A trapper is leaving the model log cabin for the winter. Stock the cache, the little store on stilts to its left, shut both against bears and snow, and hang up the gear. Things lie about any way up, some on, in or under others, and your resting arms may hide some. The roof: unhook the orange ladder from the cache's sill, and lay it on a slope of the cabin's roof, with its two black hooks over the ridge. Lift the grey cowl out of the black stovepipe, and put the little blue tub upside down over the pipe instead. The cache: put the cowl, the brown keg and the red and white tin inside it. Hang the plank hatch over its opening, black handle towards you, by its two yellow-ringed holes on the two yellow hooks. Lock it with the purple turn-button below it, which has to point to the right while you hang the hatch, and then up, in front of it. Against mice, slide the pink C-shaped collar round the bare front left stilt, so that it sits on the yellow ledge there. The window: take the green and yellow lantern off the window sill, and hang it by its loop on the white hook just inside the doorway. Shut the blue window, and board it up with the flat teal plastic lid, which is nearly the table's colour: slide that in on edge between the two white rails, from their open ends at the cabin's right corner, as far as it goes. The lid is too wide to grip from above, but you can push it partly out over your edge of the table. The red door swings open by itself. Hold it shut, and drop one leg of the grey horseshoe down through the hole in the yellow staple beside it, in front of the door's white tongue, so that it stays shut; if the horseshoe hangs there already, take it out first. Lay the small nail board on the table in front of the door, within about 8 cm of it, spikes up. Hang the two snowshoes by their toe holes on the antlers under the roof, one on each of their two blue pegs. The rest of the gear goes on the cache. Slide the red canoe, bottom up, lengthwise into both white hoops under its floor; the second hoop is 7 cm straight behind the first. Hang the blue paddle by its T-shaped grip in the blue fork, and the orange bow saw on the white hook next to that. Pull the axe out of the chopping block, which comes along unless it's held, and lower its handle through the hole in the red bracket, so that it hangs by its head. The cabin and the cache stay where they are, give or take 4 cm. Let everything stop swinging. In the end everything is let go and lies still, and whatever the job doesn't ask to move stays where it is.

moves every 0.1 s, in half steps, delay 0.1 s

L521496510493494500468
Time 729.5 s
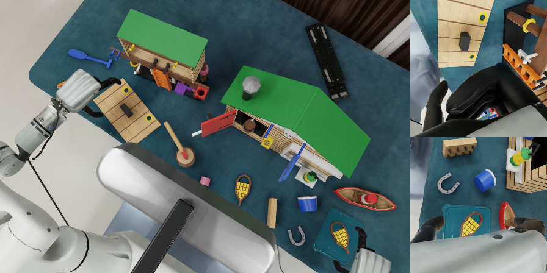C579 R595747221482585549543462582096e577670147 L434744322558581497553465577096e377668275

L542494521485488498468
L541488524477482498489
L527490521473476498500
L521490518473472498500
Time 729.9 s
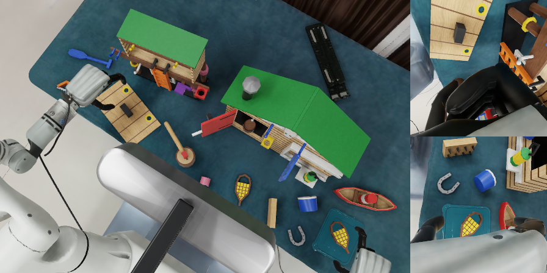C579 R595747221482585549543462582096e577670147 L441743326560580493544475586065e379664278

L519492514475472497500
L516492514475472497500
L513492513476470499500
L514492510477468498500
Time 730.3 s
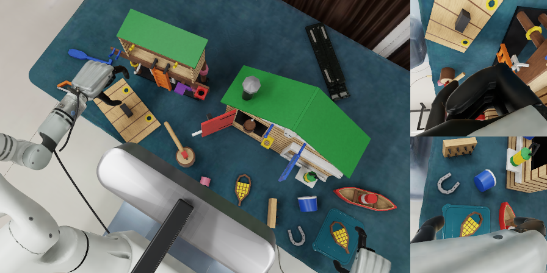C579 R595747221482585549543462582096e577670147 L444741329562578491525492597065e383657281

L514492510477468498500
L512492511481468500500
L514492510482466502500
L514494508484464501500
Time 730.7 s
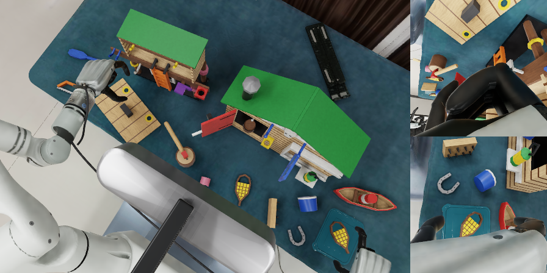C579 R595747221482585549543462582096e577670147 L447740331564577494501507600065e390653286

L516494506486464500500
L515496505487464501500
L517496504489464502500
L517498504493462504500
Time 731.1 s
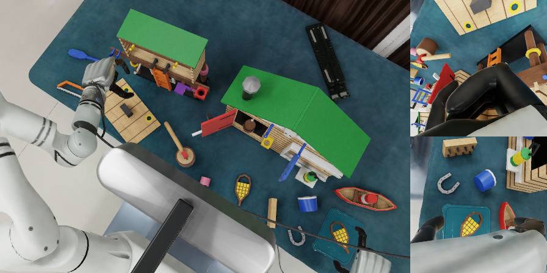C579 R595747221482585549543462582096e577670147 L449739332563577503475516596065e401653292

L517498504496462505500
L520498502499464503500
L519500500504464502500
L519502497506464501500
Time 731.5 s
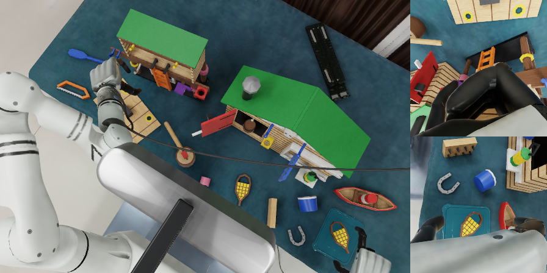C579 R595747221482585549543462582096e577670147 L452739333559579519450517585065e416659297

L519502497508464502500
L521502499514466500500
L521504496518468498500
L521504496519470497500e580524485
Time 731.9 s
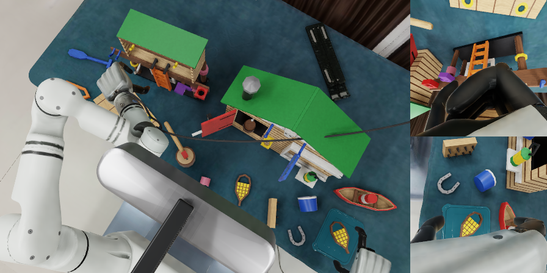C579 R595747221482585549543462582096e577670147 L456739334551575541429511570064e432668297

L521504496522472493500e580516480
L521504496525476494500
L519506497525478494500
L518508498527482490500
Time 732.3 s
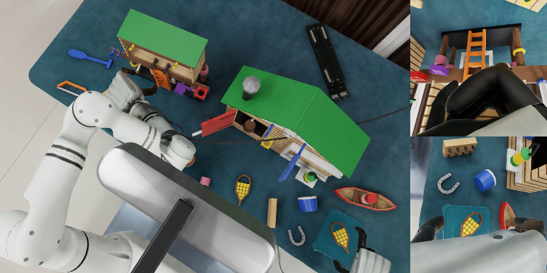C579 R595747221482585549543462582096e577670147 L460739334544563563416504554064e446674293

L519508500530484488500e553526468
L519510500529486486500e556522465
L523512502527488487500
L513510501515494493500
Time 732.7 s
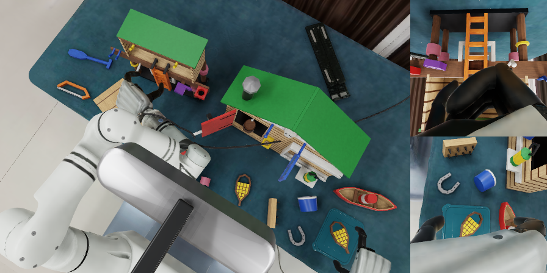C579 R595747221482585549543462582096e577670147 L463741335540543581410502544064e456681286

L510510501510498496500
L509506506510498496500
L510510505508500495500e524500482
L509508506508498495500e524498482
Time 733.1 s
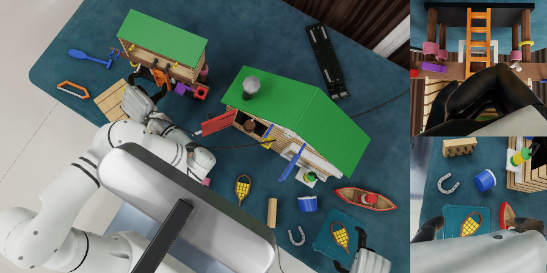C579 R595747221482585549543462582096e577670147 L465743335539534585409503541064e460685282

L508510505508498497500
L508510505508498497500
L507508503505500497500
L506502501
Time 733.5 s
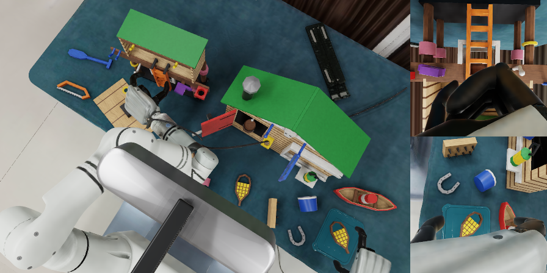C579 R595747221482585549543462582096e577670147 L466745336539529588408503540064e463686279

hold
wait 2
L504508510
L507518515500498500500
L510522515
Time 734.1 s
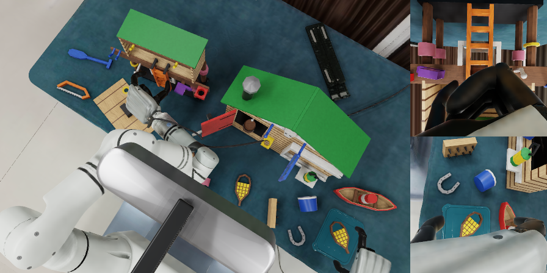C579 R595747221482585549543462582096e577670147 L467746338539528588408503539064e463688278

L509518511
L506514510
L505508504
L505508504
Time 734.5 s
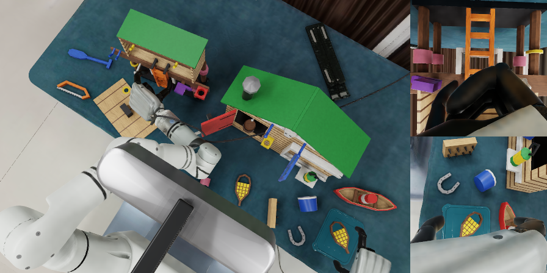C579 R595747221482585549543462582096e577670147 L468749340538528588408503539064e465691274

L504508507
L504510507
L506510506
L505510504
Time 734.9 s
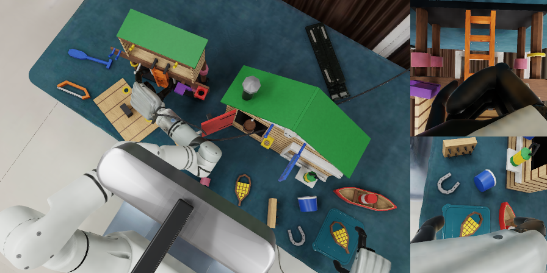C579 R595747221482585549543462582096e577670147 L469751341538528588408503539064e466693272

L504504502
hold
hold
hold
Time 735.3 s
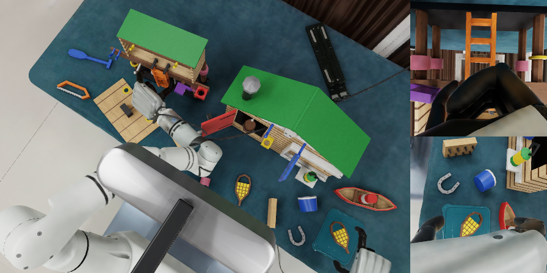C579 R595747221482585549543462582096e577670147 L469752342538528588408503539064e466694271

L500500500500498500460
L500500500500498500460
L501502497500500500460
L499502498500500500460
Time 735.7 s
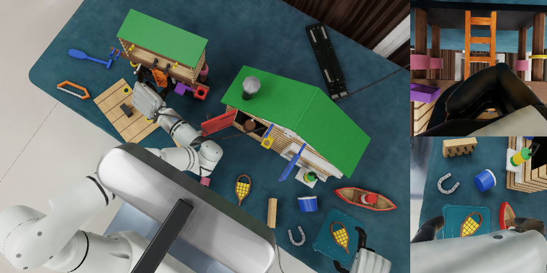C579 R595747221482585549543462582096e577670147 L469752342538528588408503539045e467694270

L500502500500500500460
L496488493
L492474484
L480478472
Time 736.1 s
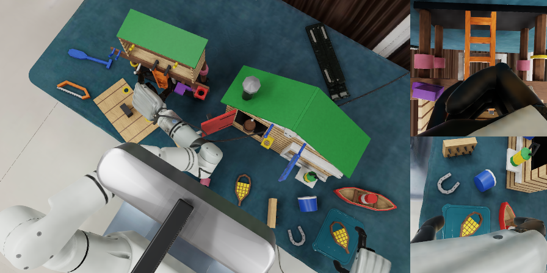C579 R595747221482585549543462582096e577670147 L469751340539528588408504540045e466693272

L477490460
L482490450498502504490
L491478449498506508490
L513458449496516517490
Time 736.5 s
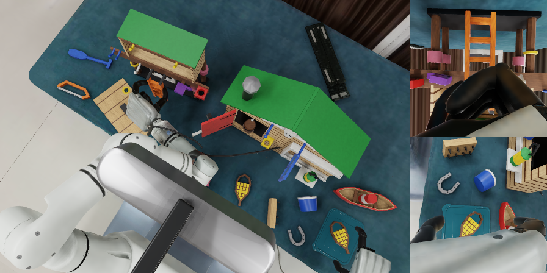C579 R595747221482585549543462582096e577670147 L466748331540529587409503541045e464688277

L534442450494526520490e531446500
L548432460495530522490e540432496
L548432467494530525490
L552432474495532522490
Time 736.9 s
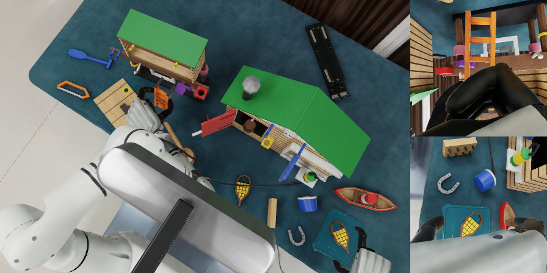C579 R595747221482585549543462582096e577670147 L473737321550540577418492557045e469679277

L554432477495532522490
L556432481495530522490e532416480
L558434482494530520490e531406474
L560434486494532520490
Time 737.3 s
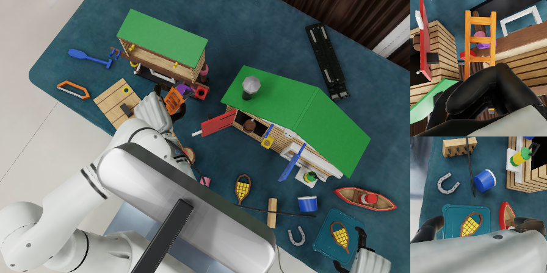C579 R595747221482585549543462582096e577670147 L483726317557552564434484573045e473667275

L559434489494532520490
L560436490493532519490
L564436493493532519490e495400470
L566436496495532518490e487400465
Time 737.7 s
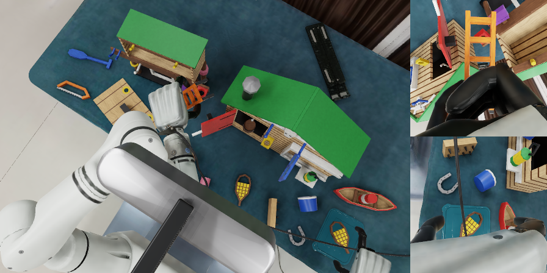C579 R595747221482585549543462582096e577670147 L496712314559568543459479589045e474648272

L566434496495532518490
L566438499492532517490
L569436501492532517490
L570438503494532516490
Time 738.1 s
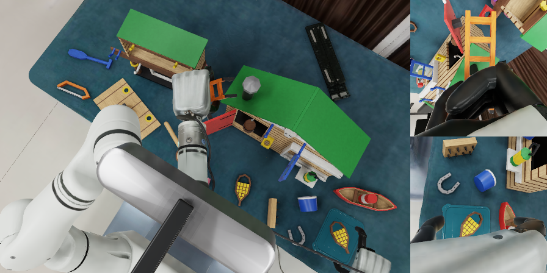C579 R595747221482585549543462582096e577670147 L509700313554580525485480597045e469631268

L573438503492532514490
L573442506492532514490
L574444508492530514490
L566454508494526513490
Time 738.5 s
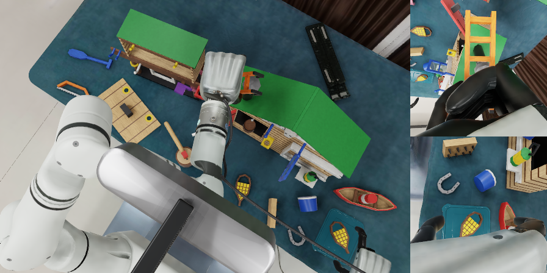C579 R595747221482585549543462582096e577670147 L523689314545589509511485598045e461622268

L559462507494522509490
L556470507493520511490
L558472509495520510490
L561480506494520509490
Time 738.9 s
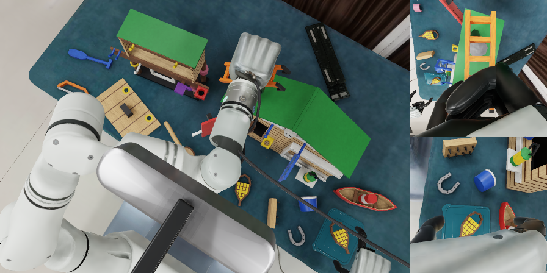C579 R595747221482585549543462582096e577670147 L535681315536593498529490595045e459620269

L561486506495520510490
L563494505494520509490
L563504503494518509490
L559520500495514508490
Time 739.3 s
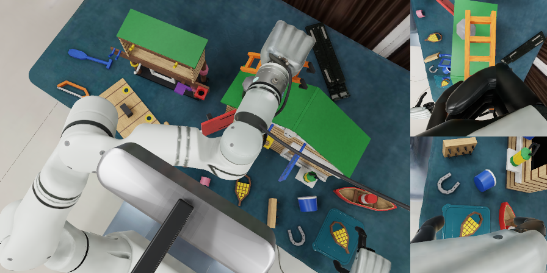C579 R595747221482585549543462582096e577670147 L547678317526596491544496590045e463624269

L558532494496512505490
L549542488498510504490
L542548488498508501490
L531550490
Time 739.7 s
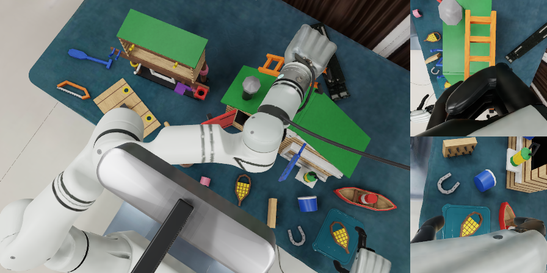C579 R595747221482585549543462582096e577670147 L558685316522597487552500586045e471632267

L522542493
L514534496501502502490
L509518499
L507514500
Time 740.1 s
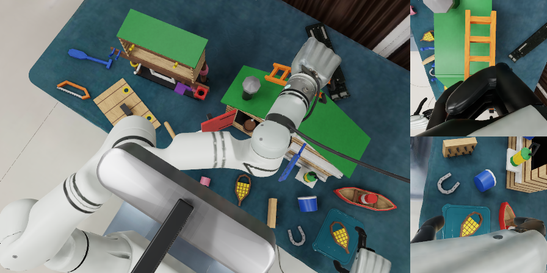C579 R595747221482585549543462582096e577670147 L562693314520597486554501584045e475638266

L504516502
L504518500
L503514501
L503512501
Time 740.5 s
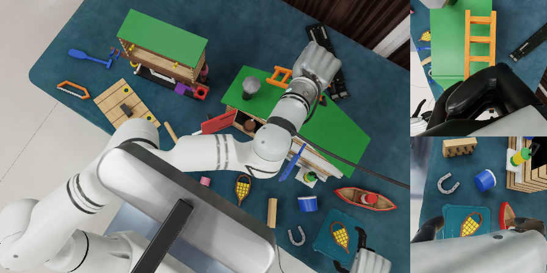C579 R595747221482585549543462582096e577670147 L563696314520597486554501584045e476640266

L504512502
L504512502
L503512501
L501506502
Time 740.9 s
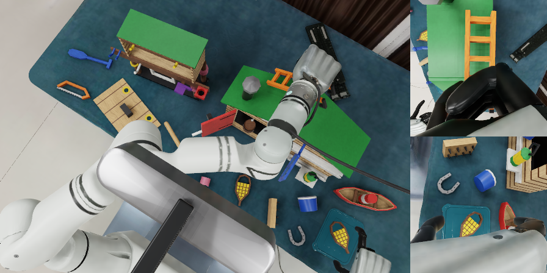C579 R595747221482585549543462582096e577670147 L564699313520597486554501584045e477641265

L499502503
L499500506
L499500506
L499500503
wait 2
L500506500501498502490
L501514497
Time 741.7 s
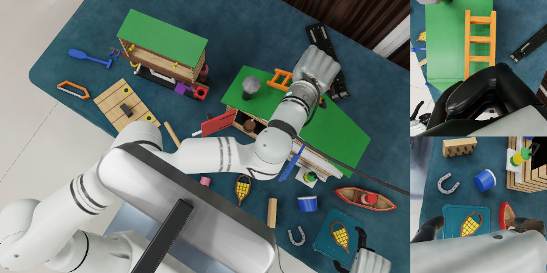C579 R595747221482585549543462582096e577670147 L564700314520597487553501585045e477642265

L501512494
L501508497
L502510496
L502514496
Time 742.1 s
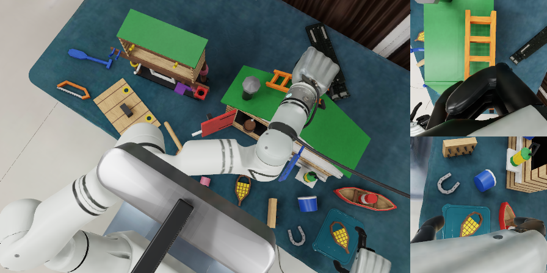C579 R595747221482585549543462582096e577670147 L564702313520597487553501585045e478643264

L502514496
L502512499
L502510499
L500506500
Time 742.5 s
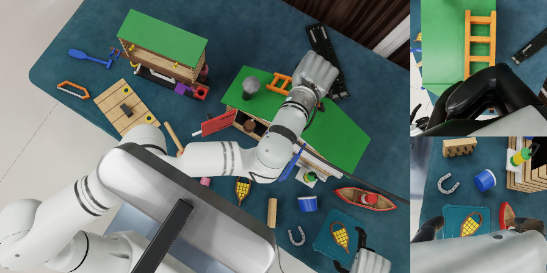C579 R595747221482585549543462582096e577670147 L564704313520597487553501585045e478644264

hold
hold
hold
L500500500501500502526
L500500500501500502526
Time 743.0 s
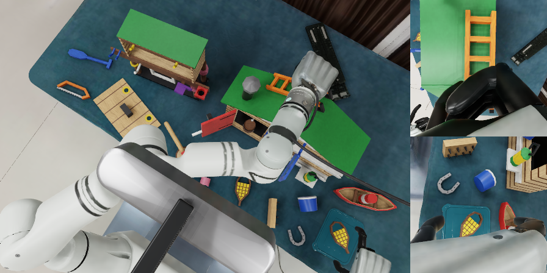C579 R595747221482585549543462582096e577670147 L564705313520597487553501585045e479645264

L502500499500500500519
L502500499500500500506
hold
hold
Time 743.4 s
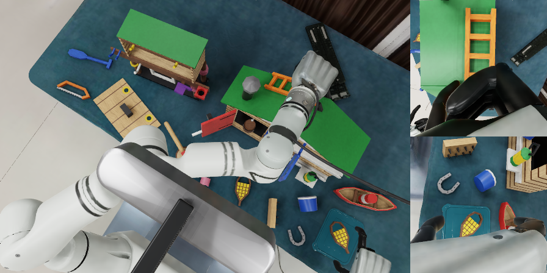C579 R595747221482585549543462582096e577670147 L564705313519597487553501585060e479645264

hold
L497478502
L492458505
L483452492500504504500
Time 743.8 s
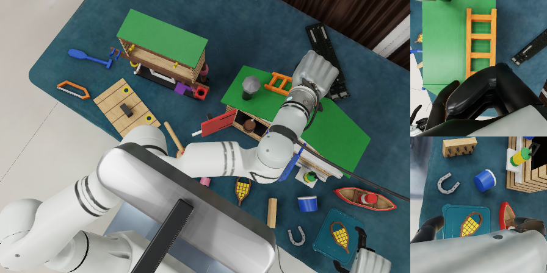C579 R595747221482585549543462582096e577670147 L564703313519597487553501585061e478644264

L474464474501510509500
L470476457502516511500
L467484455506518513500
L466492453507520515500
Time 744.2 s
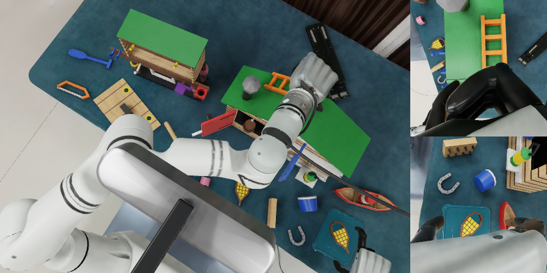C579 R595747221482585549543462582096e577670147 L559697306511599487560504580061e473635266

L465494456508522516500
L463498457510524515500
L462502455511524514500
L462506458513528513500
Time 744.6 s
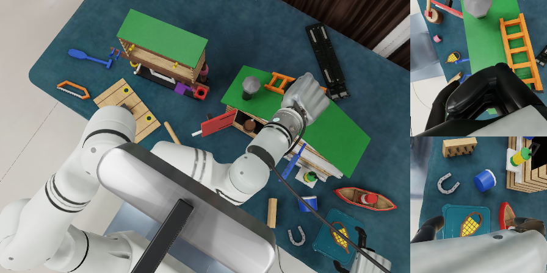C579 R595747221482585549543462582096e577670147 L551697296497600492572507569061e467627267

L463510460514530515500e471482514
L461514465516532514500e473488517
L464518469516532511500
L466522476518534510500
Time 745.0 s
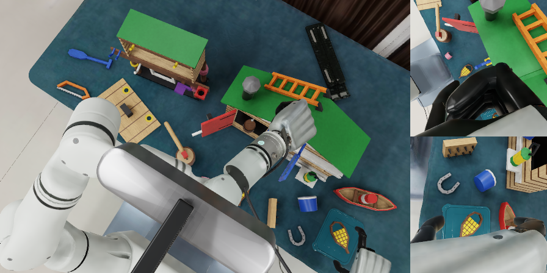C579 R595747221482585549543462582096e577670147 L543700287486599505585509552061e462623269

L467526478518534510500
L469530484520534509500
L472532489520534506500
L475534494520532506500
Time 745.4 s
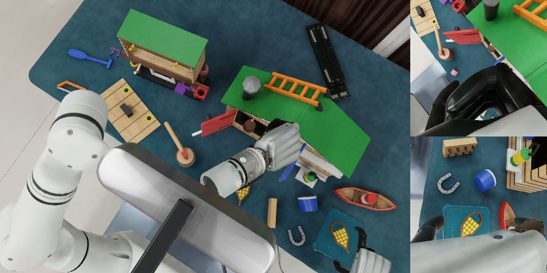C579 R595747221482585549543462582096e577670147 L536706282483596522595510530061e458623272

L476536496522532505500
L477542498521534503500
L479546501523534502500
L482546505523532502500
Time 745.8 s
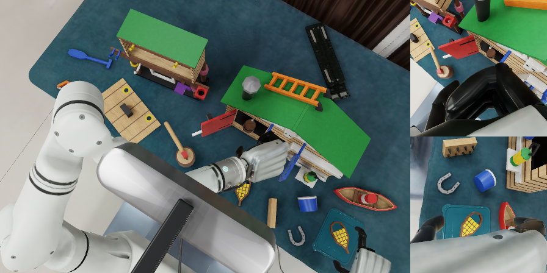C579 R595747221482585549543462582096e577670147 L532713280487592538599510510061e457627276

L483548504523532502500
L486552509523530499500
L488556510525530498500
L489558512525530498500
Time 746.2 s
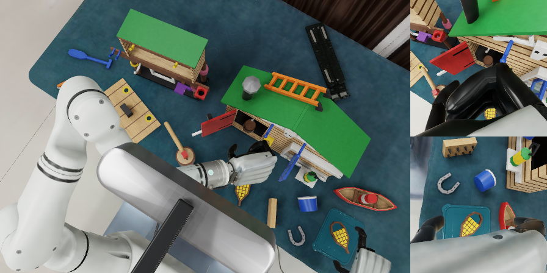C579 R595747221482585549543462582096e577670147 L529724282499582557598511486061e456640285

L492560514525528498500
L494562516525526498500
L495562515525526498500
L496560517525524498500
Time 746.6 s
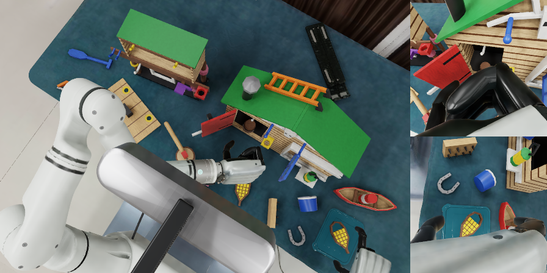C579 R595747221482585549543462582096e577670147 L528736285513570571594514469061e455654290

L496562517526522500500
L500562519523520499500
L502560518523518499500
L503558519523516499500
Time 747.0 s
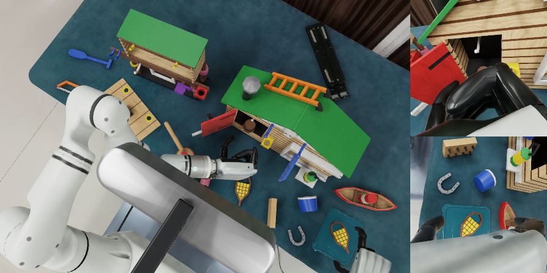C579 R595747221482585549543462582096e577670147 L528748290526555579589519458061e454666290

L506560520521516499500
L502536511512510500500
L501530509510506501500
L506532517511506498500
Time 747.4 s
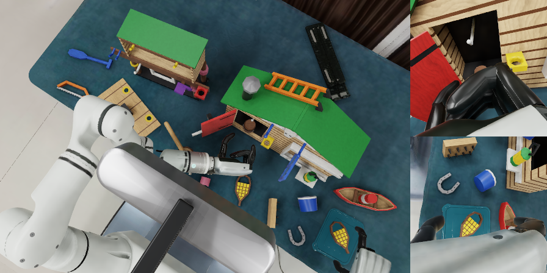C579 R595747221482585549543462582096e577670147 L529757293533546583585524453061e454675289

L504536517509506499500
L502522506507504500500
L502516506
L503516512503502501500
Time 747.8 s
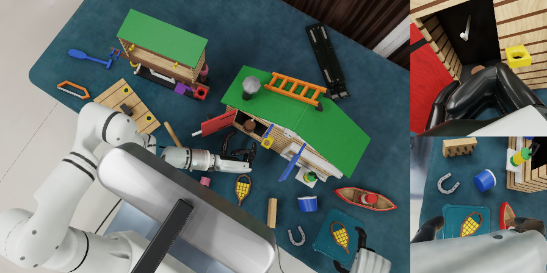C579 R595747221482585549543462582096e577670147 L531762296536540584584526452061e454682287

L503516512
L503512508503502501500
L502512506
L501512509503502501500
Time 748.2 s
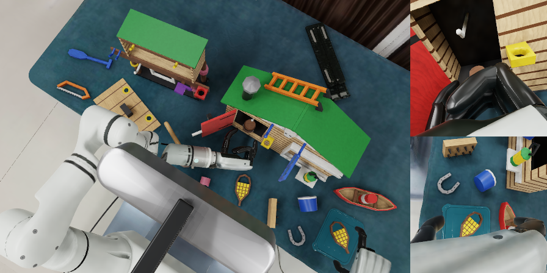C579 R595747221482585549543462582096e577670147 L532764298537538585583527451061e455684286

L501512509
L500512507503500501500
L499508503
L498504501
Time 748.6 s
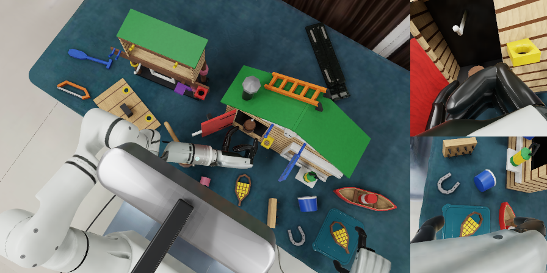C579 R595747221482585549543462582096e577670147 L533766300538537585583528451061e455686285

hold
hold
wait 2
L500504507500500500482
L502506511500500500482
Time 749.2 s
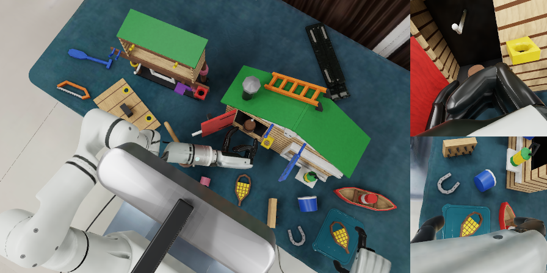C579 R595747221482585549543462582096e577670147 L533766300538537585583528451059e455687285

L503506508500502500492
L502506506
L503506508
L504506507
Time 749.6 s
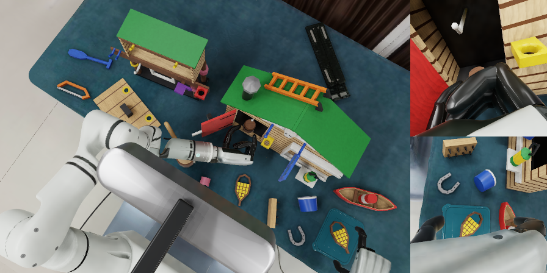C579 R595747221482585549543462582096e577670147 L533767303538537585583528451048e454688284

L503506508
L503508508
L503508508
L504506507
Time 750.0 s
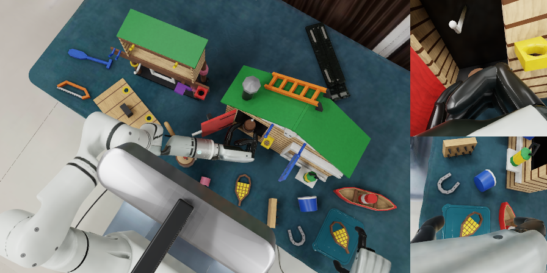C579 R595747221482585549543462582096e577670147 L534768305538537585583528451048e454689283

L503506508
L503506508
L504508507
L504506507
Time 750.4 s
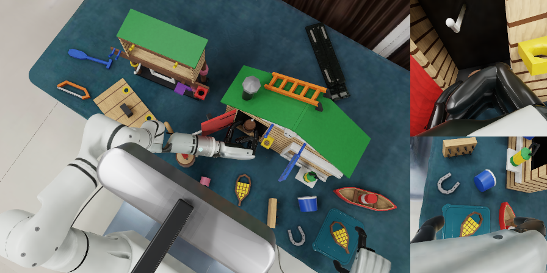C579 R595747221482585549543462582096e577670147 L535769307538537585583528451048e454691283

L504508507
L502506503
hold
L498502497
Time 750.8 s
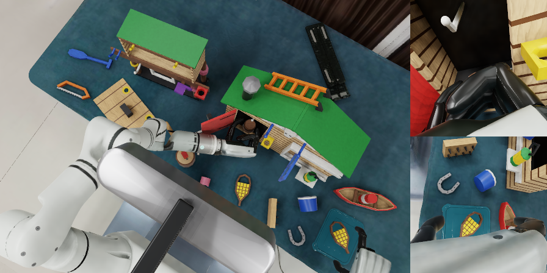C579 R595747221482585549543462582096e577670147 L536770308538537585583528451048e454693282

hold
hold
hold
hold
L500500500500500500460
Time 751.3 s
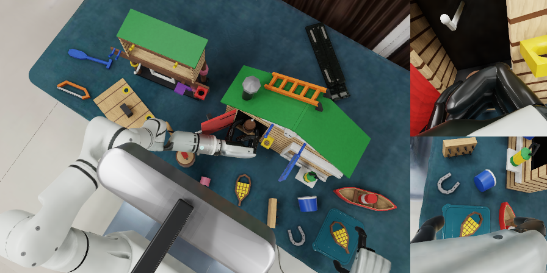C579 R595747221482585549543462582096e577670147 L536770308538537585582528451048e454693282

L500500500500500500460
L500500500500500500464
L500500500500500500464
L500500500500500500464
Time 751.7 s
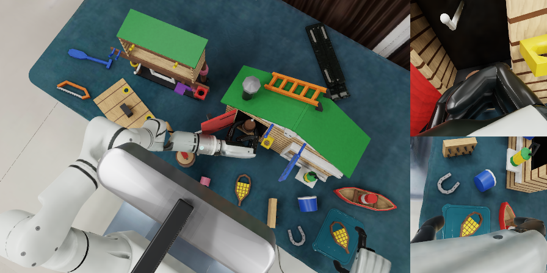C579 R595747221482585549543462582096e577670147 L536770308538537585582528451040e454692282

L492488484
L484478467
L485472462
L485474465
L478472465
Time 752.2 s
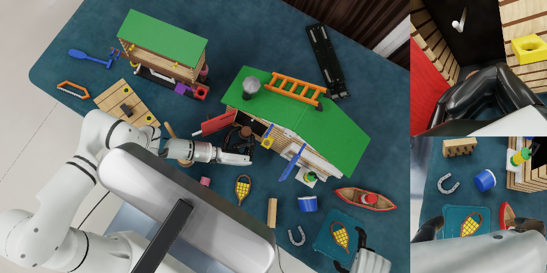C579 R595747221482585549543462582096e577670147 L533767302538536585582529451040e454687285

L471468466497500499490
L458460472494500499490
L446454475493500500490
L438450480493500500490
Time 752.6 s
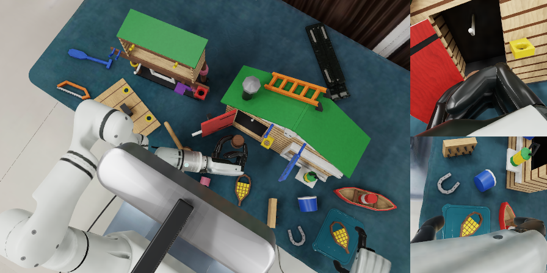C579 R595747221482585549543462582096e577670147 L524760293539539584582527449040e452680289

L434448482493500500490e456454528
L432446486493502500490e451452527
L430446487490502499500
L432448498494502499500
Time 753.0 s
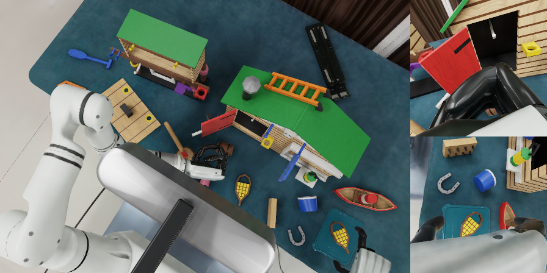C579 R595747221482585549543462582096e577670147 L510750289540544581581524447000e444670294

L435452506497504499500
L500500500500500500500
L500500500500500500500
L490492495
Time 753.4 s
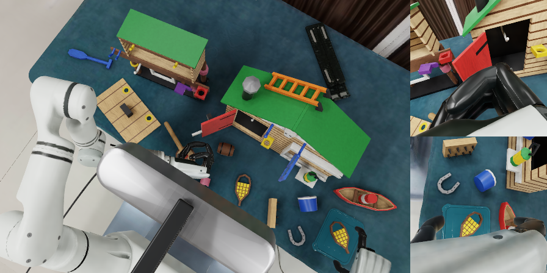C579 R595747221482585549543462582096e577670147 L503744289541545579580523445000e439664296

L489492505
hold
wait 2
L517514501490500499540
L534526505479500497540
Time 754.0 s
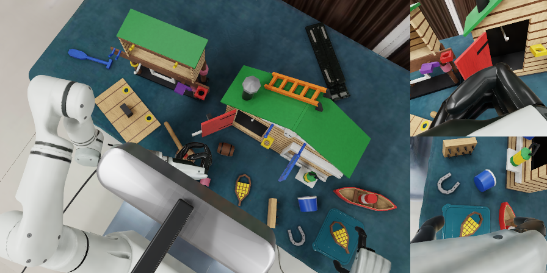C579 R595747221482585549543462582096e577670147 L502744289541547578580522445007e439664296

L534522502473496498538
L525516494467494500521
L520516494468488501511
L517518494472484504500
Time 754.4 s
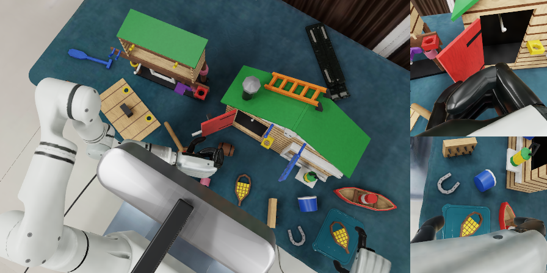C579 R595747221482585549543462582096e577670147 L507748289537564567583509445048e441666296

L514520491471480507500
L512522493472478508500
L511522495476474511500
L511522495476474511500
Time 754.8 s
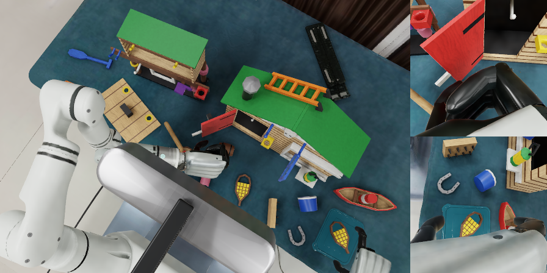C579 R595747221482585549543462582096e577670147 L509752288526577558590503456049e442667295

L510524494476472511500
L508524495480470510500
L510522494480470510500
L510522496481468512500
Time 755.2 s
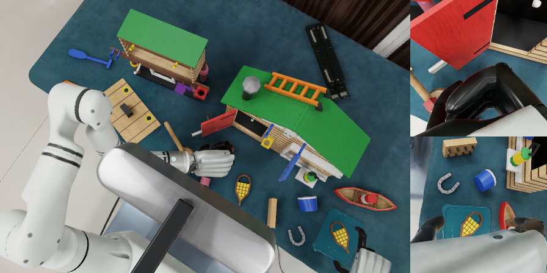C579 R595747221482585549543462582096e577670147 L511758287507588547597505477049e446668294

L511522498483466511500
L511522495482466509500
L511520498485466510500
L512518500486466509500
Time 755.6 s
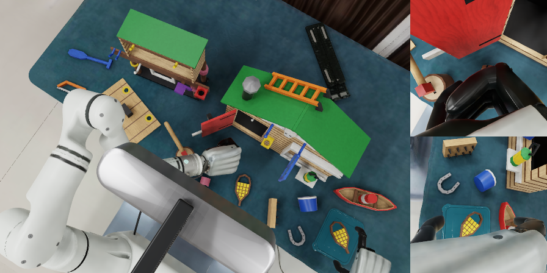C579 R595747221482585549543462582096e577670147 L513762287490593535599511501049e451670291

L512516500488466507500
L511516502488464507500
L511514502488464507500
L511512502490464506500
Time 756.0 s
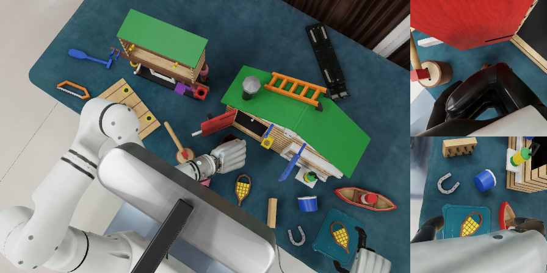C579 R595747221482585549543462582096e577670147 L515766288477595523595518524049e459671287

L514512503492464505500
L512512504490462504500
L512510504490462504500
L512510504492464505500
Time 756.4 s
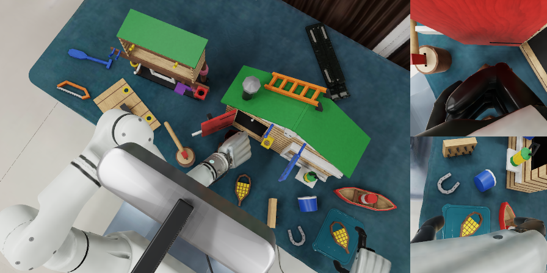C579 R595747221482585549543462582096e577670147 L517768290469595509585523548049e465673282

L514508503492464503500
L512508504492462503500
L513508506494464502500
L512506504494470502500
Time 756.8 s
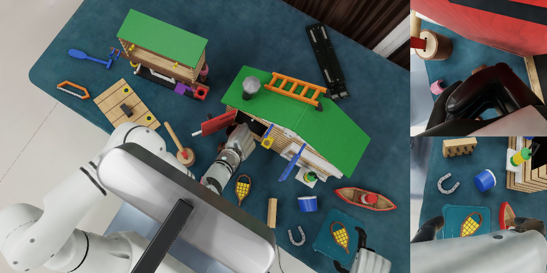C579 R595747221482585549543462582096e577670147 L520769292466594496568528567049e470676277

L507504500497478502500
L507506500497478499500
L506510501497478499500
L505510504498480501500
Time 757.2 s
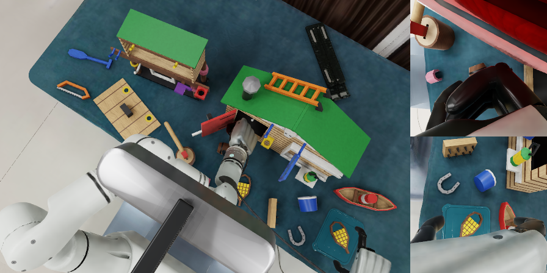C579 R595747221482585549543462582096e577670147 L521771293467594487555530578049e474679272

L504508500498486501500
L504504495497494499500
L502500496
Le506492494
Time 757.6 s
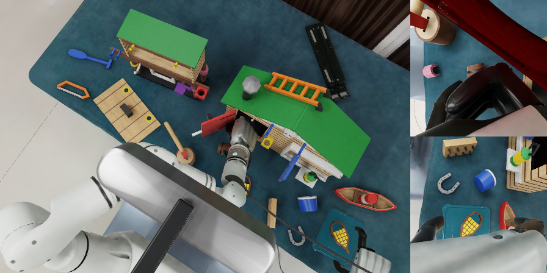C579 R595747221482585549543462582096e577670147 L522772294468593484548531582049e475680269

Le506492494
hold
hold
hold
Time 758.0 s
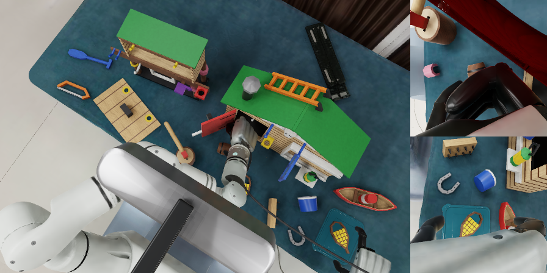C579 R595747221482585549543462582096e577670147 L522772294468593484548531582050e476680269

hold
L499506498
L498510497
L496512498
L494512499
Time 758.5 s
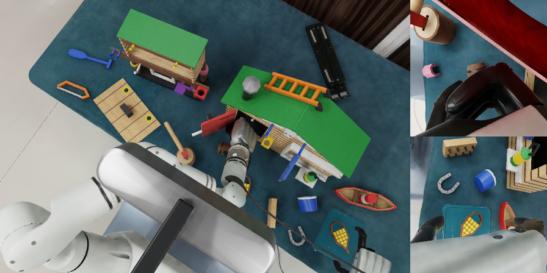C579 R595747221482585549543462582096e577670147 L522773293468593484549531582050e476680268

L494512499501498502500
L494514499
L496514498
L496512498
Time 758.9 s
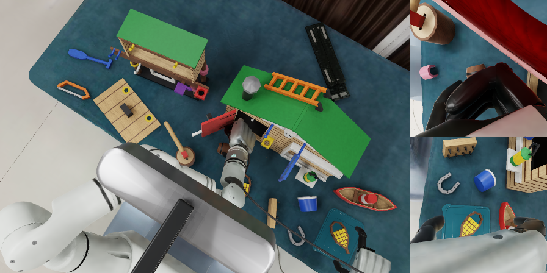C579 R595747221482585549543462582096e577670147 L521775293468593484548531582050e476682267

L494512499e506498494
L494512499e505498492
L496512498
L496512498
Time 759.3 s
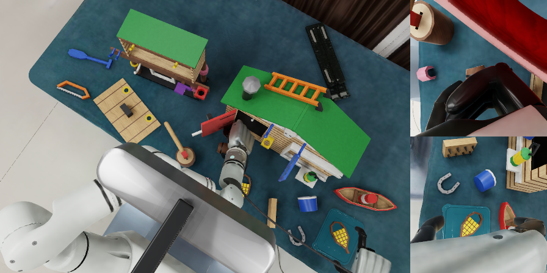C579 R595747221482585549543462582096e577670147 L520777293468593484548531582050e477682266

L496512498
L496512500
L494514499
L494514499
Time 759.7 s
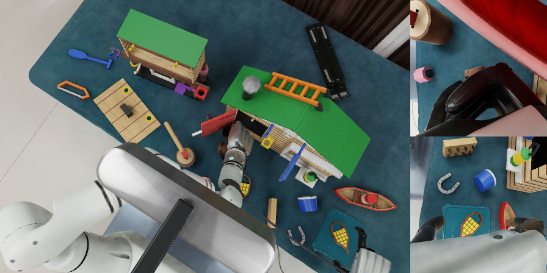C579 R595747221482585549543462582096e577670147 L520780292468593484548531582050e477684265

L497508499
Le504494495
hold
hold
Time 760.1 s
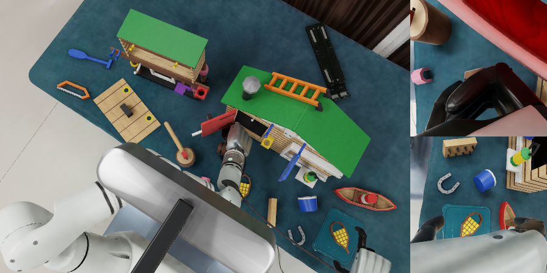C579 R595747221482585549543462582096e577670147 L519781292467593484548531582050e477684264

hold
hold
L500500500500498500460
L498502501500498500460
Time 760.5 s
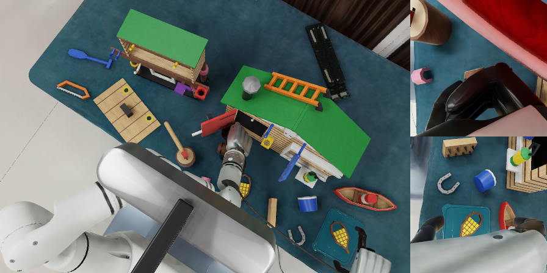C579 R595747221482585549543462582096e577670147 L519781292468593484547531582045e477684264

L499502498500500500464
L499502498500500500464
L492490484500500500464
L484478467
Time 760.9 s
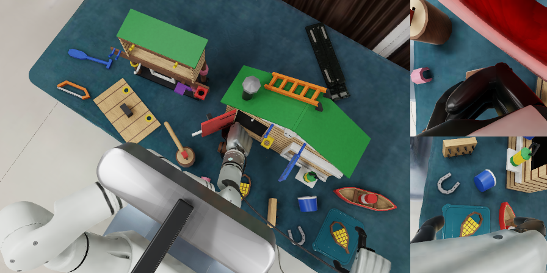C579 R595747221482585549543462582096e577670147 L519781291468593483547531583040e477684264

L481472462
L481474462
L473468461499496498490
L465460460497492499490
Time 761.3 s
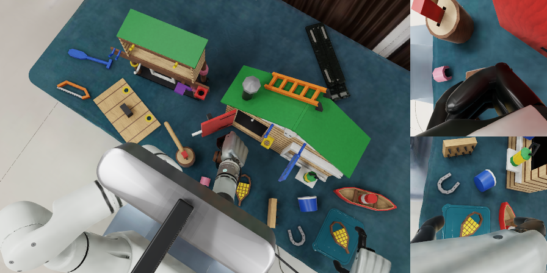C579 R595747221482585549543462582096e577670147 L514776282468593483547531582040e478679266

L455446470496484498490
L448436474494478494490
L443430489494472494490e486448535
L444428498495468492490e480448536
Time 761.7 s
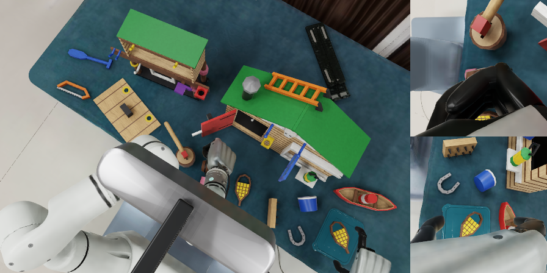C579 R595747221482585549543462582096e577670147 L505765275474593475537534586040e476671270

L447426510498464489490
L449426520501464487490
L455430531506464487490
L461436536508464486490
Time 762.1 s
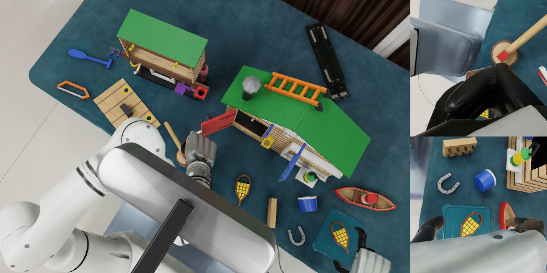C579 R595747221482585549543462582096e577670147 L494750277490595469517532593040e472662278

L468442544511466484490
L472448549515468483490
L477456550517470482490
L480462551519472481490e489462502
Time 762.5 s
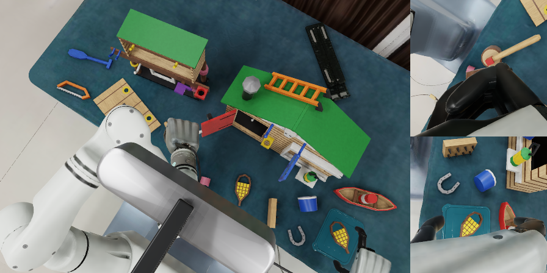C579 R595747221482585549543462582096e577670147 L489739286509597478497523597040e467656282

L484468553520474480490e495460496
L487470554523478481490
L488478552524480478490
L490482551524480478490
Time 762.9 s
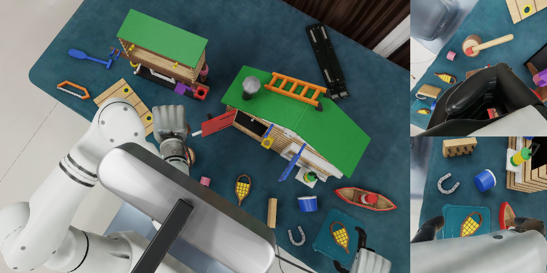C579 R595747221482585549543462582096e577670147 L486732297528596496481509598040e465651282

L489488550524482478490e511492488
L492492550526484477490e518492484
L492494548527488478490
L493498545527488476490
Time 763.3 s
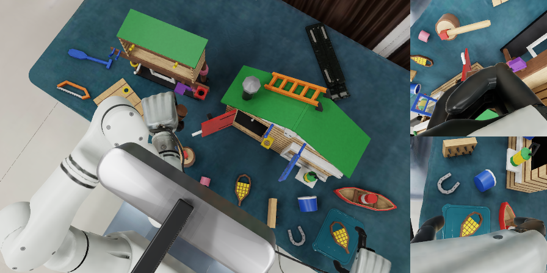C579 R595747221482585549543462582096e577670147 L484730308545588518469496595040e467652281

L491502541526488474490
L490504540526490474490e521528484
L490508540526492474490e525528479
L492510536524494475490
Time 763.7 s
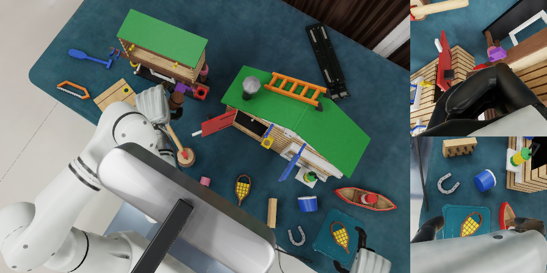C579 R595747221482585549543462582096e577670147 L483730317559571539458486590040e469660280

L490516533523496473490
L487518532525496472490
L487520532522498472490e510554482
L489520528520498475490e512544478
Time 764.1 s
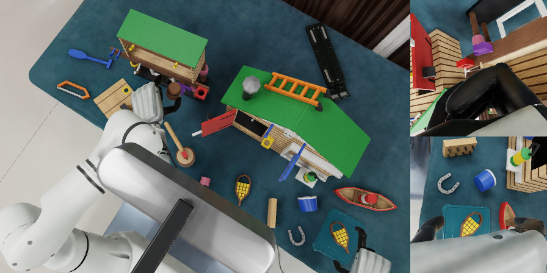C579 R595747221482585549543462582096e577670147 L481732323570551551452480586040e470670279

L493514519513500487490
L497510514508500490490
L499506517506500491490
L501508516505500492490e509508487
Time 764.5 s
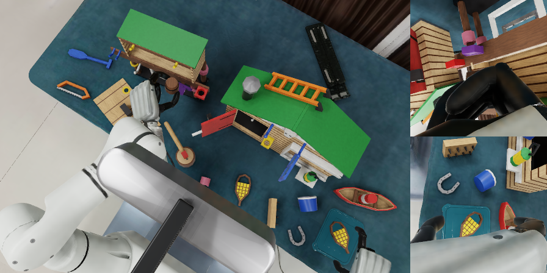C579 R595747221482585549543462582096e577670147 L480734328575535556449478583040e471677276

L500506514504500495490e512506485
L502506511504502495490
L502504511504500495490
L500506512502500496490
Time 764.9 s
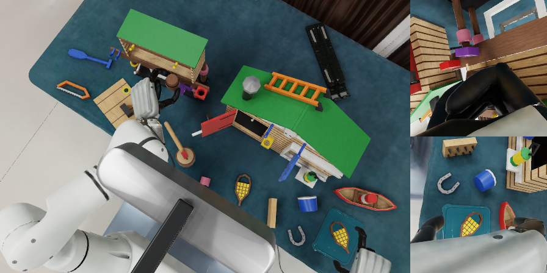C579 R595747221482585549543462582096e577670147 L480735331577529557448478582040e472679274

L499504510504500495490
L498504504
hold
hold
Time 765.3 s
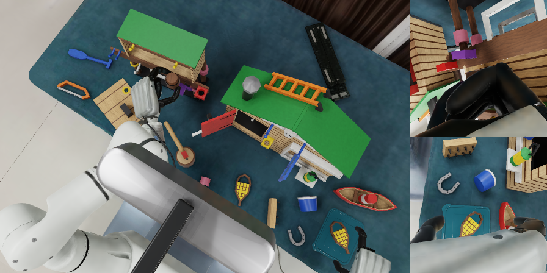C579 R595747221482585549543462582096e577670147 L480736332578526557447478582040e471680274

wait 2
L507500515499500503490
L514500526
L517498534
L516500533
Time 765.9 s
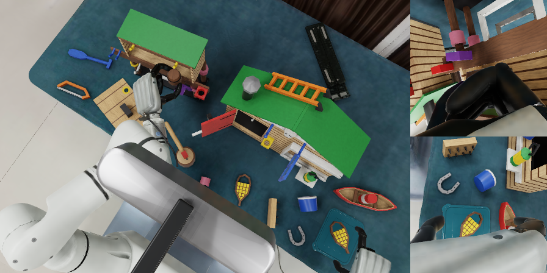C579 R595747221482585549543462582096e577670147 L482737336577528557448477582040e471680275

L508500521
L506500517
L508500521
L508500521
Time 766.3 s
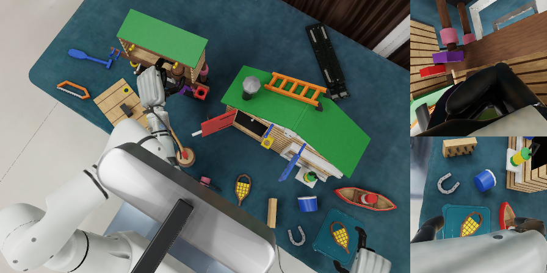C579 R595747221482585549543462582096e577670147 L484737340577528557448477582040e470680275

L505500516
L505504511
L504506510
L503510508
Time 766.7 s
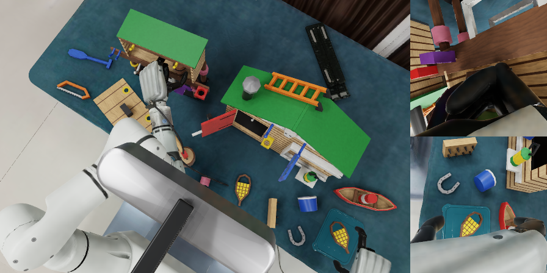C579 R595747221482585549543462582096e577670147 L485737343578527557448477582039e470680276

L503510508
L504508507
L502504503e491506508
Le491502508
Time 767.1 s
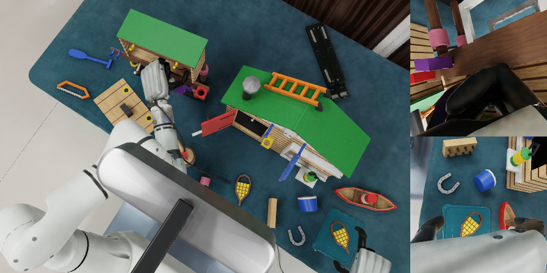C579 R595747221482585549543462582096e577670147 L486739345578527557448477582039e470681275

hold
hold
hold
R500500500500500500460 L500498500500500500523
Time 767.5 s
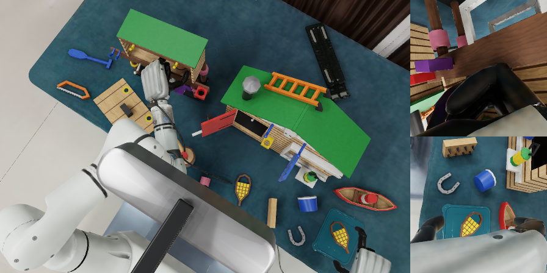C579 R595747221482585549543462582096e577670147 L486739345578527557448477582039e469682276

R500500500500500500460 L500500500500500500523
R500500500500500500474 L500500500500500500517
R500500500500500500490 L500500500500500500506
hold
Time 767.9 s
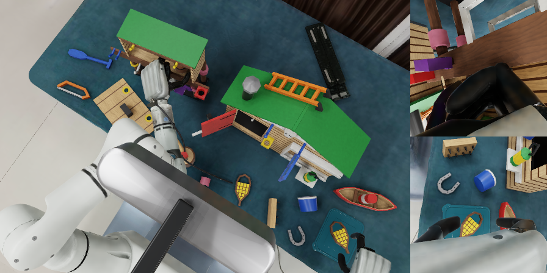C579 R595747221482585549543462582048e577670147 L486739345578527557448477582052e469682276

hold
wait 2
R489506512498496489500 L483494487
R478514526494492480500 L465488475
R473514524496488474500 L457488470491498496500
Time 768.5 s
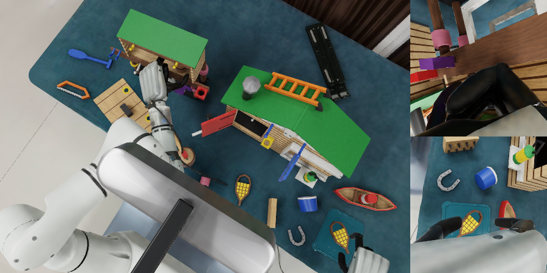C579 R594748222487588546539462584046e576672148 L484738343578527557448478582052e468680277

R478514514495488470500 L459490469482498490500
R485514510496488467500 L471490476473496484500
R485514510496486467500 L481492481468496483500
R486514511496486467500 L490490485467494478500
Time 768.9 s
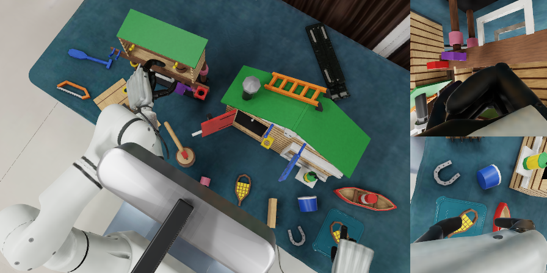C579 R591750225504590542521458588046e576677149 L476737337579529554445495583052e465671283

R486512516496484467500 L493492485469494477500e453434534
R485508521497484469500 L496492486469492477500e445436533
R486508523499484468500 L495494489467492478500
R486506526499484468500 L500492488468490475500
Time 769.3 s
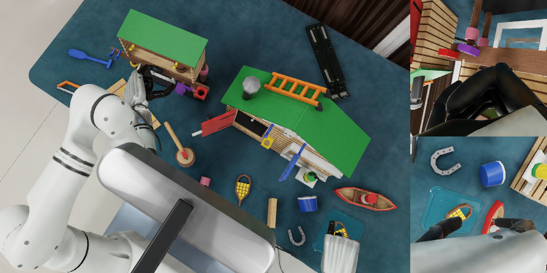C579 R588752228522589541501458591046e575682151 L475736333581529550443523579052e456657289

R487506527497484466500 L498492489468490475500
R487504532499482468500 L501492490468490475500
R485504533499482468500 L501490490469488477500
R486502535499484465500 L504490488469488477500
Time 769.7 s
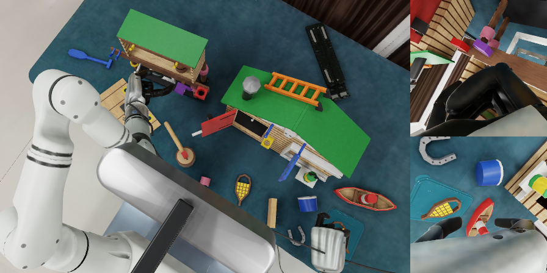C579 R586753234538582543480462590046e575686155 L475734331583527549444550566052e444644292

R486502535500484467500 L504490488470488474500
R486502537501482468500 L505490490470486474500
R488500541500482467500 L505490490470486474500
R488498541500484467500 L507488493470486474500
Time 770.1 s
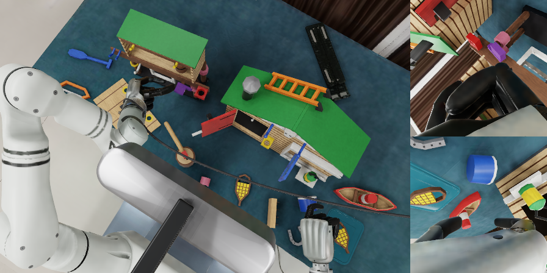C579 R584753241552570549460469586046e575689160 L477733328583524550450572548052e431635291

R489496542500484467500 L507488493470486474500
R487496544500482467500 L510486494471484473500
R488496545502482466500 L510486494471482473500
R488496548503484467500 L510484494471482473500
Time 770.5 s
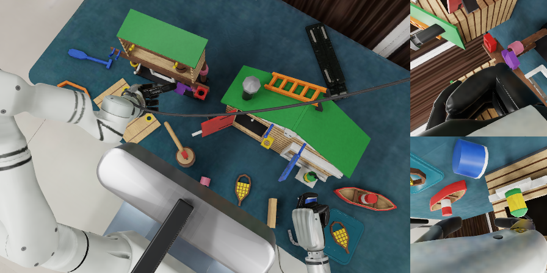C579 R581753249562555556444481581046e576690166 L479730326582521553461588527052e421630289

R488494548503484467500 L512484493471482473500e452504495
R486492549502484466500 L513484494472482471500e451512498
R487494551504484465500 L513486494472482471500
R490496544504488473500 L511484495471482473500
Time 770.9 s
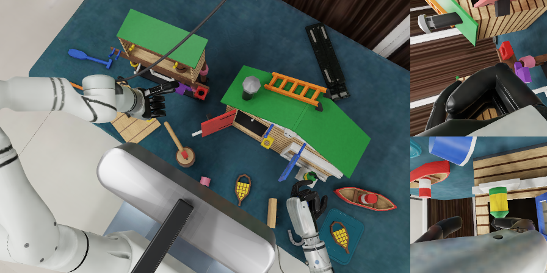C579 R579751259567538564432496573046e576691172 L482727324581516557477597504052e412631288

R494500535502492480500 L513484494471482473500
R493500526500494486500 L514484496473482472500
R494500520502494489500 L515486493473482472500
R497500514502496492500 L516484495472482471500
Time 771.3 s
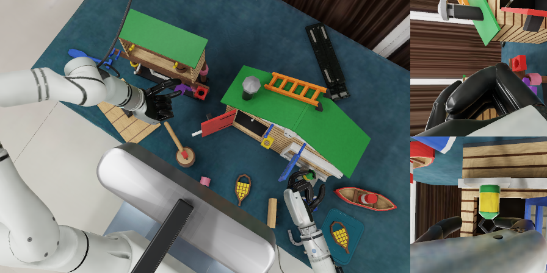C579 R577751265567528569428505569046e575692177 L485724323577512563497599484052e404635288

R498498511501496494500 L517484494472484471500
R497498507 L517484494473484472500
L519484493473486472500
L520482494474486469500
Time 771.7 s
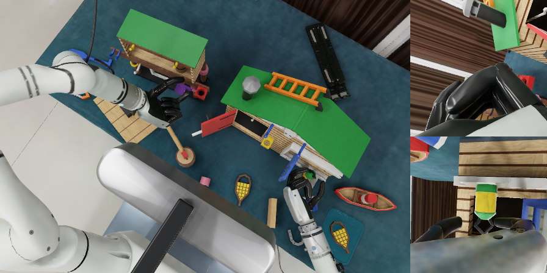C579 R577751267567525570427507568046e575693179 L489720322572509568520592467052e397643288

L520482494474484469500
L520482494475486471500
L521480496475486471500
L523480495474486469500e476568492
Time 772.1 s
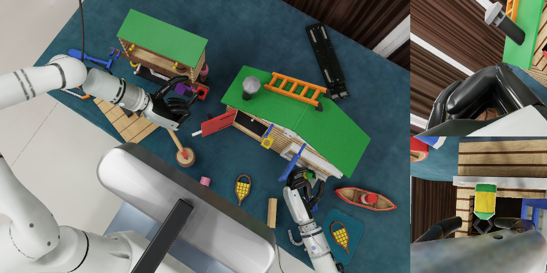C579 R577751267567525570427506568046e575693179 L493716320567507574542578454052e391653287

L525478494475488468500e479574490
L524478497477488467500
L525476498477488467500
L527476497477488467500
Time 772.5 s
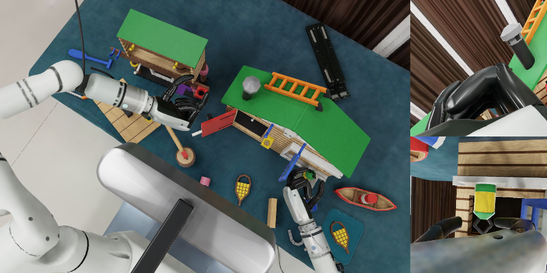C579 R577751267567525570426506567046e575693179 L499711319562505578562558447052e388667285

L528476499479488466500
L528474499479490466500
L528474499479490466500
L531470497480492465500
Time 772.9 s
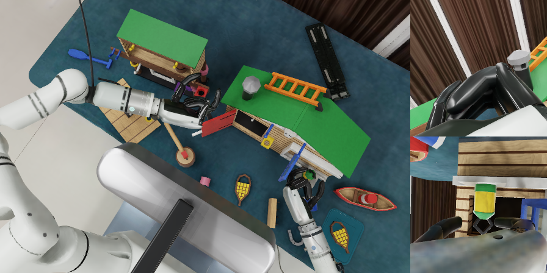C579 R577751267567525570426506567046e575693179 L505705319557503582577533445053e388681282

L531470497481492467500
L521480499486494478500e519558478
L515486498491496486500e515540483
L514484496496498490500
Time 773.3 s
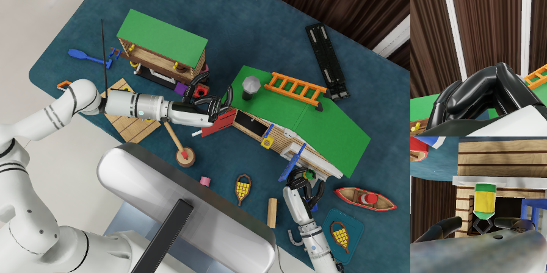C579 R577751267567525570426506567046e575693179 L510700318553501584584511447053e392693278

L513482494495498492500
L513484494496498490500
L511488495497500492500
L510490496497500495500
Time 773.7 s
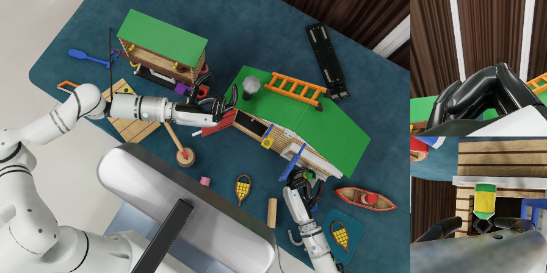C579 R577751267567525570426506567046e575693179 L512697317552500585585504448053e394697277

L510490496497500495500
L510488494497500495500
L510488494497500495500
L507492496e507514493
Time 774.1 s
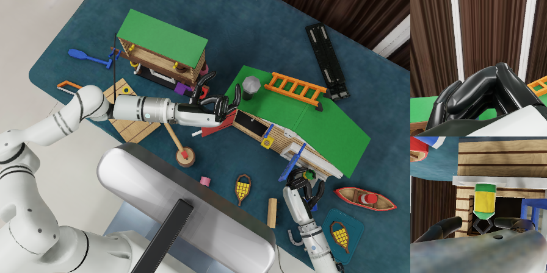C579 R577751267567525570426506567046e575693179 L514695316552500585585501448053e395699277

L503498498e506512494
hold
hold
hold
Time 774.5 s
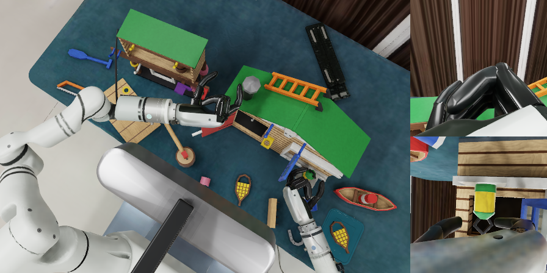C579 R577751267567525570426506567046e575692179 L514695316552500585585499448053e396700276

hold
R501496490491492501500
R500492478481484503500
R499494477478480502500
R493502481477478505500
R493502488487486501500
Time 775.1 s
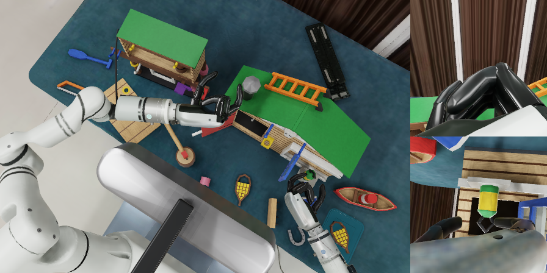C579 R576751263557537573419511557046e579684180 L514695316552500585585499448053e396700276

R497502495493492500500
R490508495493494504500
R489506498495494503500
R491508496493494504500
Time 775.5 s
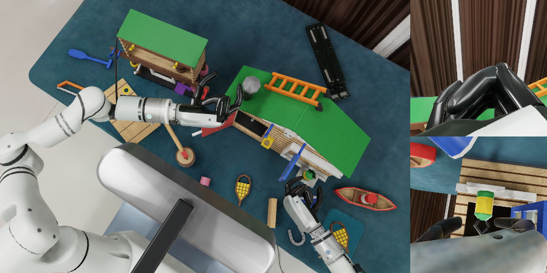C579 R574752262551543574415513551046e579681182 L514695316552500585585499448053e396700276

R491508496493494504500
R492508498494494502500
R494504499
hold
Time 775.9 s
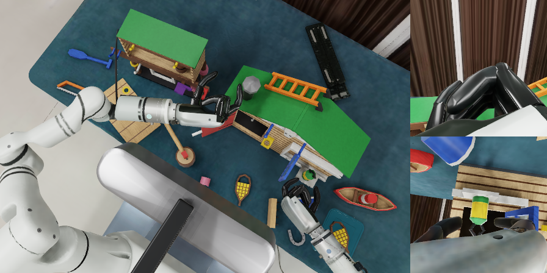C579 R572753262547547574413513547046e579681183 L514695316552500585585499448053e396700276

hold
hold
R505506508
R510512520
R512514523
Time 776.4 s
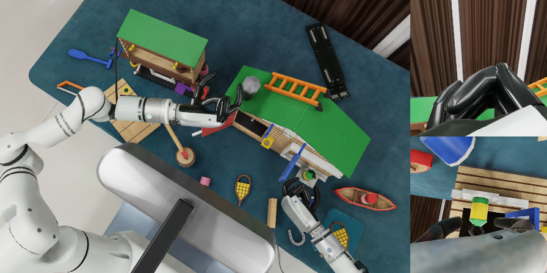C579 R573754263547548574413513547046e579682184 L514695316552500585585499448053e396700276

R510510520503498501500
R508508516
R505504511
R504504510
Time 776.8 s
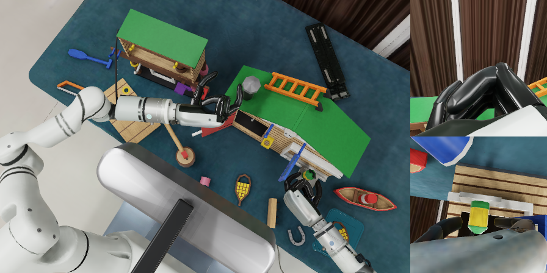C579 R575757266546548575412513546046e576688187 L514695316552500585585499448053e396700276

R506504510
R506506513
R506506513
R504504510
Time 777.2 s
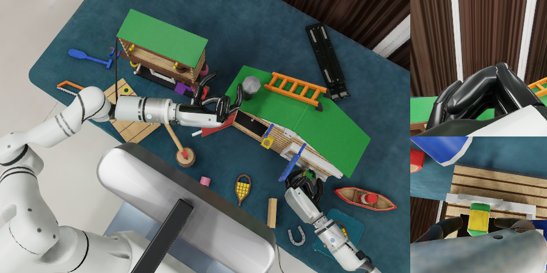C579 R576758268546548575412513546045e574691188 L514695316552500585585499448053e396700276

R503500505
hold
hold
hold
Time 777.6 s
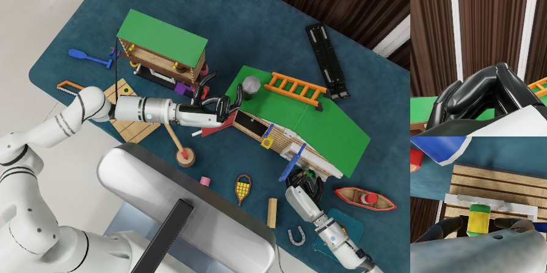C579 R576758269546547575412513546045e573693188 L514695316552500585585499448053e396700276

hold
R500498500500502500460
R500498500500502500460
R500500500498500501478
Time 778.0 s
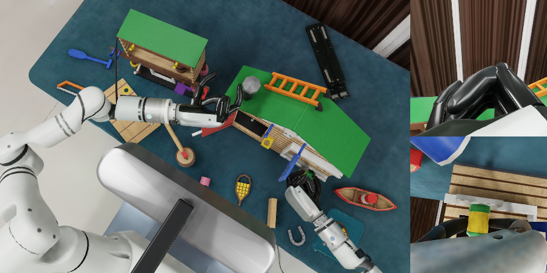C579 R576758269546547575412513546027e573692188 L514695316552500585585499448053e396700276

R501500502500500500478
R498500501500500500478
R496480490
R497458481501500502490
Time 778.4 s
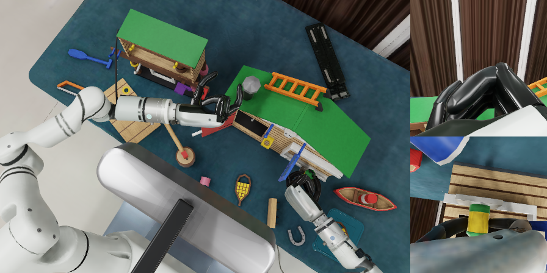C579 R576758269546548575412513546027e574691188 L514695316552500585585499448053e396700276

R489452464502498506490
R479456452501498509490
R468466447502498511490
R464474451501498509490
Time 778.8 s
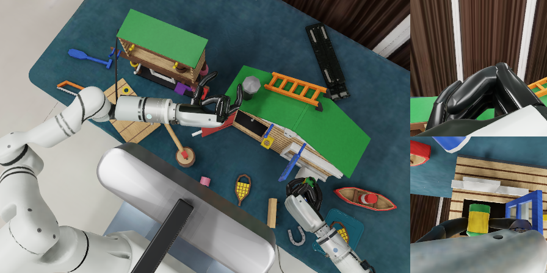C579 R573748262543547577411509545027e580680184 L514695316552500585585499448053e396700276

R456482461501498509490
R451484472500498507490
R444494486497498507490
R441500497499500506490
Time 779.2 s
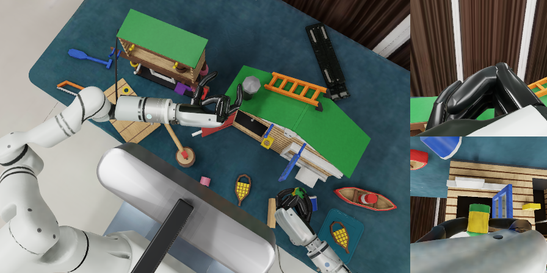C579 R563744255540548578410504544027e581675180 L514695316552500585585499448053e396700276

R442504513
R444506524
R446510534
R448512538
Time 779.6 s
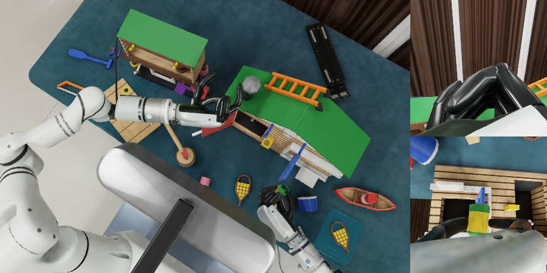C579 R552745258539549578410503544027e581675181 L514695316552500585585499448053e396700276

R453512542497500499490
R455512545
R459510547499500498490
R462510548
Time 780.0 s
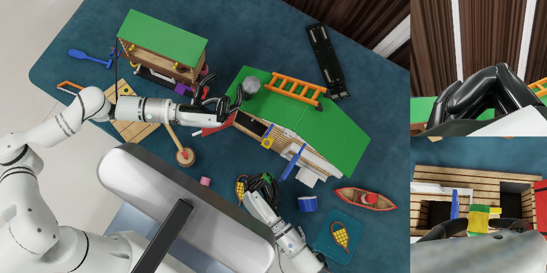C579 R543748267540549577410504544027e580677186 L514695316552500585585499448053e396700276

R464512551499502498490
R468512554498502497490
R470510554496500498490
R472508556498500497490
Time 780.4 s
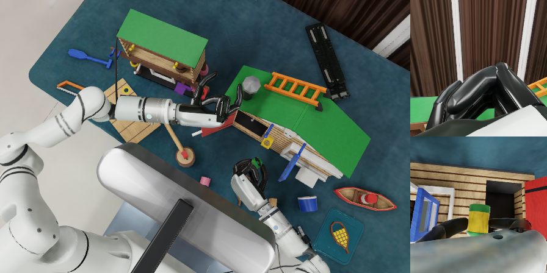C579 R537750278542549576411507545027e577681193 L514695316552500585585499448053e396700276

R477510557500502496490
R477510557498502497490
R486506535
R492502531499500498490
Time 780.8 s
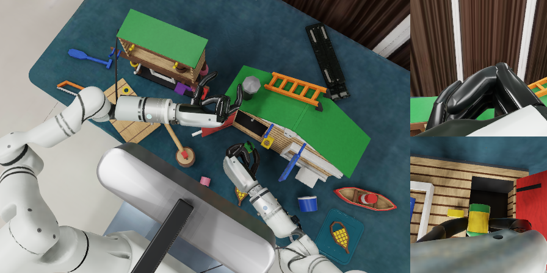C579 R532751288544549575412509546027e574683200 L514695316552500585585499448053e396700276

R494506535
R493502538501500497490
R495502522
R499502517
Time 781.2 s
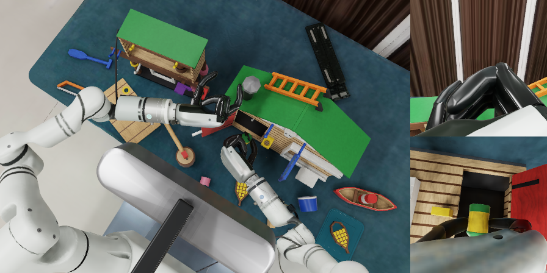C579 R531752295545548575412511546027e571684204 L514695316552500585585499448053e396700276

R502502518
R503500519499500498490
R501500516
R502500515
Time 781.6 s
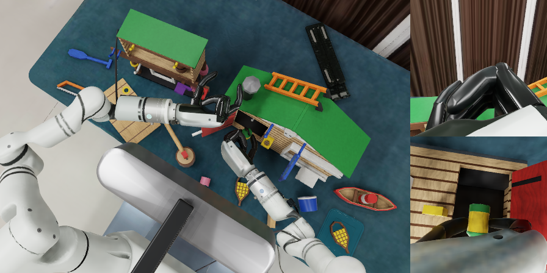C579 R532752298545548575412512546027e570684206 L514695316552500585585499448053e396700276

R502502515
R501502513
R499502510
R498500504
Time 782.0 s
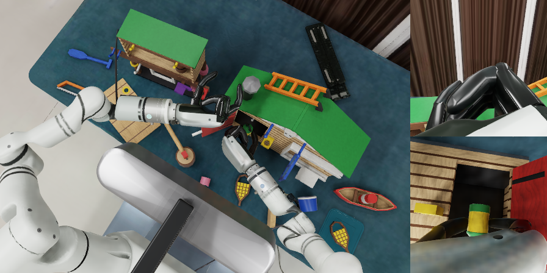C579 R532752301546548575412512546027e569684208 L514695316552500585585499448053e396700276

hold
hold
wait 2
R502502503498500497490
R507504507
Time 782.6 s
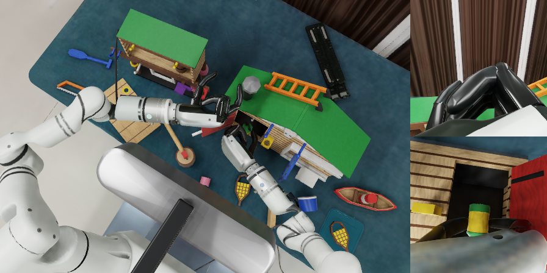C579 R532752302545548575412512546027e568684208 L514695316552500585585499448053e396700276

R509502511
R510502512
R504500510
R505500508
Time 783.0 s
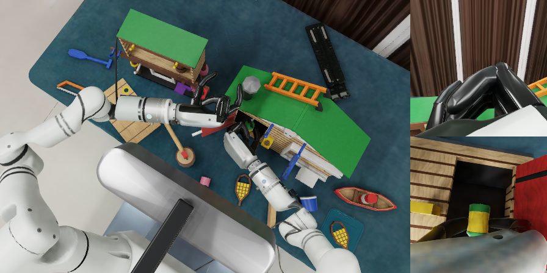C579 R534753304546548574412513546027e567683210 L514695316552500585585499448053e396700276

R506500510
R506500510
R504504510
R505506511
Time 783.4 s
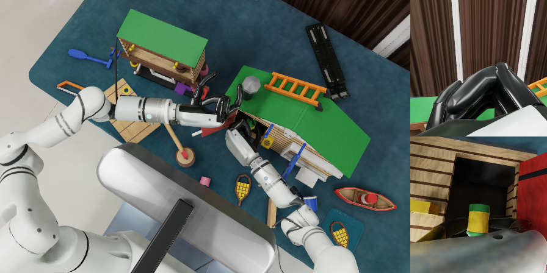C579 R535753306546549574412514546027e566683211 L514695316552500585585499448053e396700276

R506504510
R505506508
R500500500
R500500500
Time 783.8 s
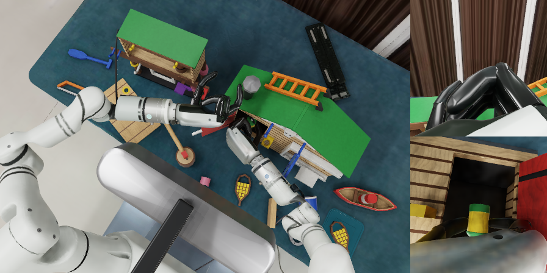C579 R535754307545548575412513545027e565685212 L514695316552500585585499448053e396700276

hold
hold
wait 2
R500496500501500502490
R499492498502500503490
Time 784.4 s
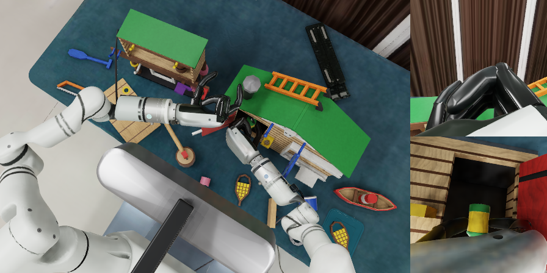C579 R535754307546548575412513546027e565685212 L514695316552500585585499448053e396700276

R502496503
R507502507
R508502509
R500500500
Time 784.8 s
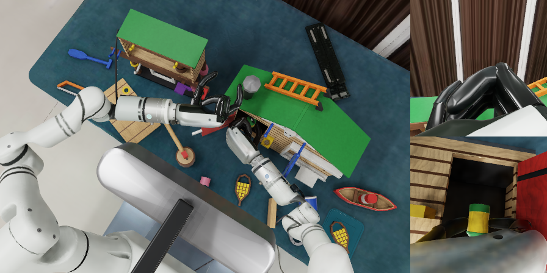C579 R535754307545549575412512545027e565685212 L514695316552500585585499448053e396700276

R500500500
hold
hold
hold
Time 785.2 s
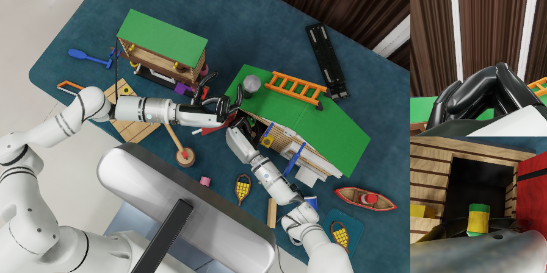C579 R535754307545548575412512546027e565685212 L514695316552500585585499448053e396700276

R502496499
R502492496
R504496502
R508502509
R508502509
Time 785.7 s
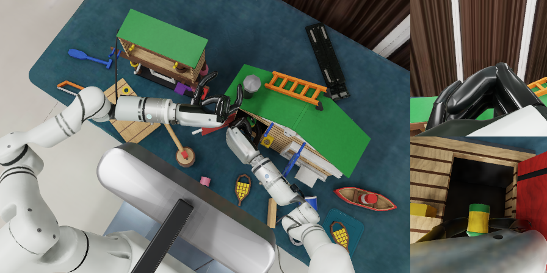C579 R535754307545549575412512546027e565685212 L514695316552500585585499448053e396700276

R504504507
R499510503
R498510501
R497506499
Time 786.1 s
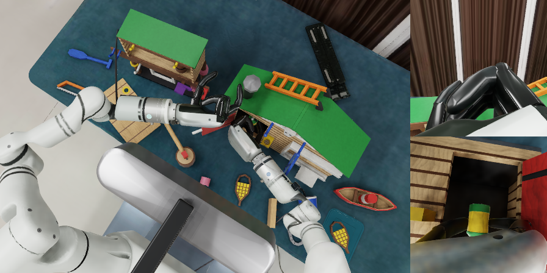C579 R537754309546548575412512546027e564687213 L514695316552500585585499448054e396700276

hold
hold
hold
R499502498497500499514
R499500498497500499514
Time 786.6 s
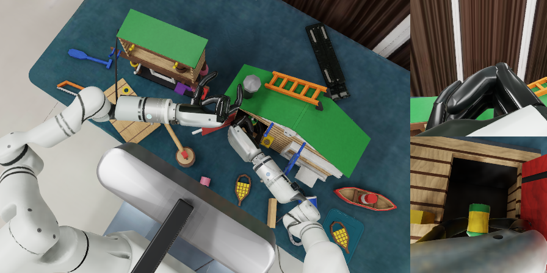C579 R537755309546548575412512546027e563687213 L514695316552500585585499448054e396700276

R498500501500500500510
R500500500500500500505
hold
hold
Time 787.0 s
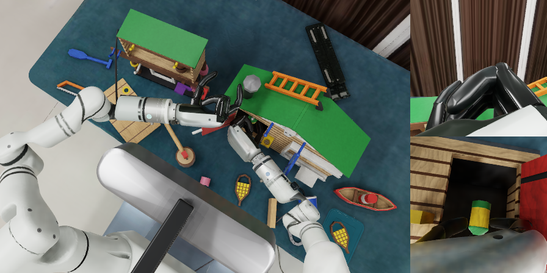C579 R536755309545549575412512546030e564686213 L514695316552500585585499448054e396700276

R489490483 L515514490
R480478468 L530528483
R482476457489506502500 L537536479
R491478452480510498500 L538536481502502499500
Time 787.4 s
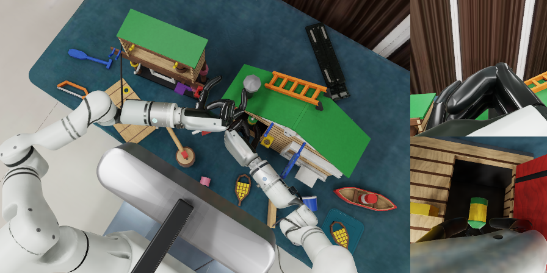C579 R534753304546549574412514546031e567683210 L518699314552500585585499448054e399703275

R501482452471514492500 L531530485
R510488456466516488500 L525524487
R513492456469516484500 L518516491
R510496456471516480500 L514514491
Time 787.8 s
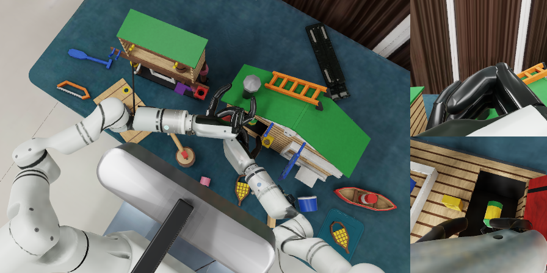C579 R536750296559556559420531550031e573670207 L523704312552499585585499448054e404707274

R508502457472518478500 L508508495
R513502461476516473500 L507506496
R516504466480514468500 L504504500
R515504471481514467500
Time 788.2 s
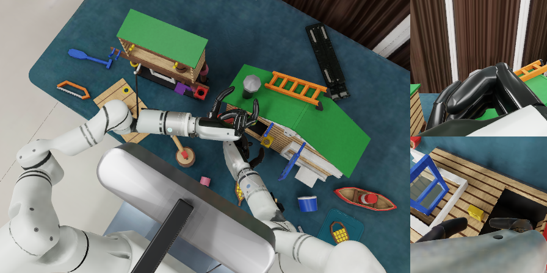C579 R538750287575553540434554551031e563654219 L525706311553499585585499447054e405708273

R513510473484514467500
R511512476487514465500
R510516479487514465500
R509516485491512468500
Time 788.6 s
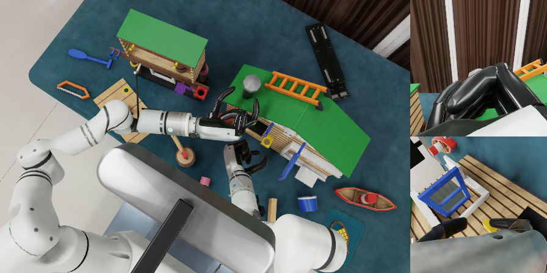C579 R542752282590536526455574551031e542648232 L525706311553499585585499447054e406708273

R506510491495508477500
R507510496496506486500
R509508499498504489500
R511508498498504489500
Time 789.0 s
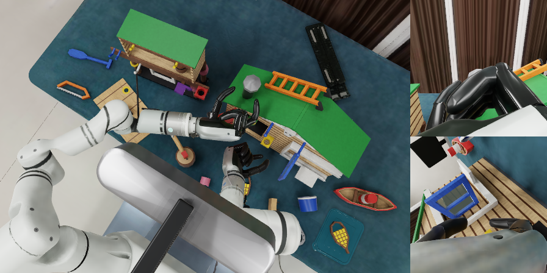C579 R544755280595524519470581550031e527650236 L525706311553499585585499447054e406708273

R510508496498504489500
R509508499499504491500
R508508497499504491500
R506506498499504491500
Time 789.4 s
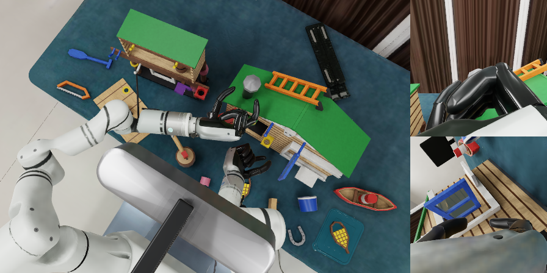C579 R546756279597517515478584550031e522653237 L525706311553499585585499447054e406708273

hold
hold
hold
hold
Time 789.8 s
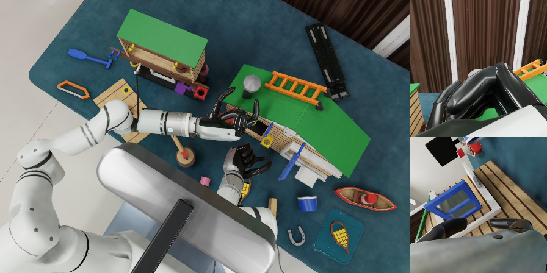C579 R547757279598514514481585550031e520654238 L525706311553499585585499447054e406708274

L508500509
L515500519498502501500
L510498512
L507496512
L510500515
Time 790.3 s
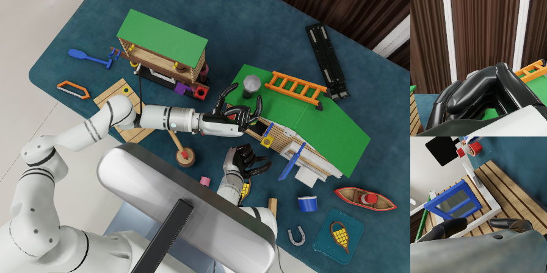C579 R547757279598514514481585550031e520654238 L527706313553500585585500447054e408707276

L510500515
L506498506
L504498507
L506498510
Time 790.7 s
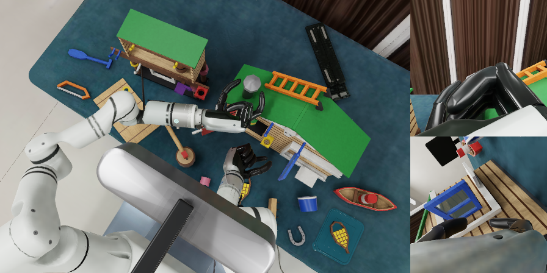C579 R547757279598514514481585550031e520654238 L529706316553500585585500447054e411707277

L506498510
L506498510
L506500510
L503498505
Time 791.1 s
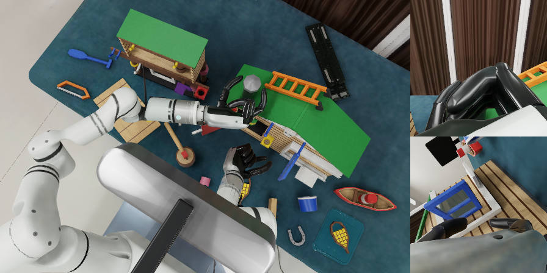C579 R547757279598514514481585550031e520654238 L530706318553500585585500447054e412706278

hold
hold
hold
L500500500500500500460
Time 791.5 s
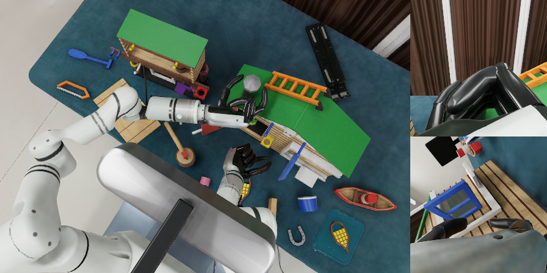C579 R547757279598514514481585550031e520654238 L530706318553500585585500447054e413706278

L500500500500500500460
L500500500500500500465
L499500498500502500465
L499500498500502500465
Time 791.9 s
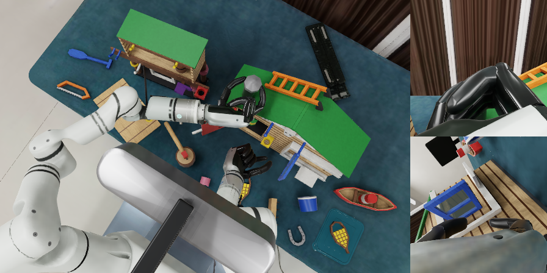C579 R547757279598514514481585550031e520654238 L530706319553500585585500447039e413706279

L502478499
L502456499
L492448498500498500490
L480452498
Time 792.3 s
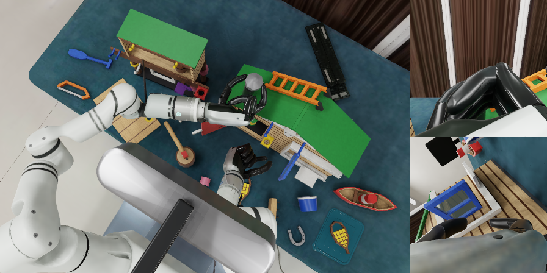C579 R547757279598514514481585550031e520654238 L530700318554500584584499446039e411704280

L456480502497494502490
L442502501495492503490
L437520502496492505490
L438524504498492504490
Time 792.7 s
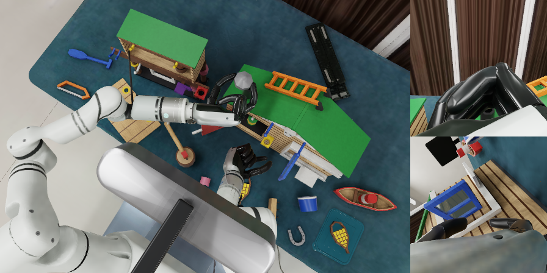C579 R547757279598514514481585550031e520654238 L522696317551503586586499449039e402701278

L438528504495490503490e456516457
L440528503495490503490e458516453
L442528506498490501490
L442530509497488502490
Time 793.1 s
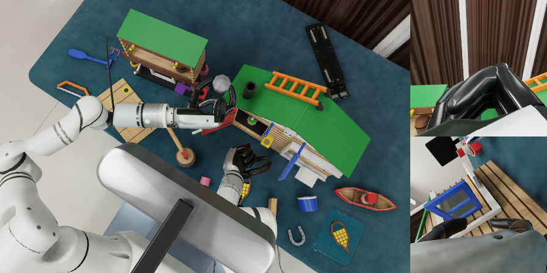C579 R547757279598514514481585550031e520654238 L510702317546506589589499454039e393703270

L443530508497488502490
L443532508498488504490
L445534511497486502490
L445532511498486501490
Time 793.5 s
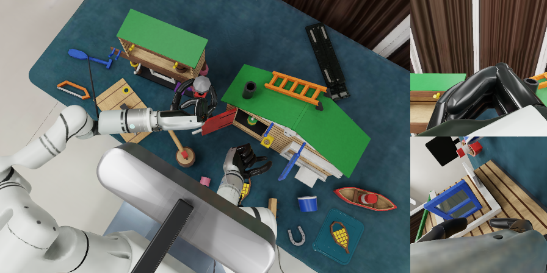C579 R547757279598514514481585550031e520654238 L499707319538508592593500462039e387705262

L446532513498486501490
L446534515499484503490
L446534520499482503490
L447534522501482502490e502520451
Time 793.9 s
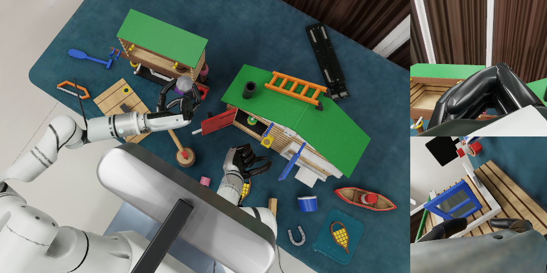C579 R547757279598514514481585550031e520654238 L488713321528509596596501472039e384707252

L447534522501482502490e508522452
L447532524501482502490
L448532526502482499490
L448532526502482499490
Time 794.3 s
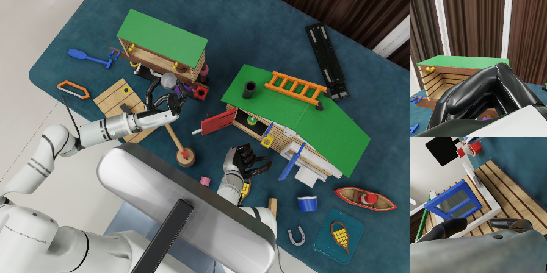C579 R547757279598514514481585550031e520654238 L478720326515507599599502484039e385711244

L448530526502482499490
L448528526504482500490
L449528528503484498490
L452528528503484498490e508506495
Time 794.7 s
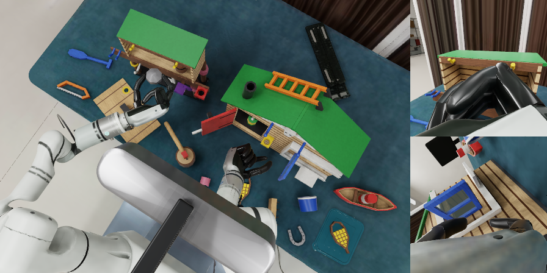C579 R547757279598514514481585550031e520654238 L467726332503504600600502497039e388714239

L470516517502490499490
L478516514499494498490
L471516518502492499490
L471516521502490499490
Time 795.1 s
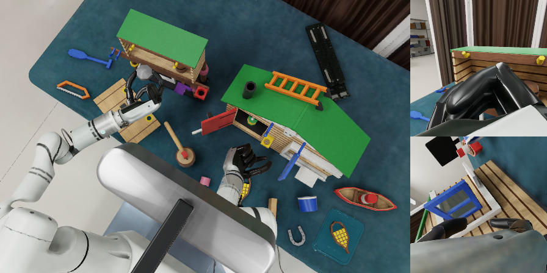C579 R547757279598514514481585550031e520654238 L460730336495502600600501505039e389715238

L486508511
L490506511501498497490
L490506514501498497490e496496517
L491506515502496499490e495494518
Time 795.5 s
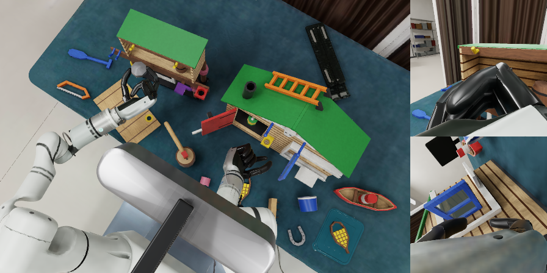C579 R547757279598514514481585550031e520654238 L457731339492501600600500508039e391716239

L493506511
L492508510
L492506510500498500490
L493504511
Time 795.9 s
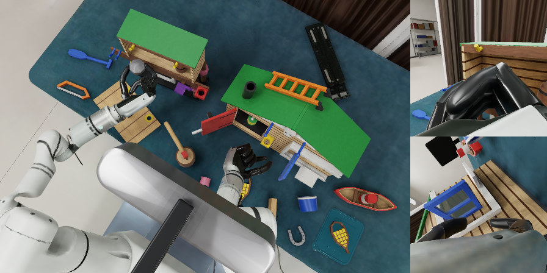C579 R547757279598514514481585550031e520654238 L456733341490501600600500510039e390715242

L493504511502498499490
L494502506
hold
hold
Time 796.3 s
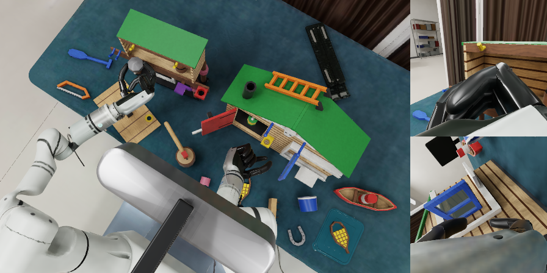C579 R547757279598514514481585550031e520654238 L455733343489500599599500511039e391716243

hold
L501502509
L501504521500498500490
L507502526
L512500530
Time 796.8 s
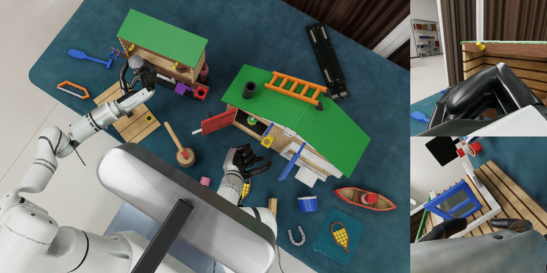C579 R547757279598514514481585550031e520654238 L455734345488500599599499512039e392716246

L515500531
L512500530
L506500517
L507498515
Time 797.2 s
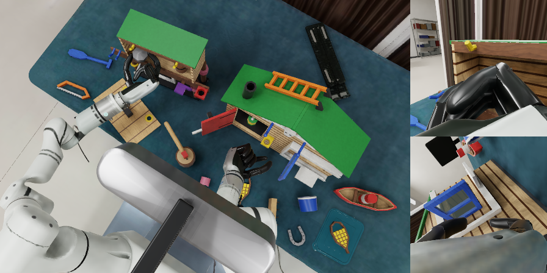C579 R547757279598514514481585550031e520654238 L457734351488500599599499512039e395716251

L506500517
L506500517
L505500511
L504502510
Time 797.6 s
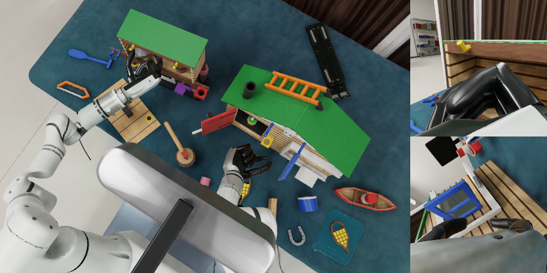C579 R547757279598514514481585550032e520654238 L459734354488500599599499512039e397716254

L502506511
L503508508
L503508508e515506505
L502504503
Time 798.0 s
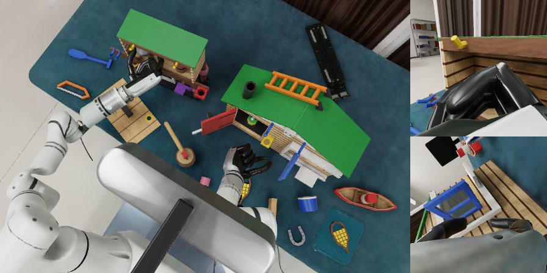C579 R547757279598514514481585550032e520654238 L459736356488500599599499512039e398716256

hold
hold
hold
hold
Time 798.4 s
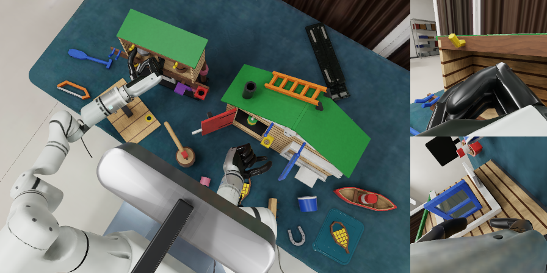C579 R547757279598514514481585550032e520654238 L460736356488500599599499512039e400716256

L498500501500500500526
L498500501500500500526
L500502500500498500519
L500502500500500500506
hold
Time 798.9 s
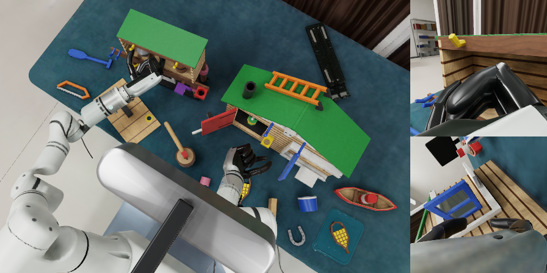C579 R547757279598514514481585550032e520654238 L460736356488500599599499512054e400716256

hold
hold
R522500498 L503498479
R544500495503498501500 L505498456
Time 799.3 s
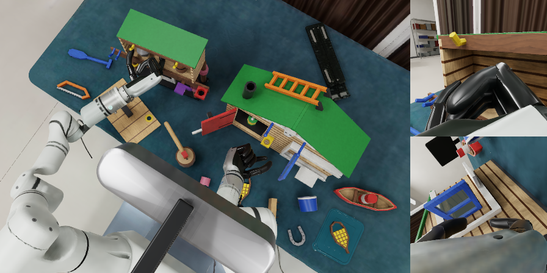C579 R547757279598514514480585550032e521654237 L460736355488500599599499512055e399716255

R553500483502496503500 L504506443497500502500
R547500473500494504500 L501508442494502502500
R538498471502484511500 L500508441490508499500
R535498473505474516500 L499508439485512498500
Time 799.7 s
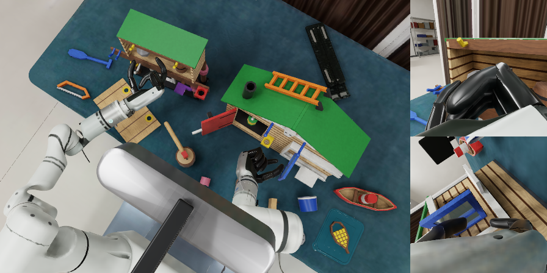C579 R555757277596517520474583550032e533654235 L461735344491502600600499509055e395717246

R539496475505472518500 L499506439481516500500
R545496478505474518500 L501510438477520501500e444462486
R547496484505474518500 L502512440473520503500e443456496
R550496489505474518500 L505514440472520504500
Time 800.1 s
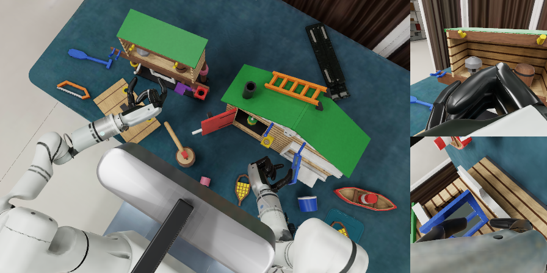C579 R560757273586530542452575545032e556652225 L463736331504518598600498497055e386712241

R552494496506474517500 L507514441470520505500
R552494503507472515500 L509516442468520506500
R548492512507470515500 L511518446469518508500
R546492516509468514500 L512520445469518510500
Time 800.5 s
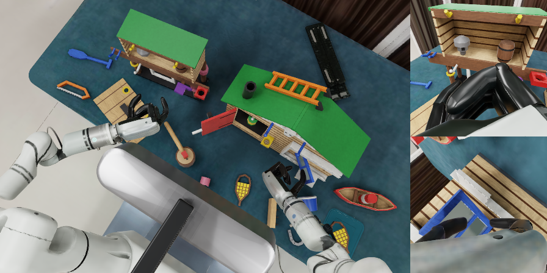C579 R568756273570541558432564536032e572653209 L465739319517541590598498482055e377703242

R534492516508472509500 L515520445469516510500
R522498512504478507500 L518520446469514510500e483468522
R514498510504484507500 L519522448469512510500e489472524
R510498508503488505500 L520522449471512514500
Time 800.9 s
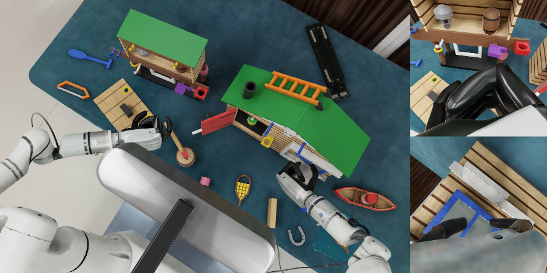C579 R574755276556544570422557526032e573659208 L469743307523563574596498473055e372695247

R508500505502494503500 L520524449469510515500
R508500505501496502500 L520524449470510512500
R504502500 L520526449470508512500
L521526451468506513500
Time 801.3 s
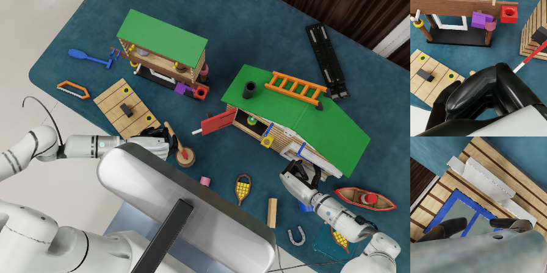C579 R575755277551545574419554523032e573663208 L473748296521581555594499466055e371688256

L524526452468504513500
L522528453471502514500e517494539
L521528451471500514500e520500535
L523528454473498513500
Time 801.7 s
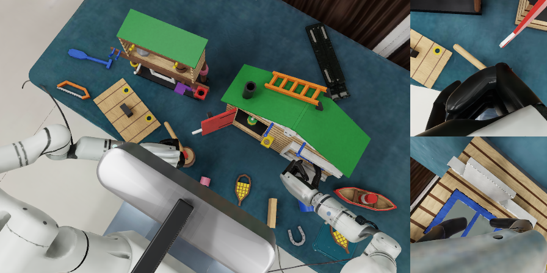C579 R575755277551545574419554523032e573663208 L477753287514593535594499465055e374685264

L524528452471496511500
L522528453471496511500
L513518473484498505500
L513514475489498505500
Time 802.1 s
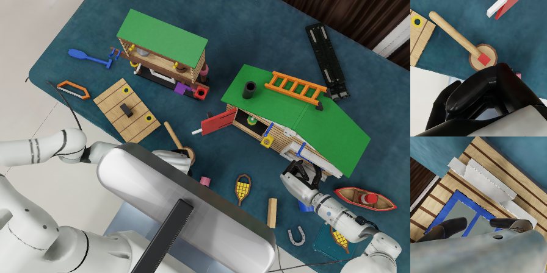C579 R575755277551545574419554523032e573663208 L482759276505599514595500468055e379685272

L511520469485494507500
L513516468486496504500
L507510481492498503500
L505508485497498502500
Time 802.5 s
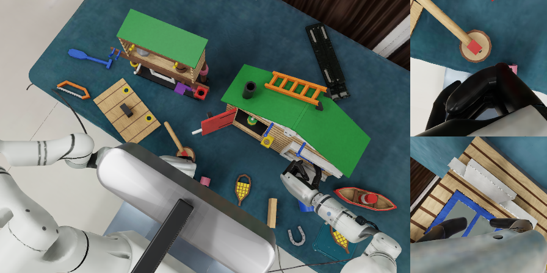C579 R575755277551545574419554523032e573663208 L484762271501600505596500471055e382687274

L505508482497498502500
L506508480496500500500
L505508485
L502508489498500501500
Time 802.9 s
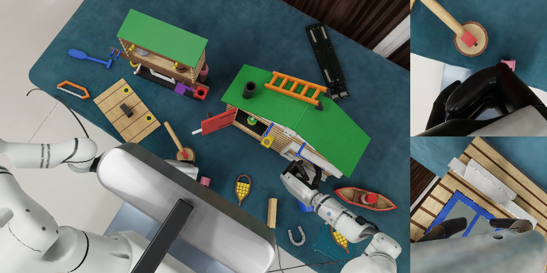C579 R575755277551545574419554523032e573663208 L485764268501600503596500472055e383688274

L501508490497498502500
L504506488
L506504487
L502502492
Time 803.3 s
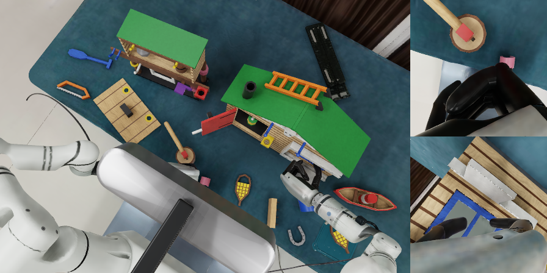C579 R575755277551545574419554523032e573663208 L486765265500600501596500473055e384690274

hold
hold
hold
hold
R489494483 L522510505497500499489
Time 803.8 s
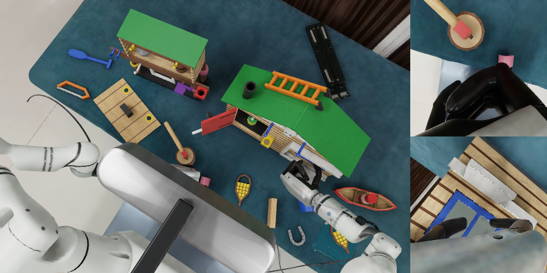C579 R575755277551545574419554523032e574663207 L486765265500600501596500472055e385691274

R478486469 L546518509496500498489
R488484463503510508500 L558520509498500497495
R506482465506522513500 L557522504
R524492463506530517500 L545520504
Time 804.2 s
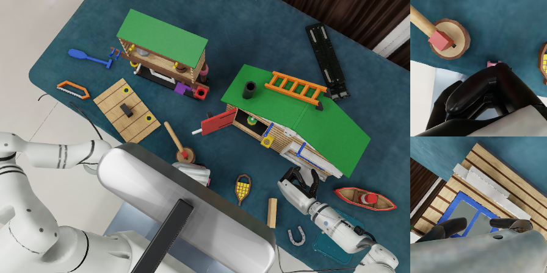C579 R573753271553545572419552527032e575659204 L495769266501600499596499472050e391695276

R532496468508532521500 L535514506
R537500472508532521500 L525510506501500502500
R537502472508532521500 L519508504
R535504473508530523500 L514506503
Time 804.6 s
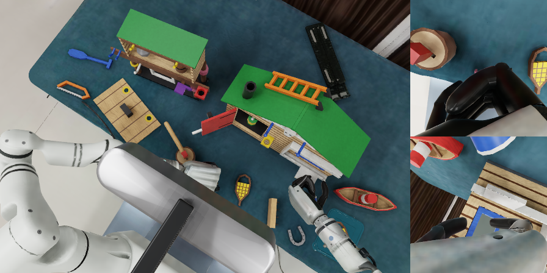C579 R580753264562549561422540548032e579662195 L501772267501600500596499472050e397699278

R534508471506530525500 L509506504
R541506474507530522500 L507502500
R541506474508530523500
R541506474506530525500
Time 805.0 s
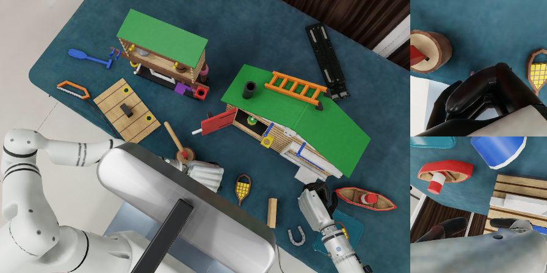C579 R588755258565558549429524566032e581667188 L502773268500600500596500472050e399699279

R539508475506530525500
R540508477505528523500
R540508477503528524500
R544506479503528524500
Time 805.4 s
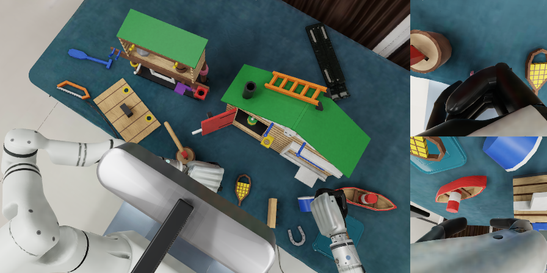C579 R597757252563568537442511581032e582672182 L503773268500600500596500472050e400699279

R543504482503528524500
R543504485503528524500
R541504486502528525500
R541502490499528524500
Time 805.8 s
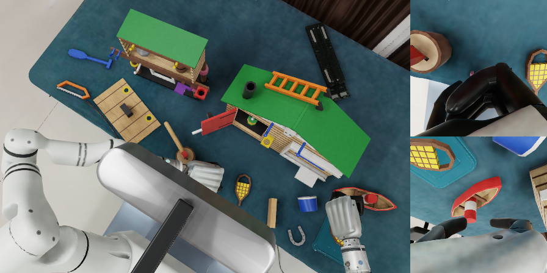C579 R605759248556579525459500591032e582673179 L503773268500600500596500472050e400699279

R543498494498528523500
R540496500498528523500
R539492509497526525500
R533490519494524525500
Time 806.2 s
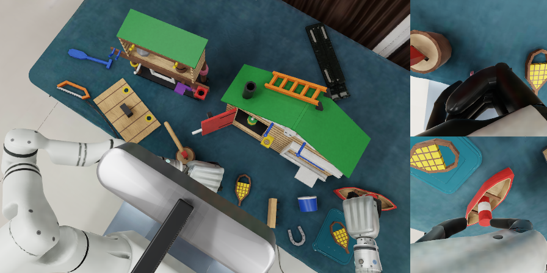C579 R614760246544589512480496598032e582670179 L503773268500600500596500472050e400699279

R531488523495522518500
R518490522497514514500
R512498519498508511500
R512502516497506507500
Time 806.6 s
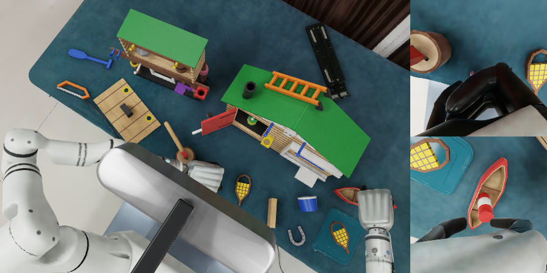C579 R619759249532595504494498600032e582666182 L503773268500600500596500472050e400699279

R510504515498504504500
R505504516499504503500
R505504516500504504500
R504504514500504504500
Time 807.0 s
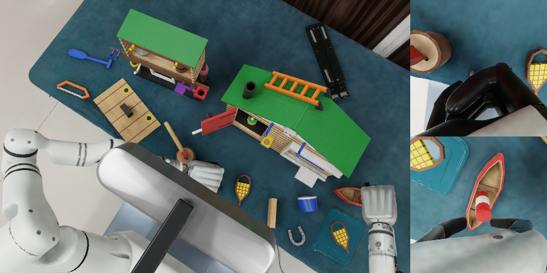C579 R621760250529596501498500600032e582666184 L503773268500600500596500472050e400699279

R506502513499502503500
R503500512
R501498509
R499500506
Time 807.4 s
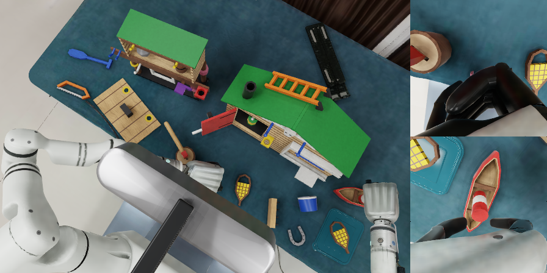C579 R622761252527596500500500600032e582667185 L503773268500600500596500472050e400699279

R498498504
R498498504
R498498504
R499498506
hold
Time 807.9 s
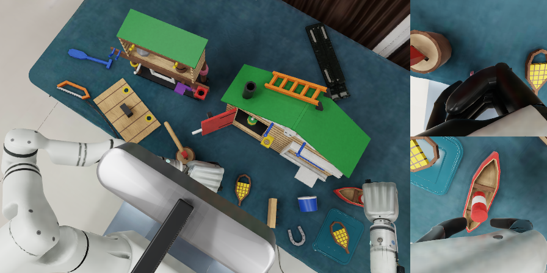C579 R622761252527596500499500600032e582667185 L503773268500600500596500472050e400700279

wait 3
L501512502
L499524503
L499518498
L499514498
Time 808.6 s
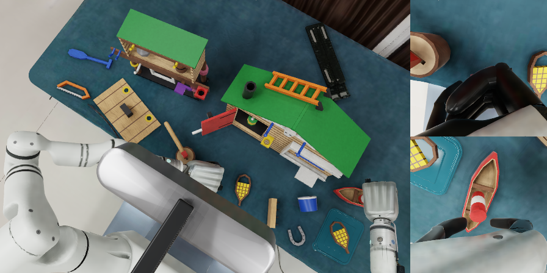C579 R622761253527596500499500600032e582667185 L503775268500600500596500473049e400701278

L499518498
L498518501
L501510497
L500508500
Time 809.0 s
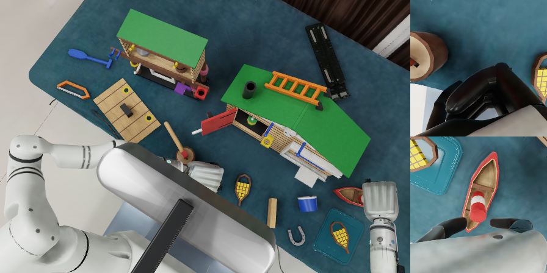C579 R622761253527596500499500600032e582667185 L503779268500600500596500473049e401703276

L499510498
L497512499e498514485
L499512498
L499512503
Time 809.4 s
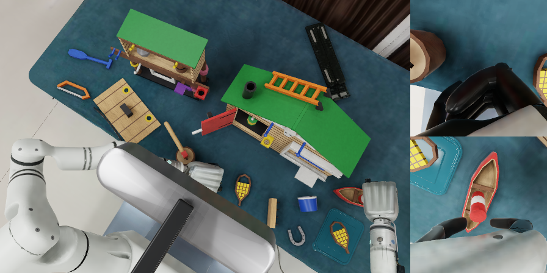C579 R622761253527596500499500600032e582667185 L503781268500600499596500473049e401705274

L500506500
hold
hold
hold
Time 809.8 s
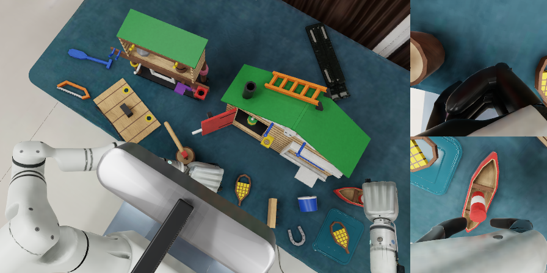C579 R622761253527596500499500600032e582667185 L503782268500600500596500473049e401706273

L499500498502500499460
L499500498502500499460
L500500500500500500476
L500500500500500500476
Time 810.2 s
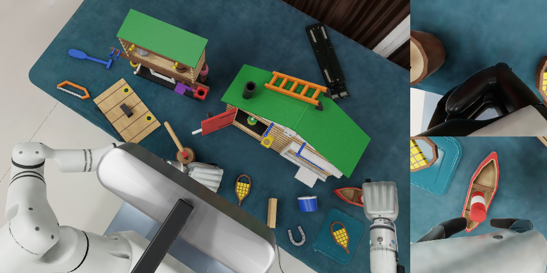C579 R622761253527596500499500600032e582667185 L503782268501600500596500473028e401706273

L500500500500500500476
L498476501
L494450502501502502490
L478434507505516504490
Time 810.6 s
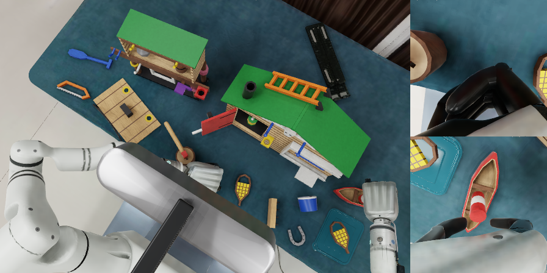C579 R622761253527596500499500600032e582667185 L503778268501600500596499473028e400703275

L461428513508526509490
L451434519509534511490
L450444518512538511490
L449454520512538511490
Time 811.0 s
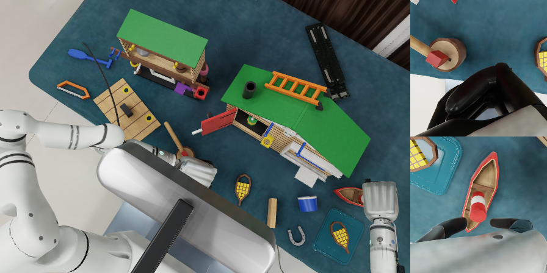C579 R622761253527596500499500600032e582667185 L495765270495600505589507455028e399685287

L451460517512538511490
L452468521515536512490
L455472522516536511490e506450510
L456478523518536510490e506460506
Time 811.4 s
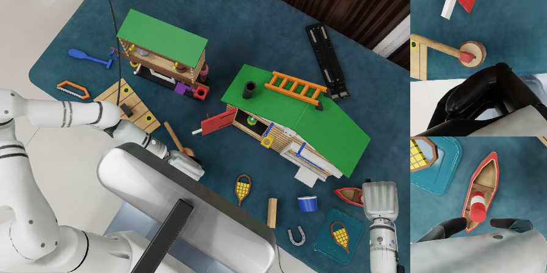C579 R622761253527596500499500600032e582667185 L485757274490598516573518434028e401669293

L457480525519538507490
L458482524518536510490
L459486526518534510490
L461490527520534509490
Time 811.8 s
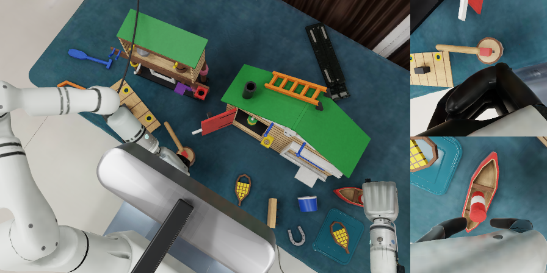C579 R622761253527596500499500600032e582667185 L476753278490594531552532421028e403661294

L459494526521534508490
L462494526521534508490
L462496526523532509490
L465498527524532508490
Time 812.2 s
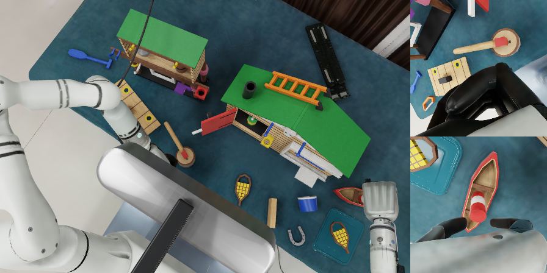C579 R622761253527596500499500600032e582667185 L468752284495588547530547417028e405654294

L465500527523534507490
L466502529523532507490
L466502529526530507490
L470504531526530507490
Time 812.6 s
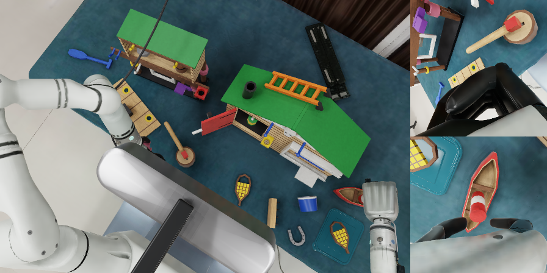C579 R622761253527596500499500600033e582667185 L461752289503579562508561422028e406649293

L471504533528530506490e498488497
L473506532528530506490e495490496
L474506533528530506490
L475508535528530506490
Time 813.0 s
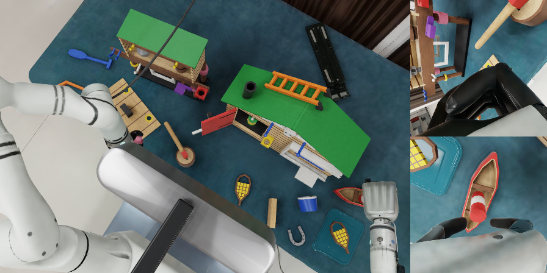C579 R622761253527596500499500600033e582667185 L456753295514568573492574433028e406646293

L476508534529530505490
L476508534529528505490
L479508534529528505490
L481508533529528505490
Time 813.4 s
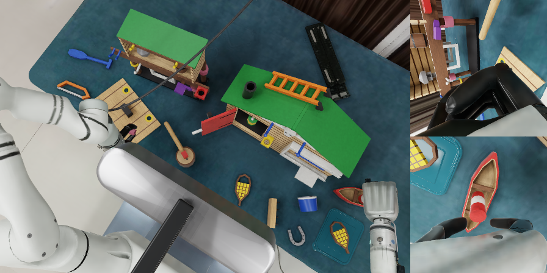C579 R622761253527596500499500600033e582667185 L450755302528551582475586455028e407644292

L483508532530530507490
L483510532530530507490
L483512532530530507490
L483512532531528508490
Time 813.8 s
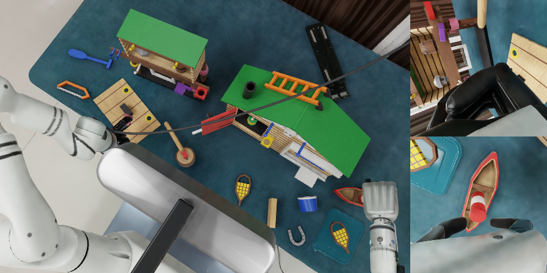C579 R622761253527596500499500600033e582667185 L446756310542534584465592481028e407647293

L484512531531526508490
L485512533531526508490
L483512532530524510490
L484510534530522510490
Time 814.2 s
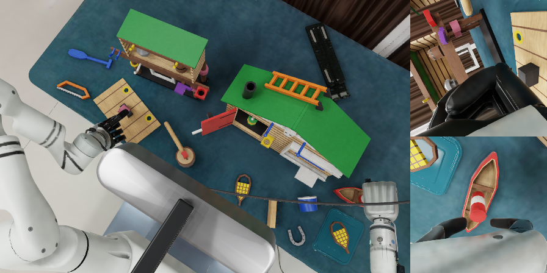C579 R622761253527596500499500600033e582667185 L443758317556518581458590509028e404657294

L485510536533522510490
L486510535533522510490
L485510533533522510490
L486508535532520513490
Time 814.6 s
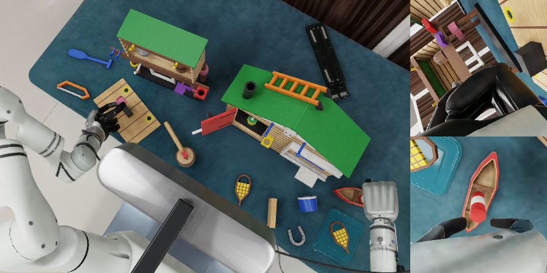C579 R622761253527596500499500600033e582667185 L440760323566506575456583533028e401667293

L488508534532520513490
L493506533533520515490
L491508534533520515490
L494506535531518516490
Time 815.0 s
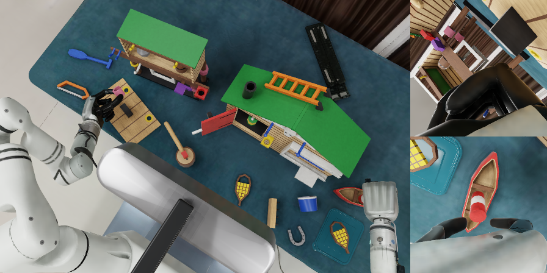C579 R622761253527596500499500600033e582667185 L438761332578495563455565561028e400678290

L494504535531518516490
L496502535531518516490
L496500535531516518490
L499498536532514520490
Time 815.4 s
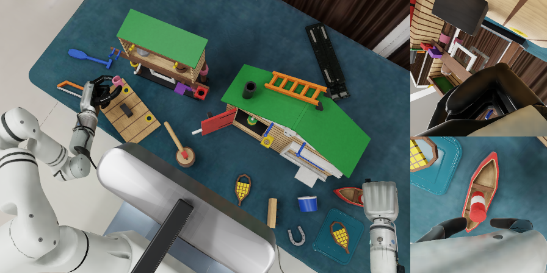C579 R622761253527596500499500600033e582667185 L436762340585491552457546578028e401686288

L501498535532514520490
L503496534527514521490
L506494532523512518490
L506494525519508514490
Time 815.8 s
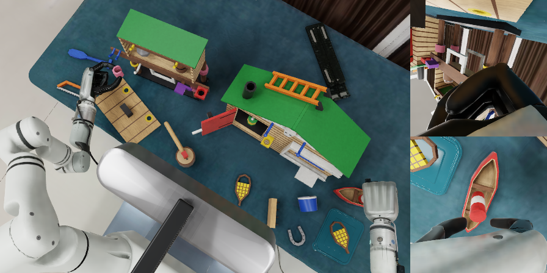C579 R622761253527596500499500600033e582667185 L436760349591495541461519590028e405694285

L512498516511506510490
L513498513507504507490e503510493
L513496513507502507490e501508494
L506496510507502503490
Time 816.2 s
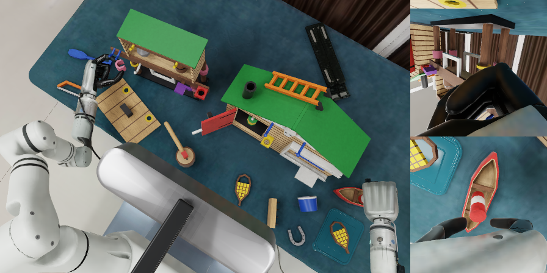C579 R622761253527596500499500600033e582667185 L438759353593498537463508593028e407697284

L505498508505502504490
L505500508505502504490
L508498509505502504490
L509498506503502505490
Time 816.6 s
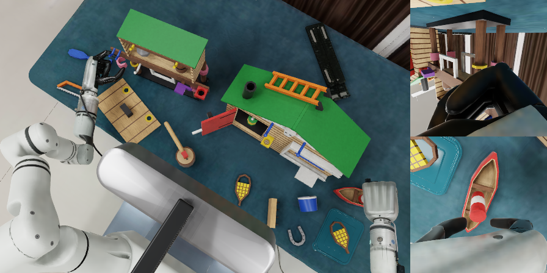C579 R622761253527596500499500600033e582667185 L439759355593499536464503593028e407699283

L505498504
hold
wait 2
L503502501502496499490
L503506501503494498490
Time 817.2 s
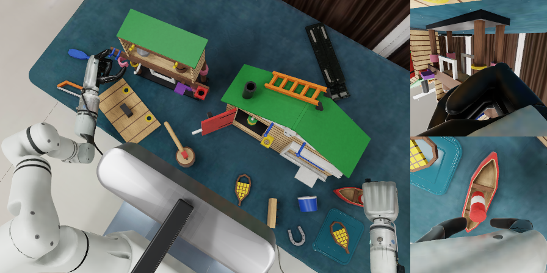C579 R622761253527596500499500600033e582667185 L440759355593501536464501593028e408699283

L507506500
L510504501
L508500502
L508502502
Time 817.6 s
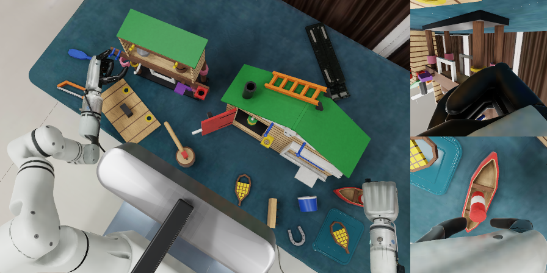C579 R622761253527596500499500600033e582667185 L441759356593499538462500593028e410701282

L509502504
L508502502
L507504503
L507510503
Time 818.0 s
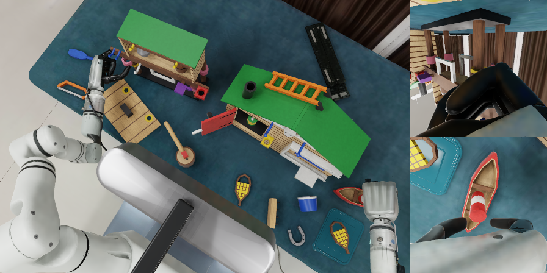C579 R622761253527596500499500600033e582667185 L443759356593499538462500593028e411701282

L507508500
L507508500
L508508502
L506508501
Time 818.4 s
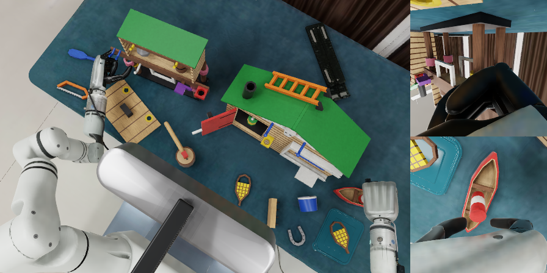C579 R622761253527596500499500600033e582667185 L444761357593499538462500593028e412703282

L507506503
L509504504
L508502502
L508504502
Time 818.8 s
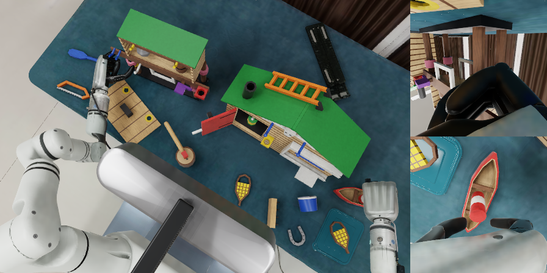C579 R622761253527596500499500600033e582667185 L445762357593499538462500593028e414704281

L509504504
L508504502
hold
hold
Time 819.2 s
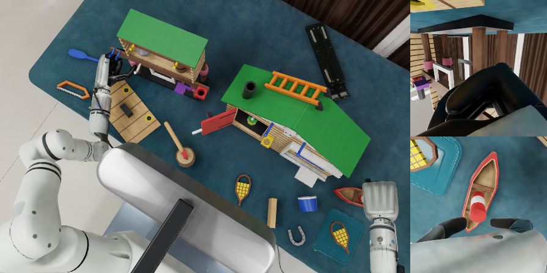C579 R622761253527596500499500600033e582667185 L447762358593499538462500593028e415704281

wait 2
R502512499498502501511
R503526498498502501511
R505532497499500503507
R507534496
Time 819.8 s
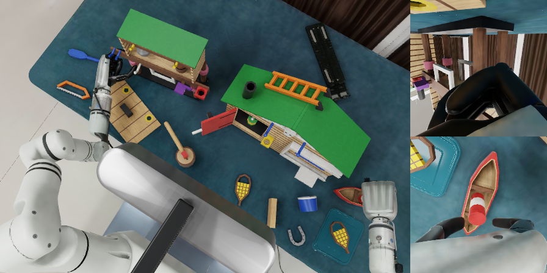C579 R622764253526597500500500600039e581670186 L447762358592499538462501592028e415704281

R507530496
R505526497
R505522497
R502514496
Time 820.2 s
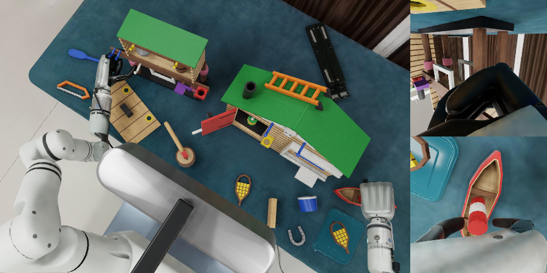C579 R623769253526597500500500600040e580676186 L447762358592499538462501592028e415704281

R501512497
R503512498
R504516495
R504516495
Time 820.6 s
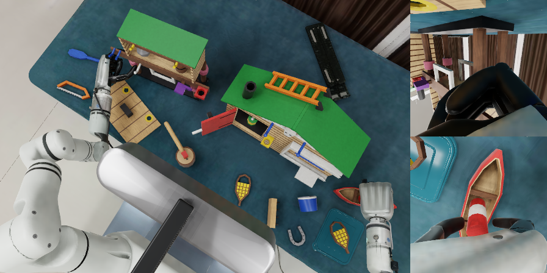C579 R624771253526597500500500600040e579679187 L447762358592499538462501592028e415704281

R502514496
R501506497
hold
hold
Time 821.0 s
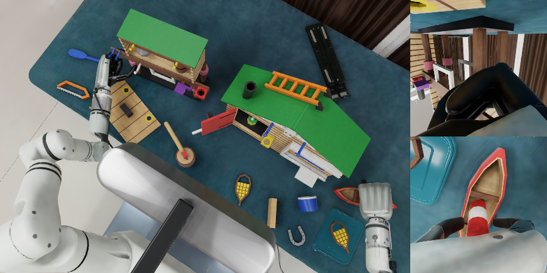C579 R624774253526597500500500600040e578682187 L447762358592499538462501592028e415704281

hold
R501502497500500500460 L500500500500500500526
R501502497500500500460 L500500500500500500526
R502500499500500500477 L500500500500500500517
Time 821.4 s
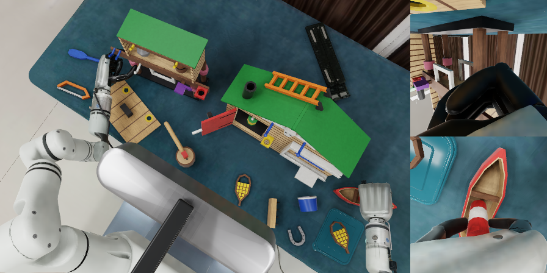C579 R624774252526597500500500600027e578682187 L447762358592499538462501592035e415704281

R500500500500500500477 L500500500500500500505
R500500500500500500477
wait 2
R501476502 L480500491
R499454503 L460500485
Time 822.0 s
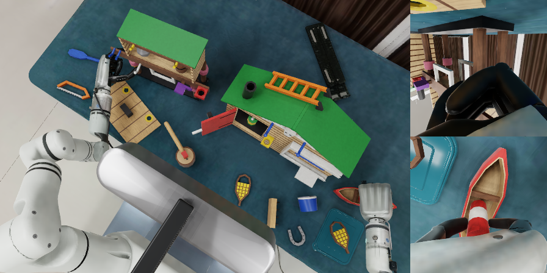C579 R624773252526597499499501600027e579681186 L447762358593499538462501593043e414704281

R492432514504492491490 L458500472500502500500
R481428519505484482490 L474500459501504502500
R482448516505488490490 L487502468
R473458513506484487490 L499496465504506502500
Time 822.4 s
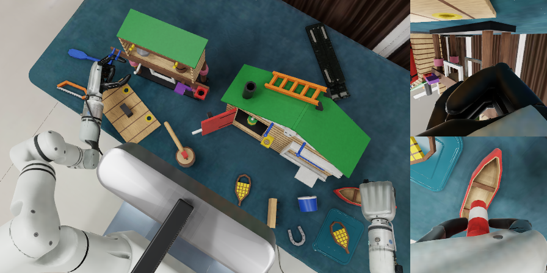C579 R623763253533594502493501600027e581671185 L441762352593499536464501593043e410704280

R457458511507474477490 L509490451507512503500
R444462509505472478490 L513490442505514504500
R447468503505474478490 L516488443505514504500
R443474500503474479490 L517480449508516505500
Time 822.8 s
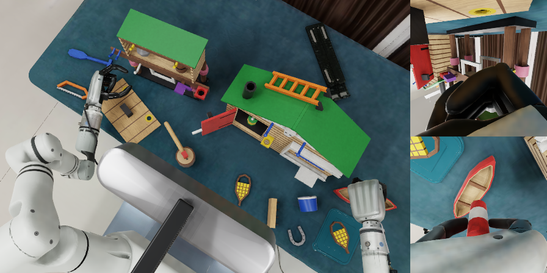C579 R614754255547587512475500597027e582665184 L444761342596500528472497596043e408704279

R442478499503474479490 L521478451510516505500
R442480499502472477490 L522476453510518505500
R443482496502472477490 L524476452510518505500
R441484497500472478490 L526472455511520507500
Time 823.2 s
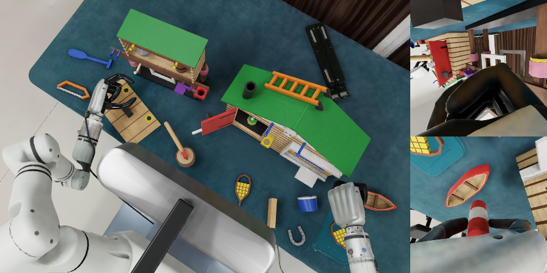C579 R602750255558578525456505590027e582662182 L449756331599502516484489598043e407704279

R441484497500474478490 L527470457513520509500
R441484500500472478490 L529466460514522510500
R439484501500472478490 L531464459515522509500e489482509
R441486500502472477490 L535460459518526510500e489478512
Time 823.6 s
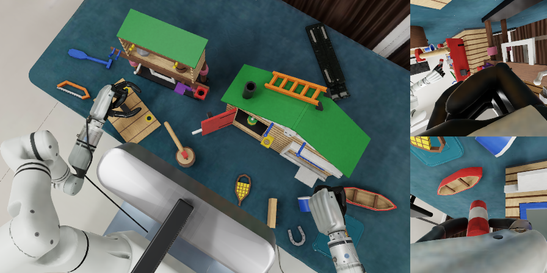C579 R590747254565567537440514579027e582660182 L455750322600509502500479598043e407702281

R441488500500470478490 L537458458519528512500
R465492501500482488490 L523472476511518507500
R464490504499482487490 L524472478511518507500
R452490502500474478490 L532466468517524515500
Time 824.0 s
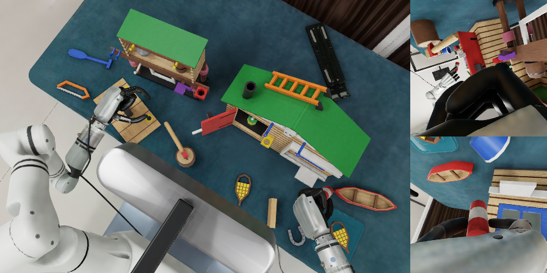C579 R580745254566558549430522568027e582658183 L461744316598517487517469593043e406697284

R437490502500470478490 L540458465521530515500e494458525
R442490501499472477490 L539460468520530513500e491454523
R441490504499470477490 L538464471519528514500
R441492504498470478490 L541466472520528516500
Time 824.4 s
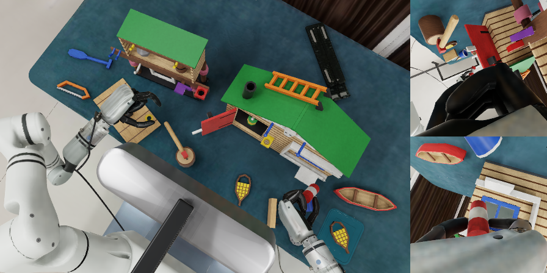C579 R569743254563546562422535552027e581654186 L469736309591531472539459583043e407689289

R444492505499470477490 L541466472521528518500
R442490506499470477490 L539468473520528516500e509440522
R443492508498470478490 L539470475520528516500e505438518
R443492508498468478490 L539474475521528518500
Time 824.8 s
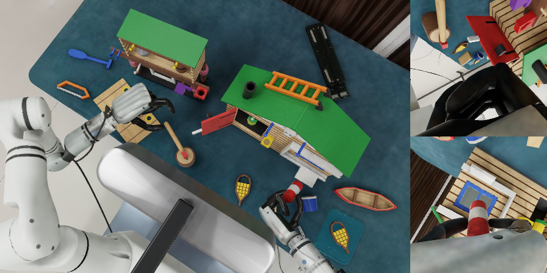C579 R557742255555536575420549535027e580649190 L478730303579547461560454566043e412678294

R446492508499468477490 L541474474521528518500
R445492511499470477490 L541478474519528519500
R445492514499470477490 L542482476519528519500
R443490515500468478490 L543484475522528519500
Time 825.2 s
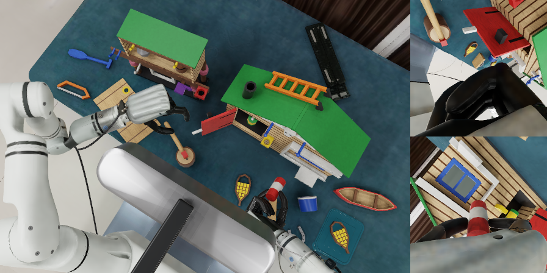C579 R546741256542529586424563516027e577644195 L486726298563563455577455545043e419665297

R444490516500468478490 L543486475522528519500
R445490518501468476490 L543488475519526519500
R445490521501468476490 L543492475520526520500
R443490522500468478490 L544494472520526520500
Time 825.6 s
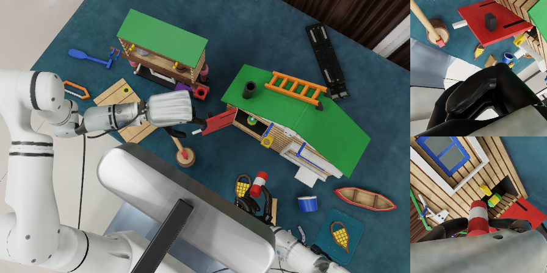C579 R535739259526523594434575500027e572639201 L495723293544577455590462523043e429652297

R442488525500466478490 L547498470520526520500
R441490526500468478490 L547502470518528522500
R463494516501480487490 L527502483510516512500e522468486
R467496511499484491490 L523506488511512510500e516478488
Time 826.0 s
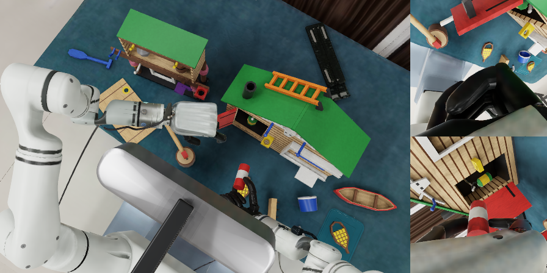C579 R525738264509520597447584488027e564633209 L505723287525588459596473501043e439641292

R465496515500484488490 L525512484511514514500
R464492518502484489490 L531506478512516511500
R478496509501490494490 L517504489506508506500
R481496507501494497490 L510508494503504505500
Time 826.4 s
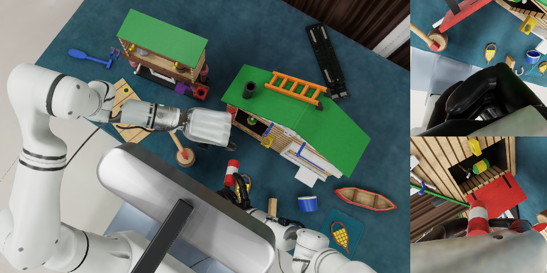C579 R519737266501520598454587483027e559630213 L510725284515592464598481491043e444638290

R481496507501496497490 L509512492503504505500
R479494508501496497490 L510510489504504502500
R480496506 L509510492502504503500
R482496505499496498490 L507508493
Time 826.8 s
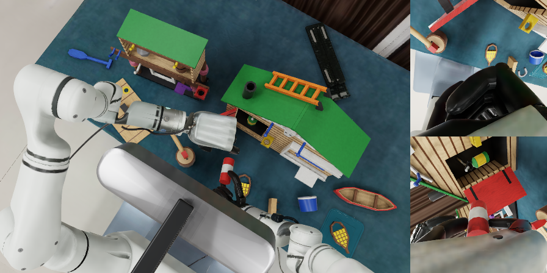C579 R516736267499520598456588482027e556629215 L512727282511593466598484487043e447637289

R483496504 L508508495504502502500
R484496505501496497490 L507508493504502502500
R487498506 L506506491501504502500
R488496503 L502504496
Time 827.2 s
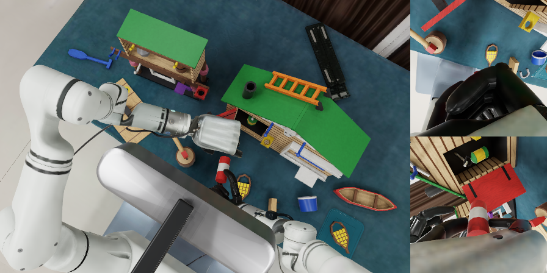C579 R513736268498521598458589480027e554629216 L513728281509594467598486485043e448638288

R493498500
hold
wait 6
L500510496
L499520491499500503500
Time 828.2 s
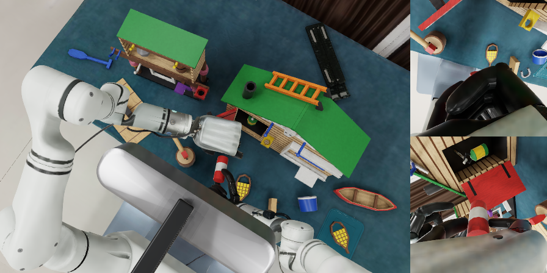C579 R512736268498521598458589480027e554629216 L513729280508594467598486484044e449638288

L500524488
L500524488
L498514494
L500512496
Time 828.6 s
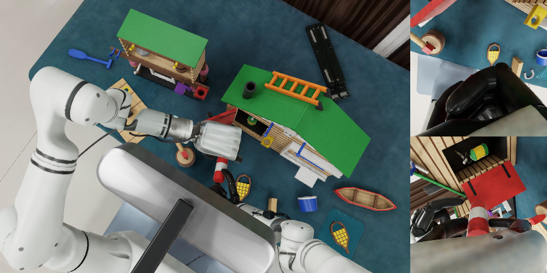C579 R512736268498521598458589480027e554629216 L514733279507594468598487484044e450641289

L500514496
L500514496
L501508497
L502506499
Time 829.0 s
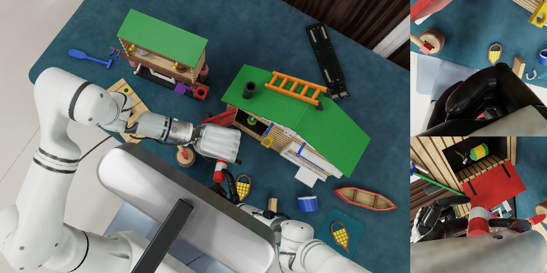C579 R512736268498521598458589480027e554628216 L513736277507594467598487484044e451644289

L501508497
L502512496
L502512496
L502506499
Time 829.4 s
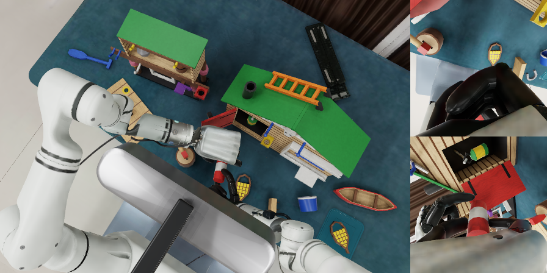C579 R512736268498521598458589480027e554628216 L514738276507594467598487484044e451645289

L500502500
hold
hold
hold
L500500500500500500460
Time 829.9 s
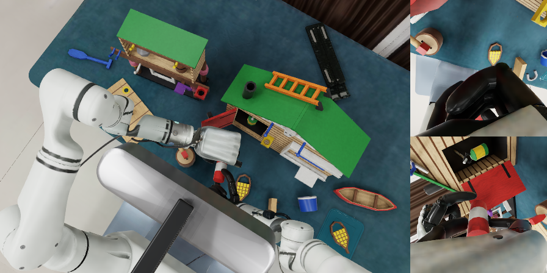C579 R512736268498521598458589480027e554628216 L514739276507594467598487484044e452646290

L500500500500502500460
L500500500499502498476
L500500500500500500476
L500498500500500500476
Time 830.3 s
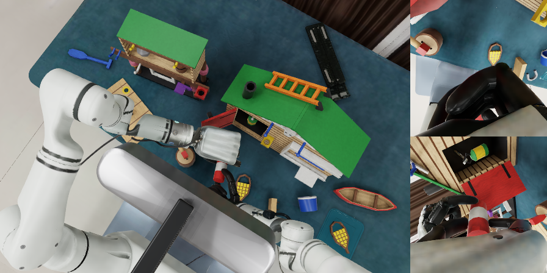C579 R512736268498521598458589480028e554628216 L514739276507594467598487484028e452646290

hold
hold
hold
hold
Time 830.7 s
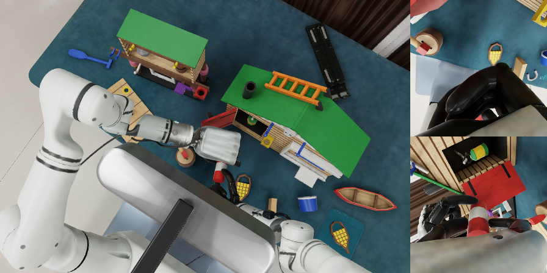C579 R512736268498521598458589480028e554628216 L513739276507594467598487484028e452646290

R501500502500498500540
R501500502500498500540
R500500500500500500533
R502502499500500500511
R502500499500500500506
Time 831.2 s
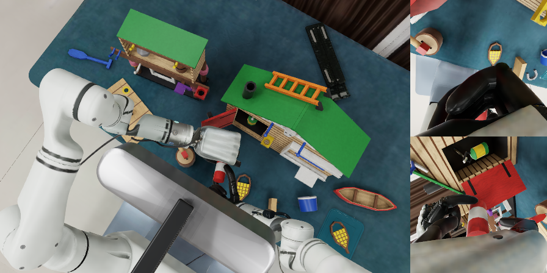C579 R512736269497520598458589480060e554628216 L514739276507594467598487483028e451646290

hold
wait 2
R502496480 L482492516510500501490
R502490458 L465484531522502500490
R513500454497510507500 L456478535528504499490
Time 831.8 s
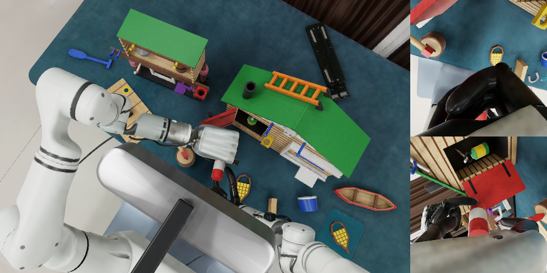C579 R512735266496520598459589480062e556629214 L511738279507596472598488482028e450644290

R526512460496520512500 L454476532534504497490
R542522469495530515500 L455480533537502498490
R548526474495534518500 L456482535535502499490
R551526480494536520500 L455484538536502496490
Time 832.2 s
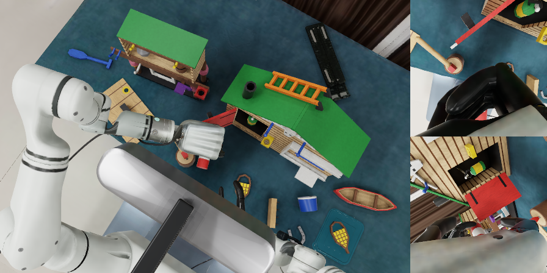C579 R518738258509522597449585485062e567634205 L502733286508600498597492476028e445638289

R550526482495536522500 L454488539536502496490
R552524486500534522500 L455492541534500497490
R554522485500534522500 L457494541535500495490
R553522483498534520500 L457496541533500496490
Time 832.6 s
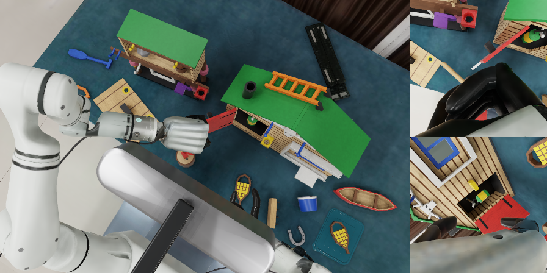C579 R528742255526527593436577496062e575642197 L495731294511597523596496473028e440636290

R551522484500532522500 L456498542532500494490
R554522485500532522500 L457498544533500493490e457526518
R554520485500532522500 L457502544532500494490
R554516485500534522500 L461502544532500494490
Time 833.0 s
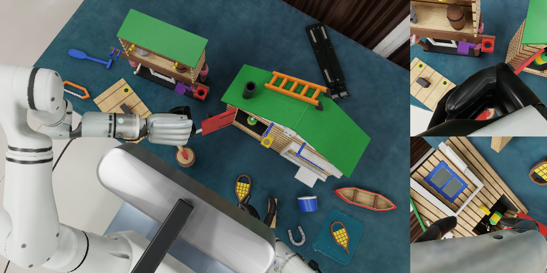C579 R540747252545534583425564514062e580649189 L485729305516585551596499471028e432641293

R555516486501532521500 L462504545533500493490
R554516487501532521500 L461506544532500491490
R554516487501532521500 L464506544532498491490
R554514487502532522500 L464506544531498490490
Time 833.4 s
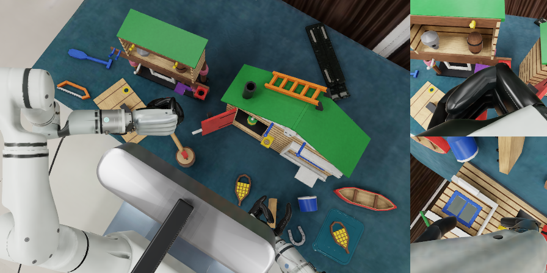C579 R551750249557542570421552533062e582655183 L478729316521567571595502470028e425650296

R554514487501532521500 L465506546533498489490
R552514488501530521500 L464508544534496490490
R553512490502532522500 L466508543534496490490
R554510492502532522500 L468506544533494489490
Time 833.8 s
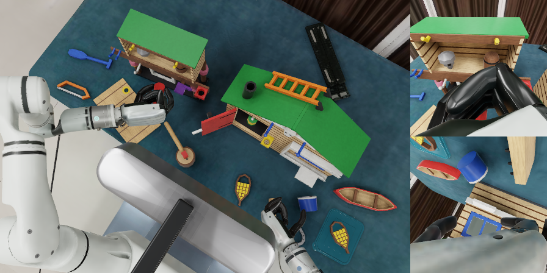C579 R562753247564552556424539551062e583659178 L471730326524544587596503472028e418662297

R553510495502532522500 L470506543535494487490
R554508496504530521500 L474504538535492487490
R553510495502530522500 L478502536533490489490
R552508496502530522500 L488500526524492489490
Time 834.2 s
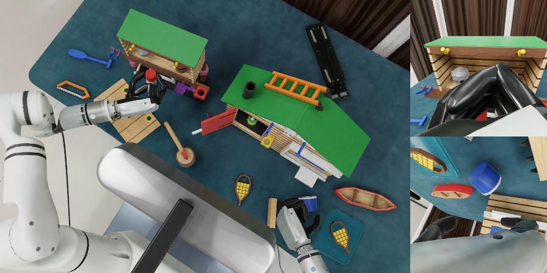C579 R573755245566563542432525569062e583663175 L466730335522517596597502477028e413676295

R551506498504532521500 L496498519518492491490
R554508499504532521500 L500496514513494494490
R551508498502530522500 L500498512510496496490
R552506500502530522500 L500500507506496498490
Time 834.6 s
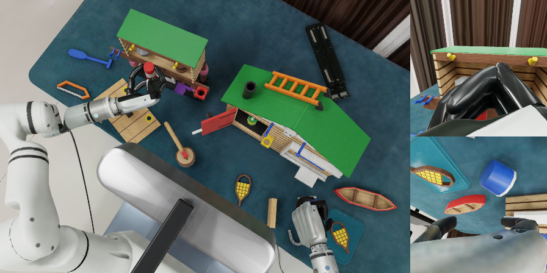C579 R583757244562573528446514583062e583666172 L465729340518503598598500482028e411684292

R553506502502530522500 L499502503503496498490
R553506502502530522500
R552508503502530522500
R550508504502530522500
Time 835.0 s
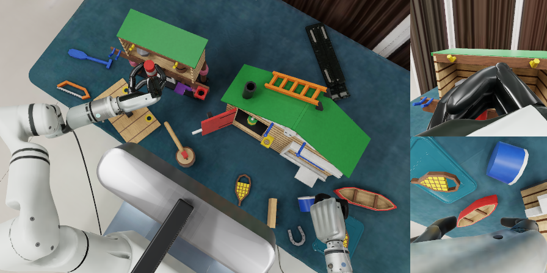C579 R594758245553583516464504593062e583667172 L465729341516500599599499484028e411685292

R551508506501530523500
R552508507501528523500
R551506510502528522500
R551508513502528522500
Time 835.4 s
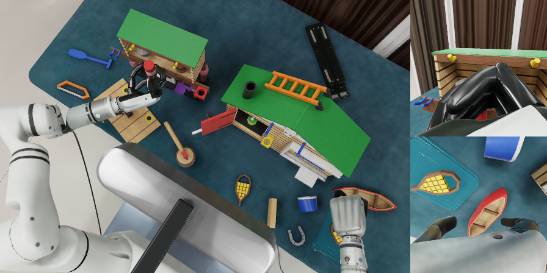C579 R604760245539592507485499599062e583667173 L465729340516500599599499484028e411685292

R547510515502528525500
R548510517501528523500
R550510518501528523500
R545512519501526523500
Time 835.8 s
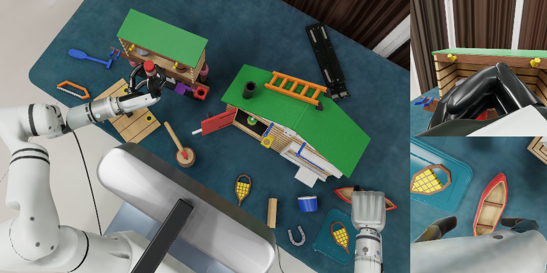C579 R614763247521598501507497600062e583668176 L465729340516500599599499484028e411685292

R540512518500520519500
R531512516500516514500
R515506509499508506500
R508508509500504504500
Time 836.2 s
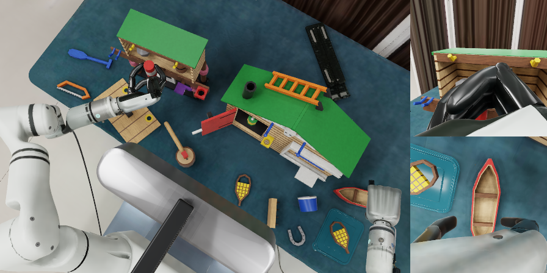C579 R622765250509600499521499598062e582669179 L465729340516500599599499484028e411685292

R508514509502506506500
R510514508500506504500
R506512506499504506500
R507510507500504504500
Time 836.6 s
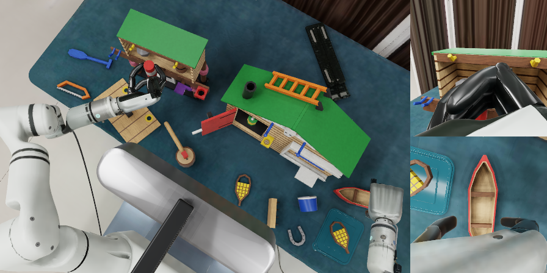C579 R623767251504600500525499597063e582672181 L465729340516500599599499484028e411685292

R508510505
R505512504499504503500
R505510504498504504500
R502506503
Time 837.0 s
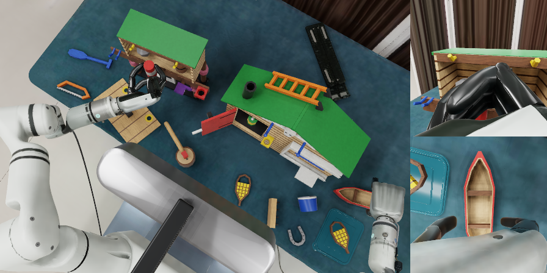C579 R625769252502600500528500596063e581674182 L465729340516500599599499484028e411685292

R501502502
hold
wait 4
L504500514
L507502526
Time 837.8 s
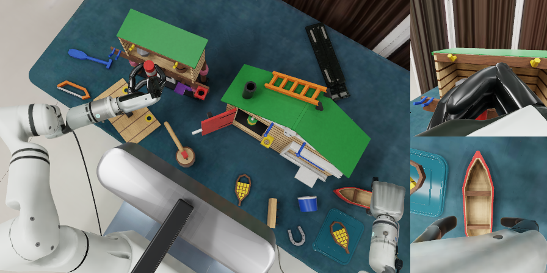C579 R625770252501600499528501596063e581674183 L465729340516500599599499484028e411685292

L510502531
L514502529
L509502518
L510502515
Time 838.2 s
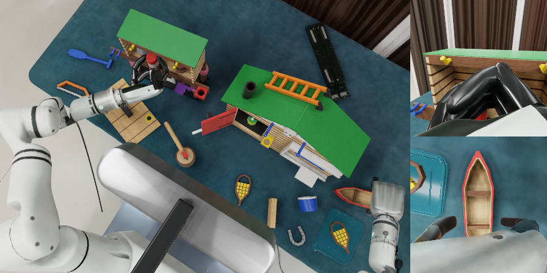C579 R625770252501600499528501596063e581674183 L467729347516500599599499484028e412687291

L511502517
L508500516
L507502512
L508504509
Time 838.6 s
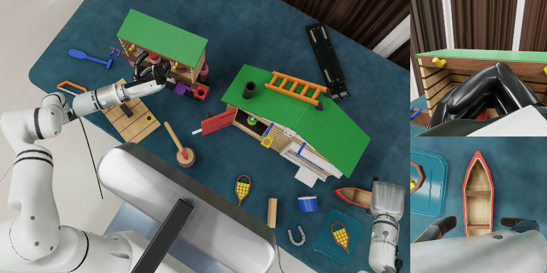C579 R625770252501600499528501596063e581674183 L468729350516500599599499484028e413689291

L505508508
L504508510
L504510510
L503506505
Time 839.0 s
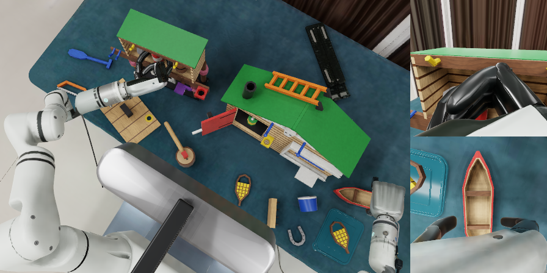C579 R625770252501600499528501596063e581674183 L469730352516500599599499484028e414691289

L501504502
hold
hold
hold
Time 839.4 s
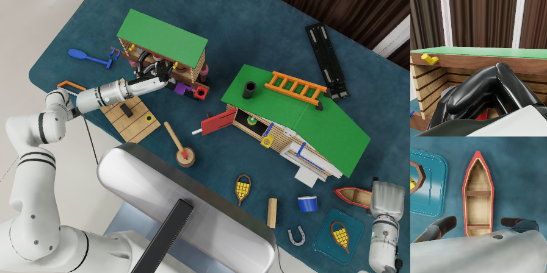C579 R625770252501600499528501596063e581674183 L470731352516500599599499484028e414692289

R499512503
R499524503
R498518501
R499516498
R502516499501500502500
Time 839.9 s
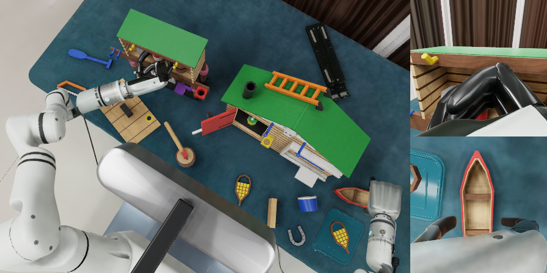C579 R625773253501600499528501596063e580677184 L470731352516500599599499484028e414692289

R498520497
R502512496
R501510497
R502512496
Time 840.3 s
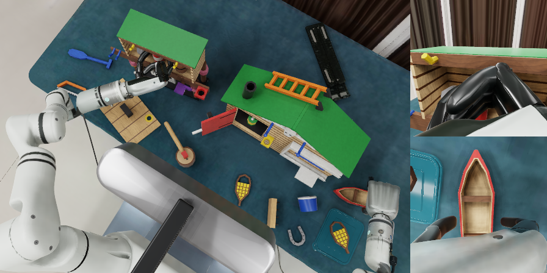C579 R625776253500600499528501596063e579681185 L470731352516500599599499484028e414692289

R501516497
R501516497
R501510497
R500506496
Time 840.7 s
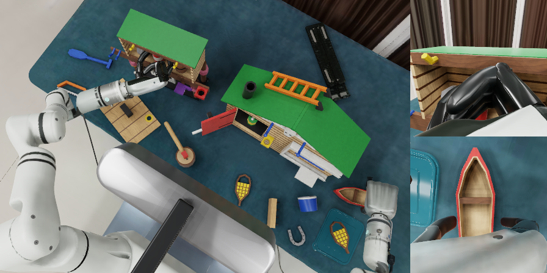C579 R625778253500600499528501596063e578683185 L470731352516500599599499484028e414692289

R501502497
hold
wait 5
R502500499500500500460 L500500500500502500515
R500500500500500500460 L500500500500502500515
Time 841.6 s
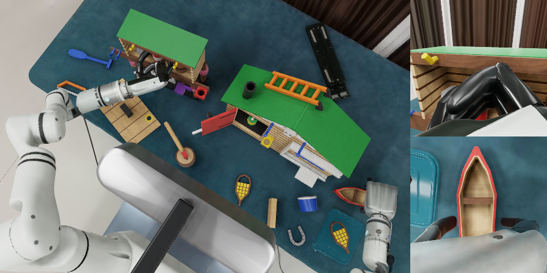C579 R625779253500600499528501596056e578684185 L470731352516500599599499484028e414692289

R499500498500498500460 L501502497500500500512
R499500498500500500460 L501502497500500500505
R502500499499500498460
hold
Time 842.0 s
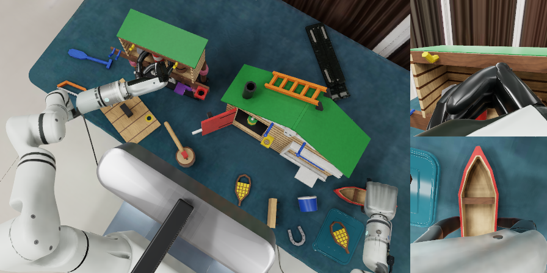C579 R625779253501600499528501596049e578684185 L469731352516500599599499484033e414693289

hold
R497476499501500502490 L497500481
R495452496502500503490 L493500459
R484436489504506514490 L498498452496504498500
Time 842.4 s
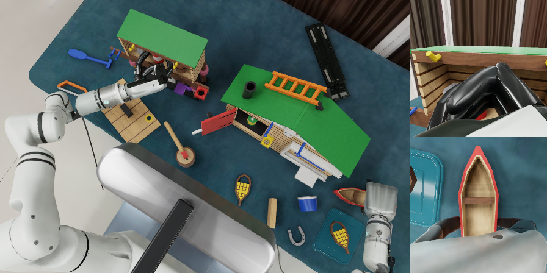C579 R624776252500600499527501596049e579680184 L469731349516500599599499484033e414692289

R469438482506508525490 L503496453492508495500
R473454484504506521490 L505496466494506494500
R471462480502508522490 L509498461489510490500
R457462477503510531490 L514498451483516487500
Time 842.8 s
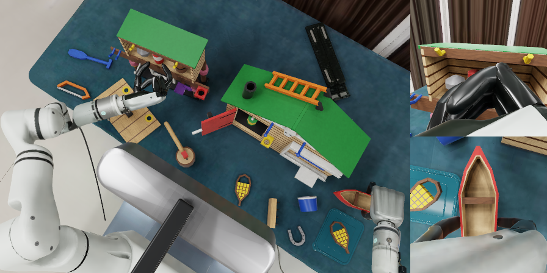C579 R619766249484599502532503595049e582667180 L469731341521504598598494480033e413689290

R453462478501510532490 L516502443477520486500
R454468477499510532490 L516502443477520486500
R450470482500510533490 L517502442477522486500
R448470485500508533490 L517502442475524487500
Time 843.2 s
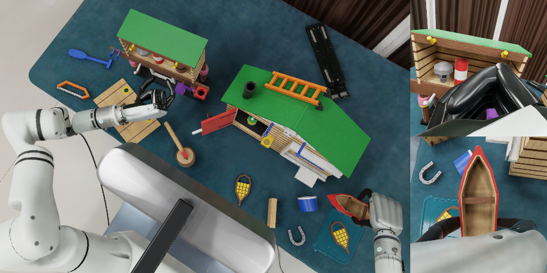C579 R608759245460591506539511591049e583657177 L473731329535516592593480468033e413690290

R448474488498508534490 L517500444475524487500
R449476490496508535490 L517500444475524490500e487508494
R450476492496508535490 L517500444475526490500e486508492
R450478492497508533490 L515500448476526492500
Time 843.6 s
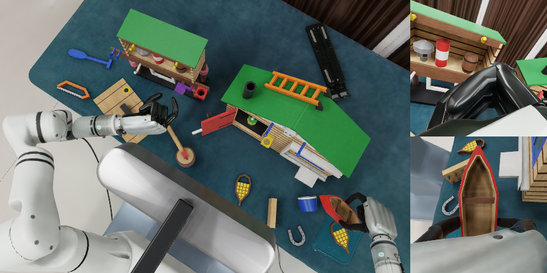C579 R597754242436577510542524588049e582650177 L477731317553530579583465457033e413692289

R447480495495508534490 L516500447477526493500
R445480499494508535490 L516500447477528493500
R446480501495506534490 L519498448475528494500
R446482501495506534490 L518498446476526496500e495506496
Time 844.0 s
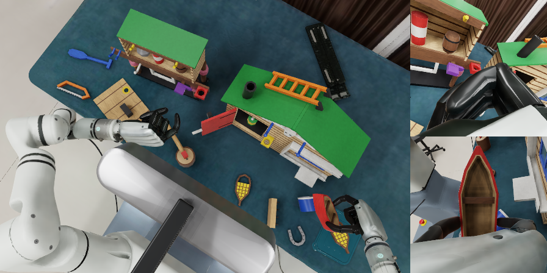C579 R586750241419557513541538583049e581646180 L480731306569540560572453449033e413694288

R447486503494508535490 L520496445476528499500e494500499
R447486505494508535490 L516496447477526501500
R447486505494506535490 L517494449475526502500
R448486507492508536490 L520492445474526504500
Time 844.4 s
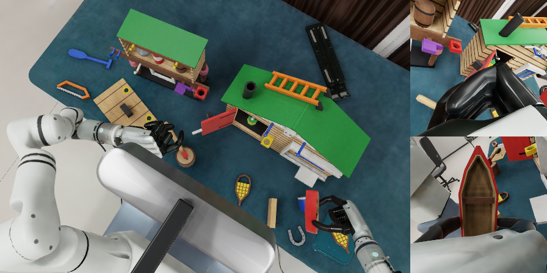C579 R575746242408534518535552578049e580646185 L484731295579549537561442446033e414694288

R447488510491508534490 L520492445475524506500
R445490511493508533490 L520490445477524508500e498478511
R446490513492508536490 L521490447478522509500e494472513
R445490511490510537490 L520488449479520511500
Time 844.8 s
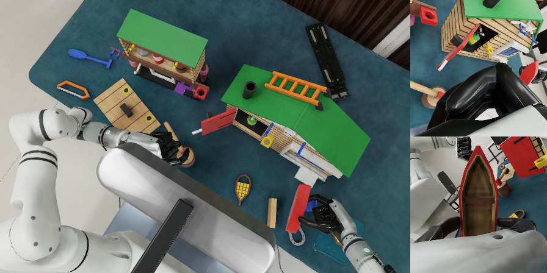C579 R565744244404510525525565572049e579647189 L488729283581558512555434448033e417690291

R446490513491510534490 L524488449478516514500
R446490515491510534490 L527488450480514517500
R445490518491510534490 L524496463485510514500
R445490518489510535490 L523500476492506510500e503486505
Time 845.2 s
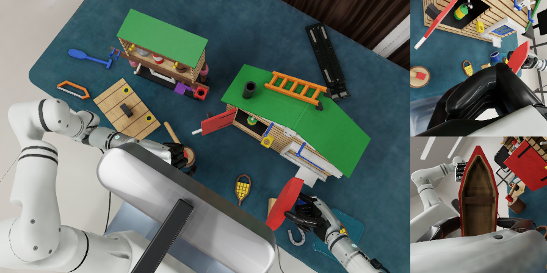C579 R556742246406491533515574565049e579650193 L492727273575565495555432452033e419684294

R445492518489512535490 L517502482494504506500e497492502
R446492520491512534490 L513502487496502505500
R447492522489512535490 L509502492
R447492524489514535490 L508500495497500502500
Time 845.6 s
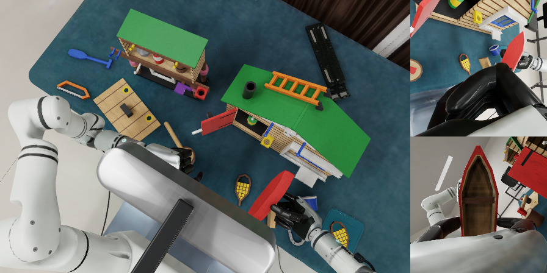C579 R546741250415471543501582558049e578654197 L496727269572569489558433454033e420682294

R447492524489514535490 L505500497
R448492526489514535490
R447494529491516534490
R445494530489516535490
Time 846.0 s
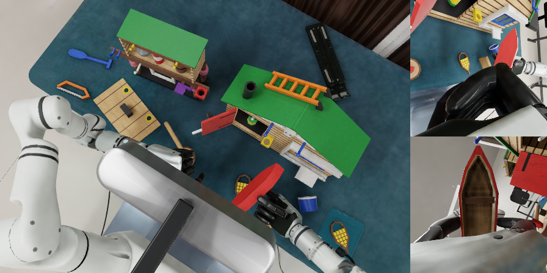C579 R535740256432454557485585550049e577660200 L497727268571569488558433455033e420681295

R447496529486518535490
R448496530487518532490
R448494530490516530490
R455496526492514524490
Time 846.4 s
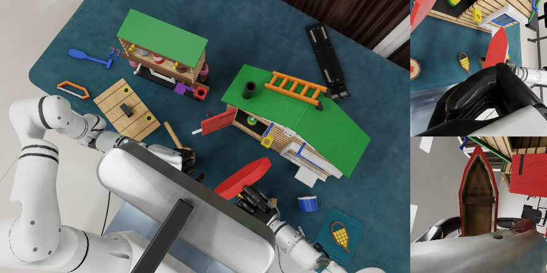C579 R525740262452446570471584545049e576665203 L497727268571569488558433455033e420681295

R465496522491512520490
R480496513496506512490
R482496509498504508490
R480496510497504507490
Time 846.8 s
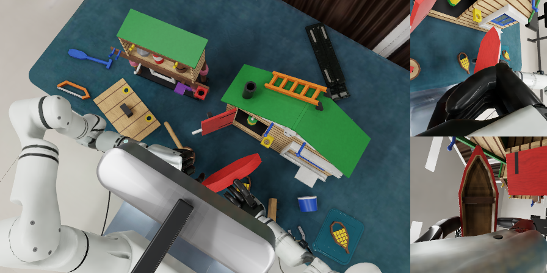C579 R519740265463445575465583543049e575669204 L497727268571569488558433455033e421681295

R479494508497504507490
R484494508
R486496509500502504490
R486496509499502506490
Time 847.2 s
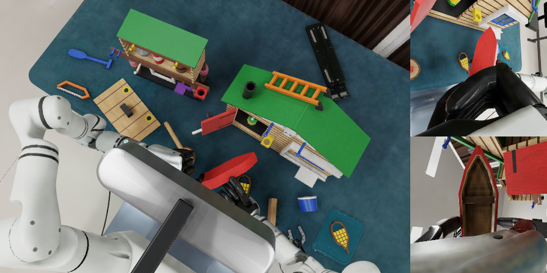C579 R516739267467446577463583542049e574670205 L497727268571569488558432455033e421681295

R485496507499504506490
R485496507
R489496505
R497498502
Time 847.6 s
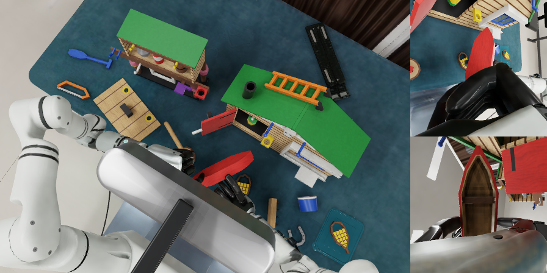C579 R514739268470445578462582542049e574671205 L497727268571569488558432455033e421681295

R498496501
R498496501
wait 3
L508508497502502499532
L517518494502502499532
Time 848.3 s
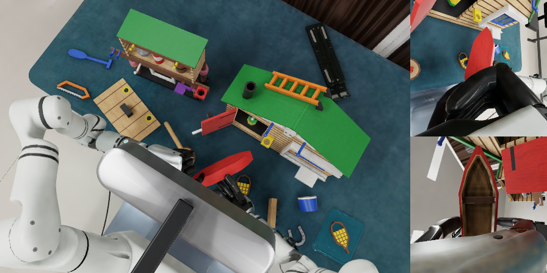C579 R514739268470445578461582542049e574671205 L497727268571569488558433454041e421682294

L512514497500502500516
L511512498501500502505
L513512499
L513514494
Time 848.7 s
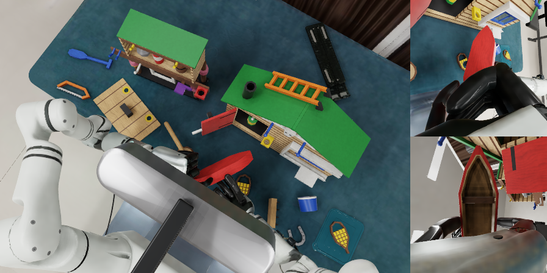C579 R514739268470445578461582543049e574671205 L500730267571570488558433454061e423684294

L508508497
L506508498
L507508500
L509510499
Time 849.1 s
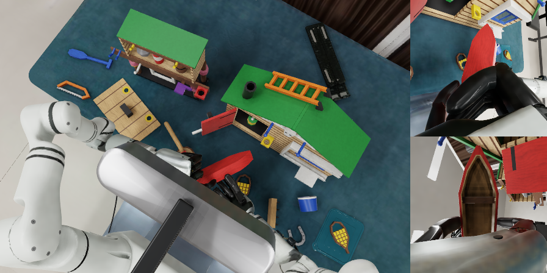C579 R514739268470445578461582543049e574671205 L502732267571570488558433453061e424686293

L510510501
L509510499
L504506500
hold
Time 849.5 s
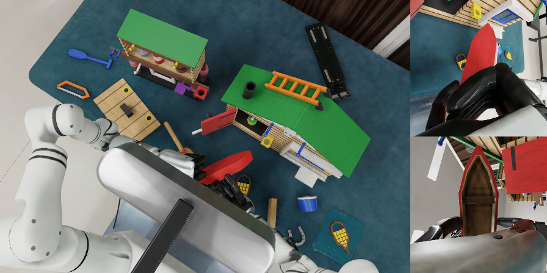C579 R514739268470445578461582543049e574671205 L503734266571570488558433453061e425688292

hold
hold
hold
L501500502500502500460
L500500500500502500460
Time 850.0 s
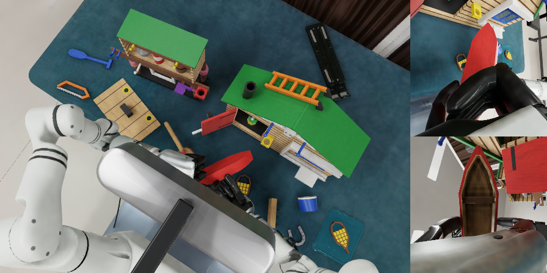C579 R514739268470445578461582543049e574671205 L504734267571570488558433453057e425688292

L499498498499500498460
L499498498499500498460
L499498498500500500460
hold
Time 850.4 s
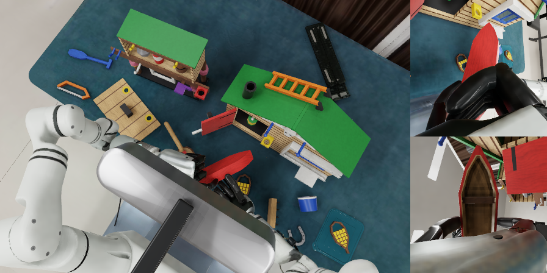C579 R514738268470445578461582543049e574671205 L504734267571570488558433453052e425688292

hold
hold
hold
R500502500498500501526
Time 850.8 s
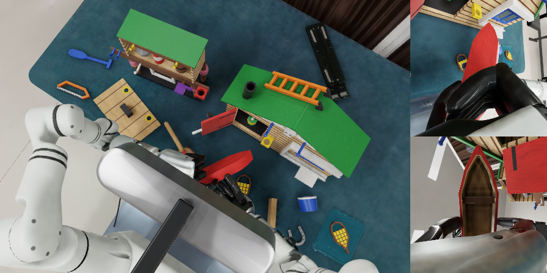C579 R514738268470445578461582543049e574671205 L504734267571570488558433453052e425688292

R500502500498500501526
R500502500500500500519
R500500500500500500506 L502502503
hold
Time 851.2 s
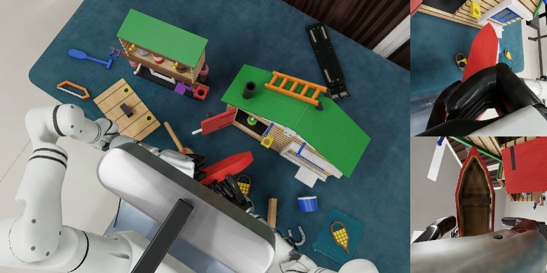C579 R513739268470445578461582542065e574671205 L503734266571570487557433453052e425688292

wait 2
R508512483 L477506512502500503490
R515524467 L456512523504500507490
R524532459499500491500 L442514525510500512490
R530528462504498483500 L441512519512500516490
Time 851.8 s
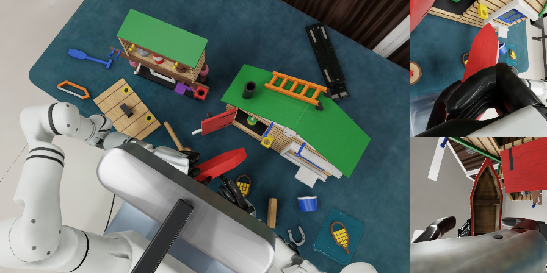C579 R515741264469445578462582542065e575672203 L498735269568572490560436451052e422686293

R543520470504496473500 L440512517516498521490
R549514476504496465500 L439512515518496522490
R550508482501498461500 L439510515519496523490
R548508482500498462500 L437508516521496525490
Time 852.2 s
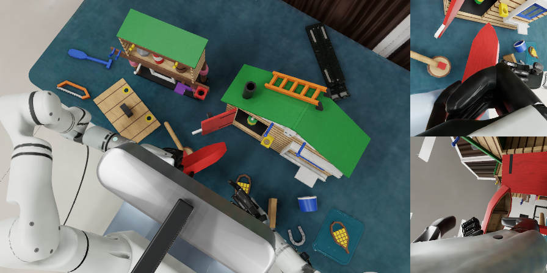C579 R523745258456451575479587545065e577669199 L486737272558581500568451446052e417675296

R548508482500498462500 L439508520526494526490
R548508482498498463500 L442510520528494525490
R548510482496500464500 L445512525528492525490
R549510481498500463500 L449512528531490523490
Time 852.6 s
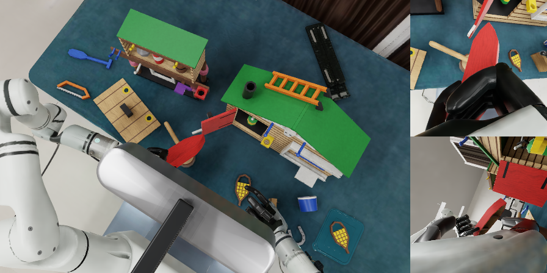C579 R533747254442465573503589545065e579660196 L474739277543588519578475442052e412661296

R548510479495500463500 L453514534532488520490
R550510478494502464500 L455518538531486518490
R549510476494504464500 L461524544530482517490
R549512476494504464500 L464526544527480513490
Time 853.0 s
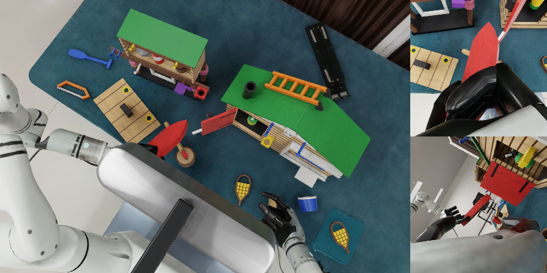C579 R543749250434485573528586543065e579653195 L465742284529585543584499446052e407652294

R547514477492504465500 L469528548525480510490
R547514477492504465500 L472530549521480508490
R547514477491506463500 L478532547517482504490
R547516477489506464500 L480534546514482500490
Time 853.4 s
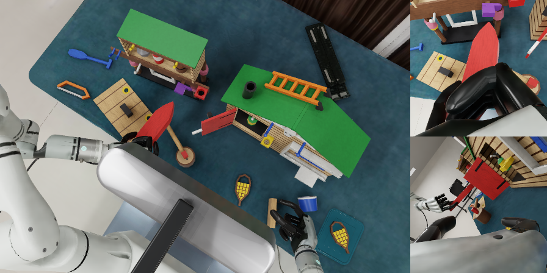C579 R553752245434508575552577537065e577650199 L460747294516577562590514459052e402655293

R543518478489504467500 L482534550514482500490e473542491
R544520479487504465500 L483536548512482500490
R544522479485504465500 L488528541506486498490
R542522480483504466500 L492522529503490498490
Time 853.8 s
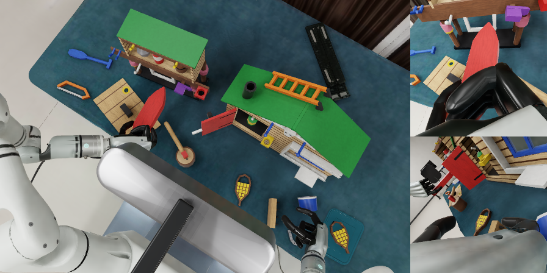C579 R563756240442531575572563529065e573652206 L457754304509570571594517471052e398662292

R541522483482504469500 L495514522503494498490
R539524487482502469500 L496512517
R540526491480502468500 L498508511502496499490
R539528499478502469500 L498504508
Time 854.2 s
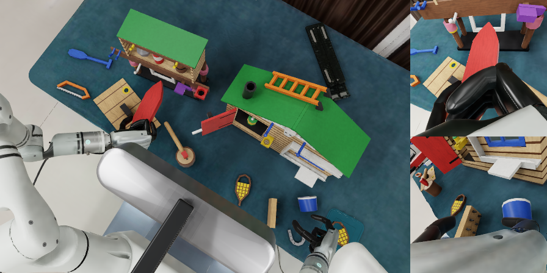C579 R573761236454555570586547519065e567656216 L456757309506569572595517475051e398666291

R533528507478500473500 L498504504
R527526509482498478500
R520520509485498484500
R511518510488500489500
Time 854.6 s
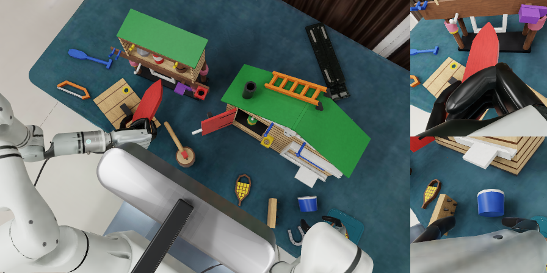C579 R581766237467572561594533513065e558660224 L456757310506568573596517476051e397667291

R502518515493500493500
R500516514495498496500
R502514511
R503512508496500498500
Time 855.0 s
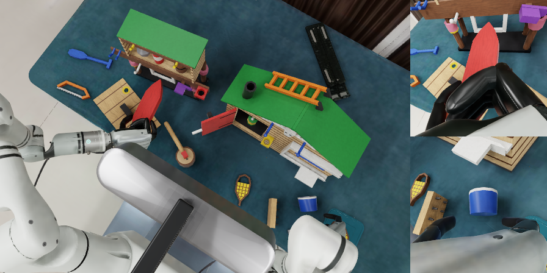C579 R582769239470577556595528512065e554662228 L455757310506568573596517476051e397667291

R502512506495500496500
R499510510496500498500
R501510509496500498500
R500506507
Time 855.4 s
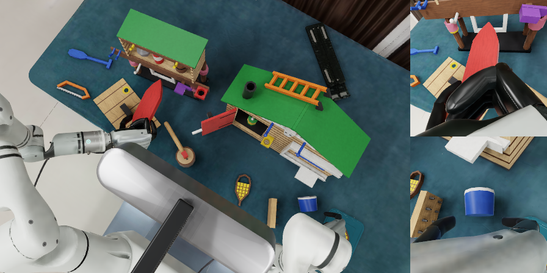C579 R583771240472580554596526511065e552663229 L455757310506568573596517476051e397667291

R498504504
R497502502
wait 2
L499500506
L498500508501498502490
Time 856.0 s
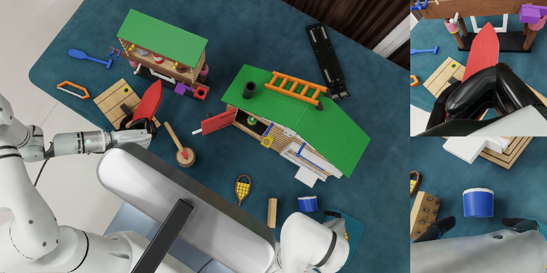C579 R583772240473580554596526510065e551663229 L455757310506569573596517477051e397667291

L502498511
L505498511
L506498513
L504498510
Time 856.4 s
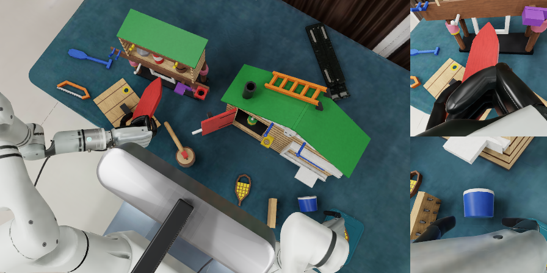C579 R583772240473580553596526510065e551663229 L456757312505568573596517478051e398666291

L505500508
L506500510
L507498512
L504500507
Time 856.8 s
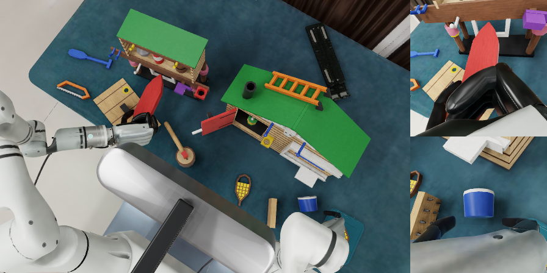C579 R583772240473580553596526510066e551663229 L456757314505568573596517478051e399666292

L504500507
L505500508
L507498512
L504500507
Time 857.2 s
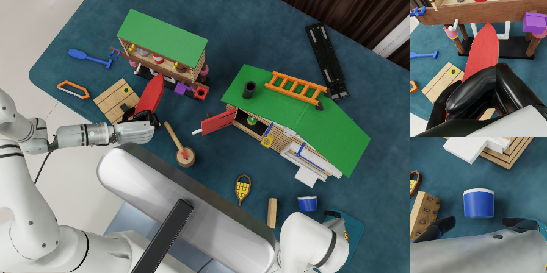C579 R583772240473580553596526510066e551663229 L457757315505568573596517478051e399666292

L504500507
L506500510
L507500512
L504500507
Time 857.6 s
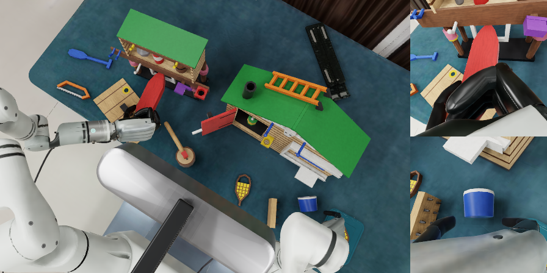C579 R583772240473580553596526510066e551663229 L458757317505568573596517478051e400666293

L504500507
L506500510
L507500512
L506500506
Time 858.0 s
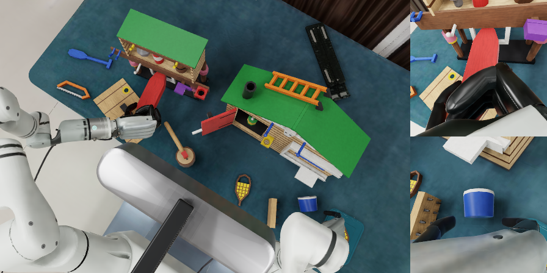C579 R583772240473580553596526510066e551663229 L458757319505568573596517478051e401666293

L506498506
L505500508
L507500512
L506500506
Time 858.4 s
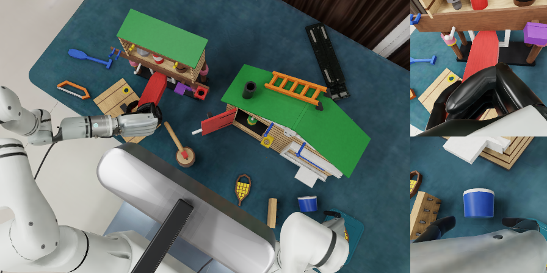C579 R583772240473580553596526510066e551663229 L459757321505568573596517478051e402666293

L507498507
L506500510
L506500513
L504500507
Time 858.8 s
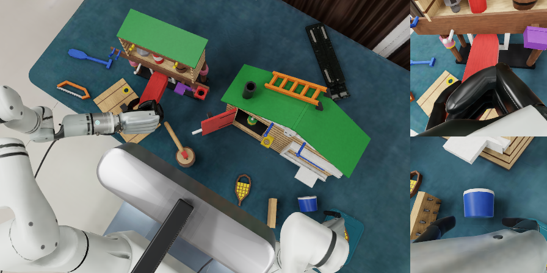C579 R583772240473580553596526510066e551663229 L460757323505568573596517478051e403666293

L506498506
L507500507
L507500512
L505500508
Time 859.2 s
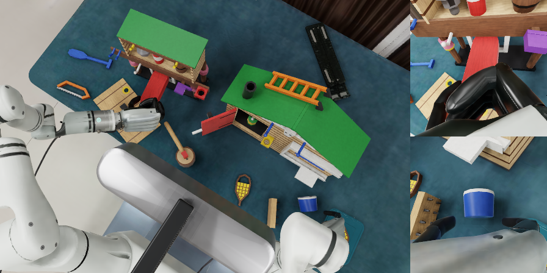C579 R583772240473580553596526510066e551663229 L461757324505568573596517478051e403666294

L505498508
L505500508
L506500510
L506500506
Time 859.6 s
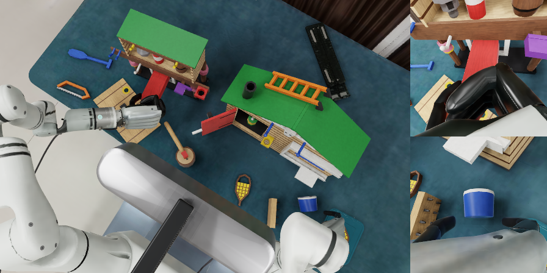C579 R583772240473580553596526510066e551663229 L462757326505568573596517478051e404666294

L507498507
L506500510
L507500512
L506500506
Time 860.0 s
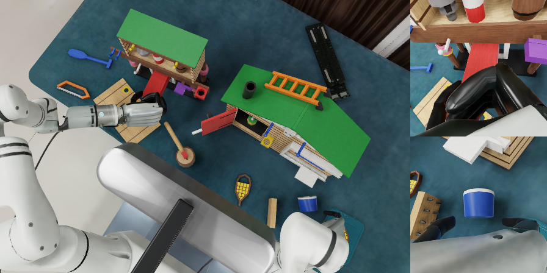C579 R583772240473580553596526510066e551663229 L462757328505568573596517478051e405666294

L504500507
L506500510
L507498512
L506498506
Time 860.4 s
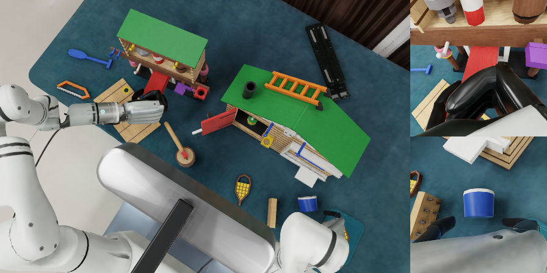C579 R583772240473580553596526510066e551663229 L463757330504568573596517478051e406667295

L504500507
L505500508
L507500512
L506500506
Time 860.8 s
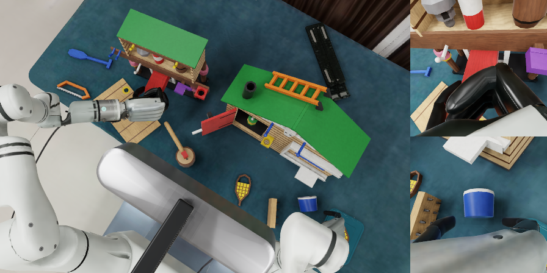C579 R583772240473580553596526510066e551663229 L464757332504568573596517478051e407667295

L506500506
L507500507
L509500511
L506500506
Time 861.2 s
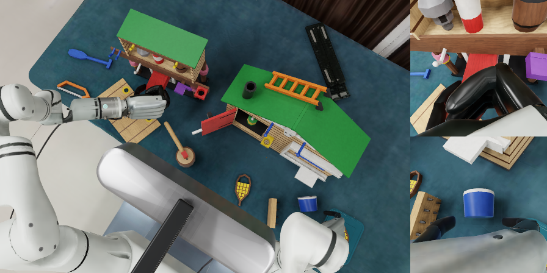C579 R583772240473580553596526510066e551663229 L465757333505568573596517478051e408667295

L506498506
L506500510
L507500512
L506500506
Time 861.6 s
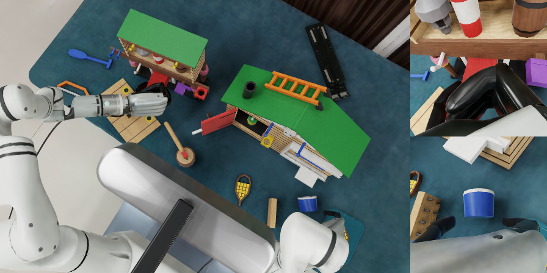C579 R583772240473580553596526510066e551663229 L465757335504568573596517478051e408668295

L506500506
L505500508
L506498510
L506500506
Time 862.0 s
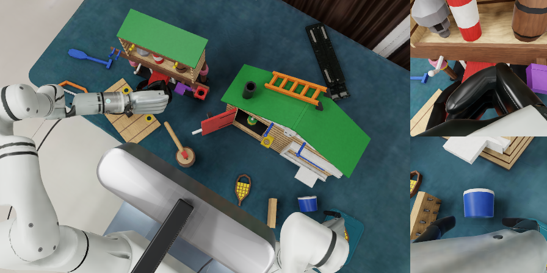C579 R583772240473580553596526510066e551663229 L466757337505568573596517478051e409668295

L506500506
L508500509
L507500512
L506500506
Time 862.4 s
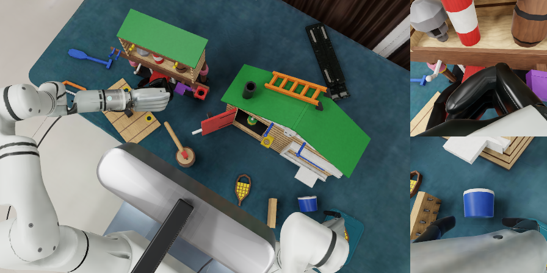C579 R583772240473580553596526510066e551663229 L467757339505568573596517478051e410669296

L505502504
L506506506
L505506504
L503502501
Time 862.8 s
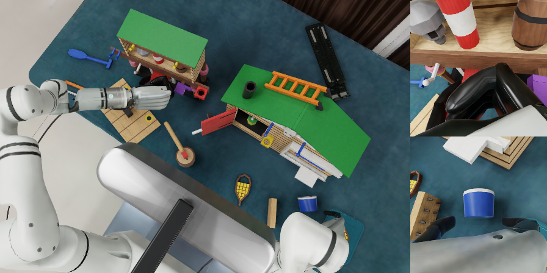C579 R583772240473580553596526510066e551663229 L468758340504568573596517478051e411670296

hold
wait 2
R496508505
R493518511
R492522514
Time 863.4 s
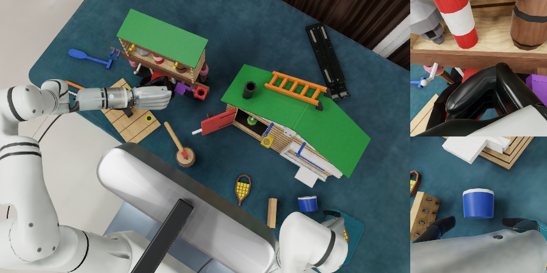C579 R582773241473580553596526511066e551664230 L468758340505568573596517477051e411670296

R493518511
R495516508
R497510502
R497508502
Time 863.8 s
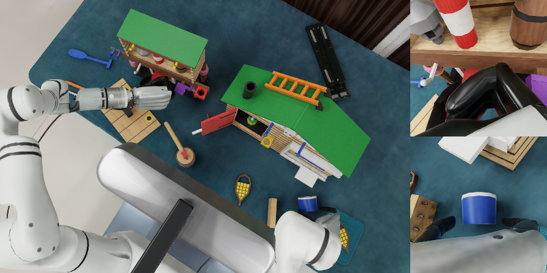C579 R581776244472580553596526511066e549667230 L468758340505568573596517477051e411670296

R498510504
R497512507
R496512505
R497508502
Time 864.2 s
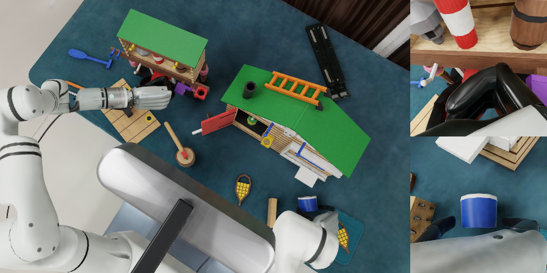C579 R581778245473580553596526511066e549668230 L468758340505568573596518477051e411670296

R499504498
hold
hold
R501502497500500500460 L500500500500500500524
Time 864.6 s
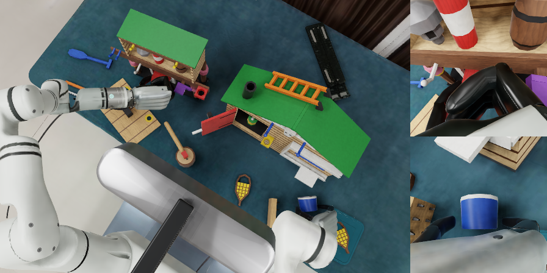C579 R580779245472580553596526511066e548669230 L468758340505568573596518477051e411670296

R501502497500500500460 L500500500500500500524
R500500500500500500460 L500500500500500500519
R500500500500500500460 L500500500500500500505
R500500500500500500460
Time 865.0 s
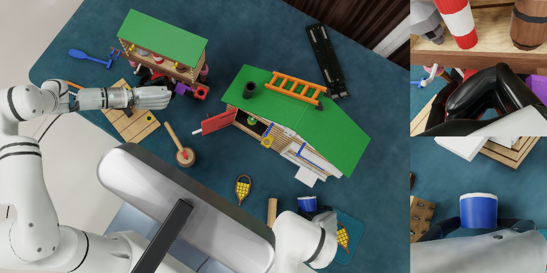C579 R580779245472580553596526511050e549669230 L468758340505568573596518477064e411669296

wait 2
R500476500 L499486484
R498452501 L499470468
R492434505498498497490 L489472464499500498500
R482428505497498495490 L477480467500500496500
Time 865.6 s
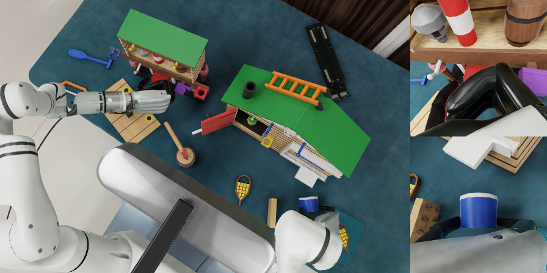C579 R580775245472580553596526510050e549665230 L468755336505568573596518477064e410666296

R482444505 L476490473
R477448508496496493490 L470496474
R468442509492494491490 L463494471498498497500
R468448513496494493490 L465498475
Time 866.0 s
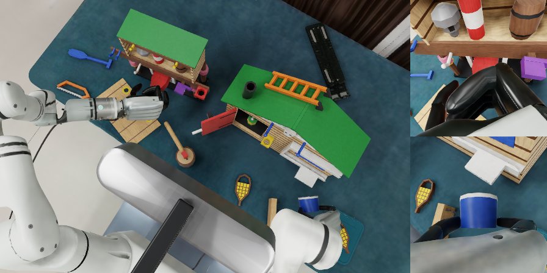C579 R576761245475583549597522511050e544653232 L463752330507568573596516477064e405663294

R468450513492494491490 L464500478497498495500
R462446515488492489490 L461498475498496494500
R463452521494494490490 L463502479
R464454518493492488490 L464502480495496496500
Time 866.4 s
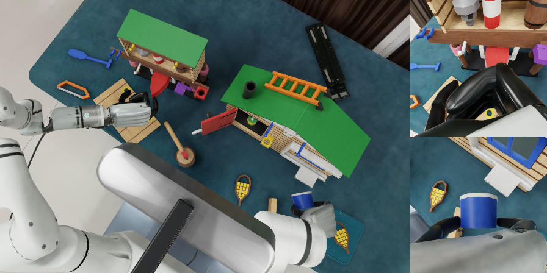C579 R570752247479588543598517514050e536644233 L456751326508568573597513478064e400664293

R459448521489488486490 L456500483496494493500
R464456525491490489490 L460502485497494495500
R465456527491490489490 L461504487497492495500
R459448528488488484490 L455506488496490493500
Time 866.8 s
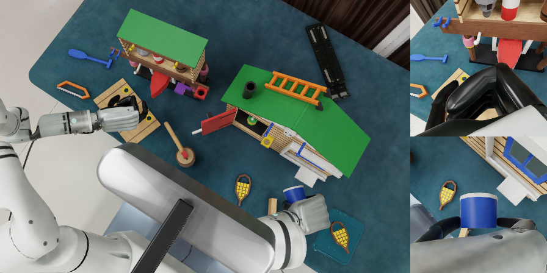C579 R562742250485593532598509520050e525637233 L448751323507570572598509482064e395665290

R464456530491488486490 L459506491494492494500
R465458531491488486490 L461506494494490494500
R463450531485484484490 L456506497493486493500
R465458534491486486490 L458508498494488494500
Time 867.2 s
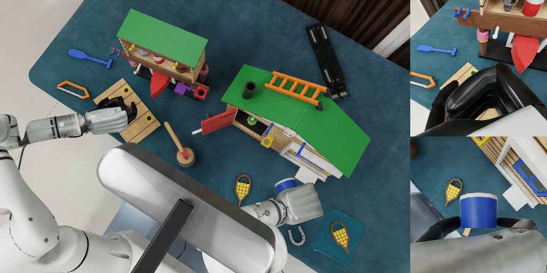C579 R555733255493598521596501529050e518632231 L439752322506572569599504488064e391668287

R467458533491488486490 L460508504494486494500
R465454534484484482490 L454510510491482494500
R469462534491486486490 L463508509494484494500
R469464534490486485490 L465508515493482493500
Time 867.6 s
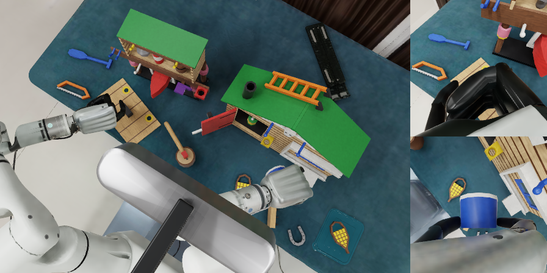C579 R549724262502599511592494539050e511630229 L430754323501575566600500498064e387671284

R467458538483480480490 L457510522489476490500
R472466534493486488490 L467506519494482494500
R475468532490486488490 L469508522494480494500
R471460540483480480490 L461512532490472492500
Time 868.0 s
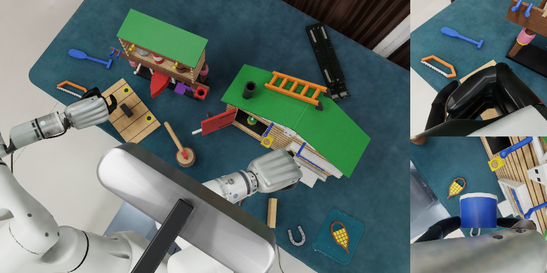C579 R543717268512599501586489550050e506630228 L423755327497579561599495512064e384673282

R475470535493486488490 L470510524493480497500
R478472533491486486490 L475510528492480495500
R475462539483480480490 L468512539487470491500
R469456555484476479490 L463514550489464493500
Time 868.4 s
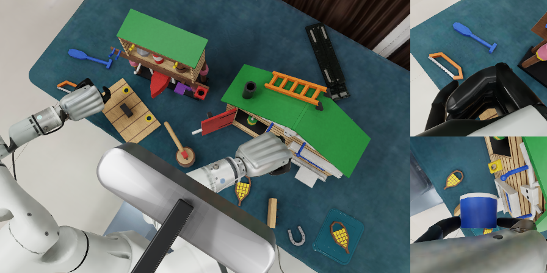C579 R540712273523597493579486560050e503631228 L418757332492583555596492526064e384675281

R470460554483476477490 L467516549489464493500
R474464552484476479490 L472514553489464493500
R477468553487476480490 L476514555489464493500
R481468552486476478490 L479514556489462493500
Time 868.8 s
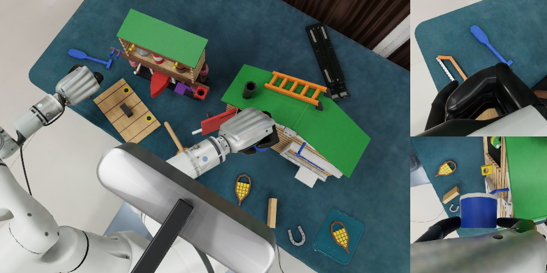C579 R534702285542589485562483577050e498633228 L410760344482588543584491553064e385674282

R481470552483476477490 L480514555487462491500
R484472553484476479490 L483514556487462491500
R485474555484474479490 L484514557489462493500
R489478557485474476490 L488518555489462493500
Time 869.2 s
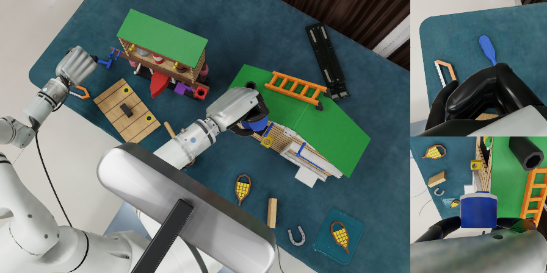C579 R530696296559579483545486588050e497636228 L406763356477593530566492575064e388674284

R491480558485476476490 L489520554487462494500
R495488555483476477490 L491526553489462493500
R497490554484476479490 L493528552490464492500
R499496532491486486490 L497522525492478495500
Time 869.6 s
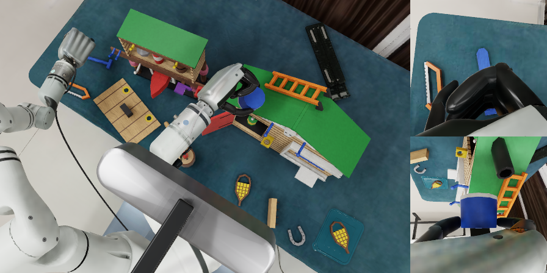C579 R529693307574565486525491596050e497638229 L403767368474595516543496590064e394675288

R502500529493486488490 L500522512496488498500
R503502534488484484490 L496526509496490498500
R503506534489484486490 L498526508496492498500
R500504519496492493490 L500516504
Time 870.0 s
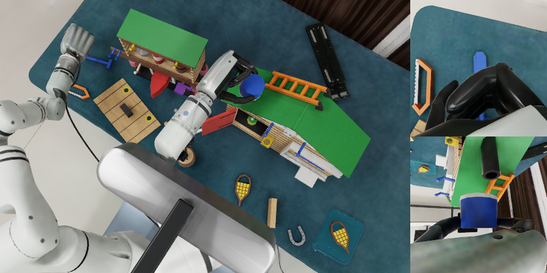C579 R529693314582557491514497599050e498639230 L402771372474596511533498594064e398679289

R504508510497496495490 L501510502497498499500
R502512511497494495490 L501508502
R503514512496494493490 L501506502499496498500
R504512510497496495490 L502508499
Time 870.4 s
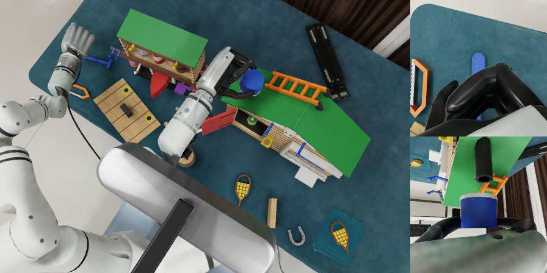C579 R529695317584553493509499600050e499641231 L401773373474596509532499595065e399681289

R503510508498496497490 L502506499
R503508508500496496490 L500506500
R503510508498496497490 L500506500
R502510506498498497490 L500506500
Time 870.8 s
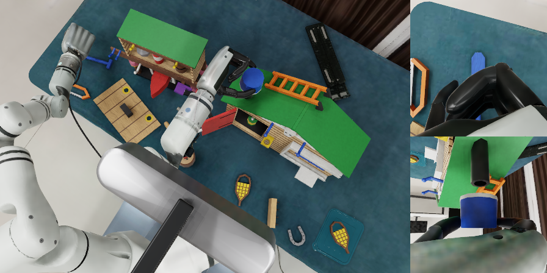C579 R529697318586551495506500600050e499643232 L401774373475596509531499595065e400682289

R502502503 L501506497
L501504497
L501502497
L501502497
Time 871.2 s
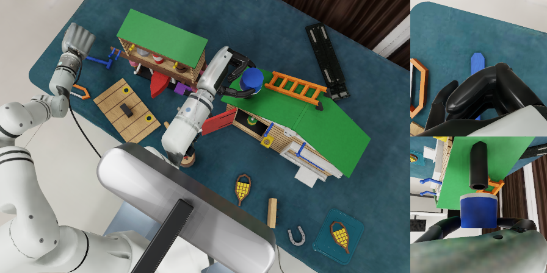C579 R529698319586550495506501600050e499644232 L401774373475596509531499595065e400682289

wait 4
R500504500
R502508499
R501512497
R502514499
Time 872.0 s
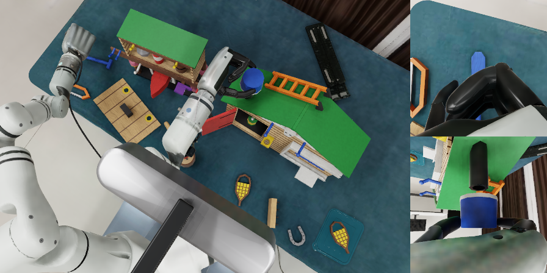C579 R529698319587550495506500600050e499644232 L401774373475596509531500595065e400682289

R500514500
R500512500
R498512501
R500512500
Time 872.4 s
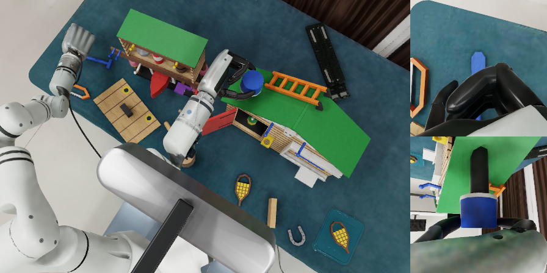C579 R529701319587550495506501600050e499646233 L401774373475596509531500595065e400682289

R500514500
R500514500
R498512501
R498512501
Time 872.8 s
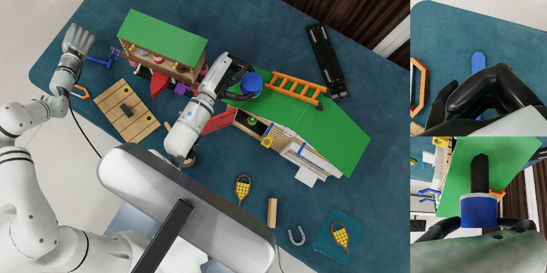C579 R529704319587550495506501600050e499648233 L401774373475596509531500595065e400682289

R500512500
R500514500
R501512502
R500514500
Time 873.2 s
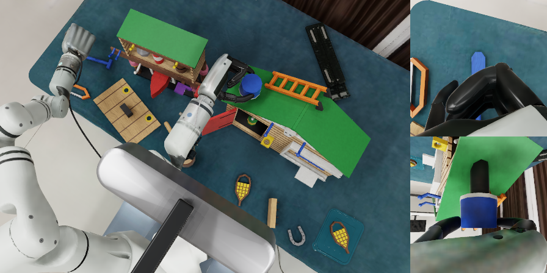C579 R529706319587550495506501600050e499650234 L401774373475596509531500595065e400682289

R500512500
R498512501
R498512501
R500514500
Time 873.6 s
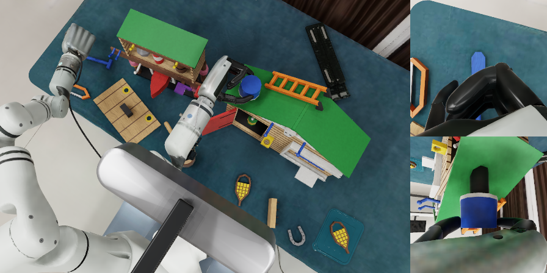C579 R529709319587550495506501600050e499653234 L401774373475596509531500595065e400682289

R500508500
hold
hold
hold
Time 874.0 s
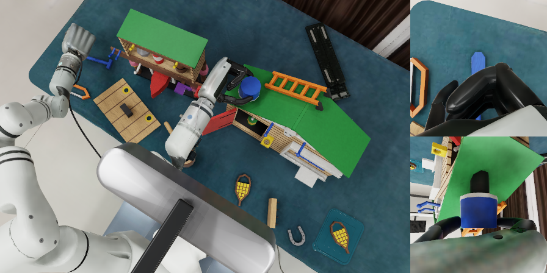C579 R529710319587550495506501600050e498654234 L401774373475596509531500595065e400682289

L500506500500498500476
L498510501500498500476
L500514500499500498490
L498512501
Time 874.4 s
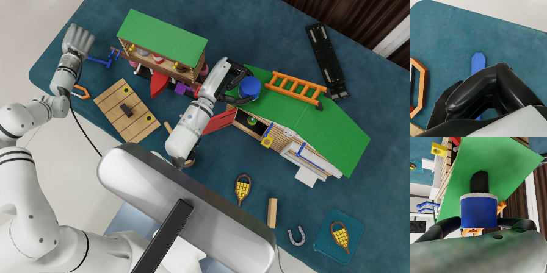C579 R529710319587550495506501600050e498654234 L401775373475596508530499595045e400684289

L497514499
L497514499
L499516498
L497514499
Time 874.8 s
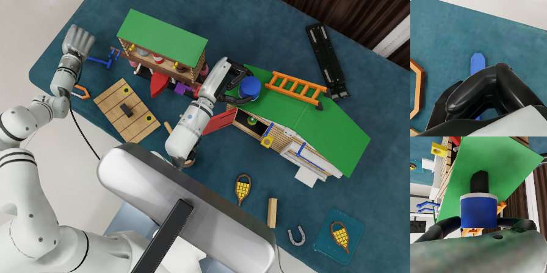C579 R529710319587550495506501600050e498654234 L400777373475597508530499595045e401686288

L499514498
L497514499
L497514499
L497514499
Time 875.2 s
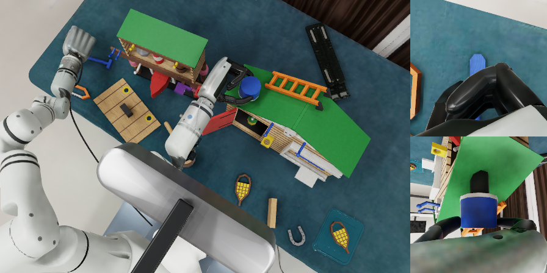C579 R529710319587550495506501600050e498654234 L400780374476597508530499595045e402689287

L499514498
L499514498
L499516498
L499514498
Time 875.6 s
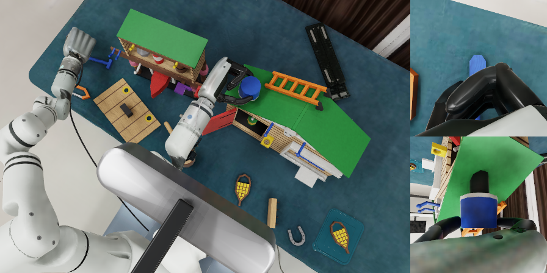C579 R529710319587550495506501600050e498654234 L399782374476597508530499595045e403692286

L501510497
L499504498
hold
hold
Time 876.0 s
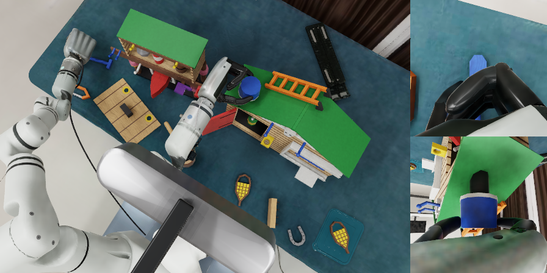C579 R529710319587550495506501600050e498654234 L399783374475597508530499595045e404694285

hold
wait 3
R500500500500498500524 L500502500498500501460
R500500500500498500524 L500502500498500501460
R503498501499500498518 L503500501500500500479
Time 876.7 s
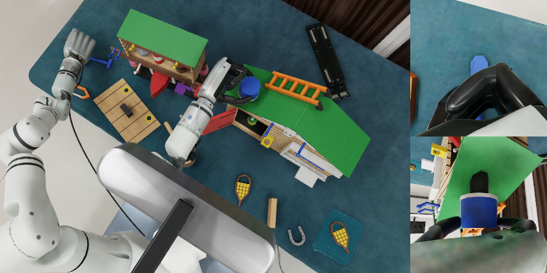C579 R529711319586550495505500600056e498654234 L399784374475597508530500595025e404694285

R501498502500500500506 L503500501500500500479
L503502501500500500479
hold
R481490500 L502480496500496496490
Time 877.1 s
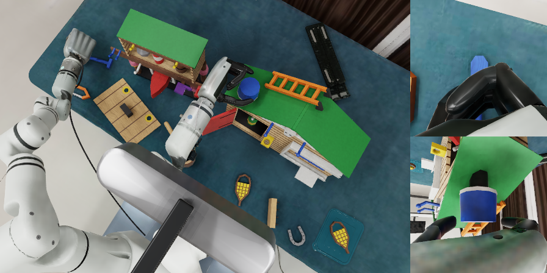C579 R529710319587550495505500600064e498653234 L399784374475596508530500595025e404694285

R463480502 L503458493501492490490
R455474500500490507500 L496458498508480479490
R460480492498480515500 L490472495510472475490
R474486481496472519500 L496488483509470473490
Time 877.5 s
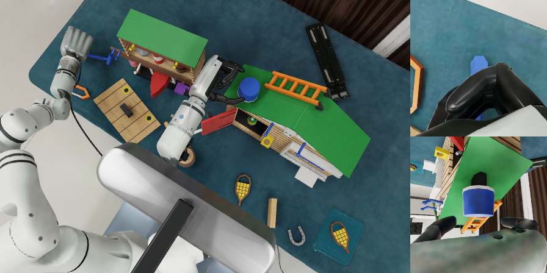C579 R523707319585553499501501600064e498649233 L400778372484598508522496598025e400687287

R484494475495470522500 L499486487511470472490
R495506465492470521500 L498484489511472472490
R499514461492472521500 L498484489512472474490
R503522453491472523500 L500482488514472474490
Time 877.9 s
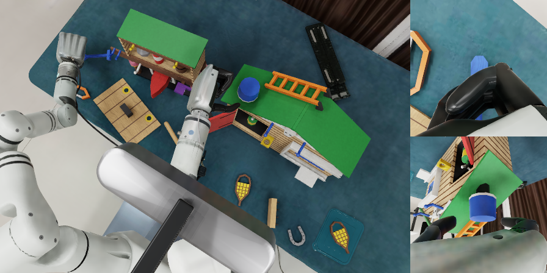C579 R519707314573567515479501598064e509634230 L401776369502599513500487599025e397687285

R507526451491472523500 L505484485513472473490
R512530448491476523500 L505484482513472473490
R513532446492480521500 L505482485514472474490
R516534450491482520500 L506482484514472474490
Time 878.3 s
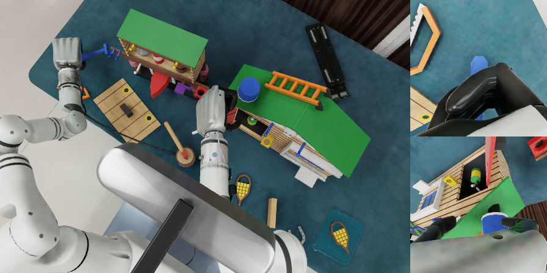C579 R519713304556580523460502592064e526629228 L403772366518595524478480595025e396689284

R517536449490484518500 L510482482515474471490
R518536450492486517500 L510482482516474473490
R518536450492488517500 L510482482514474474490
R519536452492490517500 L516482480516474473490
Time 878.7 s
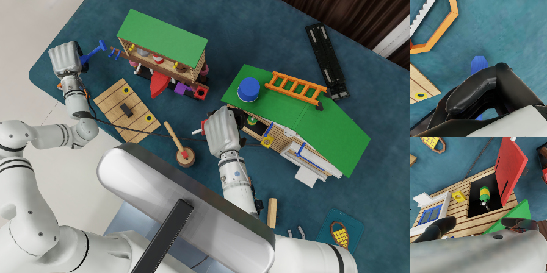C579 R521720294541588524449500586064e542631225 L407768363531587539457476587025e396693282

R521536451492492514500 L515484479516474473490
R522536453492494514500 L518486477516474473490
R522536453491494515500 L519486478516474473490
R525536453491494513500 L524488478516476473490
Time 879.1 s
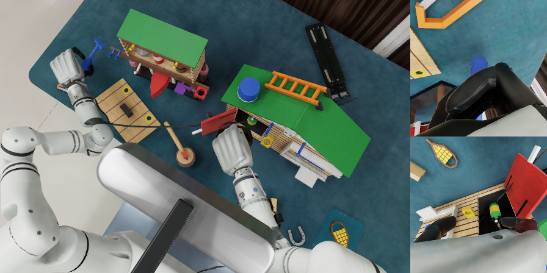C579 R524726285531593522444499583064e554635221 L410765359538576553440477576025e399698280

R525536453493496511500 L528488477518478472490
R526536455493496511500 L532490475518478472490
R526536455493498511500 L533492474517478475490
R530536457492500510500 L535494473519480474490
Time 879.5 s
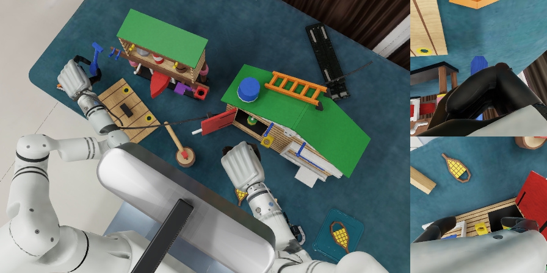C579 R528734274519597517440497580064e564640214 L417762354542558570422484560025e405705276

R527536457492498510500 L539498473518480472490
R530534457492498510500 L544506472518480472490
R532536456492500510500 L549508473520482471490
R533534458494502509500 L541512483513488480490e558512494
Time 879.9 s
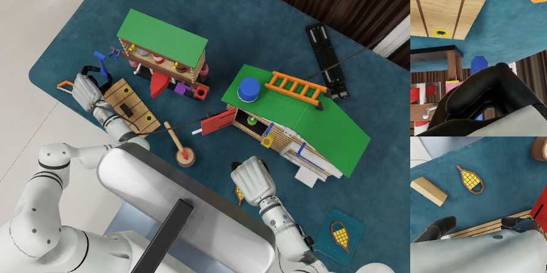C579 R533742265510599511439497580064e571645208 L426762348542537583412494547025e415712273

R532534456494502509500 L531510497507492489490e550502504
R530534457495502510500 L521508503506494494490
R533534458494504509500 L519508500505496492490
R533534458494504509500 L513506499501498494490
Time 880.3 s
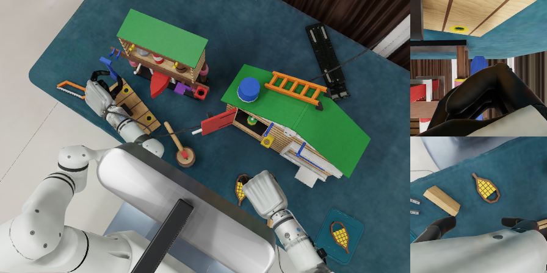C579 R538748257503600507441496580064e575649203 L432764347540528587409499542025e424713272

R533532458494504509500 L507504500502498496490
R535532459495506508500 Le515492512
R535530459495506508500 Le511488514
R535530459495506510500 L496498500
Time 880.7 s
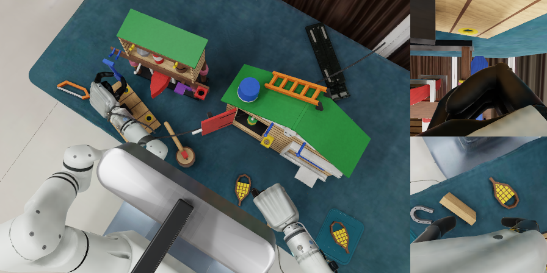C579 R545755248495600502444496583064e578655197 L435765347540526588409502541025e427713272

R536530460496508509500 L496498500
R538530459497508507500 L496498500
R537530458495508508500 L496500500
R539528461495510508500
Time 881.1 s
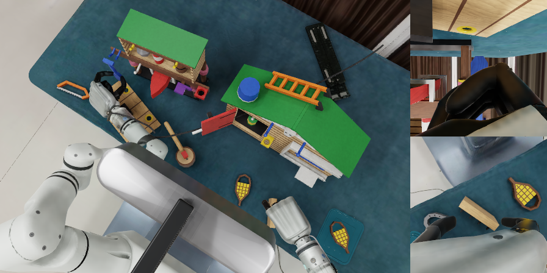C579 R552761239488599499449495586064e580661192 L434765347540526588409502541025e427712273

R539528461497510507500 Le507490512
R539526461498510508500 Le509488514
R542526462498512508500
R543526463499512506500
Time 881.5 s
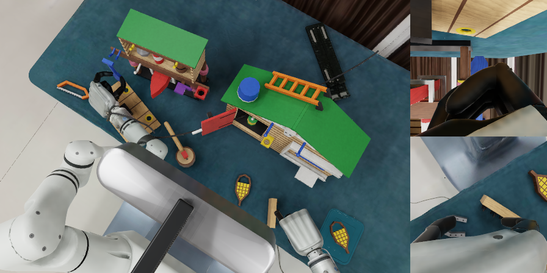C579 R561766231482598498457494590064e582667186 L434765347540526588409502541025e428711274

R543524463499512506500
R526514477499508503500
R523512481499508503500
R524512482500508504500
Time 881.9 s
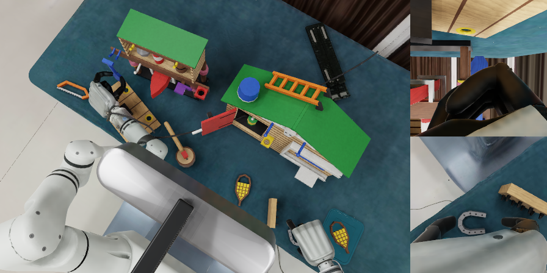C579 R568770225478597498464494593064e582673181 L434765347540526588409502541025e428711275

R529514482499508503500 Le509490511
R517508489 Le510490512
R514510491501504502500
R512510490501506502500
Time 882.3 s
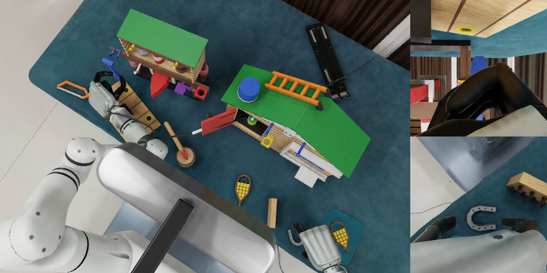C579 R572772222475597499469493595064e581676178 L434765347540526588409502541025e429710276

R512510490501506502500
R510508496
R511508498502504499500
R508506497
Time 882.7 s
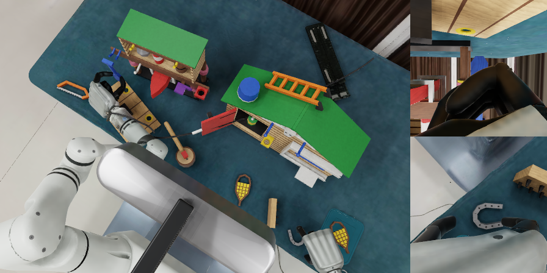C579 R574774220474597500472493596064e580680175 L434765347540526588409502541025e429710276

R508506495501504502500 Le510492508
R508504497 Le511490510
R504502500
hold
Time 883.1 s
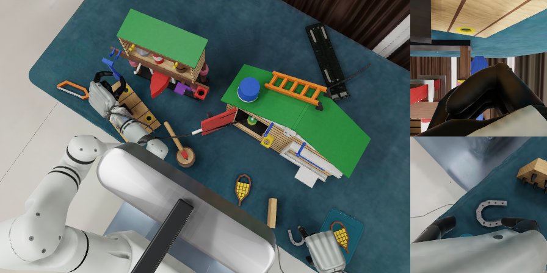C579 R576776219474596500474493596064e580681174 L434765347540526588409502541025e430709277

hold
hold
hold
hold
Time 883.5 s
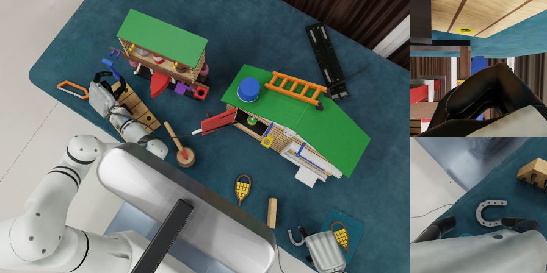C579 R576776219474596501474492596064e580681174 L434765347540526588409502541025e430709277

hold
hold
L500500504499498503490
L501500509498498504490
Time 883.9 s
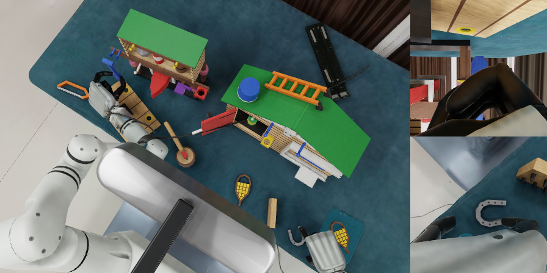C579 R576775219474596501474492596064e580681174 L434765347540526588409502541025e430708278

L507504507
L505504508
L507502507
L507502507
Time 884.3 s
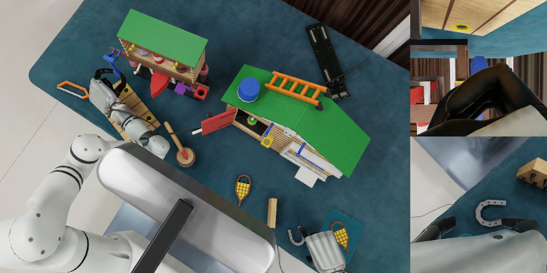C579 R576775219474596501474492596064e580681174 L434764350538527588408500540025e432708278

L508502509
L505504508
L507504507
L508504509e518492505
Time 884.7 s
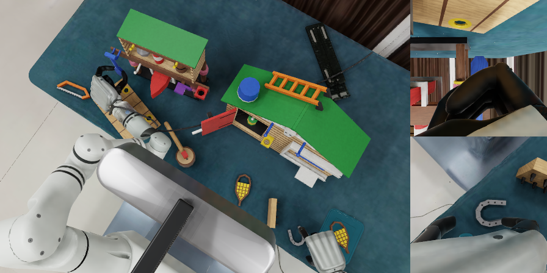C579 R576775219474596501474492596065e580681174 L435764352538527588408500540025e434707278

L508502509e518490505
L506500510
L505500511
L506502510
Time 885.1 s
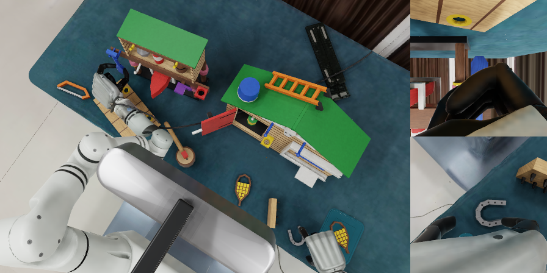C579 R576775219474596501474492596065e580681174 L436765354538527588408500540025e437706278

L508504509
L507506507
L505506504
L503510501
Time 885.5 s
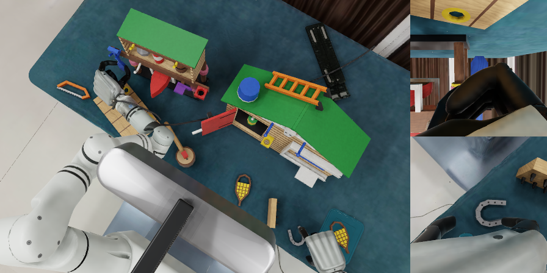C579 R576775219474596501474492596065e580681174 L437765356538527588408500540025e439706278

L502514499
L502516496
L502510496
L502506496
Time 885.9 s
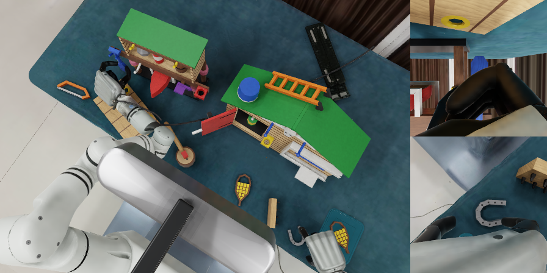C579 R576775219474596501474492596065e580681174 L437767356538527588408500540025e441708276

hold
hold
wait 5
R500506500500502500460
R498512501500502500460
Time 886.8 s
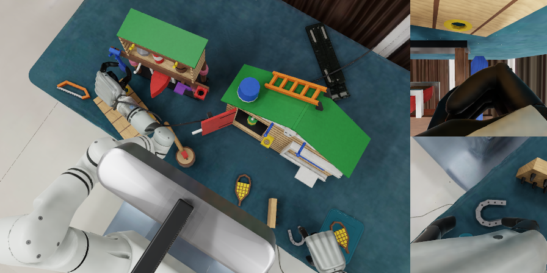C579 R576776219474596501474492596055e580682174 L437767356538527588408500540025e442708275

R497516499499500498475
R499510498499500498492
R499510498
R497514499
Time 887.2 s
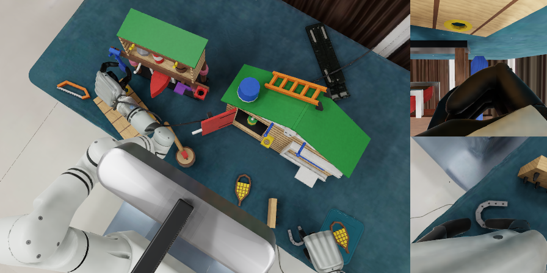C579 R575778219474597501475492596019e579684174 L437767356538527588408500540025e442708275

R496516500
R497510499
R499510498
R497512499
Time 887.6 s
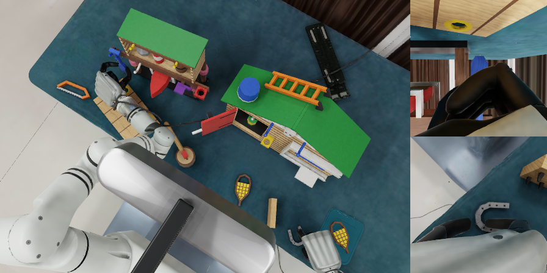C579 R575780219474597501475492596019e578686173 L437767356538527588408500540025e442708275

R496514500
R497510499
R497510499
R497514499
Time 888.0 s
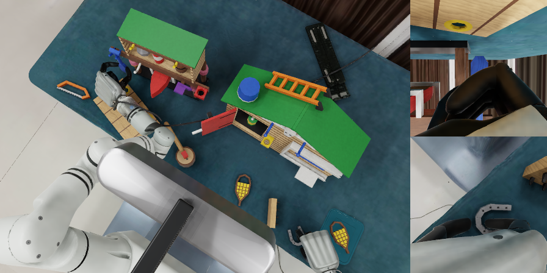C579 R574782219474597501475492596019e577688173 L437767356538527588408500540025e442708275

R497516499
R497510499
hold
R500500500
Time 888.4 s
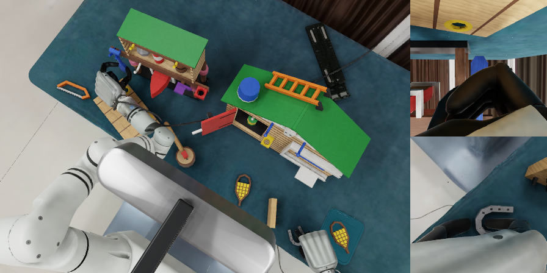C579 R574784219474597501475492596019e576690173 L437767356538527588408500540025e442708275

hold
hold
hold
hold
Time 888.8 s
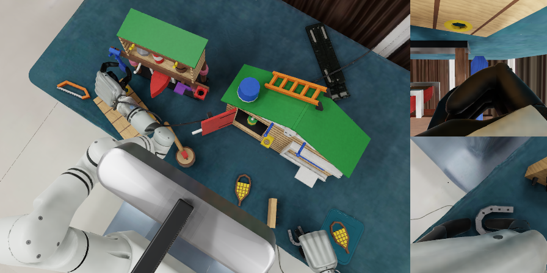C579 R574784219474597501475492596019e576690173 L437767356538527588408500540025e442708275

R500502500500500500483 L498500501500500500526
R500502500500500500483 L498500501500500500526
L500500500500500500517
L500498500500500500505
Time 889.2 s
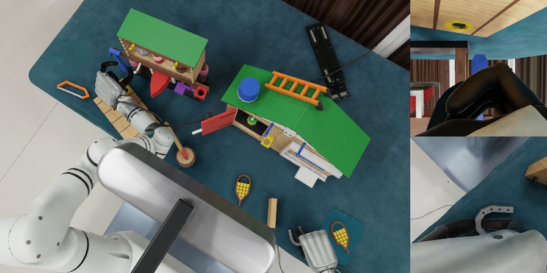C579 R574784219474597501475492596007e576690173 L438767356539527588408501540039e441708275

hold
hold
L491494482
R500498500 L483488461
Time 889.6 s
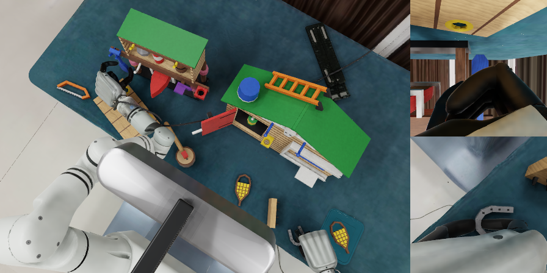C579 R574784219474597501475492596007e577689173 L438767355539527588408501540040e440707276

R499476503502496496497 L487486454500504496500
R500454507503492493497 L501484452500512488500
R501450523507482489497 L521482458495520484500
R500458531509472480497 L532478465491524482500
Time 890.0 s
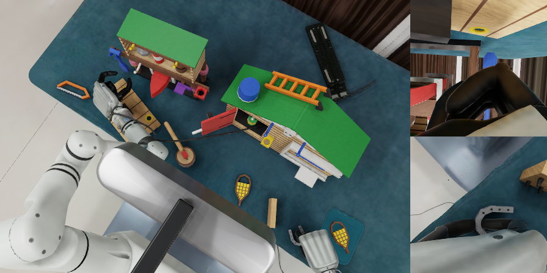C579 R573780220476597501472492596007e578686174 L438765347545525586411506545040e430706280

R497468533511468476497 L540468470489526479500
R495472534511470476497 L538466471485526481500
R495476534509470477497 L537458472482526483500e455442533
R495476534509470477497 L540456470479526485500
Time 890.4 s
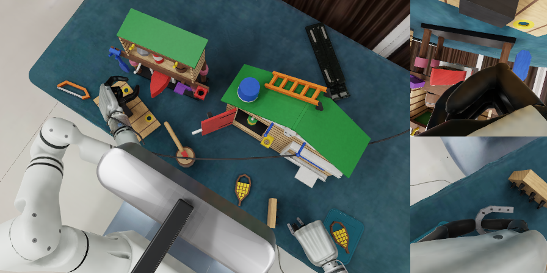C579 R573773227494600506449491585007e580679180 L448759338566525571425526560040e417698286

R498486520506482487497 L521472484487514491500
R496486519506484487497 L523472483483514492500
R494482528509476477497 L536464470473520491500
R495484522506482487497 L523470483486512492500
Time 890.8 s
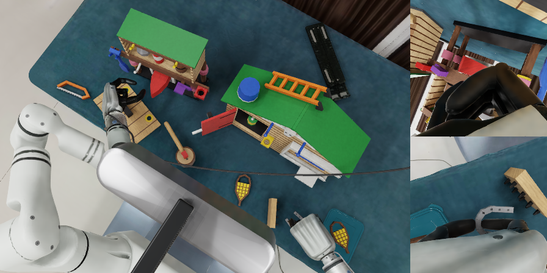C579 R572770231504599511437494577007e581676183 L453754334575528559434538565040e411688290

R496486519506482487497 L524472482481510493500
R496484527509476477497 L537466469469516492500
R492478536512472474497 L547456473467516490500
R491478534510472475497 L547462473466516491500
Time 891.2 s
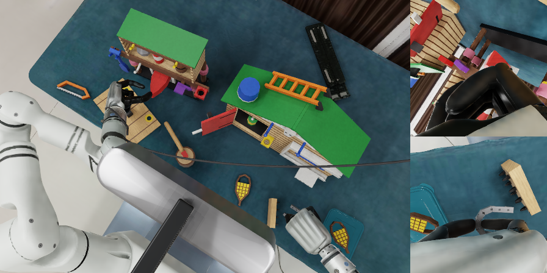C579 R571767237515597519425499566007e581673188 L460747329583533545444553564040e406677293

R491478534510472475497 L550466471463514490500
R491478534512472474497 L551470472463510490500
R490478533512474474497 L555476475461506491500
R488478534510474475497 L558482475461504494500
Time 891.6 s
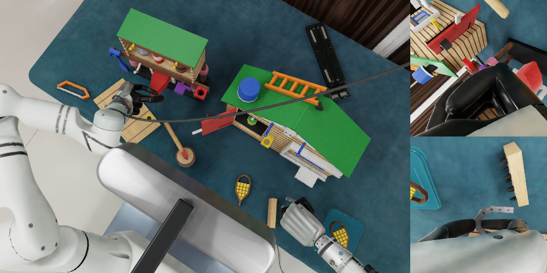C579 R569762244528591531414510550007e580667194 L469741323588538527453571553040e403663294

R488476534510474475497 L562488478462502493500
R489476535512474474497 L563496476462502493500
R488478534512474474497 L563506476465500494500
R486476535511474472497 L563510476466500495500
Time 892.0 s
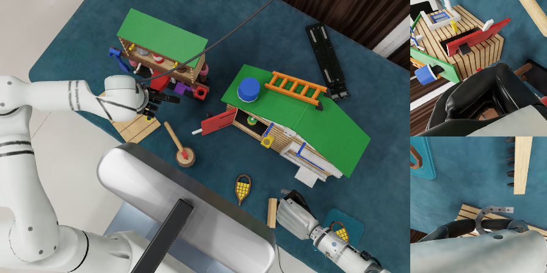C579 R566758252538580547409525532007e577660200 L482739319591540513458585530040e411661296

R486476535511474472497 L562514478472500497500
R485476536512474474497 L560518479477498498500
R484476534511474472497 L559520474480500498500
R484476534511474472497 L559522474485500498500
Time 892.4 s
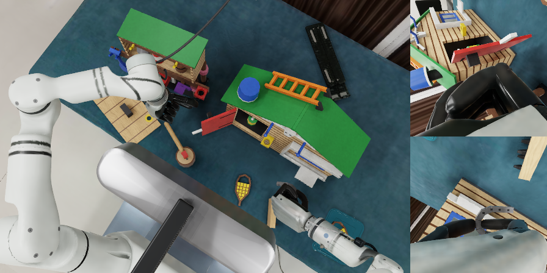C579 R564753258543567561411542517007e574653204 L495742316591540506460591513040e422665297

R484476534511476472497 L548516467493500500500
R484476534511476472497 L537508458
R481476533511476472497 L529504453496498498500
R482476535511474472497 L526502451494494494500
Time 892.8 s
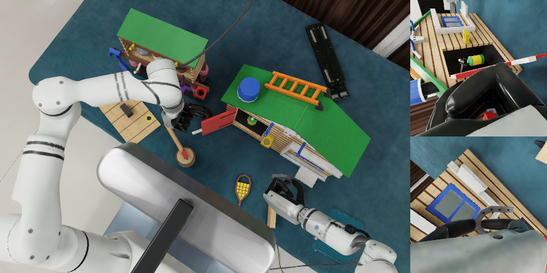C579 R560749265543552573420559505007e570646208 L504745309592540506460591507041e430668297

R481476533511474472497 L532500454494492494500
R481476533510476470497 L537500458493490493500
R480478532510476470497 L546500464495490492500
R478478533510474470497 L549500469495490492500
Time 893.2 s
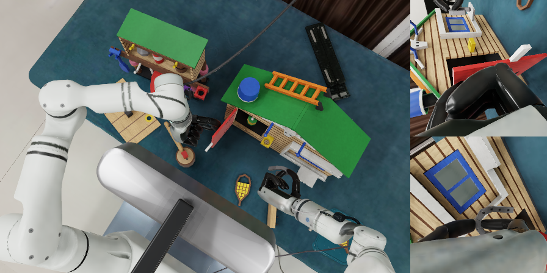C579 R557744272538538584434575497007e566639212 L510746301592536512464593500041e433671297

R479478530508476471497 L554498477495490492500
R477478531510476470497 L555498486495490492500
R477480531510476470497 L556498498494488490500
R477482531507476470497 L555498505494486490500
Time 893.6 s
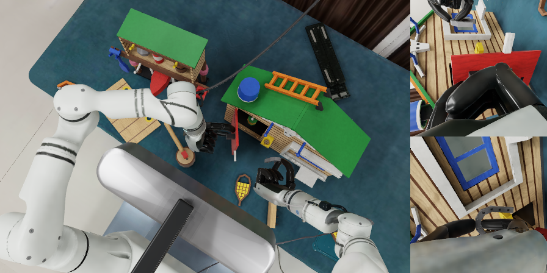C579 R553741278529525592453588492007e560634214 L520746298593532519469595493041e439673295

R475482532507476470497 L542498511495488492500
R473484532508474469497 L532496513496492493500
R471490528507476470497 L521498510497494495500
R474494526504480473497 L516498506
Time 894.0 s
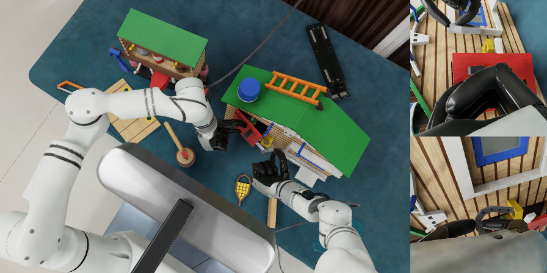C579 R548737284517514598475596490007e554630218 L527746301592528526475596487041e443675294

R478496518503484482497 L511498502499498498500
R485502514501490487497 L509496499
R491506513501492490497 L506498498
R491506513502494492497 L506498498
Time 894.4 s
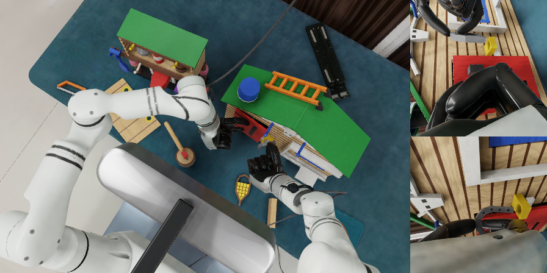C579 R544737288509511599488599490007e549629220 L529746302592527528476596486041e444675293

R493504511502494492497 L503498498
R490504511501494494497 L503498498
R490504511501494494497 L503498498499500498500
R493504511500496493497 L505498497
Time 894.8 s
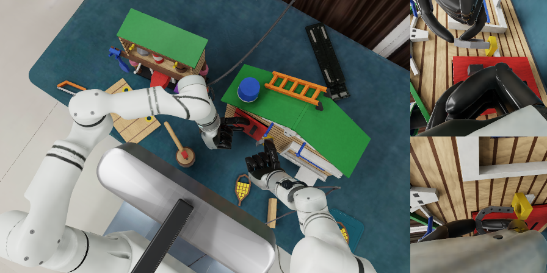C579 R543739290506510599493599491007e547631222 L529746303592527528476596486041e445675293

R494502509501496494497 L503498498
hold
hold
hold
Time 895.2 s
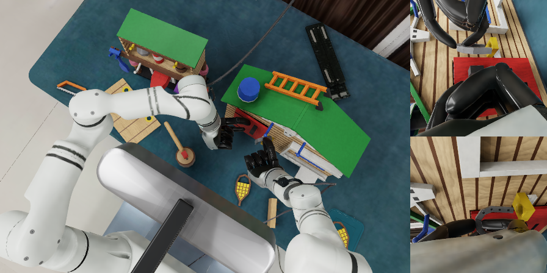C579 R542739292504509599496600491007e546631224 L530746302592527528477596486041e445676293

hold
R499506498
R500510500
R501514497
R500514500
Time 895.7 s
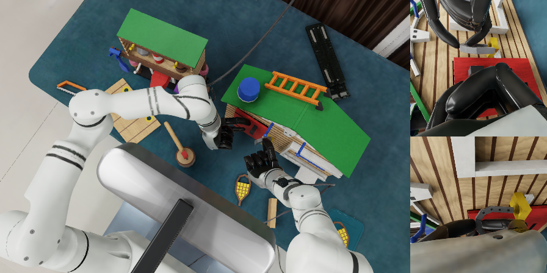C579 R542740291504509600496600491007e546632224 L530746302592526528477596486041e445676293

R501510502
R501510502
R501512502
R500512500
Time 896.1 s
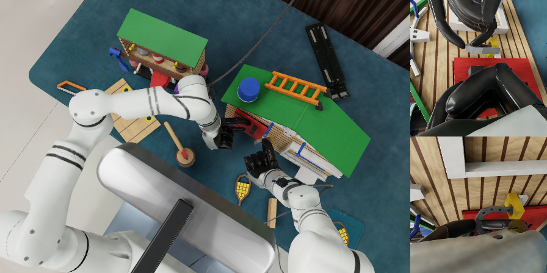C579 R542743291504509600496600491007e548634224 L530746302592526528477596486041e445676293

R500510500
R500512500
R501510502
R501504502
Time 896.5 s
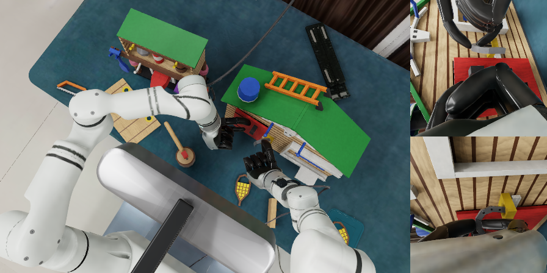C579 R542745291504509600496600491007e549636224 L530746302592526528477596486041e445676293

hold
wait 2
R500500500500500500514
R500500500500500500513
R500500500500500500506
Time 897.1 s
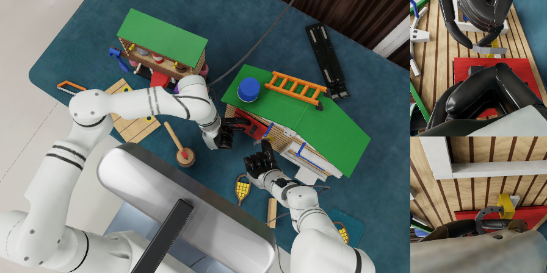C579 R542745291504509600496600491009e549636225 L530746302592526528477596486041e445676293

hold
hold
hold
R498510497
R497518492
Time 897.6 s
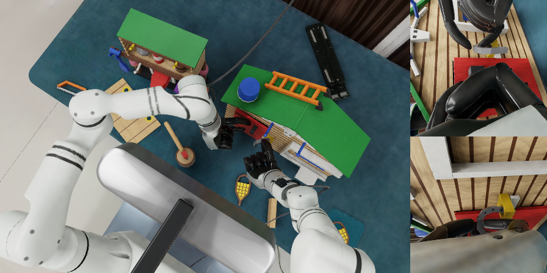C579 R542746291504509600496600491011e549637225 L530746302592526528477596486041e445676293

R498522489
R498520489
R497516492
R497514492
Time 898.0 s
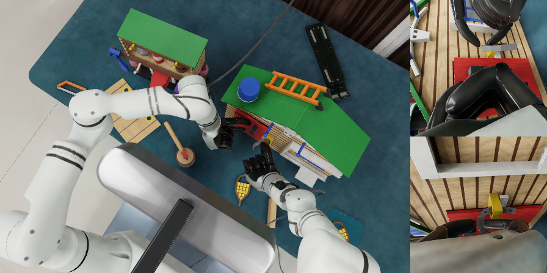C579 R542749290504509600496600491011e553640224 L530746302592526528477596486041e445676293

R497514492
R496514490
R496510493
R498506497
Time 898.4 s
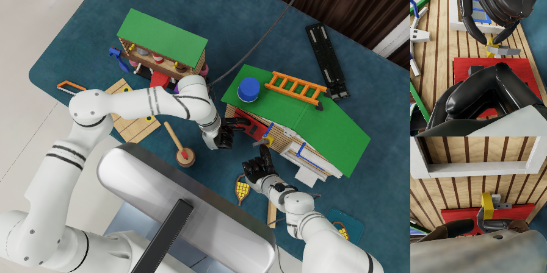C579 R542752289504509600496600491011e555642223 L530746302592526528477596486041e445676293

hold
hold
hold
R498498478500500500540 L482496490
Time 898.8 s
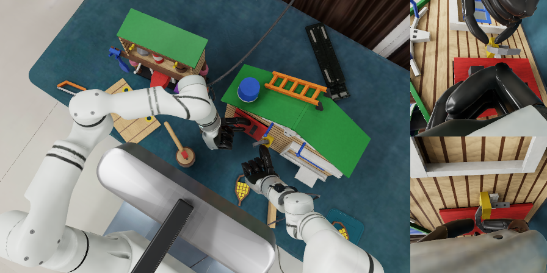C579 R542752289504509600496600491011e556643223 L530746302592526528477596486041e444676293

R497496457500500500540 L464492478
R503498446499498498528 L448494481501502502500
R511500446500494496514 L439498486500506504500
R523506447499486491507 L435502499504512510500
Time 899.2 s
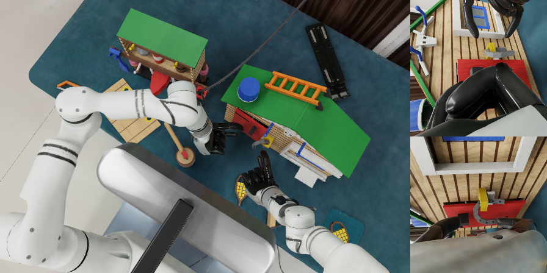C579 R542752280502509600498600491054e563643217 L523744298593526526477596486041e437675295

R533512451499480487500 L436504503503516512500
R541518457500478481500 L435508510504520514500
R544522458499476479500 L435510513504522514500
R546522461497476476500 L434510516505522516500
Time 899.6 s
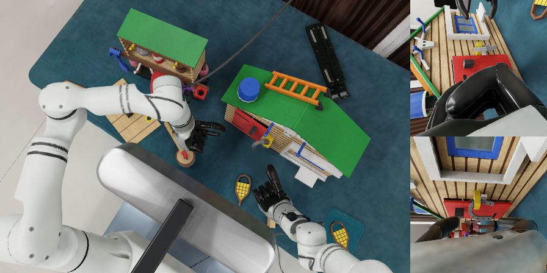C579 R548755271487510599510599492056e569644210 L511744298593533514468594493041e431673296

R549522464497476473500 L435512517505522516500
R549522464497476473500 L438512518507524515500
R550522463496476472500 L437512521507526515500
R548520467495476470500 L438512522508526516500
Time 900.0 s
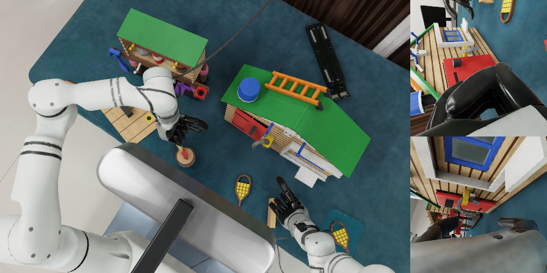C579 R557759263470516594530595494056e571645208 L498746301591542497458591505041e427670297

R548520467495478470500 L437512524508526516500
R545520467495478470500 L438512522510528515500
R542520466493478471500 L438514525510528515500
R541520464492480469500 L438514522510530515500
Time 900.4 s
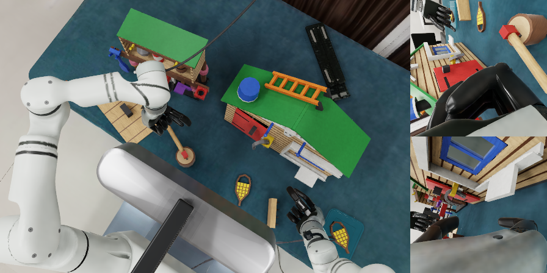C579 R566763257459526587551586498056e571647208 L486749305583552481451585520041e424668297

R541518467491480468500e509514492 L438514522510530515500
R539514468491478468500e511516491 L438514522510530515500
R542512469493486471500 L440512524511530514500
R538514466491480470500 L440512524511532514500
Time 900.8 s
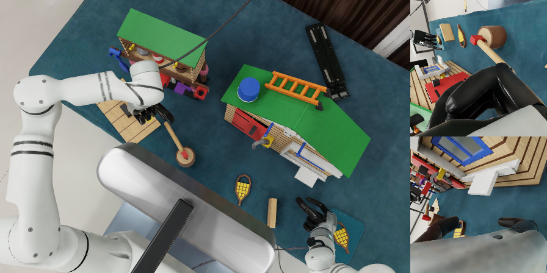C579 R575767250454541579569572502056e572649208 L474751310571562466450578538041e422666297

R539514464490480469500 L441514523511532514500
R540510465489482467500 L441514523513532513500
R538508466487482468500 L441514523513532513500
R536506468488480470500e502520503 L440514524513532513500
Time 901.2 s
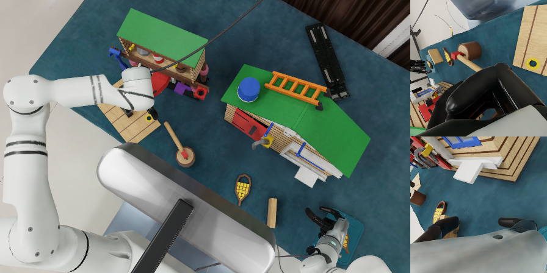C579 R583769243455558568583555508056e571653210 L463754314555571456454569556041e417664297

R535506466487480468500e503524501 L440514524513532513500
R537504465488484470500 L441512526513532513500
R534504464485484469500 L441512526512534511500
R536502463483484470500 L442514525512534511500
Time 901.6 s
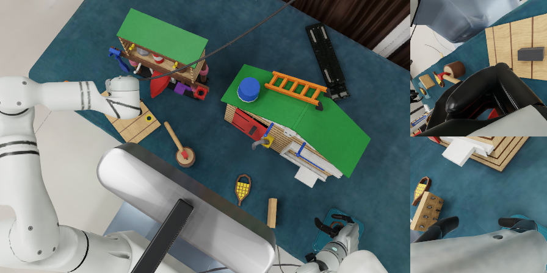C579 R591770237462573556592536516056e571658212 L451756319536580452465560572041e411663296

R531500466483484470500 L441516523515532512500
R533498467482484469500 L442514525515532512500
R531498466481482470500 L441514526515532512500
R532496468482482471500 L441514526515532512500
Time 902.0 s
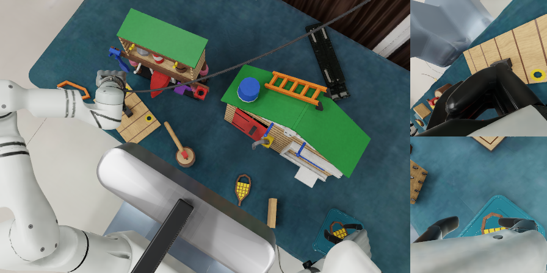C579 R597770230472585544595520523056e568663215 L441759323520586453478551583041e405662294

R532496468482484471500e469538529 L441516523515532512500
R523504476483488477500e466538529 L442516525515532512500
R514510489487490482500 L442516525515532512500
R510510496493494488500 L443516526515530512500
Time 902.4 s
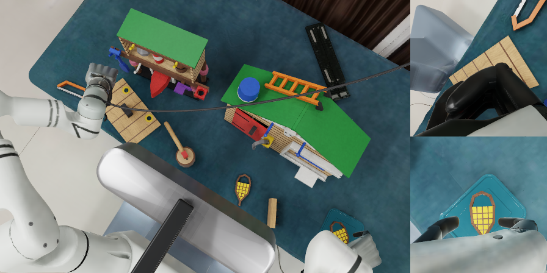C579 R603771223486595528595504532056e563671220 L428762330500592462497538592041e396662291

R507508496495496492500 L445518525515530512500
R506506494496496493500 L445518525516530511500
R507504496497498495500 L445520525516528511500
R505500497 L445524525514528510500
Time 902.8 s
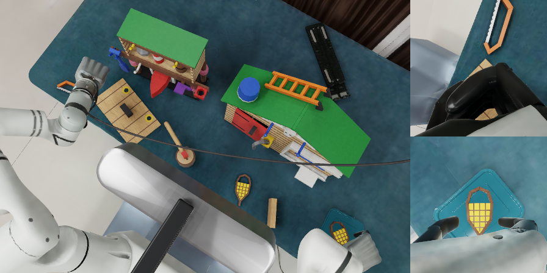C579 R604772222491596525594500535056e561675220 L417765336485596475515527595041e388664286

Re489502509 L447524524514528510500
Re488502510 L467516511509516506500
L475516506506512506500
L474516514508514505500
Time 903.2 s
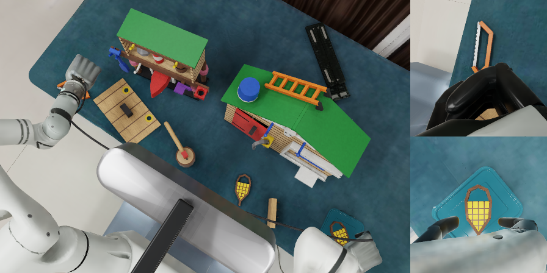C579 R605772222492597524594500535056e560676221 L409769341477596486528520594041e382669281

L466518514509512506500
L482512505505508504500
L489512502504506502500
L487514506504506502500
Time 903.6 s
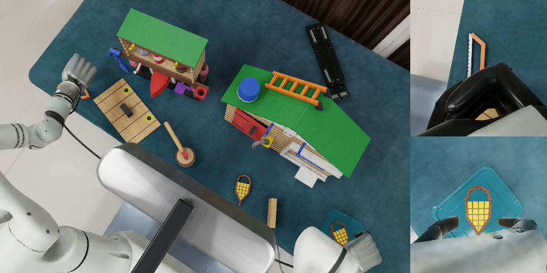C579 R605772222492597524594499535056e560676221 L404771344473596493534516593041e380672277

L485516502
L489512502501504502500
L491510501
L491510501503504501500
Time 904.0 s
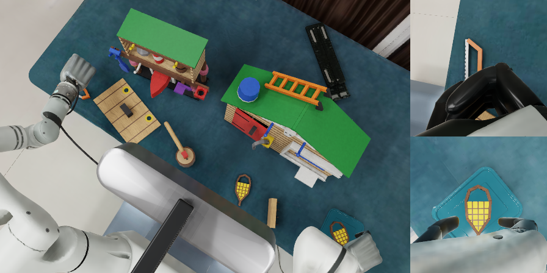C579 R605772222492597524594499535056e559676222 L402773345471596496537515592041e379675276

Re490502506 L491510501
Re489502509 L491512501501502502500
L496508500
L498504497
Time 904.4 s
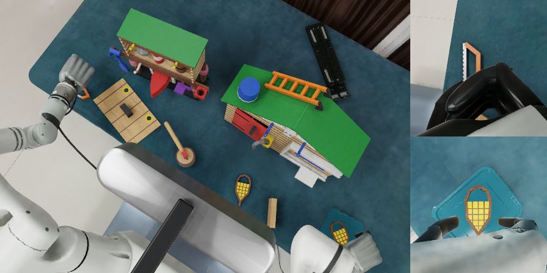C579 R605772222492597524594499535056e558676222 L401775346471596498538514591041e378677275

L498502497
hold
hold
hold
hold
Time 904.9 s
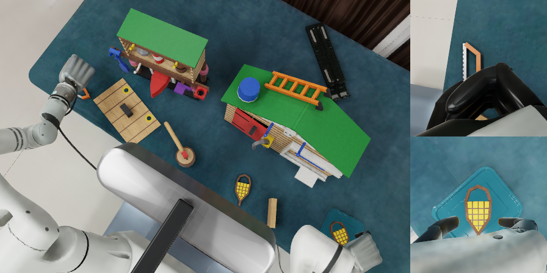C579 R605772222492597524594499535056e558676223 L401775346471596498538514591041e378677275

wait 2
R498506501
R498512504
R499514506
R499512503
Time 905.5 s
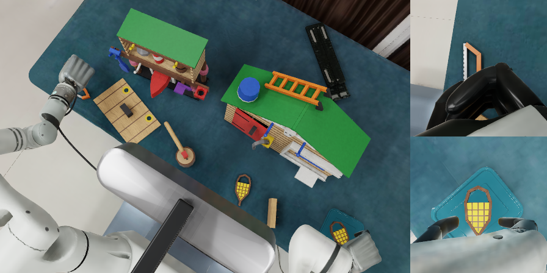C579 R605773223492597524594499535056e558677223 L400775346471596498538514591041e378677275

R498512501498498501500
R499514503
R499516503
R501510502
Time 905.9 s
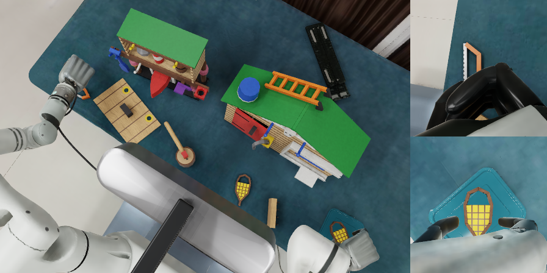C579 R605776224491597523593500536056e557679223 L400775346471596498538514591041e378677275

R498512501
R498514501
R497516502
R498512501
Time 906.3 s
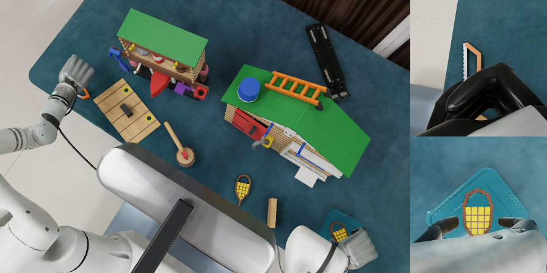C579 R605778224491597523593500536056e557680222 L400775346471596498538514591041e378677275

R498512501
R498514501
R498516501
R498512501
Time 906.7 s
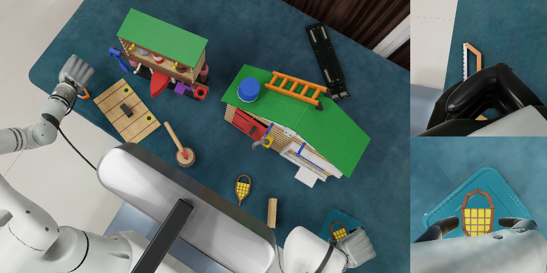C579 R604780225491597523593500536056e556682222 L400775346471596498538514591042e378677275

R500500500
R500500500
hold
hold
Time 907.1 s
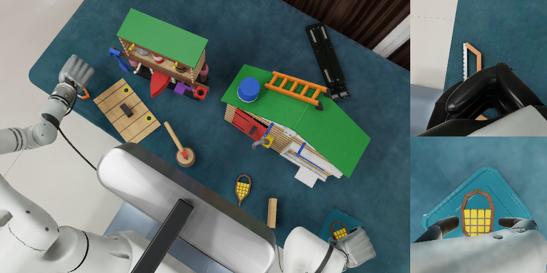C579 R605780225491597523593500536056e556683222 L400775346471596498538514591042e378677275

hold
R498500501502500499460
R498500501502500499460
R500502500500500500461
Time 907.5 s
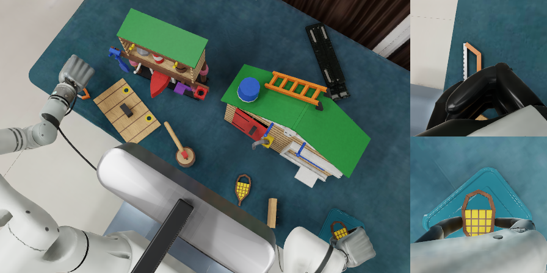C579 R605780225491597523593499536044e556683222 L400775346471596498538514591042e378677275

R502500499500500500461
R502500499500500500461
R498478501502502499490
R499456506503504501490
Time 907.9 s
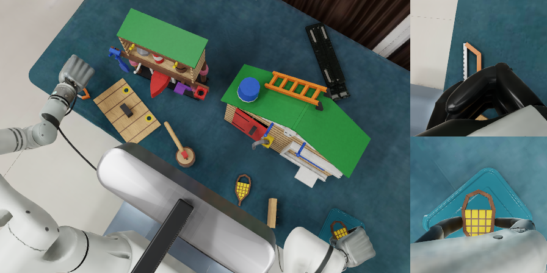C579 R605780225491597524593500536044e556682222 L400775346471596498538514591042e378677275

R496456524514514503490
R490468537525522506490
R479480542529524508490
R477484543529524508490
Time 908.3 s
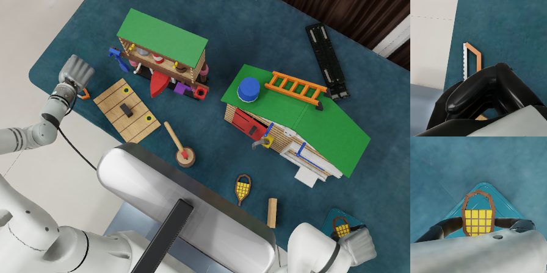C579 R603773229492593536597499524044e557676224 L400775346471596498538514591042e378677275

R472482542528524506490
R470478543529524505490
R467474542529524505490
R465472539528524503490e476492518
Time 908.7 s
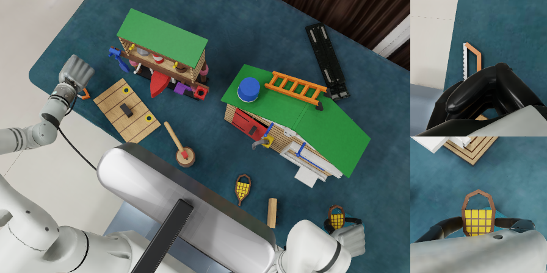C579 R597770237496583556600501506044e555674225 L400775346471596498538514591042e378677275

R461468539530524502490e471492521
R458468538527522502490
R458464538527522502490
R458458538529522501490
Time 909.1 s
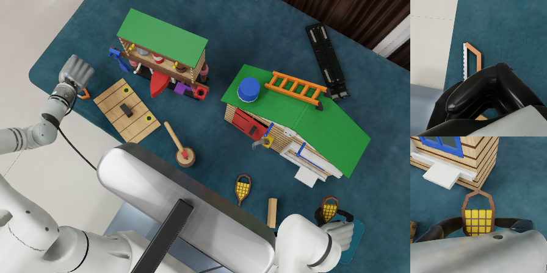C579 R590763244506570571599504488044e551673228 L400775346471596498538514591042e378677275

R454456536531522500490
R454456536531522500490
R453456534529522498490
R455452533529522498490
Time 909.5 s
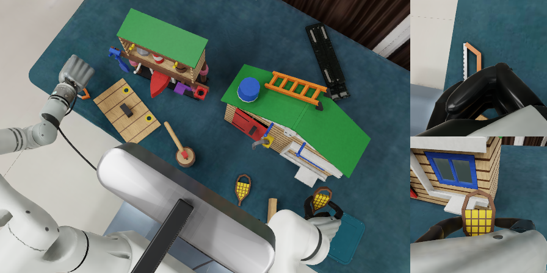C579 R581754251519552583596508472044e545672231 L400775346471596498538514591042e378677275

R452452533529522498490
R454452532530522495490
R453452530530520495490
R452452528530520495490e441492516
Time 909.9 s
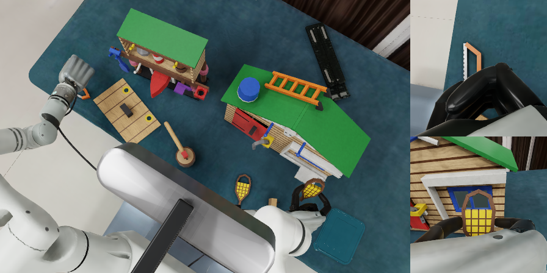C579 R572745257535532588590514459044e537672234 L400775346471596498538514591042e378677275

R454452529532520494490e437490516
R454454532532518494490
R454456529532518494490
R455458526533518493490
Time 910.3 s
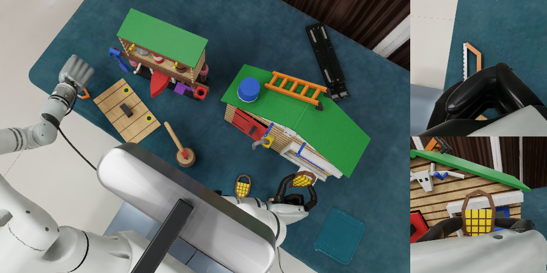C579 R564736262547513587585520451044e527671237 L400775346471596498538514591042e378677275

R458462527532516491490
R461466527532514491490e427502497
R472478523525510494490e441498497
R485488521517504496490
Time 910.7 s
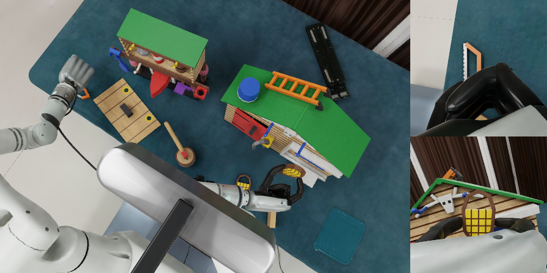C579 R555728268558488580579529447044e514673237 L400775346471596498538514591042e378677275

R492492514512502497490
R493492511510502496490
R492494514510502496490
R492494514510502496490
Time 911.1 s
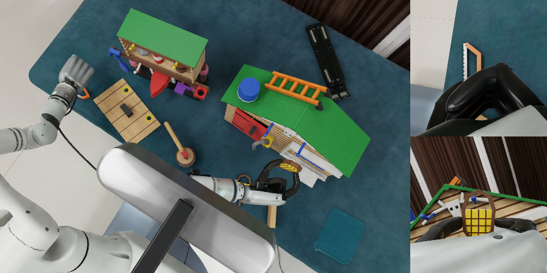C579 R553727271560481578579532447044e510674236 L400775346471596498538514591042e378677275

R495494510508500497490
R498496504e485496498
Re487494499
R499496503
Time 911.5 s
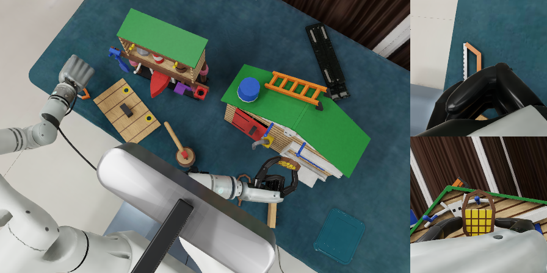C579 R552727272560477576578534448044e507675235 L400775346471596498538514591042e378677275

R499496503
R498496501
hold
hold
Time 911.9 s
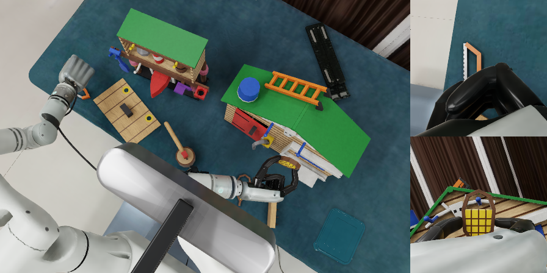C579 R552726273560477577579534449044e506675235 L400775346471596498538514591042e378677275

hold
hold
R503496505498498501490
R505492508497494502490
R507494507497496502490
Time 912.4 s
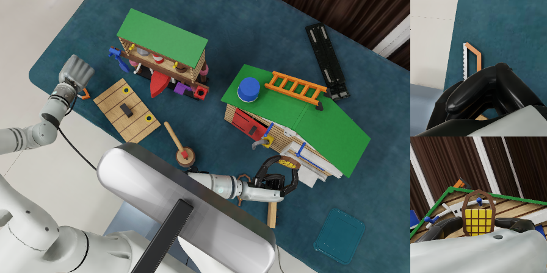C579 R552726273559477577579534449044e507674236 L400775346471596498538514591042e378677275

R507500507
R509502511
R509502511
R508502509
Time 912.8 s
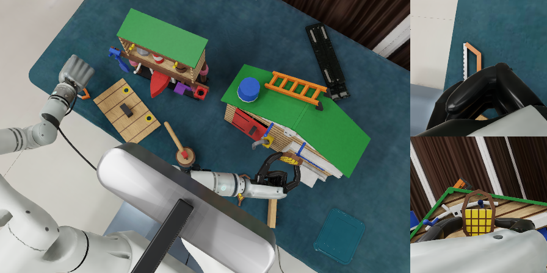C579 R554725275558479578580534450044e508672236 L400775346471596498538514591042e378677275

R509502511
R509502511
R508502509
R509504511
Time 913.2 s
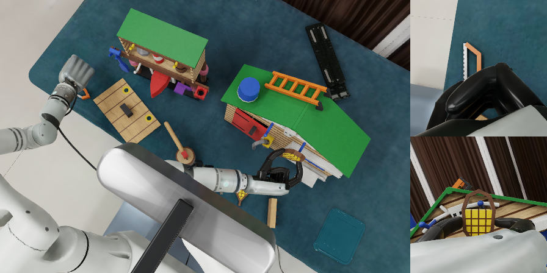C579 R555725277558479578580534450044e508673236 L400775346471596498538514591042e378677275

R509504511
R508504509
R509504511
R510502512
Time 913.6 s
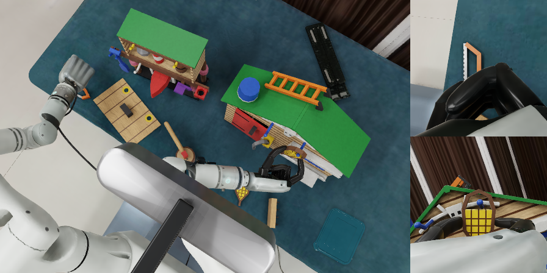C579 R556726279558479578580534450044e508674236 L400775346471596498538514591042e378677275

R508506509
R507510507
R505510504
R503506501
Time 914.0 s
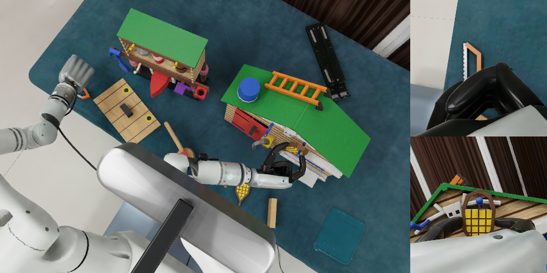C579 R558726281558479578580534450044e508676235 L400775346471596498538514591042e378677275

hold
hold
hold
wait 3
L500504500500502500472
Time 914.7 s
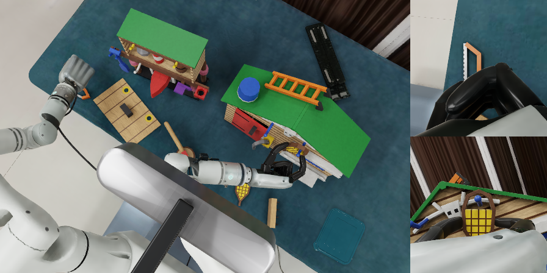C579 R558727281558479578580534450044e507677235 L400775346471596498538514591042e378677275

L497510499500504500472
L494512499500502500489
L496510500
L497510502500502500500
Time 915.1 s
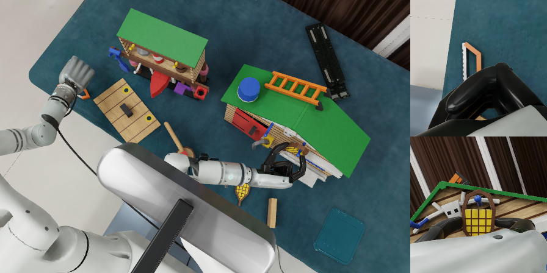C579 R558727281558479578580534450044e507677235 L400777345471596498540514591017e378679274

L497512502
L496512500501504502500
L497510499
L494510499
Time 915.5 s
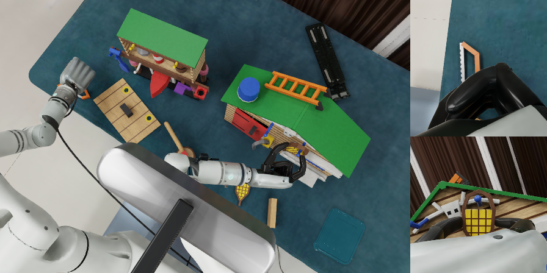C579 R558727281558479578580534450044e507677235 L400779346471596499541513590017e378681273

L494512499
L494514499
L494510499
L496510500
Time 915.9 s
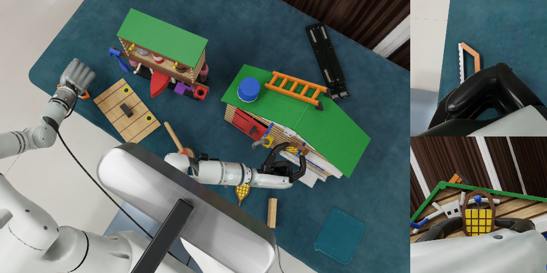C579 R558727281558479578580534450044e507677235 L399781346471596499542513590017e379683273

L496512500
L497514499
L497510499
L498504501
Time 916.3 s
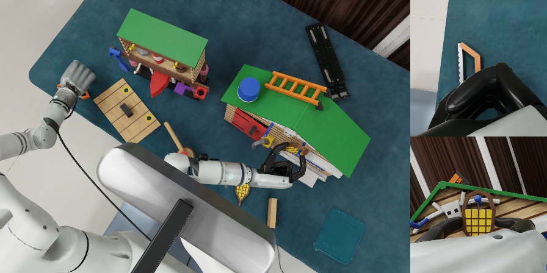C579 R558727281558479578580534450044e507677235 L398784345471596499541513590017e379684272

hold
hold
hold
R500500500500500500525 L500502500500500500484
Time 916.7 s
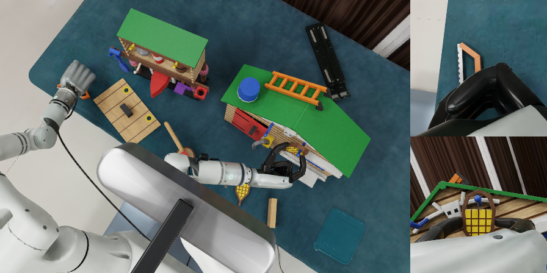C579 R558727281558479578580534450044e507677235 L398784345471596499542513590017e379685272

R500500500500500500525 L500502500500500500484
R500500500500500500519
R500500500500500500506
hold
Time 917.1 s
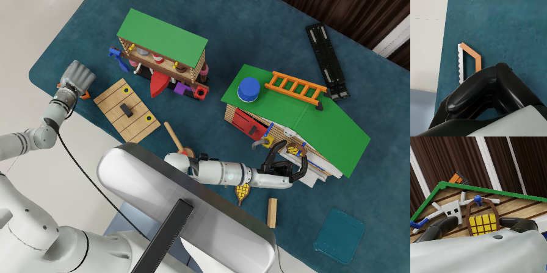C579 R558727281558479578580534450058e508677235 L398784345471596499542513590008e380685272

hold
R487504482 L502480506498496497496
R476508466 L506458513497490495496
R476516454492498503500 L514450526500478488496
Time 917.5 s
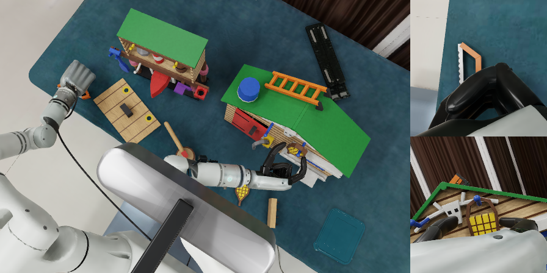C579 R557728279559478578580534450058e508676235 L399782345472596497540515590008e380683273

R483520451487496506500 L521458529500468481496
R504526450477494512500 L528466522500466478496
R522530453469492515500 L530466517505466478496
R533528458470488517500 L533468510508468479496
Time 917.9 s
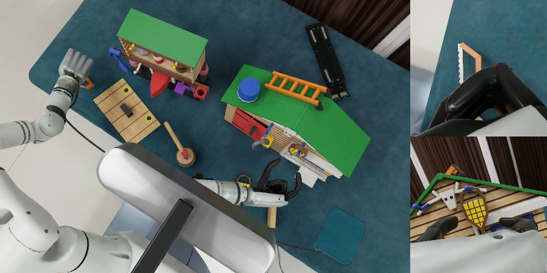C579 R555732269557491582580532449058e513671237 L403774350485599493522511597008e382678278

R534530460471488518500 L532470506508468479496
R536530460470486517500 L536472501509470477496
R537530462470484517500 L537472498512470478496
R539532461471484518500e557462492 L535474495514470477496
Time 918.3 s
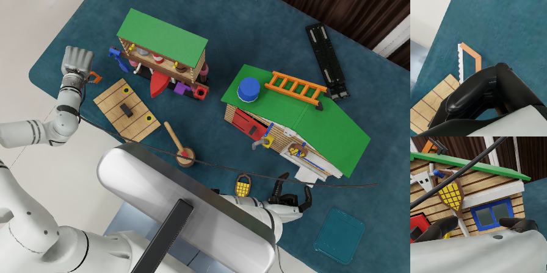C579 R562739261548516586581531450058e526664237 L411768351502600498501502600008e384680279

R539532461473484517500e555462489 L535474492514472477496
R537530462473484517500 L534476490514474477496
R536530460473482517500 L534476490516474476496
R538530459473482517500 L535478487518474477496
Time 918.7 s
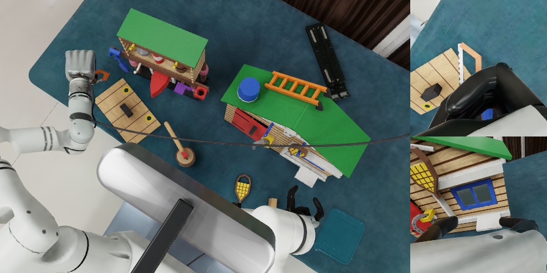C579 R570746253533540586583531454058e538658235 L418764349519598510480494598007e386686278

R538530459473482517500 L535478487518474477496
R539530461475482516500 L534480486516476476496
R538530459476480515500 L532478487517476475496
R539530456476480515500 L532482487518476477496
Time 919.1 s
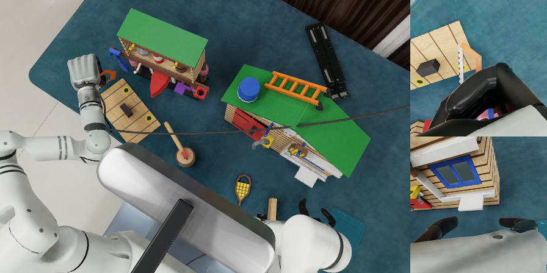C579 R577753246514559579586532461059e550653229 L425759346533591526461488591007e391695276

R539530456474480514500 L534484486518478477496
R540528458475480513500 L531484485519478474496
R539526461478480514500 L526486486519478474496
R538528459477478512500 L526488486520478475496
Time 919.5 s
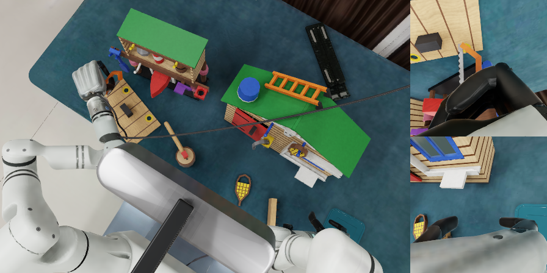C579 R584760237494575566589535469059e559650222 L432756343543579544444485582007e398704273

R540528463479478511500 L526488486520480475496
R540528463479478511500 L527490487517482475496
R536526468482482509500e511500488 L521492489516484476496
R527518478489490505500e503502498 L515496493511488484496
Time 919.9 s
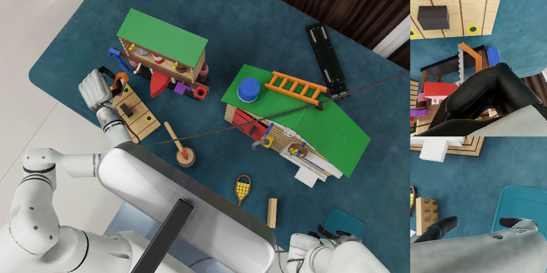C579 R591766229477583550590538479059e565649217 L438754341550563560431487571007e406711270

R516518488492492503500 L513496494513488483496
R512522490492492503500 L517494494517486478496
R509516492495494503500 L512498493510490486496
R507510496 L513500494511490484496
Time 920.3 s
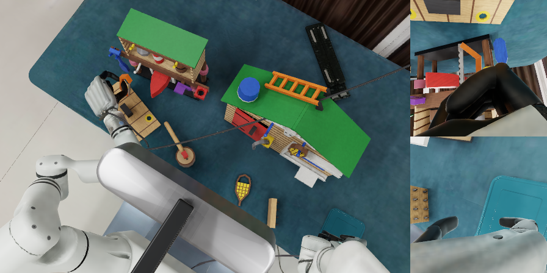C579 R595770226471586543590539482059e566650216 L441754339552549570423491564007e412715266

R504510495498498501500 L513498499515488479496
R504510495497496499500 L514502496509490485496
R503506498 L510500501507494489496e520498509
R503504498 L509500506507494489496e516494514
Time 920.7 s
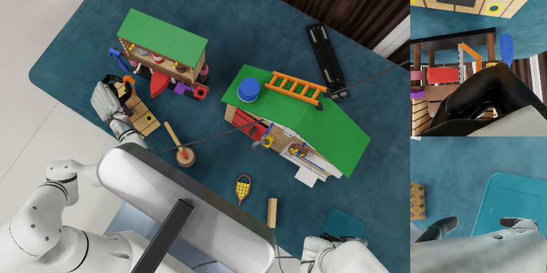C579 R596772225470586541591539484059e566652216 L444754338552537577418496557007e417718264

R503502498498500501500 L507502507508494490496
R501502497 L509502506507494489496
R501502502 L509504506505496490496
R501502502 L505500504504498495496
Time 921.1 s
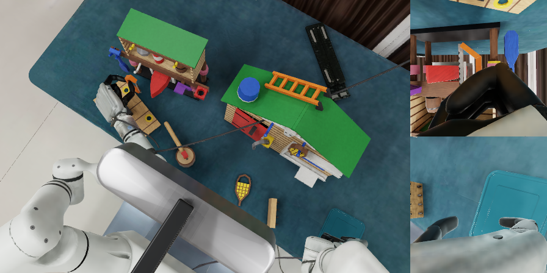C579 R596773224469587540590539484059e566652216 L446754340552528581416500554007e420718265

Le505494511
Le501492513
L495498503
L497498502
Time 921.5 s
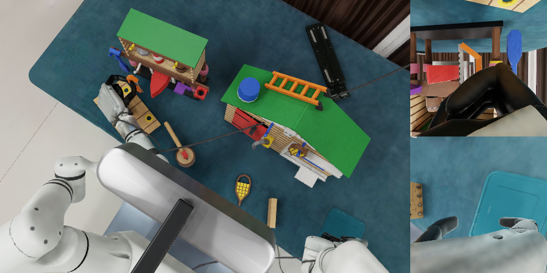C579 R596773225469586540590539484059e566653216 L447755340552527581416501554007e421717266

hold
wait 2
L496500505
L496498509497498499496
L500498512
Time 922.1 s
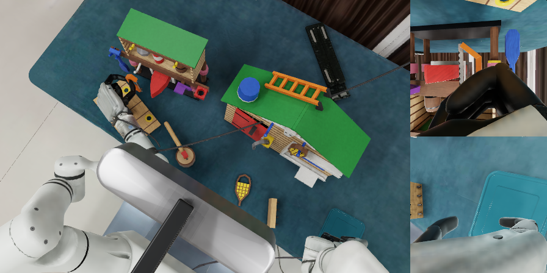C579 R596773225469586540590539484059e566653216 L446754340551527582415500553007e421717267

L506498513
L507502512e508488521
L506502510e511486524
L506500510
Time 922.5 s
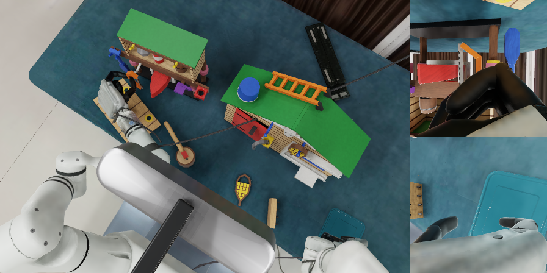C579 R596773225470586540590539484059e566653216 L447754343551527582415501553007e422715269

L505500511
L506500513
L506500513
L507500512
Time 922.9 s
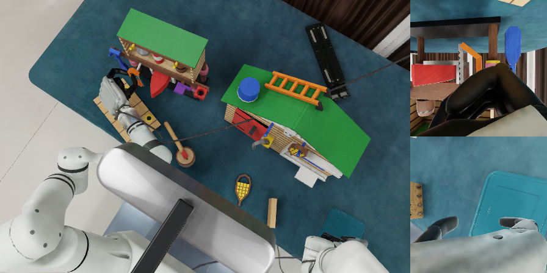C579 R596773225470586540590539484059e566653216 L447754345551527582415501553007e424714271

L506502510e512486519
L506504510e513484520
L505504511
L506504510
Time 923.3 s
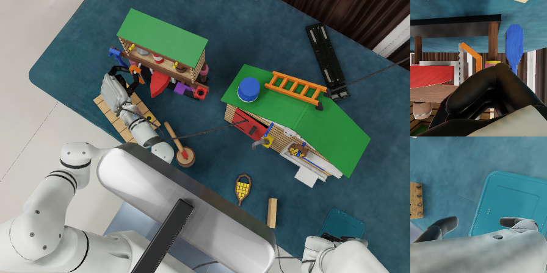C579 R596773225470586540590539484059e566653216 L448755347551527582415501553007e426712274

L506504510
L506506510
L509506511
L511506510e516488514
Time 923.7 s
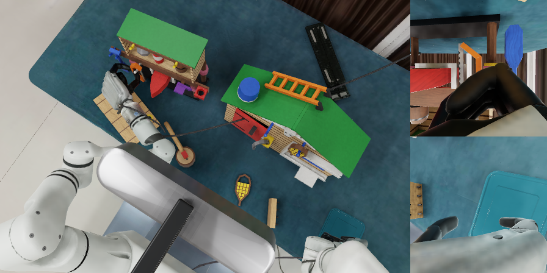C579 R596773225470586540590539484059e566653216 L449756349550528582415501552007e428711274

L509504506e514486515
L504506502
L501510502
L502514499
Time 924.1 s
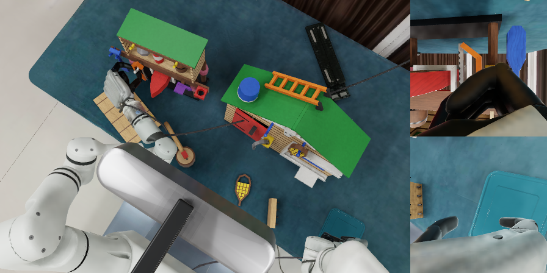C579 R596773225470586540590539484059e566653216 L450757351551527582415501552007e430710276

L503514498
L503514498
L504514500e515494505
L504508500e511492507
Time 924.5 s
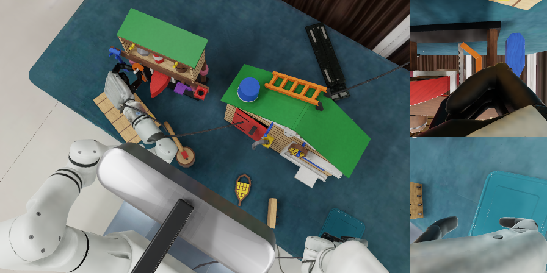C579 R596773225470586540590539484059e566653216 L450760351551527582415501552007e431711275

L504504500
L503504498
L503504498
L503504498
L503504498
L503504498
L503504498
L503504498500502500514
L503504498500502500513
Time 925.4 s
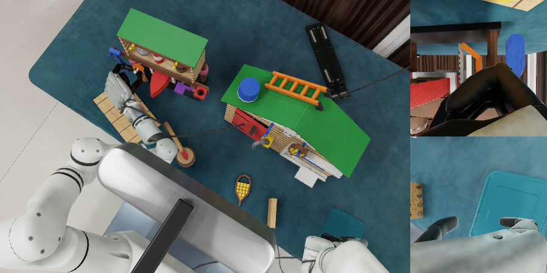C579 R596773225470586540590539484059e566653216 L450760351551527582415500552007e432710276

L503502498500500500507
L495496503
L497496502
hold
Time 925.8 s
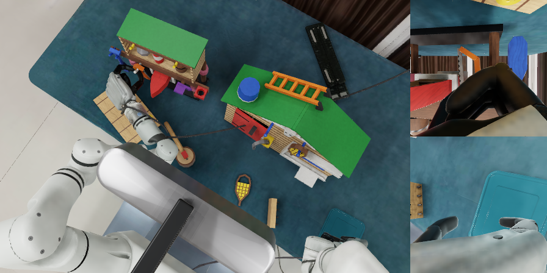C579 R596773225470586540590539484059e567653216 L450761350551527582415501553011e432710276

R502498503504502502500 L494482490
R503498508510506505500 L487466480
R503498508512506504500 L477474472493502507500
R499498506509504504500 L479492466484506515500
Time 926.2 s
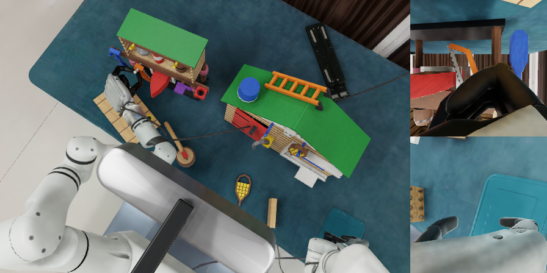C579 R597773225469584545589542483059e568652214 L450757347552529580416501554011e429709277

R498500504504504502500 L481506467477508519500
R500500504504502502500 L486512471474508523500
R500498504 L488512474474508523500
R499498503 L492512477474508523500
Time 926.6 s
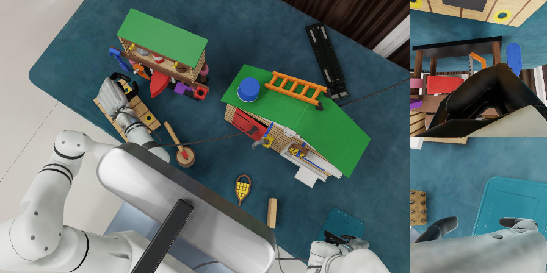C579 R597773226469582548588544482059e569652213 L447758341551547572419499559011e424707279

L493510478474508523500e505474523
L494510480474508523500e508474523
L493508481476508525500
L494508483474508523500
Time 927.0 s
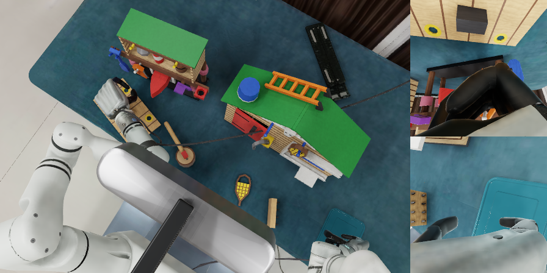C579 R597773226469582549588544483059e569652212 L446762335544571555424497565011e424702284

L494508483474508523500
L492506484474508523500
L492508484474506523500
L492506484474506523500
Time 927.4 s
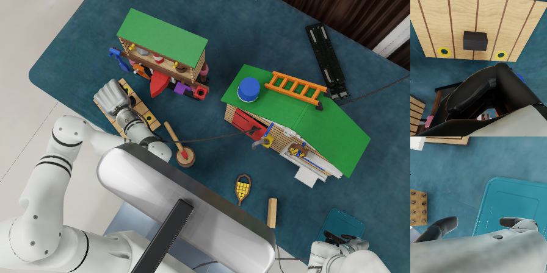C579 R597773226469582549588544483059e569652212 L444764331532587536429497571011e426698286

L492508484474506523500
L491508486476506525500
L491510486477506524500e529476512
L491510486478506521500e528476511
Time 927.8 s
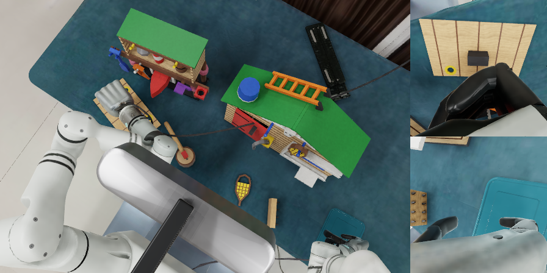C579 R597773226469582549588544483059e569652212 L442766327516597517433498575011e430695288

L493506493485504514500
L496506498491500508500
L495508496491500508500
L497510495493502507500
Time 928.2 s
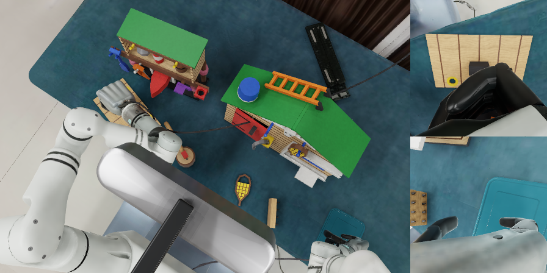C579 R597773226469582549588544483059e569652212 L440767325507600507435499576011e434693289

L497510495493502507500
L497510495493502507500
L497510495493502507500
L499506498e514490503
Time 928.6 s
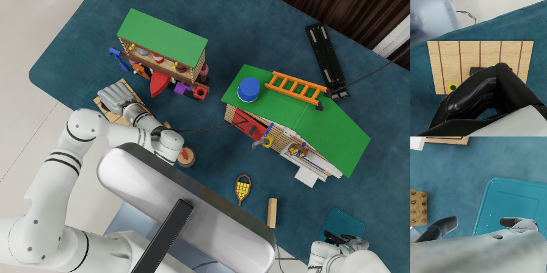C579 R597773226469582549588544483059e569652212 L439769324501600500437501577011e435693289

Le509490504
hold
hold
hold
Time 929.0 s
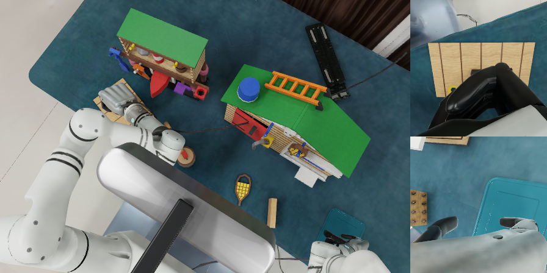C579 R597773226469582549588544483059e569652212 L439770323500600499437501578011e437692289

R502506499499502498500
R503512501
R501514502500502500500
R500516500
R500518496498504501500
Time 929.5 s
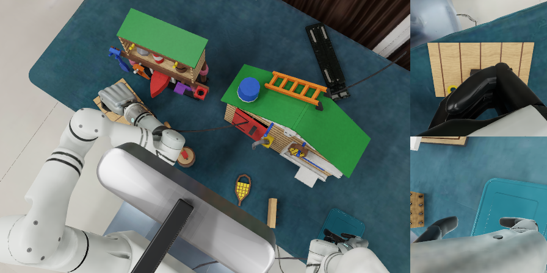C579 R597774227470582549588543482059e569654213 L439770324500600499437501578011e437692289

R500516496
R501516497
R501516497
R499516498
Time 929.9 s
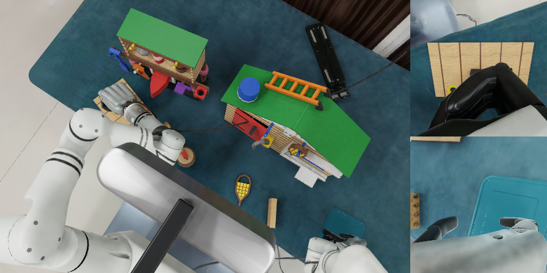C579 R597777227470582549588543481059e569656214 L439770324500600499437501578011e437692289

R500500500
R500500500500500500500
R500504500
hold
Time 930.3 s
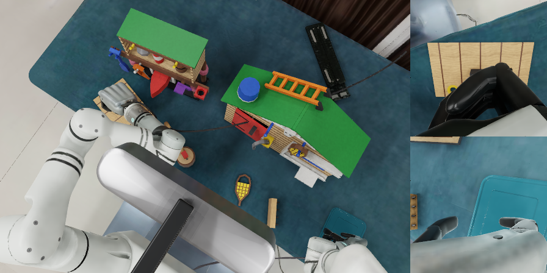C579 R598777227471582549589542481059e569657214 L439770324500600499437501578011e437692289

hold
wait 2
R499506498
R499508498
R480508480
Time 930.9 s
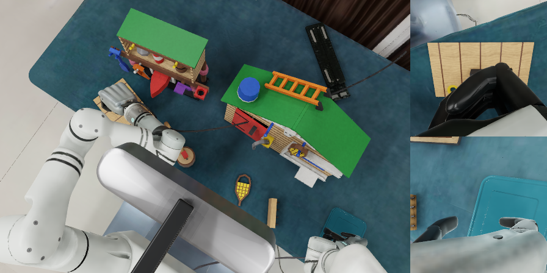C579 R599777227472582549589542481059e569657214 L439770324500600499437501578011e437692289

R459506462
R445506450
R443506448
R448506452
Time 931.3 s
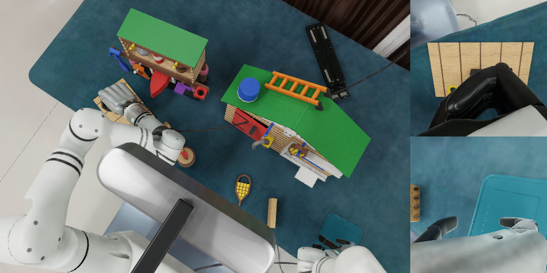C579 R593777221473582550589541481059e570659213 L439770324500600499437501578011e437692289

R455506460
R460506466498498504500
R472506478
R475506480
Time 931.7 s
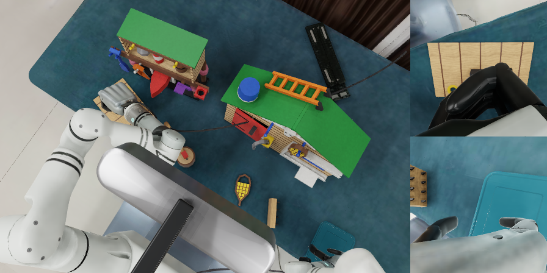C579 R587777215473582550589541481059e571661212 L439770324500600499437501578011e437692289

R475506480
R475506480
R477506482
R477506482
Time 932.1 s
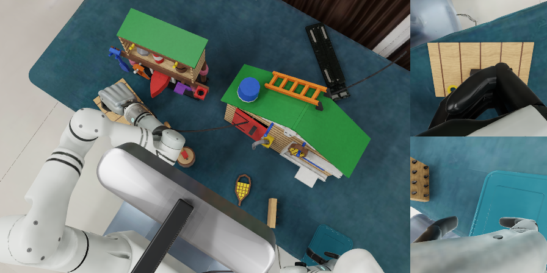C579 R584777213473582550589541482059e571662211 L439770324500600499437501578011e437692289

R477506482
R477506482
R479506485
R484506489
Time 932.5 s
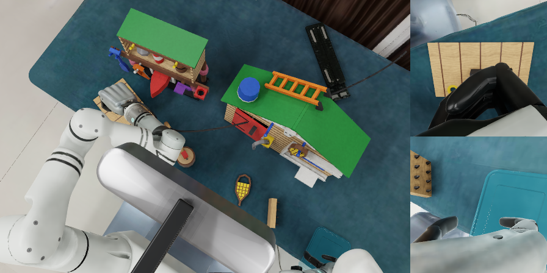C579 R582778211473582550589541482059e571663211 L439770324500600499437501578011e437692289

R486506492
R486506492
R486506492
R486506492
R486506492
R486506492
R486506492
R486484492
R486462492
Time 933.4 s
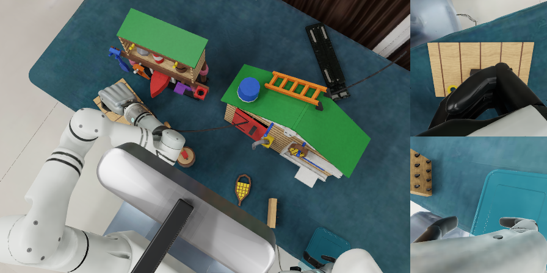C579 R581777210472582549589541481059e571663211 L439770324500600499437501578011e437692289

R503470501494494502500
R514492503487488499500
R517502501485488498500
R511500502492494498500
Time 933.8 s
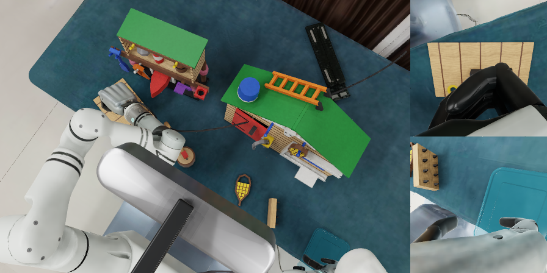C579 R581774209468585541589542483059e570658212 L439770324500600499437501578011e437692289

R504498502
hold
hold
R506504501
R508510502500500496500
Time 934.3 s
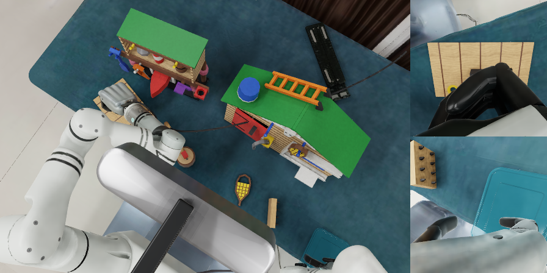C579 R582774209468586539590541484059e569657214 L439770324500600499437501578011e437692289

R508510502
R504512500
R504512500
R503512498
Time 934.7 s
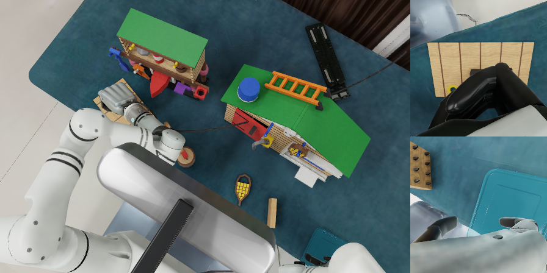C579 R583776210469587539591539484059e569660214 L439770324500600499437501578011e437692289

R502512499
R502514499
R500500500
R500500500
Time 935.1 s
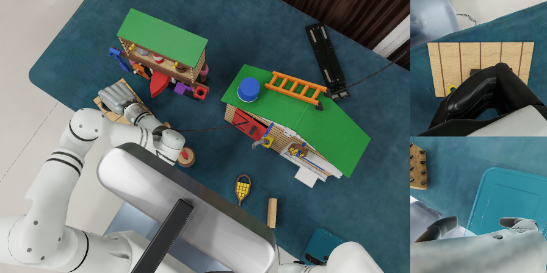C579 R584778210470587539591539484059e569661214 L439770324500600499437501578011e437692289

R500498500
hold
R498500501
hold
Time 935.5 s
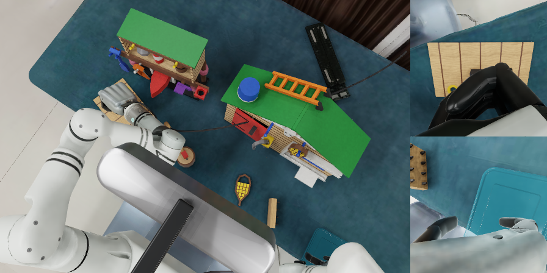C579 R584778210470587539591539483059e569661214 L439770324500600499437501578011e437692289

hold
R500504500
R500506500
R487506499
R477506498
R472504497
R475504497
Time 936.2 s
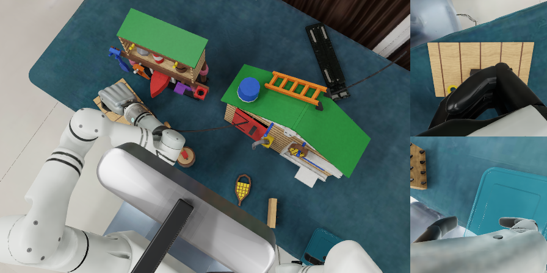C579 R583778210471587539591537483059e568663215 L439770324500600499437501578011e437692289

R477506498
R476504499
R472504497
R473504498501500502500
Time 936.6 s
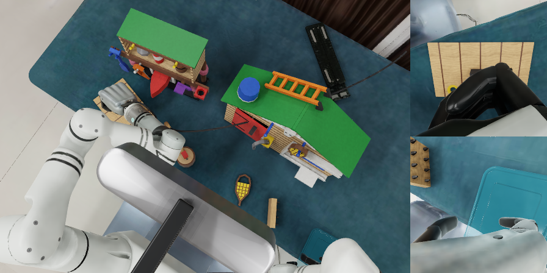C579 R580778209471587539591538483059e567664216 L439770324500600499437501578011e437692289

R473504498
R478504500
R486504500
R491504501
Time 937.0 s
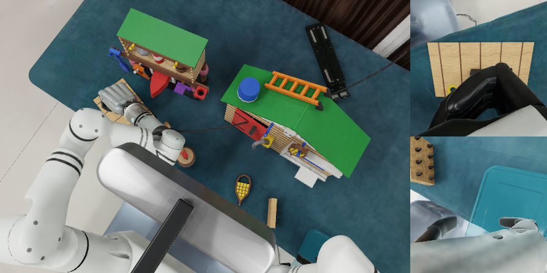C579 R578778209472587540591537483059e566665217 L439770324500600499437501578011e437692289

R491504501
R491504501
R491504501
R491504501
R491504501
R491504501
R491484501
R491462501
R504452491505502508500
R512454481510504515500
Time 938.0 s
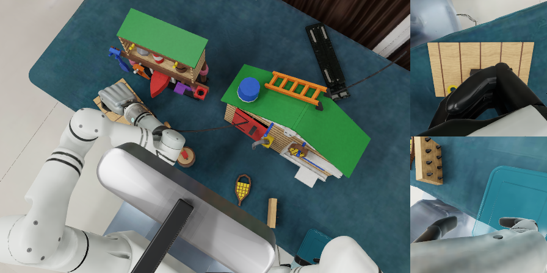C579 R575774209468586540590541484059e567660215 L439770324500600499437501578011e437692289

R514468458512510523500
R512482448514512529500
R511492443514516529500
R512496448514518529500
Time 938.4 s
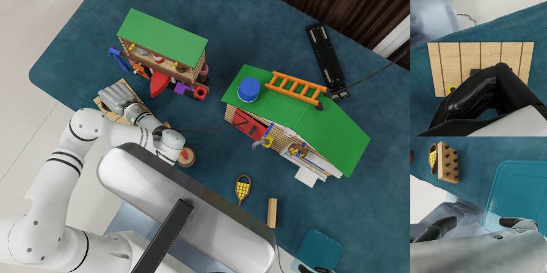C579 R575769202455574550580559485059e576648198 L439770324500600499437501578012e437692289

R512500452512520530500
R512502455511520529500
R511506462513520527500
R510508463511522529500e503506411
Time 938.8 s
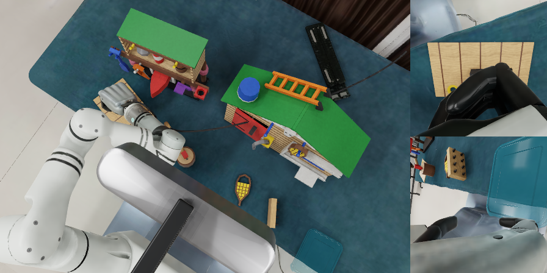C579 R575769194447560560564575482059e580643180 L439770324500600499437501578012e437692289

R512510466510522527500
R514510477513526527500
R511514476511524529500
R509518477511524529500
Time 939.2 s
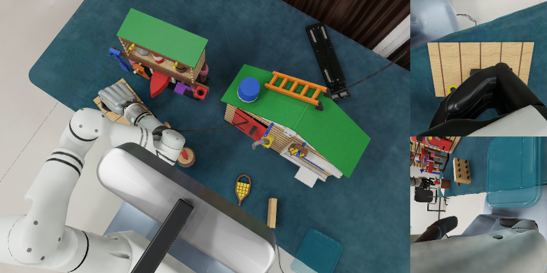C579 R576771188446543572544588481059e580646165 L439770324500600499437501578012e437692289

R510520482510524527500
R511522484510524527500e508560497
R510524489510524527500e506572506
R512528490508524528500
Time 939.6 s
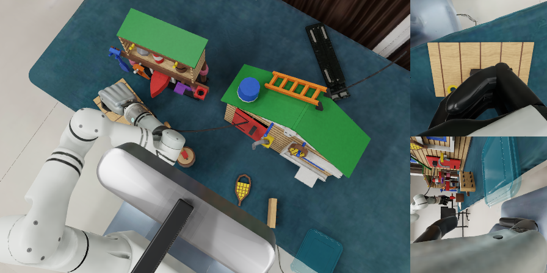C579 R577775184453523585518597484059e581658161 L439770324500600499437501578012e437692289

R510530494510524527500
R510530496509522522500
R504522500507514515500
R504516502503508508500
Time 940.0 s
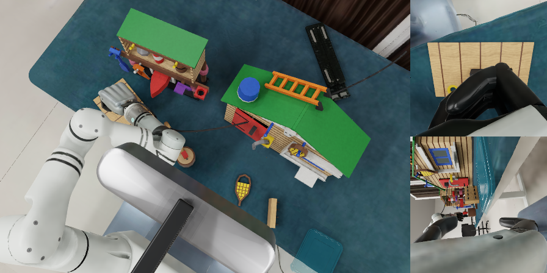C579 R579780185464509593498599489059e580674159 L439770324500600499437501578012e437692289

R506514506502508506500
R504514507502508506500
R503514505502506506500
R505512504502506506500
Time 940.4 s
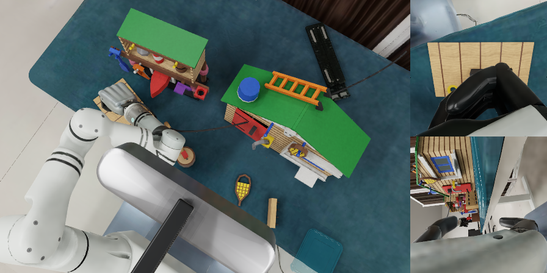C579 R579783187469505595492599492059e578682159 L439770324500600499437501578012e437692289

R505512504503506505500
R504510502502506503500
R503506501
R504502500
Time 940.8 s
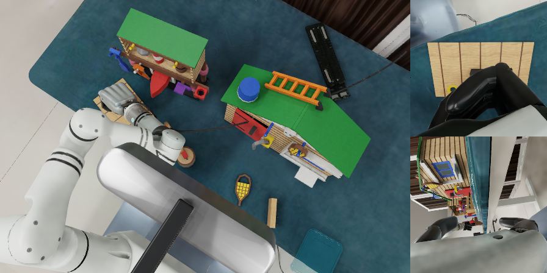C579 R579784188472502596488599494059e575689158 L439770324500600499437501578012e437692289

R505502497
R505502497
R505502497
hold
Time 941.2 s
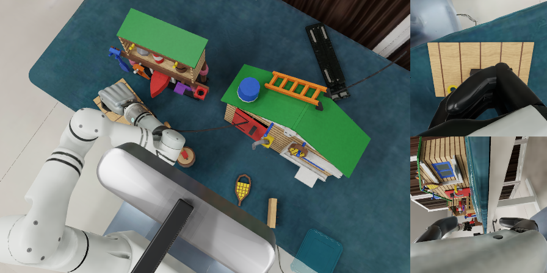C579 R580784188473503596488599494059e575689158 L439770324500600499437501578012e437692289

hold
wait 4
R499500513499498498462
R499500524497496499462
R500496522500496500486
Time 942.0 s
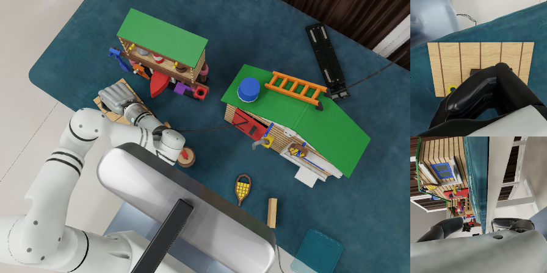C579 R580785189473504596488599493033e575688159 L439770324500600499437501578012e437692289

R498498515
R496500517499498498500
R498498520
R500498512
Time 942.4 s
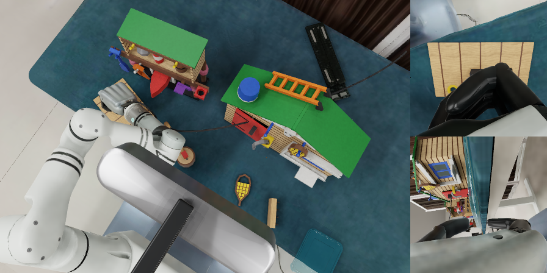C579 R580785192472504596489599493024e577686161 L439770324500600499437501578012e437692289

R498498511
R497500514
R497498518
R496498517
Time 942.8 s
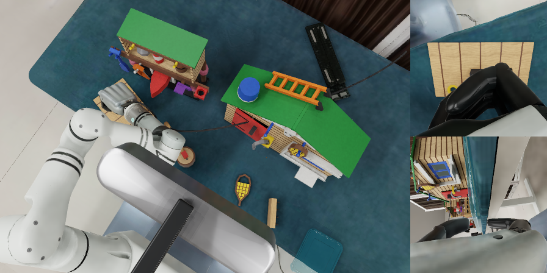C579 R579785195471504596489599492024e578685163 L439770324500600499437501578012e437692289

R496498512
R499498506
hold
hold
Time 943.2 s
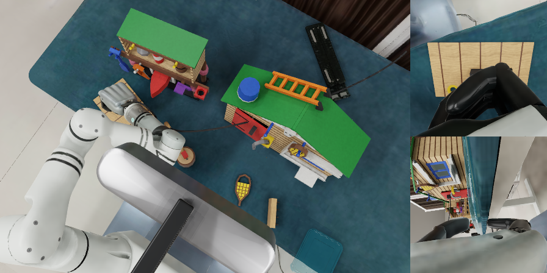C579 R579785196472504596489599492024e578684164 L439770324500600499437501578012e437692289

hold
hold
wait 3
R500500500498500501476
R500500500498500501476
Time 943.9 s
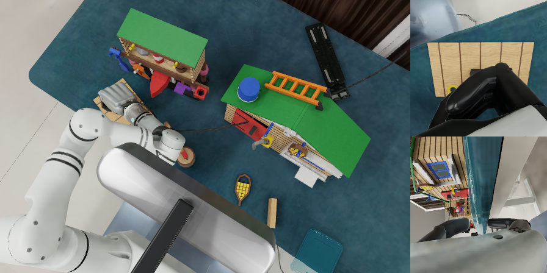C579 R579784197471504596489599492014e578684164 L439770324500600499437501578012e437692289

hold
hold
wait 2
R500478500501498497500
R501454502
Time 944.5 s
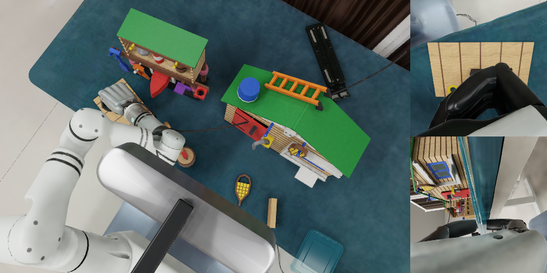C579 R579784197471505596489599492002e579682164 L439770324500600499437501578012e437692289

R510432512505494490500
R517422523509488480500
R524430530511486472500
R528442532511484469500
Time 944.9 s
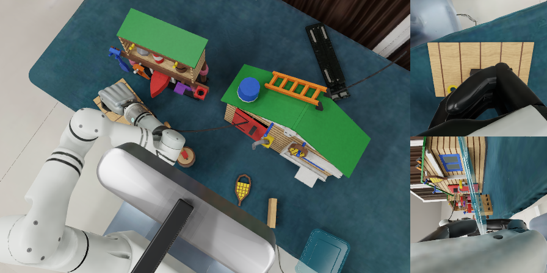C579 R580773198466505594497600494002e582668164 L439770324500600499437501578012e437692289

R528452532511484469500
R529458534511484469500
R529464534511484469500
R530468533510484467500
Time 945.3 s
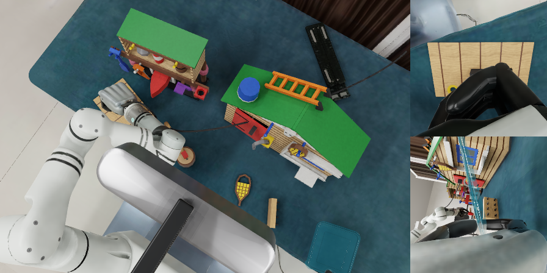C579 R586762204453507588523597504002e581654162 L439770324500600499437501578012e437692289

R531472530508486469500
R531474530508484469500
R532476532508484469500
R533476533510484470500
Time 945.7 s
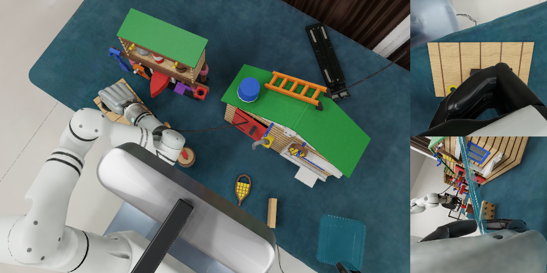C579 R592757210444515581544588515002e580648159 L439770324500600499437501578012e437692289

R533478533510484470500
R533480533508484469500
R534482535508484469500
R534484535508482469500
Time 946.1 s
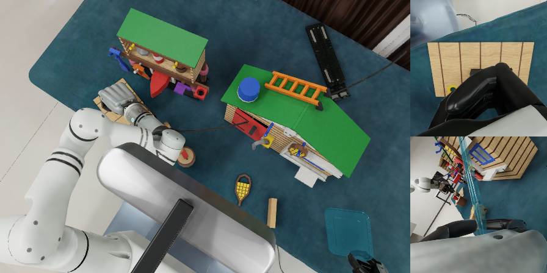C579 R599753216438524574561575526002e578648154 L439770324500600499437501578012e437692289

R534488535508482471500
R534488535508482471500
R536488534508482469500
R535490537508482469500
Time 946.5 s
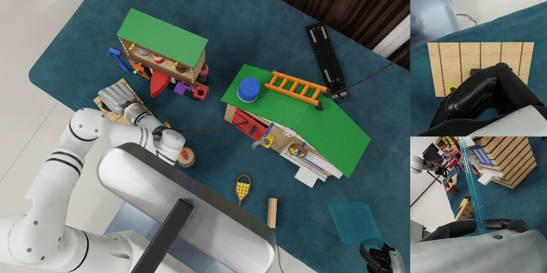C579 R606751223434536566571558540002e578652150 L439770324500600499437501578012e437692289

R535492537508482471500
R535492537508482471500
R537496536507482470500
R535496537508482471500
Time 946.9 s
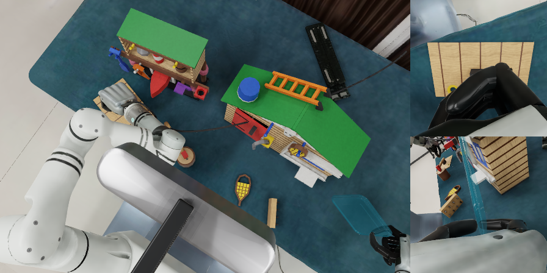C579 R613750230434549557575539553002e577661148 L439770324500600499437501578012e437692289

R535498537508480471500
R532500536508480471500
R518498524506490484500
R512498526506490487500e506512517
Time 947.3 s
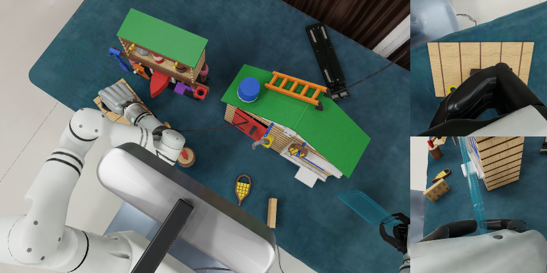C579 R620750236438560550573522564002e577670149 L439770324500600499437501578012e437692289

R516502525503486482500e508512523
R514500526507490489500
R508502516504494491500
R504500517503494493500
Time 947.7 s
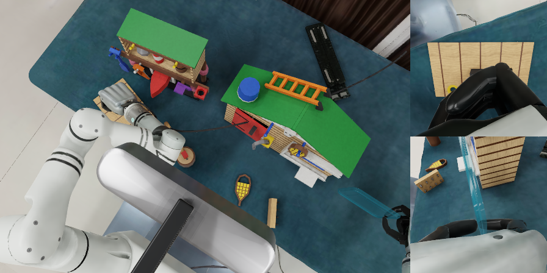C579 R623751240441566546570512571002e578674152 L439770324500600499437501578012e437692289

R500500519502492492500
R500500519502492492500
R500500519504494491500
R500500519504494491500
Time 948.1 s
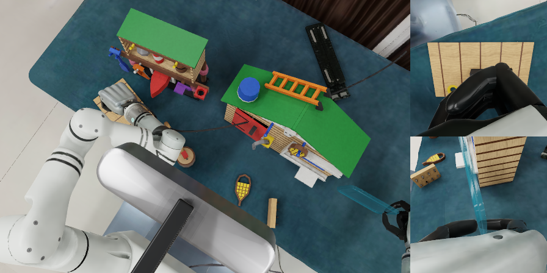C579 R624751243443570544566508574002e578677154 L439770324500600499437501578012e437692289

R500500514503494493500e503504512
R503498508e505496511
R499496506
hold
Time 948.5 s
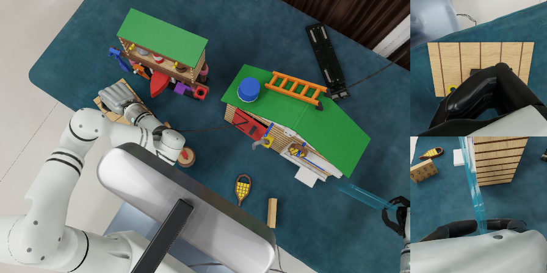C579 R624752245445572543564504577002e578678155 L439770324500600499437501578012e437692289

hold
R494502502499510503500
R489504502496520505500
R484502505499514506500
R485498510
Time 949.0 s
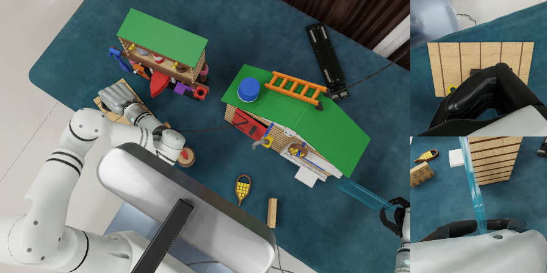C579 R623752245447572545570506571002e577679153 L439770324500600499437501578012e437692289

R490498506
R490500506
R488500507
R488498507
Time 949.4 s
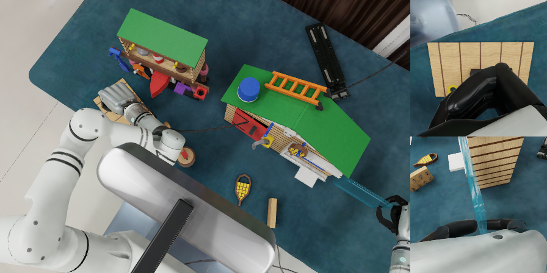C579 R620752247447571546570507571002e576680152 L439770324500600499437501578012e437692289

R488498507
R488500507
R488500507
R491498508
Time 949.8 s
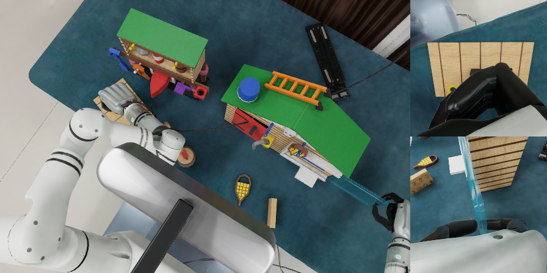C579 R618752248447571546570507571002e576681151 L439770324500600499437501578012e437692289

R489498509
R489498509
R489500509
R491500508
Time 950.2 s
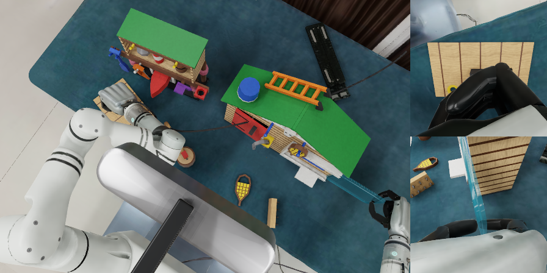C579 R616752250447571546570507571002e575682151 L439770324500600499437501578012e437692289

R491498508
R491498508
R489498509
R488500507
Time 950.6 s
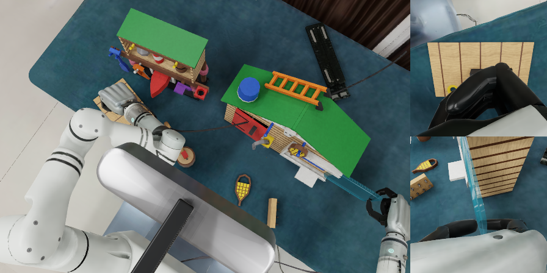C579 R614752252447571546570507571002e575684151 L439770324500600499437501578012e437692289

R488498507
R490500506
R490498506
R490498506
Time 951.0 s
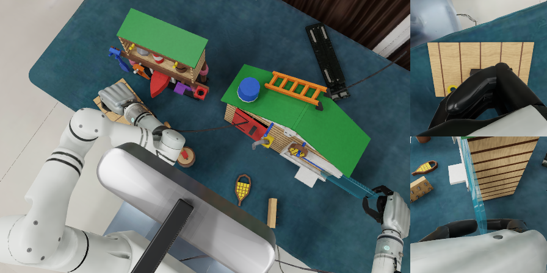C579 R612752253447571546570507571002e574685151 L439770324500600499437501578012e437692289

R488498507
R488498507
R488500507
R489500509
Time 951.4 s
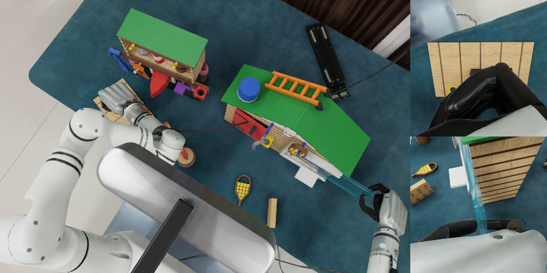C579 R610752254447571546570507571002e573687151 L439770324500600499437501578012e437692289

R490498506
R490498506e489518498
R490498506e487522499
R489498509
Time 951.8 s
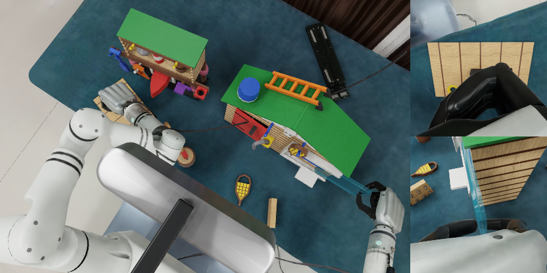C579 R608753256447572545570506571002e572689151 L439770324500600499437501578012e437692289

R489498509
R488498507
R488498507
R490498506
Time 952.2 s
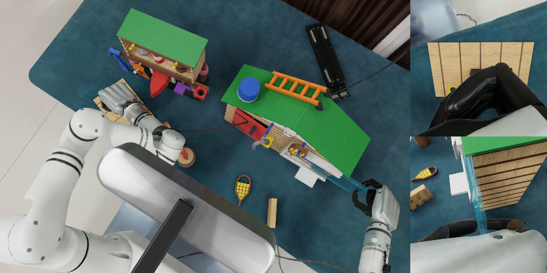C579 R605753257447571546570507571002e571692151 L439770324500600499437501578012e437692289

R488498507
R490498506
R490498506
R490498506
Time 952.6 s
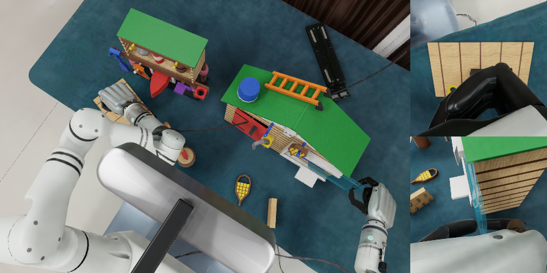C579 R603753259447571546570507571002e570694151 L439770324500600499437501578012e437692289

R491498508
R491498508
R488498507
R488496510e485522502
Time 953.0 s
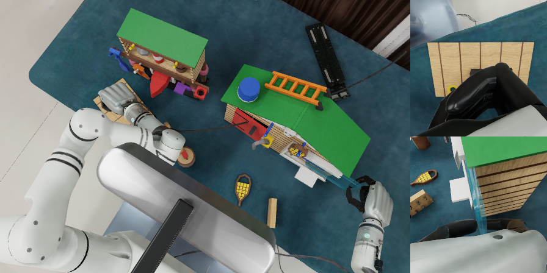C579 R601753260447571546570507571002e569696152 L439770324500600499437501578012e437692289

R489498509e486522504
R488498507
R490498506
R490496506
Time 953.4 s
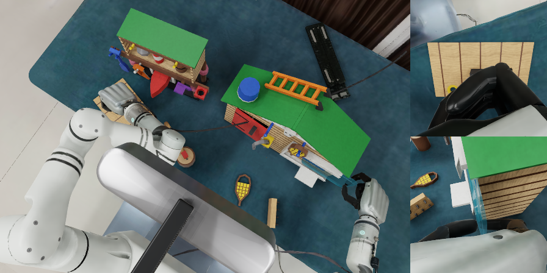C579 R599753262447571546570507571002e567699153 L439770324500600499437501578012e437692289

R491498508
R491498508
R489496509
R488496510e484522508
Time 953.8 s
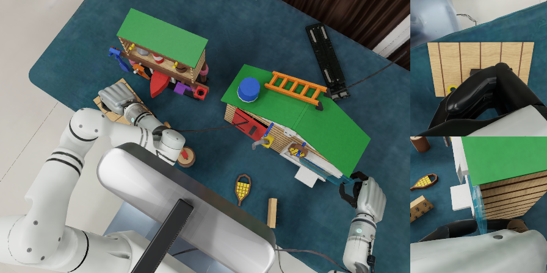C579 R597753262447571546570507571002e566700153 L439770324500600499437501578012e437692289

R488496510e483522506
R486498509
R490498506
R490498506
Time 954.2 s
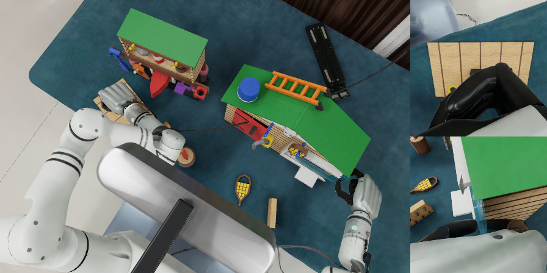C579 R594753264447571546570507571002e563704155 L439770324500600499437501578012e437692289

R491498508
R489496509
R489496509e484520508
R493496507e485516507
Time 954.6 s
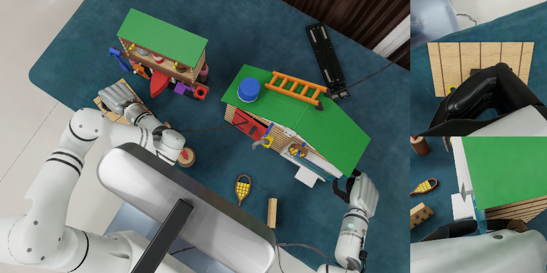C579 R592753266447572546570507571002e562706156 L439770324500600499437501578012e437692289

R498498504
R500498500
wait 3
R503496498500500500527
R505494497500500500527
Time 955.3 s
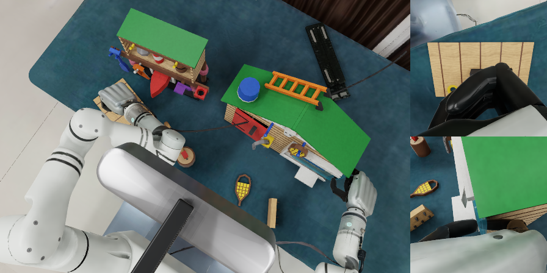C579 R592753266447571546570507571002e560708156 L439770324500600499437501578012e437692289

R503496498500500500516
R502498499500500500505
hold
hold
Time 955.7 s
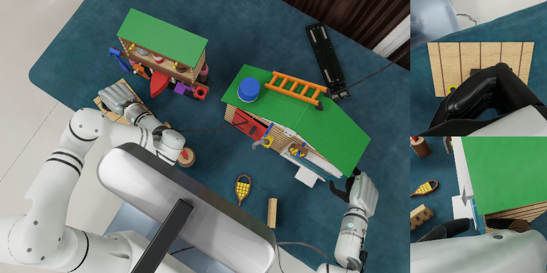C579 R592752266447571546570507571021e561707156 L439770324500600499437501578012e437692289

R505500497
R510500494
R514502491
R509502492
R505502490
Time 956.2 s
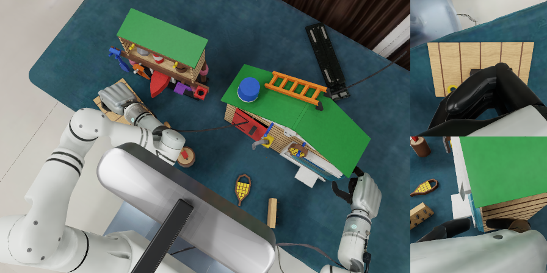C579 R594751265447571547570507571021e562706155 L439770324500600499437501578012e437692289

R506504487
R506504487e495502492
R500504488e489506490
R497500488
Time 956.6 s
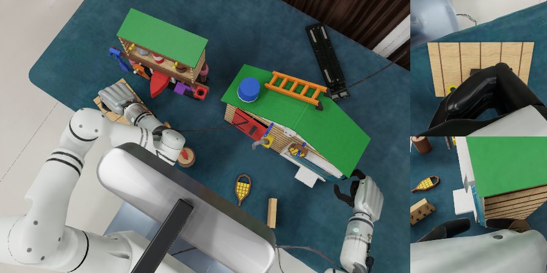C579 R595752263447571546570507571021e562705154 L439770324500600499437501578012e437692289

R493500485
R495502489
R492504498
R487502506
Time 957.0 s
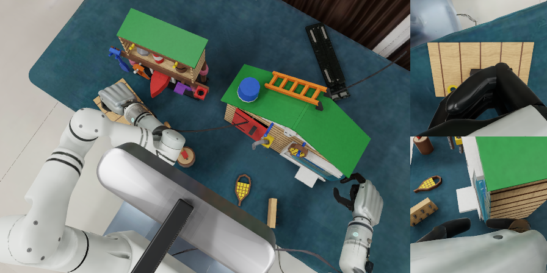C579 R595751261447571547571507570021e560705152 L439770324500600499437501578013e437692289

R487500506
R490500506
R488500507
R488500507
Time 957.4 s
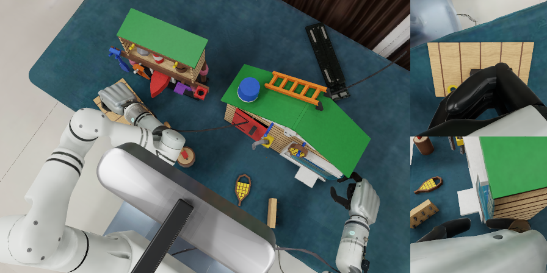C579 R592752261447571546570507571021e559707152 L439770324500600499437501578013e437692289

R488498510
R488498510
R489498509e485516510
R489500509e484516508
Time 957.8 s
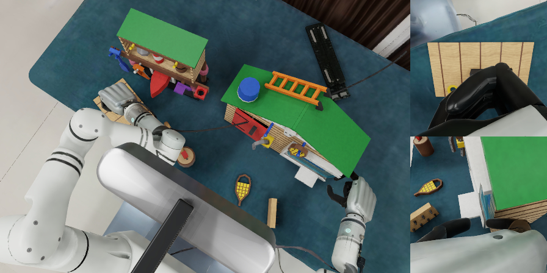C579 R590752263447571546570507571021e557709154 L439770324500600499437501578013e437692289

R485498510
R488498507
R493498507
R493498507
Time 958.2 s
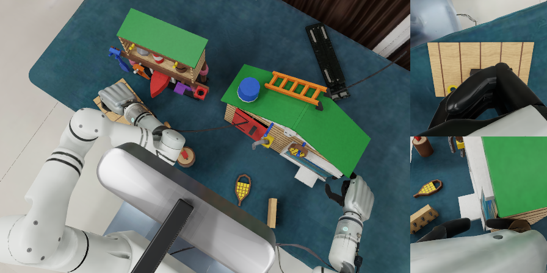C579 R589752263447571546571507570021e555711155 L439770324500600499437501578013e437692289

R493498507
R493498507
R493498507
R493498507
R493498507
R493498507
R493498507 L498512501500500500540
R493498507 L496524500499500498540
R493498507 L497528499499500498523
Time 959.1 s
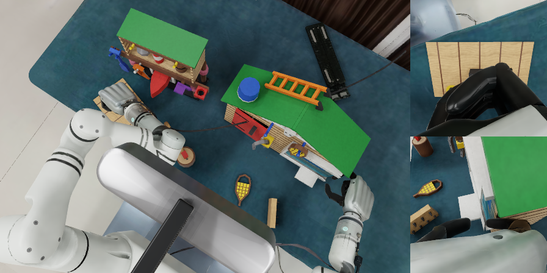C579 R589752263447572546571507570021e555711155 L439771324500600499437501578038e437693289

R493498507 L497524499500500500509
R493498507 L499520498500500500506
R493498507 L499512498
R493498507 L500508500
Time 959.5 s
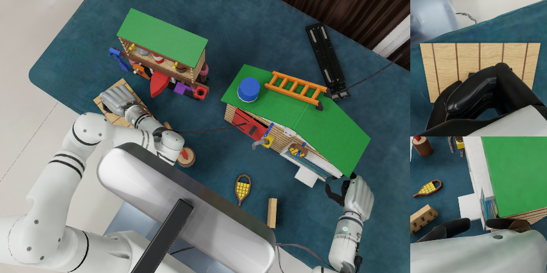C579 R589752263447572546571507570021e555711155 L439776324501600499437501577052e438695287

R493498507 L500510500
R493498507 L500514500
R493498507 L500514500
R493498507 L500512500
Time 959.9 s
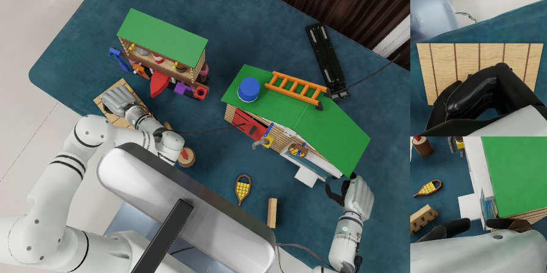C579 R589752263447572546571507570021e555711155 L439778324501600499437501577052e438696286

R493498507 L500506500
R493498507
R493498507
R493498507
R493498507
R493498507
R493498507
R493498507
R493498507502498499540 L499500498500500500460
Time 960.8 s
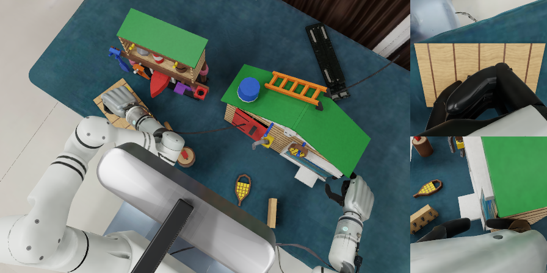C579 R589752263447572546571507570021e555711155 L439779324501600499437501577052e438697286

R493498507502498499540 L500500500500500500460
R488496507504498502540 L500502500499500498464
R490496506502498503538 L502500499499500498464
R492498505501498502526 L502500499500500500464
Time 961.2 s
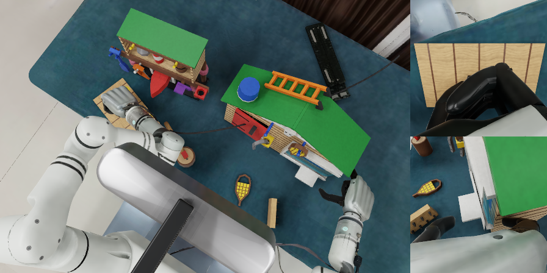C579 R589752264448571546571507570075e555711155 L439779324501600499437501577040e438697286

R493498504500498500510 L502502499
R495498503
R495498503
R495498503
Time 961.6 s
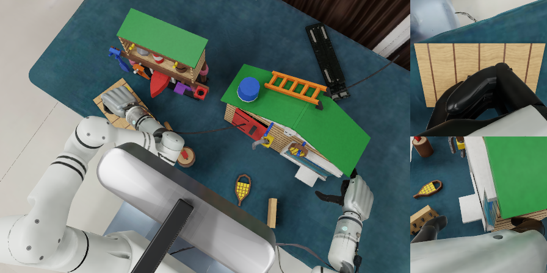C579 R589752264447571546571507570090e555711154 L439779324501600499437501577040e438696286

R506500484 L501476497
R519500467 L501452497499500498490
R516506454502498496500 L495432503498496497490
R512518445505496492500 L493426504497494495490
R504518457504496495500 L495442503498494497490
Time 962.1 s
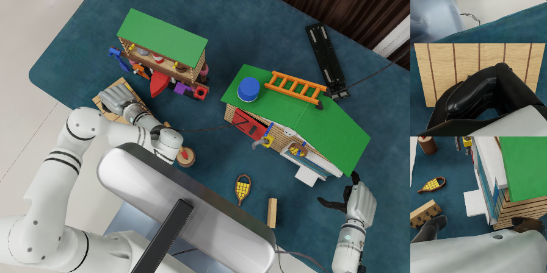C579 R590752259447570547569504573090e556708149 L440770323504600496437506577040e435691290

R494518461502492496500 L496442500498494497490
R479518459505484497500 L498432497497492492490
R484520460502486496500 L496438500497492492490e485442521
R484520463502484499500 L494440499499490491490e484436520
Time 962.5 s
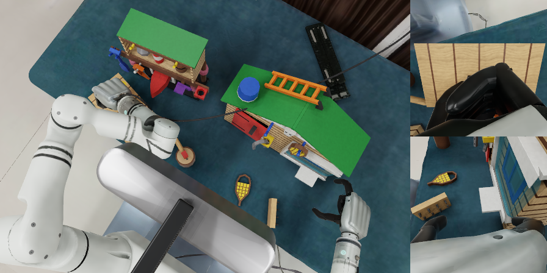C579 R586754253444569546563499578090e555703141 L440759322508599493434510575040e431683294

R473518465503478501500 L502432496497490488490
R481518467500482500500 L502440499498492489490
R477518472502478503500 L502442499505486485490
R467522471503472508500 L503434493507478481490e483434506
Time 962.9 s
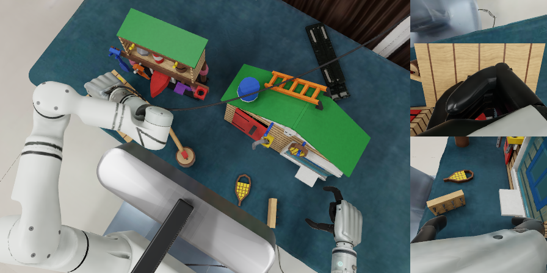C579 R579757247436566540550496586090e563692139 L441746321518598492430519569040e427671297

R481520474499478503500 L498448497506484487490e493434504
R479524478499476506500 L505460497511486488490
R464532480500470512500e528500548 L510462496518480484490
R462544481500466512500e521520563 L513466499523478483490
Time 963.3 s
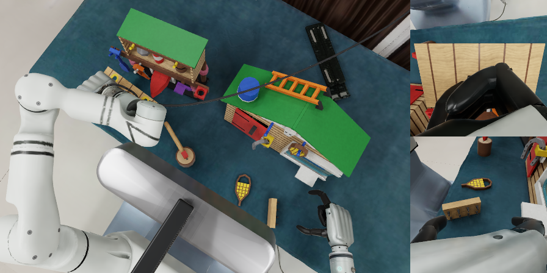C579 R572760243425559528533497594090e571686146 L442736319531595503424523561040e425662298

R462546489501468513500 L512476500526478486490e516474499
R471540495498478508500 L513486499529482486490e528476499
R478532500498486504500 L513488501530486488490
R487522501499492503500 L514492503530486491490
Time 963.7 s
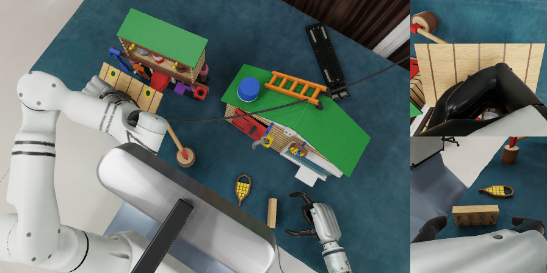C579 R563767242416552513515499599090e573692157 L445732319540587528417522552040e428659297

R490518499499494503500 L515494502531488492490
R496514498 L517496504532490491490e551506494
R499512498499498498500 L517498504534490490490e556506491
R503508498 L519500504533490493490
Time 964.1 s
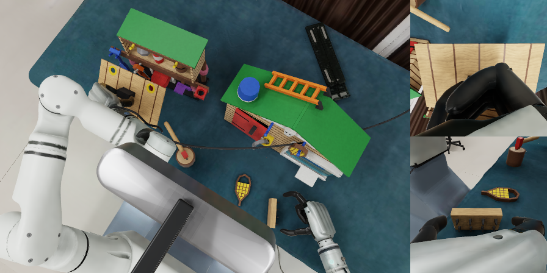C579 R560770242414550510511499599090e572695161 L448731320543574552414517547040e436663297

R506506498 L519500504533492493490
R508506497 L519498507535492492490
R508504497 L520498509535492492490
R508504497 L523496509536494494490
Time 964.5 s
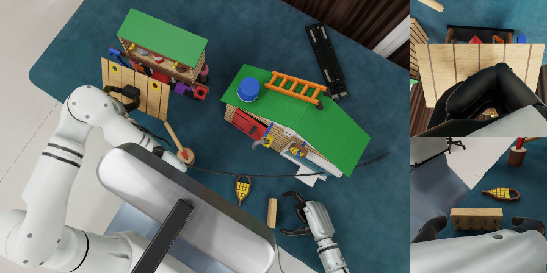C579 R560770242414550509510499599090e572695162 L452731321543554572411512544040e447668293

R508504497 L523496509536496494490e557524471
R506504498 L524494511538496493490
R504502500 L525494513537496491490
L527492516537498491490
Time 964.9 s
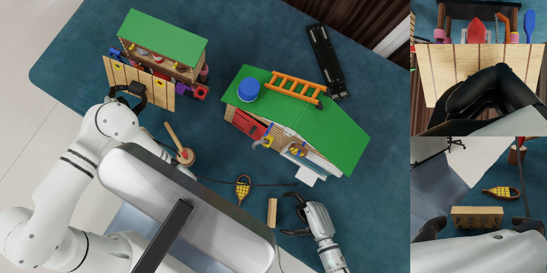C579 R561771242414550509510499599090e572695162 L456731323542530586409507542040e457674288

L527490516536498494490e548520460
L518492510522500498490e543500468
L515494509511502498490
L511492514512500497490
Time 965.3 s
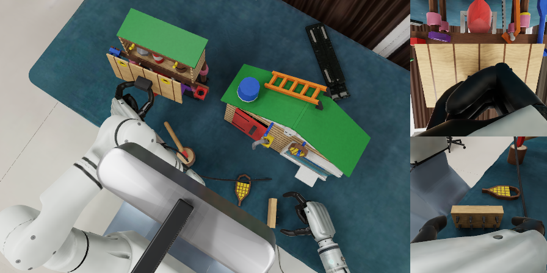C579 R561771242414550509510499599090e572695162 L460730326541512590409503541040e465678281

L514492515512500497490
L512494511509500499490e527490478
L510494512509500499490e530486476
L512492511509500499490
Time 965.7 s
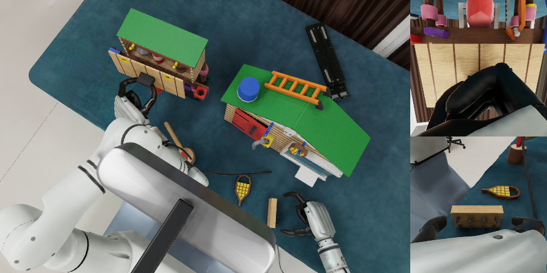C579 R561771242414550509510499599090e572695162 L462729328541505591409502541040e468678279

L511494510509500499490
L507494507506500498490
L505494504e512492490
L502494503e512490490
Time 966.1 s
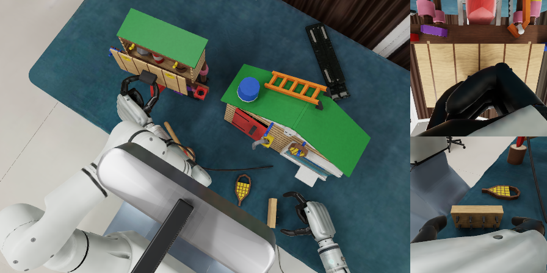C579 R561771242414550509510499599091e572695162 L463729329540502591409501540040e470678277

L502494503
L502494503
L502492503
L501496502
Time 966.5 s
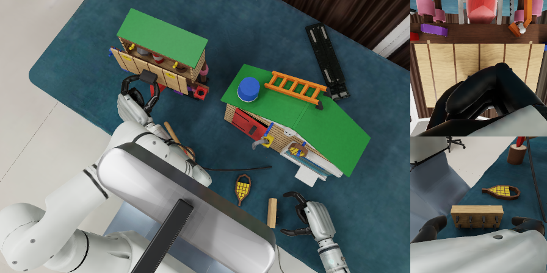C579 R561771242414550509510499599091e572695162 L464729330541501591409501541040e471677275

hold
hold
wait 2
L502498503500502500490
L503496508498504501490
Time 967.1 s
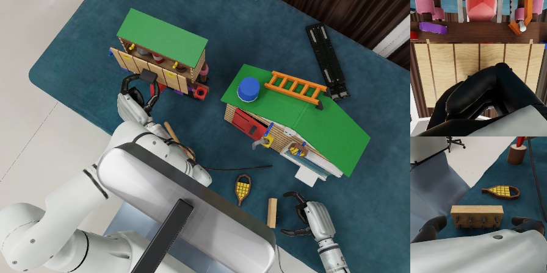C579 R561771242414550509510499599091e572695162 L464728330541501591409501541040e471677275

L503496512
L503498512e511492491
L505500511e513492487
L507500512
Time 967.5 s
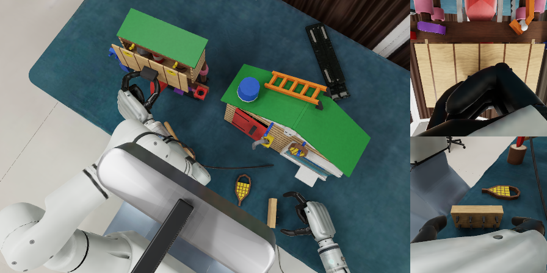C579 R561771242414550509510499599091e572695162 L464728332542502591409501542040e472675275

L505500511
L505500511
L505502511
L505504511
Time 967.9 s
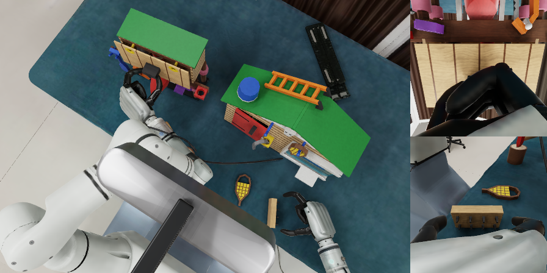C579 R561771242414550509510499599091e572695162 L466728334542501591409501542040e473675275

L504506510
L502504511
L505502511
L506500513e506502491
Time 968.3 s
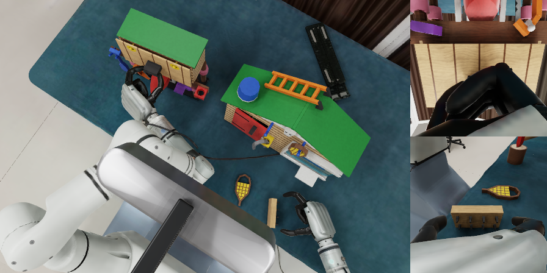C579 R561771242414550509510499599091e572695162 L466729336542502591409501542040e473676274

L505506511e506506491
L504508507
L502508503
L499504503
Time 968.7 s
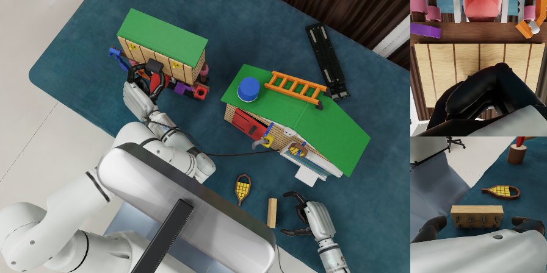C579 R561771242414550509510499599091e572695162 L467730338542501591409501542040e473676273

hold
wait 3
L500500500501500502525
L500500500501500502525
L499500498500500500519
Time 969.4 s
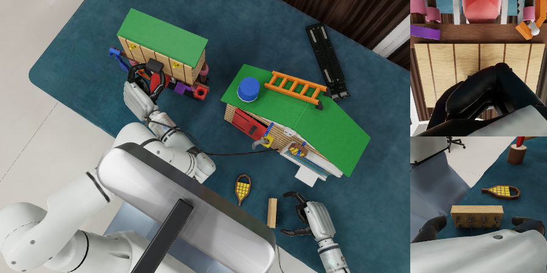C579 R561771242414550509510499599091e572695162 L467730338542501591409500542046e473677273

L499500498500500500506
hold
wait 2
L490500480
L483500461
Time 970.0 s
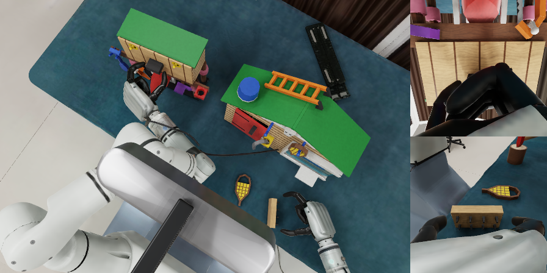C579 R561771242414550509510499599091e572695162 L467730337542501591409500542054e473677273

L493510455496496490500
L505518456496494479500
L519522462495492470500
L527524468495490465500
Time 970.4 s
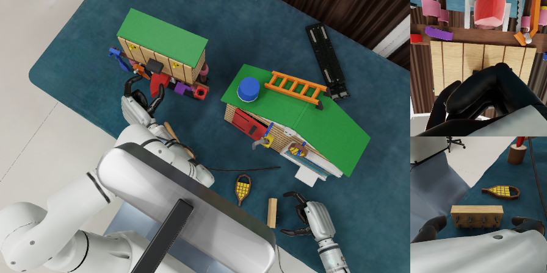C579 R561771242414550509510499599091e572695162 L466733329539498592409510539054e474676272

L533518477495490463500
L535516480495490463500
L535514485495490463500
L535514487495490463500
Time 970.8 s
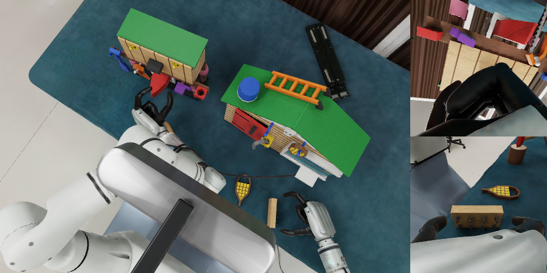C579 R561771242414550509510499599091e572695162 L472737324530491595412536531054e475673272

L534512490495490463500
L534510490495492463500
L532510491495492463500
L532510494494492464500
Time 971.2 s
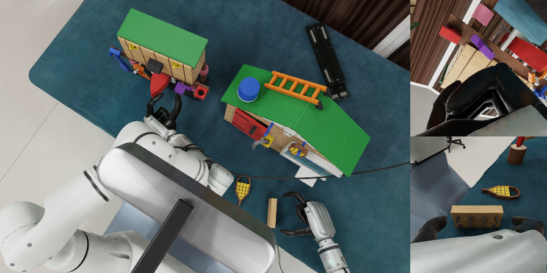C579 R561771242414550509510499599091e572695162 L478739321520487597423559524055e474669274

L528510496494492464500
L527510497495490463500
L525512498495490463500e475492528
L522512498495492463500e470494531
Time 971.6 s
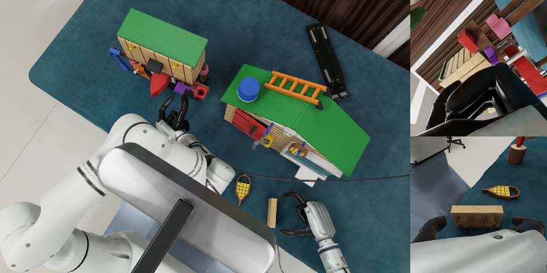C579 R561771242414550509510499599091e572695162 L483741321510486599438576517055e472665277

L516514499495492463500
L514516500495492463500
L510518501494492464500
L504522500494494464500
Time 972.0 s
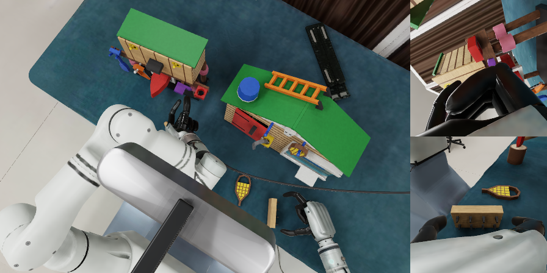C579 R561771242414550509510499599091e572695162 L487745320498488599463592510055e465664284

L501514502498496478500
L498510501497500488500
L494510502498498489500
L492512503498498489500
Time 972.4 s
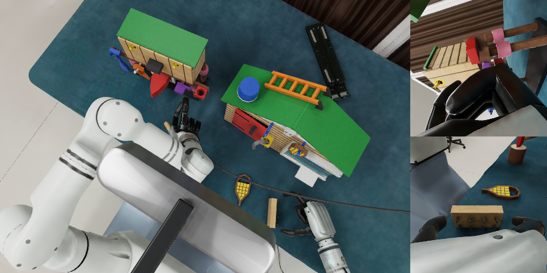C579 R561771242414550509510499599091e572695162 L487748320494492599478597507055e459663288

L494510502500498488500
L494510502500498488500
L496510500499500491500
L496508500497500492500
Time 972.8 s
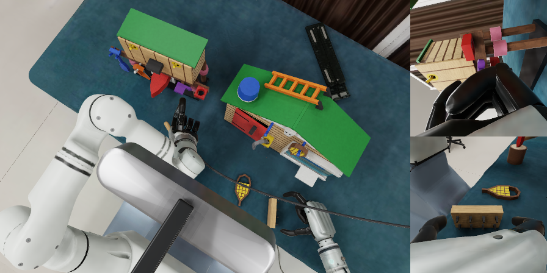C579 R561771242414550509510499599091e572695162 L485750320491493599486599506055e456664290

L498504501
hold
hold
hold
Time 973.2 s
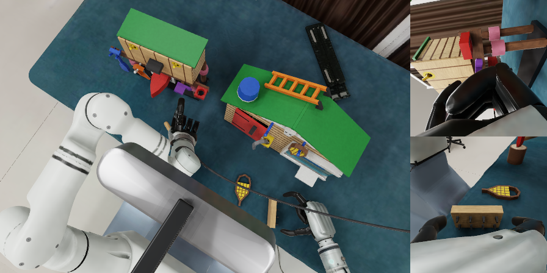C579 R561771242414550509510499599091e572695162 L485751320491494599488599505055e454664291

L499498513502500499474
L496498527501500497474
L497498521501498497489
L497498518
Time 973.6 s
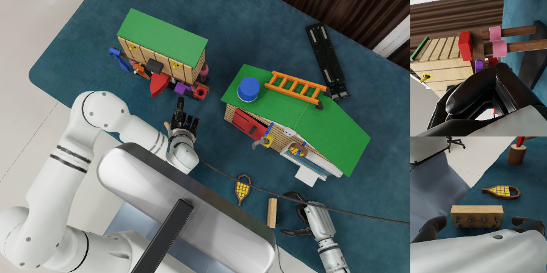C579 R561771242414550509510499599091e572695162 L484750323491494599489599505033e453663291

L497500518
L496498519
L498498511499500498500
L498500508
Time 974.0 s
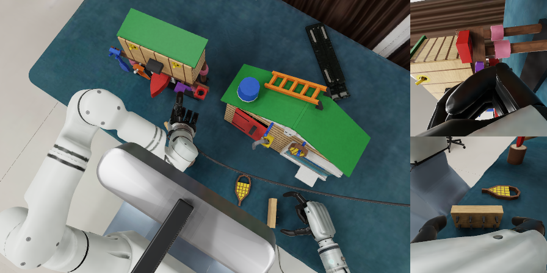C579 R561771242414550509510499599091e572695162 L484750327491494599490599505033e451663292

L498500511
L499500513
L497498514
L499500513
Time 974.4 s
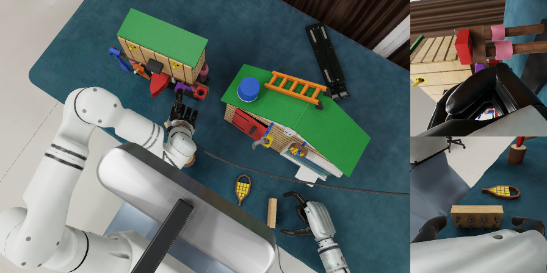C579 R561771242414550509510499599091e572695162 L484750329491494599490599505033e450662293

L498500508
hold
hold
hold
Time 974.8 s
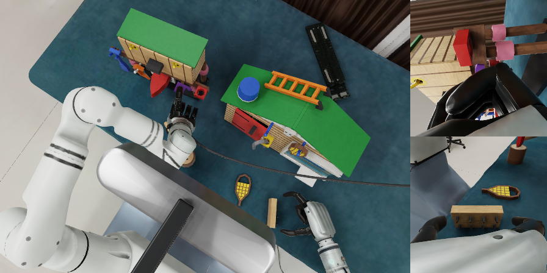C579 R561771242414550509510499599091e572695162 L484750330491494599490599505033e449662293

hold
L498500501500500500469
L500500500500500500469
L500500500500500500492
L500500500500500500492
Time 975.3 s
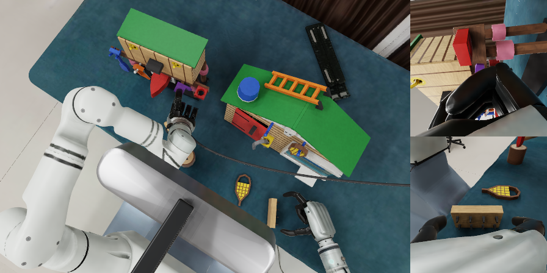C579 R561771242414550509510499599091e572695162 L484750330491494599490599505012e448662293

L500500500500500500492
L500500500493500485492
L500500500488500470492
L500500500485500465492
L500500500483500466492
L500500500485500465492
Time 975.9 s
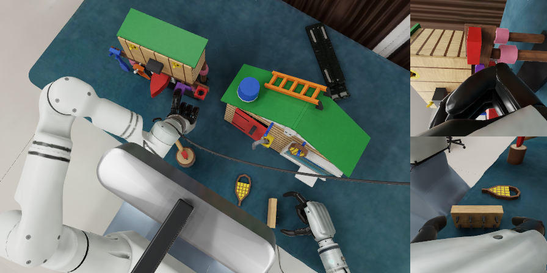C579 R561771242414550509510499599091e572695162 L484750330491505599510599496012e436660296

L500500500485500465492
L500500500485500465492
L500500500485500465492
L500500500483500466492
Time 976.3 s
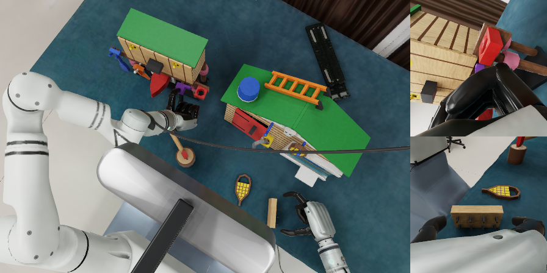C579 R561771242414550509510499599091e572695162 L484750330493518598535593485012e419659297

L500500500482500464492
L500500500484500463491e430516483
L500500500484498463491
L500500500484498463491
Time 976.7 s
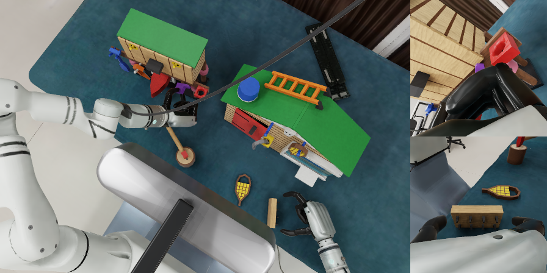C579 R561771242414550509510499599091e572695162 L484750330500530595557579475012e405661295

L500500500483500466491
L500498500483500466491
L500498500485500465491
L500500500484500463491
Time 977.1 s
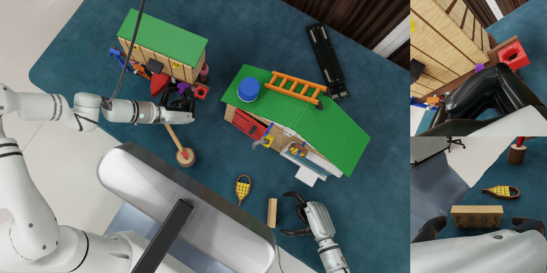C579 R561771242414550509510499599091e572695162 L484750330509540591574558467012e400662293

L500500500485500465491
L500498500485500465491
L500498500485500465491
L500498500485500465491
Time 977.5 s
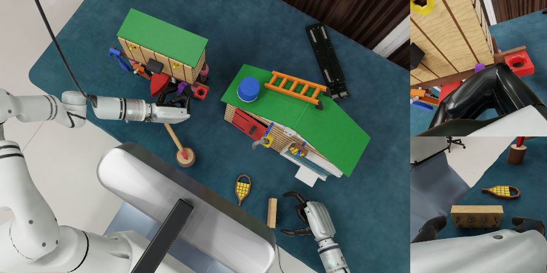C579 R561771242414550509510499599091e572695162 L484750330520547586586533462012e399669291

L500498500485500465491
L502498499485500465491
L500498500485500465491
L500498500492500479491
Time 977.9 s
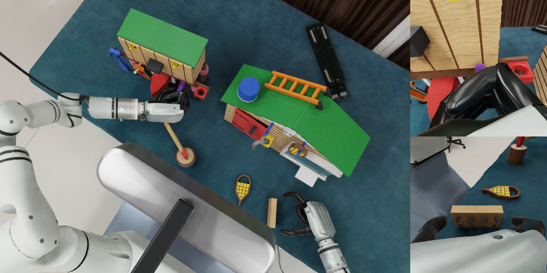C579 R561771242414550509510499599091e572695162 L484750330532550580591506459012e399681289

L502498499500500493491
hold
hold
hold
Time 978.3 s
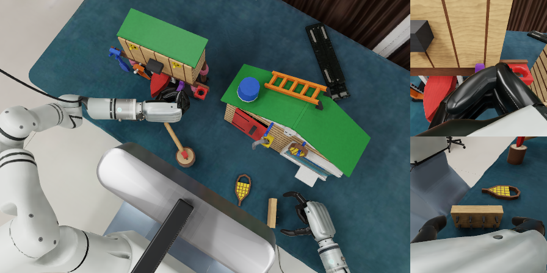C579 R561771242414550509510499599091e572696162 L484750330535550579591500460012e401686288

hold
R492508498
R482516497
R477518498
R480514498
R484510501
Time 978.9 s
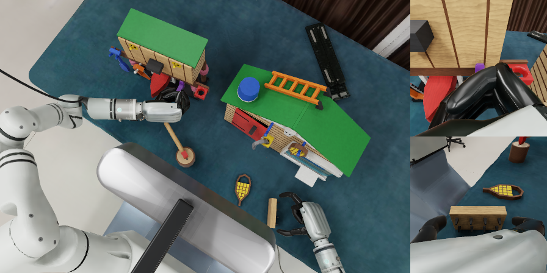C579 R558774242414551509510499599091e571697162 L484750330535550579591500460012e401686288

R490506499
R490506499
R488508500
R484508501e500502504
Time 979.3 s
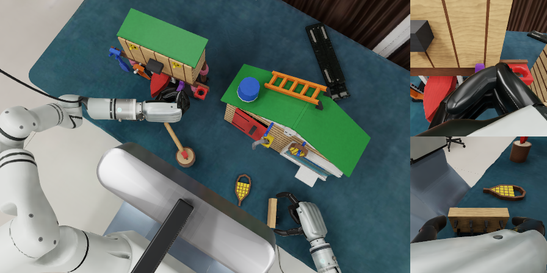C579 R556775242414551509510499599091e570698161 L484750330535550579591500460012e401686288

R486506500e500500504
R490504499
R496502500
hold
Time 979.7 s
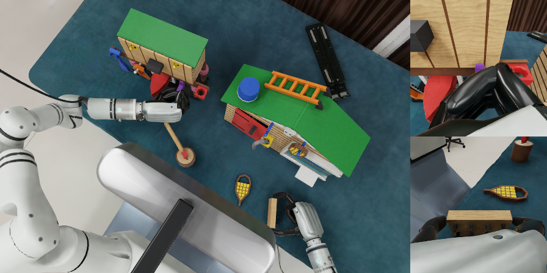C579 R554776242414551510511499599091e570698162 L484750330535550579591500460012e401686288

hold
R498500501498500501460 L500500500500500500526
R498500501498500501460 L500500500500500500526
R498500501500498500460 L500500500498500501516
R500500500501500502460 L497506499498500501505
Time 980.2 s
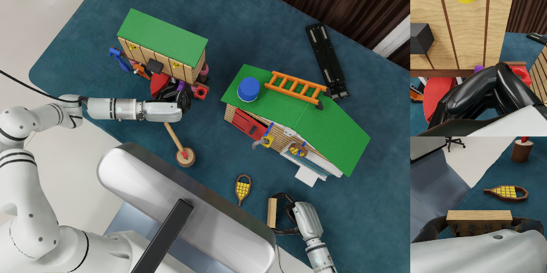C579 R554776242414551509510500599085e570698162 L484749330536549579591499459027e401686288

R500500500499500503460 L498504501
hold
hold
R499476503498502504490 L494494487
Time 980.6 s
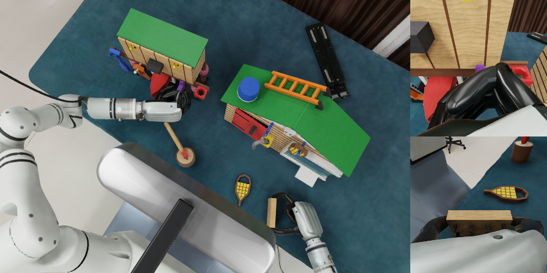C579 R554776242414550509510500599085e570698162 L484750330536550579591499460028e400686287

R498454504496504509490 L489486476
R494452506493510523490 L484482475
R492464510487516532490 L483482477
R488476507485514533490 L483484480
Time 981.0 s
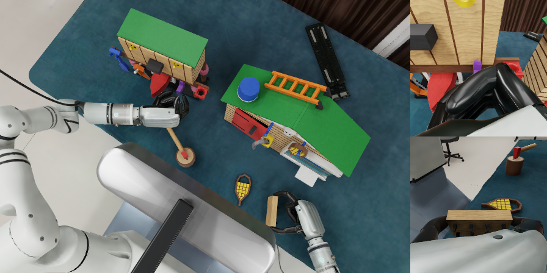C579 R553768243409539512515506599085e573693160 L482747325536550579591499459028e396683287

R486480509485514533490 L485488484
R486484509485514533490 L488490489
R485484510485514533490 L492492491
R485488507485514533490 L492496495
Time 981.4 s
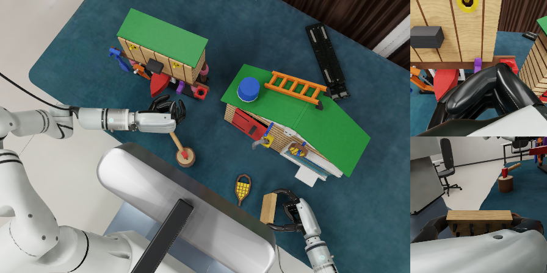C579 R550764245403517519523521595085e575690160 L480744321536550579591499459028e393679286

R484488508484514534490 L493498497
R484490508483514532490 L496498500
R484490508484514531490
R483492506483514532490
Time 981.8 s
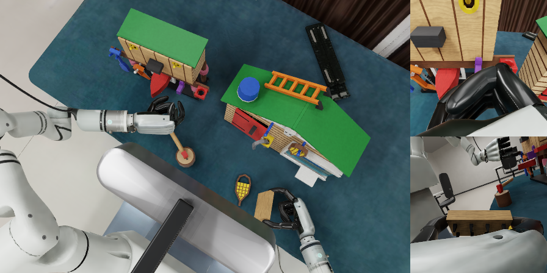C579 R547762247404496529526538589085e576688161 L480744320536550579591499459028e391679286

R483492506484514534490
R483492506485514533490
R483496506483514532490
R483496506483514532490
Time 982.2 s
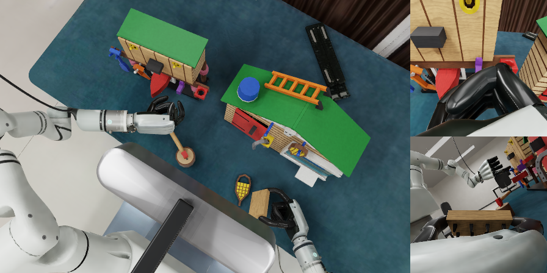C579 R544760248412477541523555580085e577686162 L480743320536550579591499459028e391679286

R483494506483512532490
R483496506483512532490
R483496506482514531490
R481498507482514531490
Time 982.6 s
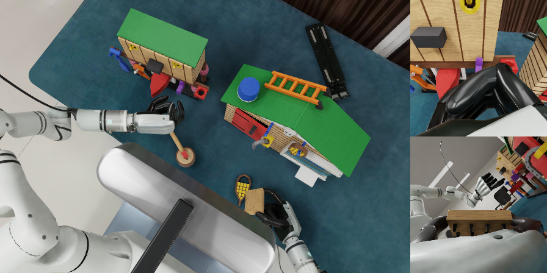C579 R540759250424464554516570570085e578685165 L479743320536550579591499459028e391679285

R481496507483514532490
R481498507483514532490
R483498506482514531490
R483500506482514531490
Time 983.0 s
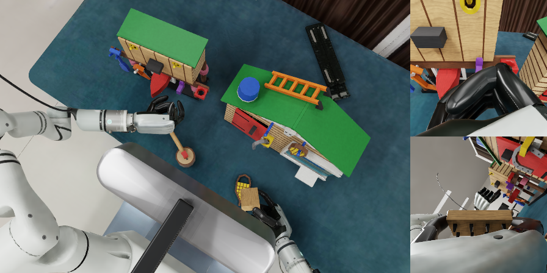C579 R537759251440456567505581558085e579684167 L479743320536550579591499459028e391679285

R481500507483514532490
R481500507483514532490
R479498508482514531490
R479500508482514531490
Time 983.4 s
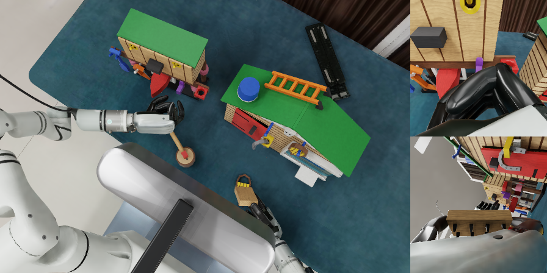C579 R533759253459454579491588547085e579683171 L479743320536550579591499459029e391679285

R482500509480514532490
R482502509480514532490
R482502509482512531490
R482502509482514531490
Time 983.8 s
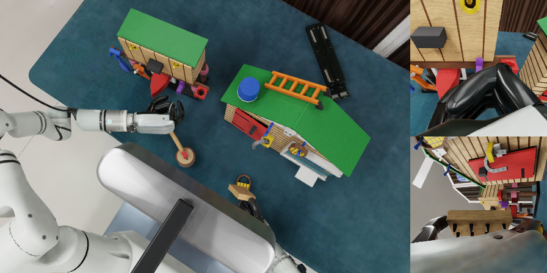C579 R530759254479459589475590536085e579683175 L479743320536550579591499459029e391679285

R480500510483514530490e498504515
R480502510483514532490
R481504512482514531490
R482502513482514531490
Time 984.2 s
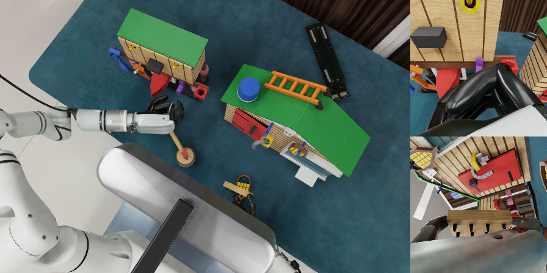C579 R527760256498470595458587527085e579683179 L479743320536550579591499459029e391679285

R482502513482514531490
R482502513483514530490
R484504512482516531490
R485504514482516531490
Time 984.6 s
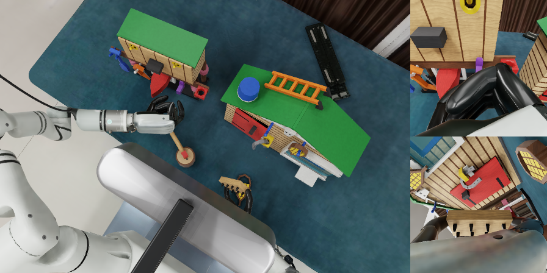C579 R524761259515485598442579521085e579682185 L479743320536550579591499459029e391679285

R485504517482514531490
R485504517482514531490
R487504517482516528490
R490506518482516528490
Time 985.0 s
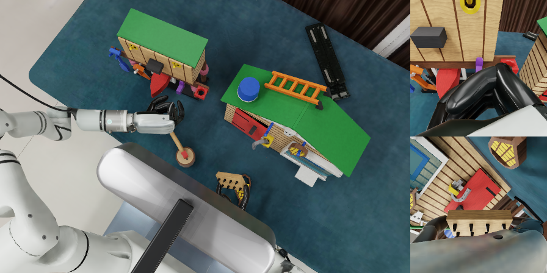C579 R521762262528505596427566518085e577682190 L479743320536550579591499459029e391679285

R490506521482516531490
R492506524483516530490
R493506523483516530490
R493506523482516528490
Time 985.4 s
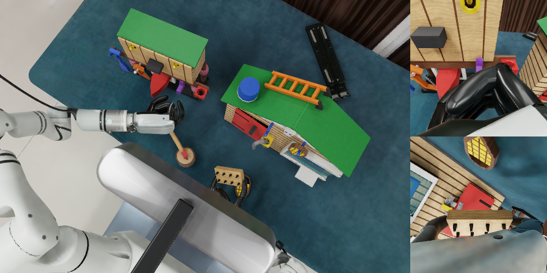C579 R520764266537526589416551519085e576682196 L479743320536550579591499459029e391679285

R494508525484518527490
R497508528483518530490
R497508533483518530490
R501506535484518527490
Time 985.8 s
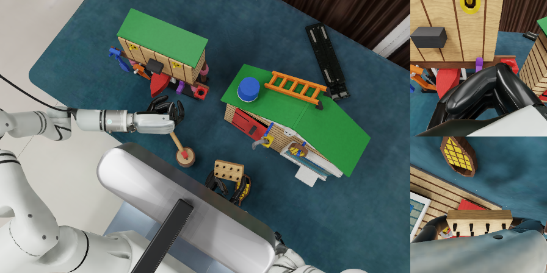C579 R519766270540547579410535525085e573683200 L479743320536550579591499459029e391679285

R501508535484518527490
R503506538486518526490
R505508535488516522490
R504504528492512517490
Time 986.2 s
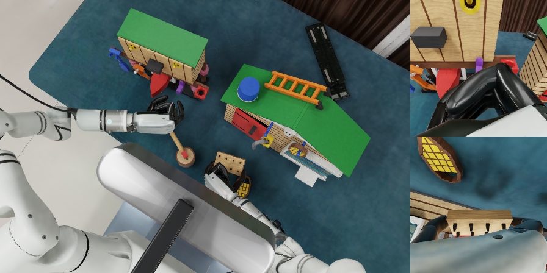C579 R520769276539565566408521534085e571683205 L479743320536550579591499459029e391679285

R505504523494508513490
R504502521495508510490
R504502517495506508490
R502502515495506508490
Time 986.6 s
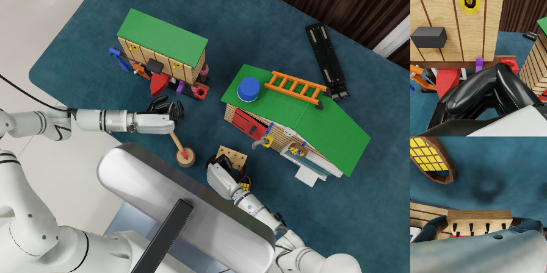C579 R521770280537572559409515539085e569684207 L479743320536550579591499459029e391679285

R504500517497506507490
R502502515497506507490
R502502515497504507490
R502500511
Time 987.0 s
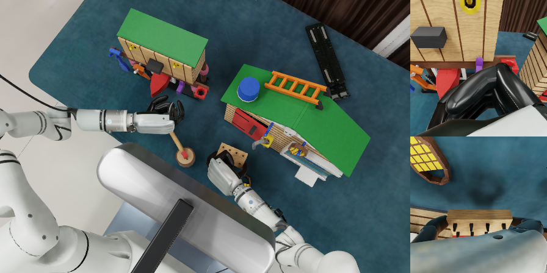C579 R521771282536576555410512542085e568684208 L479743320536550579591499459029e391679285

R499498506
hold
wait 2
R506506517495508510490
R513510532490514518490
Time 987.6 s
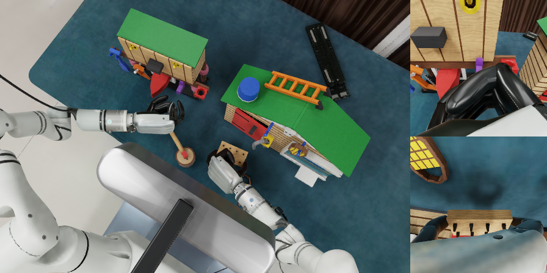C579 R521771283535576555410511543085e568684209 L479743320536550579591499459029e391679285

R516510537491514515490
R508504521495506508490
R507506515498504504490
R509510514496504505490
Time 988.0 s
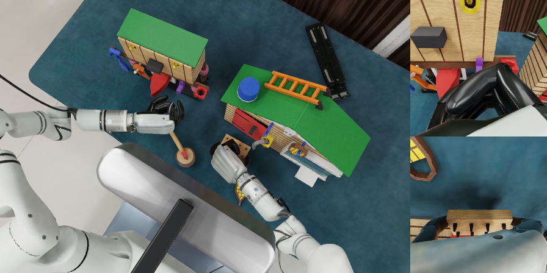C579 R524773289530583546413504550085e565686212 L479743320536550579591499459029e391679285

R510510515498504504490
R506506513499504503490
R504506510498504504490
R505506511
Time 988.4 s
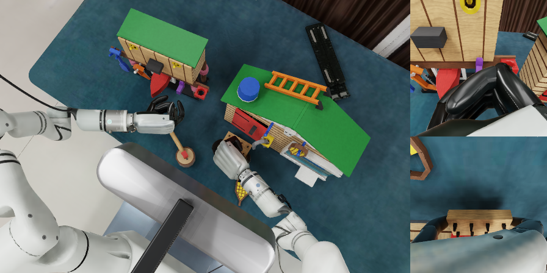C579 R525775291529585543415502553085e563687213 L479743320536550579591499459029e391679285

R507506512499502503490
R505506511498502504490
R503502508
hold
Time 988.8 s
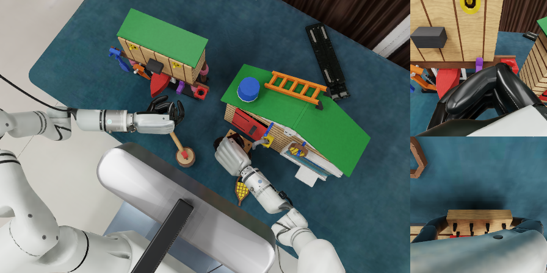C579 R526776293528587541416501554085e562689214 L479743320536550579591499459029e391679285

hold
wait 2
R504510502
R507516503503500501490
R508516502
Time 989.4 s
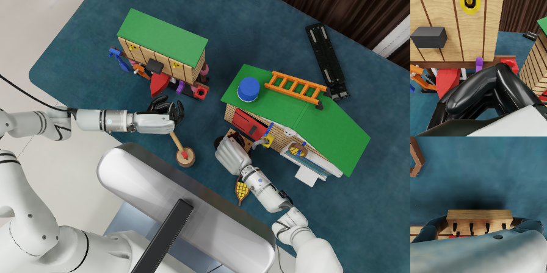C579 R526777294527587542416501554085e561690214 L479743320536550579591499459029e391679285

R506516501
R504516502
R504516502
R506516501
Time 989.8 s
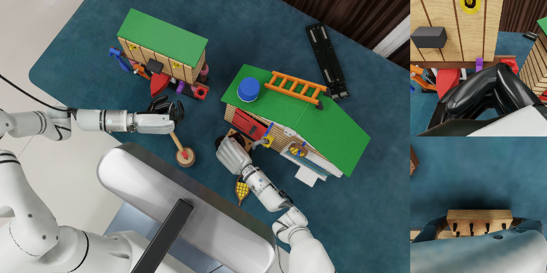C579 R527780295527586542416500554085e558693214 L479743320536550579591499459029e391679285

R504514500
R502508499
hold
hold
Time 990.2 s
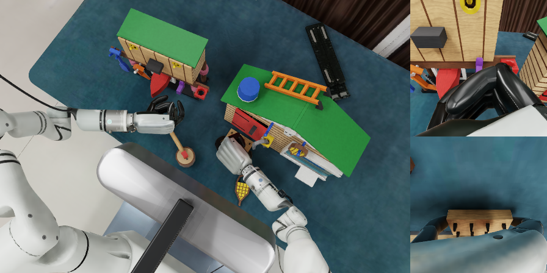C579 R527782295528586543416500554085e556696214 L479743320536550579591499459029e391679285

hold
R502500499500500500515
R502500499500500500515
R502500499500500500512
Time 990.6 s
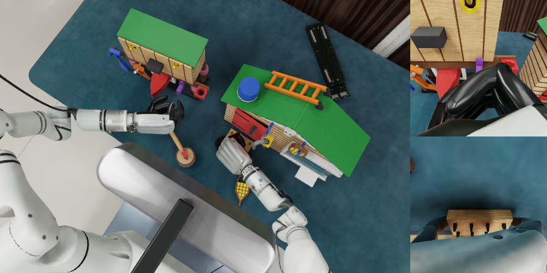C579 R527782295527586543416500554087e556696214 L479743320536550579591499459029e391679285

R502502499500500500505
hold
hold
hold
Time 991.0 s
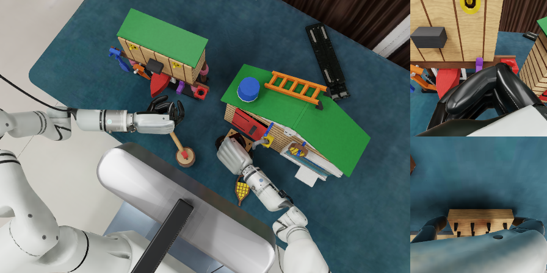C579 R528782295527586543416500554090e556696213 L479743320536550579591499459029e391679285

R494482490
R488462481
R494462468499498503500
R503472456500494504500
R511486446500488504500
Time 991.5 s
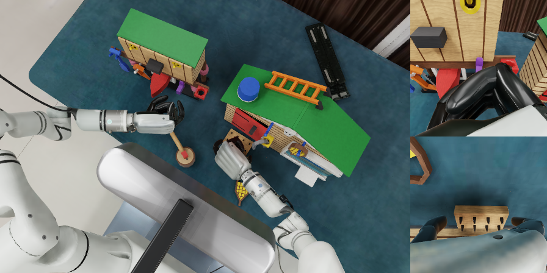C579 R526776290526586544415500552090e563689212 L479743320536550579591499459029e391679285

R513494442501484502500
R515500441502482499500
R512500440501480502500
R512500440500478500500
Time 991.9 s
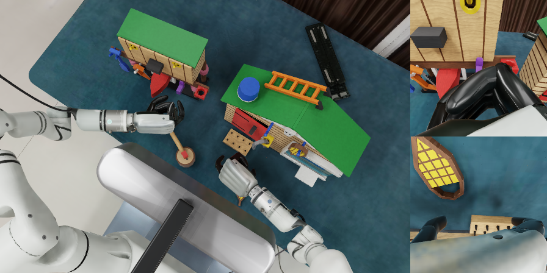C579 R528775278519586547409498541090e567687208 L479743320536550579591499459029e391679285

R510498441501480497500
R506498465501490497500
R505498471499492498500
R505498466499490498500
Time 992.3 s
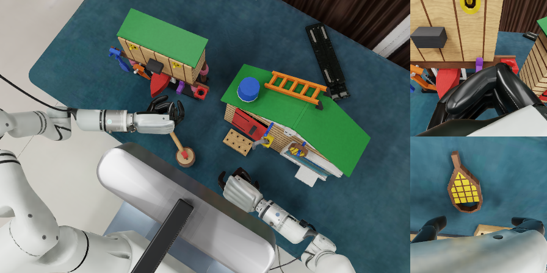C579 R529775268514586549405499531090e569686206 L479743320536550579591499459029e391679285

R507500462499492498500
R505498478
R503500482500496500500
R503502482
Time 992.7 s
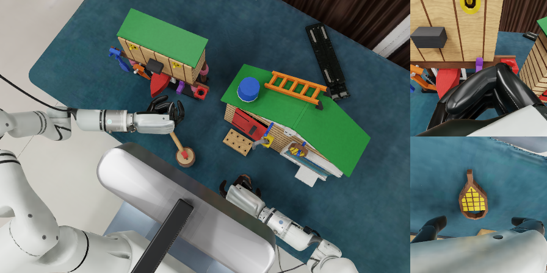C579 R530774262513586549403499526090e570685204 L479743320536550579591499459029e391679285

R505504482499496498500
R503502486
R504500488
R503500486499498498500
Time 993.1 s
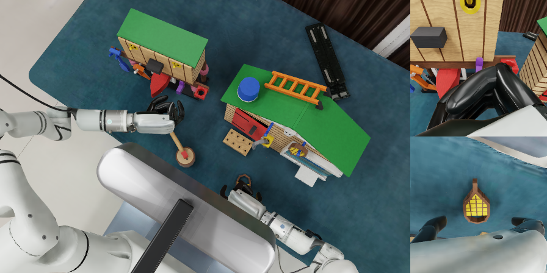C579 R530775259512587549403500524090e571685203 L479743320536550579591499459029e391679285

R503502486
R504502491
R501500494
hold
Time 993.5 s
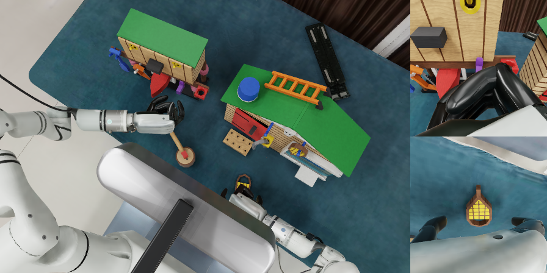C579 R530775256512587548403501523090e572684203 L479743320536550579591499459029e391679285

hold
hold
hold
R503506505502498499469
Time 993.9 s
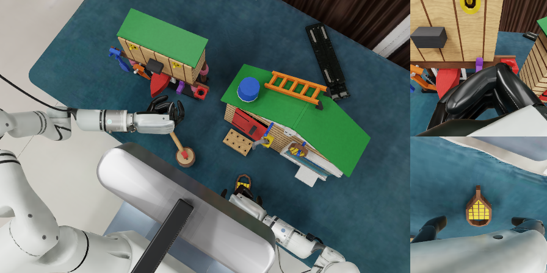C579 R530775256512587548403501523090e572685203 L479743320536550579591499459029e391679285

R503510508502496499469
R500512507500496500488
R498508504
R499508506502496499500
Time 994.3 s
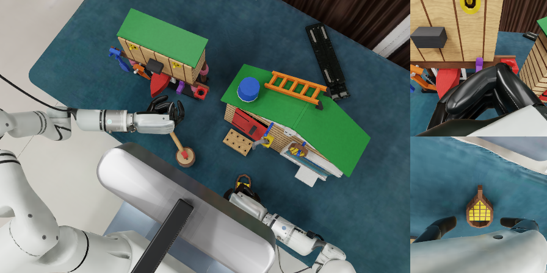C579 R531777257512586549402501521062e570686203 L479743320536550579591499459029e391679285

R497512507
R498514508
R498508504
R499508503
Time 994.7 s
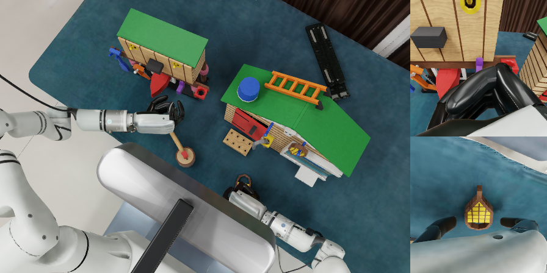C579 R531779259511586550402501520062e568690204 L479743320536550579591499459029e391679285

R500512504500498500500
R500514504
R498508504
R498510504
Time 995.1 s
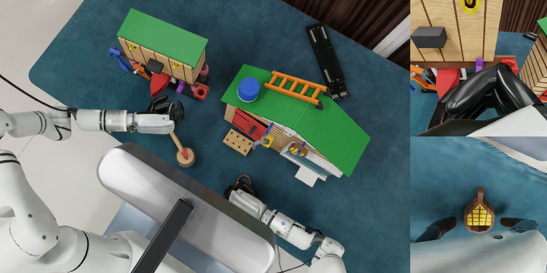C579 R531781260511586550402502519062e567692204 L479743320536550579591499459029e391679285

R500512504
R500514504
R499508503
R497504499
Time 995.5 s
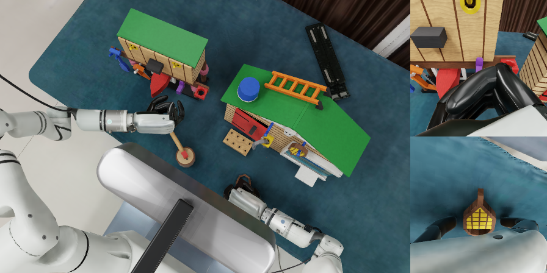C579 R531783261511586550402502519062e565695203 L479743320536550579591499459029e391679285

R500500500
hold
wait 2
R500500500500500500460
R500500500500500500460
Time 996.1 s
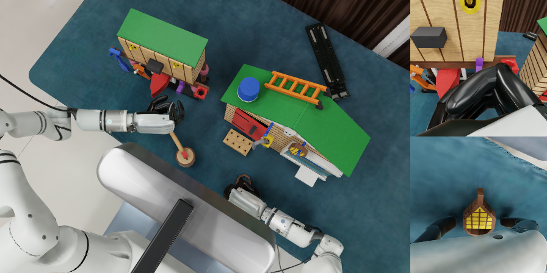C579 R532783261511586550402501519053e565696203 L479743320536550579591499459029e391679285

R500500500500500500461
R500500500500500500460
R500500500500500500460
R498480501506500498490
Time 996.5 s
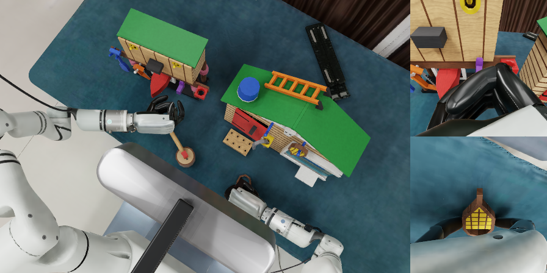C579 R532783261511586550402501519044e565695203 L479743320536550579591499459029e391679285

R499458503514502496490
R501450509525504494490
R503456512530506491490
R505460511531506490490
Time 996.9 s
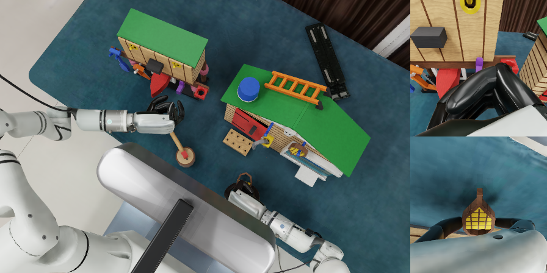C579 R531775262516577562402504520044e569690202 L479743320536550579591499459030e391679285

R507458512533506489490
R509456514532508487490
R508456516532508487490
R508454516531506485490
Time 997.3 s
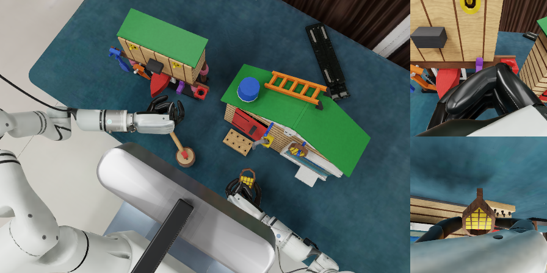C579 R532767265525557578403509524044e573688197 L479743320536550579591499459030e391679285

R510452515533506484490
R511450517531506482490
R509452518530506483490
R510450520530506483490
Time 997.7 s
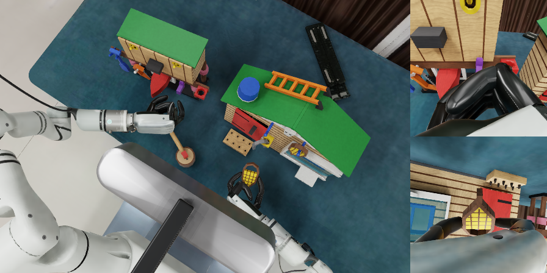C579 R534757268533533588406516530044e575688192 L479743320536550579591499459030e391679285

R509450518530506481490
R509450518530506481490
R509450518529506482490
R508450521529504479490
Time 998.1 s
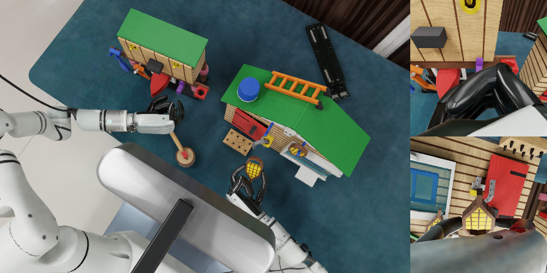C579 R535746272539507592410522537044e575688190 L479743320536550579591499459030e391679285

R508450521529504479490
R506452520528504477490
R506454520528502477490
R504454521528502477490
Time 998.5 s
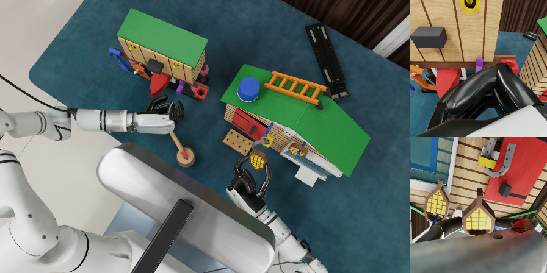C579 R536736276540480590415529544044e575688189 L479743320536550579591499459030e391679285

R503454524529502475490
R503460531526500477490
R509464537524498478490
R506478525515498486490
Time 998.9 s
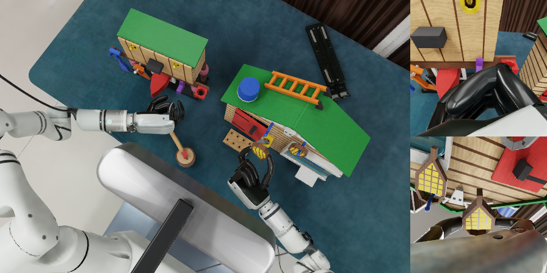C579 R537728281534457584420534550044e575689190 L479743320536550579591499459030e391679285

R503492508507500496490
hold
hold
hold
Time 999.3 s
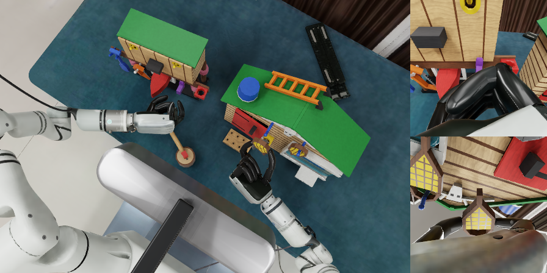C579 R537726283532452582421535551044e574689192 L479743320536550579591499459030e391679285

hold
R505494504501504497490
R507492507501508494490
R506494506500506496490
R507498507
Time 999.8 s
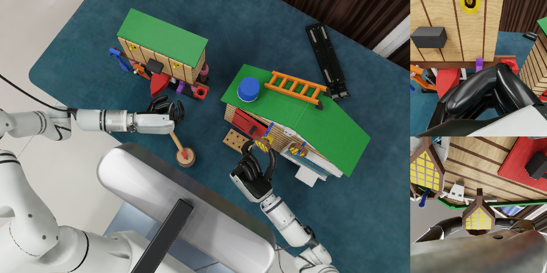C579 R538725284533450580424537554044e574689192 L479743320536550579591499459030e391679285

R509500511
R506498510
R504498510
R506498513
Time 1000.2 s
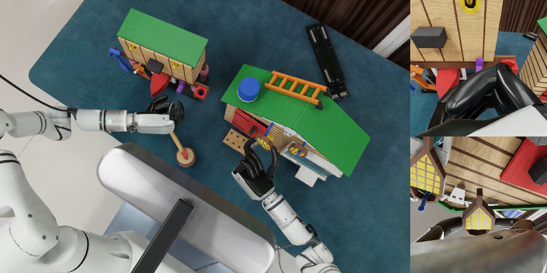C579 R539725285533451580425537554044e574688192 L479743320536550579591499459030e391679285

R505498511
R505498511
R506498513
R505498511
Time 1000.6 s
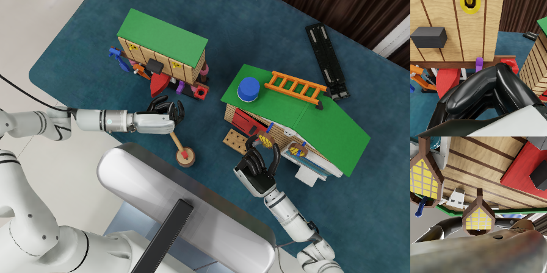C579 R541725287533451580425537554044e574689194 L479743320536550579591499459030e391679285

R504498510
R505500511
R505500511
R505500511
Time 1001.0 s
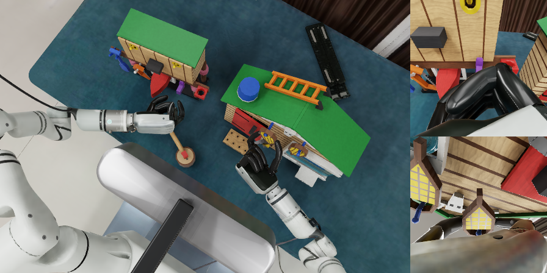C579 R542725289533451580425537554044e573689195 L479743320536550579591499459030e391679285

R506500513
R504500510
R502504506
R500508507
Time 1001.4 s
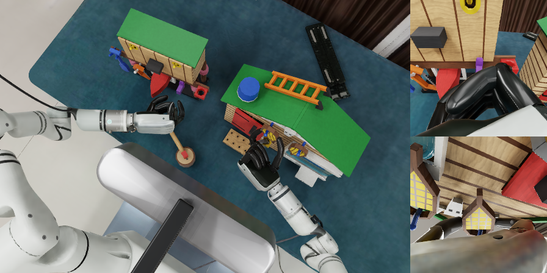C579 R543726291533451580425537554044e572690196 L479743320536550579591499459030e391679285

R499506506
hold
hold
hold
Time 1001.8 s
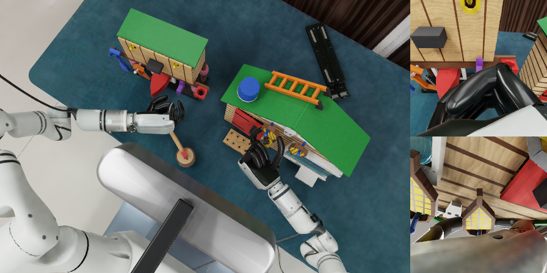C579 R544726292533450580425537554044e571691197 L479743321536550579591499459030e391679285

R498500501500498500535
R498500501500498500535
R500500500500500500526
R499500498500500500507
hold
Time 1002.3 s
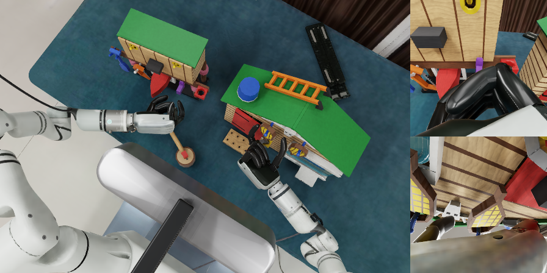C579 R543726292533450580424537554069e571691197 L479743321536550579591499459030e391679285

hold
hold
R495510484 L505504490487494499500
R489520467 L511506476472490497500
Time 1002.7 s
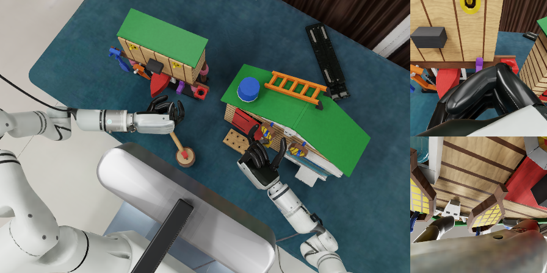C579 R543727291533450580424537554069e571691197 L480744320535551578592498460030e391678285

R474530462497500502500 L509506477466486495500
R467530467495498503500 L504502488465484496500
R459532476487498506500 L501502487463484497500
R454534484482498505500 L499502487465484496500
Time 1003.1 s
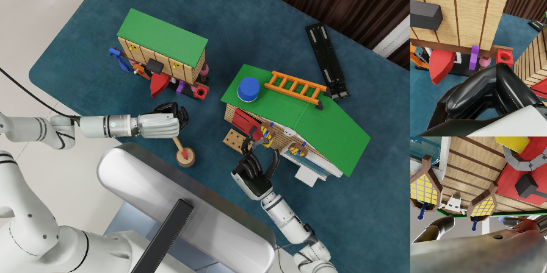C579 R538732285533453582424538553069e571693193 L482745316530568566595487471030e390677285

R450532489478496507500 L498506485466482498500
R452532492475494509500 L498506482464482499500
R451530493473492510500 L497506481462482500500
R450528492472492508500 L497506481465482501500
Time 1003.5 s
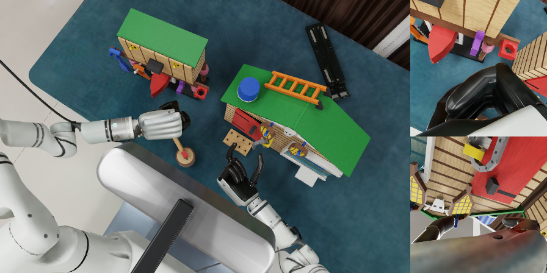C579 R529739283532469589420542544069e573691194 L482745312524584549597479487030e387675284

R450530492471492511500 L496508479465480501500
R450530492470490512500 L497510476465480501500
R450532489471490511500 L496510474463480502500
R450530489471490511500 L496510474463480502500
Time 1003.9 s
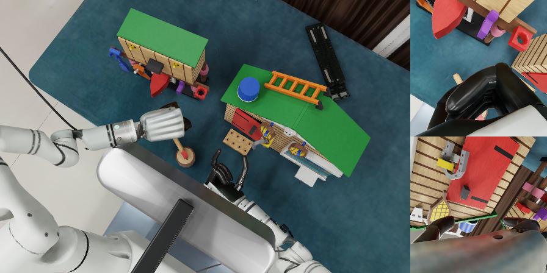C579 R519746281529491595415543530069e573686198 L482747306518594529598479506030e384674281

R449532487473490513500 L496512474466478503500e479514478
R452530488474488512500 L497514473466478503500e479520475
R451532486474488512500 L500516467463476502500
R450530489477488512500 L501516468463476502500
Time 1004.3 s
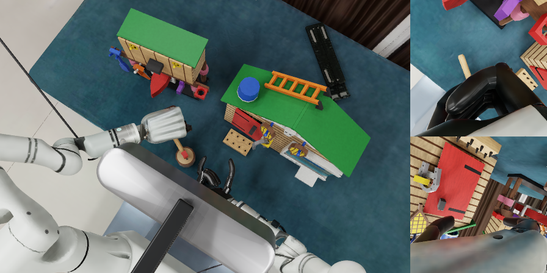C579 R511752279523512597410540517069e571684203 L481749302514598511596484523030e381676278

R449532487477488512500 L505520466461476501500
R449532487479488511500 L507520470466474503500
R450530489479488511500 L509520473472480501500
R450530492480488510500 L508522479479484501500
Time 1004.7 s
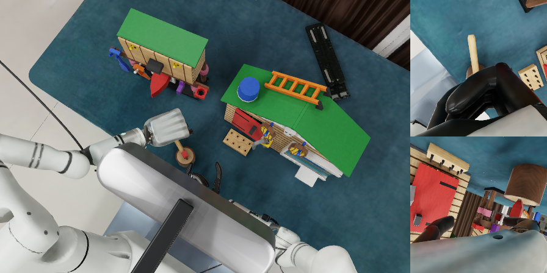C579 R500760276513533593405532502069e566684211 L482753295512598487590495543030e384678280

R469518496492492505500 L505512490491492501500
R472516497493494504500 L505508490493496500500
R470520498488494507500 L503508493494496499500
R467518497490492506500 L503508493496496500500
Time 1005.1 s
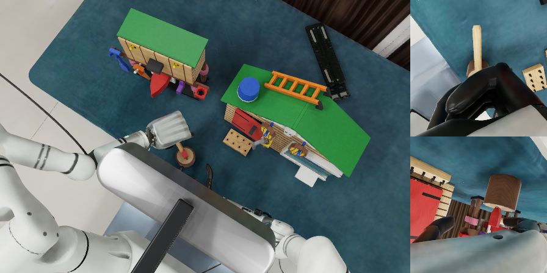C579 R494764275507543590404526495069e561686216 L483756293513597481587499549030e387680281

R480512498497494502500 L501504497
R485510502497496502500 L502502496
R487512506 L502502496497500499500
R485510507499498503500 L502502496
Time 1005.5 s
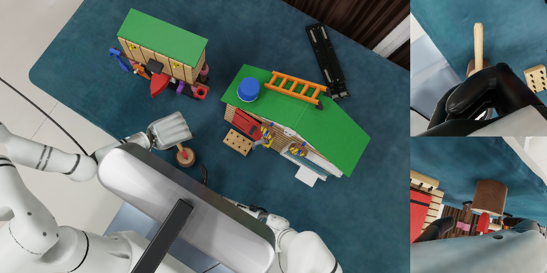C579 R490767275503547588403523491069e557688218 L483757293513597479586500551030e387681282

R488510503498498504500
R488508503 L503500501500498500500
R489508505498496501500 L502502499
R488508503 L502502496
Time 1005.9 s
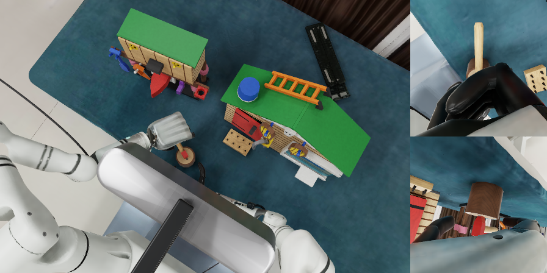C579 R488769276501548588403522490069e555691219 L483757293513597479586500551030e388681282

R490506504498498501500 L501502497497500499500
R493502500
R496498500
hold
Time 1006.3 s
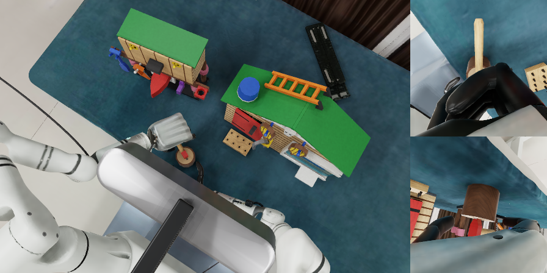C579 R487770277500549587403521488069e553692219 L483757292513597477586500551030e388682282

hold
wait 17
R501506509 L503512498501498502500
R501512521499500498500 L504524495
R502510515 L503518493
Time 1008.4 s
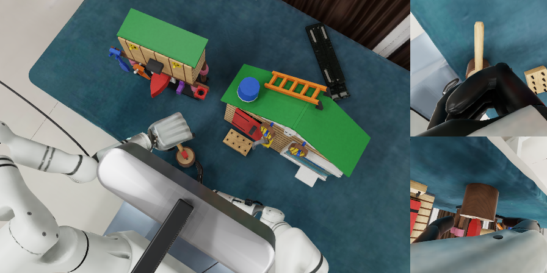C579 R487771278500550587403520488069e552692220 L483759292513597478585501552030e388683282

R500508512 L502516496
R501512513 L503518493
R502510515501500497500 L504520491
R500506507 L501510494
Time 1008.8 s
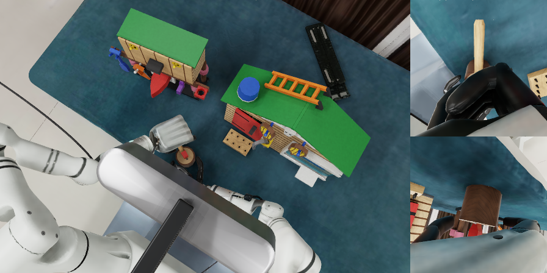C579 R487773281500550587403521488069e549694220 L484762291513597478585501552030e389686281

R499506506 L501508497
R501508509 L502510496
R502508511 L503514493
R501506509 L503512493
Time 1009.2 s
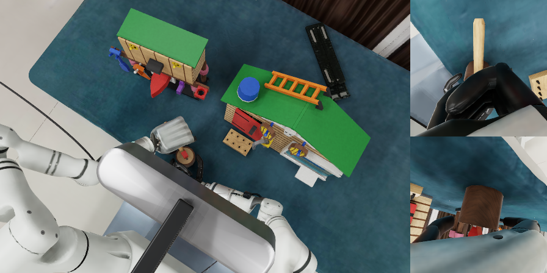C579 R487774283501550586403522488069e547695221 L484765291513597478585501552030e389688280

R500506507 L501512494
R499504506 L501508494
L500504496
hold
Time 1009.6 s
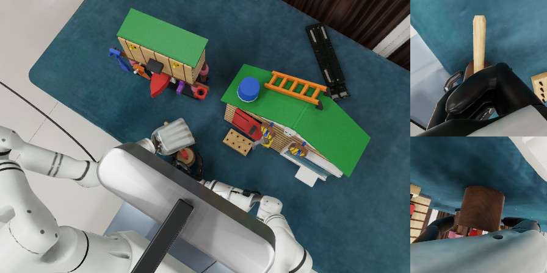C579 R487774284501550587403522488069e546697221 L484766290513597478585501552030e390690279

hold
hold
R502502499500500500460 L502500499500498500468
R502502499500500500460 L502500499500498500468
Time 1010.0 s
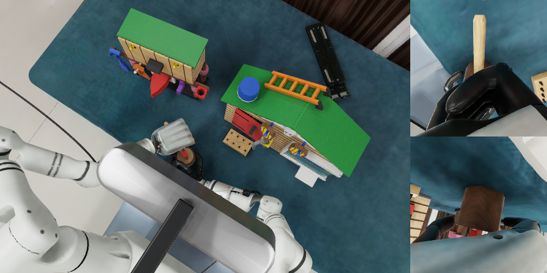C579 R487775284501550587403522488065e545697221 L484767290513597478585501553021e390690279

R500502500500500500460 L501500497499500498492
R500502500500500500460 L501500497500500500491
R500502500500500500460 L501500497500500500491
L502500499
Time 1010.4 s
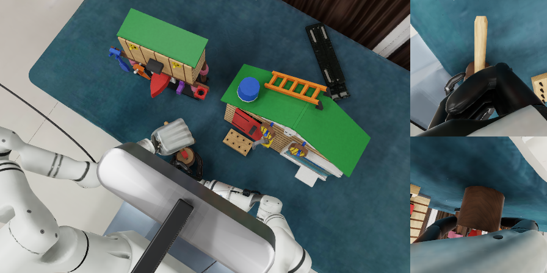C579 R487775285500550587403522488061e545697221 L484767290513597479585501553012e390691279

hold
L502490499
L502480499
L502476499
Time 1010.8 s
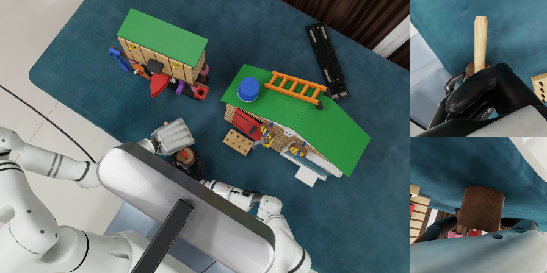C579 R487775284500550587403522488061e545697220 L484766290513597478585501553012e390690279

L503478501
L503484501
L503490501
L499490503
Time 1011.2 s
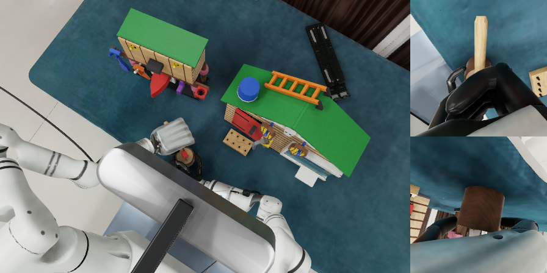C579 R487775284500550587403522488061e545697220 L484762290513597478585501553012e389688280

L499488506
L499486506
L499488506
L499492506
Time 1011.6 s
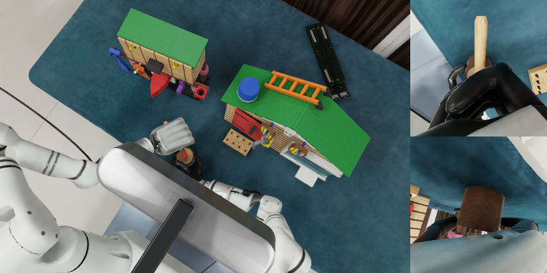C579 R487775284500550587403522488061e545697220 L484760289513597477585501553012e389686281

L500496507
L499498506
L499498506
L499498506
L499498506
L499498503
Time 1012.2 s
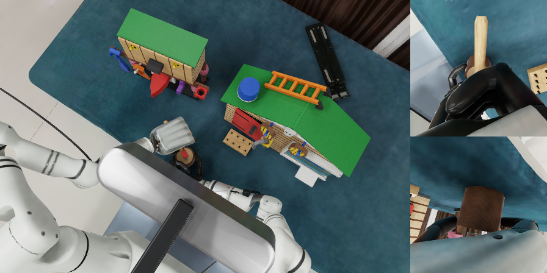C579 R487775284500550587403522488061e545697220 L484760290513597478585501553012e389686281

hold
hold
hold
R502500499499502498522
R502500499499502498522
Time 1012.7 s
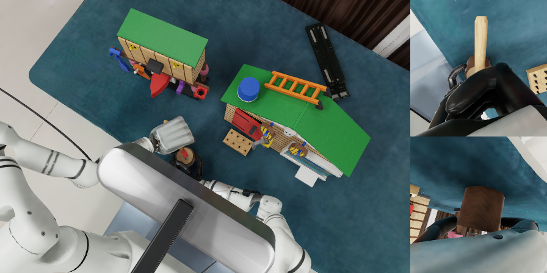C579 R487775284501550587403522488061e545697220 L484760290513597478585501553012e389686281

R503502501500500500517
R499496503501498502505
hold
hold
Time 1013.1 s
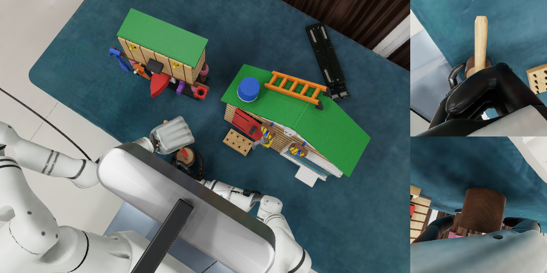C579 R487775284501550586403522488072e545697220 L484760290513597478585501553012e389686281

hold
R499488484 L515486486503506493491
R500478467 L528470473508510486491
R508474457504502500500 L534464464510516479491
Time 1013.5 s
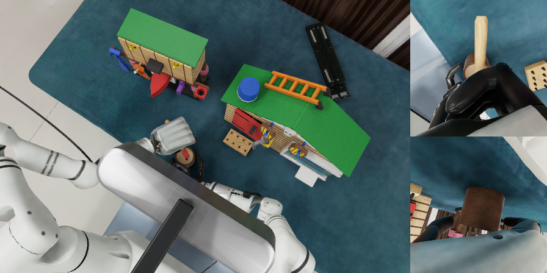C579 R487774282500549587403523488072e548695220 L486757289516597480586497551012e389686280

R517476456511504495500 L531466464512520478491
R529480460519504493500 L530468465512526481491
R539480468528502492500 L531466466510528482491
R547478473531502492500 L532464468509532487491
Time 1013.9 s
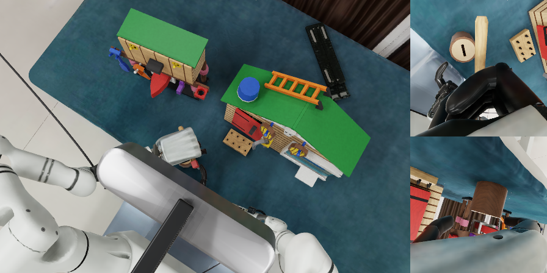C579 R491768274503537593405529492072e558691216 L494749281528594482591480536012e385689276

R544474472530500495500 L535462469507534493491
R546468471531498497500 L539458468503534498491
R548464467534498497500 L539458468497534502491e533458545
R550460463535498499500 L542456466489534505491
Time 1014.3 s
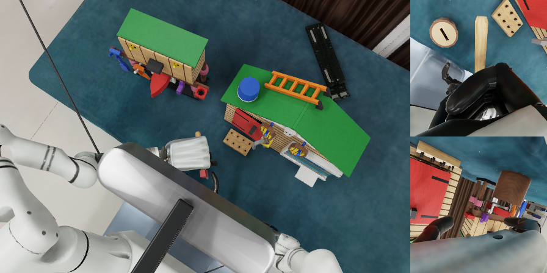C579 R499762268503512599406535498072e564693207 L501741273528593476596475514012e389683281

R548456460533496500500 L543460468489532509491
R541452460531494504500 L534474479497520507491
R536452460529494508500 L522484486499510503491
R524466471519496504500 L510494489495504503491
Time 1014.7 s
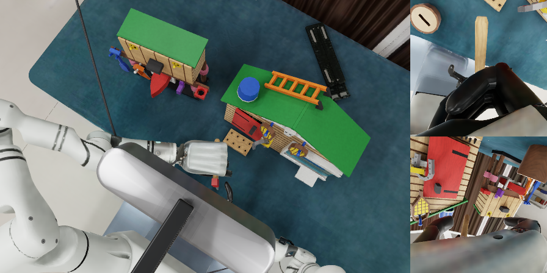C579 R508752260499487599406533503072e568695199 L509734267519592465598479499012e397675290

R517470470518498505500 L508496495
R515464467517496508500 L507498496
R512468471515496509500 L507496493497502502491
R509478480510498505500 L504498495
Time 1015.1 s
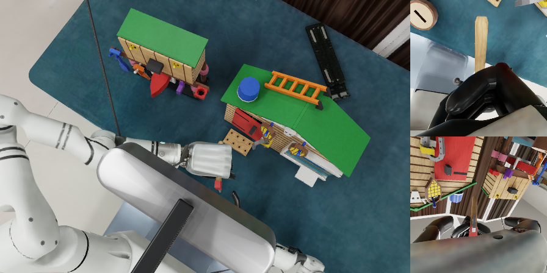C579 R512744254497474597404528505072e568697194 L511733266518591464598480497012e399674291

R503480486509498506500 L503500501
R501478490509498506500
R500480493508498505500 L502500499
R501484494506498506500
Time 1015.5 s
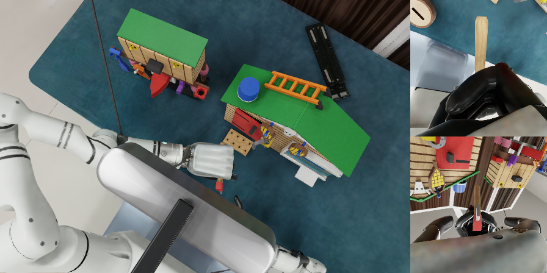C579 R512740252497467594403524505072e568698193 L511732265517591463598480497012e401674292

R501486494505500504500
R500488496505500504500
R500488496
R500490496505498504500 L502500499
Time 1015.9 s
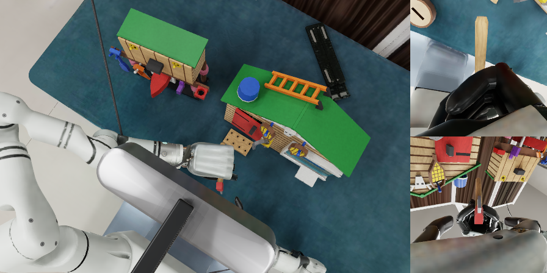C579 R512737251497464593403522506072e568699193 L512732265517591463598480497012e401674292

R500490496
R501496497
hold
hold
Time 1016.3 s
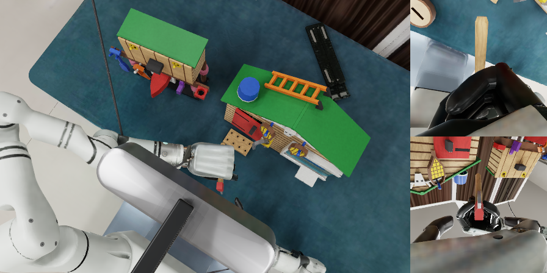C579 R512735250497462592402520505072e567699193 L512732265517591463598480497012e401673292

hold
R500494512503500501460
R500490526503500501460
R498492520501500502483
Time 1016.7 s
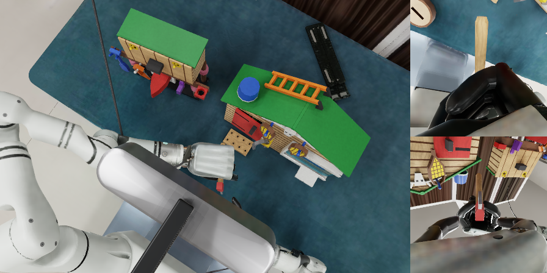C579 R512735251497461592402520505044e567699193 L512732265517591463598481497012e401673292

R499492517
R497492518
R500492522502498499500
R499496513
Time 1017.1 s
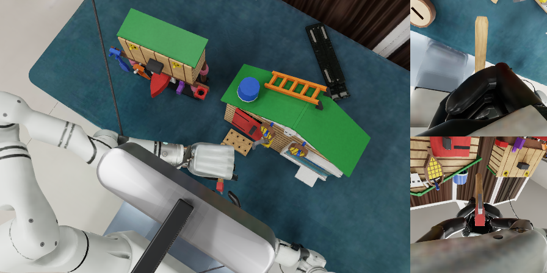C579 R512733255497461592402520505035e567698195 L512732265517591463598481497012e401673292

R499494510
R498494511
R498494515
R498494515
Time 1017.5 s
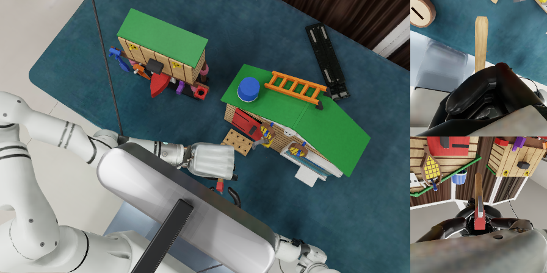C579 R512732257496460592402520505035e567698197 L512732265517591463598481497012e401673292

R499494513
R500498507
hold
hold
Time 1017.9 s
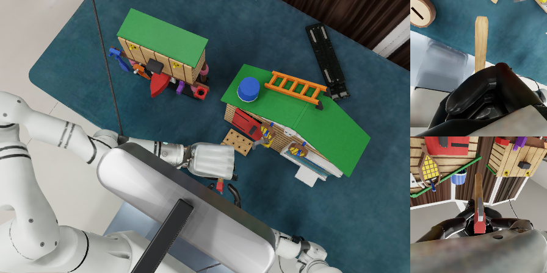C579 R512732259496460592402520505034e566697198 L512732265517591463598481497012e401673292

hold
hold
R500498500500500500467
R500498500500500500467
R501500502500500500490
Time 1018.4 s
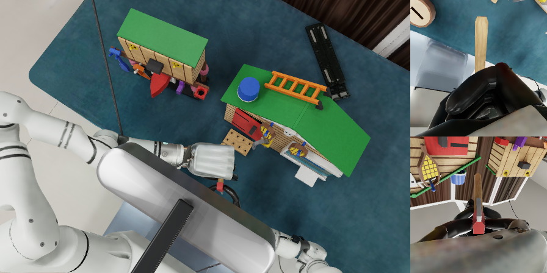C579 R512731259496461592402520504014e566697198 L512732265517591463598480497013e401673292

R501500502500500500490
R500500500500500500490
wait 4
L500500500500502500526
L500500500500502500526
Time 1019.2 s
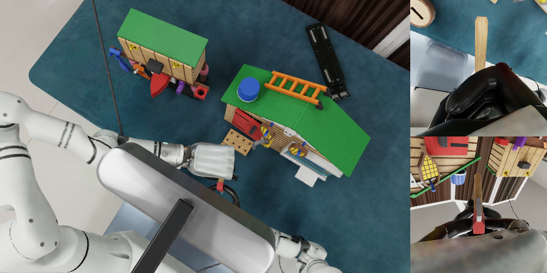C579 R512731259496461592402520504014e566697198 L512732265517591463598480497014e401673292

L500502500500500500516
L500500500500498500505
hold
L501496497
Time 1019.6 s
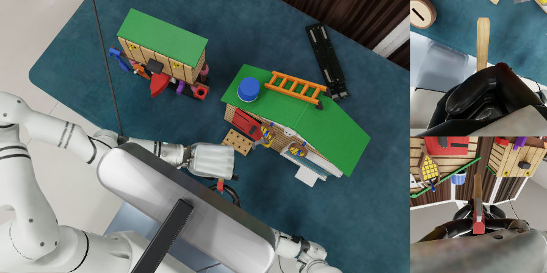C579 R512731260496461592402520505014e566697198 L512732265517592463598481497029e401673292

hold
L496480509
L492462517
L476466518506500498500
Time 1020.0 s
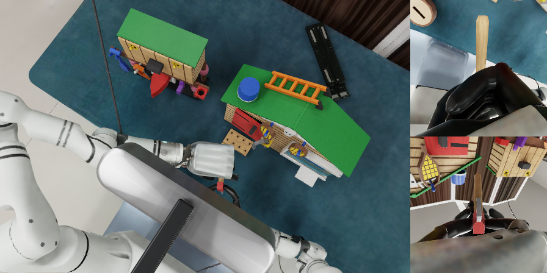C579 R512731259496461592402520505014e566697198 L511729266517591462598481497029e400672292

L457482515511498498500
R499496524492498503490 L445500514513498499500
R499494550484496508490 L443512515515496498500
R502486563478498509490 L442514520515498498500
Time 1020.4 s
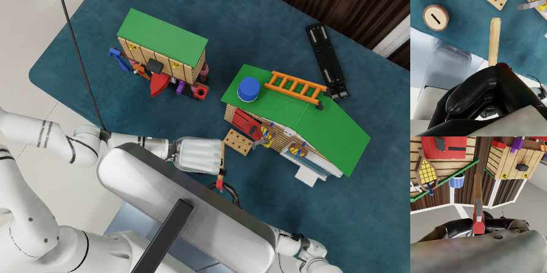C579 R511732261496464593402519503014e566697199 L504726268518592466598480497029e392668288

R500482559470496512490 L443508522508498497500
R499478558465496513490 L445498530511500498500
R498476556466500510490 L445490530
R495472555466502510490 L444476528500500500500
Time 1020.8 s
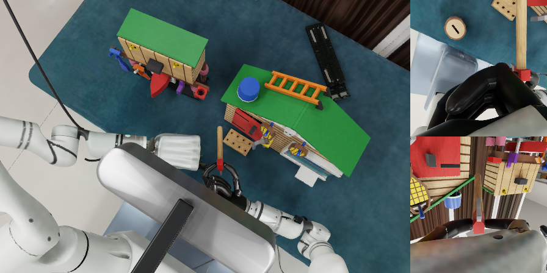C579 R512728275496488599400509497014e566689207 L491727273520594473598479497029e386657284

R492470555463502509490 L444468524496502500500
R490470551467502507490 L445460518494504502500
R491472546472504504490 L446454513494504502500
R494480535479504504490 L459462510497502502500
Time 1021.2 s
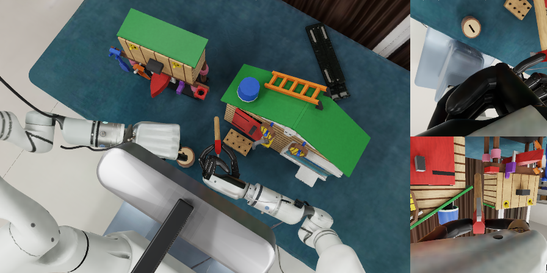C579 R510723286497515599400502497014e568677213 L480720277518593467598480497029e386642280

R490476540476504503490 L464472506498502501500
R486474549467506504490 L465474505497500499500
R485464555467510504490 L470478505497500499500
R484468553467510504490 L477482505
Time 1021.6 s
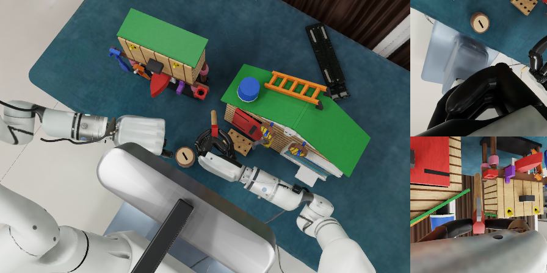C579 R508719295501536593400498502014e566665217 L472714277517592464598480496029e387633276

R482470554467512504490 L486488504
R483470556471514502490 L489490502498500501500
R483470556469514503490 L492494503
R484472557469516503490 L498496504
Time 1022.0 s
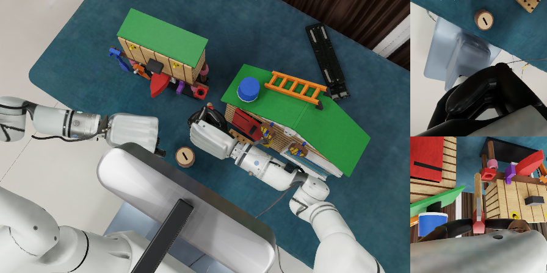C579 R504714306507559581401496512014e560653222 L469712278516591462598481496029e387630274

R486476561471518502490 L502498503
R487482558471518502490 L502498503
R495488536485512498490
R497494533489512498490
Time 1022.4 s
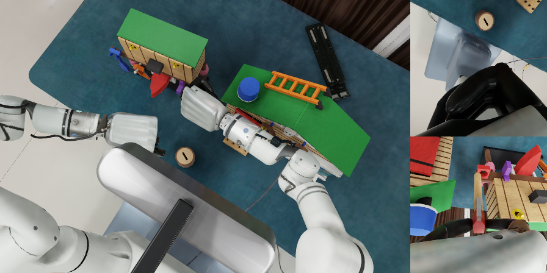C579 R501709317514575565403496525014e552644226 L469712278516591462598482496029e387630274

R495504534481516503490
R493498538482514502490
R498500523492508498490
R501506516496506498490
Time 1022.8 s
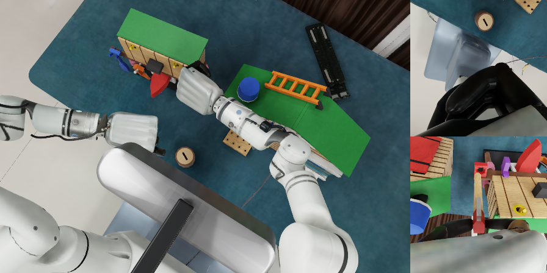C579 R500709323518582554406498534014e546642229 L469712278516591462598481496029e387630274

R500514512493506500490
R499514513494506502490
R499512510496506500490
R499512510496506500490
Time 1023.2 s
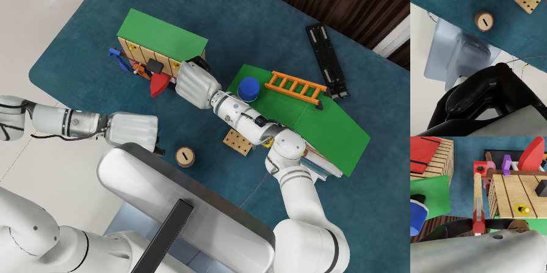C579 R500711325520584550407500538014e543643230 L469712278516591462598481496029e387630274

R499510510496504500490
R501510509496504500490
R500508507496504500490
R500506504
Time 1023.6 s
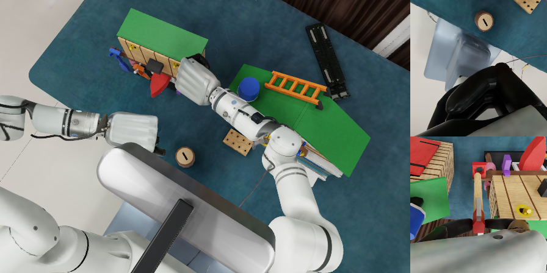C579 R500713327521586546409500541014e541644231 L469712278516591462598481496029e387630274

hold
hold
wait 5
R497506499
R496510500
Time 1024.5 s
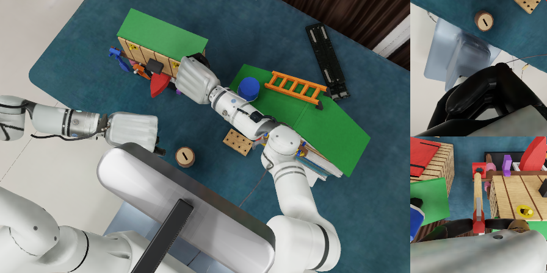C579 R500714328521586546409501542014e541644232 L469712278516591462598481496029e387630274

R496508500
R498506501
R501508502
R503510501
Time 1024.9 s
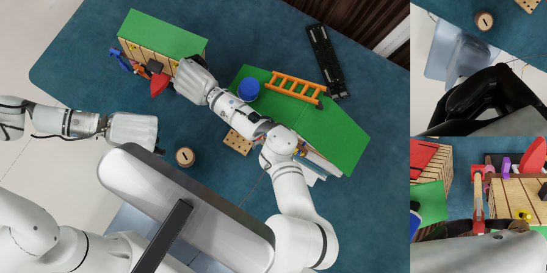C579 R499715327521586546409501541014e540645232 L469712278516591462598481496029e387630274

R503508501
R500508500
R500510500
R501510502
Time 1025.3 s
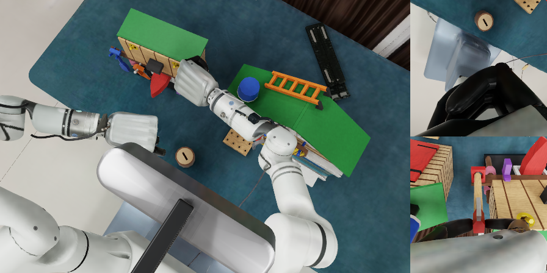C579 R499717327521586546409501541014e540647232 L469712278516591462598481496029e387630274

R501510502
R500512500
R500516500
R502514499
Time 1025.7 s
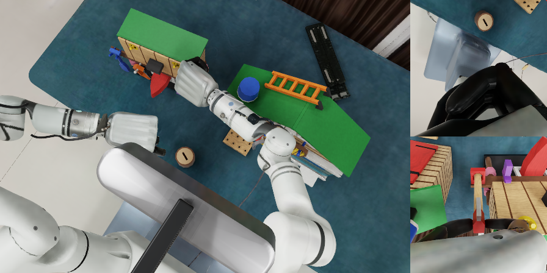C579 R499719328522586546409501541014e541648233 L469712278516591462598481496029e387630274

R502512499
R500514500
R500514500
R500514500
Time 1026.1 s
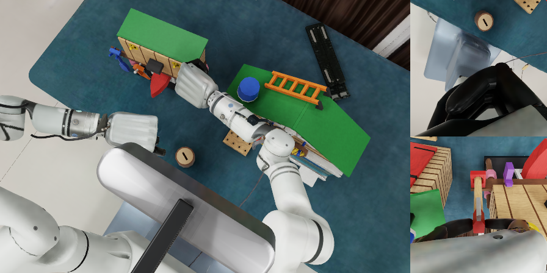C579 R499722328522586546409501541014e541651233 L469712278516591462598481496029e387630274

R500514500
R500512500
R500510500
R500512500
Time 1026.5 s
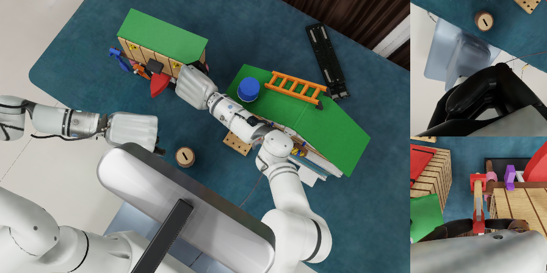C579 R500725328522586546409501541014e541653234 L469712278516591462598481496029e387630274

R500512500
R500512500
R500512500
R500512500
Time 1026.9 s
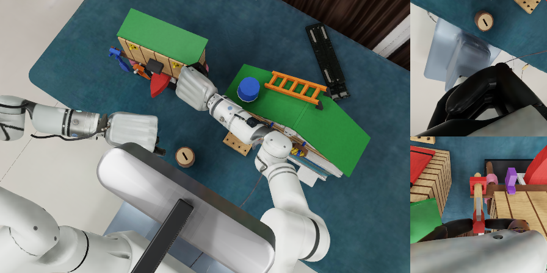C579 R500727328522586546409501541014e541655234 L469712278516591462598481496029e387630274

R500512500
R500512500
R500512500
R500512500
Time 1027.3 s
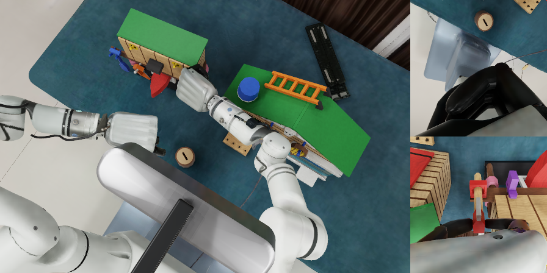C579 R500729328522586546409501541014e540657234 L469712278516591462598481496029e387630274

R500512500
R500512500
R500512500
R500512500
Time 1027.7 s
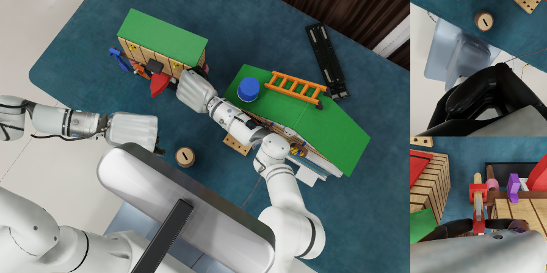C579 R500732328522586546409501541014e540659234 L469712278516591462598481496029e387630274

R500512500
R500512500
R500514500
R502512499
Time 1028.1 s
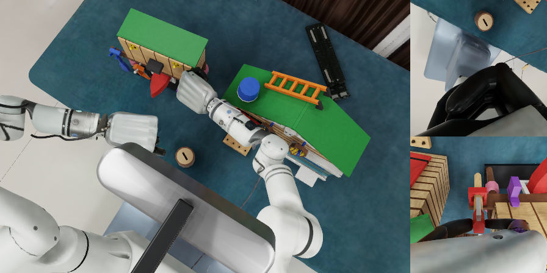C579 R499735328521586546409501542014e540661235 L469712278516591462598481496029e387630274

R502514499
R500514500
R502514499
R502514499
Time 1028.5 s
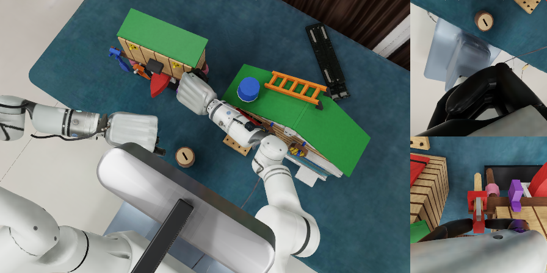C579 R499737328521586546409500542014e539664235 L469712278516591462598481496029e387630274

R502516499
R502514499
R502514499
R502514499
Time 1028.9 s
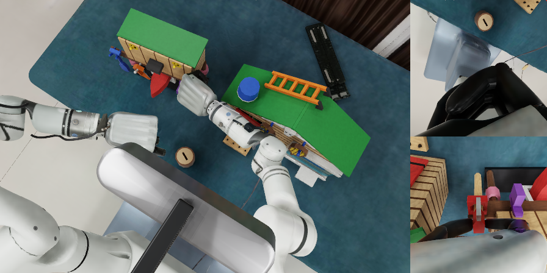C579 R499739328521586546409501541014e539666235 L469712278516591462598481496029e387630274

R502514499
R502508499
R502504499
hold
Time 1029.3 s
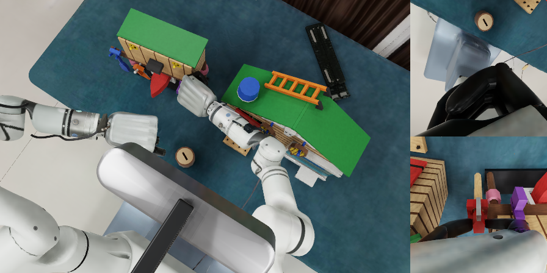C579 R499741328521586546409501541014e539668235 L469712278516591462598481496029e387630274

hold
R502502499500498500526
R502502499500498500526
R500500500502500499516
R500500500502500499505
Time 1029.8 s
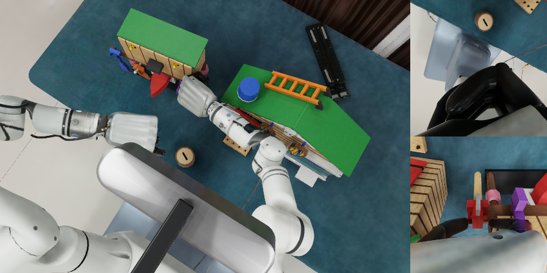C579 R499742328521586546409501541029e539669235 L469712278516591462598481496029e387630274

hold
hold
hold
R496482490
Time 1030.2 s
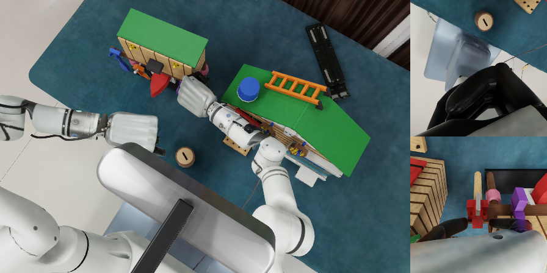C579 R499741328521586546409500541030e539668234 L469712278516591462598481496029e387630274

R492464479
R498456471
R507460462
R524474456
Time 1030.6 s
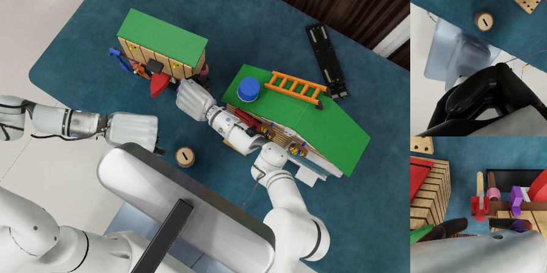C579 R499735323522586547408501540030e544660233 L469712278516591462598481496030e387630274

R535486454
R542492454
R540492455499502503500
R540492455
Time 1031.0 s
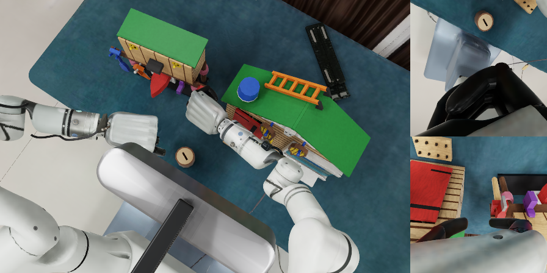C579 R507733314522586547409501541030e553654228 L469712278516591462598481496030e387630274

R540492455
R540492455
R542494454
R542494454
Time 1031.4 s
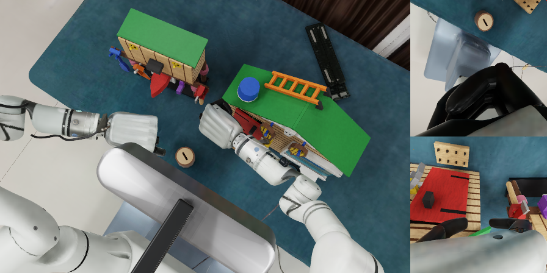C579 R515731305521586546409500541030e560650221 L469712278516591462598481496030e387630274

R543492456
R543492456
R543490456
R543492456
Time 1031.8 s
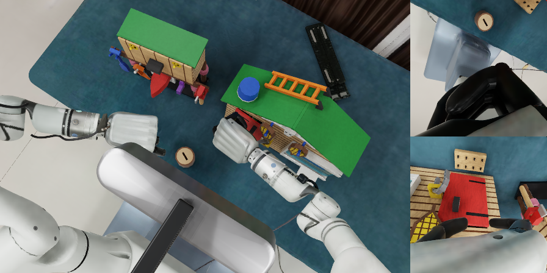C579 R523730296521586546409500541030e566646215 L469712278516591462598481496030e387630274

R543492456
R543492456
R543492456
R544492458
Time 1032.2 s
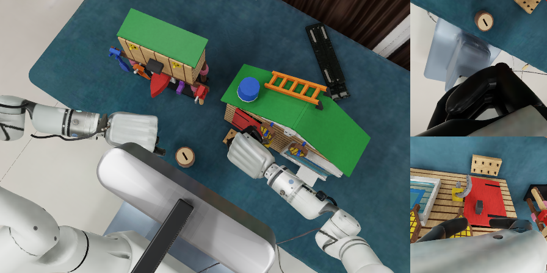C579 R532728287521586547409500541030e570643208 L469712278516591462598481496030e387630274

R546494457
R546494457
R546494457
R542492462
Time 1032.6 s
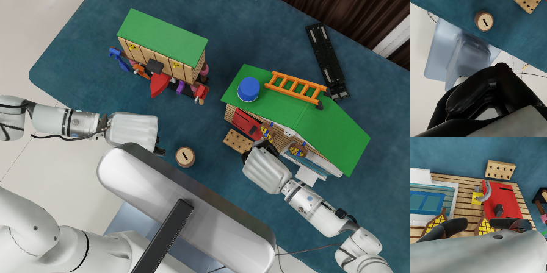C579 R541727278521586546409500541030e573641202 L469712278516591462598481496030e387630274

R536494468
R529494475
R518498487
R514498489
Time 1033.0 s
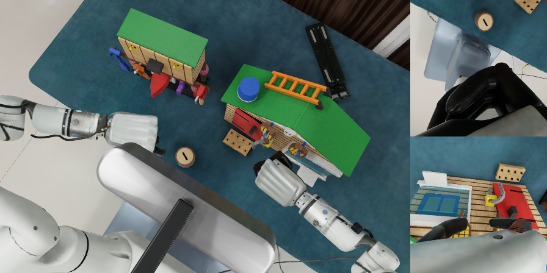C579 R547726272521586546409500541030e574640198 L469712278516591462598481496030e387630274

R512496485
R515496486
R511498488
R512498490
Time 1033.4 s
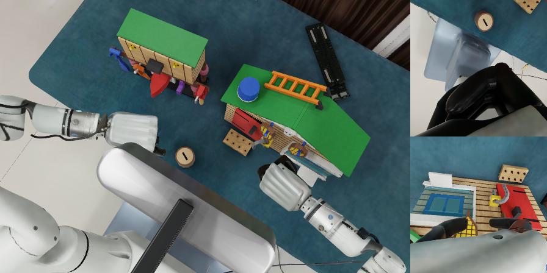C579 R549725269521586546409500541030e575640196 L469712278516591462598481496030e387630274

R512498490
R512498490
R509498492
R505498497
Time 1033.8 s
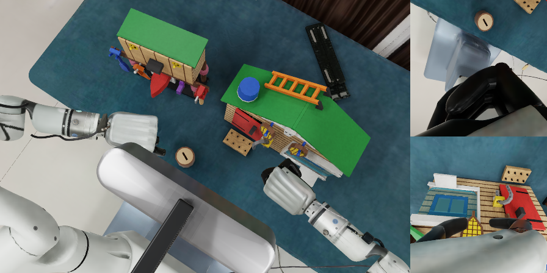C579 R551725267521586546409500541030e575639195 L469712278516591462598481496030e387630274

hold
hold
hold
hold
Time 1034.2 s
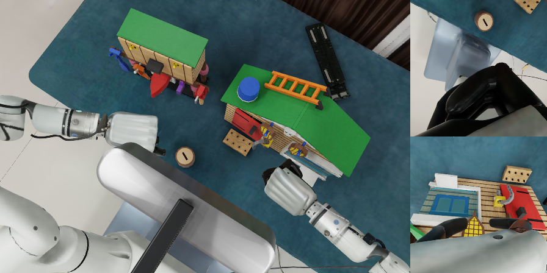C579 R552724267521586546409500541030e575639195 L469712278516591462598481496030e387630274

hold
hold
hold
hold
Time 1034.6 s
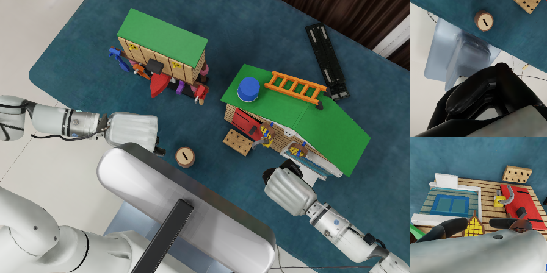C579 R552724267521586546409500541030e575639195 L469712278516591462598481496030e387630274

hold
hold
hold
hold
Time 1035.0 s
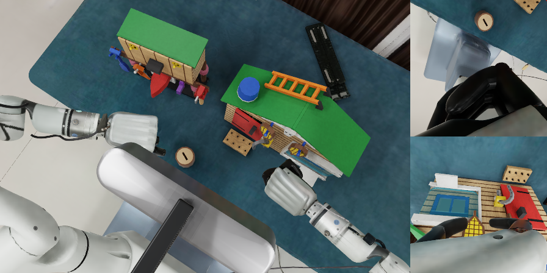C579 R552724267521586546409500541030e575639195 L469712278516591462598481496030e387630274

hold
hold
hold
hold
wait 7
done
